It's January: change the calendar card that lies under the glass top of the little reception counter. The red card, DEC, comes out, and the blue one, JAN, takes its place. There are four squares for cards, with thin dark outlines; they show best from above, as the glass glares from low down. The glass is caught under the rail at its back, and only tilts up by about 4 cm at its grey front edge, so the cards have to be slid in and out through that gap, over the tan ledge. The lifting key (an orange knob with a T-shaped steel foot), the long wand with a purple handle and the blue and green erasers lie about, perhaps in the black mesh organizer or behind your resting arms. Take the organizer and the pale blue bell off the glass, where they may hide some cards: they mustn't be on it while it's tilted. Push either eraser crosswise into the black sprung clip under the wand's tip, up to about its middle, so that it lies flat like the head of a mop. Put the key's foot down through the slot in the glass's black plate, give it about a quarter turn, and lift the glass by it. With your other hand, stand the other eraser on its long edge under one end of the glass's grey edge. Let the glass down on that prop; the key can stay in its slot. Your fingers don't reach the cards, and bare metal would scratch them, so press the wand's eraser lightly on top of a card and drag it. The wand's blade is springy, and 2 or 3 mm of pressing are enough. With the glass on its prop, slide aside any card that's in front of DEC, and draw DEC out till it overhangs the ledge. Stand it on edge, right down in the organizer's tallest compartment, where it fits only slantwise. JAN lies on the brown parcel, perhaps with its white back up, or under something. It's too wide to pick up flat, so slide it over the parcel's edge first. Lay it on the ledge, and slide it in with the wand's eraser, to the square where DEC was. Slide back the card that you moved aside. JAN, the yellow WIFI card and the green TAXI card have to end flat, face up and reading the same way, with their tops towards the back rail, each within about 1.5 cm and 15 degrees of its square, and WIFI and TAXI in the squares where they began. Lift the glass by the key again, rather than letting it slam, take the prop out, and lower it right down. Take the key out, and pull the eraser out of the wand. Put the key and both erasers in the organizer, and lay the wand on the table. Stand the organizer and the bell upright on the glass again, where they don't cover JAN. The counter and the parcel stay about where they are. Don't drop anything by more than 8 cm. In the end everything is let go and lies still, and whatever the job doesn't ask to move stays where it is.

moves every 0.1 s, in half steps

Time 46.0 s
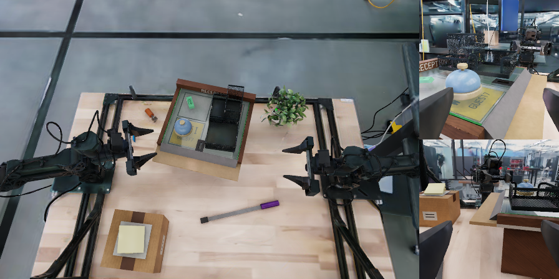C565 R560707323400498507507496600080 L457705342598495521521501402080

R504462500 L494458499
R511426498 L487414498
R515408505499502494500 L482404504496496509500
R515418509498504485500 L478420511491492520500
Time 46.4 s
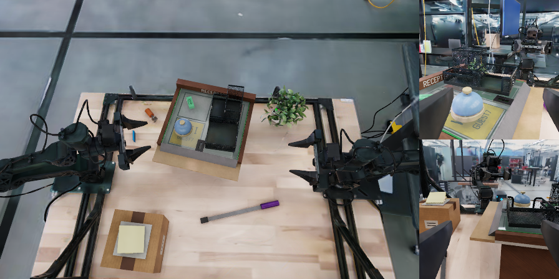C565 R561695323400498508508496600080 L455692342598497522522500402080

R514444515495508477500 L480452517489490528500
R510470517495508473500 L480476521487488532500
R508484521493510469500 L481488523485488533500
R511484522493508469500 L480488521485488533500
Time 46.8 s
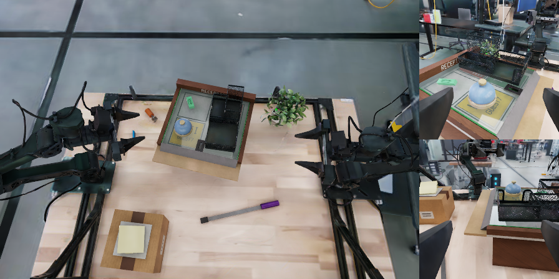C565 R564686327403519514514499599080 L450685347593523530531497405080

R510486520493508469500 L481490523487488532500
R509488523495510468500 L482488520487488532500
R510484520493508469500 L480488521487486532500
R513486520493508469500 L479486520488488533500
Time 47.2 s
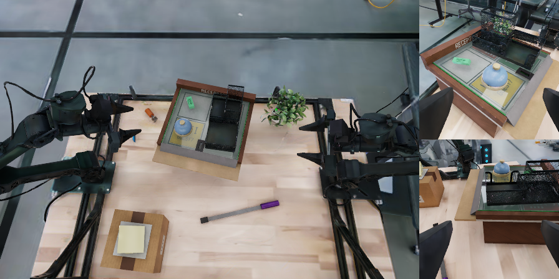C565 R566683331409538519520500598080 L447683350584543533539495408080

R511486519494508471500 L479486522487488532500
R513484518494508471500 L478486521488488531500
R508488514497506483500 L486492511493492519500
R507490512498504485500 L487494510493494516500
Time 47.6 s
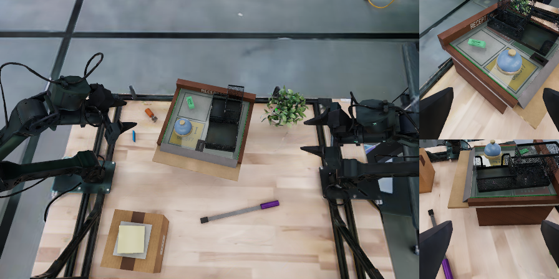C565 R569680334419555521525501597080 L442681355570561536548497412080

R507492512496504482500 L489494513491494520500
R510490513496506482500 L487492513492492521500
R506496506498504489500 L493496507496496512500
R503496505499502491500 L494498506496496509500
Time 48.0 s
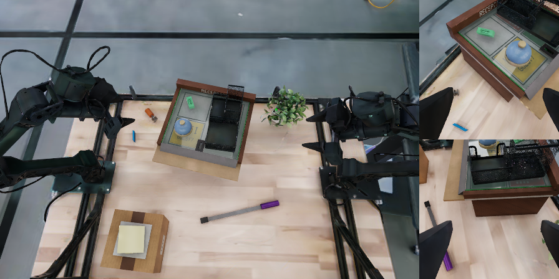C565 R570679336425563522528500596080 L440680357561570536552499414080

R501496506499502491500 L494496506496496509500
R504494507498504489500 L494494506496496509500
R503494505498502489500 L494496509496496509500
R504496507498502489500 L493498507495496510500
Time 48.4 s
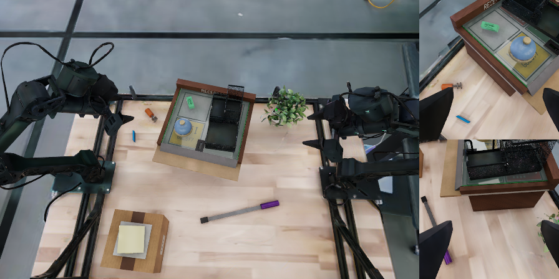C565 R571677337430568522530499595080 L439679358556575535554499416080

R504496507499502491500 L493498507496496512500
R502498503499502494500 L496498505497498507500
hold
hold
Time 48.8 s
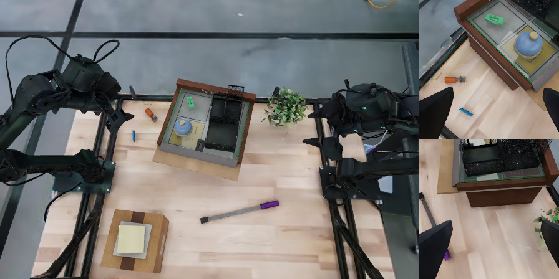C565 R571677338433571522531499595080 L439680359551579534556500417080

hold
hold
hold
hold
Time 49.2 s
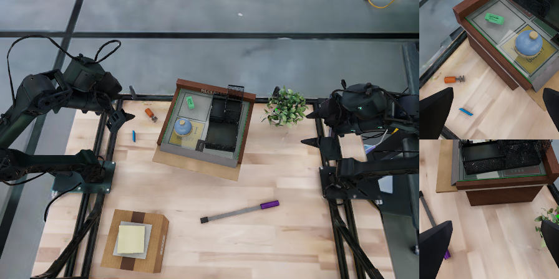C565 R570678338435572522531499595080 L439680359551580533555500417080

hold
R475502513500496496460 L524510497499502503460
R447506525500494493460 L549518496498504504460
R441504529499494494462 L556522499498502504472
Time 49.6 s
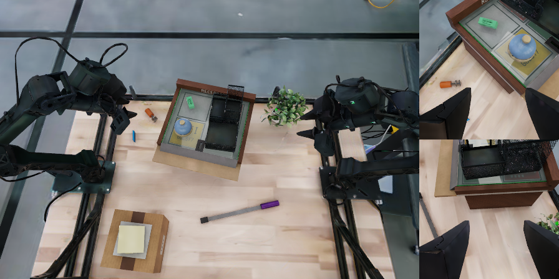C565 R564678341436574520528498596043 L444681358551579533554500416044

R438508529498494492482 L556526499497502507492
R435508533498494489493 L559526497497502507500
R440506528499492491500 L556522496498502504500
R439508530499494491500 L556522499498504504500
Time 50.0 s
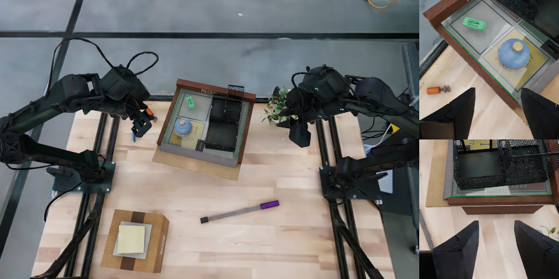C565 R551681348441579517524498597031 L456687358548583529552500414040

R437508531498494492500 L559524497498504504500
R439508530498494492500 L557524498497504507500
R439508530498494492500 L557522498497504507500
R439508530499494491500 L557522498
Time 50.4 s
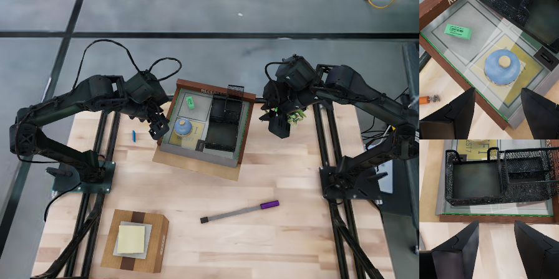C565 R539682354445582513520498598031 L468692357545585526549501413040

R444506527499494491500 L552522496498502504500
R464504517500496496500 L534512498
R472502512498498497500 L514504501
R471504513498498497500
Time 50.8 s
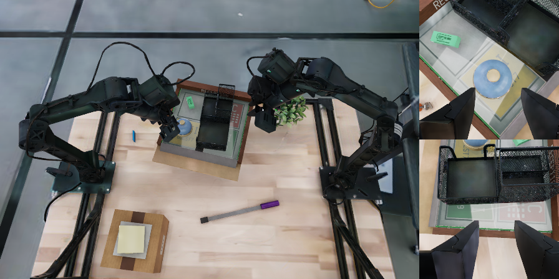C565 R531683358447584511518498598031 L473694357544586525548501412040

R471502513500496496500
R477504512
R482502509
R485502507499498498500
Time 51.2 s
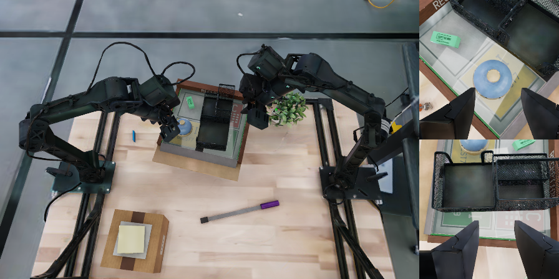C565 R527684360449585510516498599031 L473695357544586525548501412040

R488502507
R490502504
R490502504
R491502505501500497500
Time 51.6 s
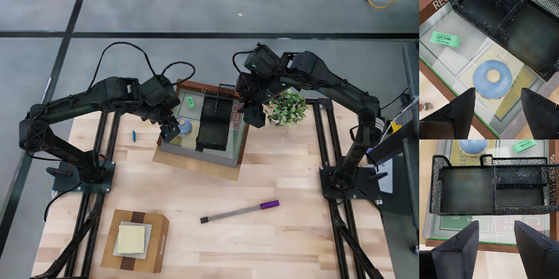C565 R525684361450586509516498599031 L473695357544586525548501412040

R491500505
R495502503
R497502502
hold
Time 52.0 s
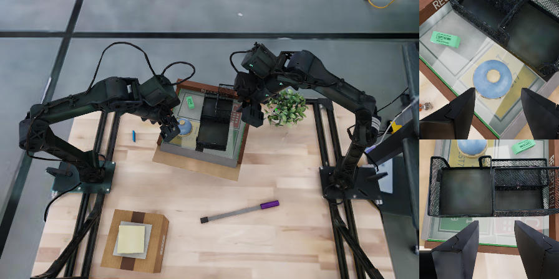C565 R524685362450586509516498599031 L473695357544586525548501412040

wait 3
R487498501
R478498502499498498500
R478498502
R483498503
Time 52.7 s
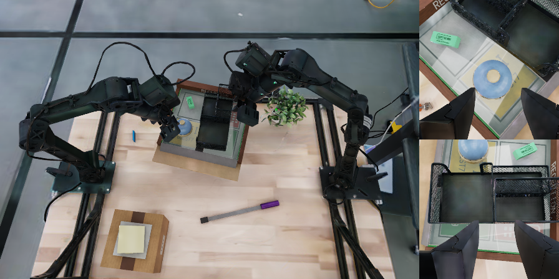C565 R520684362451587509515498599031 L473695357544586525548501412040

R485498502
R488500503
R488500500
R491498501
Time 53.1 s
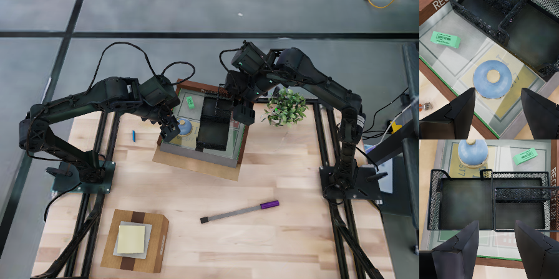C565 R518684363451587508514498599031 L473695357544586525548501412040

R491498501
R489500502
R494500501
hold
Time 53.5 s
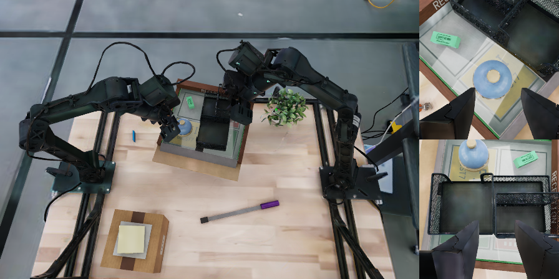C565 R516684363451587508514498599031 L473695357544586525548501412040

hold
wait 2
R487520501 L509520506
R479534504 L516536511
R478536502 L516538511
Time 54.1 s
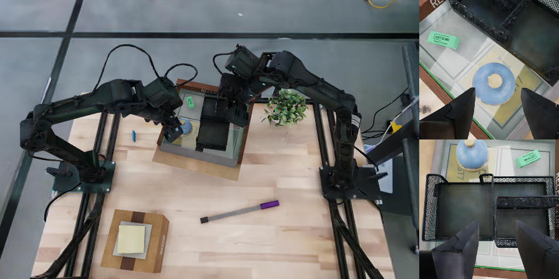C565 R514689363451587508514498599031 L475699358544586526549501413040

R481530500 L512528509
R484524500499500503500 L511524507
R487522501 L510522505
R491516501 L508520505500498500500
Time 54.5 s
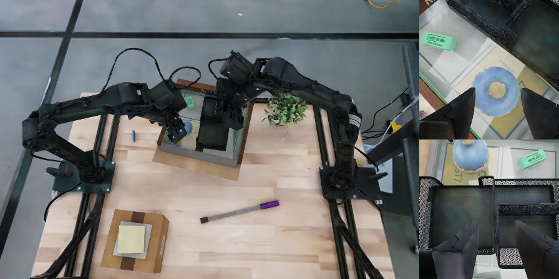C565 R511694364450586508514499599031 L477703360544586526549501413040

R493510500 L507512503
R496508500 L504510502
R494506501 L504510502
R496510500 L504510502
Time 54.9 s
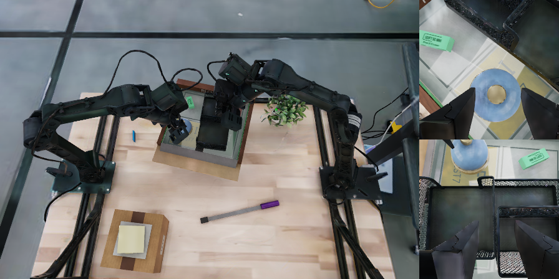C565 R510696364450586508514499599031 L478706360544586526549501413040

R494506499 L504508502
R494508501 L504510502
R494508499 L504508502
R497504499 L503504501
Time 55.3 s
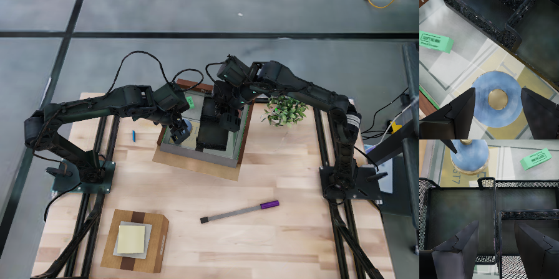C565 R509697364450586508514499599031 L479707361544586526549501413040

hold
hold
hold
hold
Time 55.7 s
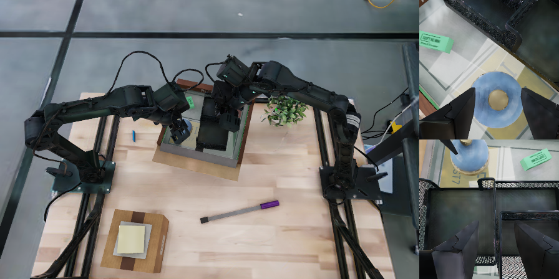C565 R509697364450586508514499599031 L479707361544586526550501413040

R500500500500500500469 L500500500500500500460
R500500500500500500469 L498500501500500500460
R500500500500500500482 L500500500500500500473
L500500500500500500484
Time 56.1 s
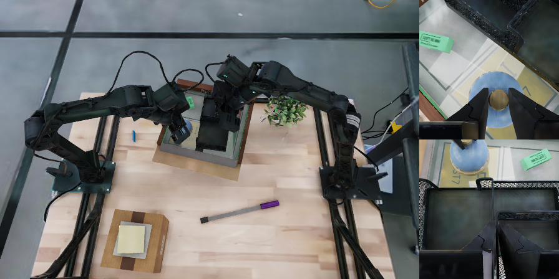C565 R509697364450586508514499599002 L479707361544586526550501413017

L500500500500500500484
L500500500500500500484
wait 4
R510478496 L497474499
R519458493 L497450499
R531452478500498500499 L471448502500504500490
R536454466501496502498 L444464501500506500490
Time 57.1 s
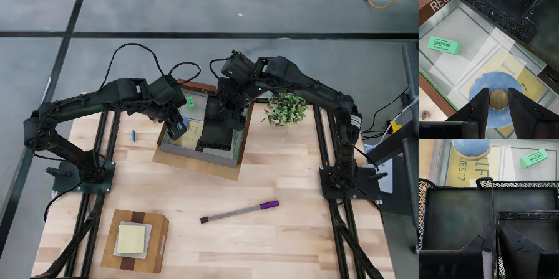C565 R512691362451587508514499599002 L477700361544586526549501413017

R534464460 L436472502500508500490
R540466459500494500499 L435484490501506502490
R548470456500490500499 L432494481501506502490
R552470454500490500498 L430498475
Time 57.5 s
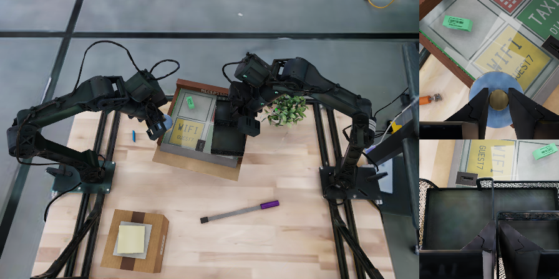C565 R521684352451587505509499600002 L462696359544586524545501411017

R533480470500494500499 L456498485
R538486474500492500499 L460510480500502500490
R552488470500488500498 L450522472
R564484463501486502499 L439526465500504500490
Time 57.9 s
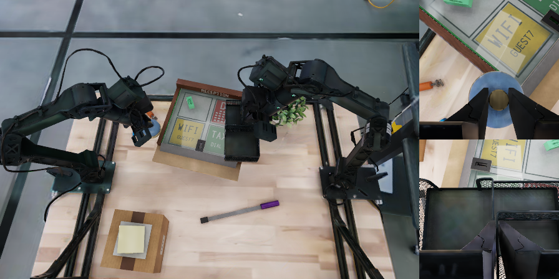C565 R530680346451587502503499600002 L452698354545586523543502410017

R541488475501492502499 L461516479
R541500479500492500499 L470526478
R555510475500486500499 L467542473
R569514472500484500499 L459554464
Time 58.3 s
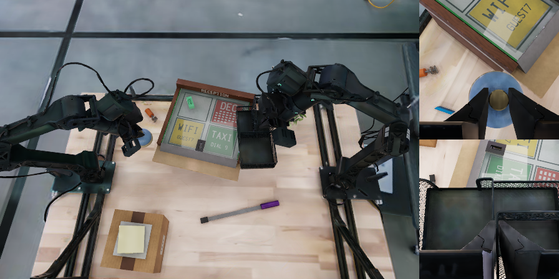C565 R541681341451587498495499600002 L445705348545586522542501409017

R544508480501488502498 L473532479
R538520486501490502499 L483538484500498500490
R547532485501488502499 L484554482
R557542482500484500498 L480568475498498501490
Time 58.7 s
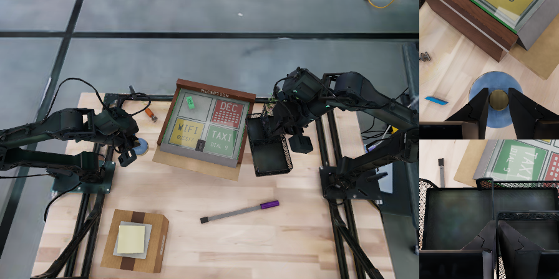C565 R551686338451587494486499599002 L440714344545586522542501409017

R538526489500488500498 L486542485
R531532493500490500499 L494544487
R536546490501488502499 L496558486501498497490
R544560487500486500499 L495574484
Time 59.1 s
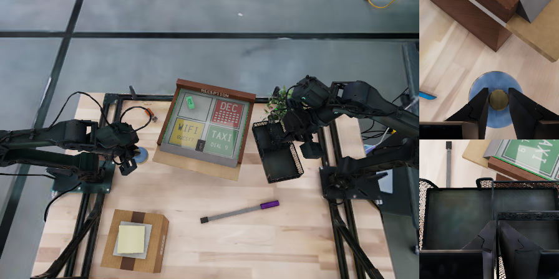C565 R559694335451587490478499598002 L439725341545586522543501410017

R528538492501490502499 L496546490
R523540495501492502499 L502546492500498500490
R526552496501490502499 L505558490
R531566493500488500499 L505572490500496500490
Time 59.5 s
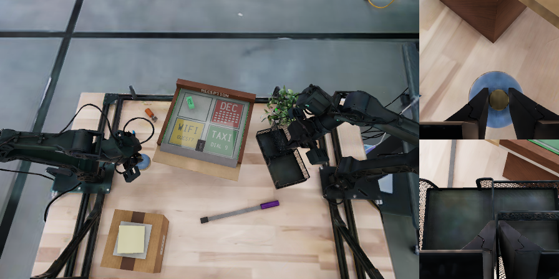C565 R565704334452587487471499596002 L439736339546586523544501410017

R520542495502490499499 L503546493
R517542497500492500499 L501536497
R518554498501490502498 L502538499
R524570497501488502499 L502544499
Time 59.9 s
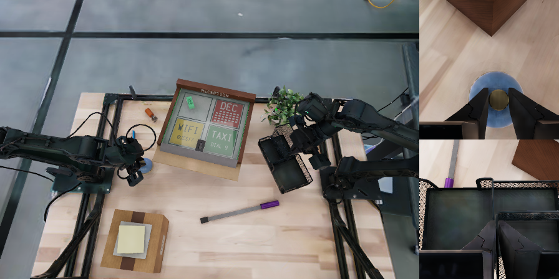C565 R569714334453587484465499594002 L440744338547585524545500411017

R515546498501492502499 L502528499
R512544500501494502499 L500518500
R514554501501492502498 L500512500
R514562501500490500498 L500514500
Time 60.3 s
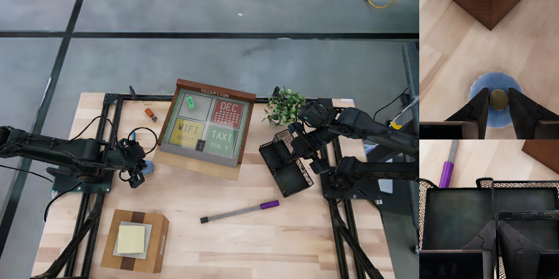C565 R573725333454587481460499592002 L440748338547585523545500411017

R512546500500492500499 L500510500
R504536500 L500506500
R502534499
R500530500501498502498
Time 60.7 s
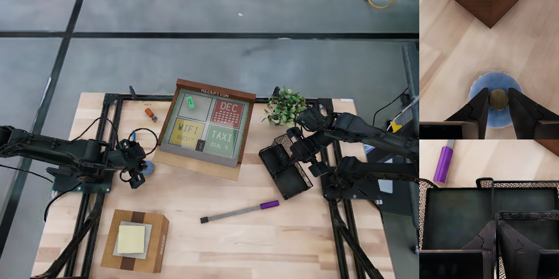C565 R574733333454587480458499591002 L440749338547585524545500411017

R500522500
R500516500
R500514500
R500508500
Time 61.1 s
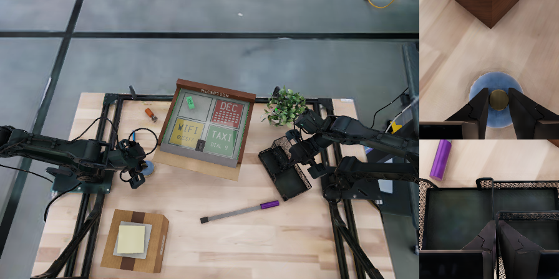C565 R575737333454587480457499590002 L440749338547585524545500411017

R498506501
R498508501
R498510501
R500510500
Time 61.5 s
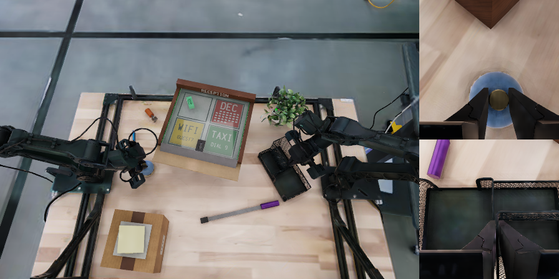C565 R575739333454587480457499590002 L440749338547585524545500411017

R500508500
R499504498
hold
hold
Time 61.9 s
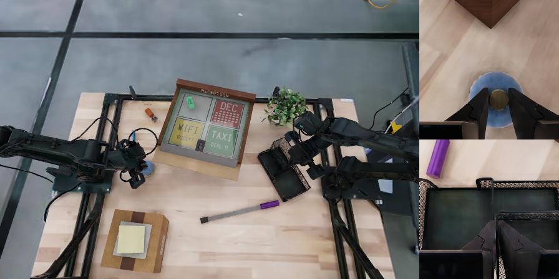C565 R574739333454586480457498590002 L440749338547585524545500411017

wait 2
R498500501500498500529 L500500500500500500524
R500500500500498500529 L500500500500500500524
R500500500500500500521 L500500500500500500520
hold
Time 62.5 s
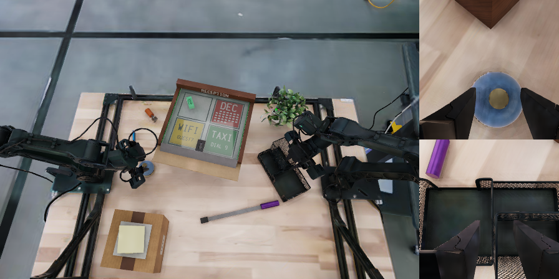C565 R574739333454586479456498590029 L440749338547585524545500411040

hold
hold
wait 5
R514472508500500500516 L484470493
R529446513502500499516 L467442485
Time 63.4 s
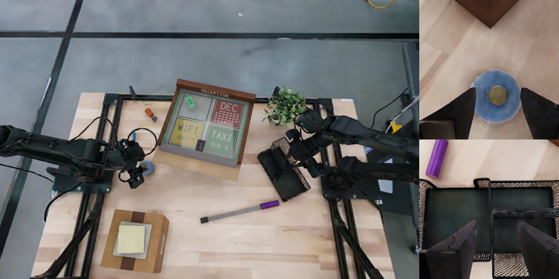C565 R576736334454586480457498590039 L438746337546586524545501411040

R519440493502498499510 L478418495500492500500
R502448468 L498410508500482500500
R479470454 L519416519501476497500
R468492447497502499500 L526434524501474497500
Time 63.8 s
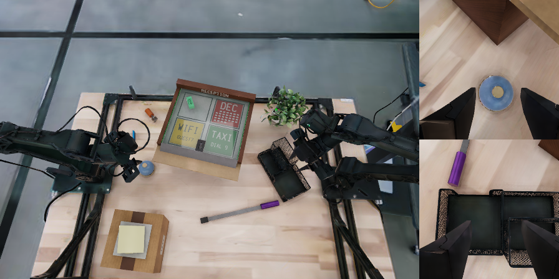C565 R575728328455587479455498589044 L438729339545585529556499417040

R461502444 L532440525501474497500
R459514445498506497500 L536444525501474497500
R458524446500508496500 L539448525502474499500
R462526453500508496500 L536456525502474499500
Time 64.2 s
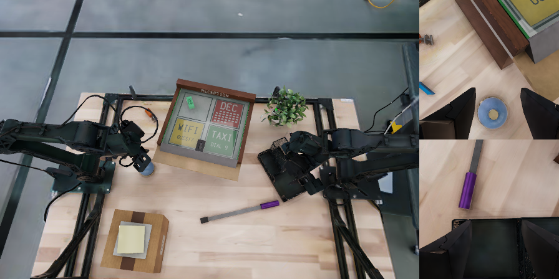C565 R567731317456588481459500591044 L446719344539584538570500429040

R469534453500512496500 L536462525503474498500
R471542452502516496500 L541464524502474496500
R475540455501516494500 L538470524502476499500
R481540453502518496500 L538474524502474499500
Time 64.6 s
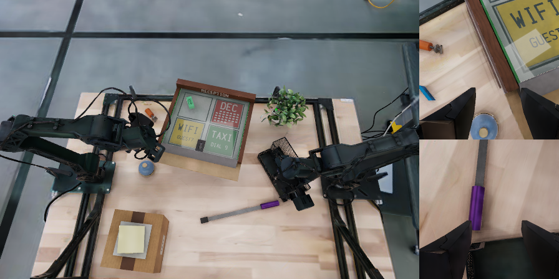C565 R562738309457589486468499595044 L452713348533583544580500441040

R486546450502518496500 L542478526503472498500
R490544452500518496500 L542480523503474498500
R492522475499510498500 L547484530503472498500
R499506491 L555484537503466498500
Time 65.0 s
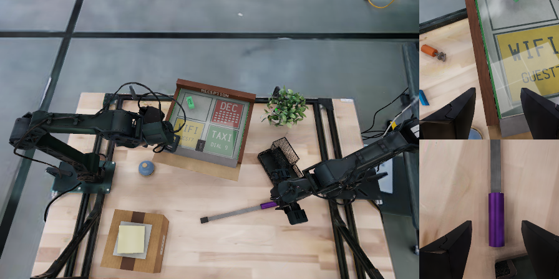C565 R559745300458590491477499597044 L463709355523582553592500460040

R500502500 L539490525502476499500
R500502500 L540492527504478500500
L548494536506472501500
L540494532504476500500
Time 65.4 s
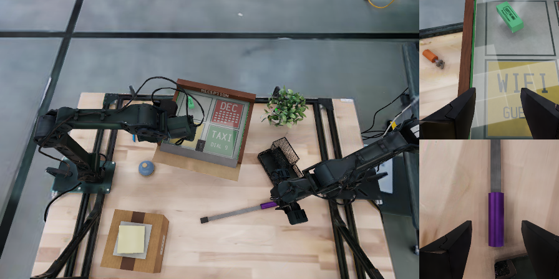C565 R559745300458590491477499597044 L471707361513580559597501478040

L538494531503476498500
L543496535504476500500
L540494539506474499500
L532494532504482500500
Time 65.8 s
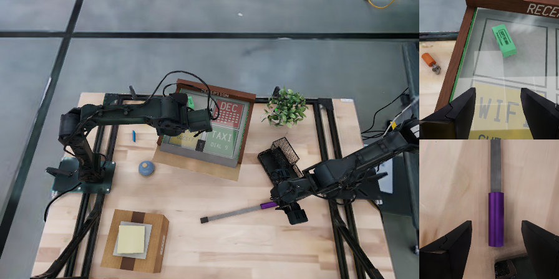C565 R560745300458590491477499597044 L479706368504578563600501493040

L524494528503486498500
L518494522503488498500
L513496518502490499500
L511496514503492501500
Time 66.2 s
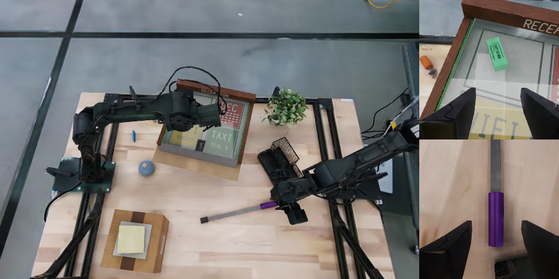C565 R559745300458590491477499597044 L483706371500577564600500500040

L510498513503494501500
L508498509
L507498507500496500500
L505498509
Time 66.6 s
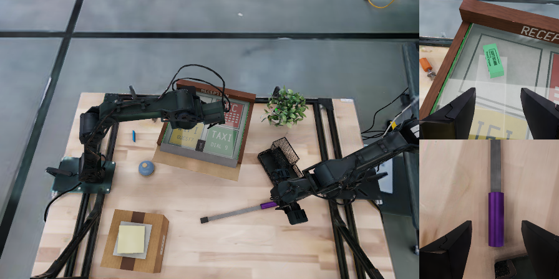C565 R559745300458590491477499597044 L484705374497576565600500504040

L507500507500496500500
L507498507
L503498505500498500500
hold
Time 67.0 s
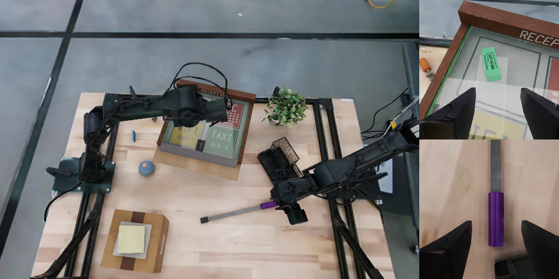C565 R559745300458590491477499597044 L485705375496576565600500506040

hold
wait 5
R490520499 L500520516
R483538499 L500536531
R486540499 L497538530
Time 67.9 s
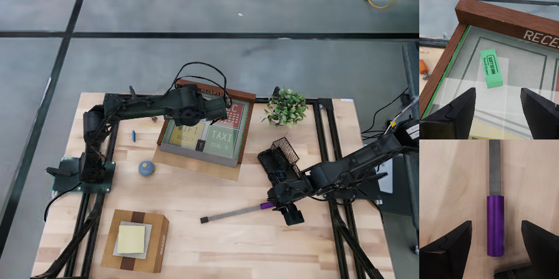C565 R557750300458590491477499597044 L485710379496576565600500507040

R489530497 L497528523
R492526498 L498524520500498500500
R493522500 L500522519
R493516500 L499518514
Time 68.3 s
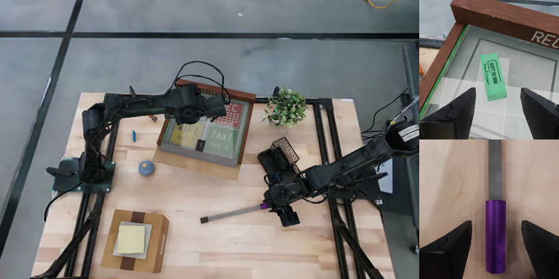C565 R556754300458590491477499597044 L485714383495576565600500508040

R496514500 L499514510
R499510498 L500508507
R499508498 L499506503
R497508499 L499504503
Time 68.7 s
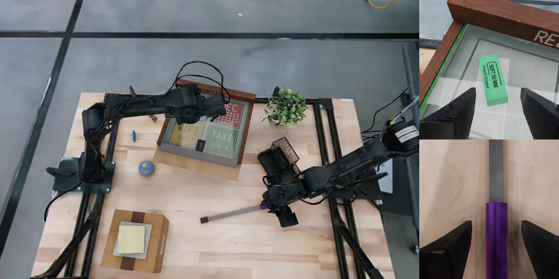C565 R555756300458590491477499597044 L485716384495576565600500508040

R498512501 L499506503
R498512501 L499504506
R497510499 L500502504
R497508499 L499502503
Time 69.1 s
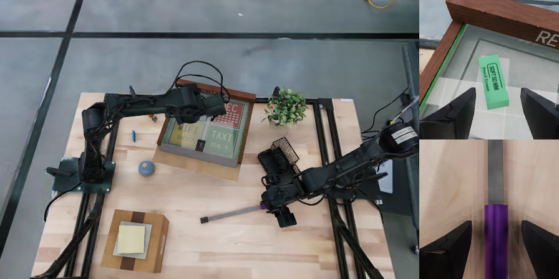C565 R554758300458590491477499597044 L484717385495576565600500508040

R497504499
hold
hold
hold
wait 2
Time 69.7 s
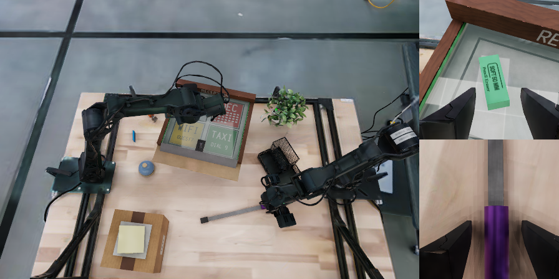C565 R554759300458590491477499597044 L484717385495576565600500508040

R503502501502500499460 L500502500500500500460
R500500500501502502460 L500500500500500500460
R498498501501502502468 L502500499500500500473
R500500500500500500481 L502500499500500500481
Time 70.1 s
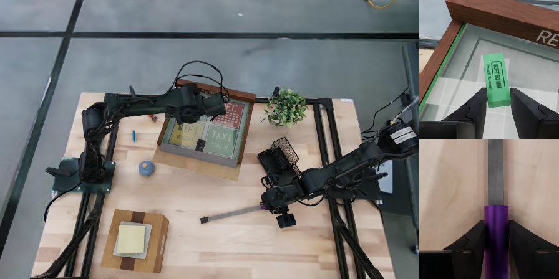C565 R554759300458590491477499597020 L484717385495576565600500508020

R500500500500500500481 L500500500500500500481
R500500500500500500481 L500498500500500500481
hold
hold
hold
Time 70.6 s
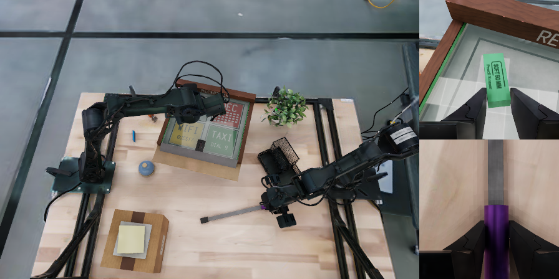C565 R554759300458590491477499597020 L484717385495576565600500508020

hold
R500474500 L497474499
R501448502 L495448496
R498416501494502501490 L468436475503502493490
R500402504491504501490 L441440454505504490490
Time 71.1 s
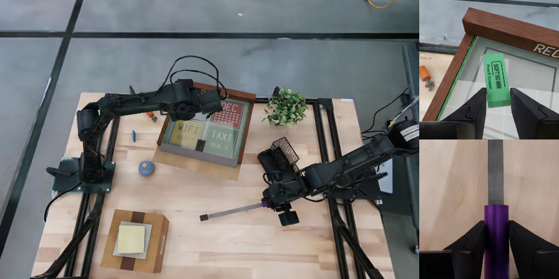C565 R554750300458590491477499597020 L482709383496576565600499507020

R501410513489506502490 L440454448505506490490
R504426521491506501490 L451464448505508490490
R506436522491504501490 L459472448504508491490
R506444525494504501490 L468474440502510492490
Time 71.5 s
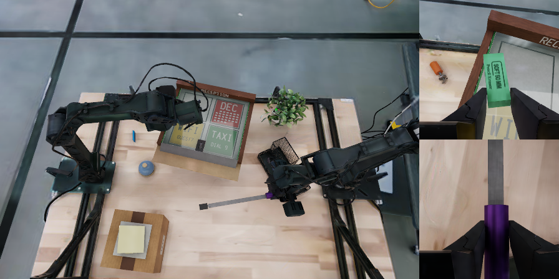C565 R555733304457589486482507598020 L471700371507573568600491501020

R508452528496504500490 L475476436502514492490
R509458530496502500490 L480480433503516493490
R507460531496502500490 L493488431501518494490
R506464534497502502490 L504496430499518498490
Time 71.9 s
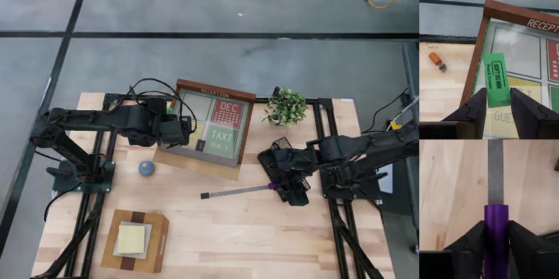C565 R556725310457589484485510598020 L469696357517572567598486489020

R508466535497502502490 L510498428499518498490
R511464545496504500490 L522510437498512504490
R514462553 L538526446498508508490
R512464554498504501490 L542532453499504510490
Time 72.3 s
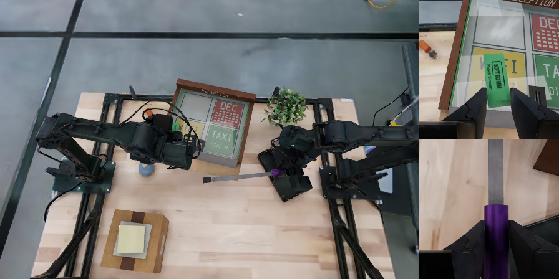C565 R558718320457589483487512598020 L474699345520574565598490481020

R511468559 L542540477498496513490
R511470564500504500490 L539546502499486517490
R511468564 L538550516499482517490
R507474566499504498490 L524528509499490510490
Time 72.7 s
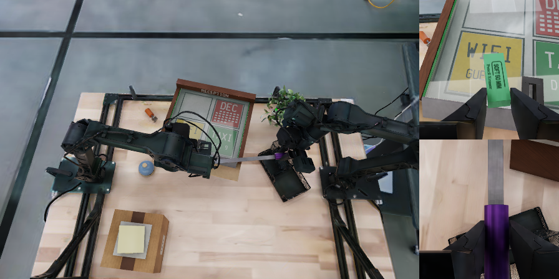C565 R560712332456589484490513599020 L482708344508576565599500489020

R505476570500504500490 L507510503500496504490
R503478571
R498482569504502500490
R491486569506504499490
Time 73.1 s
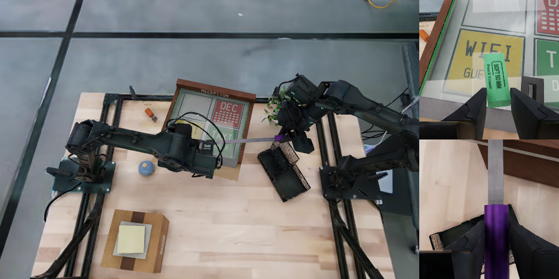C565 R560708346456589486492512599020 L482709344506576565599501490020

R488486568506504499490
R470490563509504499490
R455496553512504500490
R451498542510504501490
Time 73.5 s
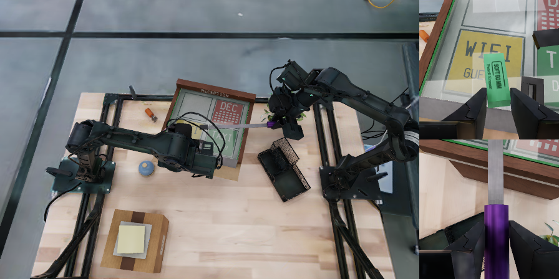C565 R554707358457590492495506600020 L482709344506576565599501490020

R469498526504504500490
R472500508504502500490
R468500498504502500490
R466500498506502501490
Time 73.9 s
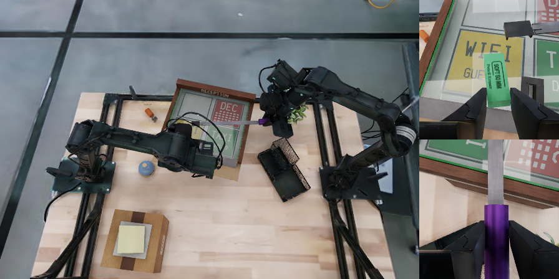C565 R548707360457590496496503600020 L482709344506576565599501490020

R472500501
R480502498504500500490
R483500499
R486498499
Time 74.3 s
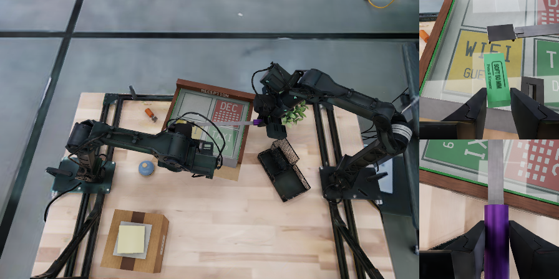C565 R544708360458591498496500600020 L482709344506576565599501490020

R487498498503502501490
R490500499
R490500499
R490498499
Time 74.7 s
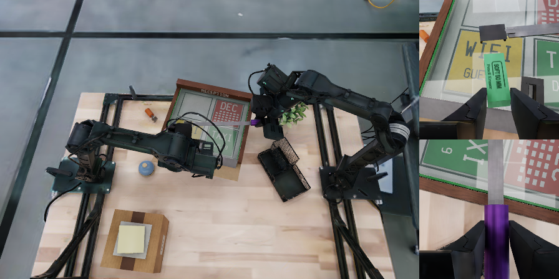C565 R541708360458591500497499600020 L482709344506576565599501490020

R491498501
R496500500
hold
hold
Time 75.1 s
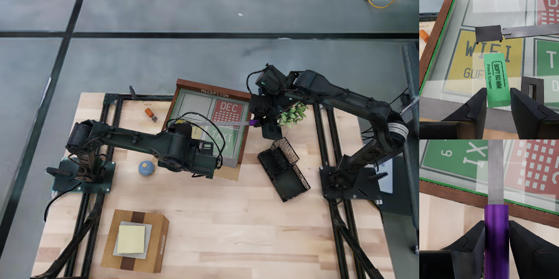C565 R540708360458591500497499600020 L482709344506576565599501490020

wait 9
L499500503
L498500508500498500490
L498500508
L498500508503498501490
L499500510503496501490
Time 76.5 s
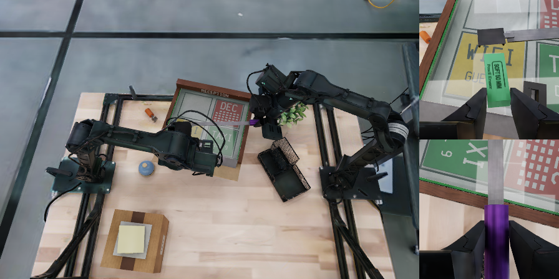C565 R540708360457591500497499600020 L482709346505575566600501491020

L500500507
L500500507
L501498509
L499500510
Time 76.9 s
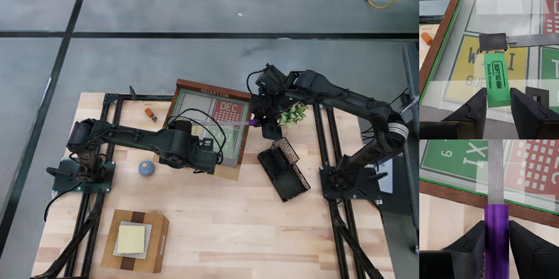C565 R540708360458591500497499600020 L481709348504575566600501493020

L501500506
L501498506
L501498509
L500498512
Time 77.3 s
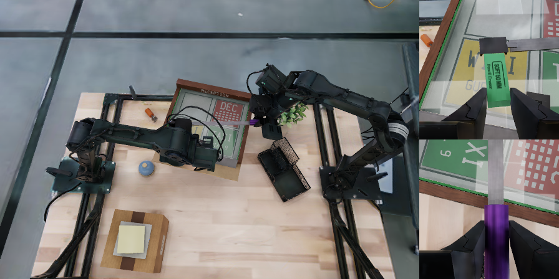C565 R540708360458591500498499600020 L482709349504575566600501493020

L500498507
L500498507
L501498509
L500500512
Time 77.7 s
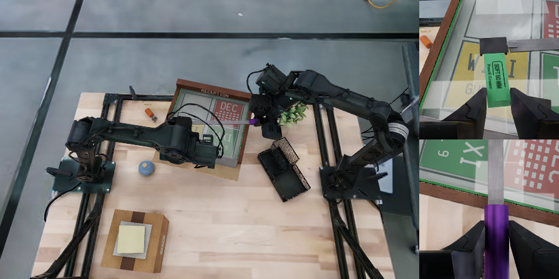C565 R541708360458591501499499600020 L482709350504575566600501492020

L499498510
L500498512
L500498512
L498498513
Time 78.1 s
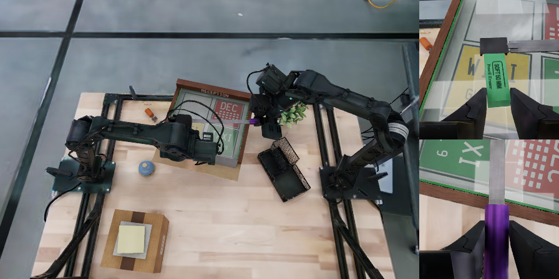C565 R541708360458591501499499600020 L482709352504575566600501492020

L500498512
L500496512
L500498512
L500498512
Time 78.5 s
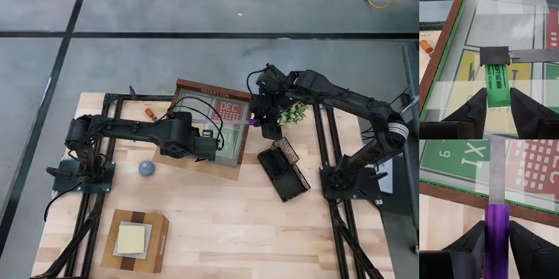C565 R540708360458591500498499600020 L482709354504575566600501492020

L499498510
L499496510
L500496512
L500498512
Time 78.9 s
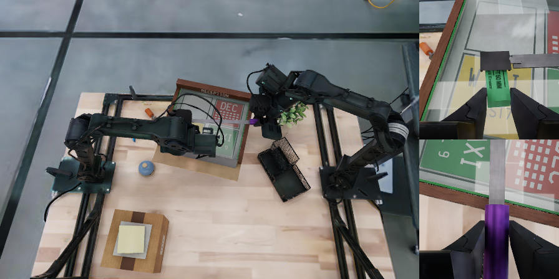C565 R540708360457591501499499600020 L481709356504575566600501492020

L500498512
L500498507
L499498503
hold
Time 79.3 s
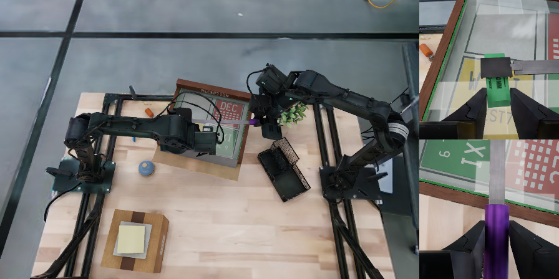C565 R540708360458591500498499600020 L481709357504575566600501492020

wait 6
L500498504
L501500509500504500490
L500502507
L498502508500504500490
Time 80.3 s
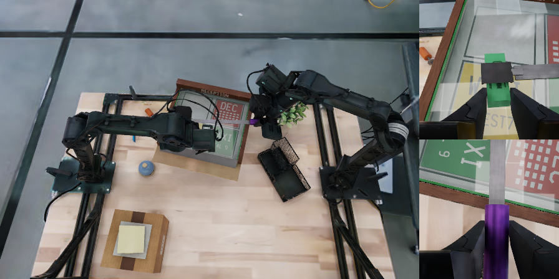C565 R540708360458591500498499600020 L481709359505575566600501490020

L500502507500504500490
L500502507
L500502504
hold
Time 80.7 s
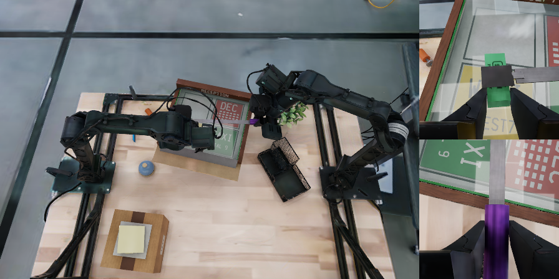C565 R540708360458591501499499600020 L481709360507575566599501489020

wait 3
L500502496
L501502490
L500500488
L501498490
L501500494
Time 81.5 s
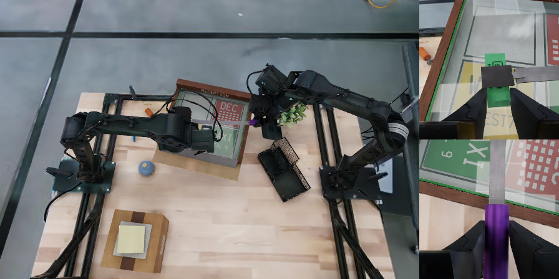C565 R540708360457590500497499600020 L481709358506575566599501489020

hold
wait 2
L500500500500502500517
L502500499500502500517
L500500500500500500515
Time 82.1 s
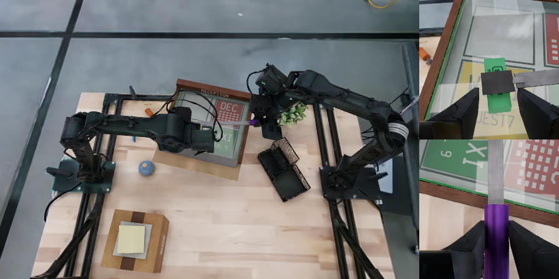C565 R540708360458591500498499600020 L481709358507575566599501489034

hold
hold
hold
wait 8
L499484475500500500540
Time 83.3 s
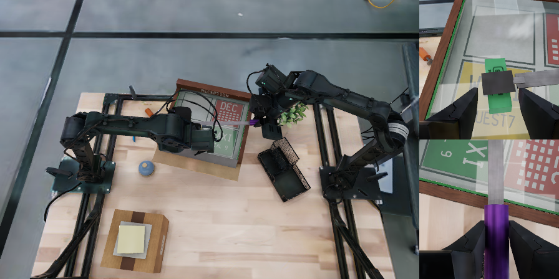C565 R540708360458591500498499600020 L481708358507575566599501489042

L496466448500500500540
L497474457500500500531
L490480461492504495512
L483476449486506492500
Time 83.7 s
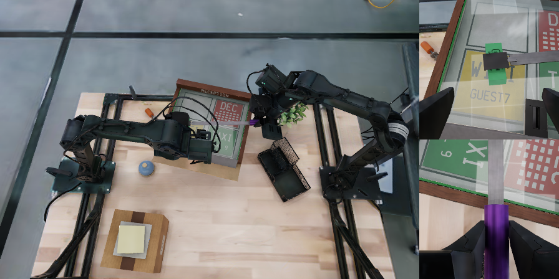C565 R540708360458591500498499600020 L480703349509576564599499487079

L486478455487506494500
L482486452483506492500
L477490444477508489500
L477490439477510489500
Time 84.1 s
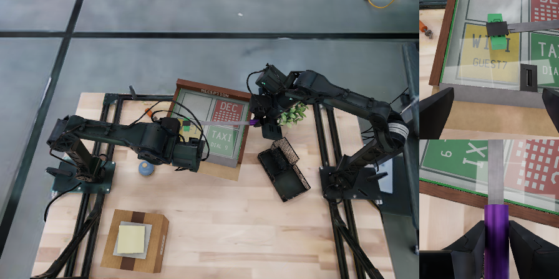C565 R540708360458591500498499600020 L476700338517583553598490483079

R490500473502496499490 L475494440479508492500
R482500448502490499490 L474496434481506493500
R477498432500488500490 L472498428479506492500
R487498459500492500490 L483498454485504495500
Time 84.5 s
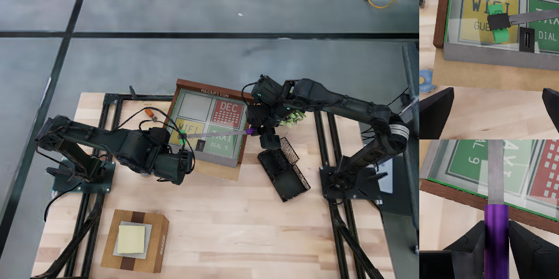C565 R537708350458591498491499600020 L471699325524588540597482481079

R487502459500492500490 L483502454487502498500
R482502448500492500490 L479504443485504498500
R477504432500486500490 L472504428482504497500
R484502458500492500490 L483502457489502497500
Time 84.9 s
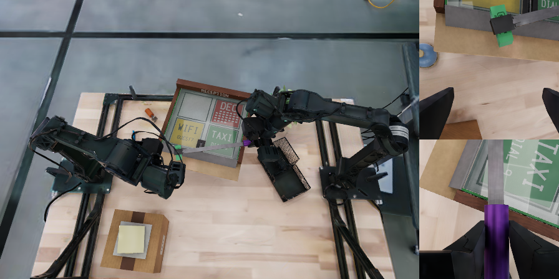C565 R534709340459591495485499599020 L467700314526591531596479481079

R485504460500492500490 L484504456490502499500
R480506449500490500490 L479506443487502501500
R477508432500488500490 L472508428485502502500
R486504457500492500490 L482504455491500501500
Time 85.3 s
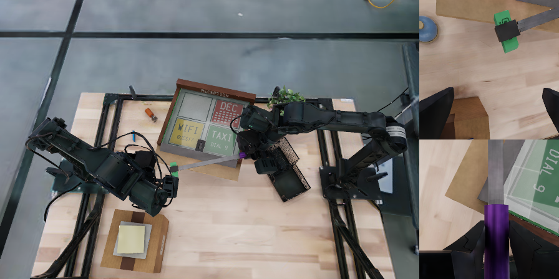C565 R531710331459591492478499598020 L464701304527593524596478481079

R485506460500492500490 L483506457491500501500
R480508449500492500490 L477510444488500503500
R477512432499488498490 L471512429486500504500
R486506457500492500490 L482508455490500504500
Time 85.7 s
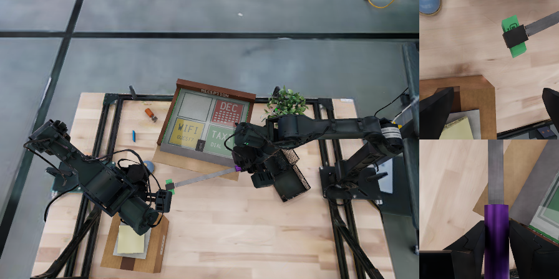C565 R527712320461591490472499596020 L459703293525595516596478483079

R486510462500492500490 L483508457491498505500
R481512450500492500490 L477512446490496506500
R476516435500488500490 L467516431487496510500
R484508458500492500490 L480510456493498507500
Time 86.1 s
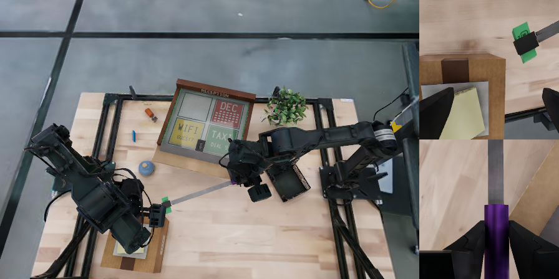C565 R524715310462592487465499594020 L454705282520597511597481487079

R485510460500492500490 L478510460491496508500
R483512454500492500490 L470514455490492511500
R484516451502490499490 L468516452489492513500
R485510460500494500490 L477512462493494511500
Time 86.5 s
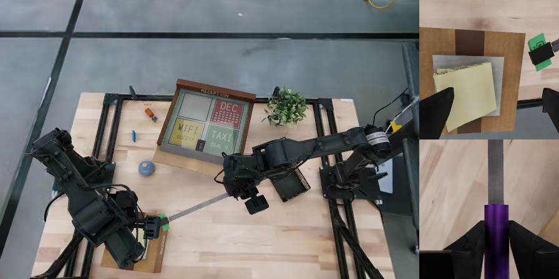C565 R521717302463592485460499592020 L449708274514599506599487492079

R491506477 L485508479495496508500
R496502490 L483508484495494508500
L483508487496492509500
L484508489496492509500
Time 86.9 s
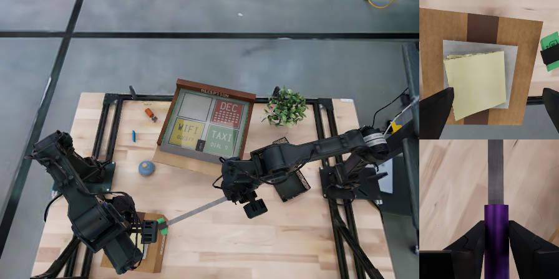C565 R520718300463592486460498591020 L445710271507600503600493497079

L487506489497494507500
L488504491499496506500
L490504492499496506500
L491504494499496506500
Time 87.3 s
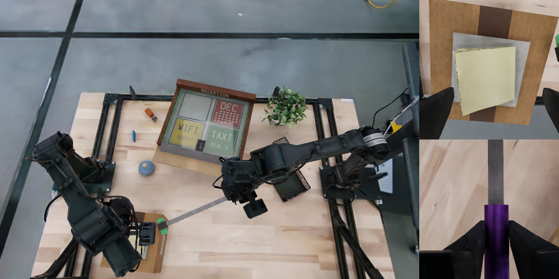C565 R520718300463592486460498591020 L443711269503600502600497500079

L491504494498496504500
L491504494498496504500
L492502495
L496500498
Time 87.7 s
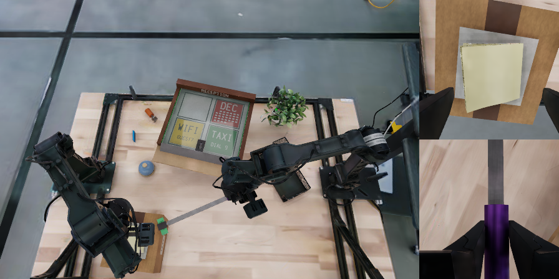C565 R520718300463592486460498591020 L442711268501600501600499502079

hold
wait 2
L500504500498500501500
L498508501
L497512499501498502500
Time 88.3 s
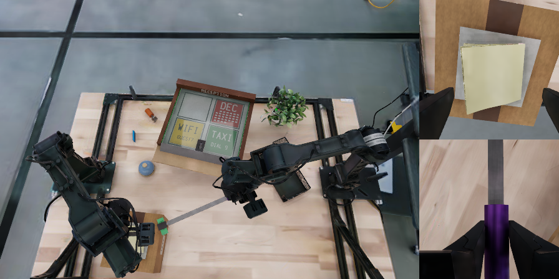C565 R520718300463592486460498591020 L442712268501600501600499503079

L497510499
L497508499
L498510501
L499510498498498501500
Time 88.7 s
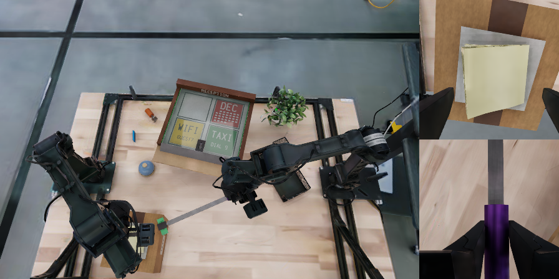C565 R520718300463592486460498591020 L441714268500600501600500504079

L499510498
L497508499
L497510499
L498510501
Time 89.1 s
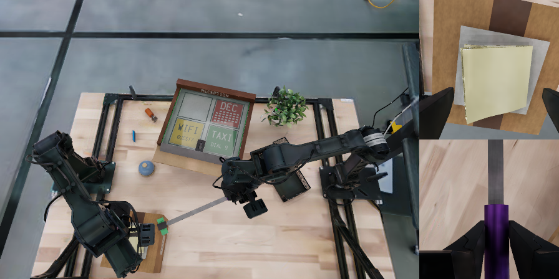C565 R520718300463592486460498591020 L441716268500600501600500504079

L500510500
L500508500
L500508500
L500512500
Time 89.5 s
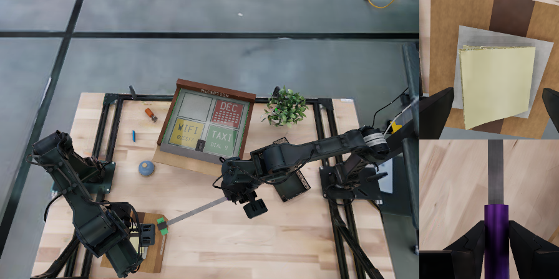C565 R520718300463592486460498591020 L441718268500600501600500504079

L500510500
L502508499
L502510499
L500510500
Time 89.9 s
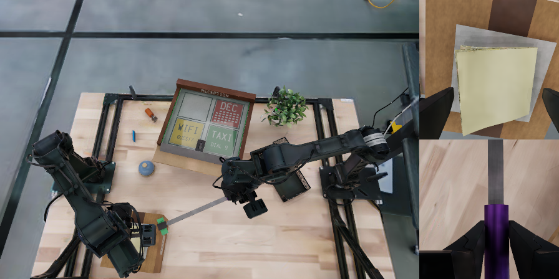C565 R520718300463592486460498591020 L441720268500600501600500505079

L500510500
L500508500
L500510500
L501512502
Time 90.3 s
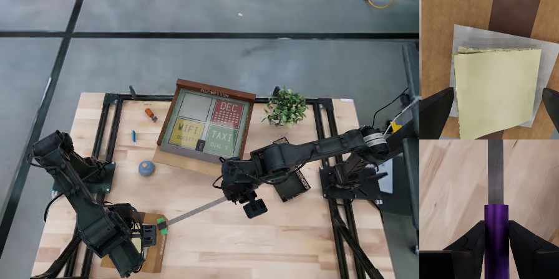C565 R520718300463592486460498591020 L441722268500600501600500505079

L502508499
L502508499
L502508499
L500510500
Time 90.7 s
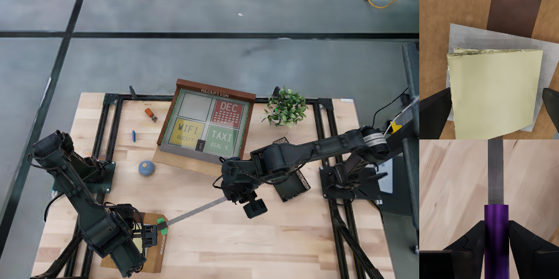C565 R520718300463592486460498591020 L442724268500600501600500505079

L500508500
L500508500
L500510500
L500510500
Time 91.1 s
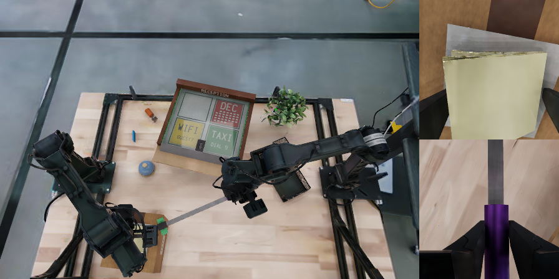C565 R520718300463592486460498591020 L442726268500600501600500505079

L500506500
hold
hold
hold
hold
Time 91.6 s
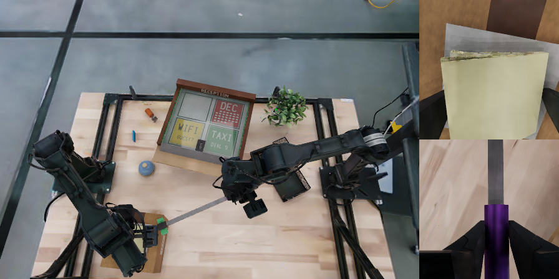C565 R520718300463592486460498591020 L442726268500600501600500505079

L500500500500498500460
L500500500500500500460
L502500499500500500460
L500500500500500500460
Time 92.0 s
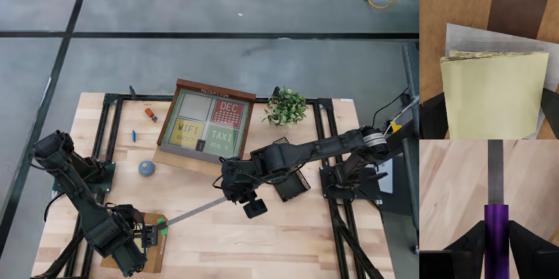C565 R520718300463592486460498591020 L441726268500600501600500505072

L500498500499500498460
hold
hold
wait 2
L497484499
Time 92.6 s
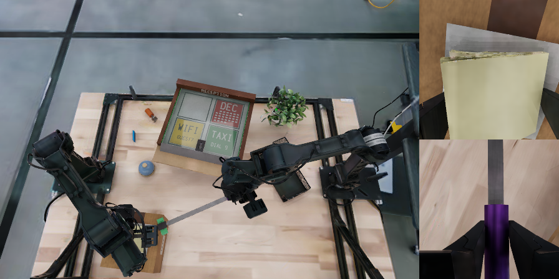C565 R520718300463592486460498591020 L441726268500600500600500505072

L496468500
L483458503
L470458504
R476500491 L463460504
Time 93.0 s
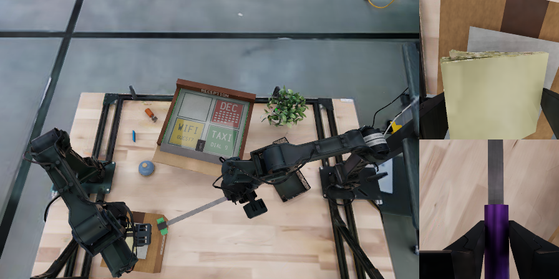C565 R520718300463592486460498591020 L438719268500600500600500505072

R454504479 L462460507
R442500474498498501490 L477476505
R444500473 L494492501
R466502486
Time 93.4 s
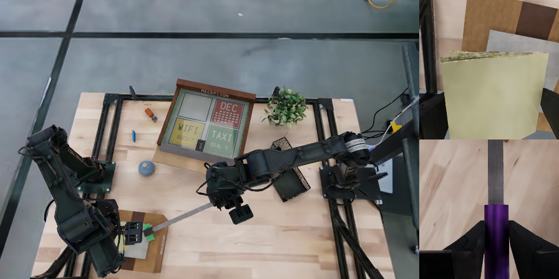C565 R509719295463592485459499591020 L433714269501600500600499505072

R471502487
R467502485
R466500486
R480500491
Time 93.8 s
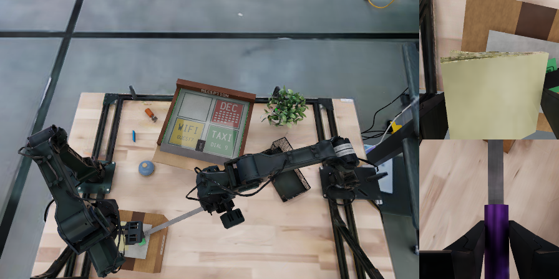C565 R503719293463592485459499591020 L433714269501600500600499505072

R486502492
R484502493
R483500492
R485500495
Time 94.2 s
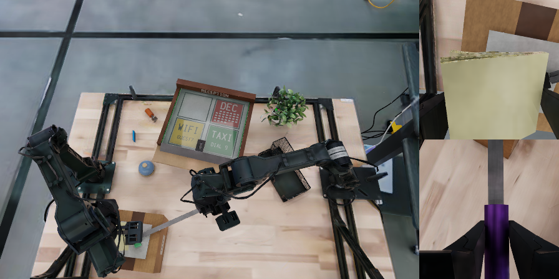C565 R500720291463592485459499591020 L433714269501600500600499505072

R488500496
R489502497
R491500496
R492500495
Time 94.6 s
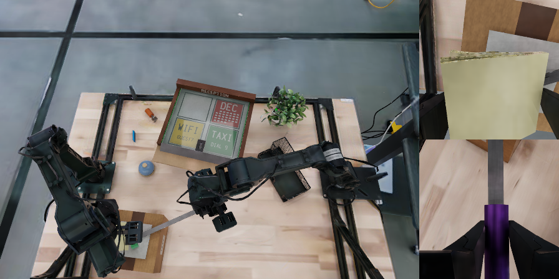C565 R498720290463592485459499591020 L433714269501600500600499505072

R491500496
R494500499
hold
hold
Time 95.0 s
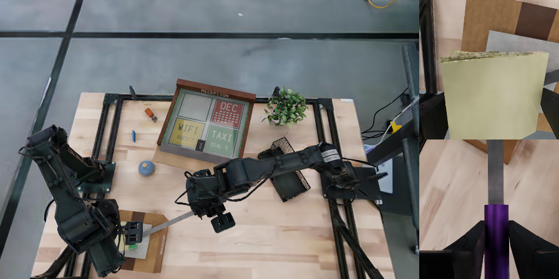C565 R497720290463592485459499591020 L433714269501600500600499505072

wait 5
R498506501
R495510503
R495512503
R497512502
R499512498
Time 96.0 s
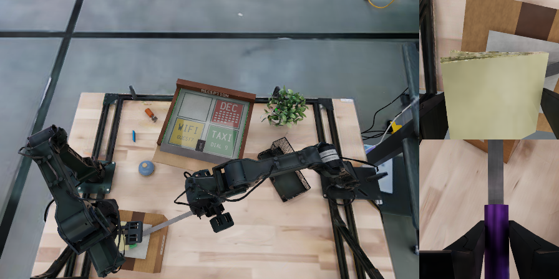C565 R496722291463592485459499591020 L433714269501600500600499505072

R499512498
R515508498
R531504497
R537502496
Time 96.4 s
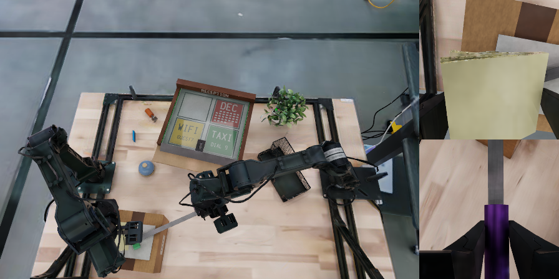C565 R499723290463592485459499591020 L433714269501600500600499505072

R537502496
R537502496
R538504498
R533504496
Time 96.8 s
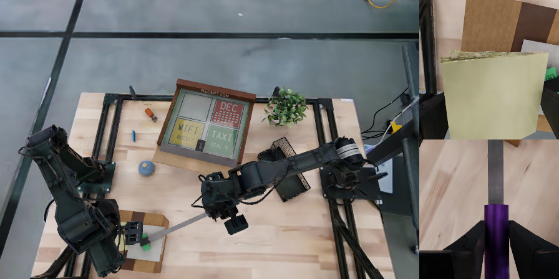C565 R506723289463592485459499591020 L433714269501600500600499505072

R527502498
R522502498
R521502499
R513490499
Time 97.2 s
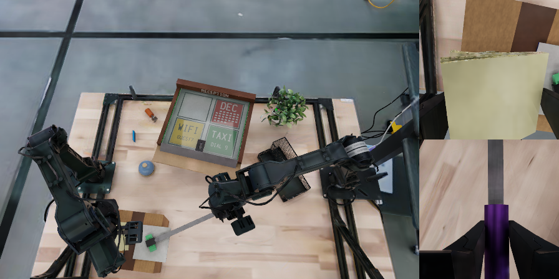C565 R511723289463592485459499591020 L433714269501600500600499505072

R506478501
R501470502
R501468502
R500480500
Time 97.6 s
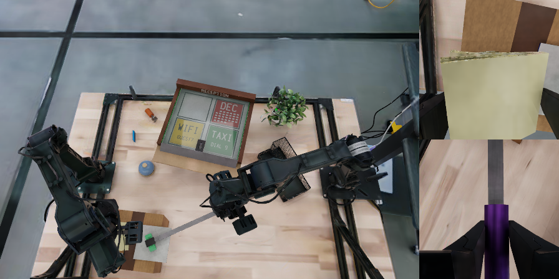C565 R512718289463592485459499591020 L433714269501600500600499505072

R500494500
hold
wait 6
R523496511 L504520500501508502490
R546492521 L506542499501518502490
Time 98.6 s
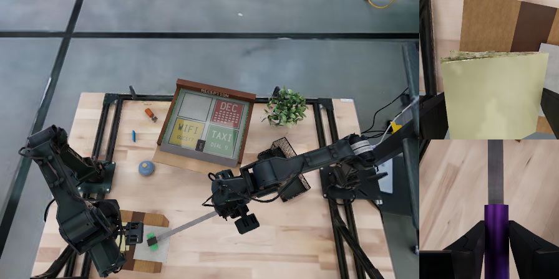C565 R515717290463592485459499591020 L434716269500600501600500502072

R556490527 L508552498500522500490
R555488525 L508550498500520500490
R553490521 L506534499500512500490
R545492519 L502520499
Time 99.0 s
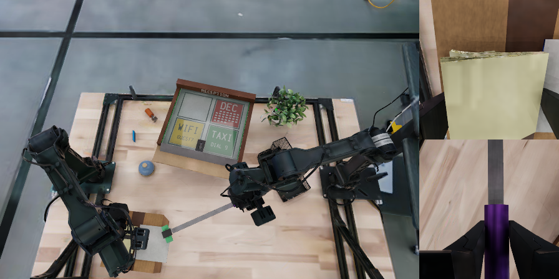C565 R525714294463592485459498591020 L435725269500600501599500490072

R535494516 L502510499
R520498509 L500508500
R516496507
R516496507
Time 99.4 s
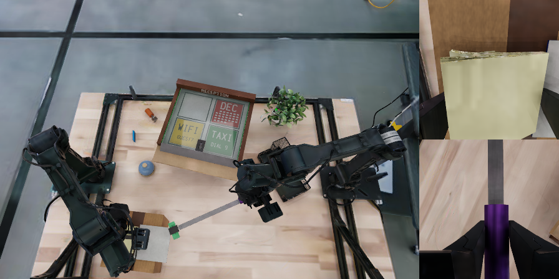C565 R530713296463592485459499591020 L435726269500600501599500490072

R517496508
R516498507
R512498504
R510498505
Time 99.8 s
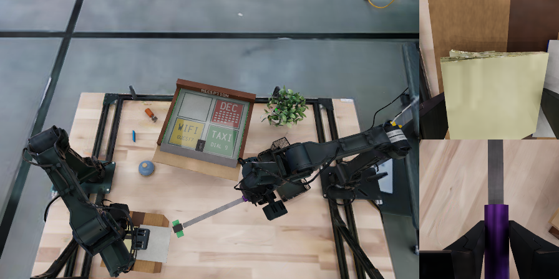C565 R533713298463591485459499591020 L435726269500600501599500490072

R510496505
R509498504
R509498504
R507500503
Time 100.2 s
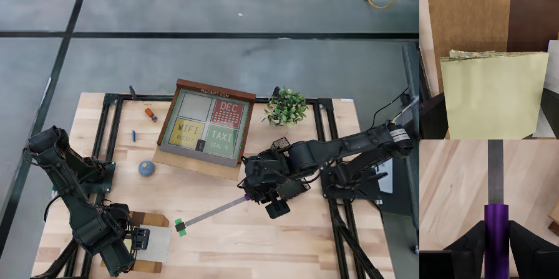C565 R534712298463591485459499591020 L435726269500600501599500490072

hold
hold
hold
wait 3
L500500500502500499514
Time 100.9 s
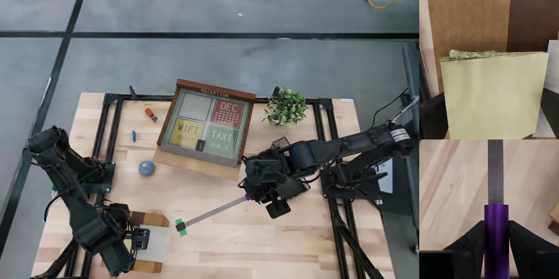C565 R535712299463591485459499591020 L435726269500600501599500490072

L500500500502500499509
L500500500500500500508
hold
hold
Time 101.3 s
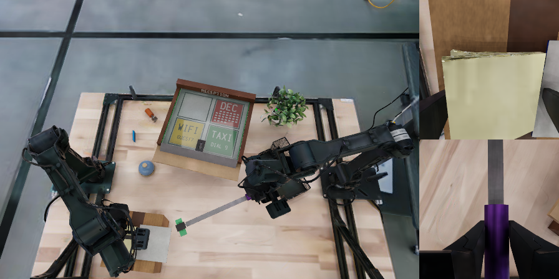C565 R535712299463591485459499591020 L435726269500600501599500490079

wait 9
R471496494498512497490 L500480500
R442492489495524496490 L500460500
R441492492493524497490 L500462500
R442492493496526498490 L499460503
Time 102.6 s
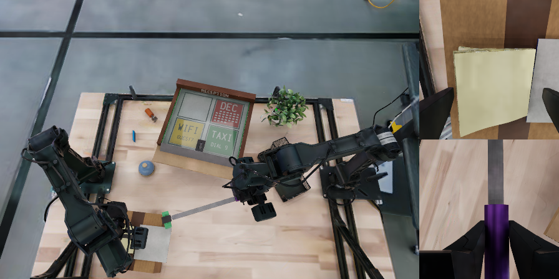C565 R525711297463592487472502596020 L435720269501600501599500490079

R435490493496528498490 L499454503
R446492496496524498490 L499462503499498498500
R447504497499524498490 L498478532495492496500
R439512495500526500490 L498484558492488495500
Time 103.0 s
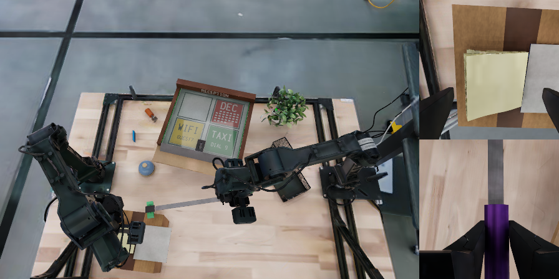C565 R513711296462592493488503599020 L435713273502600499600498493079

R443516495500526500490 L498486558492488495500
R452528494500520500490 L496492559491490496500
R452540494501518502490 L494498567491488496500
R451546493501520502490 L496500573491486496500
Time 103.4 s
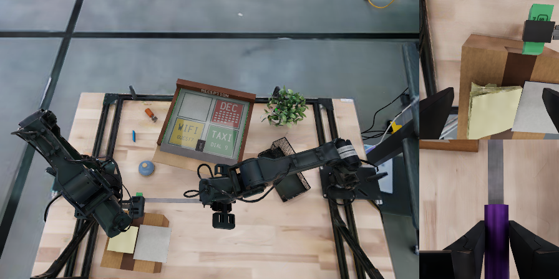C565 R503718294461592499503502600020 L434711286505600493600495503079

R467532497501514502490 L496500547493492497500
R472534496501510502490 L496504547493492497500
R468546494502510503490 L494506560493488497500
R461556494502514503490 L493510572493486497500
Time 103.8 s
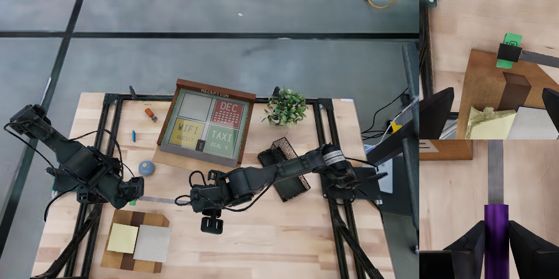C565 R497725293460592503510501599020 L433712296507599490599494509079

R475540494501510502490 L494506548494492499500
R480538494501508502490 L493510546496492500500
R474548492501508502490 L493512558496490500500
R469562491501510502490 L493516572494488499500
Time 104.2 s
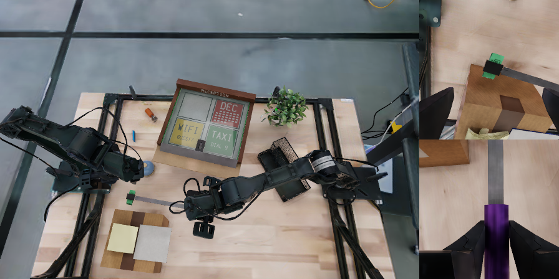C565 R492735292459591506516501599020 L432714307508599487598494517079

R480544494501506502490 L494510548496492498500
R481538495502506503490 L495514545497492499500
R479550492501508502490 L495516557496490500500
R473562491501508502490 L494522571496488500500
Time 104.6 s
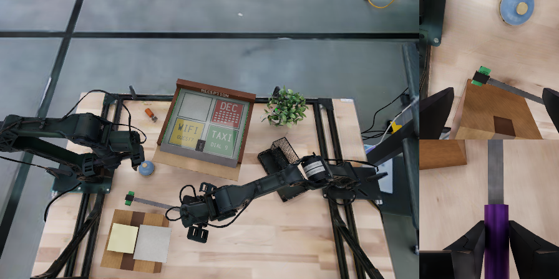C565 R487746290459590510522500598020 L431717320510598484597494525079

R482542494 L495514545497494499500
R492530498 L497514544500494500500
R494530499 L495520557498490501500
R494540499501502502490 L496524570498488501500
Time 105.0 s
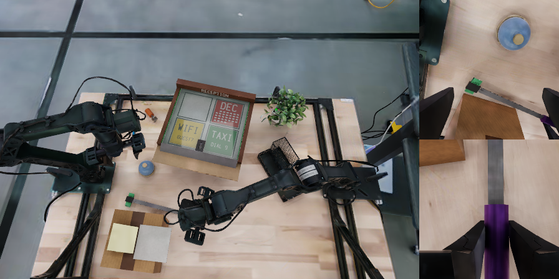C565 R485754290458590510523500597020 L429721331510598483595495531079

R497530499 L498516546498494501500
R498516501 L498516546498494501500
R498510501 L498522558498492501500
R500512500 L498526569500490500500
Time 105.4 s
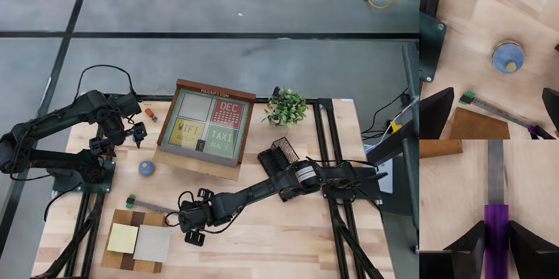C565 R485757289458590511523499597020 L429725342511598482593496536079

R501512502 L499518545501494502500
R502506499 L498518546499492503500
L499522559499490503500
L500526573501488502500
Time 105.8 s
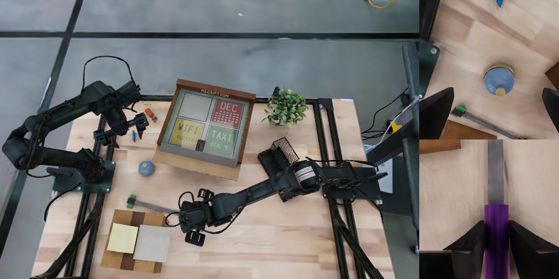C565 R485759289458590511523499597020 L429729353511598482591498542079

L503516547503494501500
L502516546501494502500
L503522559502492503500
L502526572502490503500
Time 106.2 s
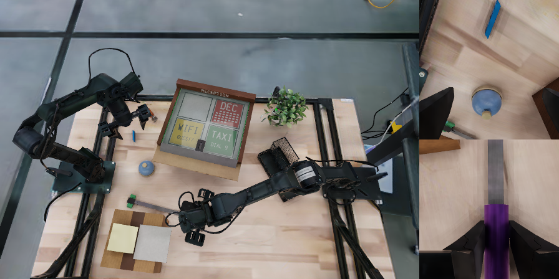C565 R485759289458590511524499597020 L429733364510598484588499547079

L503516547503494501500
L503516547502492503500
L509520560504492502500
L506522571504490502500
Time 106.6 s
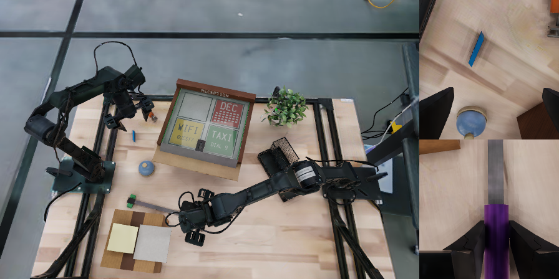C565 R485759289458590511524499597020 L430738375509599486585500552079

L506514548504492502500
L509514549502492503500
L511518559505492504500
L510520569505490504500
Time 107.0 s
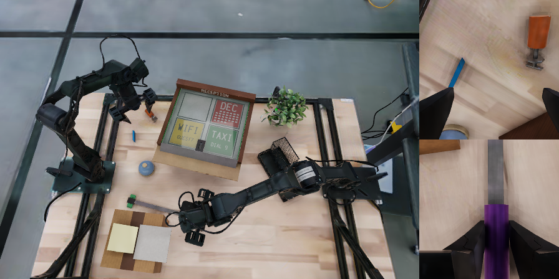C565 R485759289458590511524499597020 L432741386508599489582500557079

L507514550504494502500
L510510539504496502500
L509508537504494502500
L508508535504494502500
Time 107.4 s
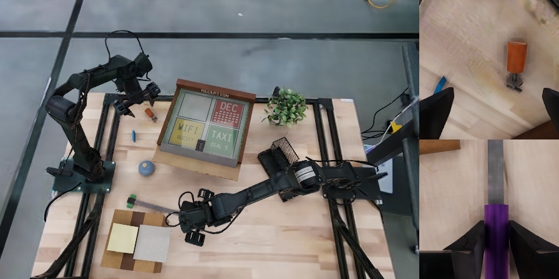C565 R485759289458590511524499597020 L433744394506599491580500560079

L506506529
L506506522501498502500
L504504518501498502500
L503504517503498501500
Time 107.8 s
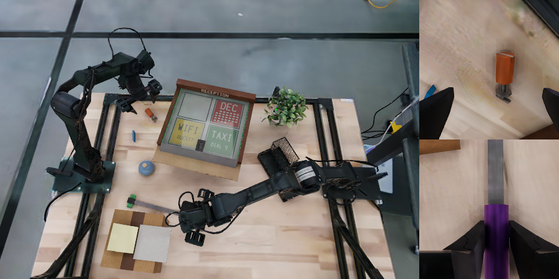C565 R485759289458590511524499597020 L434745398505600492579501561079

L501502513
L502502511501498502500
L502502511
L503500512501498502500
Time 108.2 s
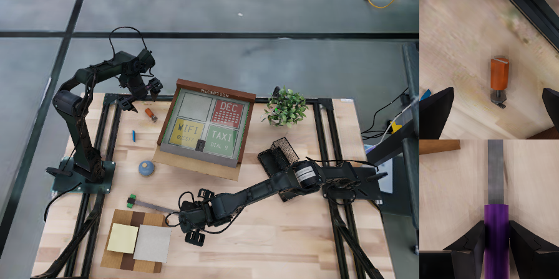C565 R485759289458590511524499597020 L435745401505600493578501562079

L504500510
L501502506
hold
hold
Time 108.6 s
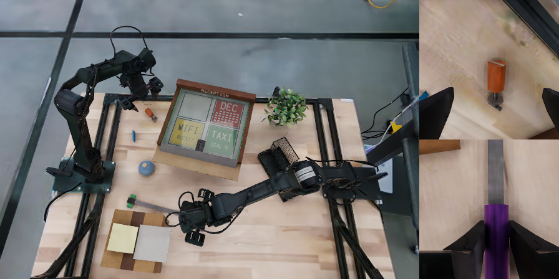C565 R485759289458590511524499597020 L435746402504600493578501563079

hold
hold
R500500500500500500519
R498500501500500500519
R500500500500500500516
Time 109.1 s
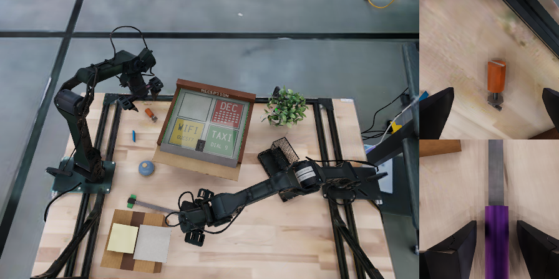C565 R485758289457590511524499597036 L435746402504600493578501563079

hold
R502504499
hold
hold
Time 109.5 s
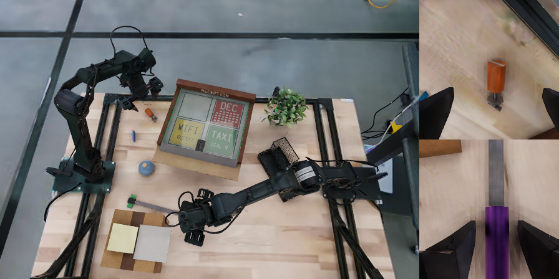C565 R485758289457590511524499597037 L435746402504600493578501563079

hold
hold
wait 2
R512478497 L502524499502500499460
R521464496 L503544498502500499460
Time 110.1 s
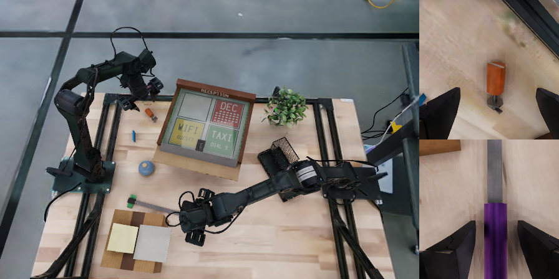C565 R486756289458590511524499597037 L435748402505600494578500563058

R517466497 L502542496498500501469
R514472496 L503530498498500501489
R513474499 L501526497
R513474499 L501524497
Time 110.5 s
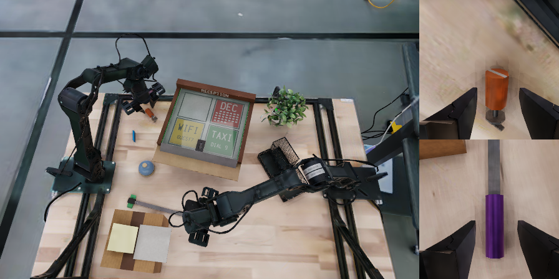C565 R489751289458590511524499597037 L436754402504600493578501563037

R511478498 L500518500
R509484499 L502514499
R504492500 L501510497
R503498498 L501510497
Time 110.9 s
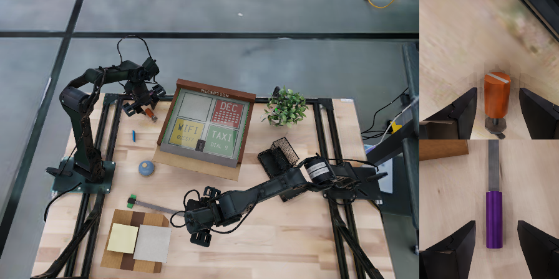C565 R490747288457590511524499597037 L436757401504600494578501563037

L500510500
L500510500
L499510498
L501512497
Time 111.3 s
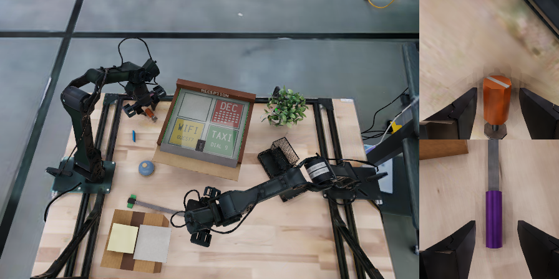C565 R490747288458590511524499597037 L436759401504600494578501563037

L501510497
L500506500
L501502497
hold
hold
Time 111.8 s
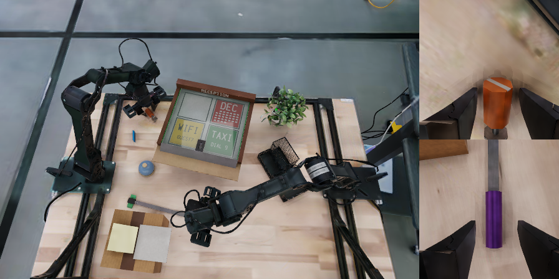C565 R490747288457590511524499597037 L436760401504600494578501563037

L500500500500502500463
L499502498500500500463
L500500500500500500476
L500500500500500500478
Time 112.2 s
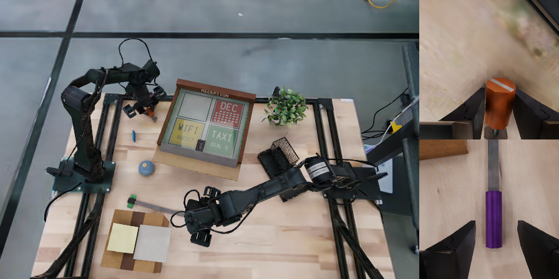C565 R490747288458590511524499597037 L436760401505600494578500563023

L499502498500500500478
L500500500500500500478
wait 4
R509458515500496504505 L500472500
R520414532501490509505 L500444496502502499490
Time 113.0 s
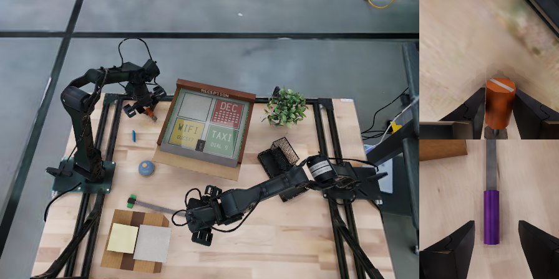C565 R492742290456589511523500597040 L436757401504600494578501563022

R524392544502486511500 L507416484514512496490
R524394544503486512500 L513408471523522495490
R528400546502486511500 L519408465529526494490
R529400548502484511500 L520414464532526495490
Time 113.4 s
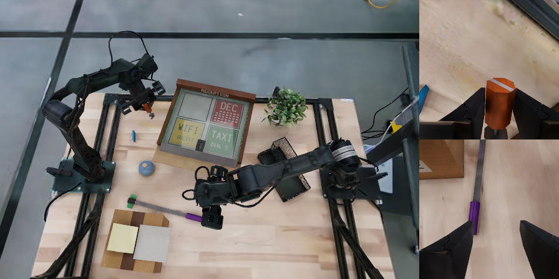C565 R496720299448585507513500599041 L439739396508599508586489550022

R528402553503484512500 L521420466534526494490
R526404554502482515500 L523422465532526495490
R528408560502480515500 L526428465531526493490
R528410565502478515500 L528430466531526493490
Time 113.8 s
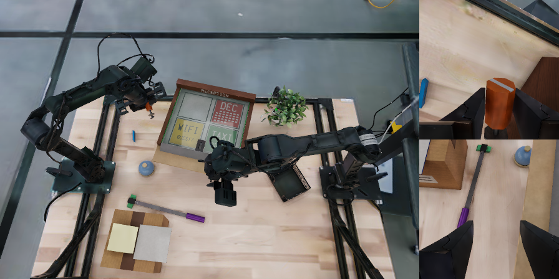C565 R501701311439579500500500600041 L444724389515595527593477530022

R524430563503478512500 L524444471526524493490
R518446557503478512500 L521456478523520495490
R517454555502480511500 L520462479521516496490
R513472532501488506500 L513474487514510496490
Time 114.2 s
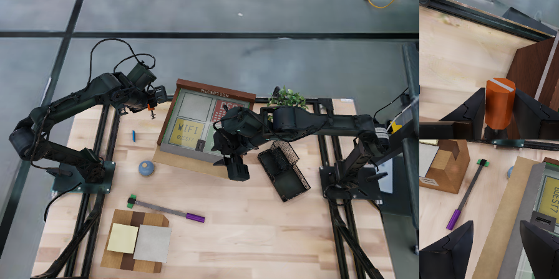C565 R505690322434574492486499599041 L448716384522589539595471513022

R511482538501486506500 L513476487514510496490
R514484553501480509500 L518472484518514496490
R517480569500476512500 L524466478522518494490
R516492568502474511500 L524468478522518494490
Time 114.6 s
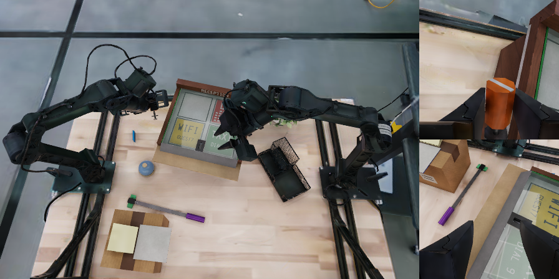C565 R508687334431570483473498596041 L452711381530583547594467500022

R513506567501472509500 L526470477520518495490
R513514567500474507500 L527472479520516495490
R513524567499474506500 L525474480522516494490
R513530563496474505500 L526476482522516494490
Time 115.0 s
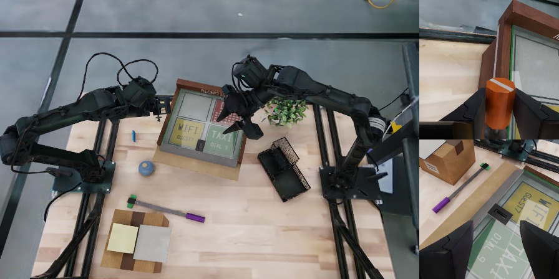C565 R511690347432566469457497590041 L458706376538575554592465484022

R511534564496474505500 L528478481520516495490
R508522540498484504500 L516484488514510496490
R503508512499494503500 L523484481518514496490
L535480474526520493490
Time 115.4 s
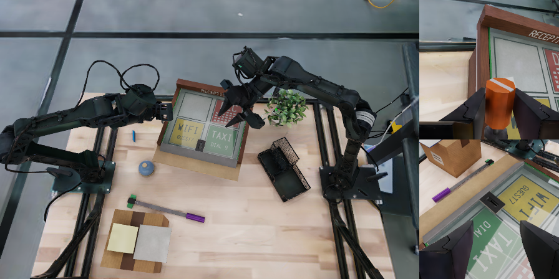C565 R512694354434564461448498586041 L463702373546566559589465469022

L546480467533526492490
L547482469533524492490
L547486466533524492490
L550486462533524489490
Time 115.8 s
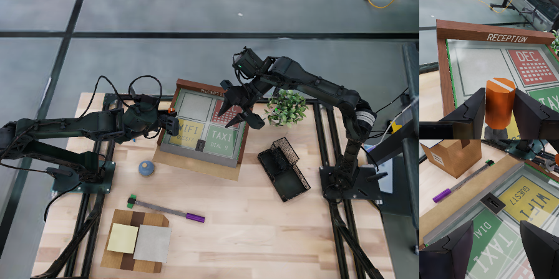C565 R512694354434564461448498586041 L473699366560549563579470447022

L551492464534524491490
L552494463533524492490
L551498461533522492490
L552502459534522491490
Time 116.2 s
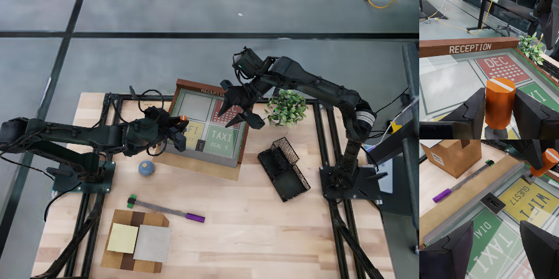C565 R512694354434564461448498585041 L483699358573531561567481429022

L547504457533522492490
L538502463526518493490
L532502471520514495490
L525500475516510495490
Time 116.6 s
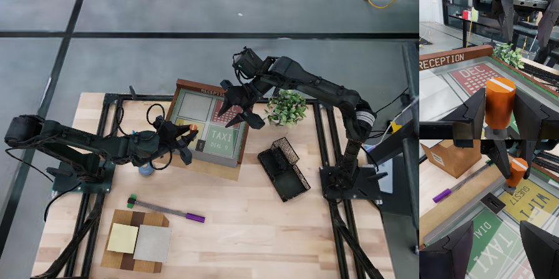C565 R512694354434564461448498585041 L491700351581518556558491419022

L520500479514508496490
L516500481512506497490
L513500487511504498490
L510498489506504499490
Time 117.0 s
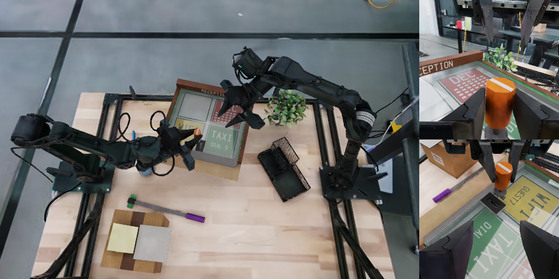C565 R512694354434564461448498585041 L494700348583512554554497416022

L506498491505504497490
L506498491505504497490
L507498493
L506498491504504500490
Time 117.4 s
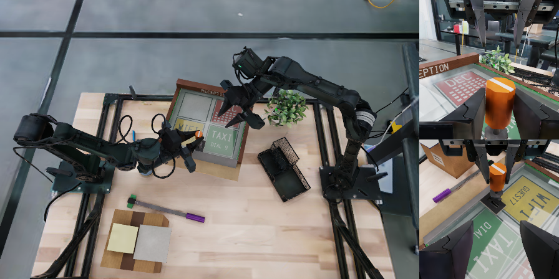C565 R512694354434564461448498585041 L495701346585510552553499415022

L505496492
L504498495
L502496499
hold
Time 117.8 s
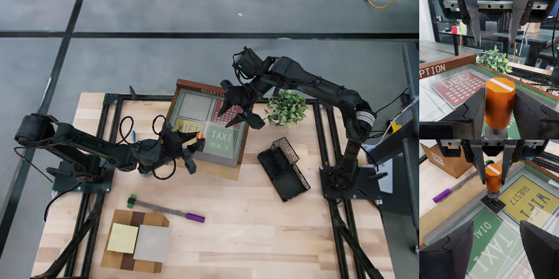C565 R512694354434564461448498585041 L496701345585510551551500414022

L502496499
hold
L501494502
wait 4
L500506500
L500506500501500497490
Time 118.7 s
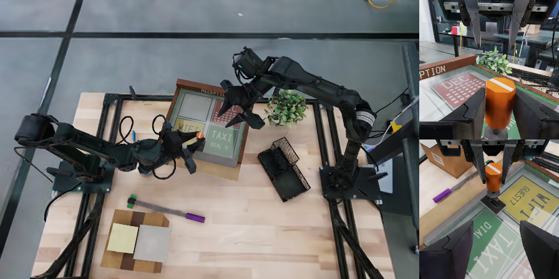C565 R512694354434564461448498585041 L496700345585509551551500414022

L500512500499500498490
L500510500
L498510501
L498512501497500499490
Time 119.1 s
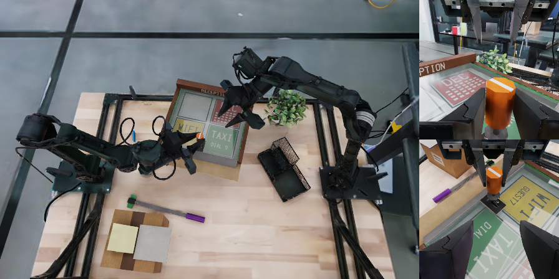C565 R512694354434564461448498585041 L496702346585509551552499414022

L500514500
L500508500
L499508498
L500512500
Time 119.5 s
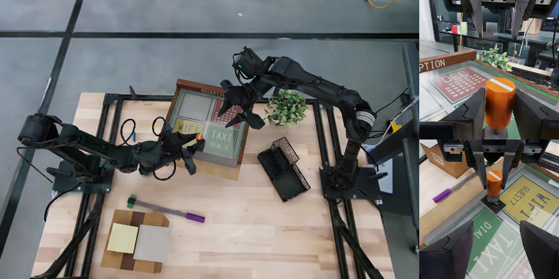C565 R512694354434564461448498585041 L496704346585509551552498414022

L500514500
L500510500
L499508498
L500510500
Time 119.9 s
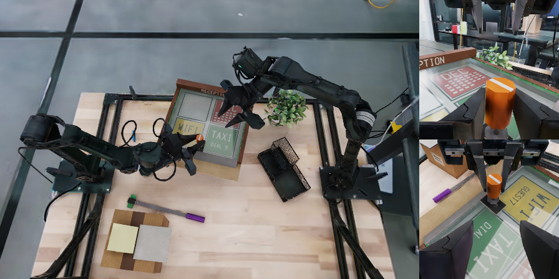C565 R512694354434564461448498585041 L496706346585509551552498414022

L500512500
L500510500
L500506500
hold
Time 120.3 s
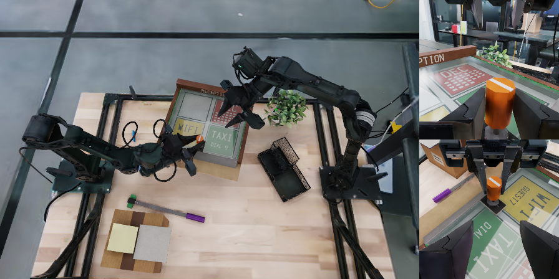C565 R512694354434564461448498585041 L496707346585509551552498414022

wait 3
L500502500499500498515
L501502497500500500515
L500500500500500500513
hold
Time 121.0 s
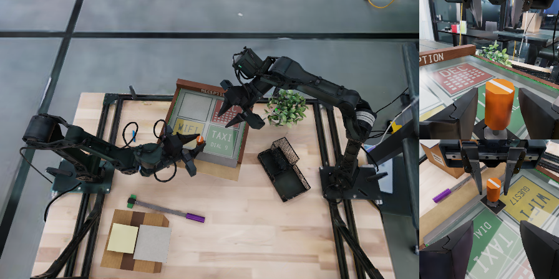C565 R512694354434564461448498585041 L496707346585509551552498414036

hold
hold
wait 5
R477512489496500505500 L481500488
R453526473492500510500 L462498476
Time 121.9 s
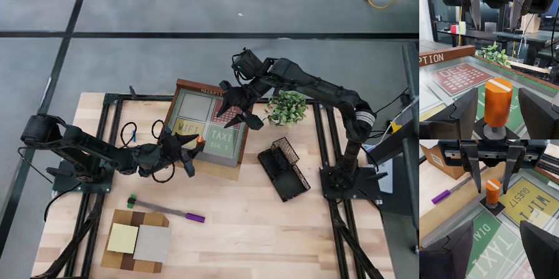C565 R510695353432562461448497585041 L494707344586508551551497414036

R439534465490500511500 L452498471
R460522477495500508500 L466498483
R485508491 L461508494490502506500
L447516502481506511500
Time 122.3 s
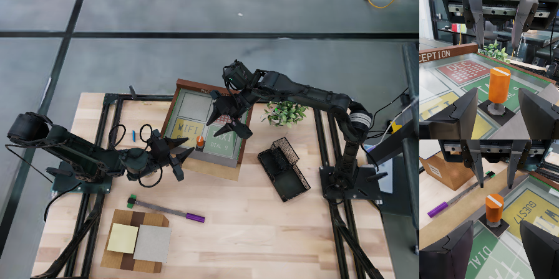C565 R503700348430558459448499586041 L487706341586509551551496414036

L437520513471504518500
L437520527469502522500
L460510520481500514500
L458508519485496514500
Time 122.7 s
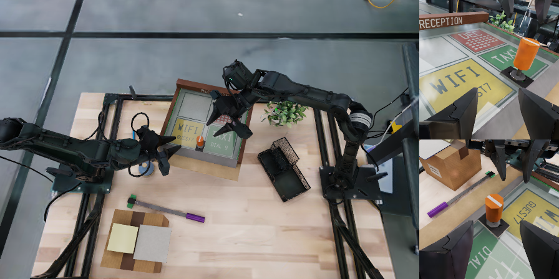C565 R503699349430558459448498586041 L474710345584530545551486415036

L445504525483490518500
L447506525483490518500
L448508522484486517500
L440508528484482517500
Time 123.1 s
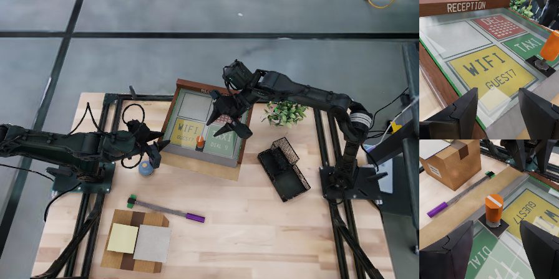C565 R503699349430558459448498586041 L465711349577543547558484420036

L448508522486484516500
L447512521489480516500
L439514523489474516500
L453512519491478512500
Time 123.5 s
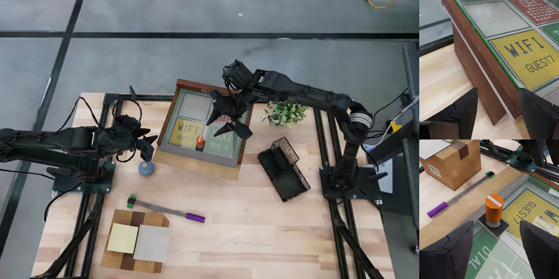C565 R503699349430558459448498586041 L452714354561558554573485433036

L457516517493478511500
L447524521492472514500
L439534523491464515500
L444538520491462515500
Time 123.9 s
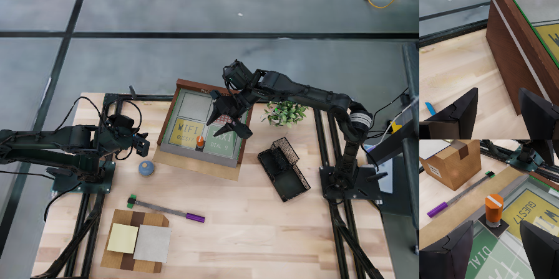C565 R503699349430558459448498586041 L441719358545565561586488450036

L450544519491462512500
L452548518491460512500
L456554516493460511500
L457556514494460509500
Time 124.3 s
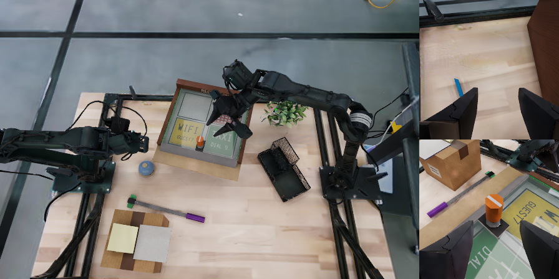C565 R503699349430558459448498586041 L432728362522571566597493476036

L464556510494464509500
L472550508494468506500
L478542506496474505500
L484534505498480504500
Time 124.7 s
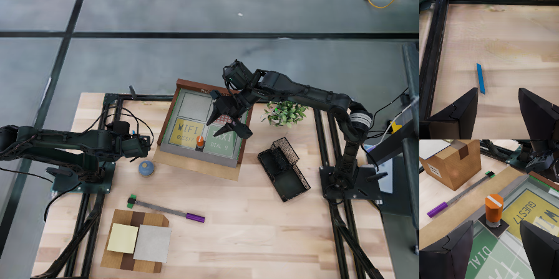C565 R503699349430558459448498586041 L427738363504575566600498496036

L488528503498484504500
L489522502498488501500
L492518502500490500500
L496514500498492501500
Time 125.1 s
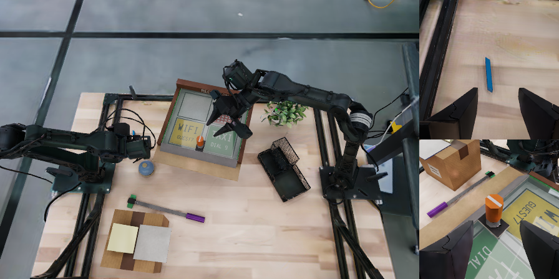C565 R503699349430558459448498586041 L425743363498575566600499504036

L496512500498492501500
L497510502500494500500
L497510502500494500500
L496510500
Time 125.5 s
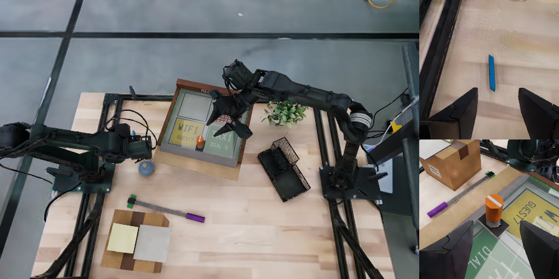C565 R503699349430558459448498586041 L424745364495576565600500508036

L496508500498494501500
L498506501
hold
hold
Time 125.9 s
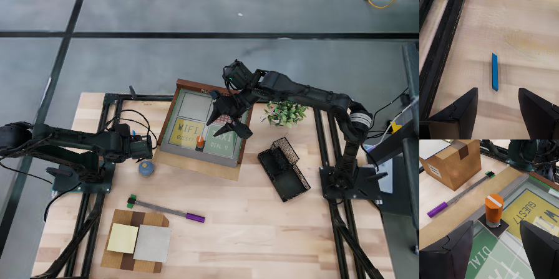C565 R503699349430558459448498586041 L424746364493576564599500511036

hold
hold
R482512490 L498522513502500499488
R468524482498498501500 L498542520500500500488
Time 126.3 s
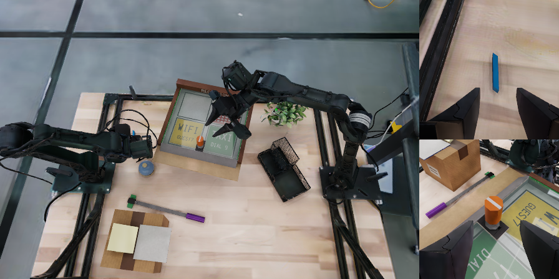C565 R501700347429557459448498585041 L423748365493576565599500511029

R470526481 L498540520500498500492
R477524486 L498532515
R481516488 L498528515
R482516490 L497526514
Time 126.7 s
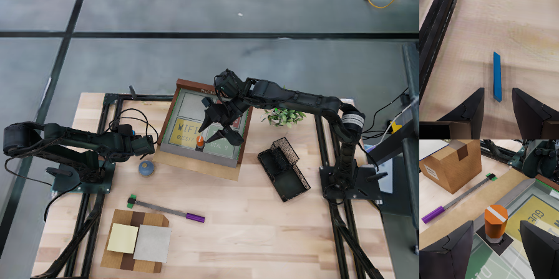C565 R496705344430557458447498585041 L423755369492576565599500512024

R486514492 L499520510
R490510495 L499516506
R490510495 L498510504
R492510495 L497508502
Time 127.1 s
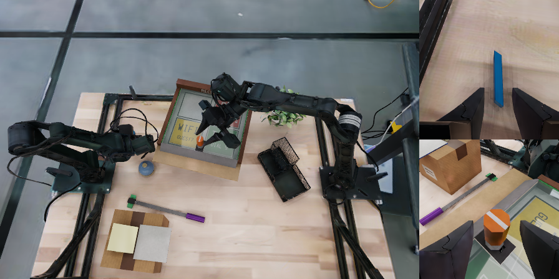C565 R494706343430557458447498585041 L423758370493576565599500512024

R492508495 L499506503
R492508495 L498506501
R492508495 L499504503
R493506497 L498504501
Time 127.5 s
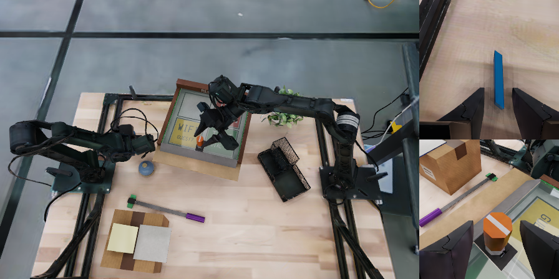C565 R493708342430557458447498585041 L423759370492576564599500512024

R497504499
hold
hold
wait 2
R498500501498498501460 L498500501500500500476
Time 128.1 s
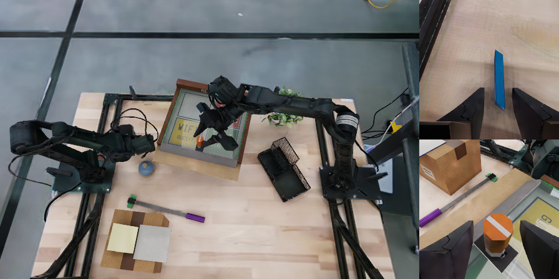C565 R493708342430557458447498585035 L423759370492576564599500512018

R499502498498498501460 L500500500500500500476
R499502498500500500471 L500500500500500500488
R500502500500500500479 L501500502500500500494
R500500500500500500479 L500500500500500500494
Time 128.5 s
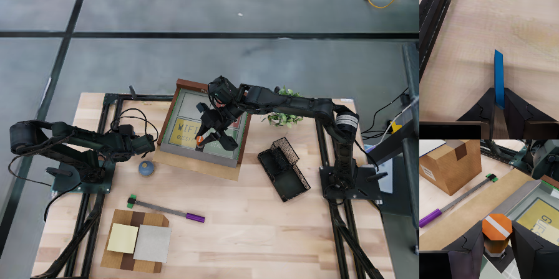C565 R492708342430557457447498585022 L423759370492576564599500512007

R500502500500500500479 L500500500500500500494
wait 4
R501500502499516498490 L502470499
R501498502497532499490 L502442499500502500494
R500500504497540499490 L501436490499518498494
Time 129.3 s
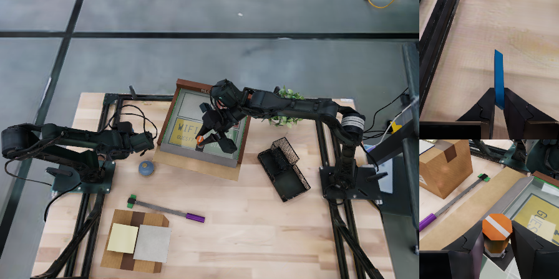C565 R492708342425557467460499591022 L423752370494576564600500510007

R499500506499542498490 L506442482501534494494
R499498503500540500490 L509448476501542497494
R500498504498542501490 L508450474501542497494
R500500504498542501490 L511448472501540497494
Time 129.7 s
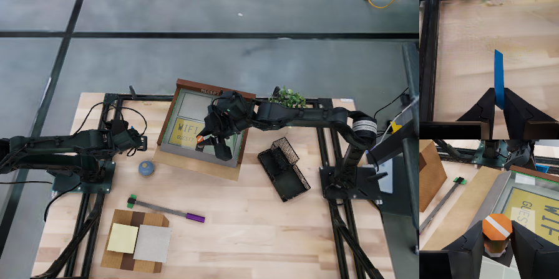C565 R492708343419557490487499599022 L425741365514576564598497482007

R500500504498542501490 L513450471501540497494
R500500504497540499490 L514448470501540497494
R500498504497540499490 L513448468502542499494
R500500504497542499490 L517450466502542499494
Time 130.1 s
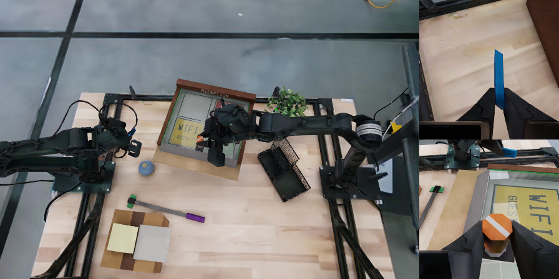C565 R491708343419558513515499599022 L428730359533575557589496455007

R500498504498542501490 L519452465502542499494
R501500506498542501490 L522452463502542499494
R500500504500542500490 L523452460503542501494
R500498504500542500490 L527458460503540501494
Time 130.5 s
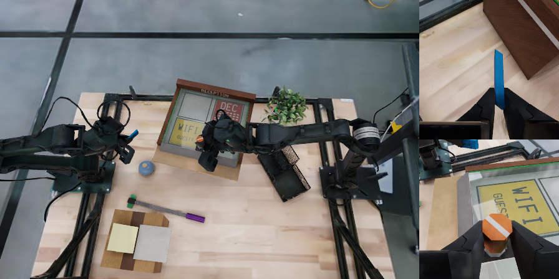C565 R491708343425557533539499592022 L432721353548573548575495434007

R503500505497542499490 L529462459503540501494
R503498505497540499490 L535470457503542501494
R502498503498540501490 L538474455503542501494
R503498505498542501490 L545488454501542502494
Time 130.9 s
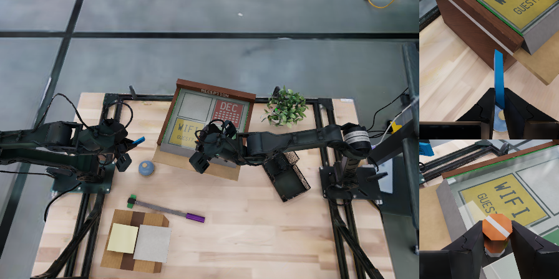C565 R491708344439558554566498575022 L440714343560573532550497413007

R503498505498542501490 L549494454501540502494
R502498503498536501490 L549512461502536503494
R502498503500528500490 L545520466502528503494
R501498502500522500490 L536524475500520504494
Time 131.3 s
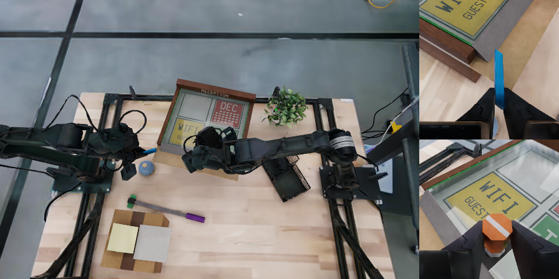C565 R491708345453558567581498558022 L449716335565574519529499404007

R501498502500516500490 L528518481500516504494
R501492502496510500490 L514510492501508502494
R502486503494506501490 L505504497
R501480506492504502490
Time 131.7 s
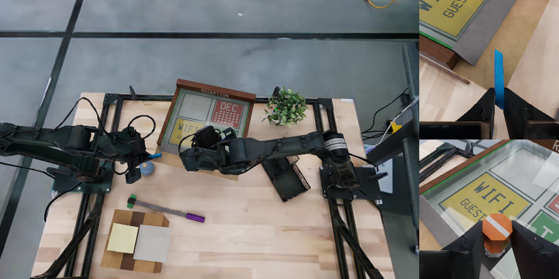C565 R491707345458560568585500553022 L452719333563576516524500403007

R501480506492502502490
R502480503492500502490
R501484502
R501484502
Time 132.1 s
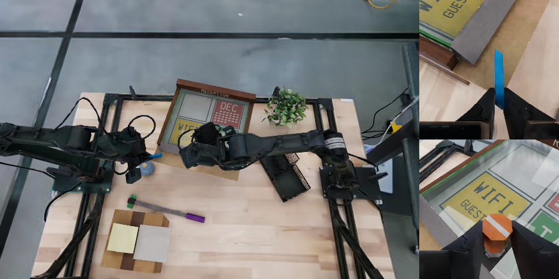C565 R491706346458563566585502552022 L452719333563576516524500403007

R502482503498500504490
R499482503496500505490
R502480503495500503490
R503480505495502503490
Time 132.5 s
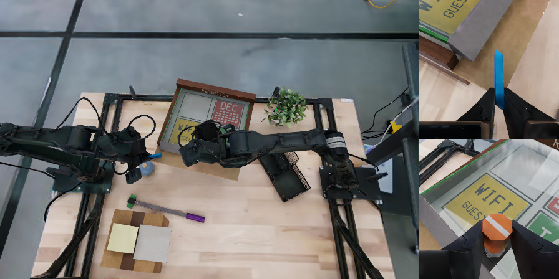C565 R491704346458564564585504552022 L452719333563576516524500403007

R501484502
R501490502
R501492502
R501492502
R501492502
R501492502
R500492500
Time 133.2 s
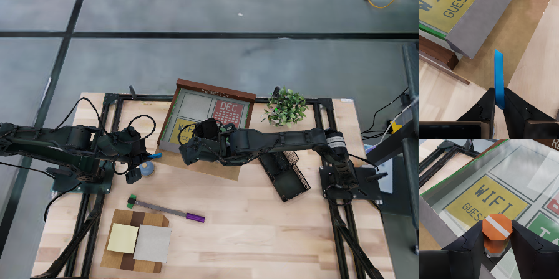C565 R492703346458565563586506551022 L452719333563576516524500403007

R500492500
hold
hold
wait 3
R501498502 L501506509
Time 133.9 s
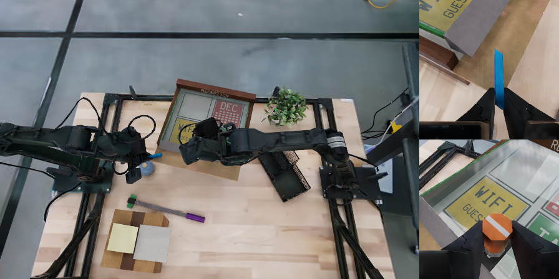C565 R492703346458565564586506551022 L452719333563576516524500403007

R501494502498498501490 L502508518
R499494503 L504508521
L504504518
L503502512
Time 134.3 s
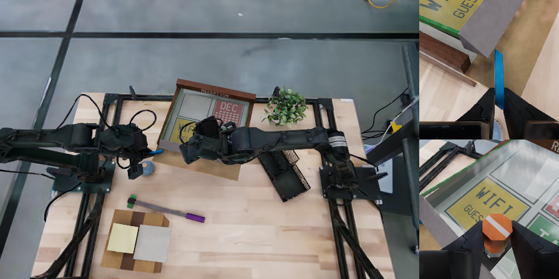C565 R492702346457565563585507552022 L453721338563576516524500403007

L504502510
L504500510
L502500511
L502500508
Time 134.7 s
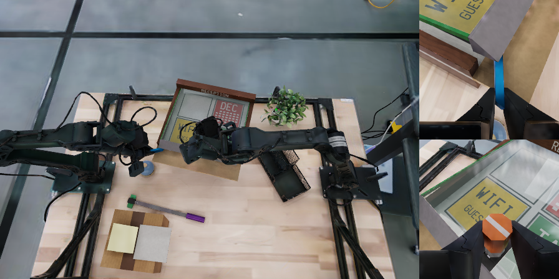C565 R492702346457565563585507552022 L453721340563576516524500403007

L501500506
L503502505
L501504506
L500504504
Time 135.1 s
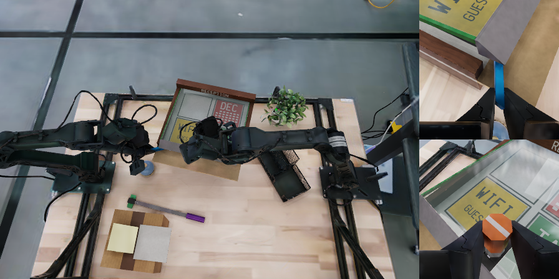C565 R492702346457565563585507552022 L453721341563576516524500403007

hold
hold
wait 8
R501504497
R501508497502502499490
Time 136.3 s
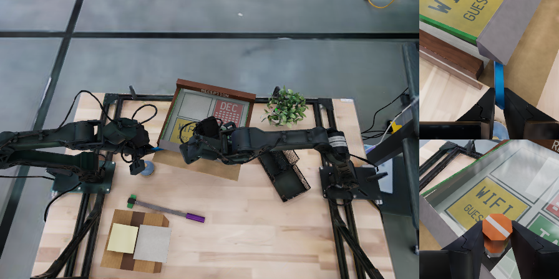C565 R492702346457565563585507552022 L453722341563576516524500403007

R499508498
R499506498503500498490
R498508497
R501508497
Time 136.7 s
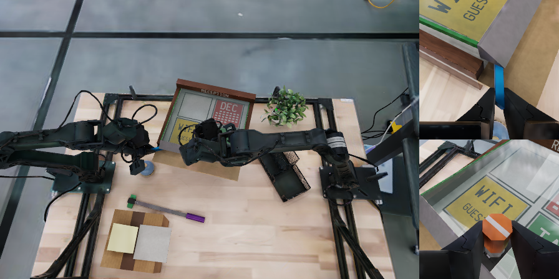C565 R491703346458564564585505552022 L453722341563576516524500403007

R501506497503500501490
R500510496504500500490
R498508497
R501508497
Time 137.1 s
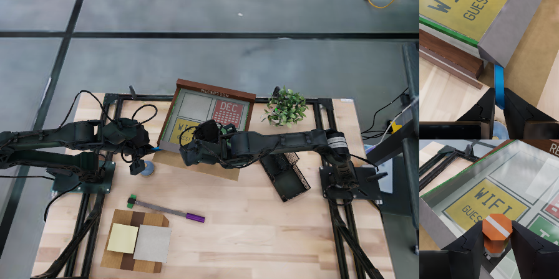C565 R492703346457562566586504551022 L453722341563576516524500403007

R501508497
R501510497
R501508497
R501506497
R499504498
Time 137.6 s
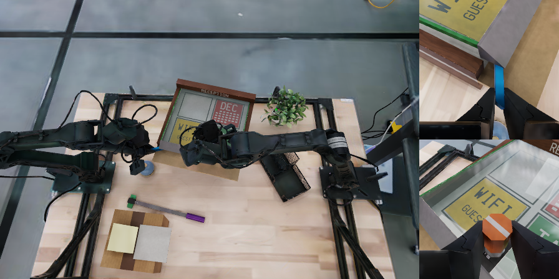C565 R492703346457562566586504551022 L453722341563576516524500403007

hold
hold
hold
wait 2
R501502502500500500517 L500502500501500502516
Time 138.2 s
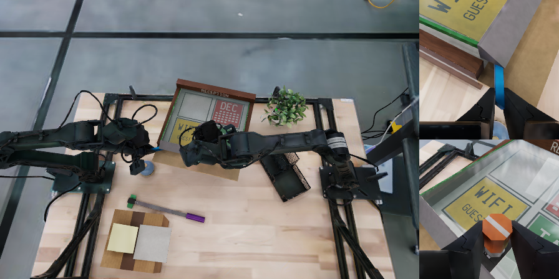C565 R492704346457562566586504552022 L453722341563576516524500403007

R501500502500500500517 L500500500503500501516
R500502500500500500514 L500500500502500499513
hold
hold
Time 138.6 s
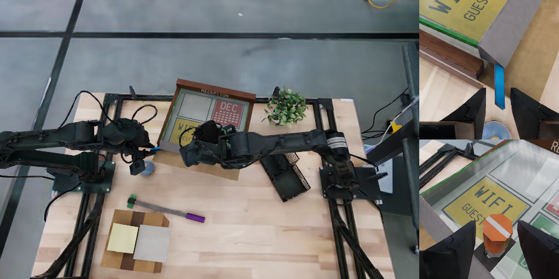C565 R491704346457562566586504552037 L453722341563576516524501403021

hold
hold
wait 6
R517480478 L479474496500500500524
R532460457 L459448490500500500524
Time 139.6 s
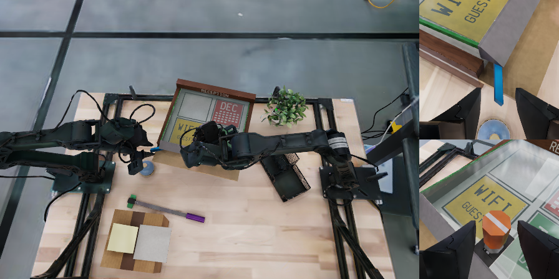C565 R493702343457562566585503552037 L451719340563576516524501403037

R547456478500506500500 L473450472499504510514
R555462513498514501500 L496466455497508518500
R553478545500516500500 L521486450498510520500
R548486555500516500500 L533504454500510523500
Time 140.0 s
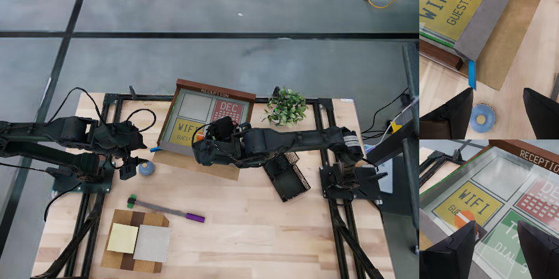C565 R503695346463562569589504545037 L451712332556582512518502402044

R545492559500516500500 L539510453500510523500
R541492548499506498500 L541514449499510524500
R539490533500494496500 L545516447499512524500
R530490522500488496500 L539516453499512522500
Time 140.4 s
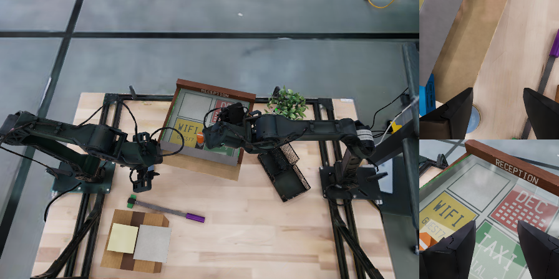C565 R511693355465563569590502543037 L459716322540591508510505401044

R525490510498482497500 L540520454499512522500
R522490498498476497500 L541524449499512524500
R520492495500476496500 L539524453499510522500
R520492497500474496500 L540524454499512522500
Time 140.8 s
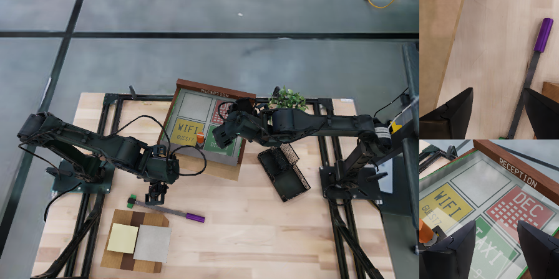C565 R516691355457565562583501556037 L467721313526596505501505400044

R521490499500474496500 L542530453500512523500
R520490497498476497500 L538530455500512523500
R520490495500474496500 L538532455499512522500
R521490496500472496500 L541536456500514523500
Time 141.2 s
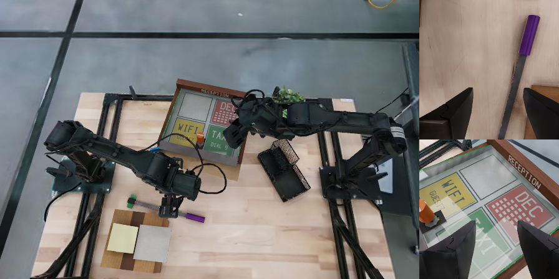C565 R520689354448568553571500570037 L475728304511599504492504400044

R520490497500474496500 L539534460502512522500
R521492496499474494500 L537538461502512522500
R523490495498474497500 L539542460500514523500
R520492495498476497500 L536540464499512522500
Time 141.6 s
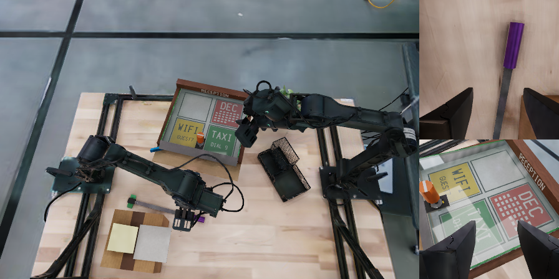C565 R525687354442570542557499582037 L483736296495600504483503402044

R517492497500478496500 L530536468500512519500
R515492498500480496500 L525532475500510516500
R513492499501484497500 L521530480501508513500
R510494496499486498500 L517524485500506512500
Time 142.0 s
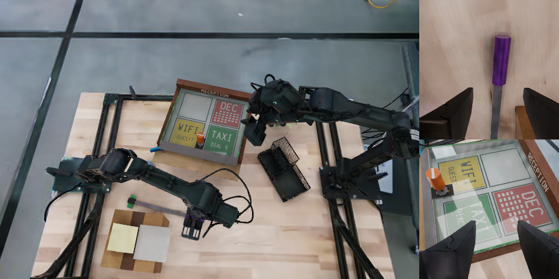C565 R528686353439572534546498589037 L488743291484599505477501403044

R510496496499490498500 L513518487501506509500
R508496498499492498500 L512516488501504509500
R504496500 L505510492
R506496499499492498500 L501502497
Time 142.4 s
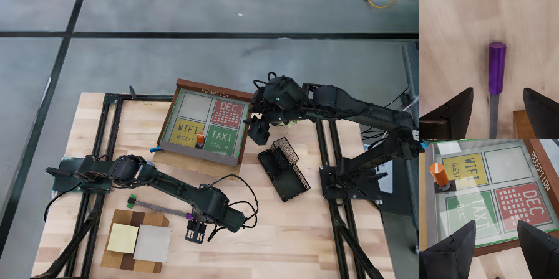C565 R530685353438573530542498591037 L489745290479598506475500403044

R509496499499488498500
R510494496501488497500
R508496498501488497500
R508494498500488500500
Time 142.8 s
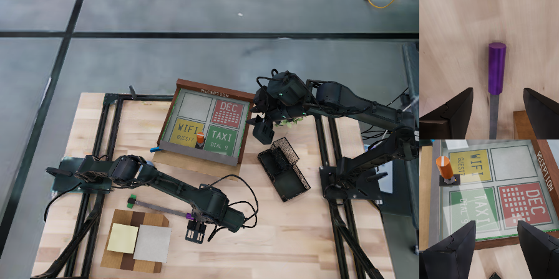C565 R532685353437574524534498594037 L489745290480598506475500403044

R509494499500488500500
R508496498499492498500
R503498498
hold
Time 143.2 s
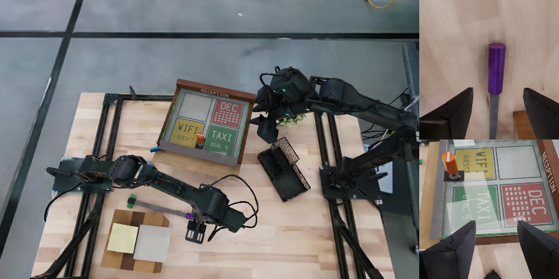C565 R533684352437574521529498596037 L489745290480598506475500403044

hold
hold
L494524501
L490546504
L489546502
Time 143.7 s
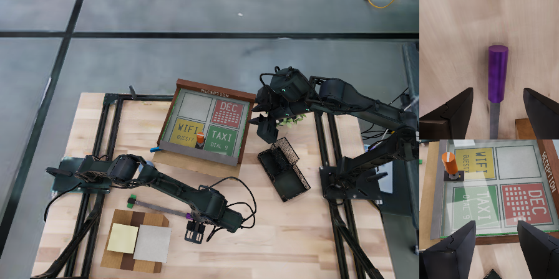C565 R533684352437575521530498596037 L488751290480598506475500403044

L491534501
L492526502
L492526502
L494522501
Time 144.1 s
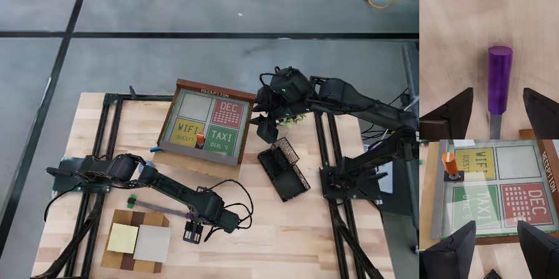C565 R533684352437575521530498595037 L486756290480598506474500403044

L496514500
L497510499
L497510499
L496512500
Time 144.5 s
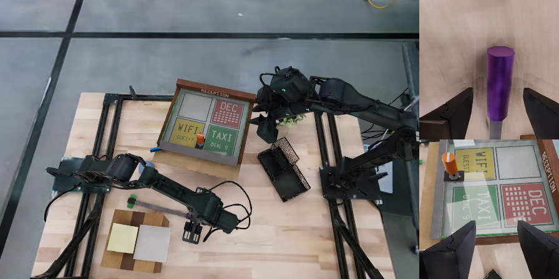C565 R533684352437575521530498595037 L486758290480598506474500403044

L497512502
L497510502
L497510499
L497504499
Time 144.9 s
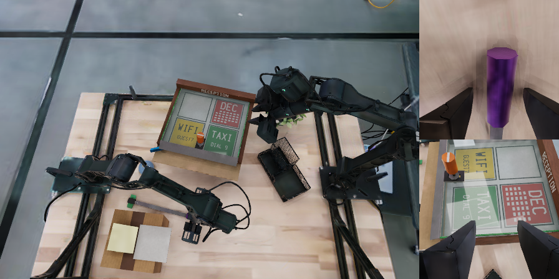C565 R533684352437575521530498595037 L485760291480598506474500403044

hold
hold
hold
hold
L500500500500500500460
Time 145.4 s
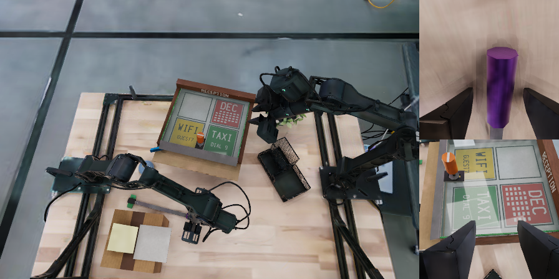C565 R533684352437575521530498595037 L485760291480598506474500403038

L500500500500500500460
L500500500500500500468
L500500500502500499481
L500500500500500500481
L498500501500500500481
hold
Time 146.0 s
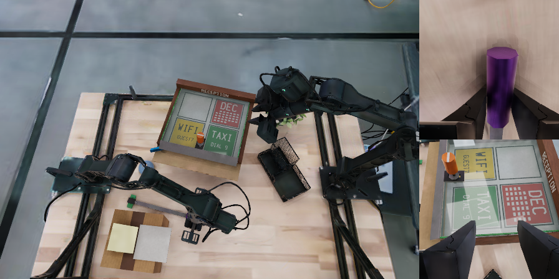C565 R533684352437575521530498595037 L485760290480598506474500403020

hold
hold
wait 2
L499472498
L499444498502502499490
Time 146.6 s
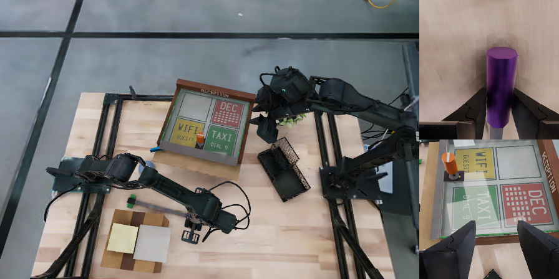C565 R533684352437574521530498595037 L485757290480598506474500403020

L499420487504516491490
L496414474505528485490
L493418469506536482490
L491420470505538481490
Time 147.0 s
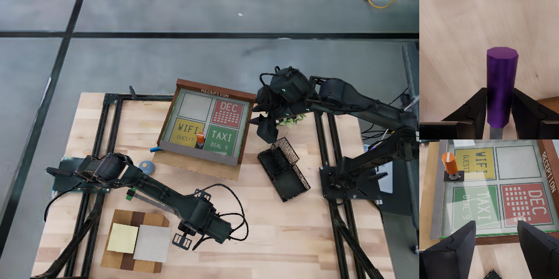C565 R533684352437574521530498595037 L484743286489599510460505409020

L483426473506538482490
L482426474507538484490
L475432475506538487490
L472434477506540487490
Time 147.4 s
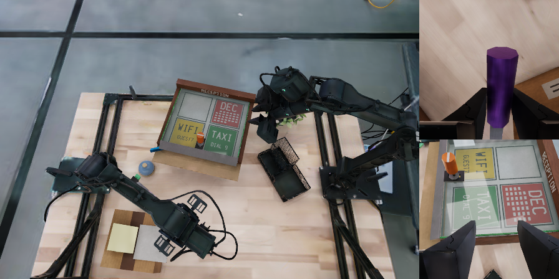C565 R533684352437575521530498595037 L480727280504599516435515425020

L469440479507540489490
L468444482505540490490
L463452485506540494490
L461458486507540496490
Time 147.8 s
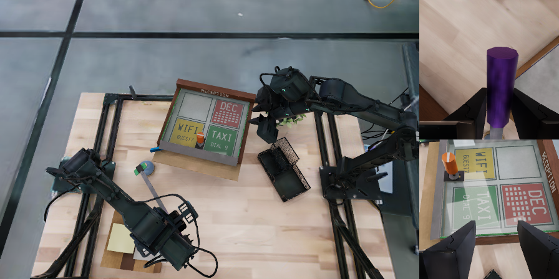C565 R533684352437575521530498595037 L473716276514597517418521447020

L460464489507540496490
L459468490508540498490
L460476489507542500490
L461480491508542502490
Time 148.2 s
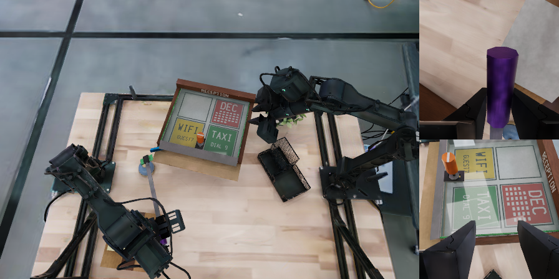C565 R533684352437575521530498595037 L465710274519597517407523473020

L464488494508540505490
L463494497507540507490
L466504498508538509490
L467510497507538512490
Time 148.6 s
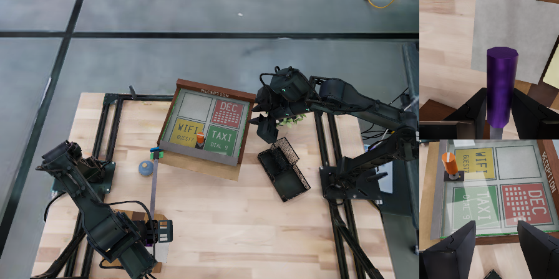C565 R533684352437575521530498595037 L458710273518597516402519501020

L476516496507536515490
L482520497507532515490
L487516498506522510490
L492514498504516510490
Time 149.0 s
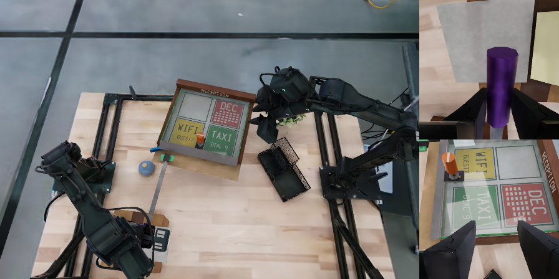C565 R533684352437575521530498595037 L454713272513598517402510520020

L496514498502512508490
L499512498502510508490
L499512498501510506490
L500510500501508506490
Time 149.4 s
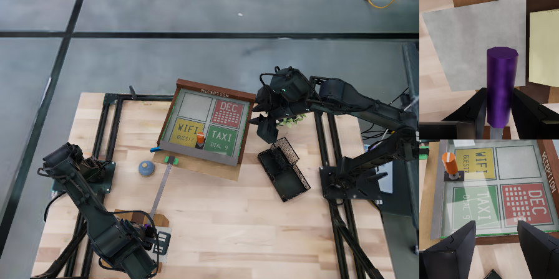C565 R533684352437575521530498596037 L454716272509598518404504527020

L497510499501508506490
L497508499501508506490
L499506498500506504490
hold
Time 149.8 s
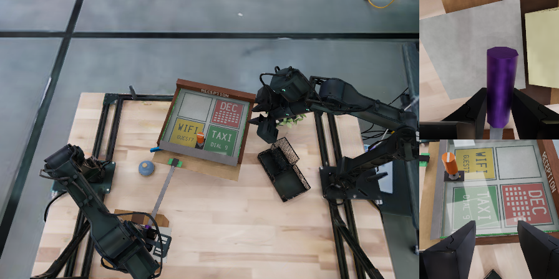C565 R533684352437575521530498595037 L453717272506598518405500532020

hold
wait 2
L499510503
L499520506
L507516531
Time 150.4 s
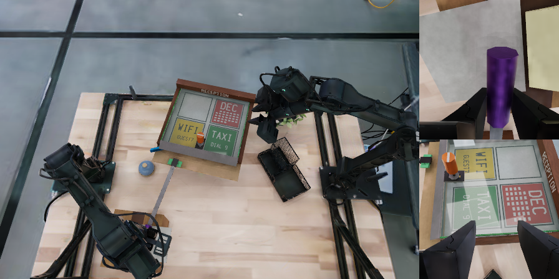C565 R533684352437575521530498595037 L453720273506598518405500531020

L515504552
L520498563
L522500562
L522502562
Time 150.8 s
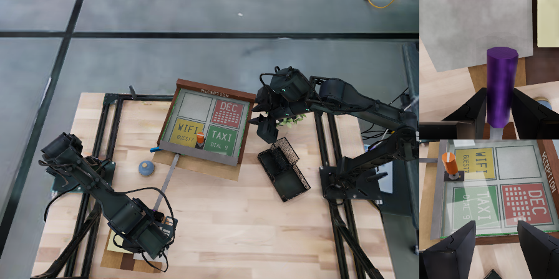C565 R533684352437575521530498595037 L457720285505598518405499531020

L520500563
L519502561
L522500562
L511504538
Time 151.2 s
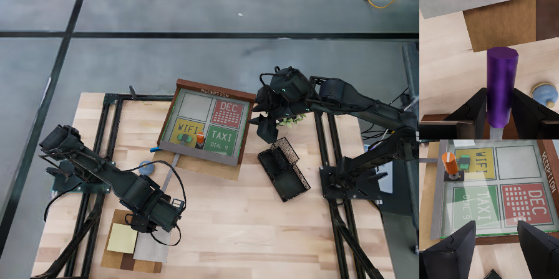C565 R533684352437575521530498595037 L461720296505598517405499531020

L503508512
L499512498
L500512500
L507508524
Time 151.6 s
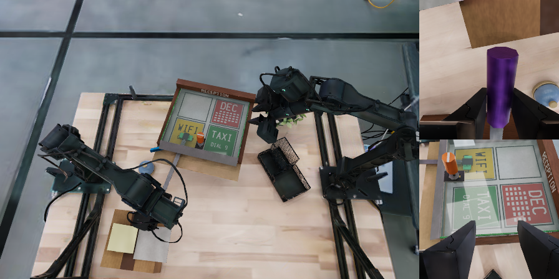C565 R533684352437575521530498595037 L461722298505598518405499531020

L513502548502500499490
L513500560
L514500557
L515500559
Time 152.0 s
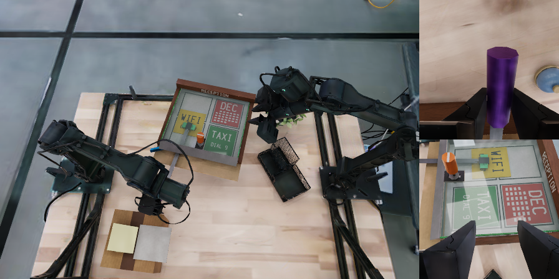C565 R533684352437575521530498595037 L464722310505598518405499531020

L515502559
L509500534
L506500529
L508500533
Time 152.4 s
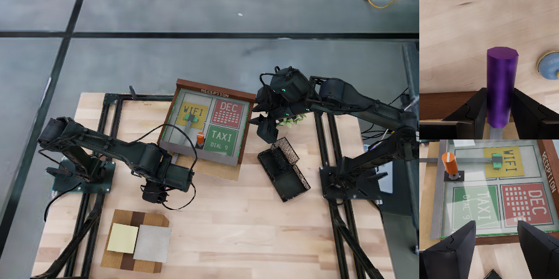C565 R533684352437575521530498595037 L466722318505598518405499531020

L511500538
L505502520
L503500517
L505500516
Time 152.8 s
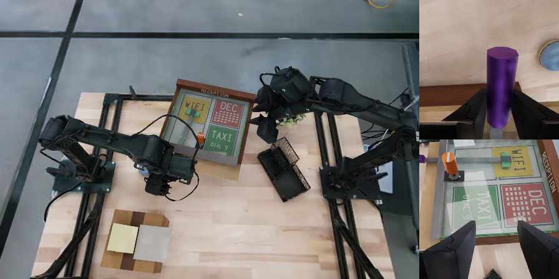C565 R533684352437575521530498595037 L467722322505598518405499531020

L505500516
L503500512
L502500508
L500494504
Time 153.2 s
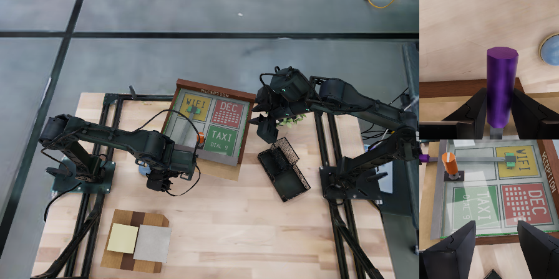C565 R533684352437575521530498595037 L468722325505598518405499531020

L501490502
L500488500
L499490498
L501494497
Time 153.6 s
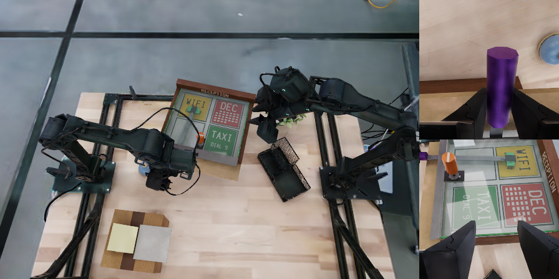C565 R533684352437575521530498595037 L468720325505598518405499531020

hold
hold
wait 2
L510498478502508499490
L518498454502516499490
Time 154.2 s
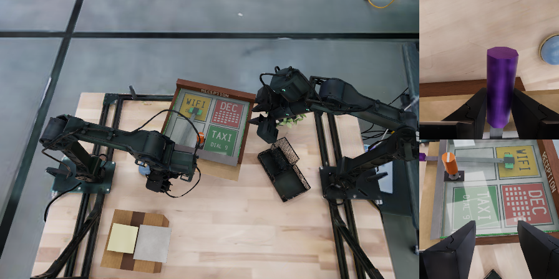C565 R533684352437575521530498595037 L469720322506598518406499535020

L524498440500520500490
L524500440500520500490
L523498441500520500490
L522500440500520500490
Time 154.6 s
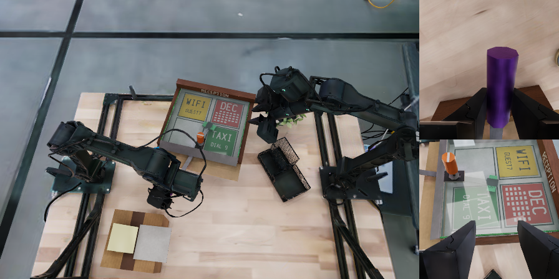C565 R533684352437575521530498595037 L474719310508598517412499547020

L523498441500520500490
L523498441500520500490
L514502466500512500490
L505506490
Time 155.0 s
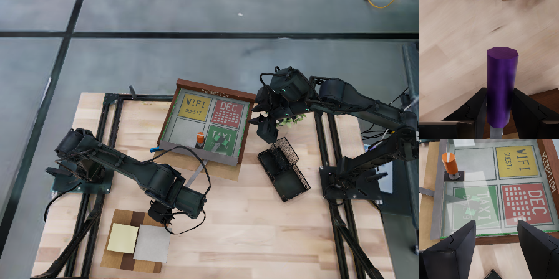C565 R533684352437575521530498595037 L477720301510598516418499557020

L501510502
L500512500
L500512500
L500510500
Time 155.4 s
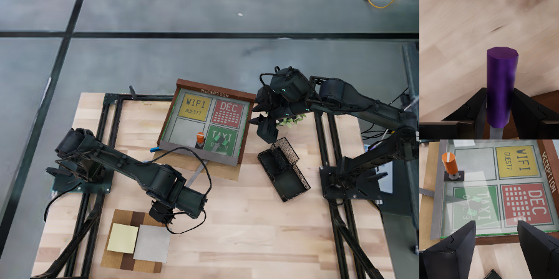C565 R533684352437575521530498595037 L477722301510598516417499556020

L475506506
L453504512
L441504515
L443504514
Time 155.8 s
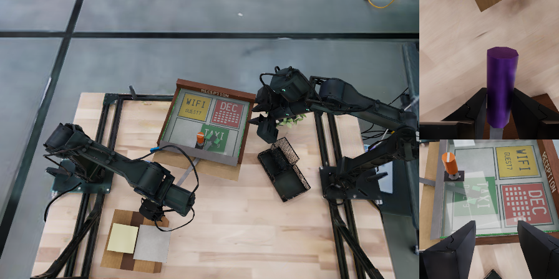C565 R533684352437575521530498595037 L469722303510598516418499557020

L443502514
L443502514
L441502515
L442502517
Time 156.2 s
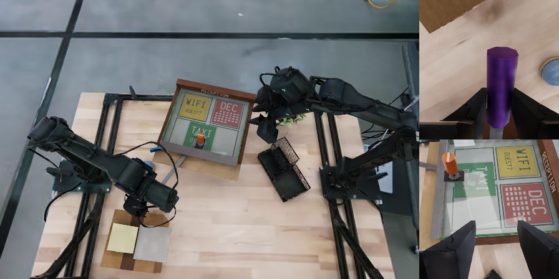C565 R533684352437575521530498595037 L457722306511598516418500557020

L447502516
L453502512
L463502509
L480502505
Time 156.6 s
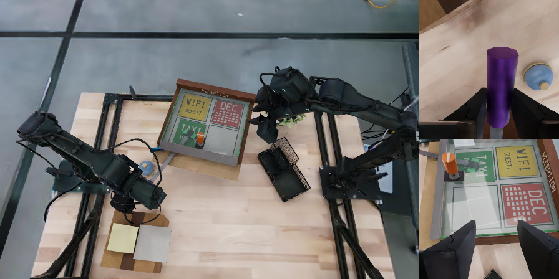C565 R533684352437575521530498595037 L449722308511598516418500557020

L484502505
L482500504
L480500505
L486502504
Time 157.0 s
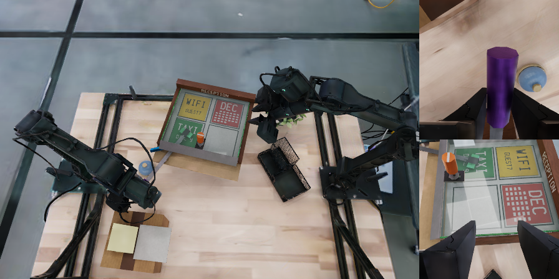C565 R533684352437575521530498595037 L446722309511598516418500557020

L494496501
L498492501
L500486500
L500486500
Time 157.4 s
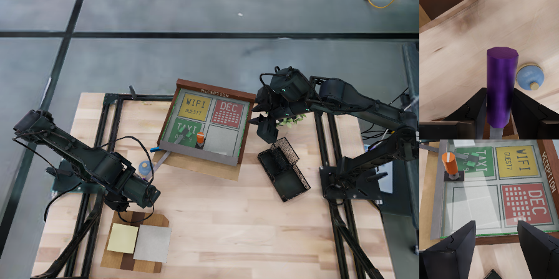C565 R533684352437575521530498595037 L445720309511598516418500557020

L500492500
hold
hold
hold
L524500509
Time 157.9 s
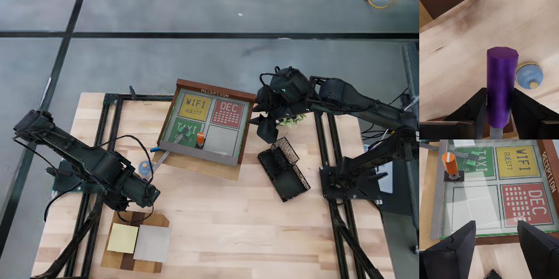C565 R533684352437575521530498595037 L446719309510598516417500556020

L549500519
L563498527
L563498527
L564498524
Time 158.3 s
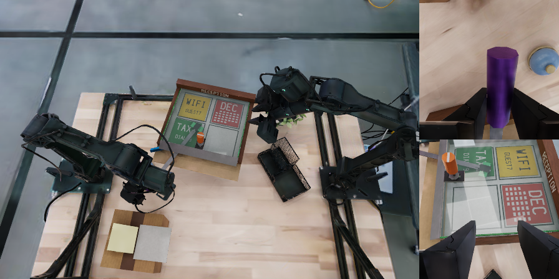C565 R533684352437575521530498595037 L458719314510598516417500556020

L564498524
L562498525
L562500525
L565498526
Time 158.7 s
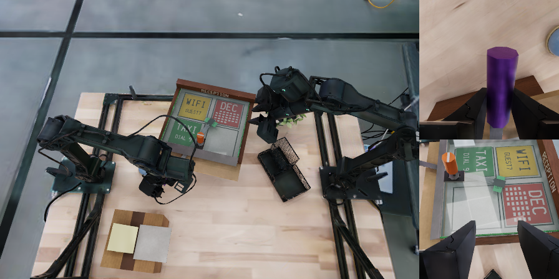C565 R533684352437574521530498595037 L471719319510598516417499556020

L564498524
L562496525
L561498526
L537502515
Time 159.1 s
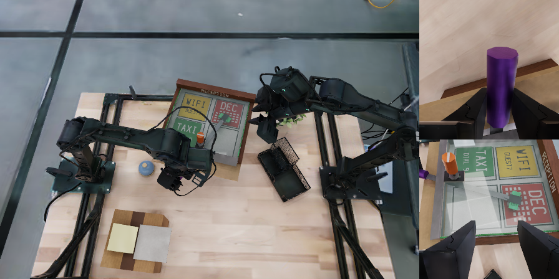C565 R533684352437574521530498595037 L482719324510598515417499556020

L513506506
L500510500
L500508500
L500508500
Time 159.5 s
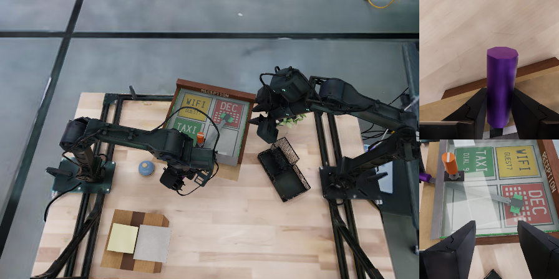C565 R533684352437574521530498595037 L483721324510598515418499557020

L500508500
L492506475
L486502450
L481498434
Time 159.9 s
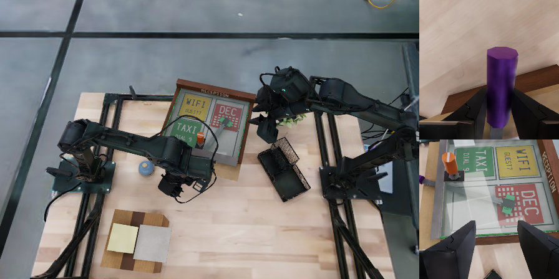C565 R533684352437575521530498595037 L482722320510598516418499557020

L480500437
L487500463
L490500469
L491500466
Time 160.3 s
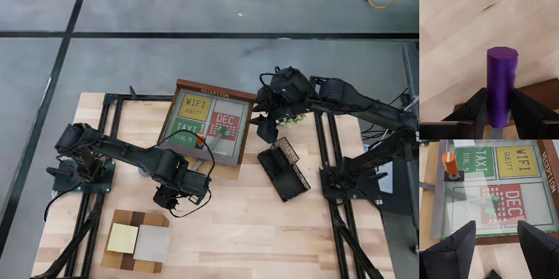C565 R533684352437575521530498595037 L479722310510598516418499557020

L488500461
L494500478
L494502483
L495500480
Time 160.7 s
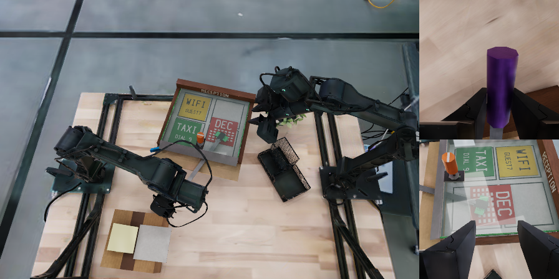C565 R533684352437575521530498595037 L478722305510598516418499557020

L495500480
L495500484
L496502490
L500494496
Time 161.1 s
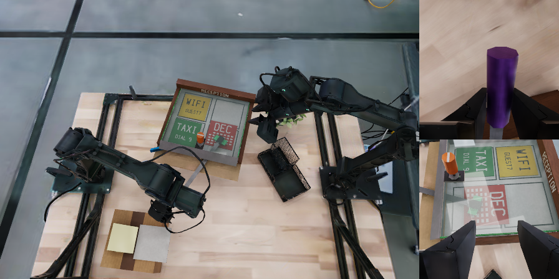C565 R533684352437575521530498595037 L477722302510598516418499557020

L499490498
L500486500
L500488500
L500492500
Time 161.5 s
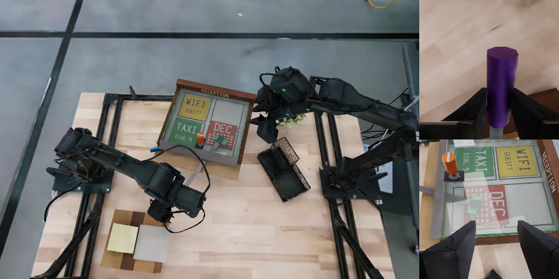C565 R533684352437575521530498595037 L477720301510598516418499557020

hold
hold
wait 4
L490500522500508500490
L481500542502516499490
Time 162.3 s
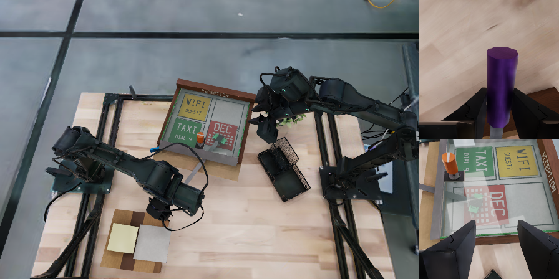C565 R533684352437575521530498595037 L475719304510598515419499559020

L476500552502520499490
L476500550502520499490
L475500551500520500490
L477502551500520500490
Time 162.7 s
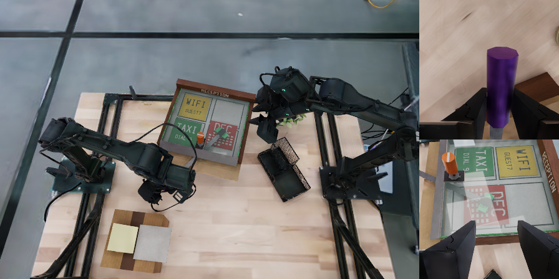C565 R533684352437575521530498595037 L470719315513598515428499570020

L487506532500512500490
L496508509
L500508500
L500508500
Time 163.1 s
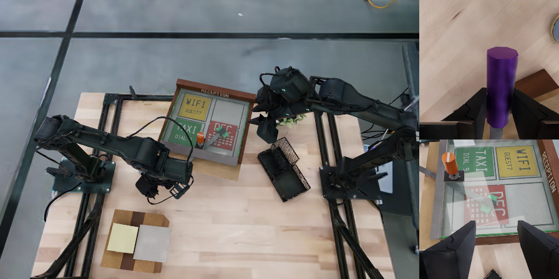C565 R533684352437575521530498595037 L469721317513598514431499572020

L502510499
L502510499
L494506475
L487502452
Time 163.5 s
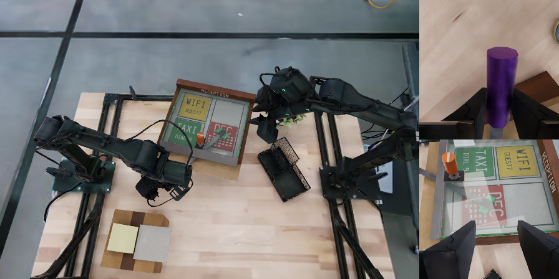C565 R533684352437575521530498595037 L469722316514598514431499572020

L481500439
L481500439
L484500439
L484500439
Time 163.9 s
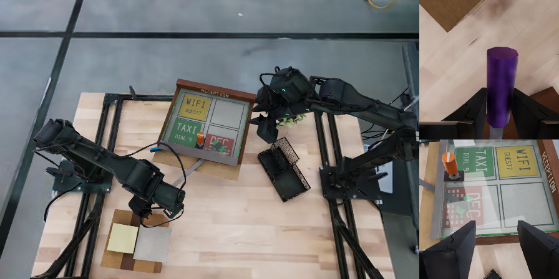C565 R533684352437575521530498595037 L465722302514598514431499572020

L484500439
L484500439
L485502446
L487500452
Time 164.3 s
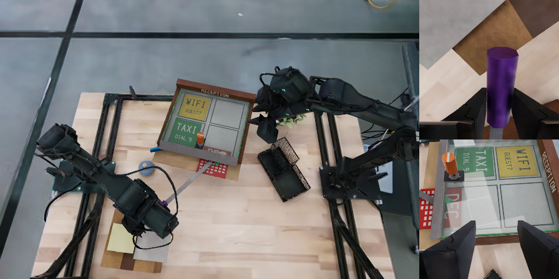C565 R533684352437575521530498595037 L462722292514598514431499572020

L489500462
L495500480
L495500484
L496500482
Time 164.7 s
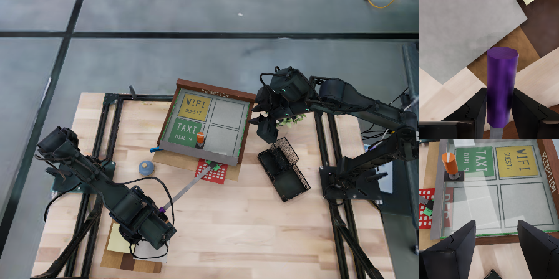C565 R533684352437574521530498595037 L461722287514598514431499572020

L495500480
L496502486
L498496492
L500490496
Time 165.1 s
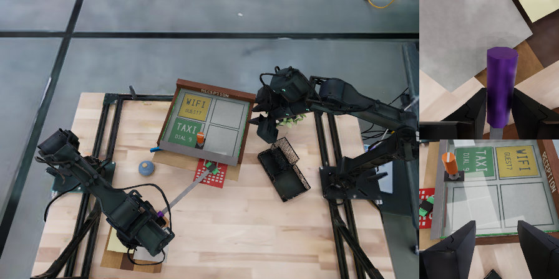C565 R533684352437574521530498595037 L460722283514598514431499572020

L502484499
L501486502
L500492500
hold
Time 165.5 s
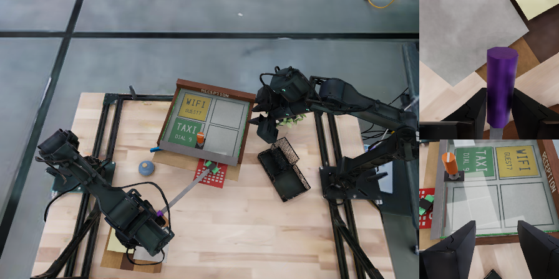C565 R533684352437574521530498595037 L460719283514598514431499572020

hold
hold
R487492498515498498491 L480488491
R476482496533496496491 L461476482498500501490
R471478487542494495494 L450464491494498494490
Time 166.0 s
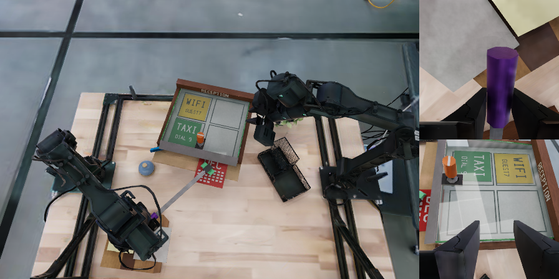C565 R530682351437572529527485595029 L455716281514598514431500573020

R472478482541494494500 L449458501491496489490
R473484472536496494500 L455458523489494481490
R475486466535496495500 L458462542486492481490
R482490474524496497500 L471474537488492484490
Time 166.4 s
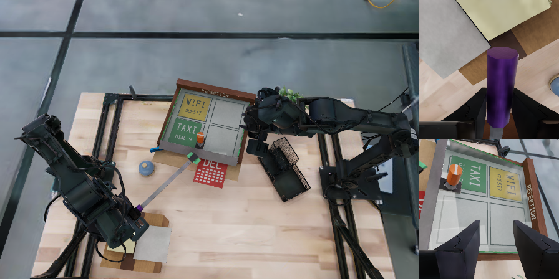C565 R525680346439566543522462590029 L447709285524597507429512569020

R483490468524496497500 L467482539487490487490
R481492462528496497500 L461486547484486489490
R483492461527496498500 L463488544485488491490
R482494455528496497500 L482494520492494495490
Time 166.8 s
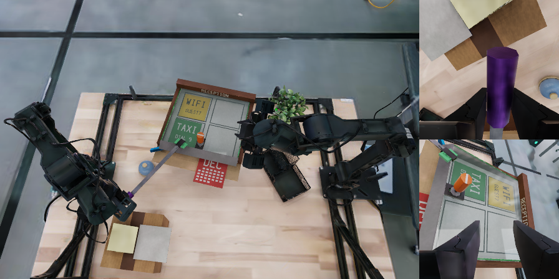C565 R521678338438558553517444581029 L440705294532595500425525562020

R478496441532496495500 L493498504
R483498454523496495500 L500500500
R486500455522496498500
R485504446528496497500
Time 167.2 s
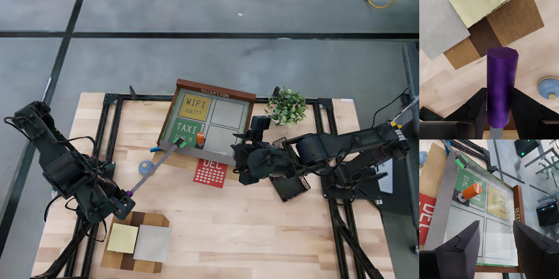C565 R518678330438551559514433573029 L439705294532595499425526561020

R485504446526496496500
R486508447524496497500
R485510441527496498500
R485512441526496496500
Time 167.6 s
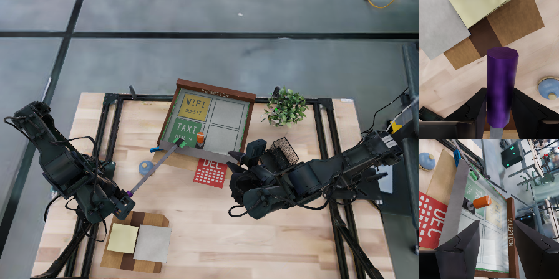C565 R514681316436539566508418556029 L439705294532595499425526561020

R485518446526496496500
R485524441528496497500
R485524446525496499500
R486532450526494496500
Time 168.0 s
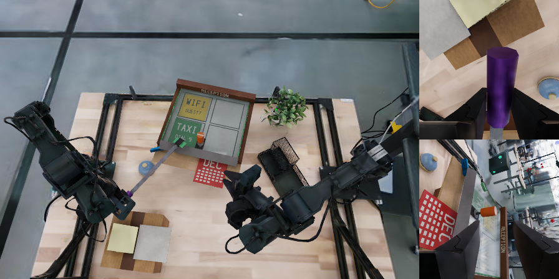C565 R512685306435529570505410542029 L439705294532595499425526561020

R485542453528494497500
R487544456527496498500
R488552472524496497500
R489560481523496500500
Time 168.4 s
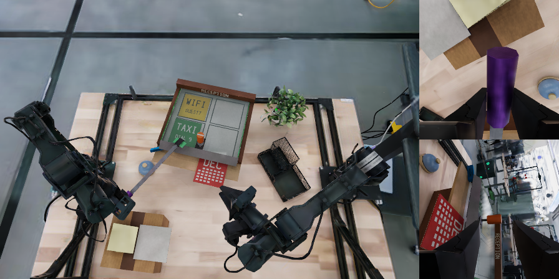C565 R509695298432516571502403524029 L439705294532595499425526561020

R487568487527496498500
R489568497524494497500
R491568512518496498500
R493566519516496500500
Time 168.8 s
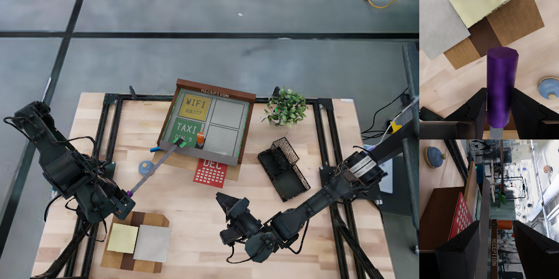C565 R507709299430506571500400509029 L439705294532595499425526561020

R494546513512498500500
R495536515507498500500
R497530518507498500500
R497532518507498500500
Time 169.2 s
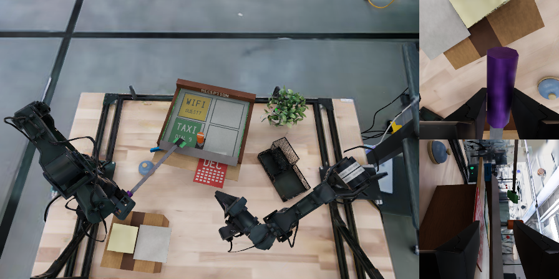C565 R507717303429502570500400503029 L439705294532595499425526561020

R497524514
R499520510
R498516508503498501500
R498514508
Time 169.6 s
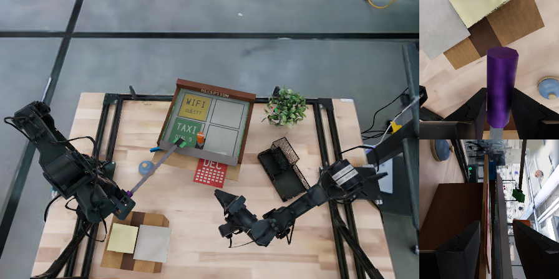C565 R507720305428501570500400501029 L439705294532595499425526561020

R500512507
R501510506
R500508504503500501500
R499508506
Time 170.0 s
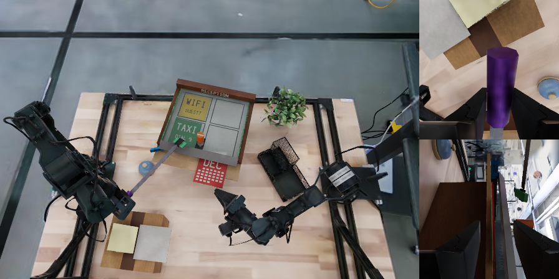C565 R506722306428500570500400499029 L439705294532595499425526561020

R499510506
R499506503
hold
hold
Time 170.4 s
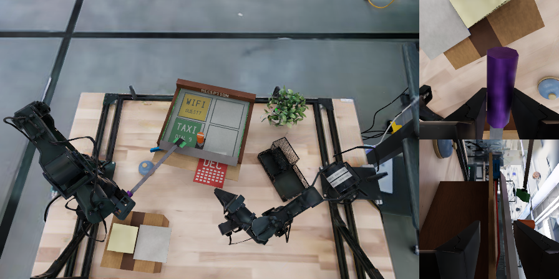C565 R506723306428499570499400498029 L439705294532595499425526561020

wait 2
R487498513
R477500524
R479500522
R483500518
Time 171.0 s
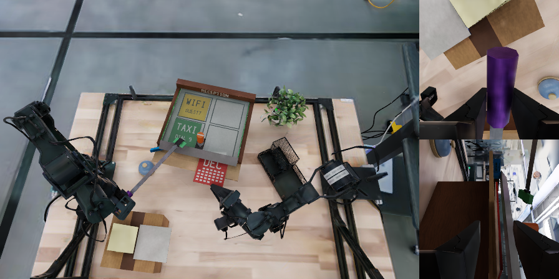C565 R503723310428500570499400499029 L439705294532595499425526561020

R483500515
R485498514
R491498508
R494500506
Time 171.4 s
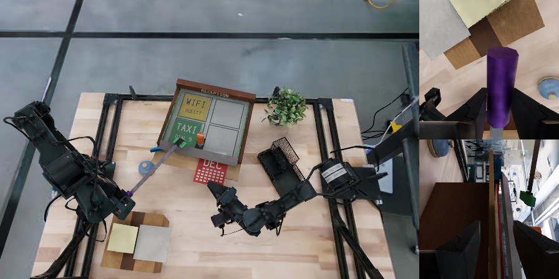C565 R501723312428500570499400499029 L439705294532595499425526561020

R493502507
R490500506
R493498507
R494500509
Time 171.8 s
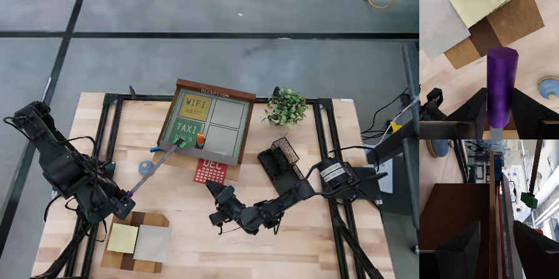C565 R499724314428500569499400499029 L439705294532595499425526561020

R493498507
R495498503
hold
hold
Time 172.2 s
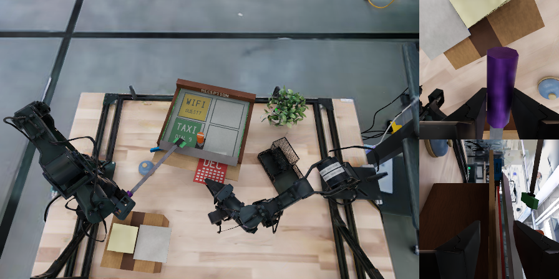C565 R498723315428500570499400499029 L439705294532595499425526561020

hold
hold
R500500500500502500471
R500500500500502500471
R500500500500500500483
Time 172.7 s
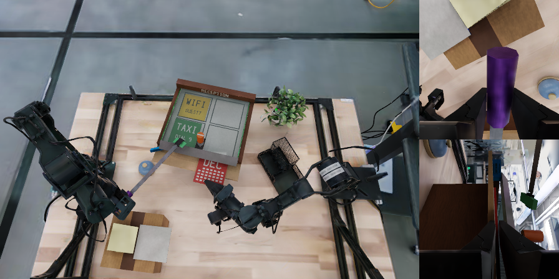C565 R498723314428500570500400499003 L439705294532595499425526561020

hold
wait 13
R497496488
R493492474
R489494460
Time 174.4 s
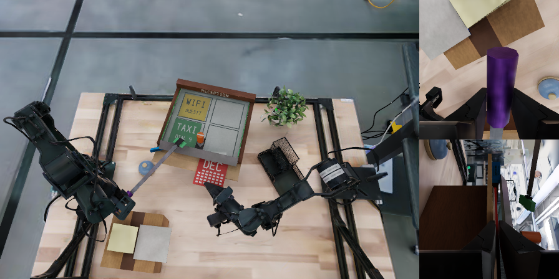C565 R497723311428500570499400499002 L439705294532595499425526561020

R487496452
R512454469487500506498
R538412489476500510498
R553392503468502513498
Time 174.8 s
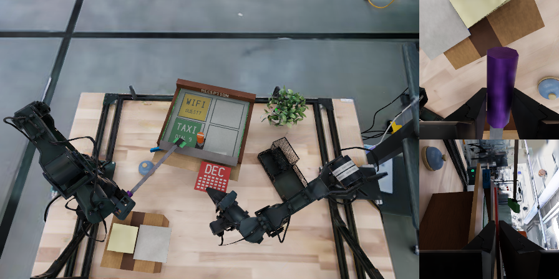C565 R501712306428504569502400509002 L439705294532595499425526561020

R558394507465502512498
R559402513462502511498
R563408518459502513498
R564420524459504513498
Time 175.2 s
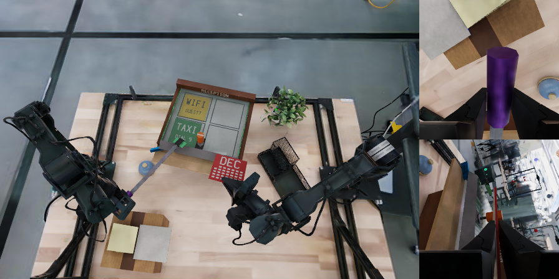C565 R511695307429515569510405531002 L439705294532595499425526561020

R564432529460506511498
R561450531461506510498
R559460534462506511498
R538476524475504508498
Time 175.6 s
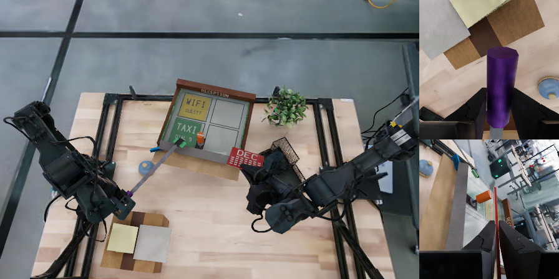C565 R523684313431528566519418554002 L439705294532595499425526561020

R540484527475506508498
R550490535467508508498
R537490526475506506498
R537500529476508507498
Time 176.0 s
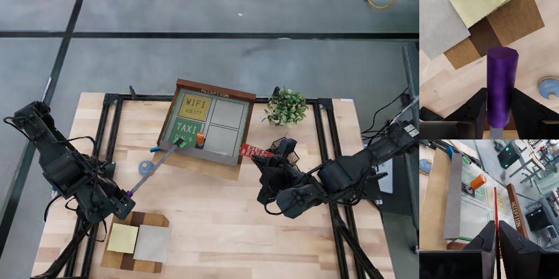C565 R531682319433537564526431567002 L439705294532595499425526561020

R548506536472508508498
R540504532476508507498
R538510531476508507498
R545520536474510507498
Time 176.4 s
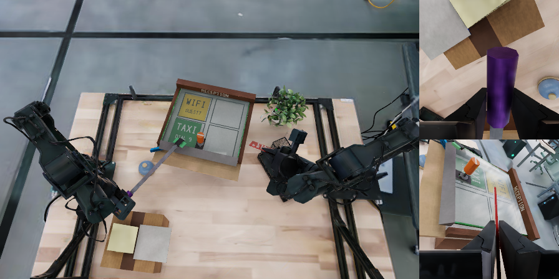C565 R540684326435545561533444576002 L439705294532595499425526561020

R539518533476508507498
R538522531477510509498
R544530537475512508498
R541526533476512507498
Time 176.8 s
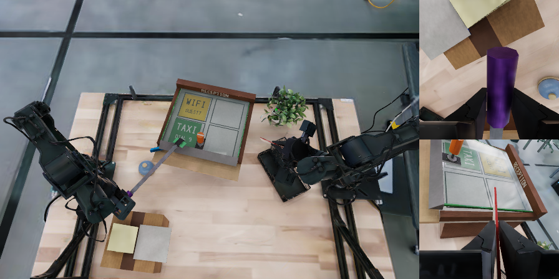C565 R549689333437552558543460581002 L439705294532595499425526561020

R539528530477512509498
R543536532476512510498
R539536530477510509498
R538536528477512509498
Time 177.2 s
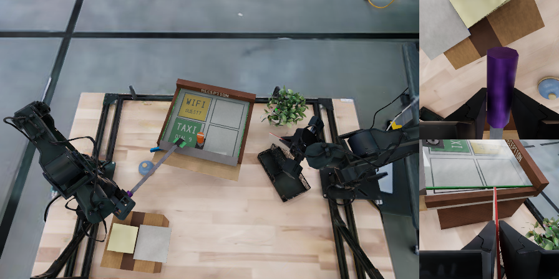C565 R557696339439557555551475582002 L439705294532595499425526561020

R540540527477514509498
R538538528480514510498
R524522516488508507498
R519518512490506506498
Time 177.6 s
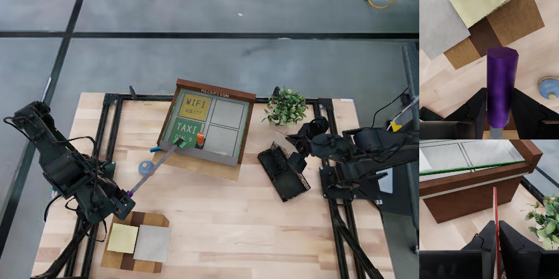C565 R564702343441560553559487580002 L439705294532595499425526561020

R518520510490506506498
R518522510491506505498
R514514508493504504498
R511510507493504504498
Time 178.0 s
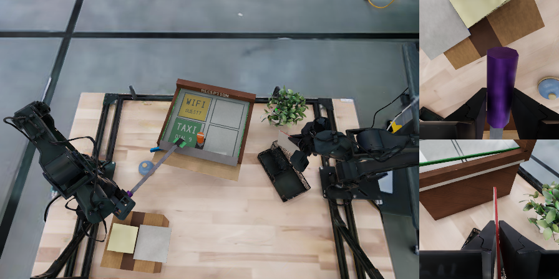C565 R567706345442562552562492578002 L439705294532595499425526561020

R509508506495504503498
R507508503495502503498
R508506505
R507504503497502502498
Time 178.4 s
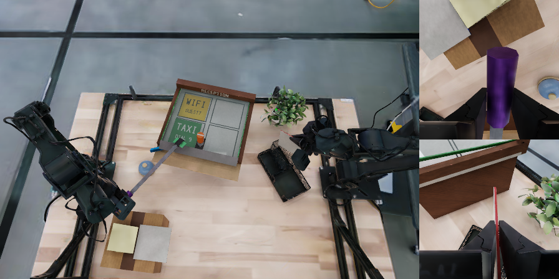C565 R569708346442563551564496577002 L439705294532595499425526561020

R505504504498504504498
R504504502
R504504502
hold
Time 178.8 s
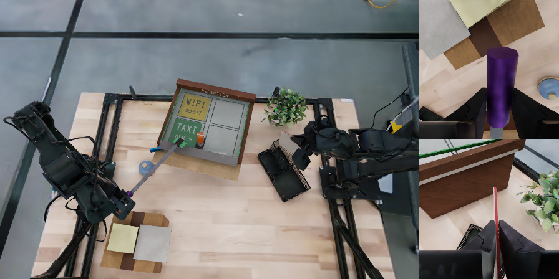C565 R570710347442563552565498576002 L439705294532595499425526561020

hold
R499496498
hold
hold
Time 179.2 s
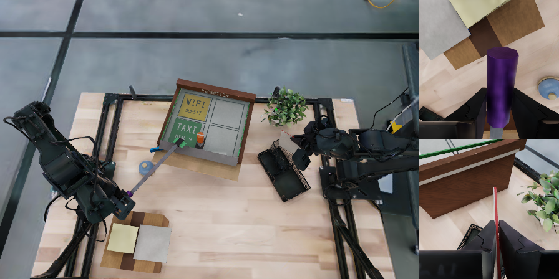C565 R570709346442563551565498576002 L439705294532595499425526561020

hold
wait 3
R499502503
R498506504499500503498
R498510504500500504498
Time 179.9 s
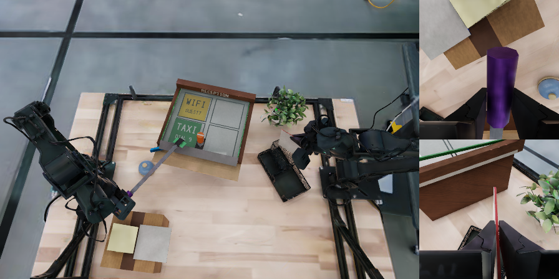C565 R569710347441562552566499576002 L439705294532595499425526561020

R498508501
R499508503503500501498
R498510504504500502498
R498512504
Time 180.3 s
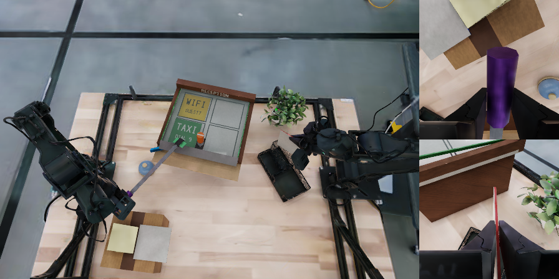C565 R569712348440560553565499576002 L439705294532595499425526561020

R497508502
R495506503502500503498
R493506504504500507498
R493506504506500506498
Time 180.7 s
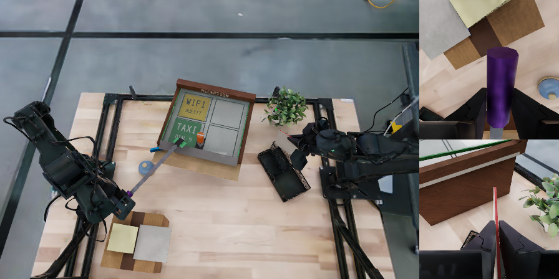C565 R568713348438557554565500576002 L439705294532595499425526561020

R495504503
R498506501504500502498
R501508497504500507498
R501512497506500506498
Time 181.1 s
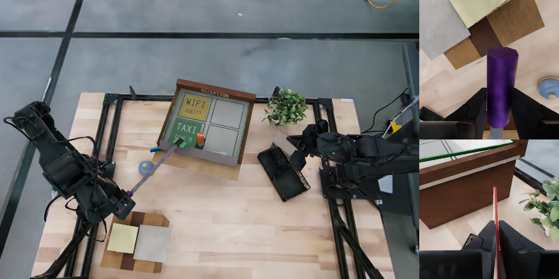C565 R568714348436553555565499576002 L439705294532595499425526561020

R503510498505500504498
R503508498503500505498
R503508498503500505498
R503510498
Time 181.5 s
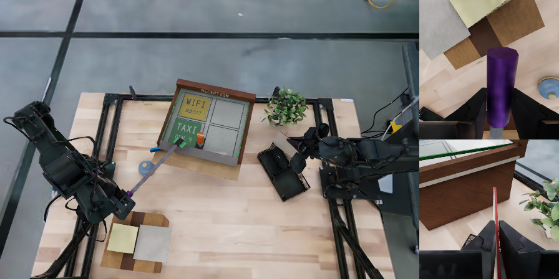C565 R568715348434550557565499576002 L439705294532595499425526561020

R502506499
hold
hold
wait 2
R502522499503500501498
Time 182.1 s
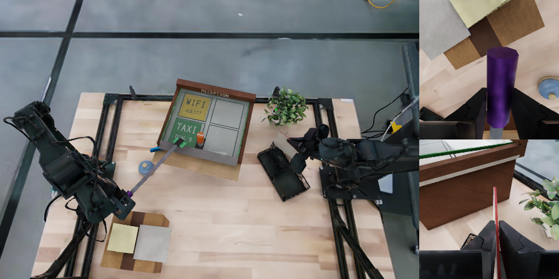C565 R568717348434549557565499576002 L439705294532595499425526561020

R503546498
R505556497504500502498
R503548498
R503534498
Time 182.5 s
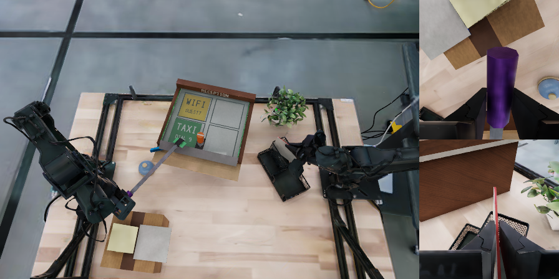C565 R569725347434547558565498576002 L439705294532595499425526561020

R502526499
R502526499
R502522499
R502518499
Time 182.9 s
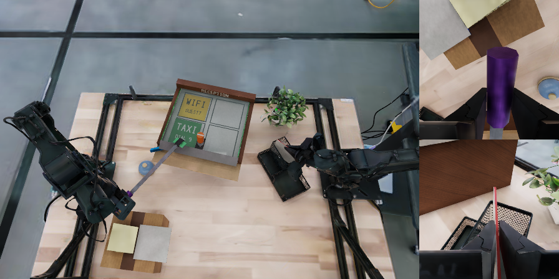C565 R570731347434547558565498576002 L439705294532595499425526561020

R500514500
R500508500
R499506498
R500510500
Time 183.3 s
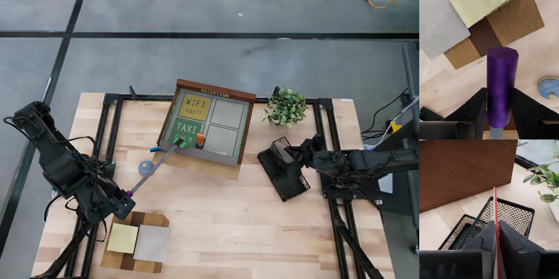C565 R570732347434547558565498576002 L439705294532595499425526561020

R500512500
R500510500
R499508498
R499504498
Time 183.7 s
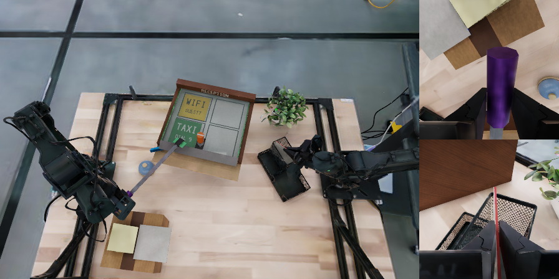C565 R570734347433547558565498576002 L439705294532595499425526561020

hold
hold
hold
hold
R500500500501500502514
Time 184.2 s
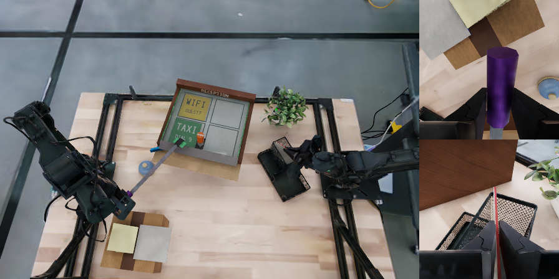C565 R570734347433546558565498576003 L439705294532595499425526561020

R500500500501500502510
R500500500501500502507
hold
hold
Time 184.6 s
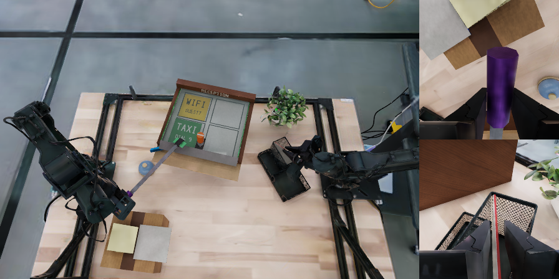C565 R570734347433546559565498576012 L439705294532595499425526561020

hold
hold
hold
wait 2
R518476484499500498528
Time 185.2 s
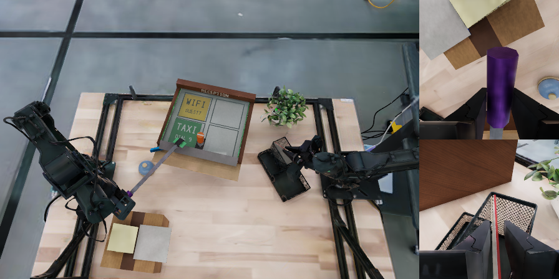C565 R570733346433546558565498576017 L439705294532595499425526561020

R538452470499500498528
R515448456510496496518
R481456450521490499500
R476474465515492502500
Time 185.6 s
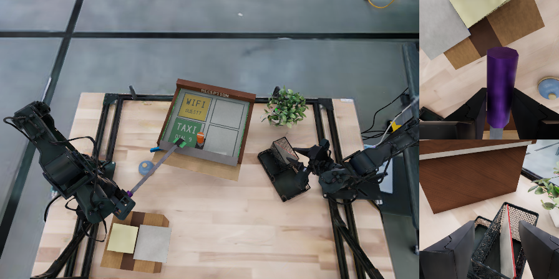C565 R571725339431542558562494578039 L439705294532595499425526561020

R468486470516490500500
R452490464524486497500
R455488464522488498500
R453490465522488498500
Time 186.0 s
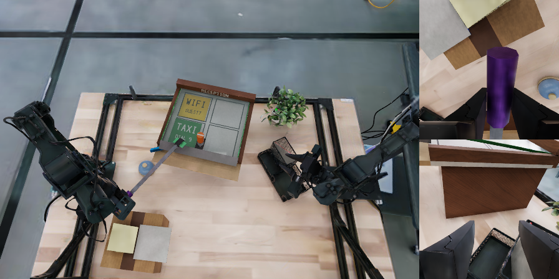C565 R563723331427535558555479581039 L439705294532595499425526561020

R445490461524486497500
R456492466522486498500
R456492466522488498500
R448494461527486498500
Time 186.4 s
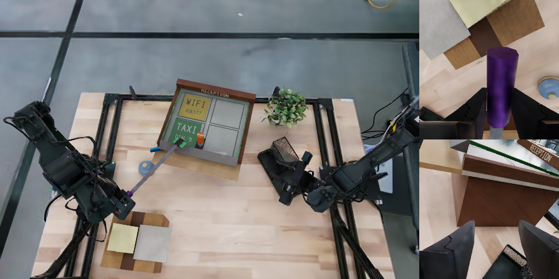C565 R555723326423528557548467581039 L439705294532595499425526561020

R458492470522488498500
R457492468524486497500
R448494461527484498500
R457494468521488499500
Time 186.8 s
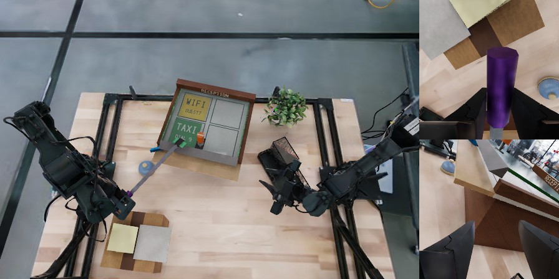C565 R544721317416519552537449578039 L439705294532595499425526561020

R457494468522488498500
R448496461527484498500
R458494470522486498500
R457494468522486501500
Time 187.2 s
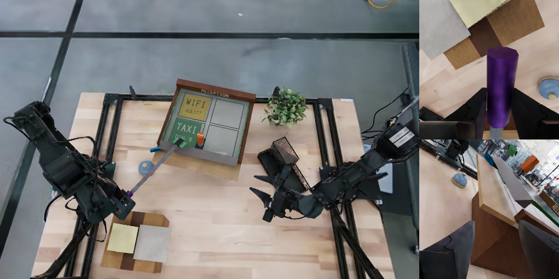C565 R535721311412513546528437572039 L439705294532595499425526561020

R448498461528486499500
R461496470522488501500
R460496468521488499500
R449498463527486498500
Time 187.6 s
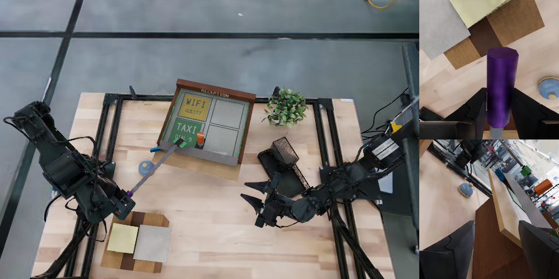C565 R528722306409508541523428565039 L439705294532595499425526561020

R458496470522488498500
R458500470523486500500
R448502461528484499500
R460498468522488501500
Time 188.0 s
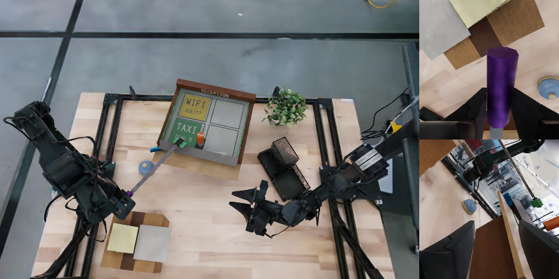C565 R517722298405502530514414550039 L439705294532595499425526561020

R460500468522488501500
R451504462528486499500
R460502468523488500500
R459502467523486500500
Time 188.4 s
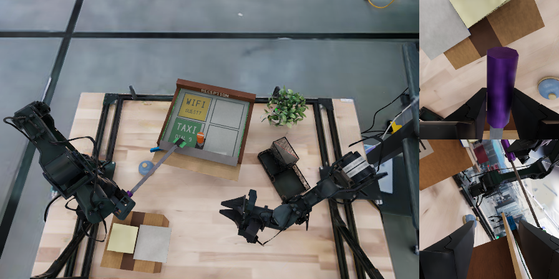C565 R510723292402499522509408537039 L439705294532595499425526561020

R448506461525486499500
R458502470521488499500
R460504468523488500500
R451506462526486500500
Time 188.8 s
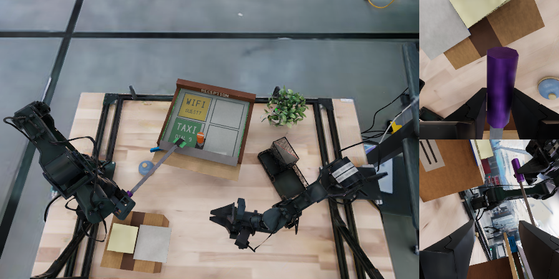C565 R500725285401497512505403523039 L439705294532595499425526561020

R457504468523488500500
R459508464523488500500
R450510460526486500500
R457508468523488500500
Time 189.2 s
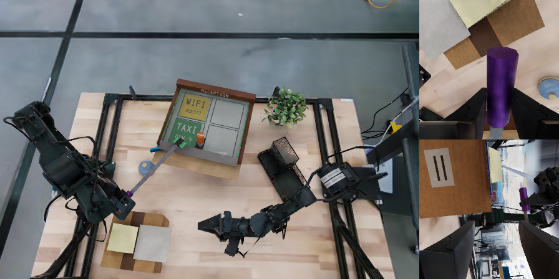C565 R491727278400497501503400505039 L439705294532595499425526561020

R459510467522488501500
R456512466523488500500
R457508465523488500500
R476506480514494501500
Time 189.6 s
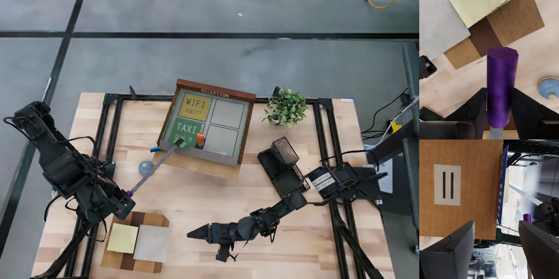C565 R483729272400498492503400491039 L439705294532595499425526561020

R480506486508496502500
R478506483510494501500
R478504483512494500500
R483504487509496499500
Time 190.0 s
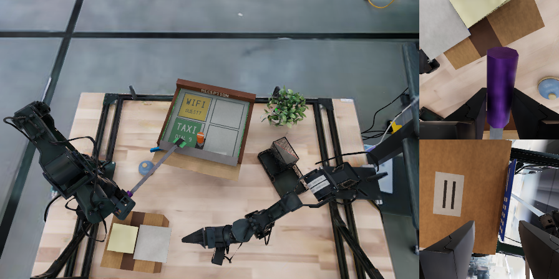C565 R480731269401498488503401484039 L439705294532595499425526561020

R485504488507496500500
R488504488506498501500
R489502493506498501500
R492502495504498500500
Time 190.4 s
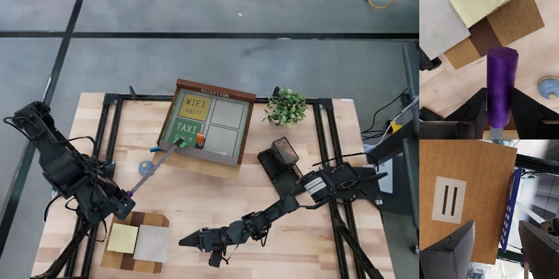C565 R478732268401498487504402481039 L439705294532595499425526561020

R493502493504498500500
R491502494
R492502495504498500500
R494502499
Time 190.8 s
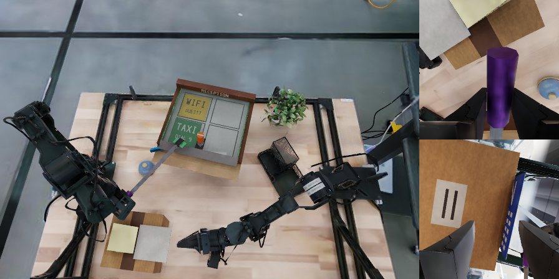C565 R476732266401499485504403478039 L439705294532595499425526561020

hold
hold
hold
hold
R503492517490496499489
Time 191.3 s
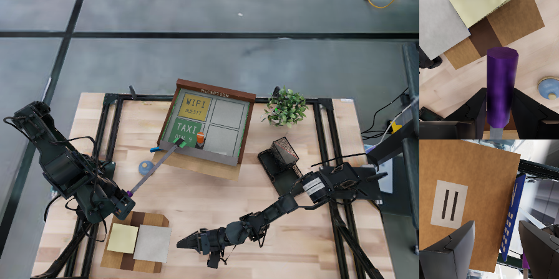C565 R476732266401499485504403478039 L439705294532595499425526561020

R504484530483492496489
R505486535483490496492
R503490517490494499500
R503494512492496498500
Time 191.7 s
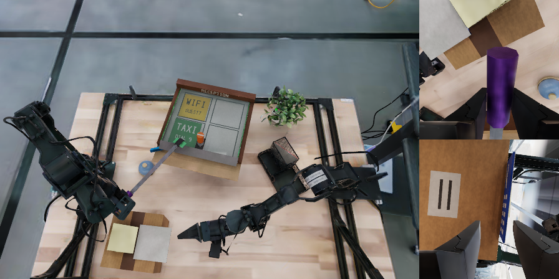C565 R477730271402500480503401488028 L439705294532595499425526561020

R502494515492496498500
R502494518492496498500
R503496512493496497500
R504494510494496499500
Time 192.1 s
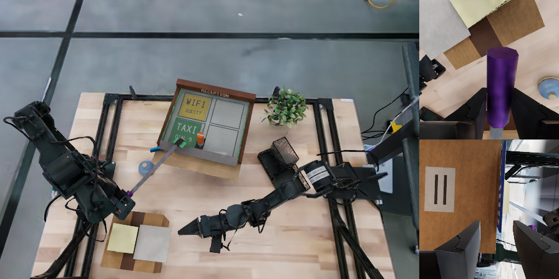C565 R477728274402500478502400493028 L439705294532595499425526561020

R504494510494498499500
R502498511494498499500
R501496509
R501496509496498500500
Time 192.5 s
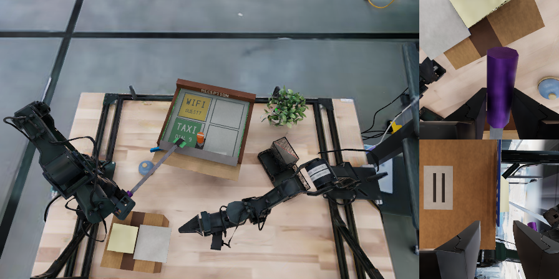C565 R477728276403499476501400497028 L439705294532595499425526561020

R502498503
hold
hold
hold
R482498494
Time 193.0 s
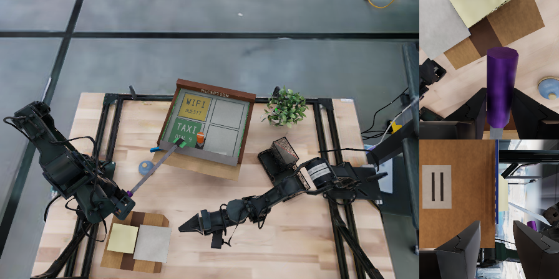C565 R477727276403499476502400498028 L439705294532595499425526561020

R467496492
R470494493
R477498493
R480500494499502498500
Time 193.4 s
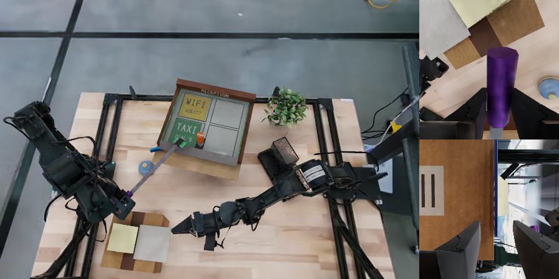C565 R472727275403499476502400498028 L439705294532595499425526561020

R481498495
R486498497
R489498497
R491502496
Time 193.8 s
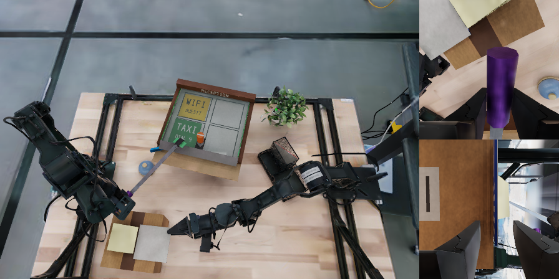C565 R469727274403499477501400499028 L439705294532595499425526561020

R491500496
R490500499
R489500497
R489500497
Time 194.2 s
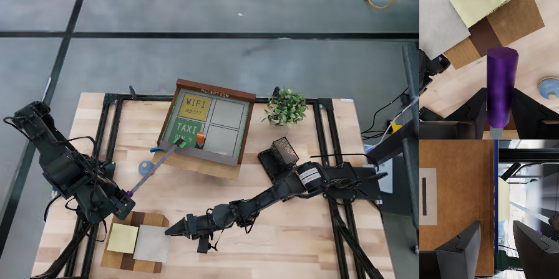C565 R467727273403499477501400499028 L439705294532595499425526561020

R493500500
hold
hold
hold
hold
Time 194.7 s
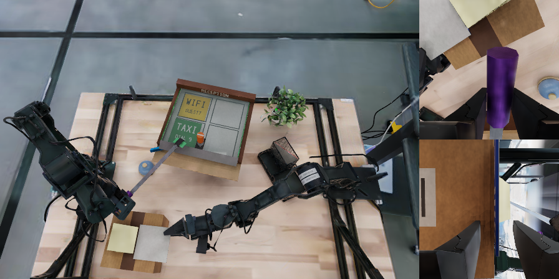C565 R466727273403499477501400499028 L439705294532595499425526561020

R500500500501500502471
R500502500500500500471
R500500500500500500484
hold
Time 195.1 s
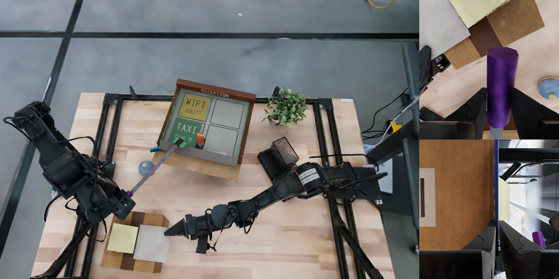C565 R466727273403499477501400499002 L439705294532595499425526561020

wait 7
R513484499499502498498
R529466498496502498498
R534458502481504495498
R531460509466506495498
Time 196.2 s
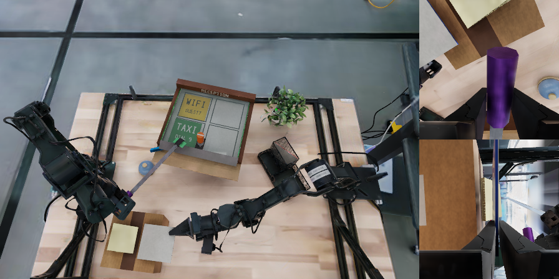C565 R471721273403500478500400503002 L439705294532595499425526561020

R528468511460508492498
R528470511460508492498
R527470509461506494498
R527476509461508494498
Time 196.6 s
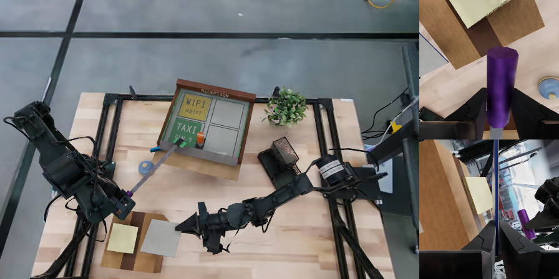C565 R477714275401500485495406534002 L439705294532595499425526561020

R525476510459508495498
R522476510459508495498
R521480511458508497498
R521484511460508496498
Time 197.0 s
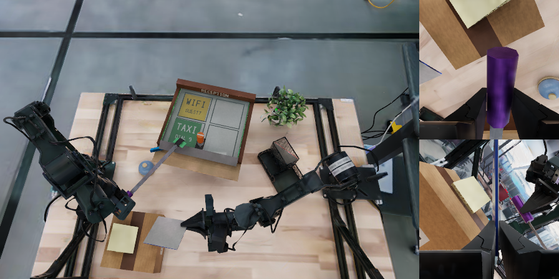C565 R481710277400500492496419559002 L439705294532595499425526561020

R521488511460508496498
R519486507460508499498
R517490508460508499498
R515490509460508499498
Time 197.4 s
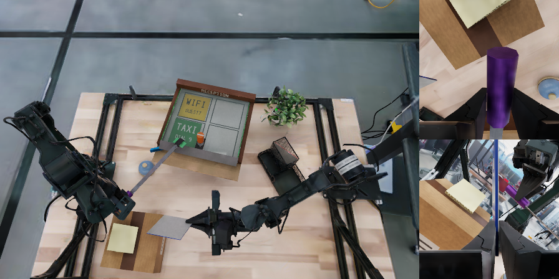C565 R485708278400499499500438579002 L439705294532595499425526561020

R515492509460508499498
R515496509458508500498
R513498511459508502498
R513496511459510502498
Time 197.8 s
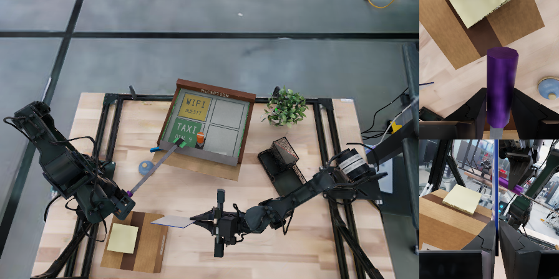C565 R487707279400500505505460591002 L439705294532595499425526561020

R512500509462510502498
R512500509460508503498
R512504512460508503498
R512504512458510505498
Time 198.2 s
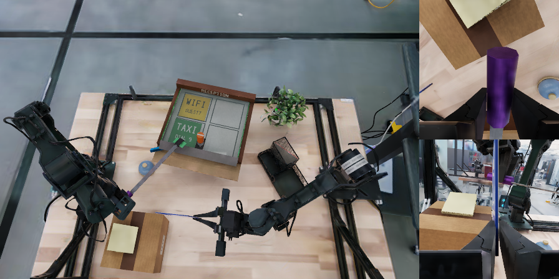C565 R490707281401500513513490599002 L439705294532595499425526561020

R511506510459510506498
R509506511460510508498
R510508513460510508498
R511508510462508507498
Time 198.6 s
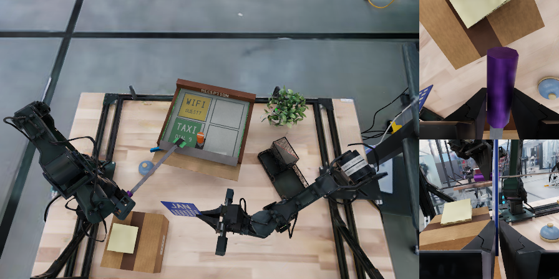C565 R492708283402500521521518596002 L439705294532595499425526561020

R510510513460510508498
R509510511460508508498
R510512513461510510498
R510512513462510511498
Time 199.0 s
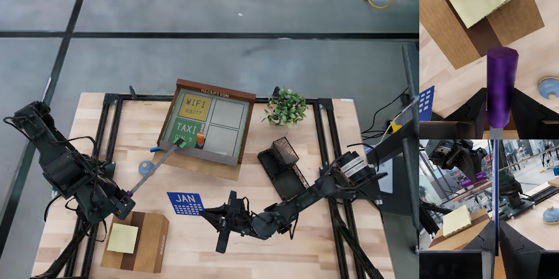C565 R494709286404500528525544586002 L439705294532595499425526561020

R510514513462510511498
R509512515461510512498
R509512515461512512498
R512514516462512514498
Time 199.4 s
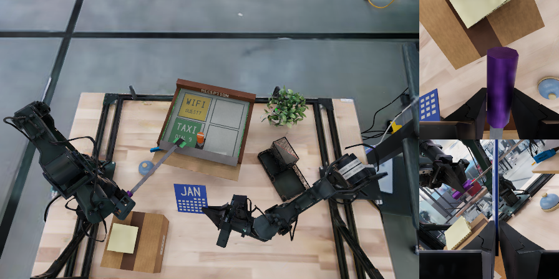C565 R496712289407500536527567569002 L439705294532595499425526561020

R512514516463510513498
R510514517464510515498
R511514519463512516498
R513516518463512516498
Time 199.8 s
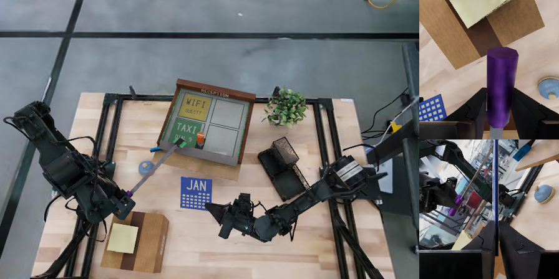C565 R498714293410500544524584548002 L439705294532595499425526561020

R511514519464512517498
R513512520467512518498
R514514522467512518498
R515512521465512519498
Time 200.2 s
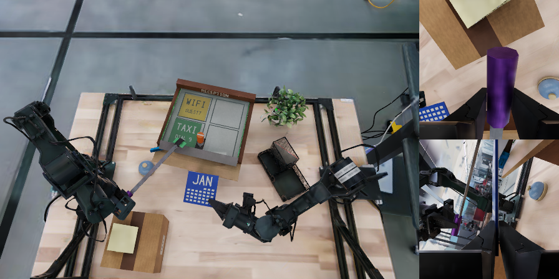C565 R501716297414500551515596525002 L439705294532595499425526561020

R516512523466514521498
R517512525466514521498
R516516530474510516498
R515516536480508513498
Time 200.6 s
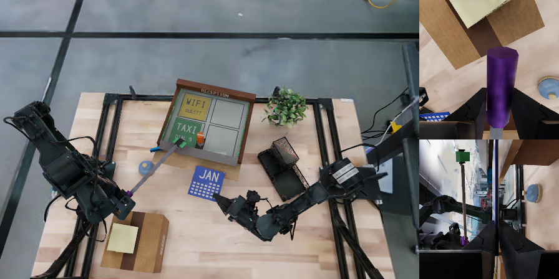C565 R504719302419501559503600503002 L439705294532595499425526561020

R514510538491504508498
R511504538
R506498525
R503498520
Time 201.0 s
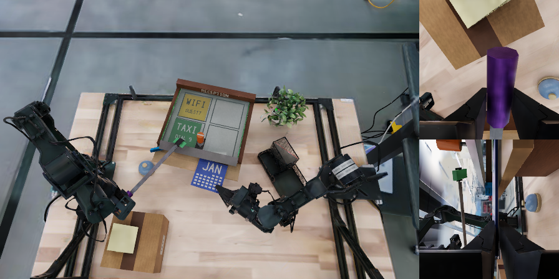C565 R506720309420500560501600501002 L439705294532595499425526561020

R504500518
R505500520
R505498516
R505498511
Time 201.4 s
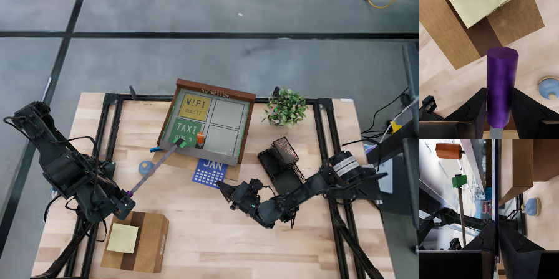C565 R507720312420501560501600501002 L439705294532595499425526561020

R502502508
R501502509
R501504509
R501506509
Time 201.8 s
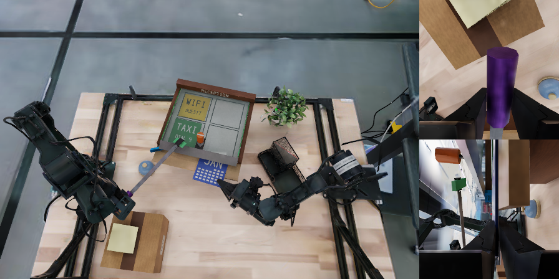C565 R507720314420500560501600501002 L439705294532595499425526561020

R501502506
R502500503
hold
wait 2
R500502500500500500526
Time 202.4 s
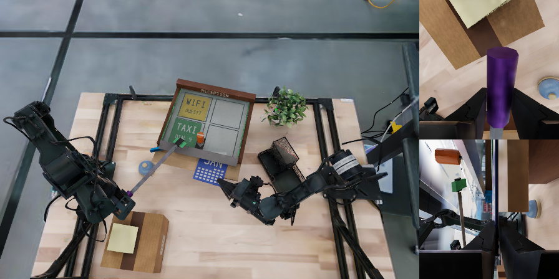C565 R508720314420500559501600501002 L439705294532595499425526561020

R500502500500500500526
R500500500500500500520
hold
hold
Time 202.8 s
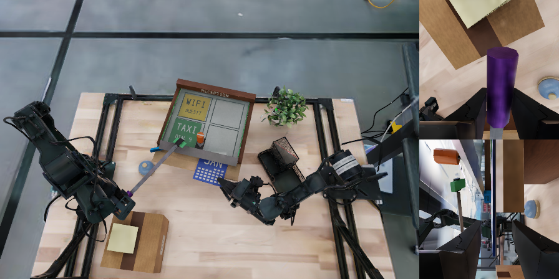C565 R508721314420500559501600501027 L439705294532595499425526561020

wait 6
R525502483500500500509
R548502464499500498509
R537502473499500498505
R525480487506496494500
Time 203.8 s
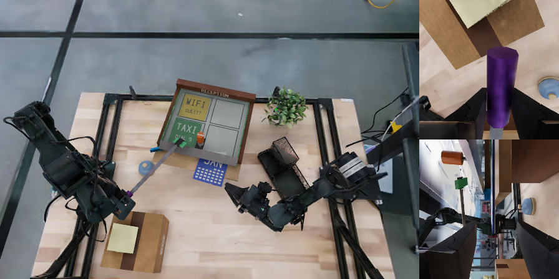C565 R514720310420501560502600501035 L439705294532595499425526561020

R525456494512492488500
R519438500517486482500
R508434514520486479500
R501446513514488484500
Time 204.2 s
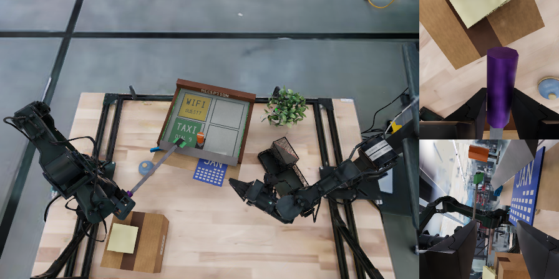C565 R517708311415505553513598512035 L439705294532595499425526561020

R504448514516486481500
R503438520520484479500
R501458513514488484500
R503468512512490485500 L520502479504504502490
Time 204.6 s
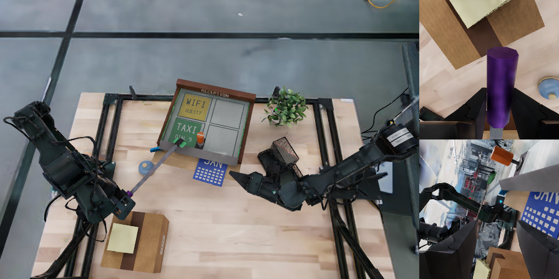C565 R517699313412510546523594523035 L440705294532595500425525561020

R505462516516488483500 L542502458508506502490
R502462515516488483500 L544500457508506502490
R504468514516488483500 L546504460509504504490
R506466517517486482500 L550510455510504505490
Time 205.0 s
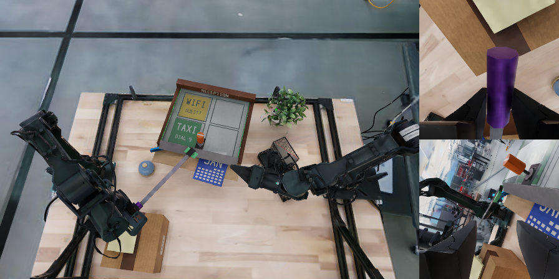C565 R518693316410516541531589533035 L447706287530595503427521565020

R504470518514488484500 L544510461509502506490
R503476517517486482500 L543518467508498509490
R506476517518486480500 L549528465510494513490
R506480517516488483500 L544528468507494512490
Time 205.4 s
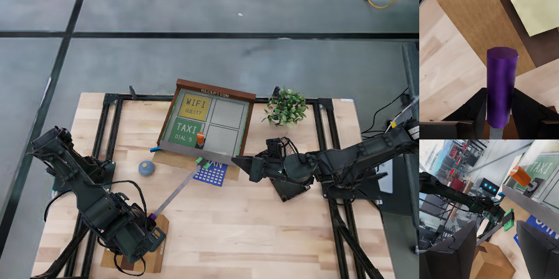C565 R519687320409525534539579547035 L458711278522597511425510565020

R507484519516488483500 L543530474506490513490
R507484524516488481500 L545538475505488516490
R505484520516488483500 L540536478505488516490
R508488521516486481500 L519520489502494508490
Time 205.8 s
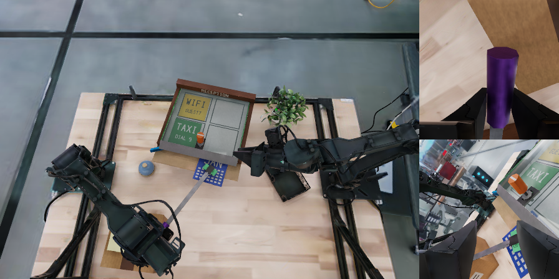C565 R520684324410533529544569558035 L466718274512598516420500560020

R509490530520484476500 L504502495
R512490535524482474500
R514494534524480474500
R515496536524482474500
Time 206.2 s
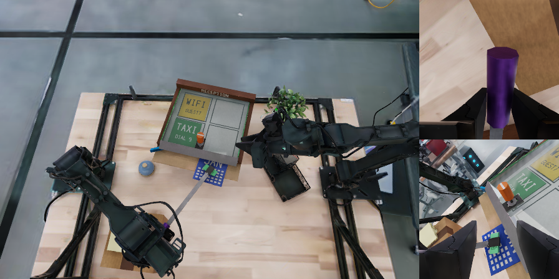C565 R522683331414545524546551573035 L466718274511598516420500560020

R515500536523482472500
R515504536523482472500
R516504537523480472500
R518506541523480472500
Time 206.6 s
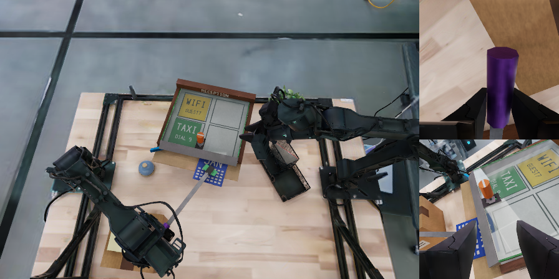C565 R526683339421558521544530585035 L466718274511598516420500560020

R519504542523482472500
R519504538522484475500
R515502533518486480500
R512500528513488483500
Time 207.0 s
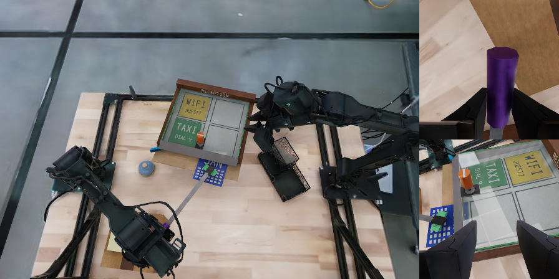C565 R529684347429567521538511592035 L466718274511598516420500560020

R511500522511490487500
R510500517510492489500
R507500512508494490500
R505498511505494492500
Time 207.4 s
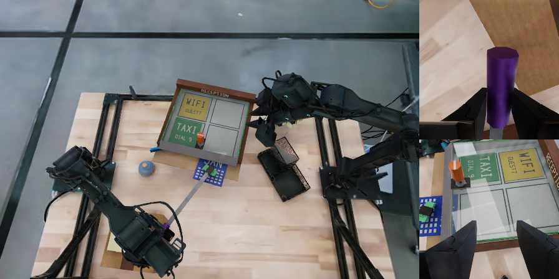C565 R531684350433571521534504594035 L466718274511598516420500560020

R504498510503496493500
R505500511504496495500
R505498509506496494500
R505500509506496494500
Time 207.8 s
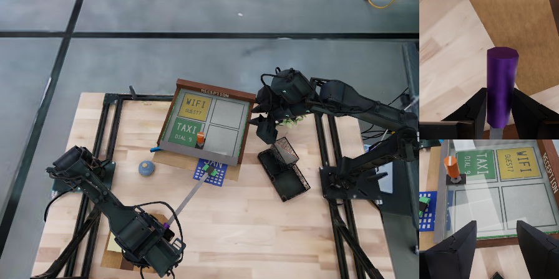C565 R532684352435573521531500595035 L466718274511598516420500560020

R503498505
hold
hold
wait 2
L498508504
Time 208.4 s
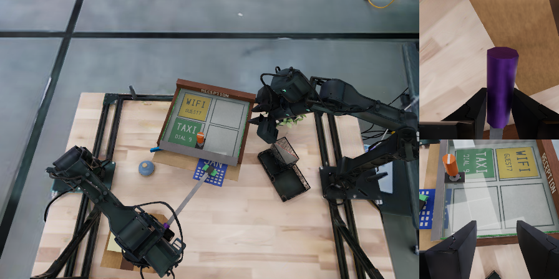C565 R533684352436574521530499595035 L466718274511598516420500560020

L496518509
L499512510
L505502509
L506504506
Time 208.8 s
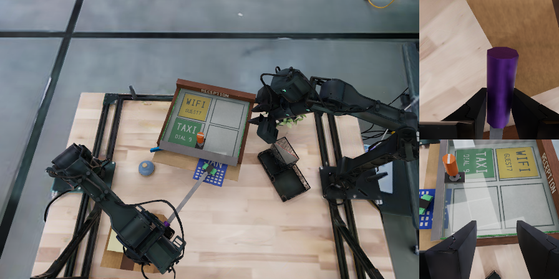C565 R533684352436574521530499595035 L466720275511598516419499559020

L501508502
L500512500
L499512498
L511506522
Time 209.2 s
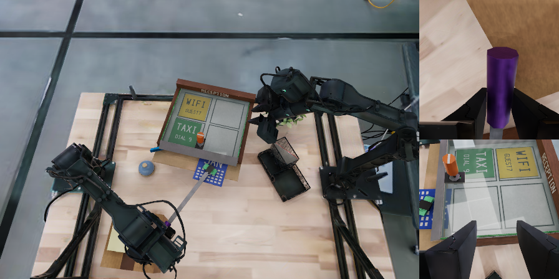C565 R533684352436574521530499595035 L466722275511598516419500559020

L522502547
L528500560500498500490
L525500560
L522500559500498500490
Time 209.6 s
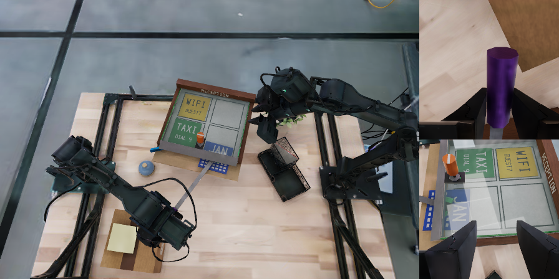C565 R533684352436574521530499595035 L471722286511598516419500558020

L522500559
L520500560500498500490
L520502560
L519500561500498500490
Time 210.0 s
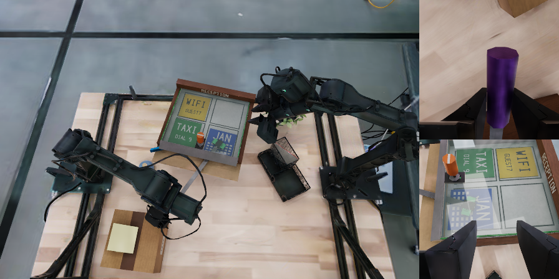C565 R533684352436574521530499595035 L476722300511598517418499557020

L519500561
L520498560500498500490
L520498560
L519500561500498500490
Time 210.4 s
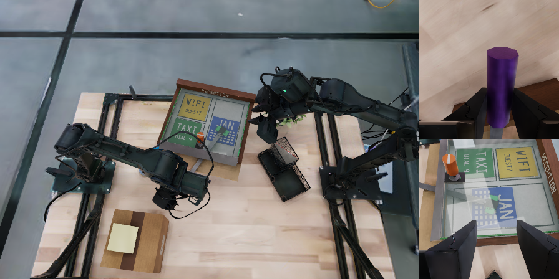C565 R533684352436574521530499595035 L479722311510598517417499556020

L520500560
L512500535
L511500529500498500490
L510500531
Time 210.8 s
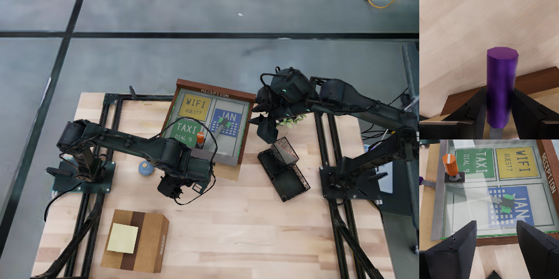C565 R533684352436574521530499595035 L482722319510598516417499556020

L512500539
L508500521
L506500517
L506500517
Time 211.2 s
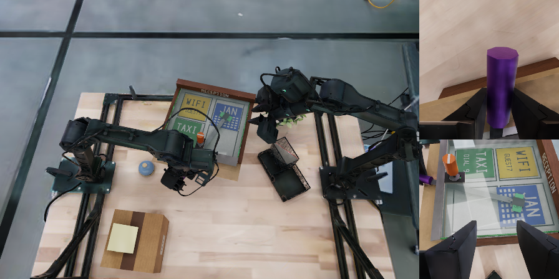C565 R533684352436574521530499595035 L484722325510598517416499555020

L507500519
L507500515
L505500509
L502494503
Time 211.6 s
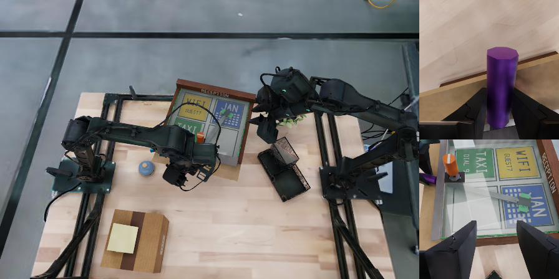C565 R533684352436574521530499595035 L485722328510598517416499555020

L500490500
L500488500
L500488500
L500494500
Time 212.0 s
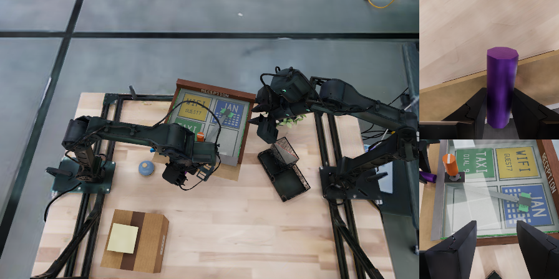C565 R533684352436574521530499595035 L485720328510598516416499555020

hold
hold
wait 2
L474500488
L448500476
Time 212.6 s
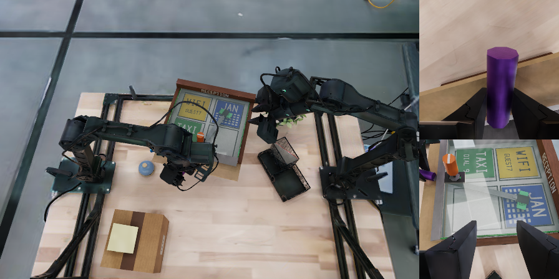C565 R533684352436574521530499595035 L481720326510598516417499555020

L436502469
L436500469
L437502470
L436502469
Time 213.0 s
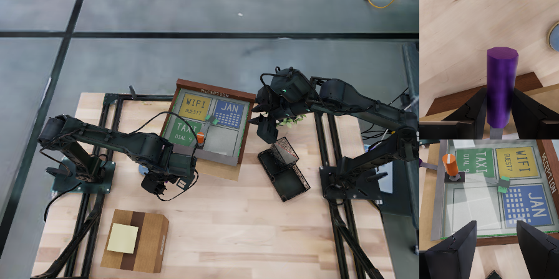C565 R533684352436574521530499595035 L469719320510598516417500555020

L435502470
L435500470500502500490
L436500471
L436502471
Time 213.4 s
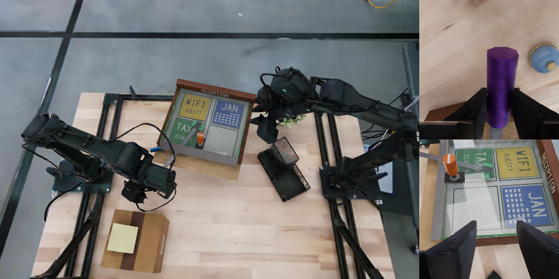C565 R533684352436574521530499595035 L455719314511598516417500556020

L437502470
L436500471500502500490
L462504484
L488508496
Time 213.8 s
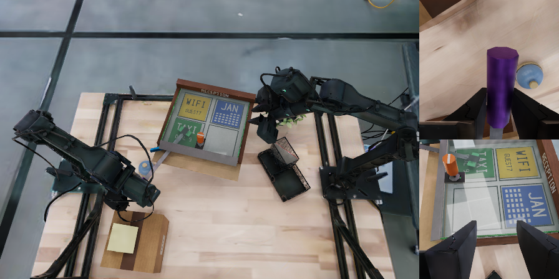C565 R533684352436574521530499595035 L446720310511598516418500557020

L501510502
L500510500
L500510500
L502510499
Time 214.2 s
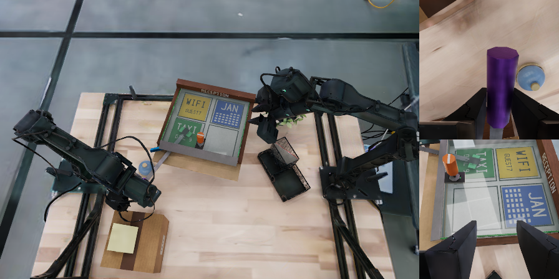C565 R533684352436574521530499595035 L446722310511598516418500557020

L525504494
L545502489
L557500486
L556498484
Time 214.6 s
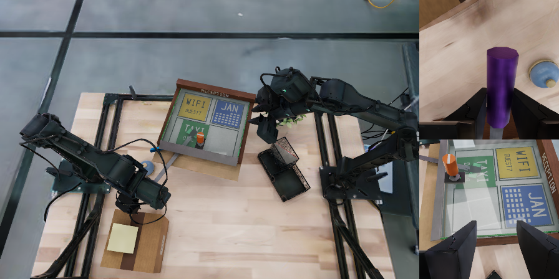C565 R533684352436574521530499595035 L454722308511598516417500557020

L557498486
L559498485
L559500485
L558498483
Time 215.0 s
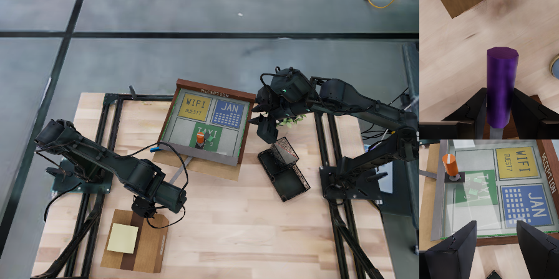C565 R533684352436574521530499595035 L465722305511598516417500556020

L553498486
L544500487
L534500491
L520500495
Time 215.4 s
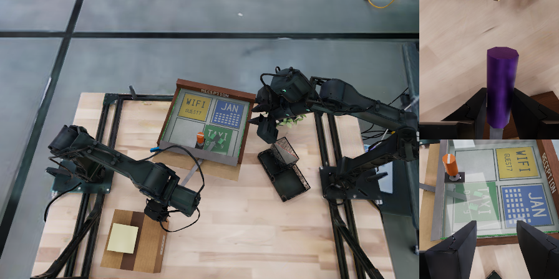C565 R533684352436574521530499595035 L474722302511598516417500556020

L517500497
L516502495
L518500496
L514500496
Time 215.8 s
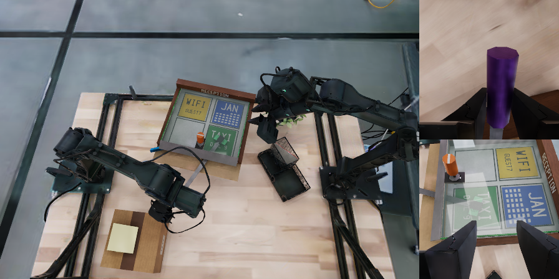C565 R533684352436574521530499595035 L477722302511598516418500557020

L508494498
L502490499
L500486500
L499486498
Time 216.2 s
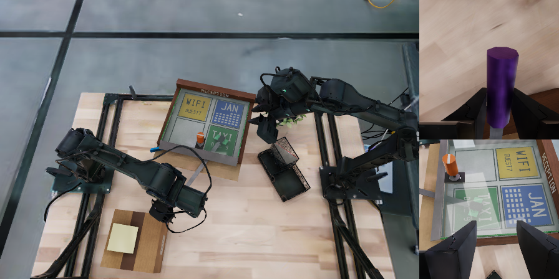C565 R533684352436574521530499595035 L478720302511598516418500557020

L499492498
hold
hold
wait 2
L511500526500496500490
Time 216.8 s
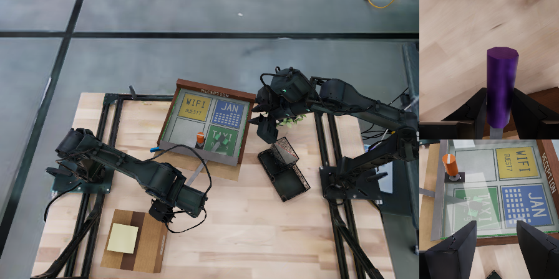C565 R533684352436574521530499595035 L478719302510598516417499556020

L523500549500494500490
L530498564502494499490
L530500561502494499490
L530498561500494500490
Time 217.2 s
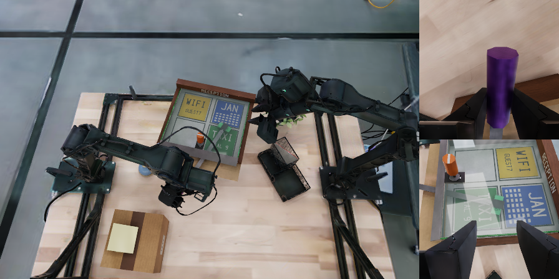C565 R533684352436574521530499595035 L484719314510598517415499553020

L530500561500494500490
L517502536
L505506511
L501508497
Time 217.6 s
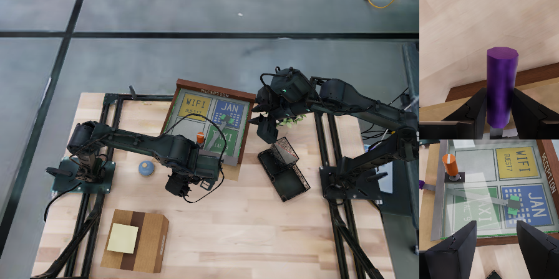C565 R533684352436574521530499595035 L487720320509598517414499551020

L502508499
L500510500
L498510501
L493506476
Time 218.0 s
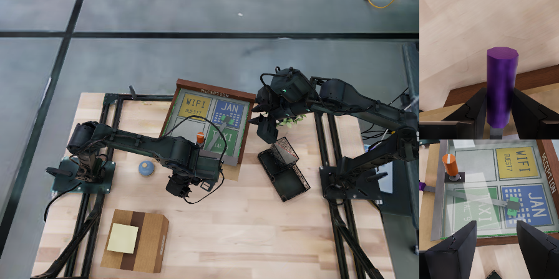C565 R533684352436574521530499595035 L487722319509598517414499551020

L485502453
L482500440
L483502442
L488500465
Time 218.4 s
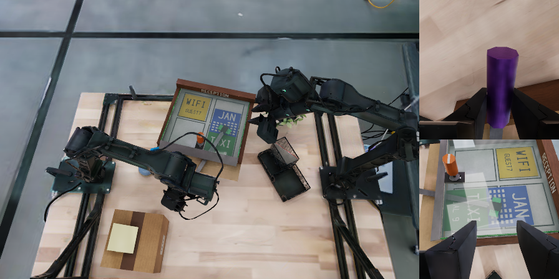C565 R533684352436574521530499595035 L484722309510598517414500551020

L490500469
L490500469
L490500464
L495500480
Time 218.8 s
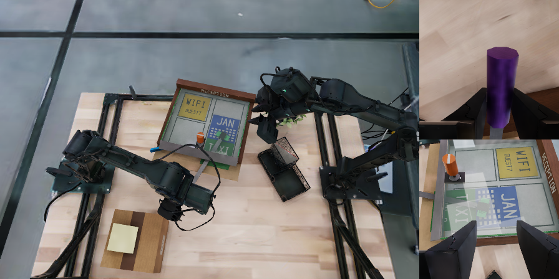C565 R533684352436574521530499595035 L482722303510598518414499551020

L495500484
L494500483
L493500481
L495500484
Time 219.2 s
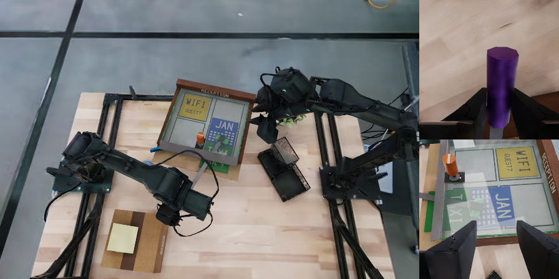C565 R533684352436574521530499595035 L481722300510598518414499551020

L499496494
L499490498
L500486500
L500488500
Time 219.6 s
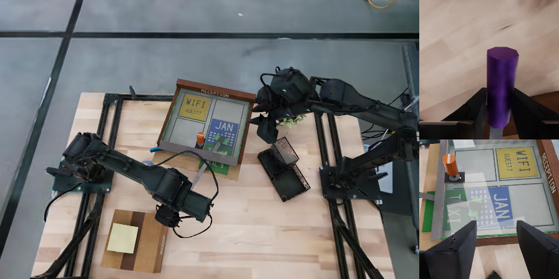C565 R533684352436574521530499595035 L481720299510598517414499551020

L500492500
hold
hold
hold
L474500488498512501490
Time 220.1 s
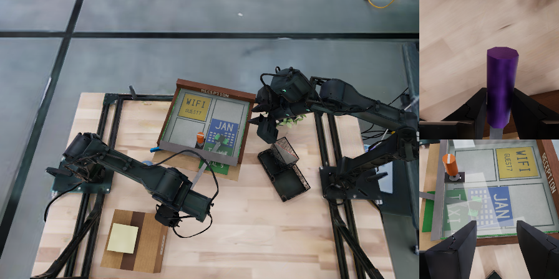C565 R533684352436574521530499595035 L481719299510598517414499551020

L446500477500524500490
L433502471500530500490
L434502472500530500490
L460504485500518500490
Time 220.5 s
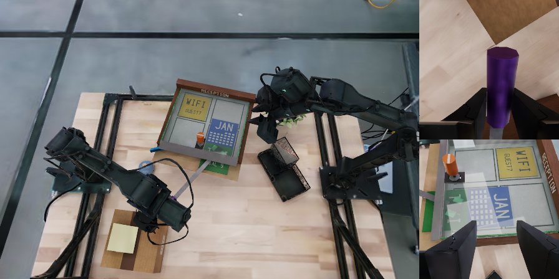C565 R533684352436574521530499595035 L468719294512598515426499567020

L487508494
L501510502
L500510500
L500510500
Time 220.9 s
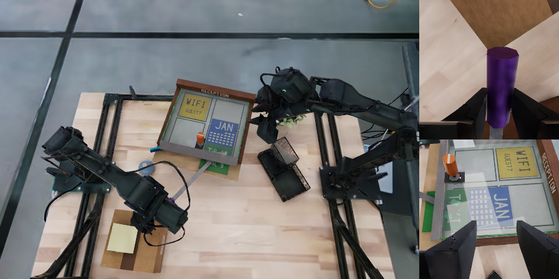C565 R533684352436574521530499595035 L468721293513598515427499568020

L500510500
L504506518
L509502537
L511500549
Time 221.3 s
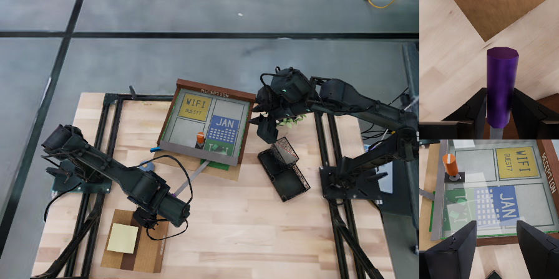C565 R533684352436574521530499595035 L469722297513598515426499568020

L511500549
L512500547
L512500547
L511500545
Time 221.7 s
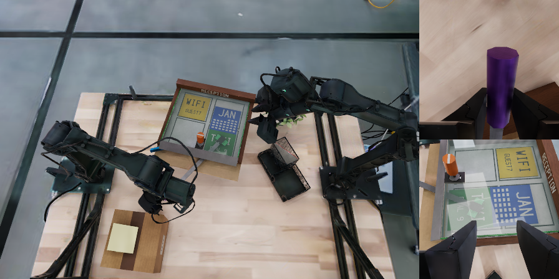C565 R533684352436574521530499595035 L472722308513598515426499568020

L510500543
L506500534
L504500526
L503502512
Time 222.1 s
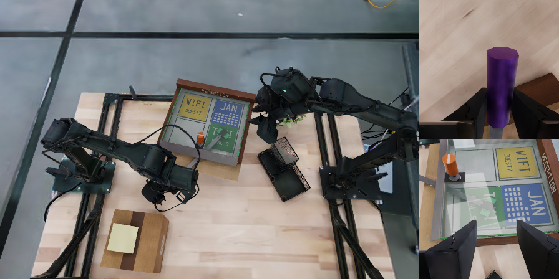C565 R533684352436574521530499595035 L473722314513598515426499568020

L500502504
L498500492
L495500484
L495500480
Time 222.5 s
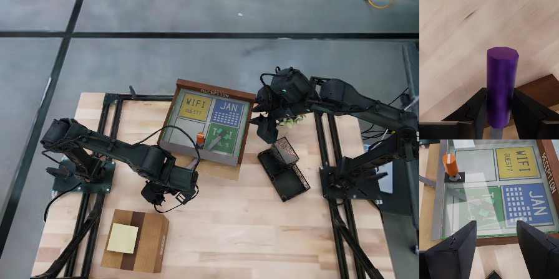C565 R533684352436574521530499595035 L473722312513598514427500568020

L496500482
L497502488
L499496494
L499488498
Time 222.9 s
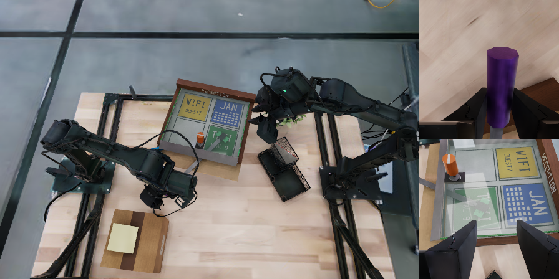C565 R533684352436574521530499595035 L472722310513598514427500568020

L499486498
L498486501
L500492500
hold
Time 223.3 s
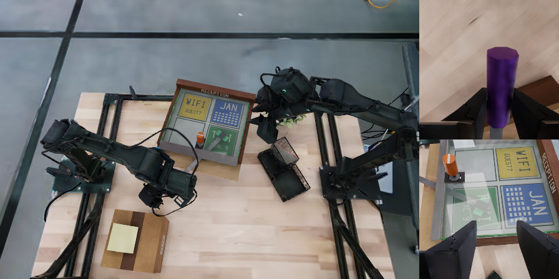C565 R533684352436574521530499595035 L472719310512598514427499568020

hold
hold
L494500520500482500490
L489500540500466500490
L485500549500460500490
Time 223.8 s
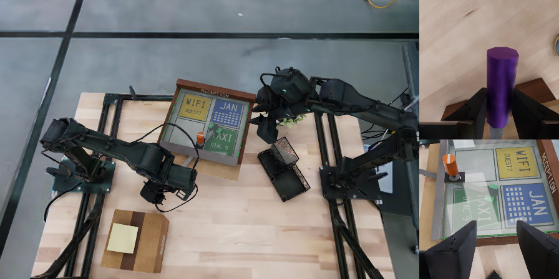C565 R533684352436574521530499595035 L471719315510598516417499556020

L484502550500460500490
L484500550500460500490
L484500550500460500490
L491504531500476500490
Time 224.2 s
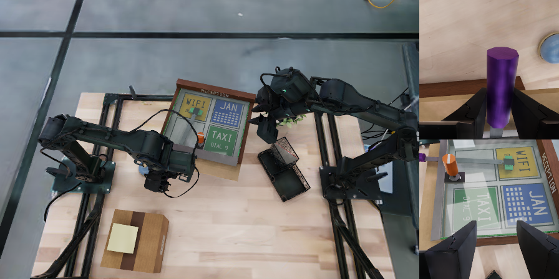C565 R533684352436574521530499595035 L468719324506598518406500533020

L497506511500492500490
L500508500
L500508500
L500510500
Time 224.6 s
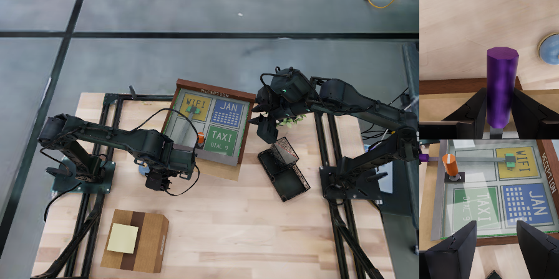C565 R533684352436574521530499595035 L468721325506598518405500531020

L500510500
L494504475
L489502451
L486502438
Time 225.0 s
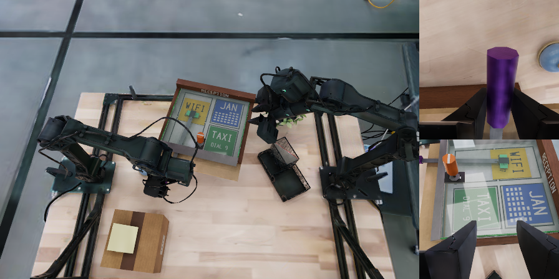C565 R533684352436574521530499595035 L467722321506598519405500532020

L484502439
L485500441
L485500441
L491500463
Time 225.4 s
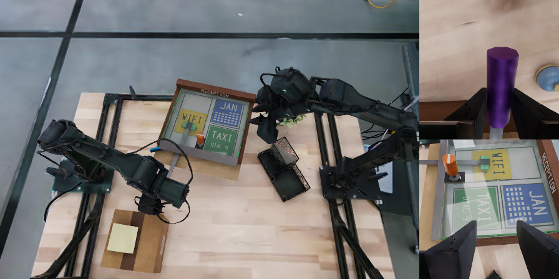C565 R533684352436574521530499595035 L464722309506598519405500532020

L493500469
L492500467
L490500461
L494500478
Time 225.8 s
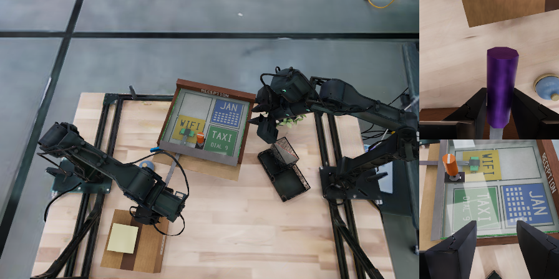C565 R533684352436574521530499595035 L462722301506598519405500532020

L497500483
L497500483
L495500480
L495502484
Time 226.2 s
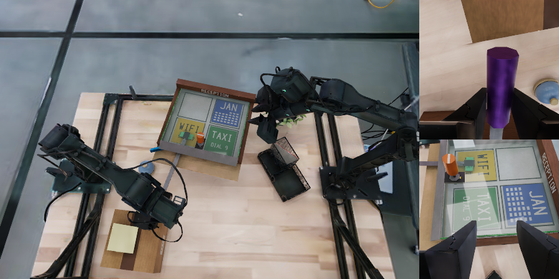C565 R533684352436574521530499595035 L462722298506598519405500532020

L496496493
L498490497
L500486500
L501486502
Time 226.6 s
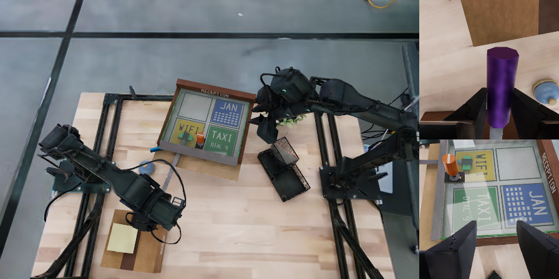C565 R533684352436574521530499595035 L461720297506598519405500532020

L501492502
hold
hold
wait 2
R489514486501512497505 L497500472498508501490
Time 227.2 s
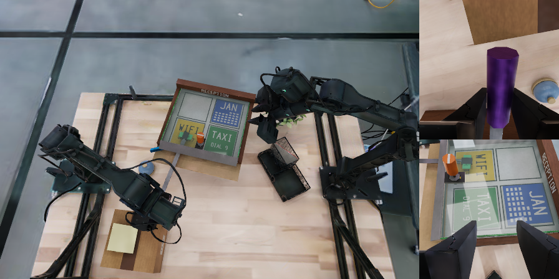C565 R533684352436574521530499595035 L461719297506598519405500532020

R479528470503526493505 L495500442498512501490
R474536462503534493500 L493500424500516500490
R475534464504536495500 L495500426500516500490
R474532465504534495500 L494500429500516500490
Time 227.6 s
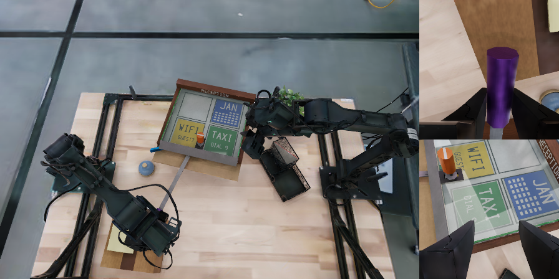C565 R528690345445575535548494588039 L460719284508598518409500541020

R473532463505534492500 L495498430500516500490
R474530462505534492500 L490498445500516500490
R475532464506534494500 L483498457500518500490
R485518476502520496500 L486474485496520490490
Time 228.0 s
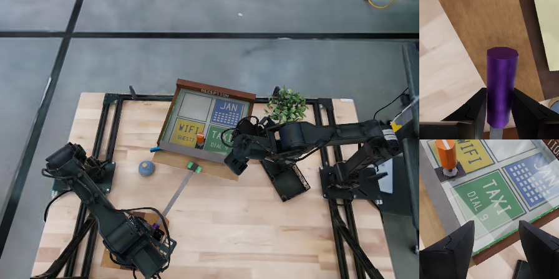C565 R522697338459576550566487574039 L458719273509598517414499551020

R496506493500506500500 L493450504491524482490
L511460538502518487490
L527484559514512496490
L535496568519508500490
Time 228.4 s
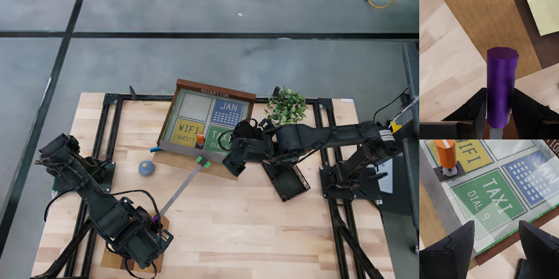C565 R522697337460576552568487572039 L461713280518597518421504562020

L523498545513506502490
L522498540507506500490
L530498552508508498490
L533500562508508498490
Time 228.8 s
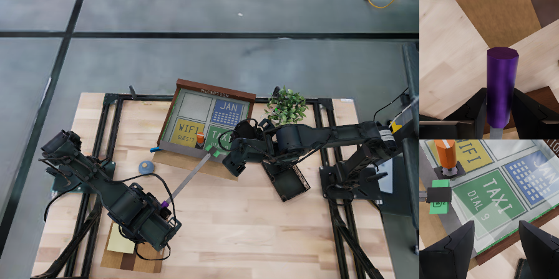C565 R522697337460576552568487572039 L465713289519596523424499565020

L523500542506506499490
L518500533503504498490
L517502532501504497490
L517502532
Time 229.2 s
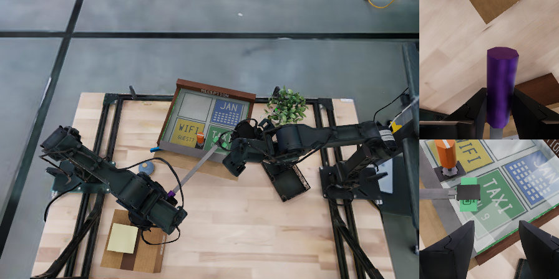C565 R522697337460576552568487572039 L469713297521595524426499568020

L516502526502504499490
L511500519
L509500515
L507500515
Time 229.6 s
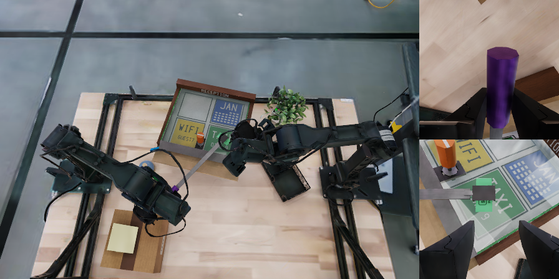C565 R522697337460576552568487572039 L472713302521595525427498569020

L506500510499502498490
L505500509
L504500507
L505500509
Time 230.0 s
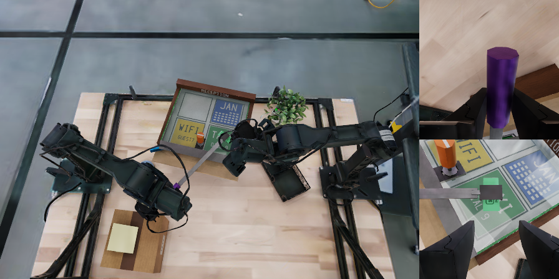C565 R522697337460576552568487572039 L473713303522595524428499569020

L505500509500502500490
L503500505
hold
hold
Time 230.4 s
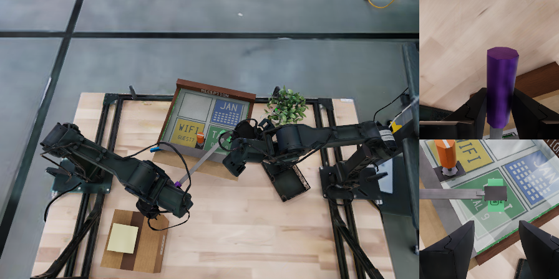C565 R522697337460576552568487572039 L474713305522595524428499570020

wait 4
R492514510
R486524516
R487524517
R489520513501500497500
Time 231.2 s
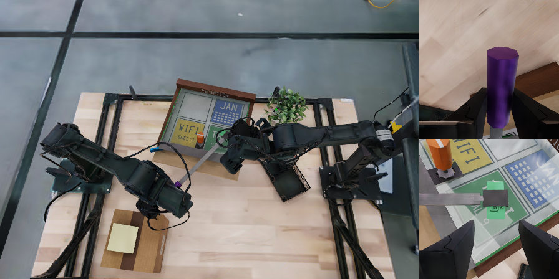C565 R520701340460576552569487572039 L474713305522595524428499570020

R492520510
R493516511
R494514509
R496508505
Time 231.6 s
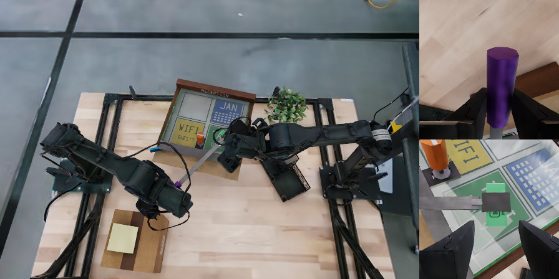C565 R518704341461576552569487572039 L474713305522595524428499570020

R496508505
R496508505
R496510505
R496510505
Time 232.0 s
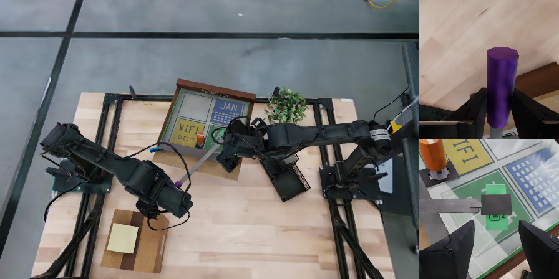C565 R518705342461576552569487572039 L474713305522595524428499570020

R496508505
R498506504
R498504501
hold
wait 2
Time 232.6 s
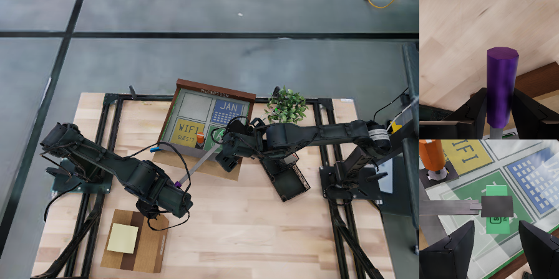C565 R517706343461576552569487572039 L474713305522595524428499570020

R500502500500500500460
R500500500500502500460
R500502500500500500473
R501500502500500500482
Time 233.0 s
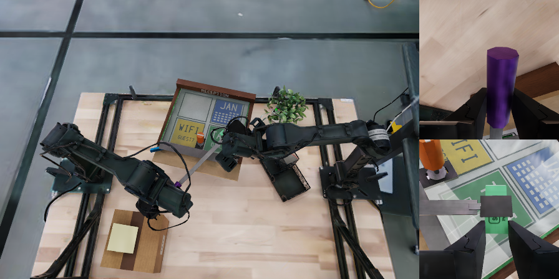C565 R517706343461576552569487571019 L474713305522595524428499570020

R502502499500500500482
R501500497500500500482
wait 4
R509500492
R517500482
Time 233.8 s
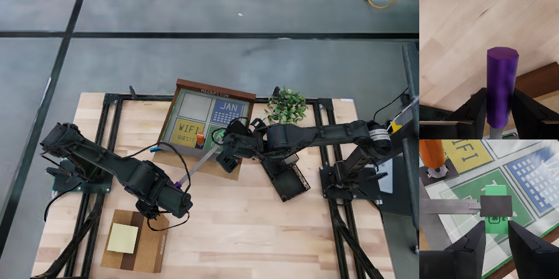C565 R518706342461576552568486572019 L474713304522595524429499570020

R523502476
R523500476
R525500475
R522500479
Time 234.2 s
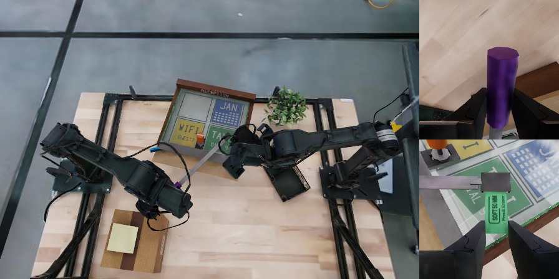C565 R523706337461576552568486572019 L474713304522595524429499570020

R515502486
R512500488
R513500490
R513500490
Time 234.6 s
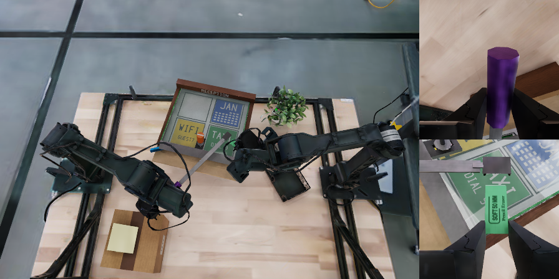C565 R525706335461576552568486572019 L474713305522595524429499570020

R509500492
R507500493
R507500493
R507502493
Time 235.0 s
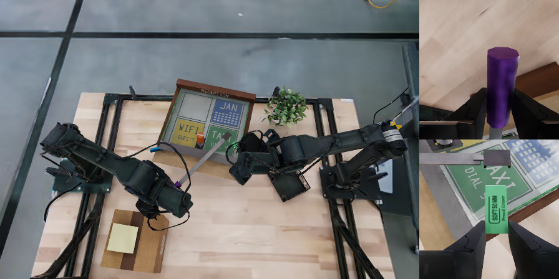C565 R527706333461576552568486572019 L474713305522595524429499570020

R507502493
R505500497
hold
hold
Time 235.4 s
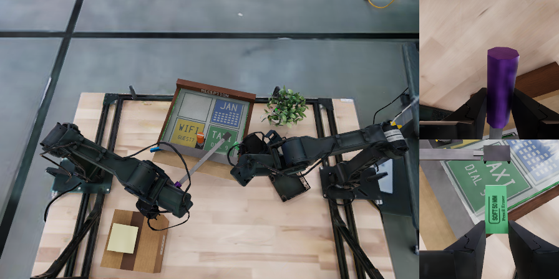C565 R528706332461576552568486572019 L474713305522595524429499570020

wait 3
R516504495489506502490 L491496470499502491490
R531508490480512503490 L483490442498502482490
R540512489479514504490 L479488428497502476490
R525508494487508501490 L487492456498502485490
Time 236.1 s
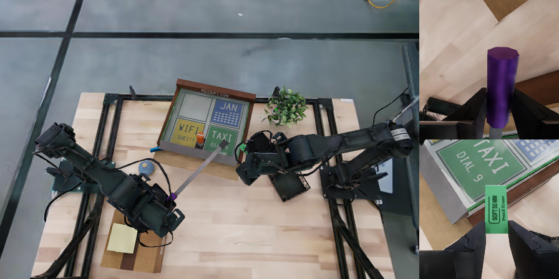C565 R533707331463580546574495567019 L471712294533592522430508571020

R529506489485510502490 L487486456493496485490
R542504484479514504490 L484476447490490480490
R544506484479514504490 L482474443489490478490
R551506480476514503490 L487472459487486480490
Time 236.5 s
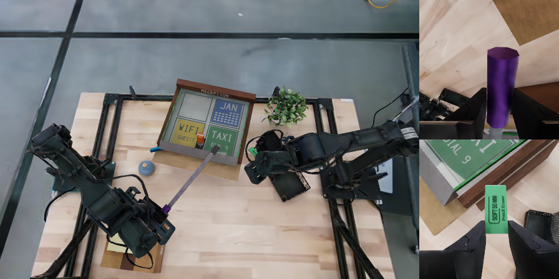C565 R541708328465585539579505560019 L468707285543588519428521566020

R561504474473516502490 L488468470484480482490
R549502477479512501490 L491474477486482485490
R551502476483512499490 L494480490488482491490
R559502471480512498490 L498478497488480491490
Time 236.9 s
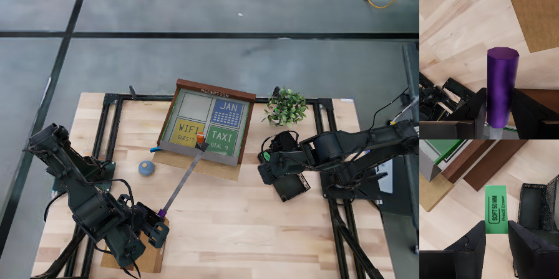C565 R552707323467590530585514552019 L467702281549585517423534554020

R566504466477514497490 L498476497488478491490
R564514470483510496490 L498480501487478494490
R564524470489508493490 L499484506488476496490
R565528472490508492490 L501484509488476496490
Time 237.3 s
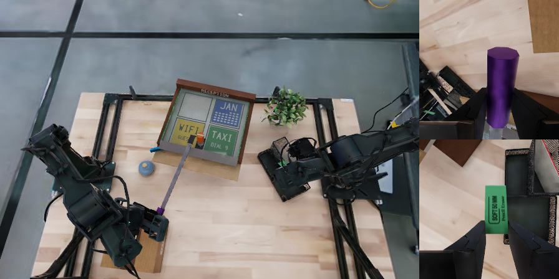C565 R563709318471593523588517544019 L466699281551584517418541540020

R554542481495506491490 L502486511486476497490
R543558490503502489490 L504490514487476498490
R539566495504500488490 L505490516490474499490
R527568502507500489490 L505494516488474500490
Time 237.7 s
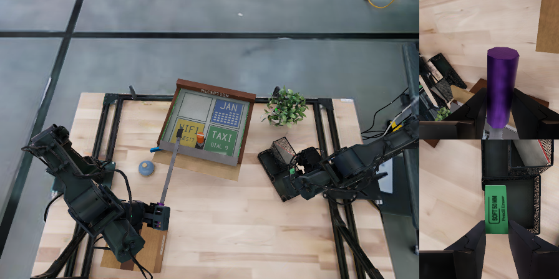C565 R574721315479595524591510541019 L467696284549585520413545520020

R520572509510500489490 L503498517489476502490
R513572511511498491490 L504500518489476502490
R507544507506498494490 L502498511496486500490
R504544507504498495490 L505504511494482501490
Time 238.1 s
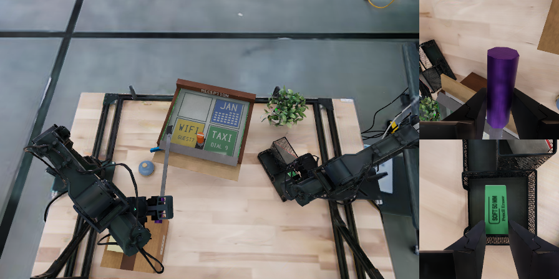C565 R576733317484595528591503542019 L468696287545587521411546505020

R502558508507498496490 L508508516490474504490
R504556507506498494490 L506508517490474504490
R500550504 L507512519490472504490
R498554501 L509518523490468506490
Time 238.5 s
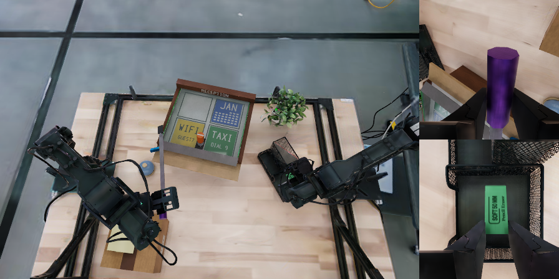C565 R577744318486594531590499543019 L469698291539589524411543485020

R500562500 L511526526486462508490
R499560498 L512530523486462508490
R499544498 L513540520487462510490
R500530500 L511546519488462512490
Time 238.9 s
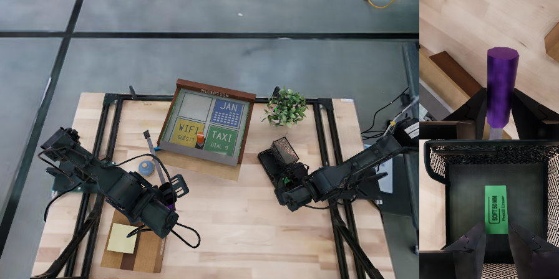C565 R577754318486594531590500543019 L472704296527593524416535458020

R499514498 L512552516489462513490
R500506500 L512556516489462513490
L512566512489464513490
L512572509489464516490
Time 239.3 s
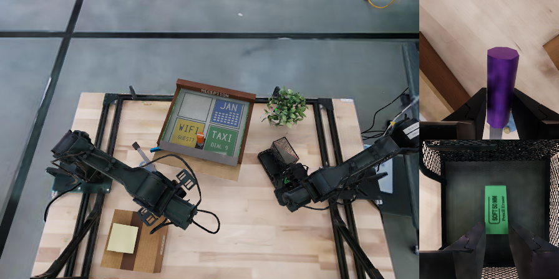C565 R577755318486594531590499543019 L474716299512597523428524435020

L514574503489466516490
L512574500491468515490
L509554499493478511490
L508556498493480511490
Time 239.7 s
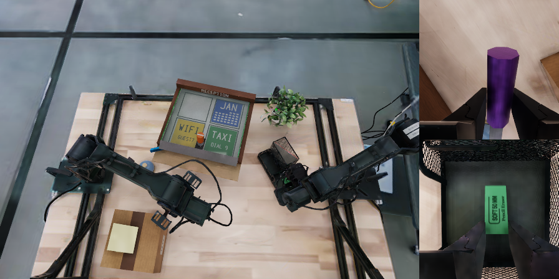C565 R577755318486594531590499543019 L476729299499598518440514421020

L509564495494478513490
L507568493494478513490
L506568491494480513490
L506566491494480513490
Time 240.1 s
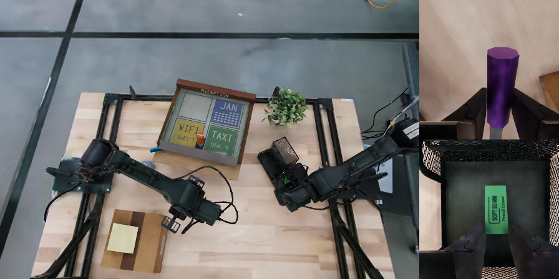C565 R577755318486594531590499543019 L478742298489598513451506413020

L506564491494482513490
L505548492495486510490
L504538495496492505490
L501534497
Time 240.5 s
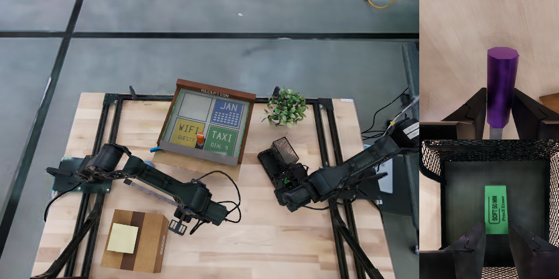C565 R577755318486594531590499543019 L478751297482598509459501409020

L499532498499496503490
L499526498
L500518500
L500516500
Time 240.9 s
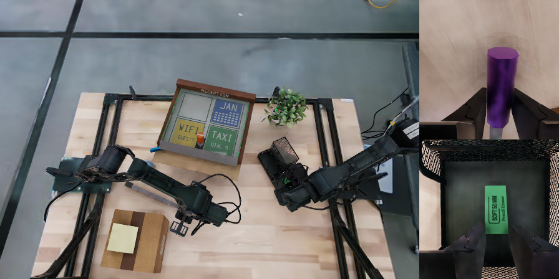C565 R577755318486594531590499543019 L479756296481598509460501408020

L499510498
L499508498
L498510501
L500512500
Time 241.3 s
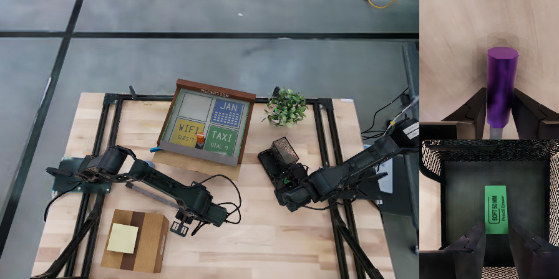C565 R577755318486594531590499543019 L479758296481598509460501408020

L499512498
L499510498
L497508499
hold
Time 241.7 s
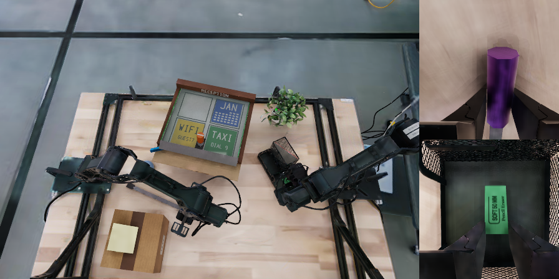C565 R577755318486594531590499543019 L479760296482598509460501408020

hold
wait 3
R500500500501500502514 L500500500501498502519
R500500500501500502512 L500500500501498502519
R500500500500500500510 L500500500500500500516
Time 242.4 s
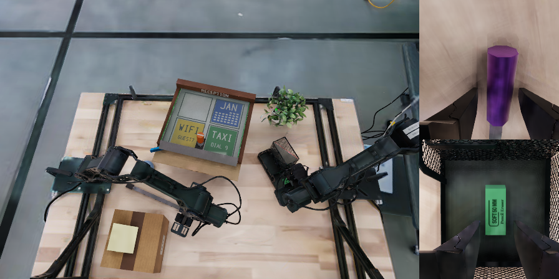C565 R577755318486594531590499544029 L479760296481598509461501408037

hold
hold
hold
hold
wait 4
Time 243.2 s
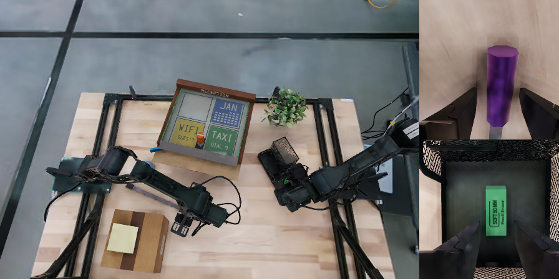C565 R577755318486594531590499543029 L479760296481598509461501408037

R501466502500500500512 L508466498
R503432501500500500512 L513434494
R501414502500500500508 L508412483496502493500
R497414502 L502408473492506486500
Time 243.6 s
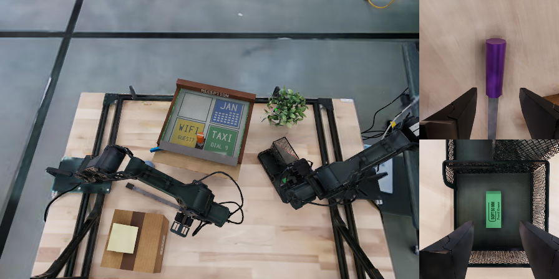C565 R577745318486594531590499543041 L480749295482598508460501408037

R460420508502504511500 L495408458488510477500
R428426513503506517500 L490404450485512472500
R408432519507506519500 L486404447484514470500
R404436519509506518500 L488404446483514468500
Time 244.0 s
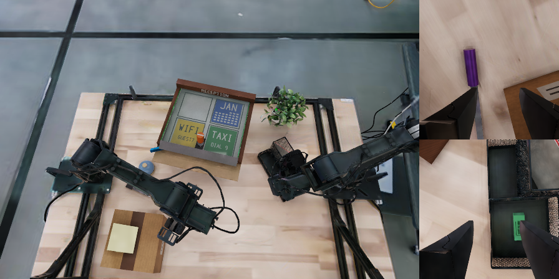C565 R562728321478591535591507540041 L479728284503600498452499412037

R405440521510506517500 L486404447484512470500
R405442521512506516500 L485404446484512470500
R417450518513502513500 L481434481489502474500
R429458515511502510500 L475464517493492481500
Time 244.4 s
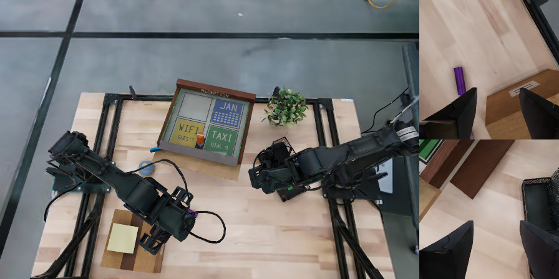C565 R546719324471586542592513538041 L476712276520597487446500416037

R436464514510502508500 L476482538495484484500
R461478510506500506500 L483488522498490489500
R462478511507500503500 L483496534499488491500
R447472514509500504500 L475502551498482489500
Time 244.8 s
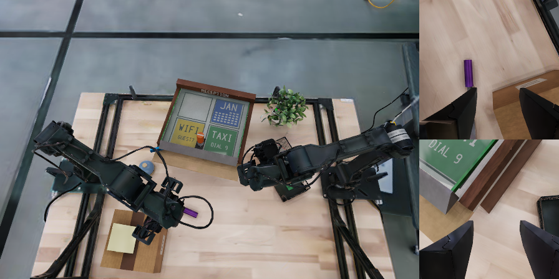C565 R535713327467582547591515539041 L472710284530595488456503410037

R434462515511500507500 L470504565498478489500
R461478510508500505500 L482500539500486493500
R461478510509498504500 L480502540500486493500
R447472514513498502500 L473502552498482489500
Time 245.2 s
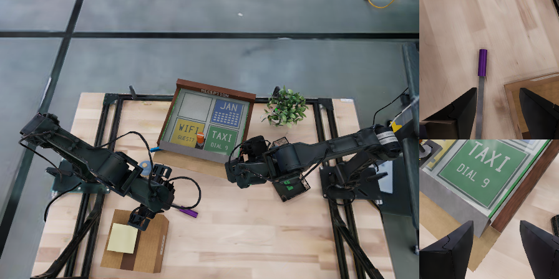C565 R527709328465579551590515540041 L468710292536593491465504407037

R435462516517498504500 L469502564497476488500
R461478512509498504500 L481500538498486492500
R462480511510498501500 L482502539499486491500
R447472514514496501500 L476502552498482489500
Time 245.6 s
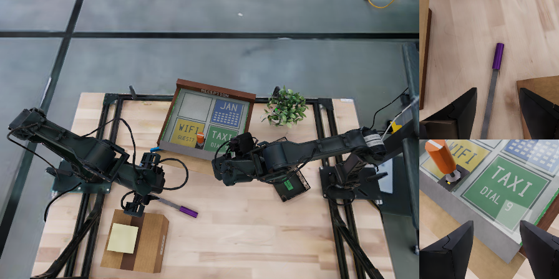C565 R515703331462573557589512543041 L462710303545589495479505402037

R436464518518496503500 L467504565498478489500
R462478511512496500500 L479502539499486494500
R461478510512496500500 L479502539500486493500
R447472514516492500500 L475500551498480489500
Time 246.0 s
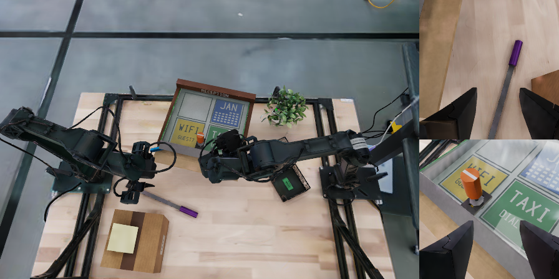C565 R505698334460567563588509548041 L457710313551586500491505401037

R436464518522492501500 L468502567499476487500
R461478512514494501500 L482502539499486494500
R487492506 L480502540500486493500
L473500552498482489500
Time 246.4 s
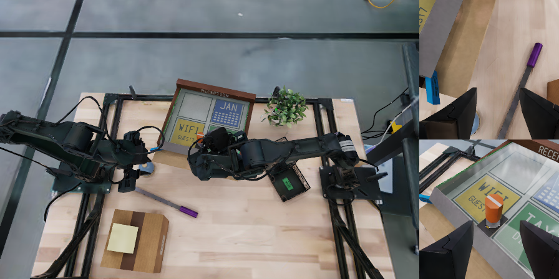C565 R498695336457561566586504552041 L453710321555583504502504400037

L468502559498480489500
L480502536499488494500
L484502528499490494500
L484502528499490494500
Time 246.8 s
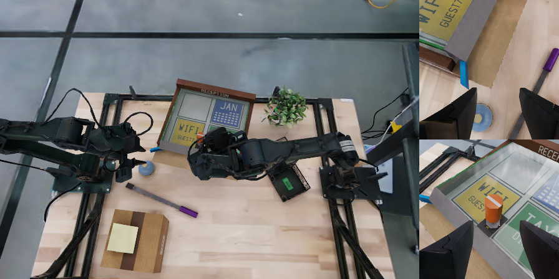C565 R498695336457561566586504552041 L449710330559580510513502401037

L486502530499490494500
L489500523500492496500
L488502519501492497500
L492502514
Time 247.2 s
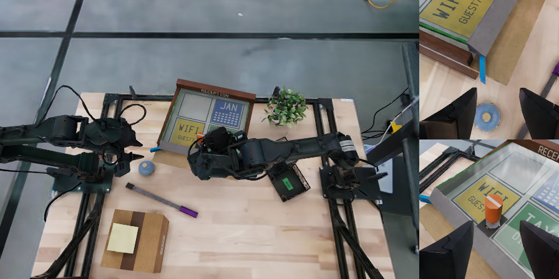C565 R498695336457561566586504551041 L446710336561578514520501402037

L494502513501496497500
L494500513
L494502509499496498500
L495500508
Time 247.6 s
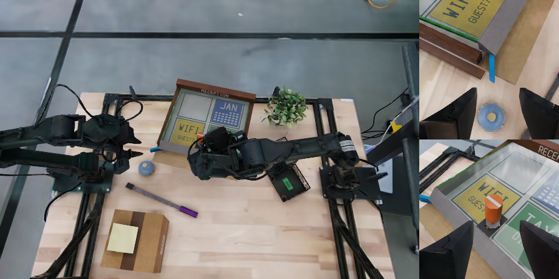C565 R498695336457561566586504551041 L445710338562577515523501403037

L495502508499498498500
L495502508
L498502504
hold
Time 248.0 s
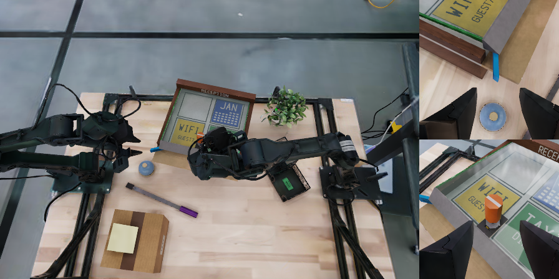C565 R498695336457561566586504551041 L444710339563576515523500403037

hold
hold
hold
hold
R489514516 L517520504500498500486
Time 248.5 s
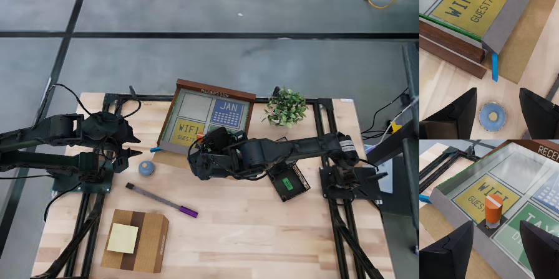C565 R498695336457561566586504551041 L444710339563576515523500403037

R481524526 L529536508500498500486
R480526529 L529534508500500500491
R483522522 L523528507
R487518517 L519524505
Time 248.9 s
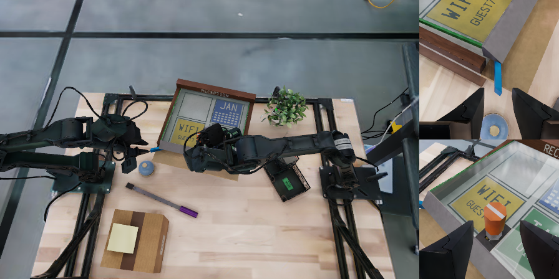C565 R495699341457561566586505551041 L449715340564575516524500403024

R489516513 L518522503
R491514512 L514518503
R493508511503500501500 L511514503
R496506505 L506508501
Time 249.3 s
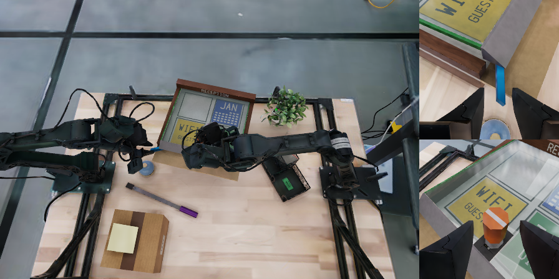C565 R493702344457561566586505552041 L452719341563576516524500403024

R495506503 L504504500
R495506508 L503504501
R495506508 L503504501
R495506508 L503504501
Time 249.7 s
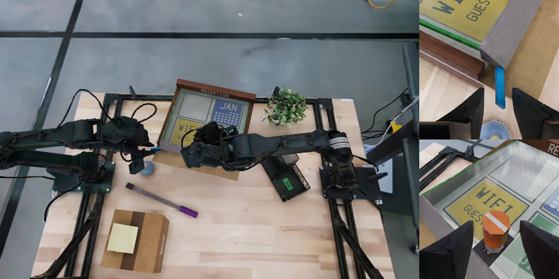C565 R492703345457561567586504552041 L453721341563576516524500403024

R495508508 L503504501
R495506508 L503506501
R497506502
hold
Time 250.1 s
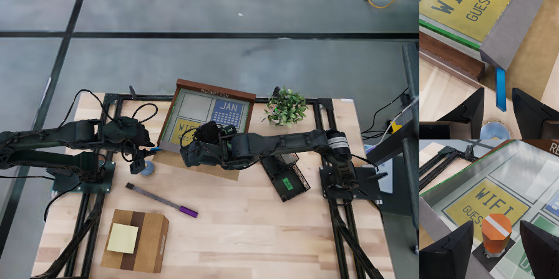C565 R492704346457561567586504552041 L454721342563576516524500403024

hold
hold
R500502500500500500460 L500500500500498500476
R500500500500500500460 L500500500500498500476
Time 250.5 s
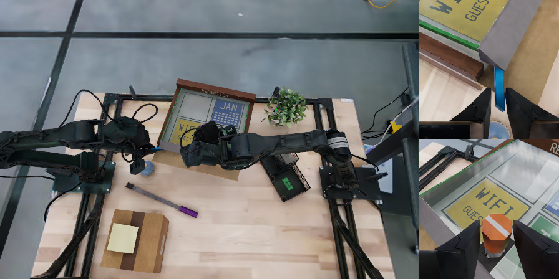C565 R492704346457561567586504552025 L454721341563576516524500403010

R500500500500500500472 L500500500500500500488
R500500500500500500479 L500500500500500500494
R500500500500500500479 L500500500500500500494
R500500500500500500479 L500500500502500499494
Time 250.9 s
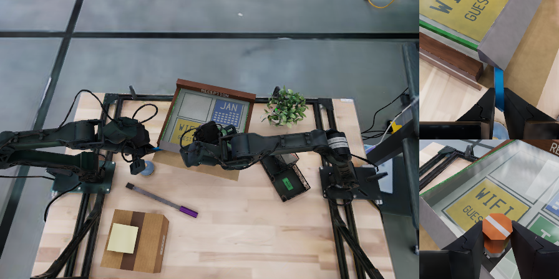C565 R492704346457561567586504552022 L454721341563576515524500403007

hold
hold
hold
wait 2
R501494502498500501490
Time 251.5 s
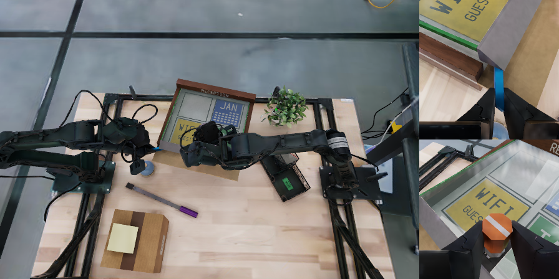C565 R492704346457561567586504552022 L454721341563576516524501403007

R501488502496500500490
R502484503494500501490
R500482504494500501490
R502488503
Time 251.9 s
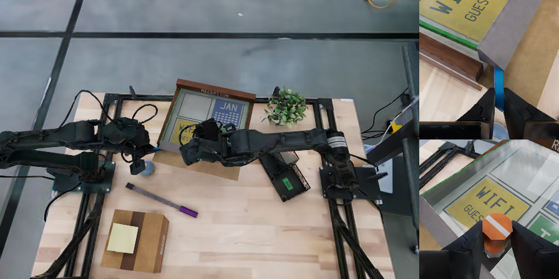C565 R492703346457564564585506552022 L454721341563576516524501403007

R501488502
R501494502
R501492502
R501492502
R501494502
R501492502
hold
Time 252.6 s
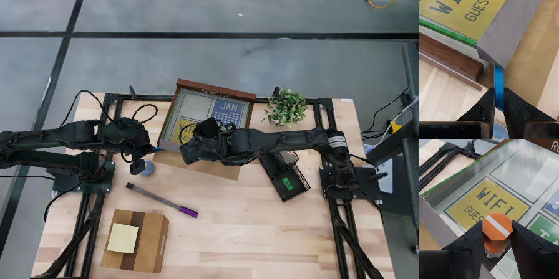C565 R492702346457564564585506552022 L454721341563576516524501403007

hold
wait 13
R499506498504500500490
R499514498506500499490
R498518497508500498490 L493496488
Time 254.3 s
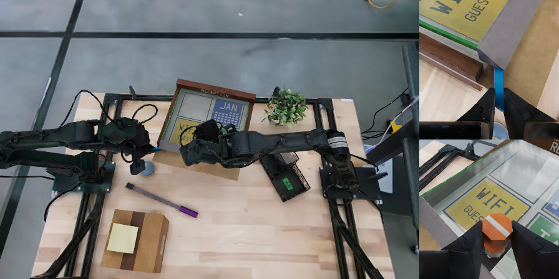C565 R492703346457562566586505552022 L454721341563576516524501403007

R500516496508500498490 L483494473
R500518496510500496490 L477494462
R497522495510500496490 L477496458
R498520497506500499490 L486480457493504497494
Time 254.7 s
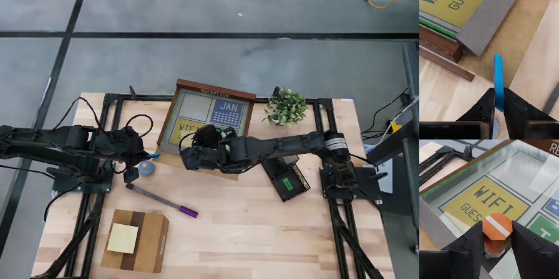C565 R492706345458558570586500552022 L449720334563576516523501403007

R500514496 L495462461492506495494
R499508498502500499490 L513444464488514491494
R498506497 L525438468487518489494
R499506498503500501490 L532434471485518488494
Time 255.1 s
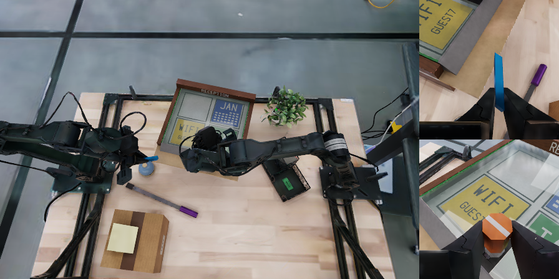C565 R492707345458557570586499551022 L451710328569572505516492402007

R499506498 L520456479490512492494
R498506497501488497490 L525466473492512491494
R498506497501478497490 L535462462491518489494
R496506498501474497490 L543456452488520488494
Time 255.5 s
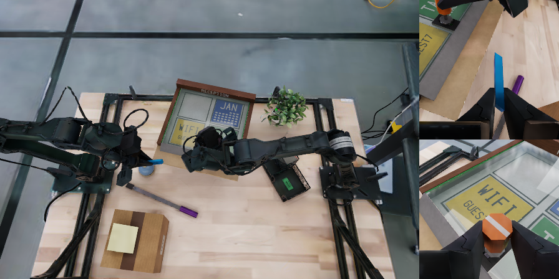C565 R491707345453556568582499557022 L457702322573568494505485401007

R498506497499482498490 L527470467490514492494
R498506497499482498490 L530482465493512493494
R499506498501478497490 L542488453495514491494
R498506497501474497490 L551484441494518490494
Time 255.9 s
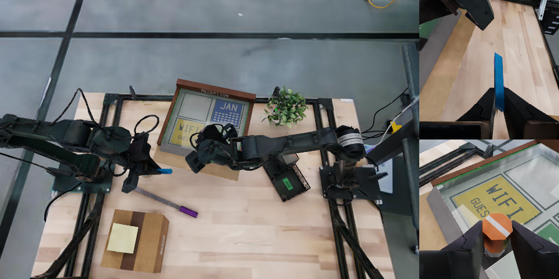C565 R491707344443557559572498570022 L466699312575564481492480402007

R498506497501482497490 L532490464496512493494
R499508498499482498490 L533498466497512495494
R499506498500478500490 L543508455497514495494
R499506498502472499490 L550510444498516492494
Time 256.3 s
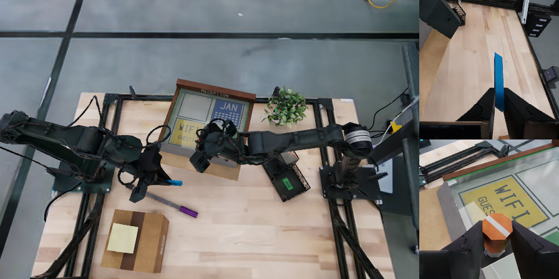C565 R491707344435557551561499579022 L474699303575560473483478404007

R499506498501482497490 L532506464499510494494
R499506498501482497490 L532512468500508496494
R498506497500478500490 L543520459500510496494
R500506496502472499490 L551526450501514497494
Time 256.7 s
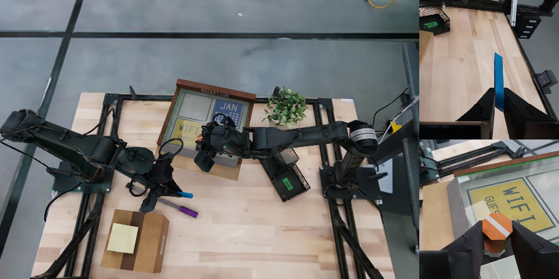C565 R491707344429557541549498587022 L482703295575558468476478405007

R500506496501482497490 L532514468501510497494
R499506498501482497490 L532516471502508496494
R498504497500478500490 L542530465503510498494
R500506496500474500490 L551536457503512498494
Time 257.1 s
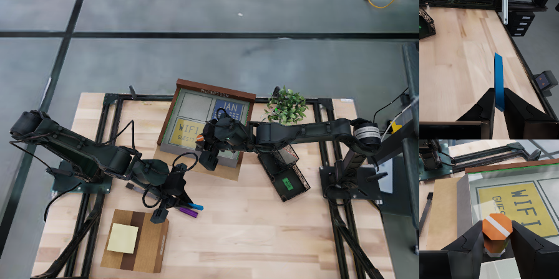C565 R491707344424557531536499593022 L490708289573558464469480407007

R498506497502482499490 L534520475503506498494
R499506498501482497490 L534524479503506498494
R501506497501476497490 L544534473504508500494
R500508496499472498490 L553542468506512499494
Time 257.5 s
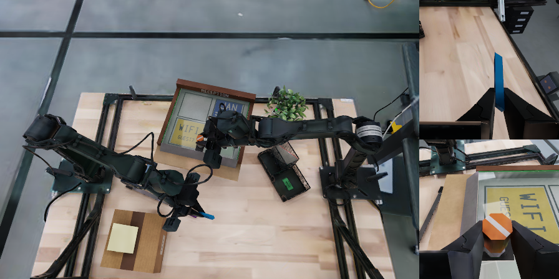C565 R491707344420557519522498597022 L498715283571559462464483408007

R500506496500482500490 L534524479503508498494
R501508497500484500490 L534526484504506500494
R499506498502478499490 L546536483507508500494
R500506496501472497490 L553546479508510502494
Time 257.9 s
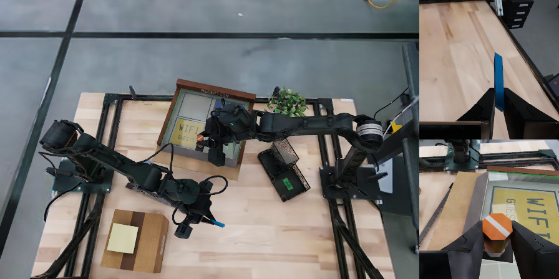C565 R492707343418557508509498600022 L506723280568561460459487410007

R500506496501480497490 L535530488506506501494
R501506497499482498490 L534530491506506501494
R500506496500478500490 L545540493508508502494
R499506498500472500490 L554548493511508503494
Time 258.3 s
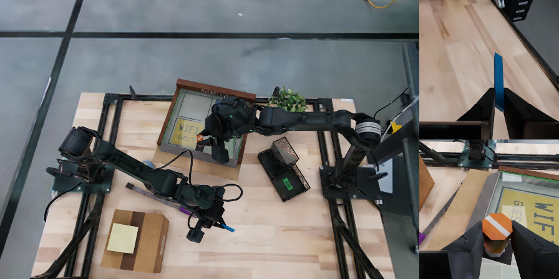C565 R492707343418557496495498600022 L514731278565564460455491411007

R501508497501482497490 L535530495507504503494
R501506497501482497490 L533530501507506503494
R500506496502478499490 L545542508509508504494
R501506497500474500490 L555550509512508504494
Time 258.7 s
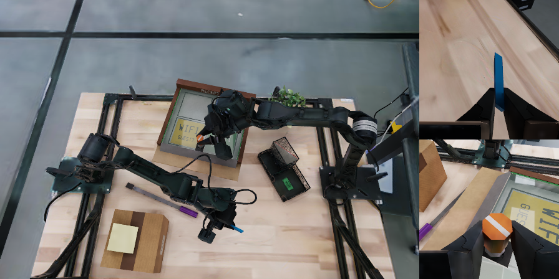C565 R492707343419557485480498598022 L522739279562569461451495413007

R500504496500482500490 L534530502508506505494
R500504496499482498490 L534530510508504505494
R501504497499478498490 L540538515510506505494
R501506497499476498490 L546542521511506507494
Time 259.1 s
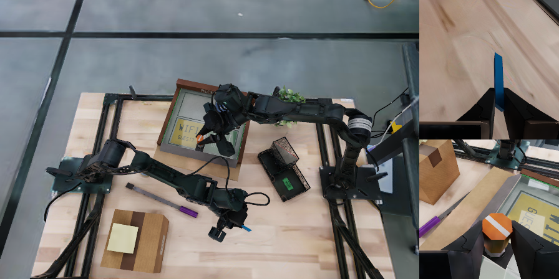C565 R492707343422557474467498594022 L529747281557574464448499415007

R501504497502480499490 L535530516508504505494
R501504497502482499490 L521528508504504502494
R501504497500482500490 L511528503
R501506497499482498490 L508526502503502501494
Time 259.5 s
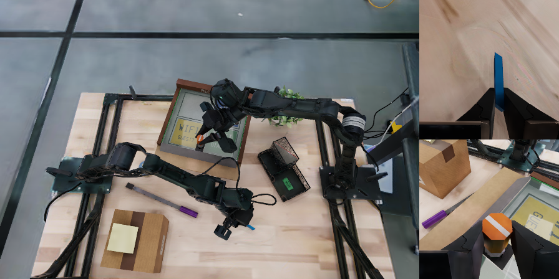C565 R493707343426557465456498590022 L533753283555576465446500416007

R499506498499484498490 L508520502
R501504497500488500490 L507516503
R501506497500490500490 L506512501
R499508498499494498490 L503508501
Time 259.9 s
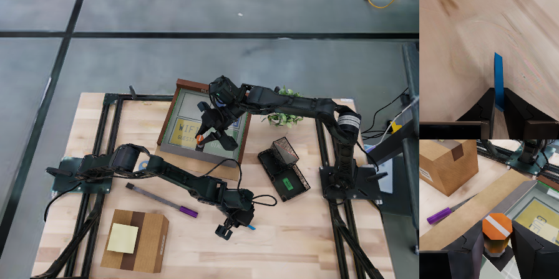C565 R493707343429557460449497586022 L534757283554577465446500416007

R500506500 L503504501
R501504497 L503506501
R499506498 L502508499
R499504498 L500510500
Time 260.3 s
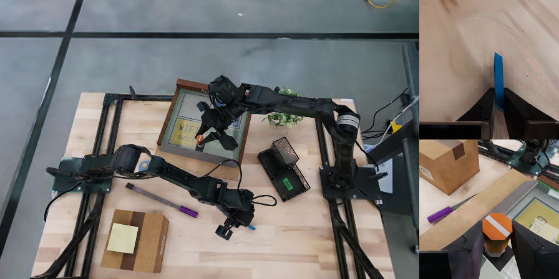C565 R493708343429557459448497586022 L534758283554576465446500416007

R500506500 L499510498
L502506499
hold
hold
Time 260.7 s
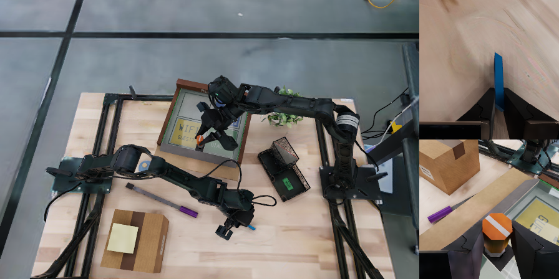C565 R493708342429558459448498586022 L534759283555576465446501416007

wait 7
L500500500501500502520
L500498500501500502520
L500500500500500500516
hold
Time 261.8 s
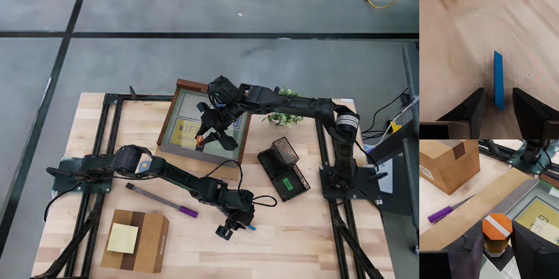C565 R493708342429558459448498586022 L534759283554577466446500416025

hold
hold
hold
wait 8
R500498500497500499490
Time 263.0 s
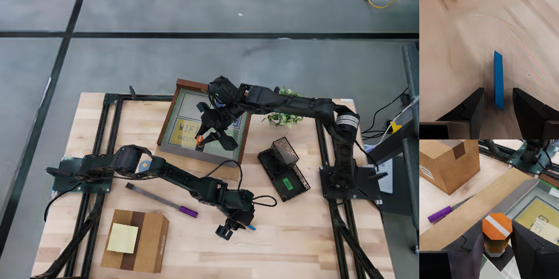C565 R493708342429558459448498586022 L534759283554577466446500416025

hold
R500494500
R500490500
R501488502
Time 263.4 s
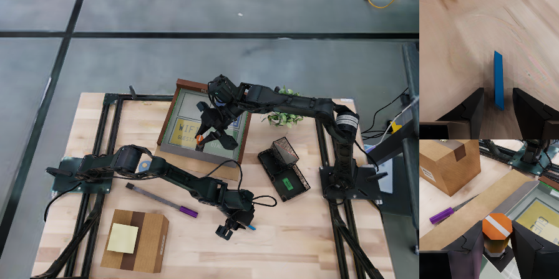C565 R492707342430557458448499586022 L534759283554577466446500416025

R500490500
R500490500
R500490500
R500488500
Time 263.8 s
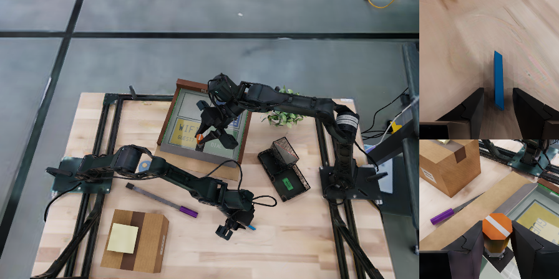C565 R492705342430557458448499586022 L534759283554577466446500416025

R500490500
R500494500
hold
hold
hold
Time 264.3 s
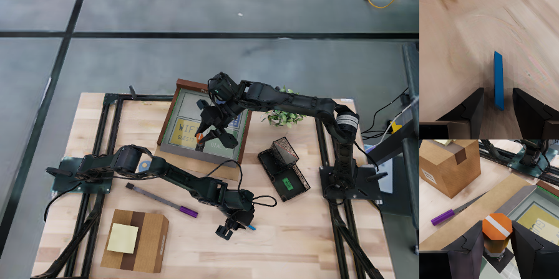C565 R492704342430557458448499586022 L534759283554577466446500416025

R517478497498504497490 L480472513500500500515
R534454494496512493490 L459446525500500500515
R552464489498518489490 L453438508506502494509
R562486486498522485490 L456446482510504489500
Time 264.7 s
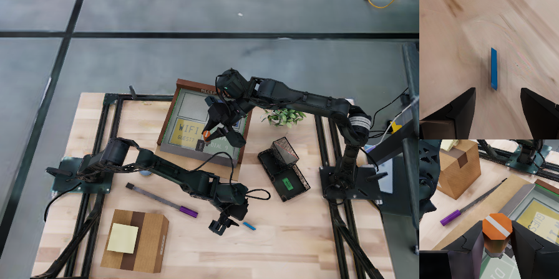C565 R500698341429560463456503590022 L528749285556576467445503416040

R562502486498522485490 L461454467512506488500
R558504488498522485490 L460454473513504487500
R557504486499522487490 L457452472516504483500
R560506487498524485490 L454450467516506481500
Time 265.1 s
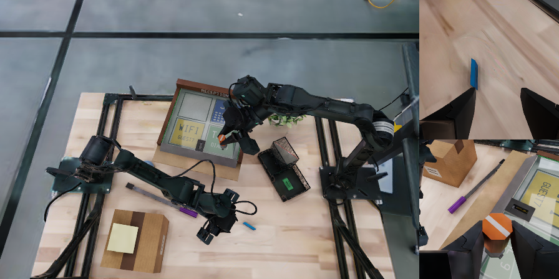C565 R512698338431567474471507595022 L520739279563573472443518419040

R541506491499516491490 L471468480512504488500
R539508490499514491490 L465470493511502491500
R549514489499518487490 L454460502510502489500
R560512487499522487490 L444452501512502485500
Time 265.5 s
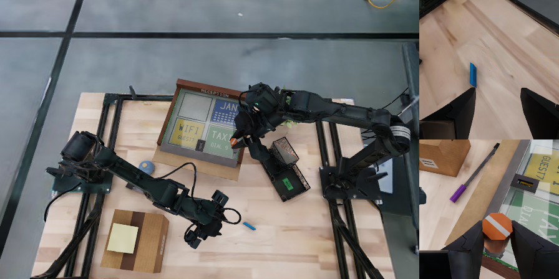C565 R519699336433572480481509598022 L513732277567570475444527422040

R541510491499516491490 L465468500508502490500
R540512489499514491490 L463472513507500493500
R549516489500518488490 L452468525507500493500
R560522487498522485490 L441464529509500492500
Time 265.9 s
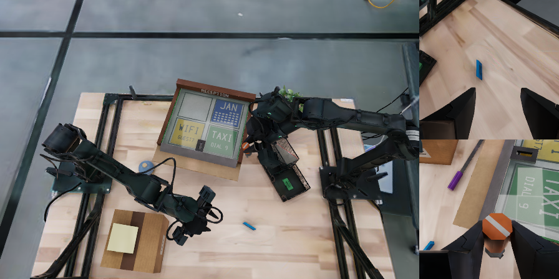C565 R530701333438577490496510599022 L503723280572566479445536425040

R540516492498516489490 L460476520506500494500
R540518492499516491490 L462478523
R552524489500518488490 L454478535503498498500
R560528487501522486490 L443474542505498497500
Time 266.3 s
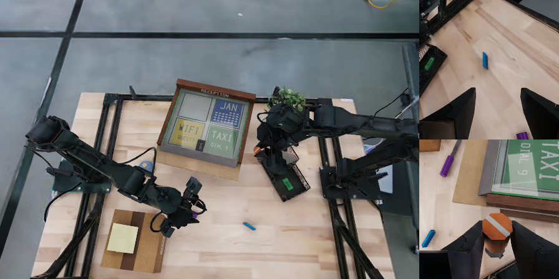C565 R540705331443582497509510599022 L494718286574564481447540425040

R540520492499516491490 L461486528
R541522494499516491490 L463488532
R550530490498518489490 L455486542
R558536488501522486490 L446484550502498499500
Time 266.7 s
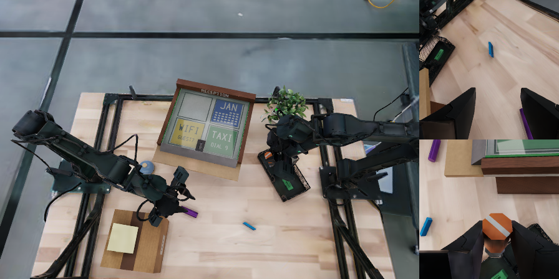C565 R549710328449586503521509597022 L485714294575564483448541426040

R541524494501516490490 L463492532
R539526495500516493490 L464496534499496503500
R550534493498518489490 L456494543499496506500
R558542491499522487490 L446496554499496506500
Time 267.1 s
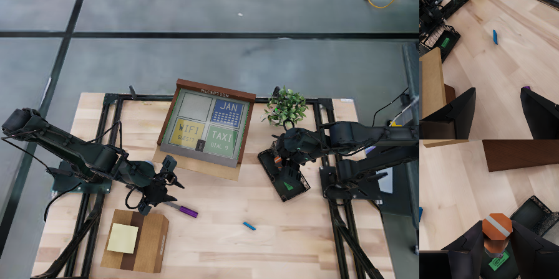C565 R558716327456589509534507594022 L477712302575565485449540424040

R539528495501516490490 L463496535
R537530496502516492490 L464502534499496503500
R549540496501520490490 L456506543497496507500
R558550495499522487490 L446508554496494509500
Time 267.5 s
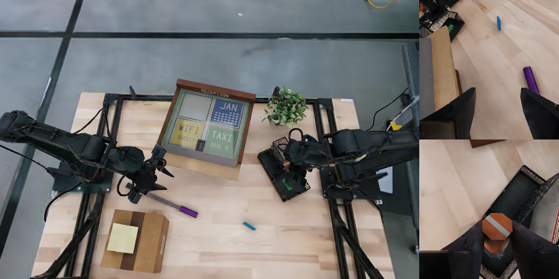C565 R567723325464592515546503589022 L469712311573567486450538422040

R540534497499516491490 L463504535497498507500
R529532498500512493490 L464508534497496507500
R529540498500512493490 L458514542496494509500
R534548498500514493490 L447520551494494513500
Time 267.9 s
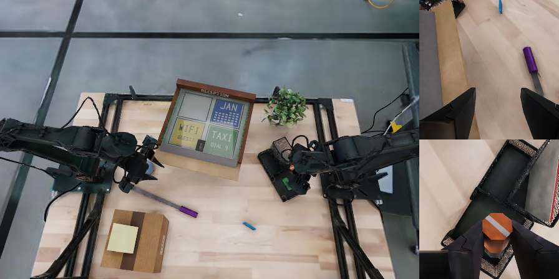C565 R574730325470594519554500584022 L460714319570571487452533419040

R522532498500510496490 L464514534495496508500
R506528499 L465520531495496510500
R500534500 L459526539494494513500
R500540500 L449532547491492515500
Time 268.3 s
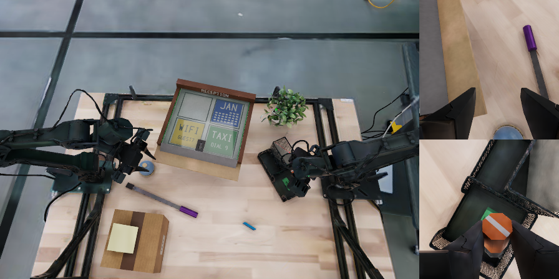C565 R576736325472594519557500582022 L453717326565575487452527416040

R500528500 L466522528495496510500
R500526500 L466528525493494511500
R500532500 L459540530491492515500
R500538500 L455548534488490519500
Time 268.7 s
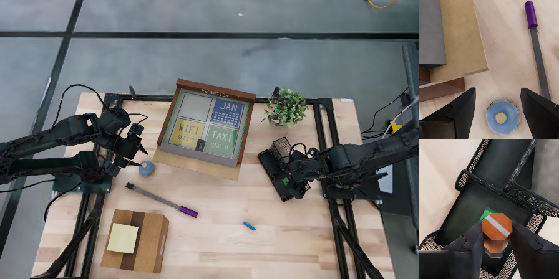C565 R576742325472594519557500582022 L445723333559579486455518412040

R500526500 L469532522492494514500
R500516500 L476528515493494511500
R500510500 L480530513493494511500
R500508500 L480530510494494509500
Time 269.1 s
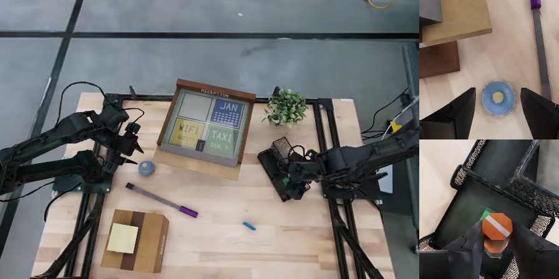C565 R576746325472594519557500582022 L439729337553583485459510409040

R500506500 L485524507495498508500
R500506500 L487520506495498508500
R500506500 L490516506496498505500
R500504500 L491514505498498504500
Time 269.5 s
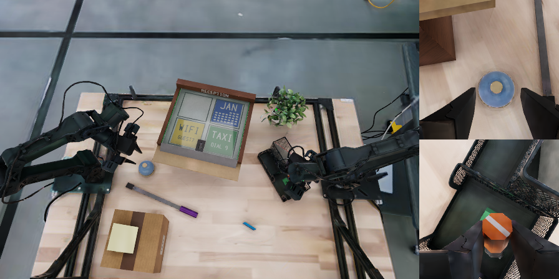C565 R576747325472594519557500582022 L437733338550585483460506409040

L492512502498498504500
R503502501 L494510501
R501504502 L494508501498498504500
L494510501
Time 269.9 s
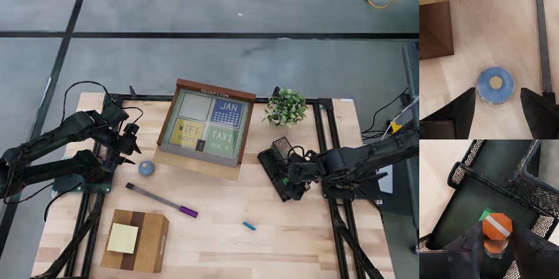C565 R576748325472594519557500582022 L436735339549586483461504408040

R499502498 L495508503498498504500
L497506502
hold
hold
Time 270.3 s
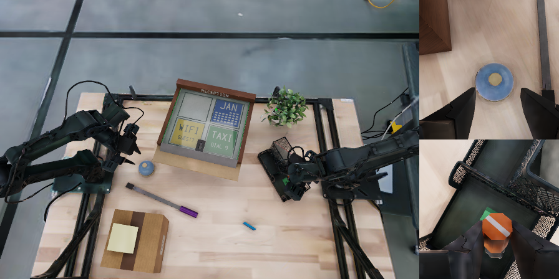C565 R576748325472594519556500583022 L435736339547586482461502408040

hold
R501500502500500500520
R501500502500500500520
R500500500500500500517
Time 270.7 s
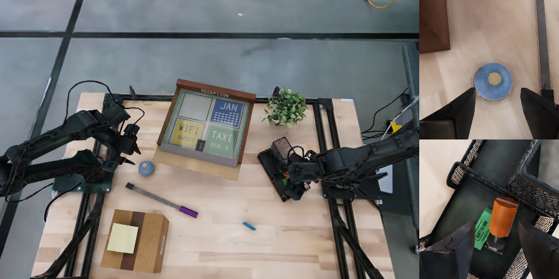C565 R576748325472594520557500582039 L435736339546587481461501408040

hold
hold
hold
hold
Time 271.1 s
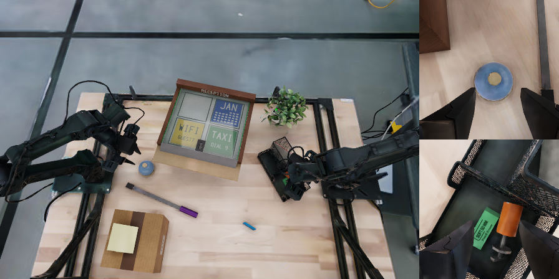C565 R576748325472594519556500583040 L435736339546587481461501408040

hold
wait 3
R500464500500500500484
R503430501500500500484
R499414494501500502489
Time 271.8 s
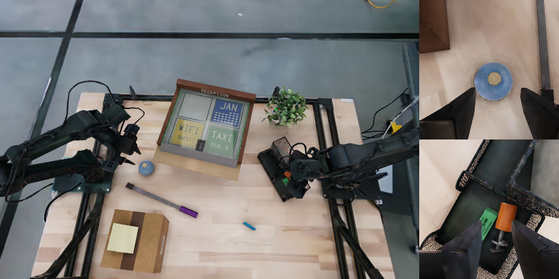C565 R576739325472594520556499583025 L435736339546587481461501408040

R497420488
R479458466504500507500
R470500448505500509500
R464520438506498510500
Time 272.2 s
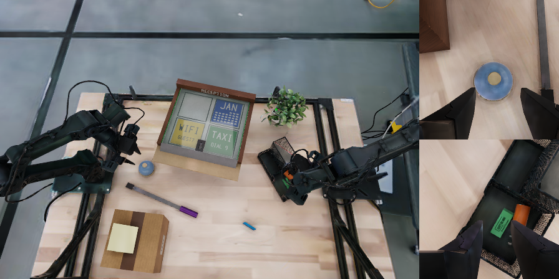C565 R572733317468592522556499583024 L435736339546587481461501408040

R475512459504500507500
R476512461504500507500
R469514449505500509500
R464518438506500510500
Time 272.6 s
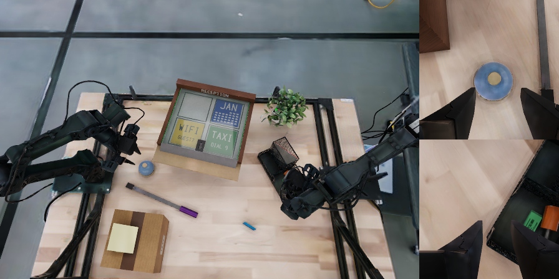C565 R566736307463589526555499583024 L435736339546587481461501408040

R475512459502500508500
R476512461504500507500
R469514449505500509500
R463516436506498510500
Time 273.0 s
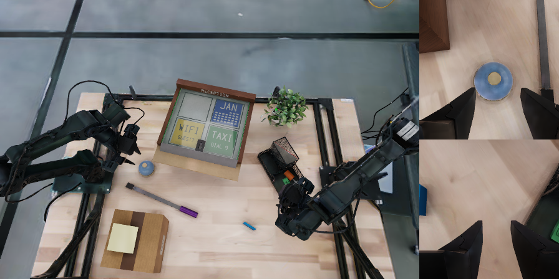C565 R561739299458587528555499584024 L435736339546587481461501408040

R475512459504500507500
R476514461504500507500
R470516451505500509500
R466516441506500510500
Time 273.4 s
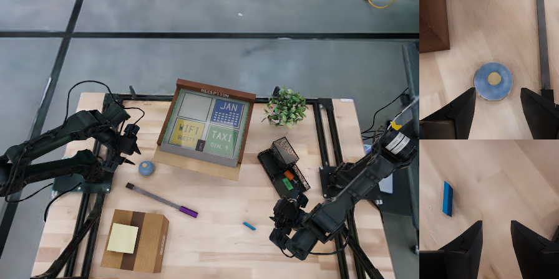C565 R554743288453582531554499584024 L435736339546587481461501408040

R476510461504500507500
R480508468503498505500
R479508470503500505500
R481508469503500505500
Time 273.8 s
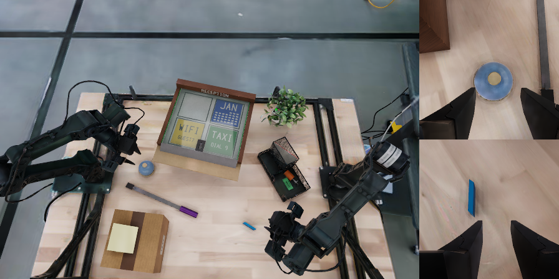C565 R550745281449580533554499584024 L435736339546587481461501408040

R485506476503500505500
R487506480
R491504485502500503500
R492502486
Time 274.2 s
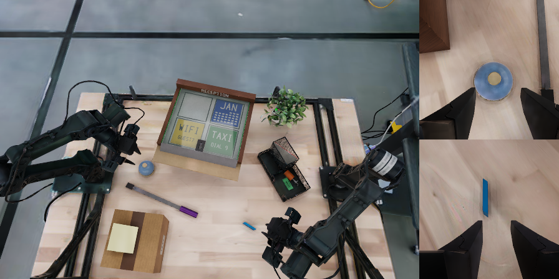C565 R548746277448578534554499584024 L435736339546587481461501408040

R494502490
R495502491
R495502491501500502500
R495502491
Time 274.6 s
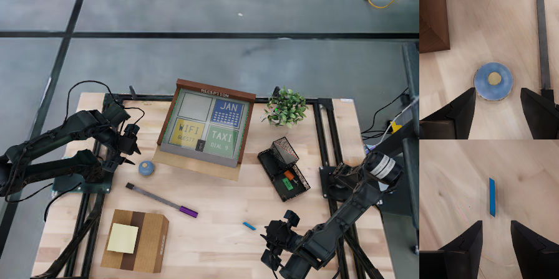C565 R547747275447577535553499584024 L435736339546587481461501408040

R496502493
R497502495
hold
hold
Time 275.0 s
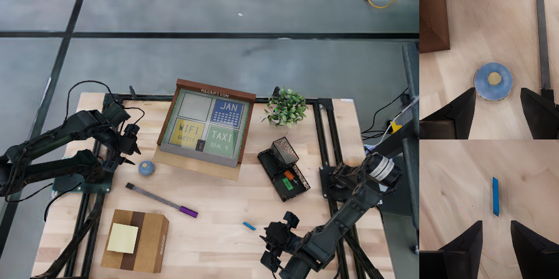C565 R546747274447577535553499584024 L435736339546587481461501408040

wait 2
R485520509 L510524496
R475536517501500502500 L517542494500502500500
R478534518 L517540494
R482528513 L512532497
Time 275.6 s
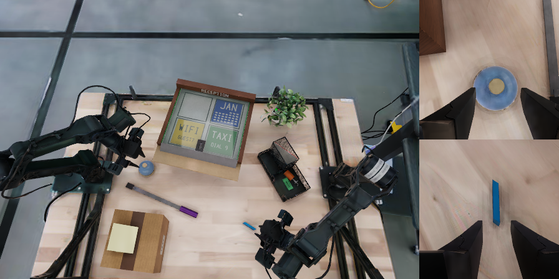C565 R543752277446577535553499585024 L438742338546587481460501408040

R483524510 L510528496498502501500
R486522511 L509524495
R489518509 L507518496
R491514505 L505516497
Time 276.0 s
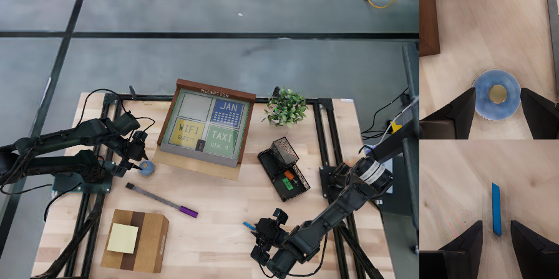C565 R540756279446577535554499584024 L440747337546587480459501409040

R495510503 L504514500
R497506502 L503512498
R497504502 L503510498
R499504503 L503510498
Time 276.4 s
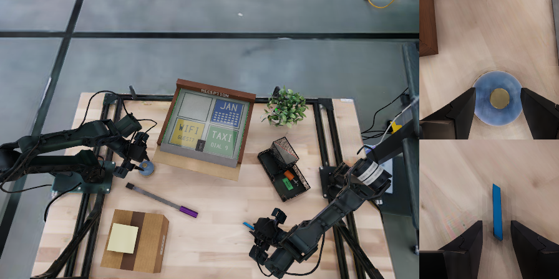C565 R539758279446577535554499584024 L440749337546587480460501409040

R499504503 L503512498
R499504503 L503510498
L501506497
hold
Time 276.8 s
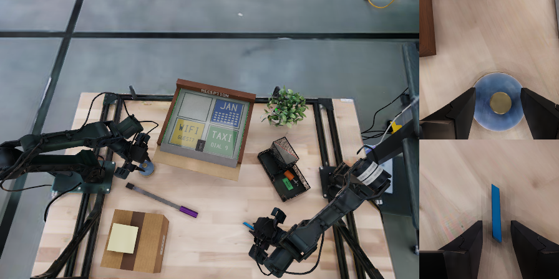C565 R539758280446577535554499584024 L441750337546587480460501409040

hold
hold
R500500500500500500475 L498502501500502500460
R500500500500502500475 L498502501500502500460
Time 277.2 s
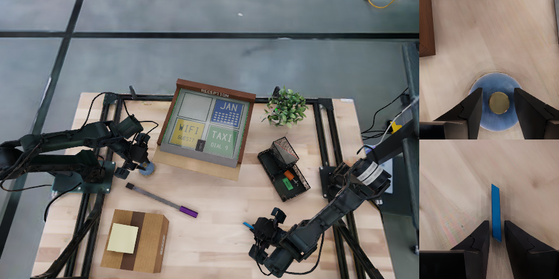C565 R539758280446577535554499584009 L441750337546586480459500409022

R500502500500500500487 L500502500500500500473
R500500500501500502494 L497504499501500502484
R500502500500500500494 L497502499500500500484
R500500500500500500494 L496504498498500501484
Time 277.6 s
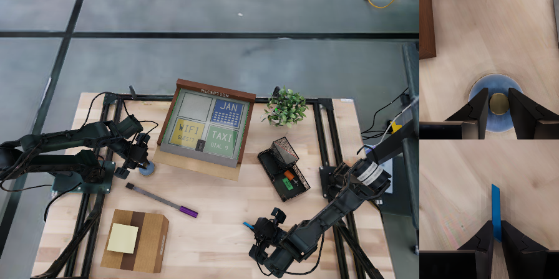C565 R539758280446576535554499584006 L441750337547586480459501409017

hold
hold
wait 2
R501474502 L498476501
R502446503 L498448504
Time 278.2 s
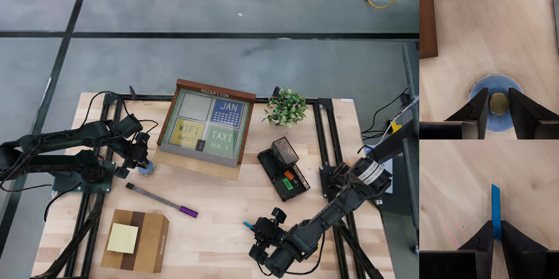C565 R539755280446577535554499584006 L441748337546587480460500408017

R517444520497510495494 L501434521502498499490
R535458542498518489494 L501440537502494499490
R542464554497522488494 L504440545501490497490
R527478533498512492494 L502466527499494498490
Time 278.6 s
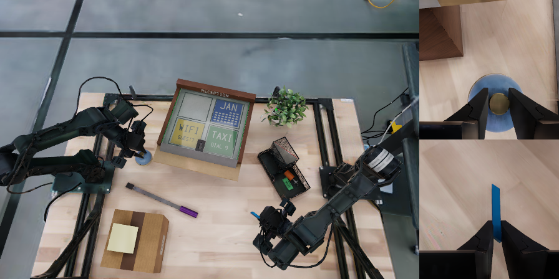C565 R544747287454580539562497579006 L441737343546587482464500407017

R528484530496510493494 L502466527500494500490
R540482539493512493494 L501454537502492499490
R549478550492514491494 L503440547502488499490
R535486535496510493494 L501462532502494499490
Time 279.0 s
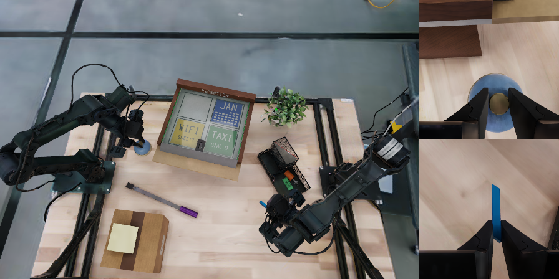C565 R552743295463584540569496573006 L441728350547587486470501404017

R534486533494508494494 L502460529499494498490
R542486542491510494494 L500452535499490498490
R551486553488510491494 L503438543501488497490
R534490533491506494494 L502460527502492499490
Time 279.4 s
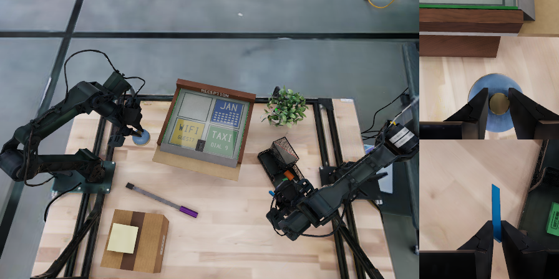C565 R560741303469587537573496569006 L441720356548587488476500403017

R532490532492506495494 L506456525502492499490
R536488539490504495494 L509444530500490500490
R542488549488506491494 L510432539500486500490
R535496542489504493494 L528442534500492500490
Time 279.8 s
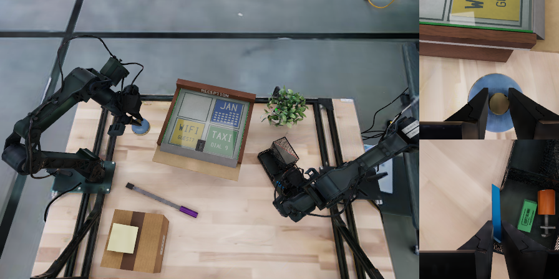C565 R568738311475592531575498566006 L443708363548587492484500401017

R527504537490502495494 L546450533501496497490
R525508534490502495494 L551456530
R513520518493500497494 L557470531
R503536505 L564482531502502499490
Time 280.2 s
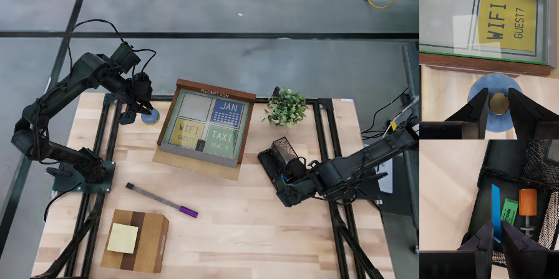C565 R572741316479594526576499565006 L454702369549587493485500401017

R497542499 L568488531500506500490
R497542499 L568490534500506500490
R497542499 L567494536502506499490
R497540499 L565496537502508499490
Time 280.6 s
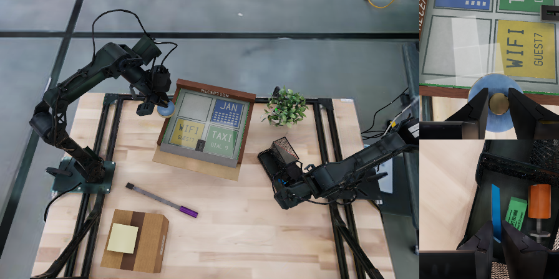C565 R572749316478594526576499565006 L465701375548587491482500402017

R498530501 L565498537501508497490
R500518500 L561496535499506498490
R499512498 L551498530500506500490
R500510500 L542498526
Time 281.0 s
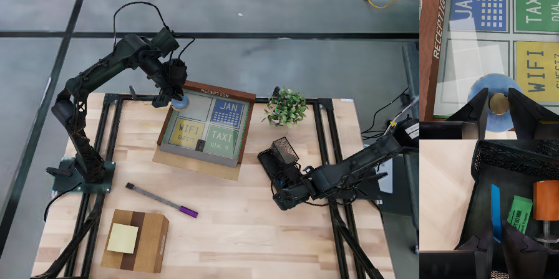C565 R572754316478594526576499565006 L478701382548587489477500403017

R498506501 L527510517501504497490
L516518511
L510522508
L509518506
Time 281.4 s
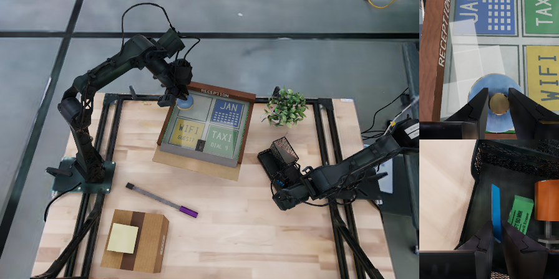C565 R571754316478594526576500565006 L481704384548587488476500403017

L508512505
L507508503
L502508503
L500510500
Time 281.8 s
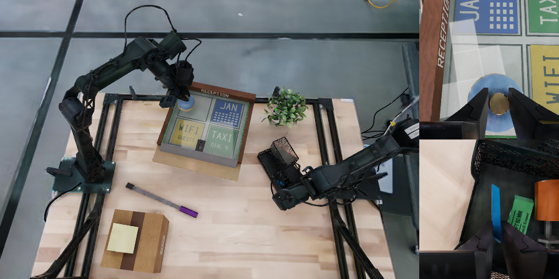C565 R571754316478594526576500565006 L482706384548587488476500403017

L501510502
L501508502
L501506502
hold
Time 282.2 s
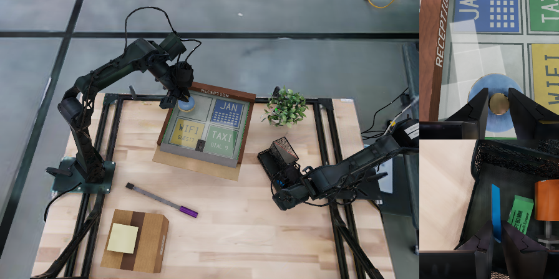C565 R571754316478594526576500565006 L482708384549587489476501403017

hold
hold
hold
R500500500500500500514 L500502500498502501524
R500500500500500500511 L498502501498502501524
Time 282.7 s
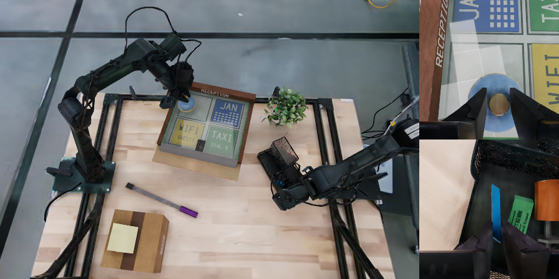C565 R572754316478594526576499565012 L482708384548587488476500403028

R500500500500500500508 L501502502500502500519
hold
hold
hold
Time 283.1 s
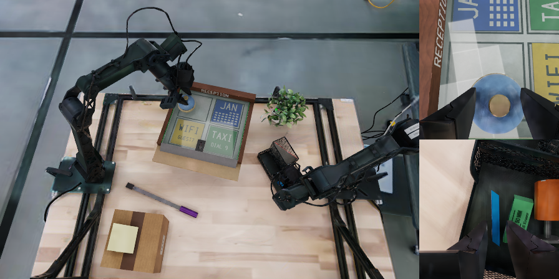C565 R572754316478594526576499565016 L482708385548587488475500403039

hold
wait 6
R502464499500500500540 L487476501
R503430501500500500540 L472454508
R504412502503502501540 L461444510
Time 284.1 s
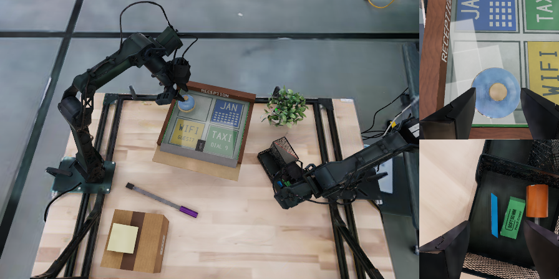C565 R572748316478594526576499565048 L480704385548587488475500403039

R506412506503502501530 L459446506
R509436515510510508518 L444464501500494500500
R518462529519516512507 L431482498500488500500
R515482528518516510500 L442494498500488500500
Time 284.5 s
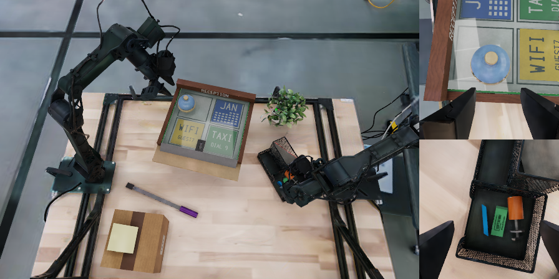C565 R573734320475590536581498559077 L468696386549587490480500402039

R512484523515514509500 L451496497500490500500
R514486522514512508500 L454496498500492500500
R513486520512512509500 L457496498500492500500
R510490517510510505500 L464498499501494502500
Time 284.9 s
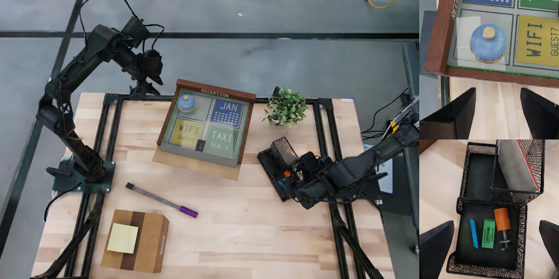C565 R576732324474585546585498552077 L459695386550587493486500401039

R506492510508506505500 L477498497
R505490511508506505500 L488500500
R506492513508508505500
R508490514508508505500
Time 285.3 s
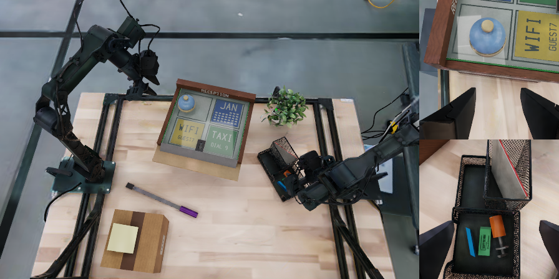C565 R576730326473582551587498548077 L457695385549587494487500401039

R506492510508506505500
R506494510507504503500
R505496509505504504500
R505496509505504504500
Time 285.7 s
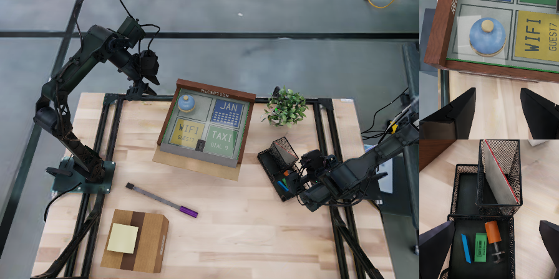C565 R578729328473579556589499545077 L457695385549587494487500401039

R505494509507506503500
R503496505504504502500
hold
hold
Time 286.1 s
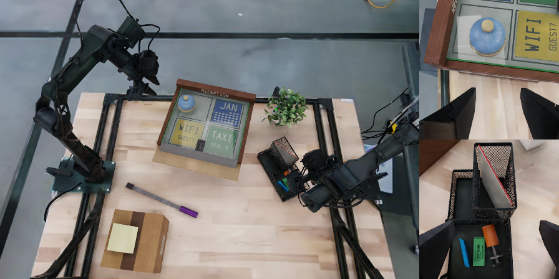C565 R578728329473577558590499543077 L457695385549587494487500401039

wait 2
R492518517
R484532528
R486532527
R488524519501500502500
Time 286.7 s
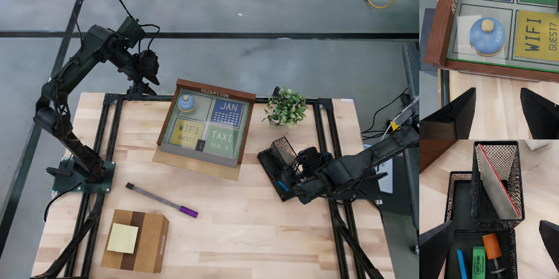C565 R576733333473577558590499543077 L457695385549587494487500401039

R491522520
R493518516
R493514511
R495510508
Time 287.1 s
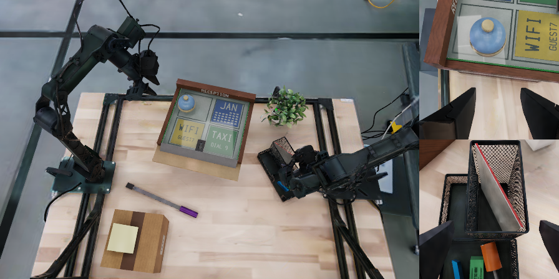C565 R575736336473577558590500543077 L457695385549587494487500401039

R497510507
R497508507
R497508507
R497508507
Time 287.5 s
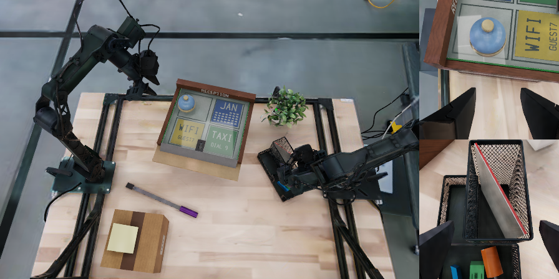C565 R574738338473577558590500543077 L457695385549587494487500401039

R497508507
R499510506
R499506503
hold
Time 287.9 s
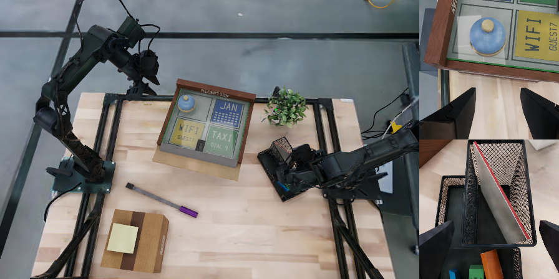C565 R574739339473577558590500543077 L457695385549587494487500401039

hold
hold
R500500500502502499460
R500500500502502499460
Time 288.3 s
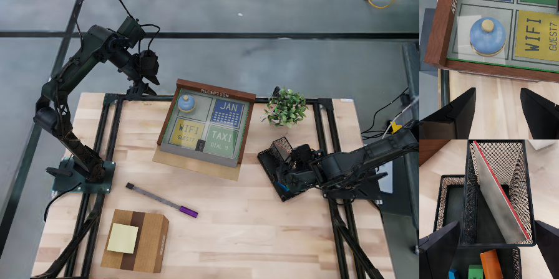C565 R574739339474577559590499543060 L457695385549587494487500401039

R500500500500500500460
R500500500500500500460
R500500500500500500460
R500500500500500500460
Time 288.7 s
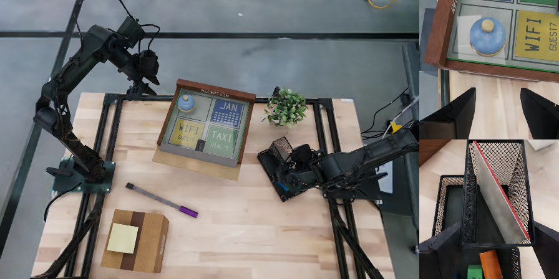C565 R574739339474577559591499542055 L457695385549587494487500401039

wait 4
R500474500
R500446500
R492414498500496500490
R487398498500492500490
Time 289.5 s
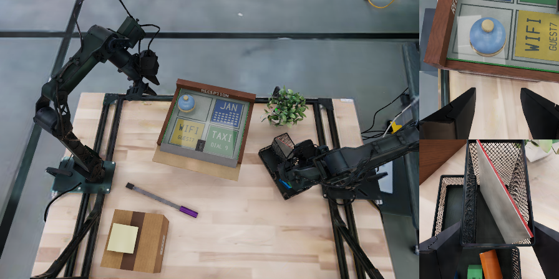C565 R573728338473577558590498544055 L457695385549587494487500401039

R476386496499490503490
R476388496501490502490
R470388497501488502490
R467390499500486500490
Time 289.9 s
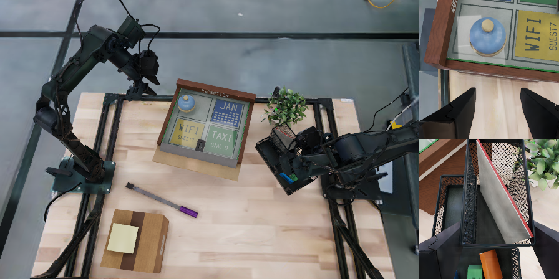C565 R567705337468577556586499550055 L457695385549587494487500401039

R461392501500484500490
R456396501503482501490
R440402506503478501490
R431410510501476502490
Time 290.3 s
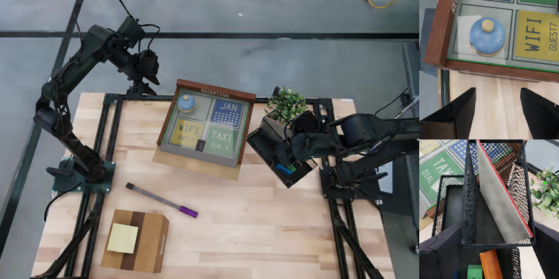C565 R556686338461577551579499562055 L457695385549587494487500401039

R428438513500476500490
R429462515501478502490
R431474517503478501490
R459484509501486502490
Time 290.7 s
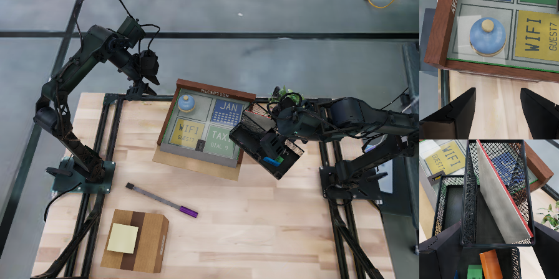C565 R544679341455577545569498572055 L457695385549587494487500401039

R458496512500486500490
R444506516500482500490
R430506524501478502490
R456502513503486501490
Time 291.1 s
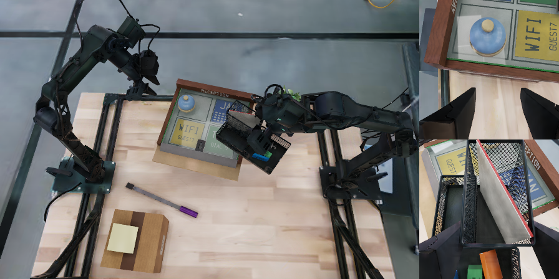C565 R532680344450577539559498581055 L457695385549587494487500401039

R458508512501486502490
R447514516501482502490
R433520525501480502490
R458510512501486502490
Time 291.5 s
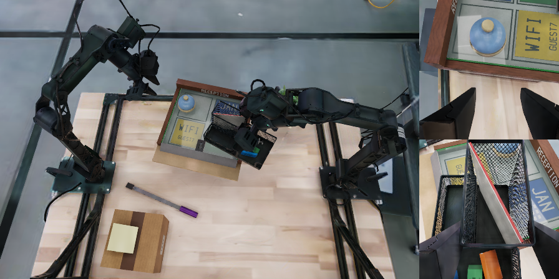C565 R523684348446577534550498586055 L457695385549587494487500401039

R460510515501488502490
R446514519501482502490
R433518525501478502490
R459510513501486502490
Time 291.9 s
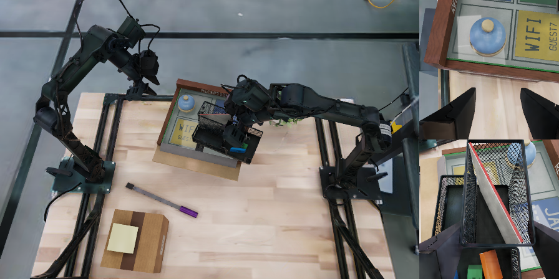C565 R512689352442577526540498592055 L457695385549587494487500401039

R459500513501486502490
R449498517501482502490
R446500519501480502490
R456500516501484502490
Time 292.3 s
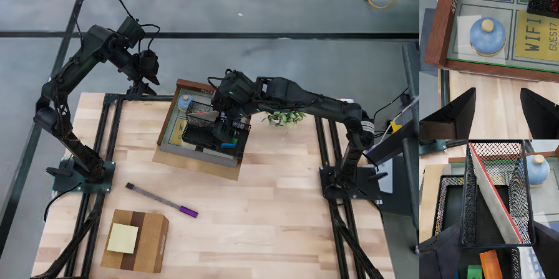C565 R503690355439577520529498596055 L457695385549587494487500401039

R470506512501490502490
R483512506501492502490
R488518503
R489514502500496500490
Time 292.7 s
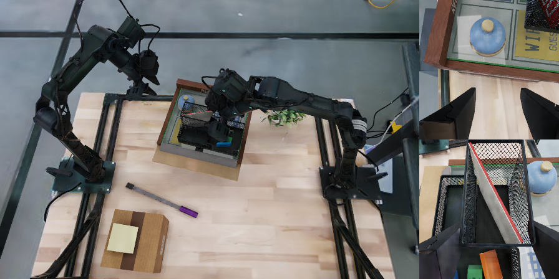C565 R499693357439577517525498597055 L457695385549587494487500401039

R491510501
R496502500
R498502501
R500504500
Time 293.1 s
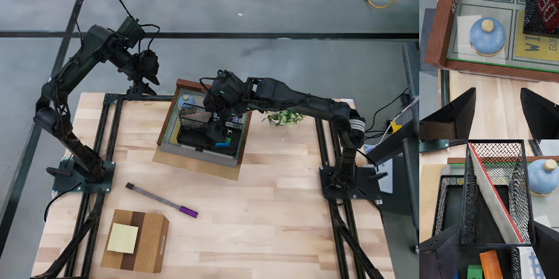C565 R499696357439577517525499597055 L457695385549587494487500401039

R499506498
R499504498
R500502500
hold
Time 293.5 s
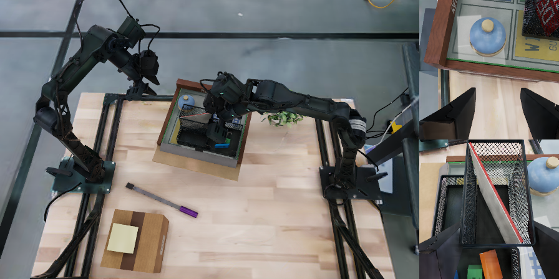C565 R498697357438577517525499597055 L457695385549587494487500401039

hold
hold
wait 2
R500498500500498500523
R500498500500498500523
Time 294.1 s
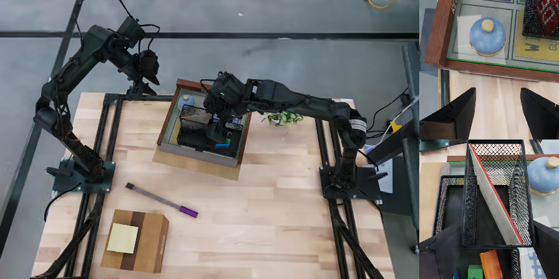C565 R498696357438577516524499597065 L457695385549587494487500401039

R499498498501498502520
hold
hold
hold
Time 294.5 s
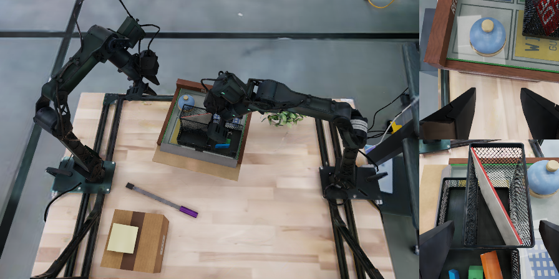C565 R498696357437576516523499597076 L457695385549587494487500401039

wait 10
R517480497
R534464494
R540452492
R539452490500502500500
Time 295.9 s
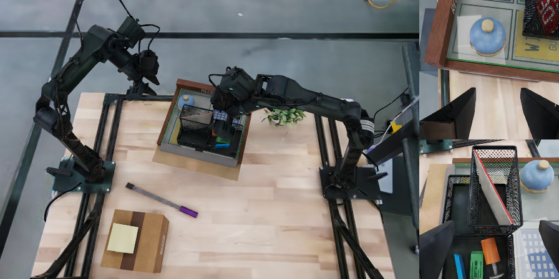C565 R504689356437576516523498597076 L457695385549587494487500401039

R524472493
R508490498
hold
hold
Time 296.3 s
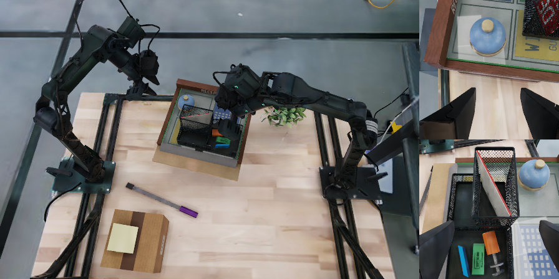C565 R506687355438576516523499597076 L457695385549587494487500401039

hold
hold
hold
hold
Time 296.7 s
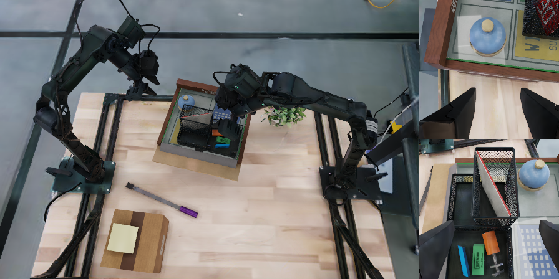C565 R506687355437576516524498597076 L457695385549587494487500401039

hold
hold
hold
hold
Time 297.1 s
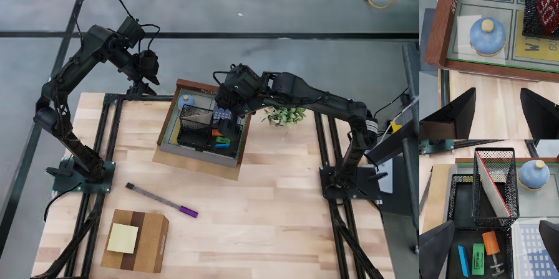C565 R506687355437576516524498597076 L457695385549587494487500401039

hold
hold
hold
hold
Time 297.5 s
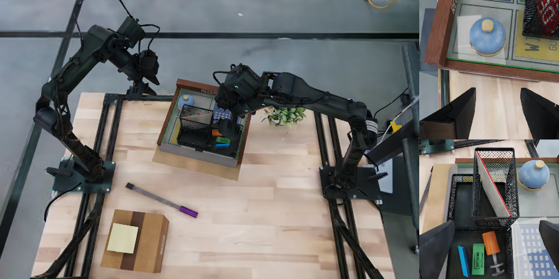C565 R506687355437576516524498597076 L457695385549587494487500401039

done
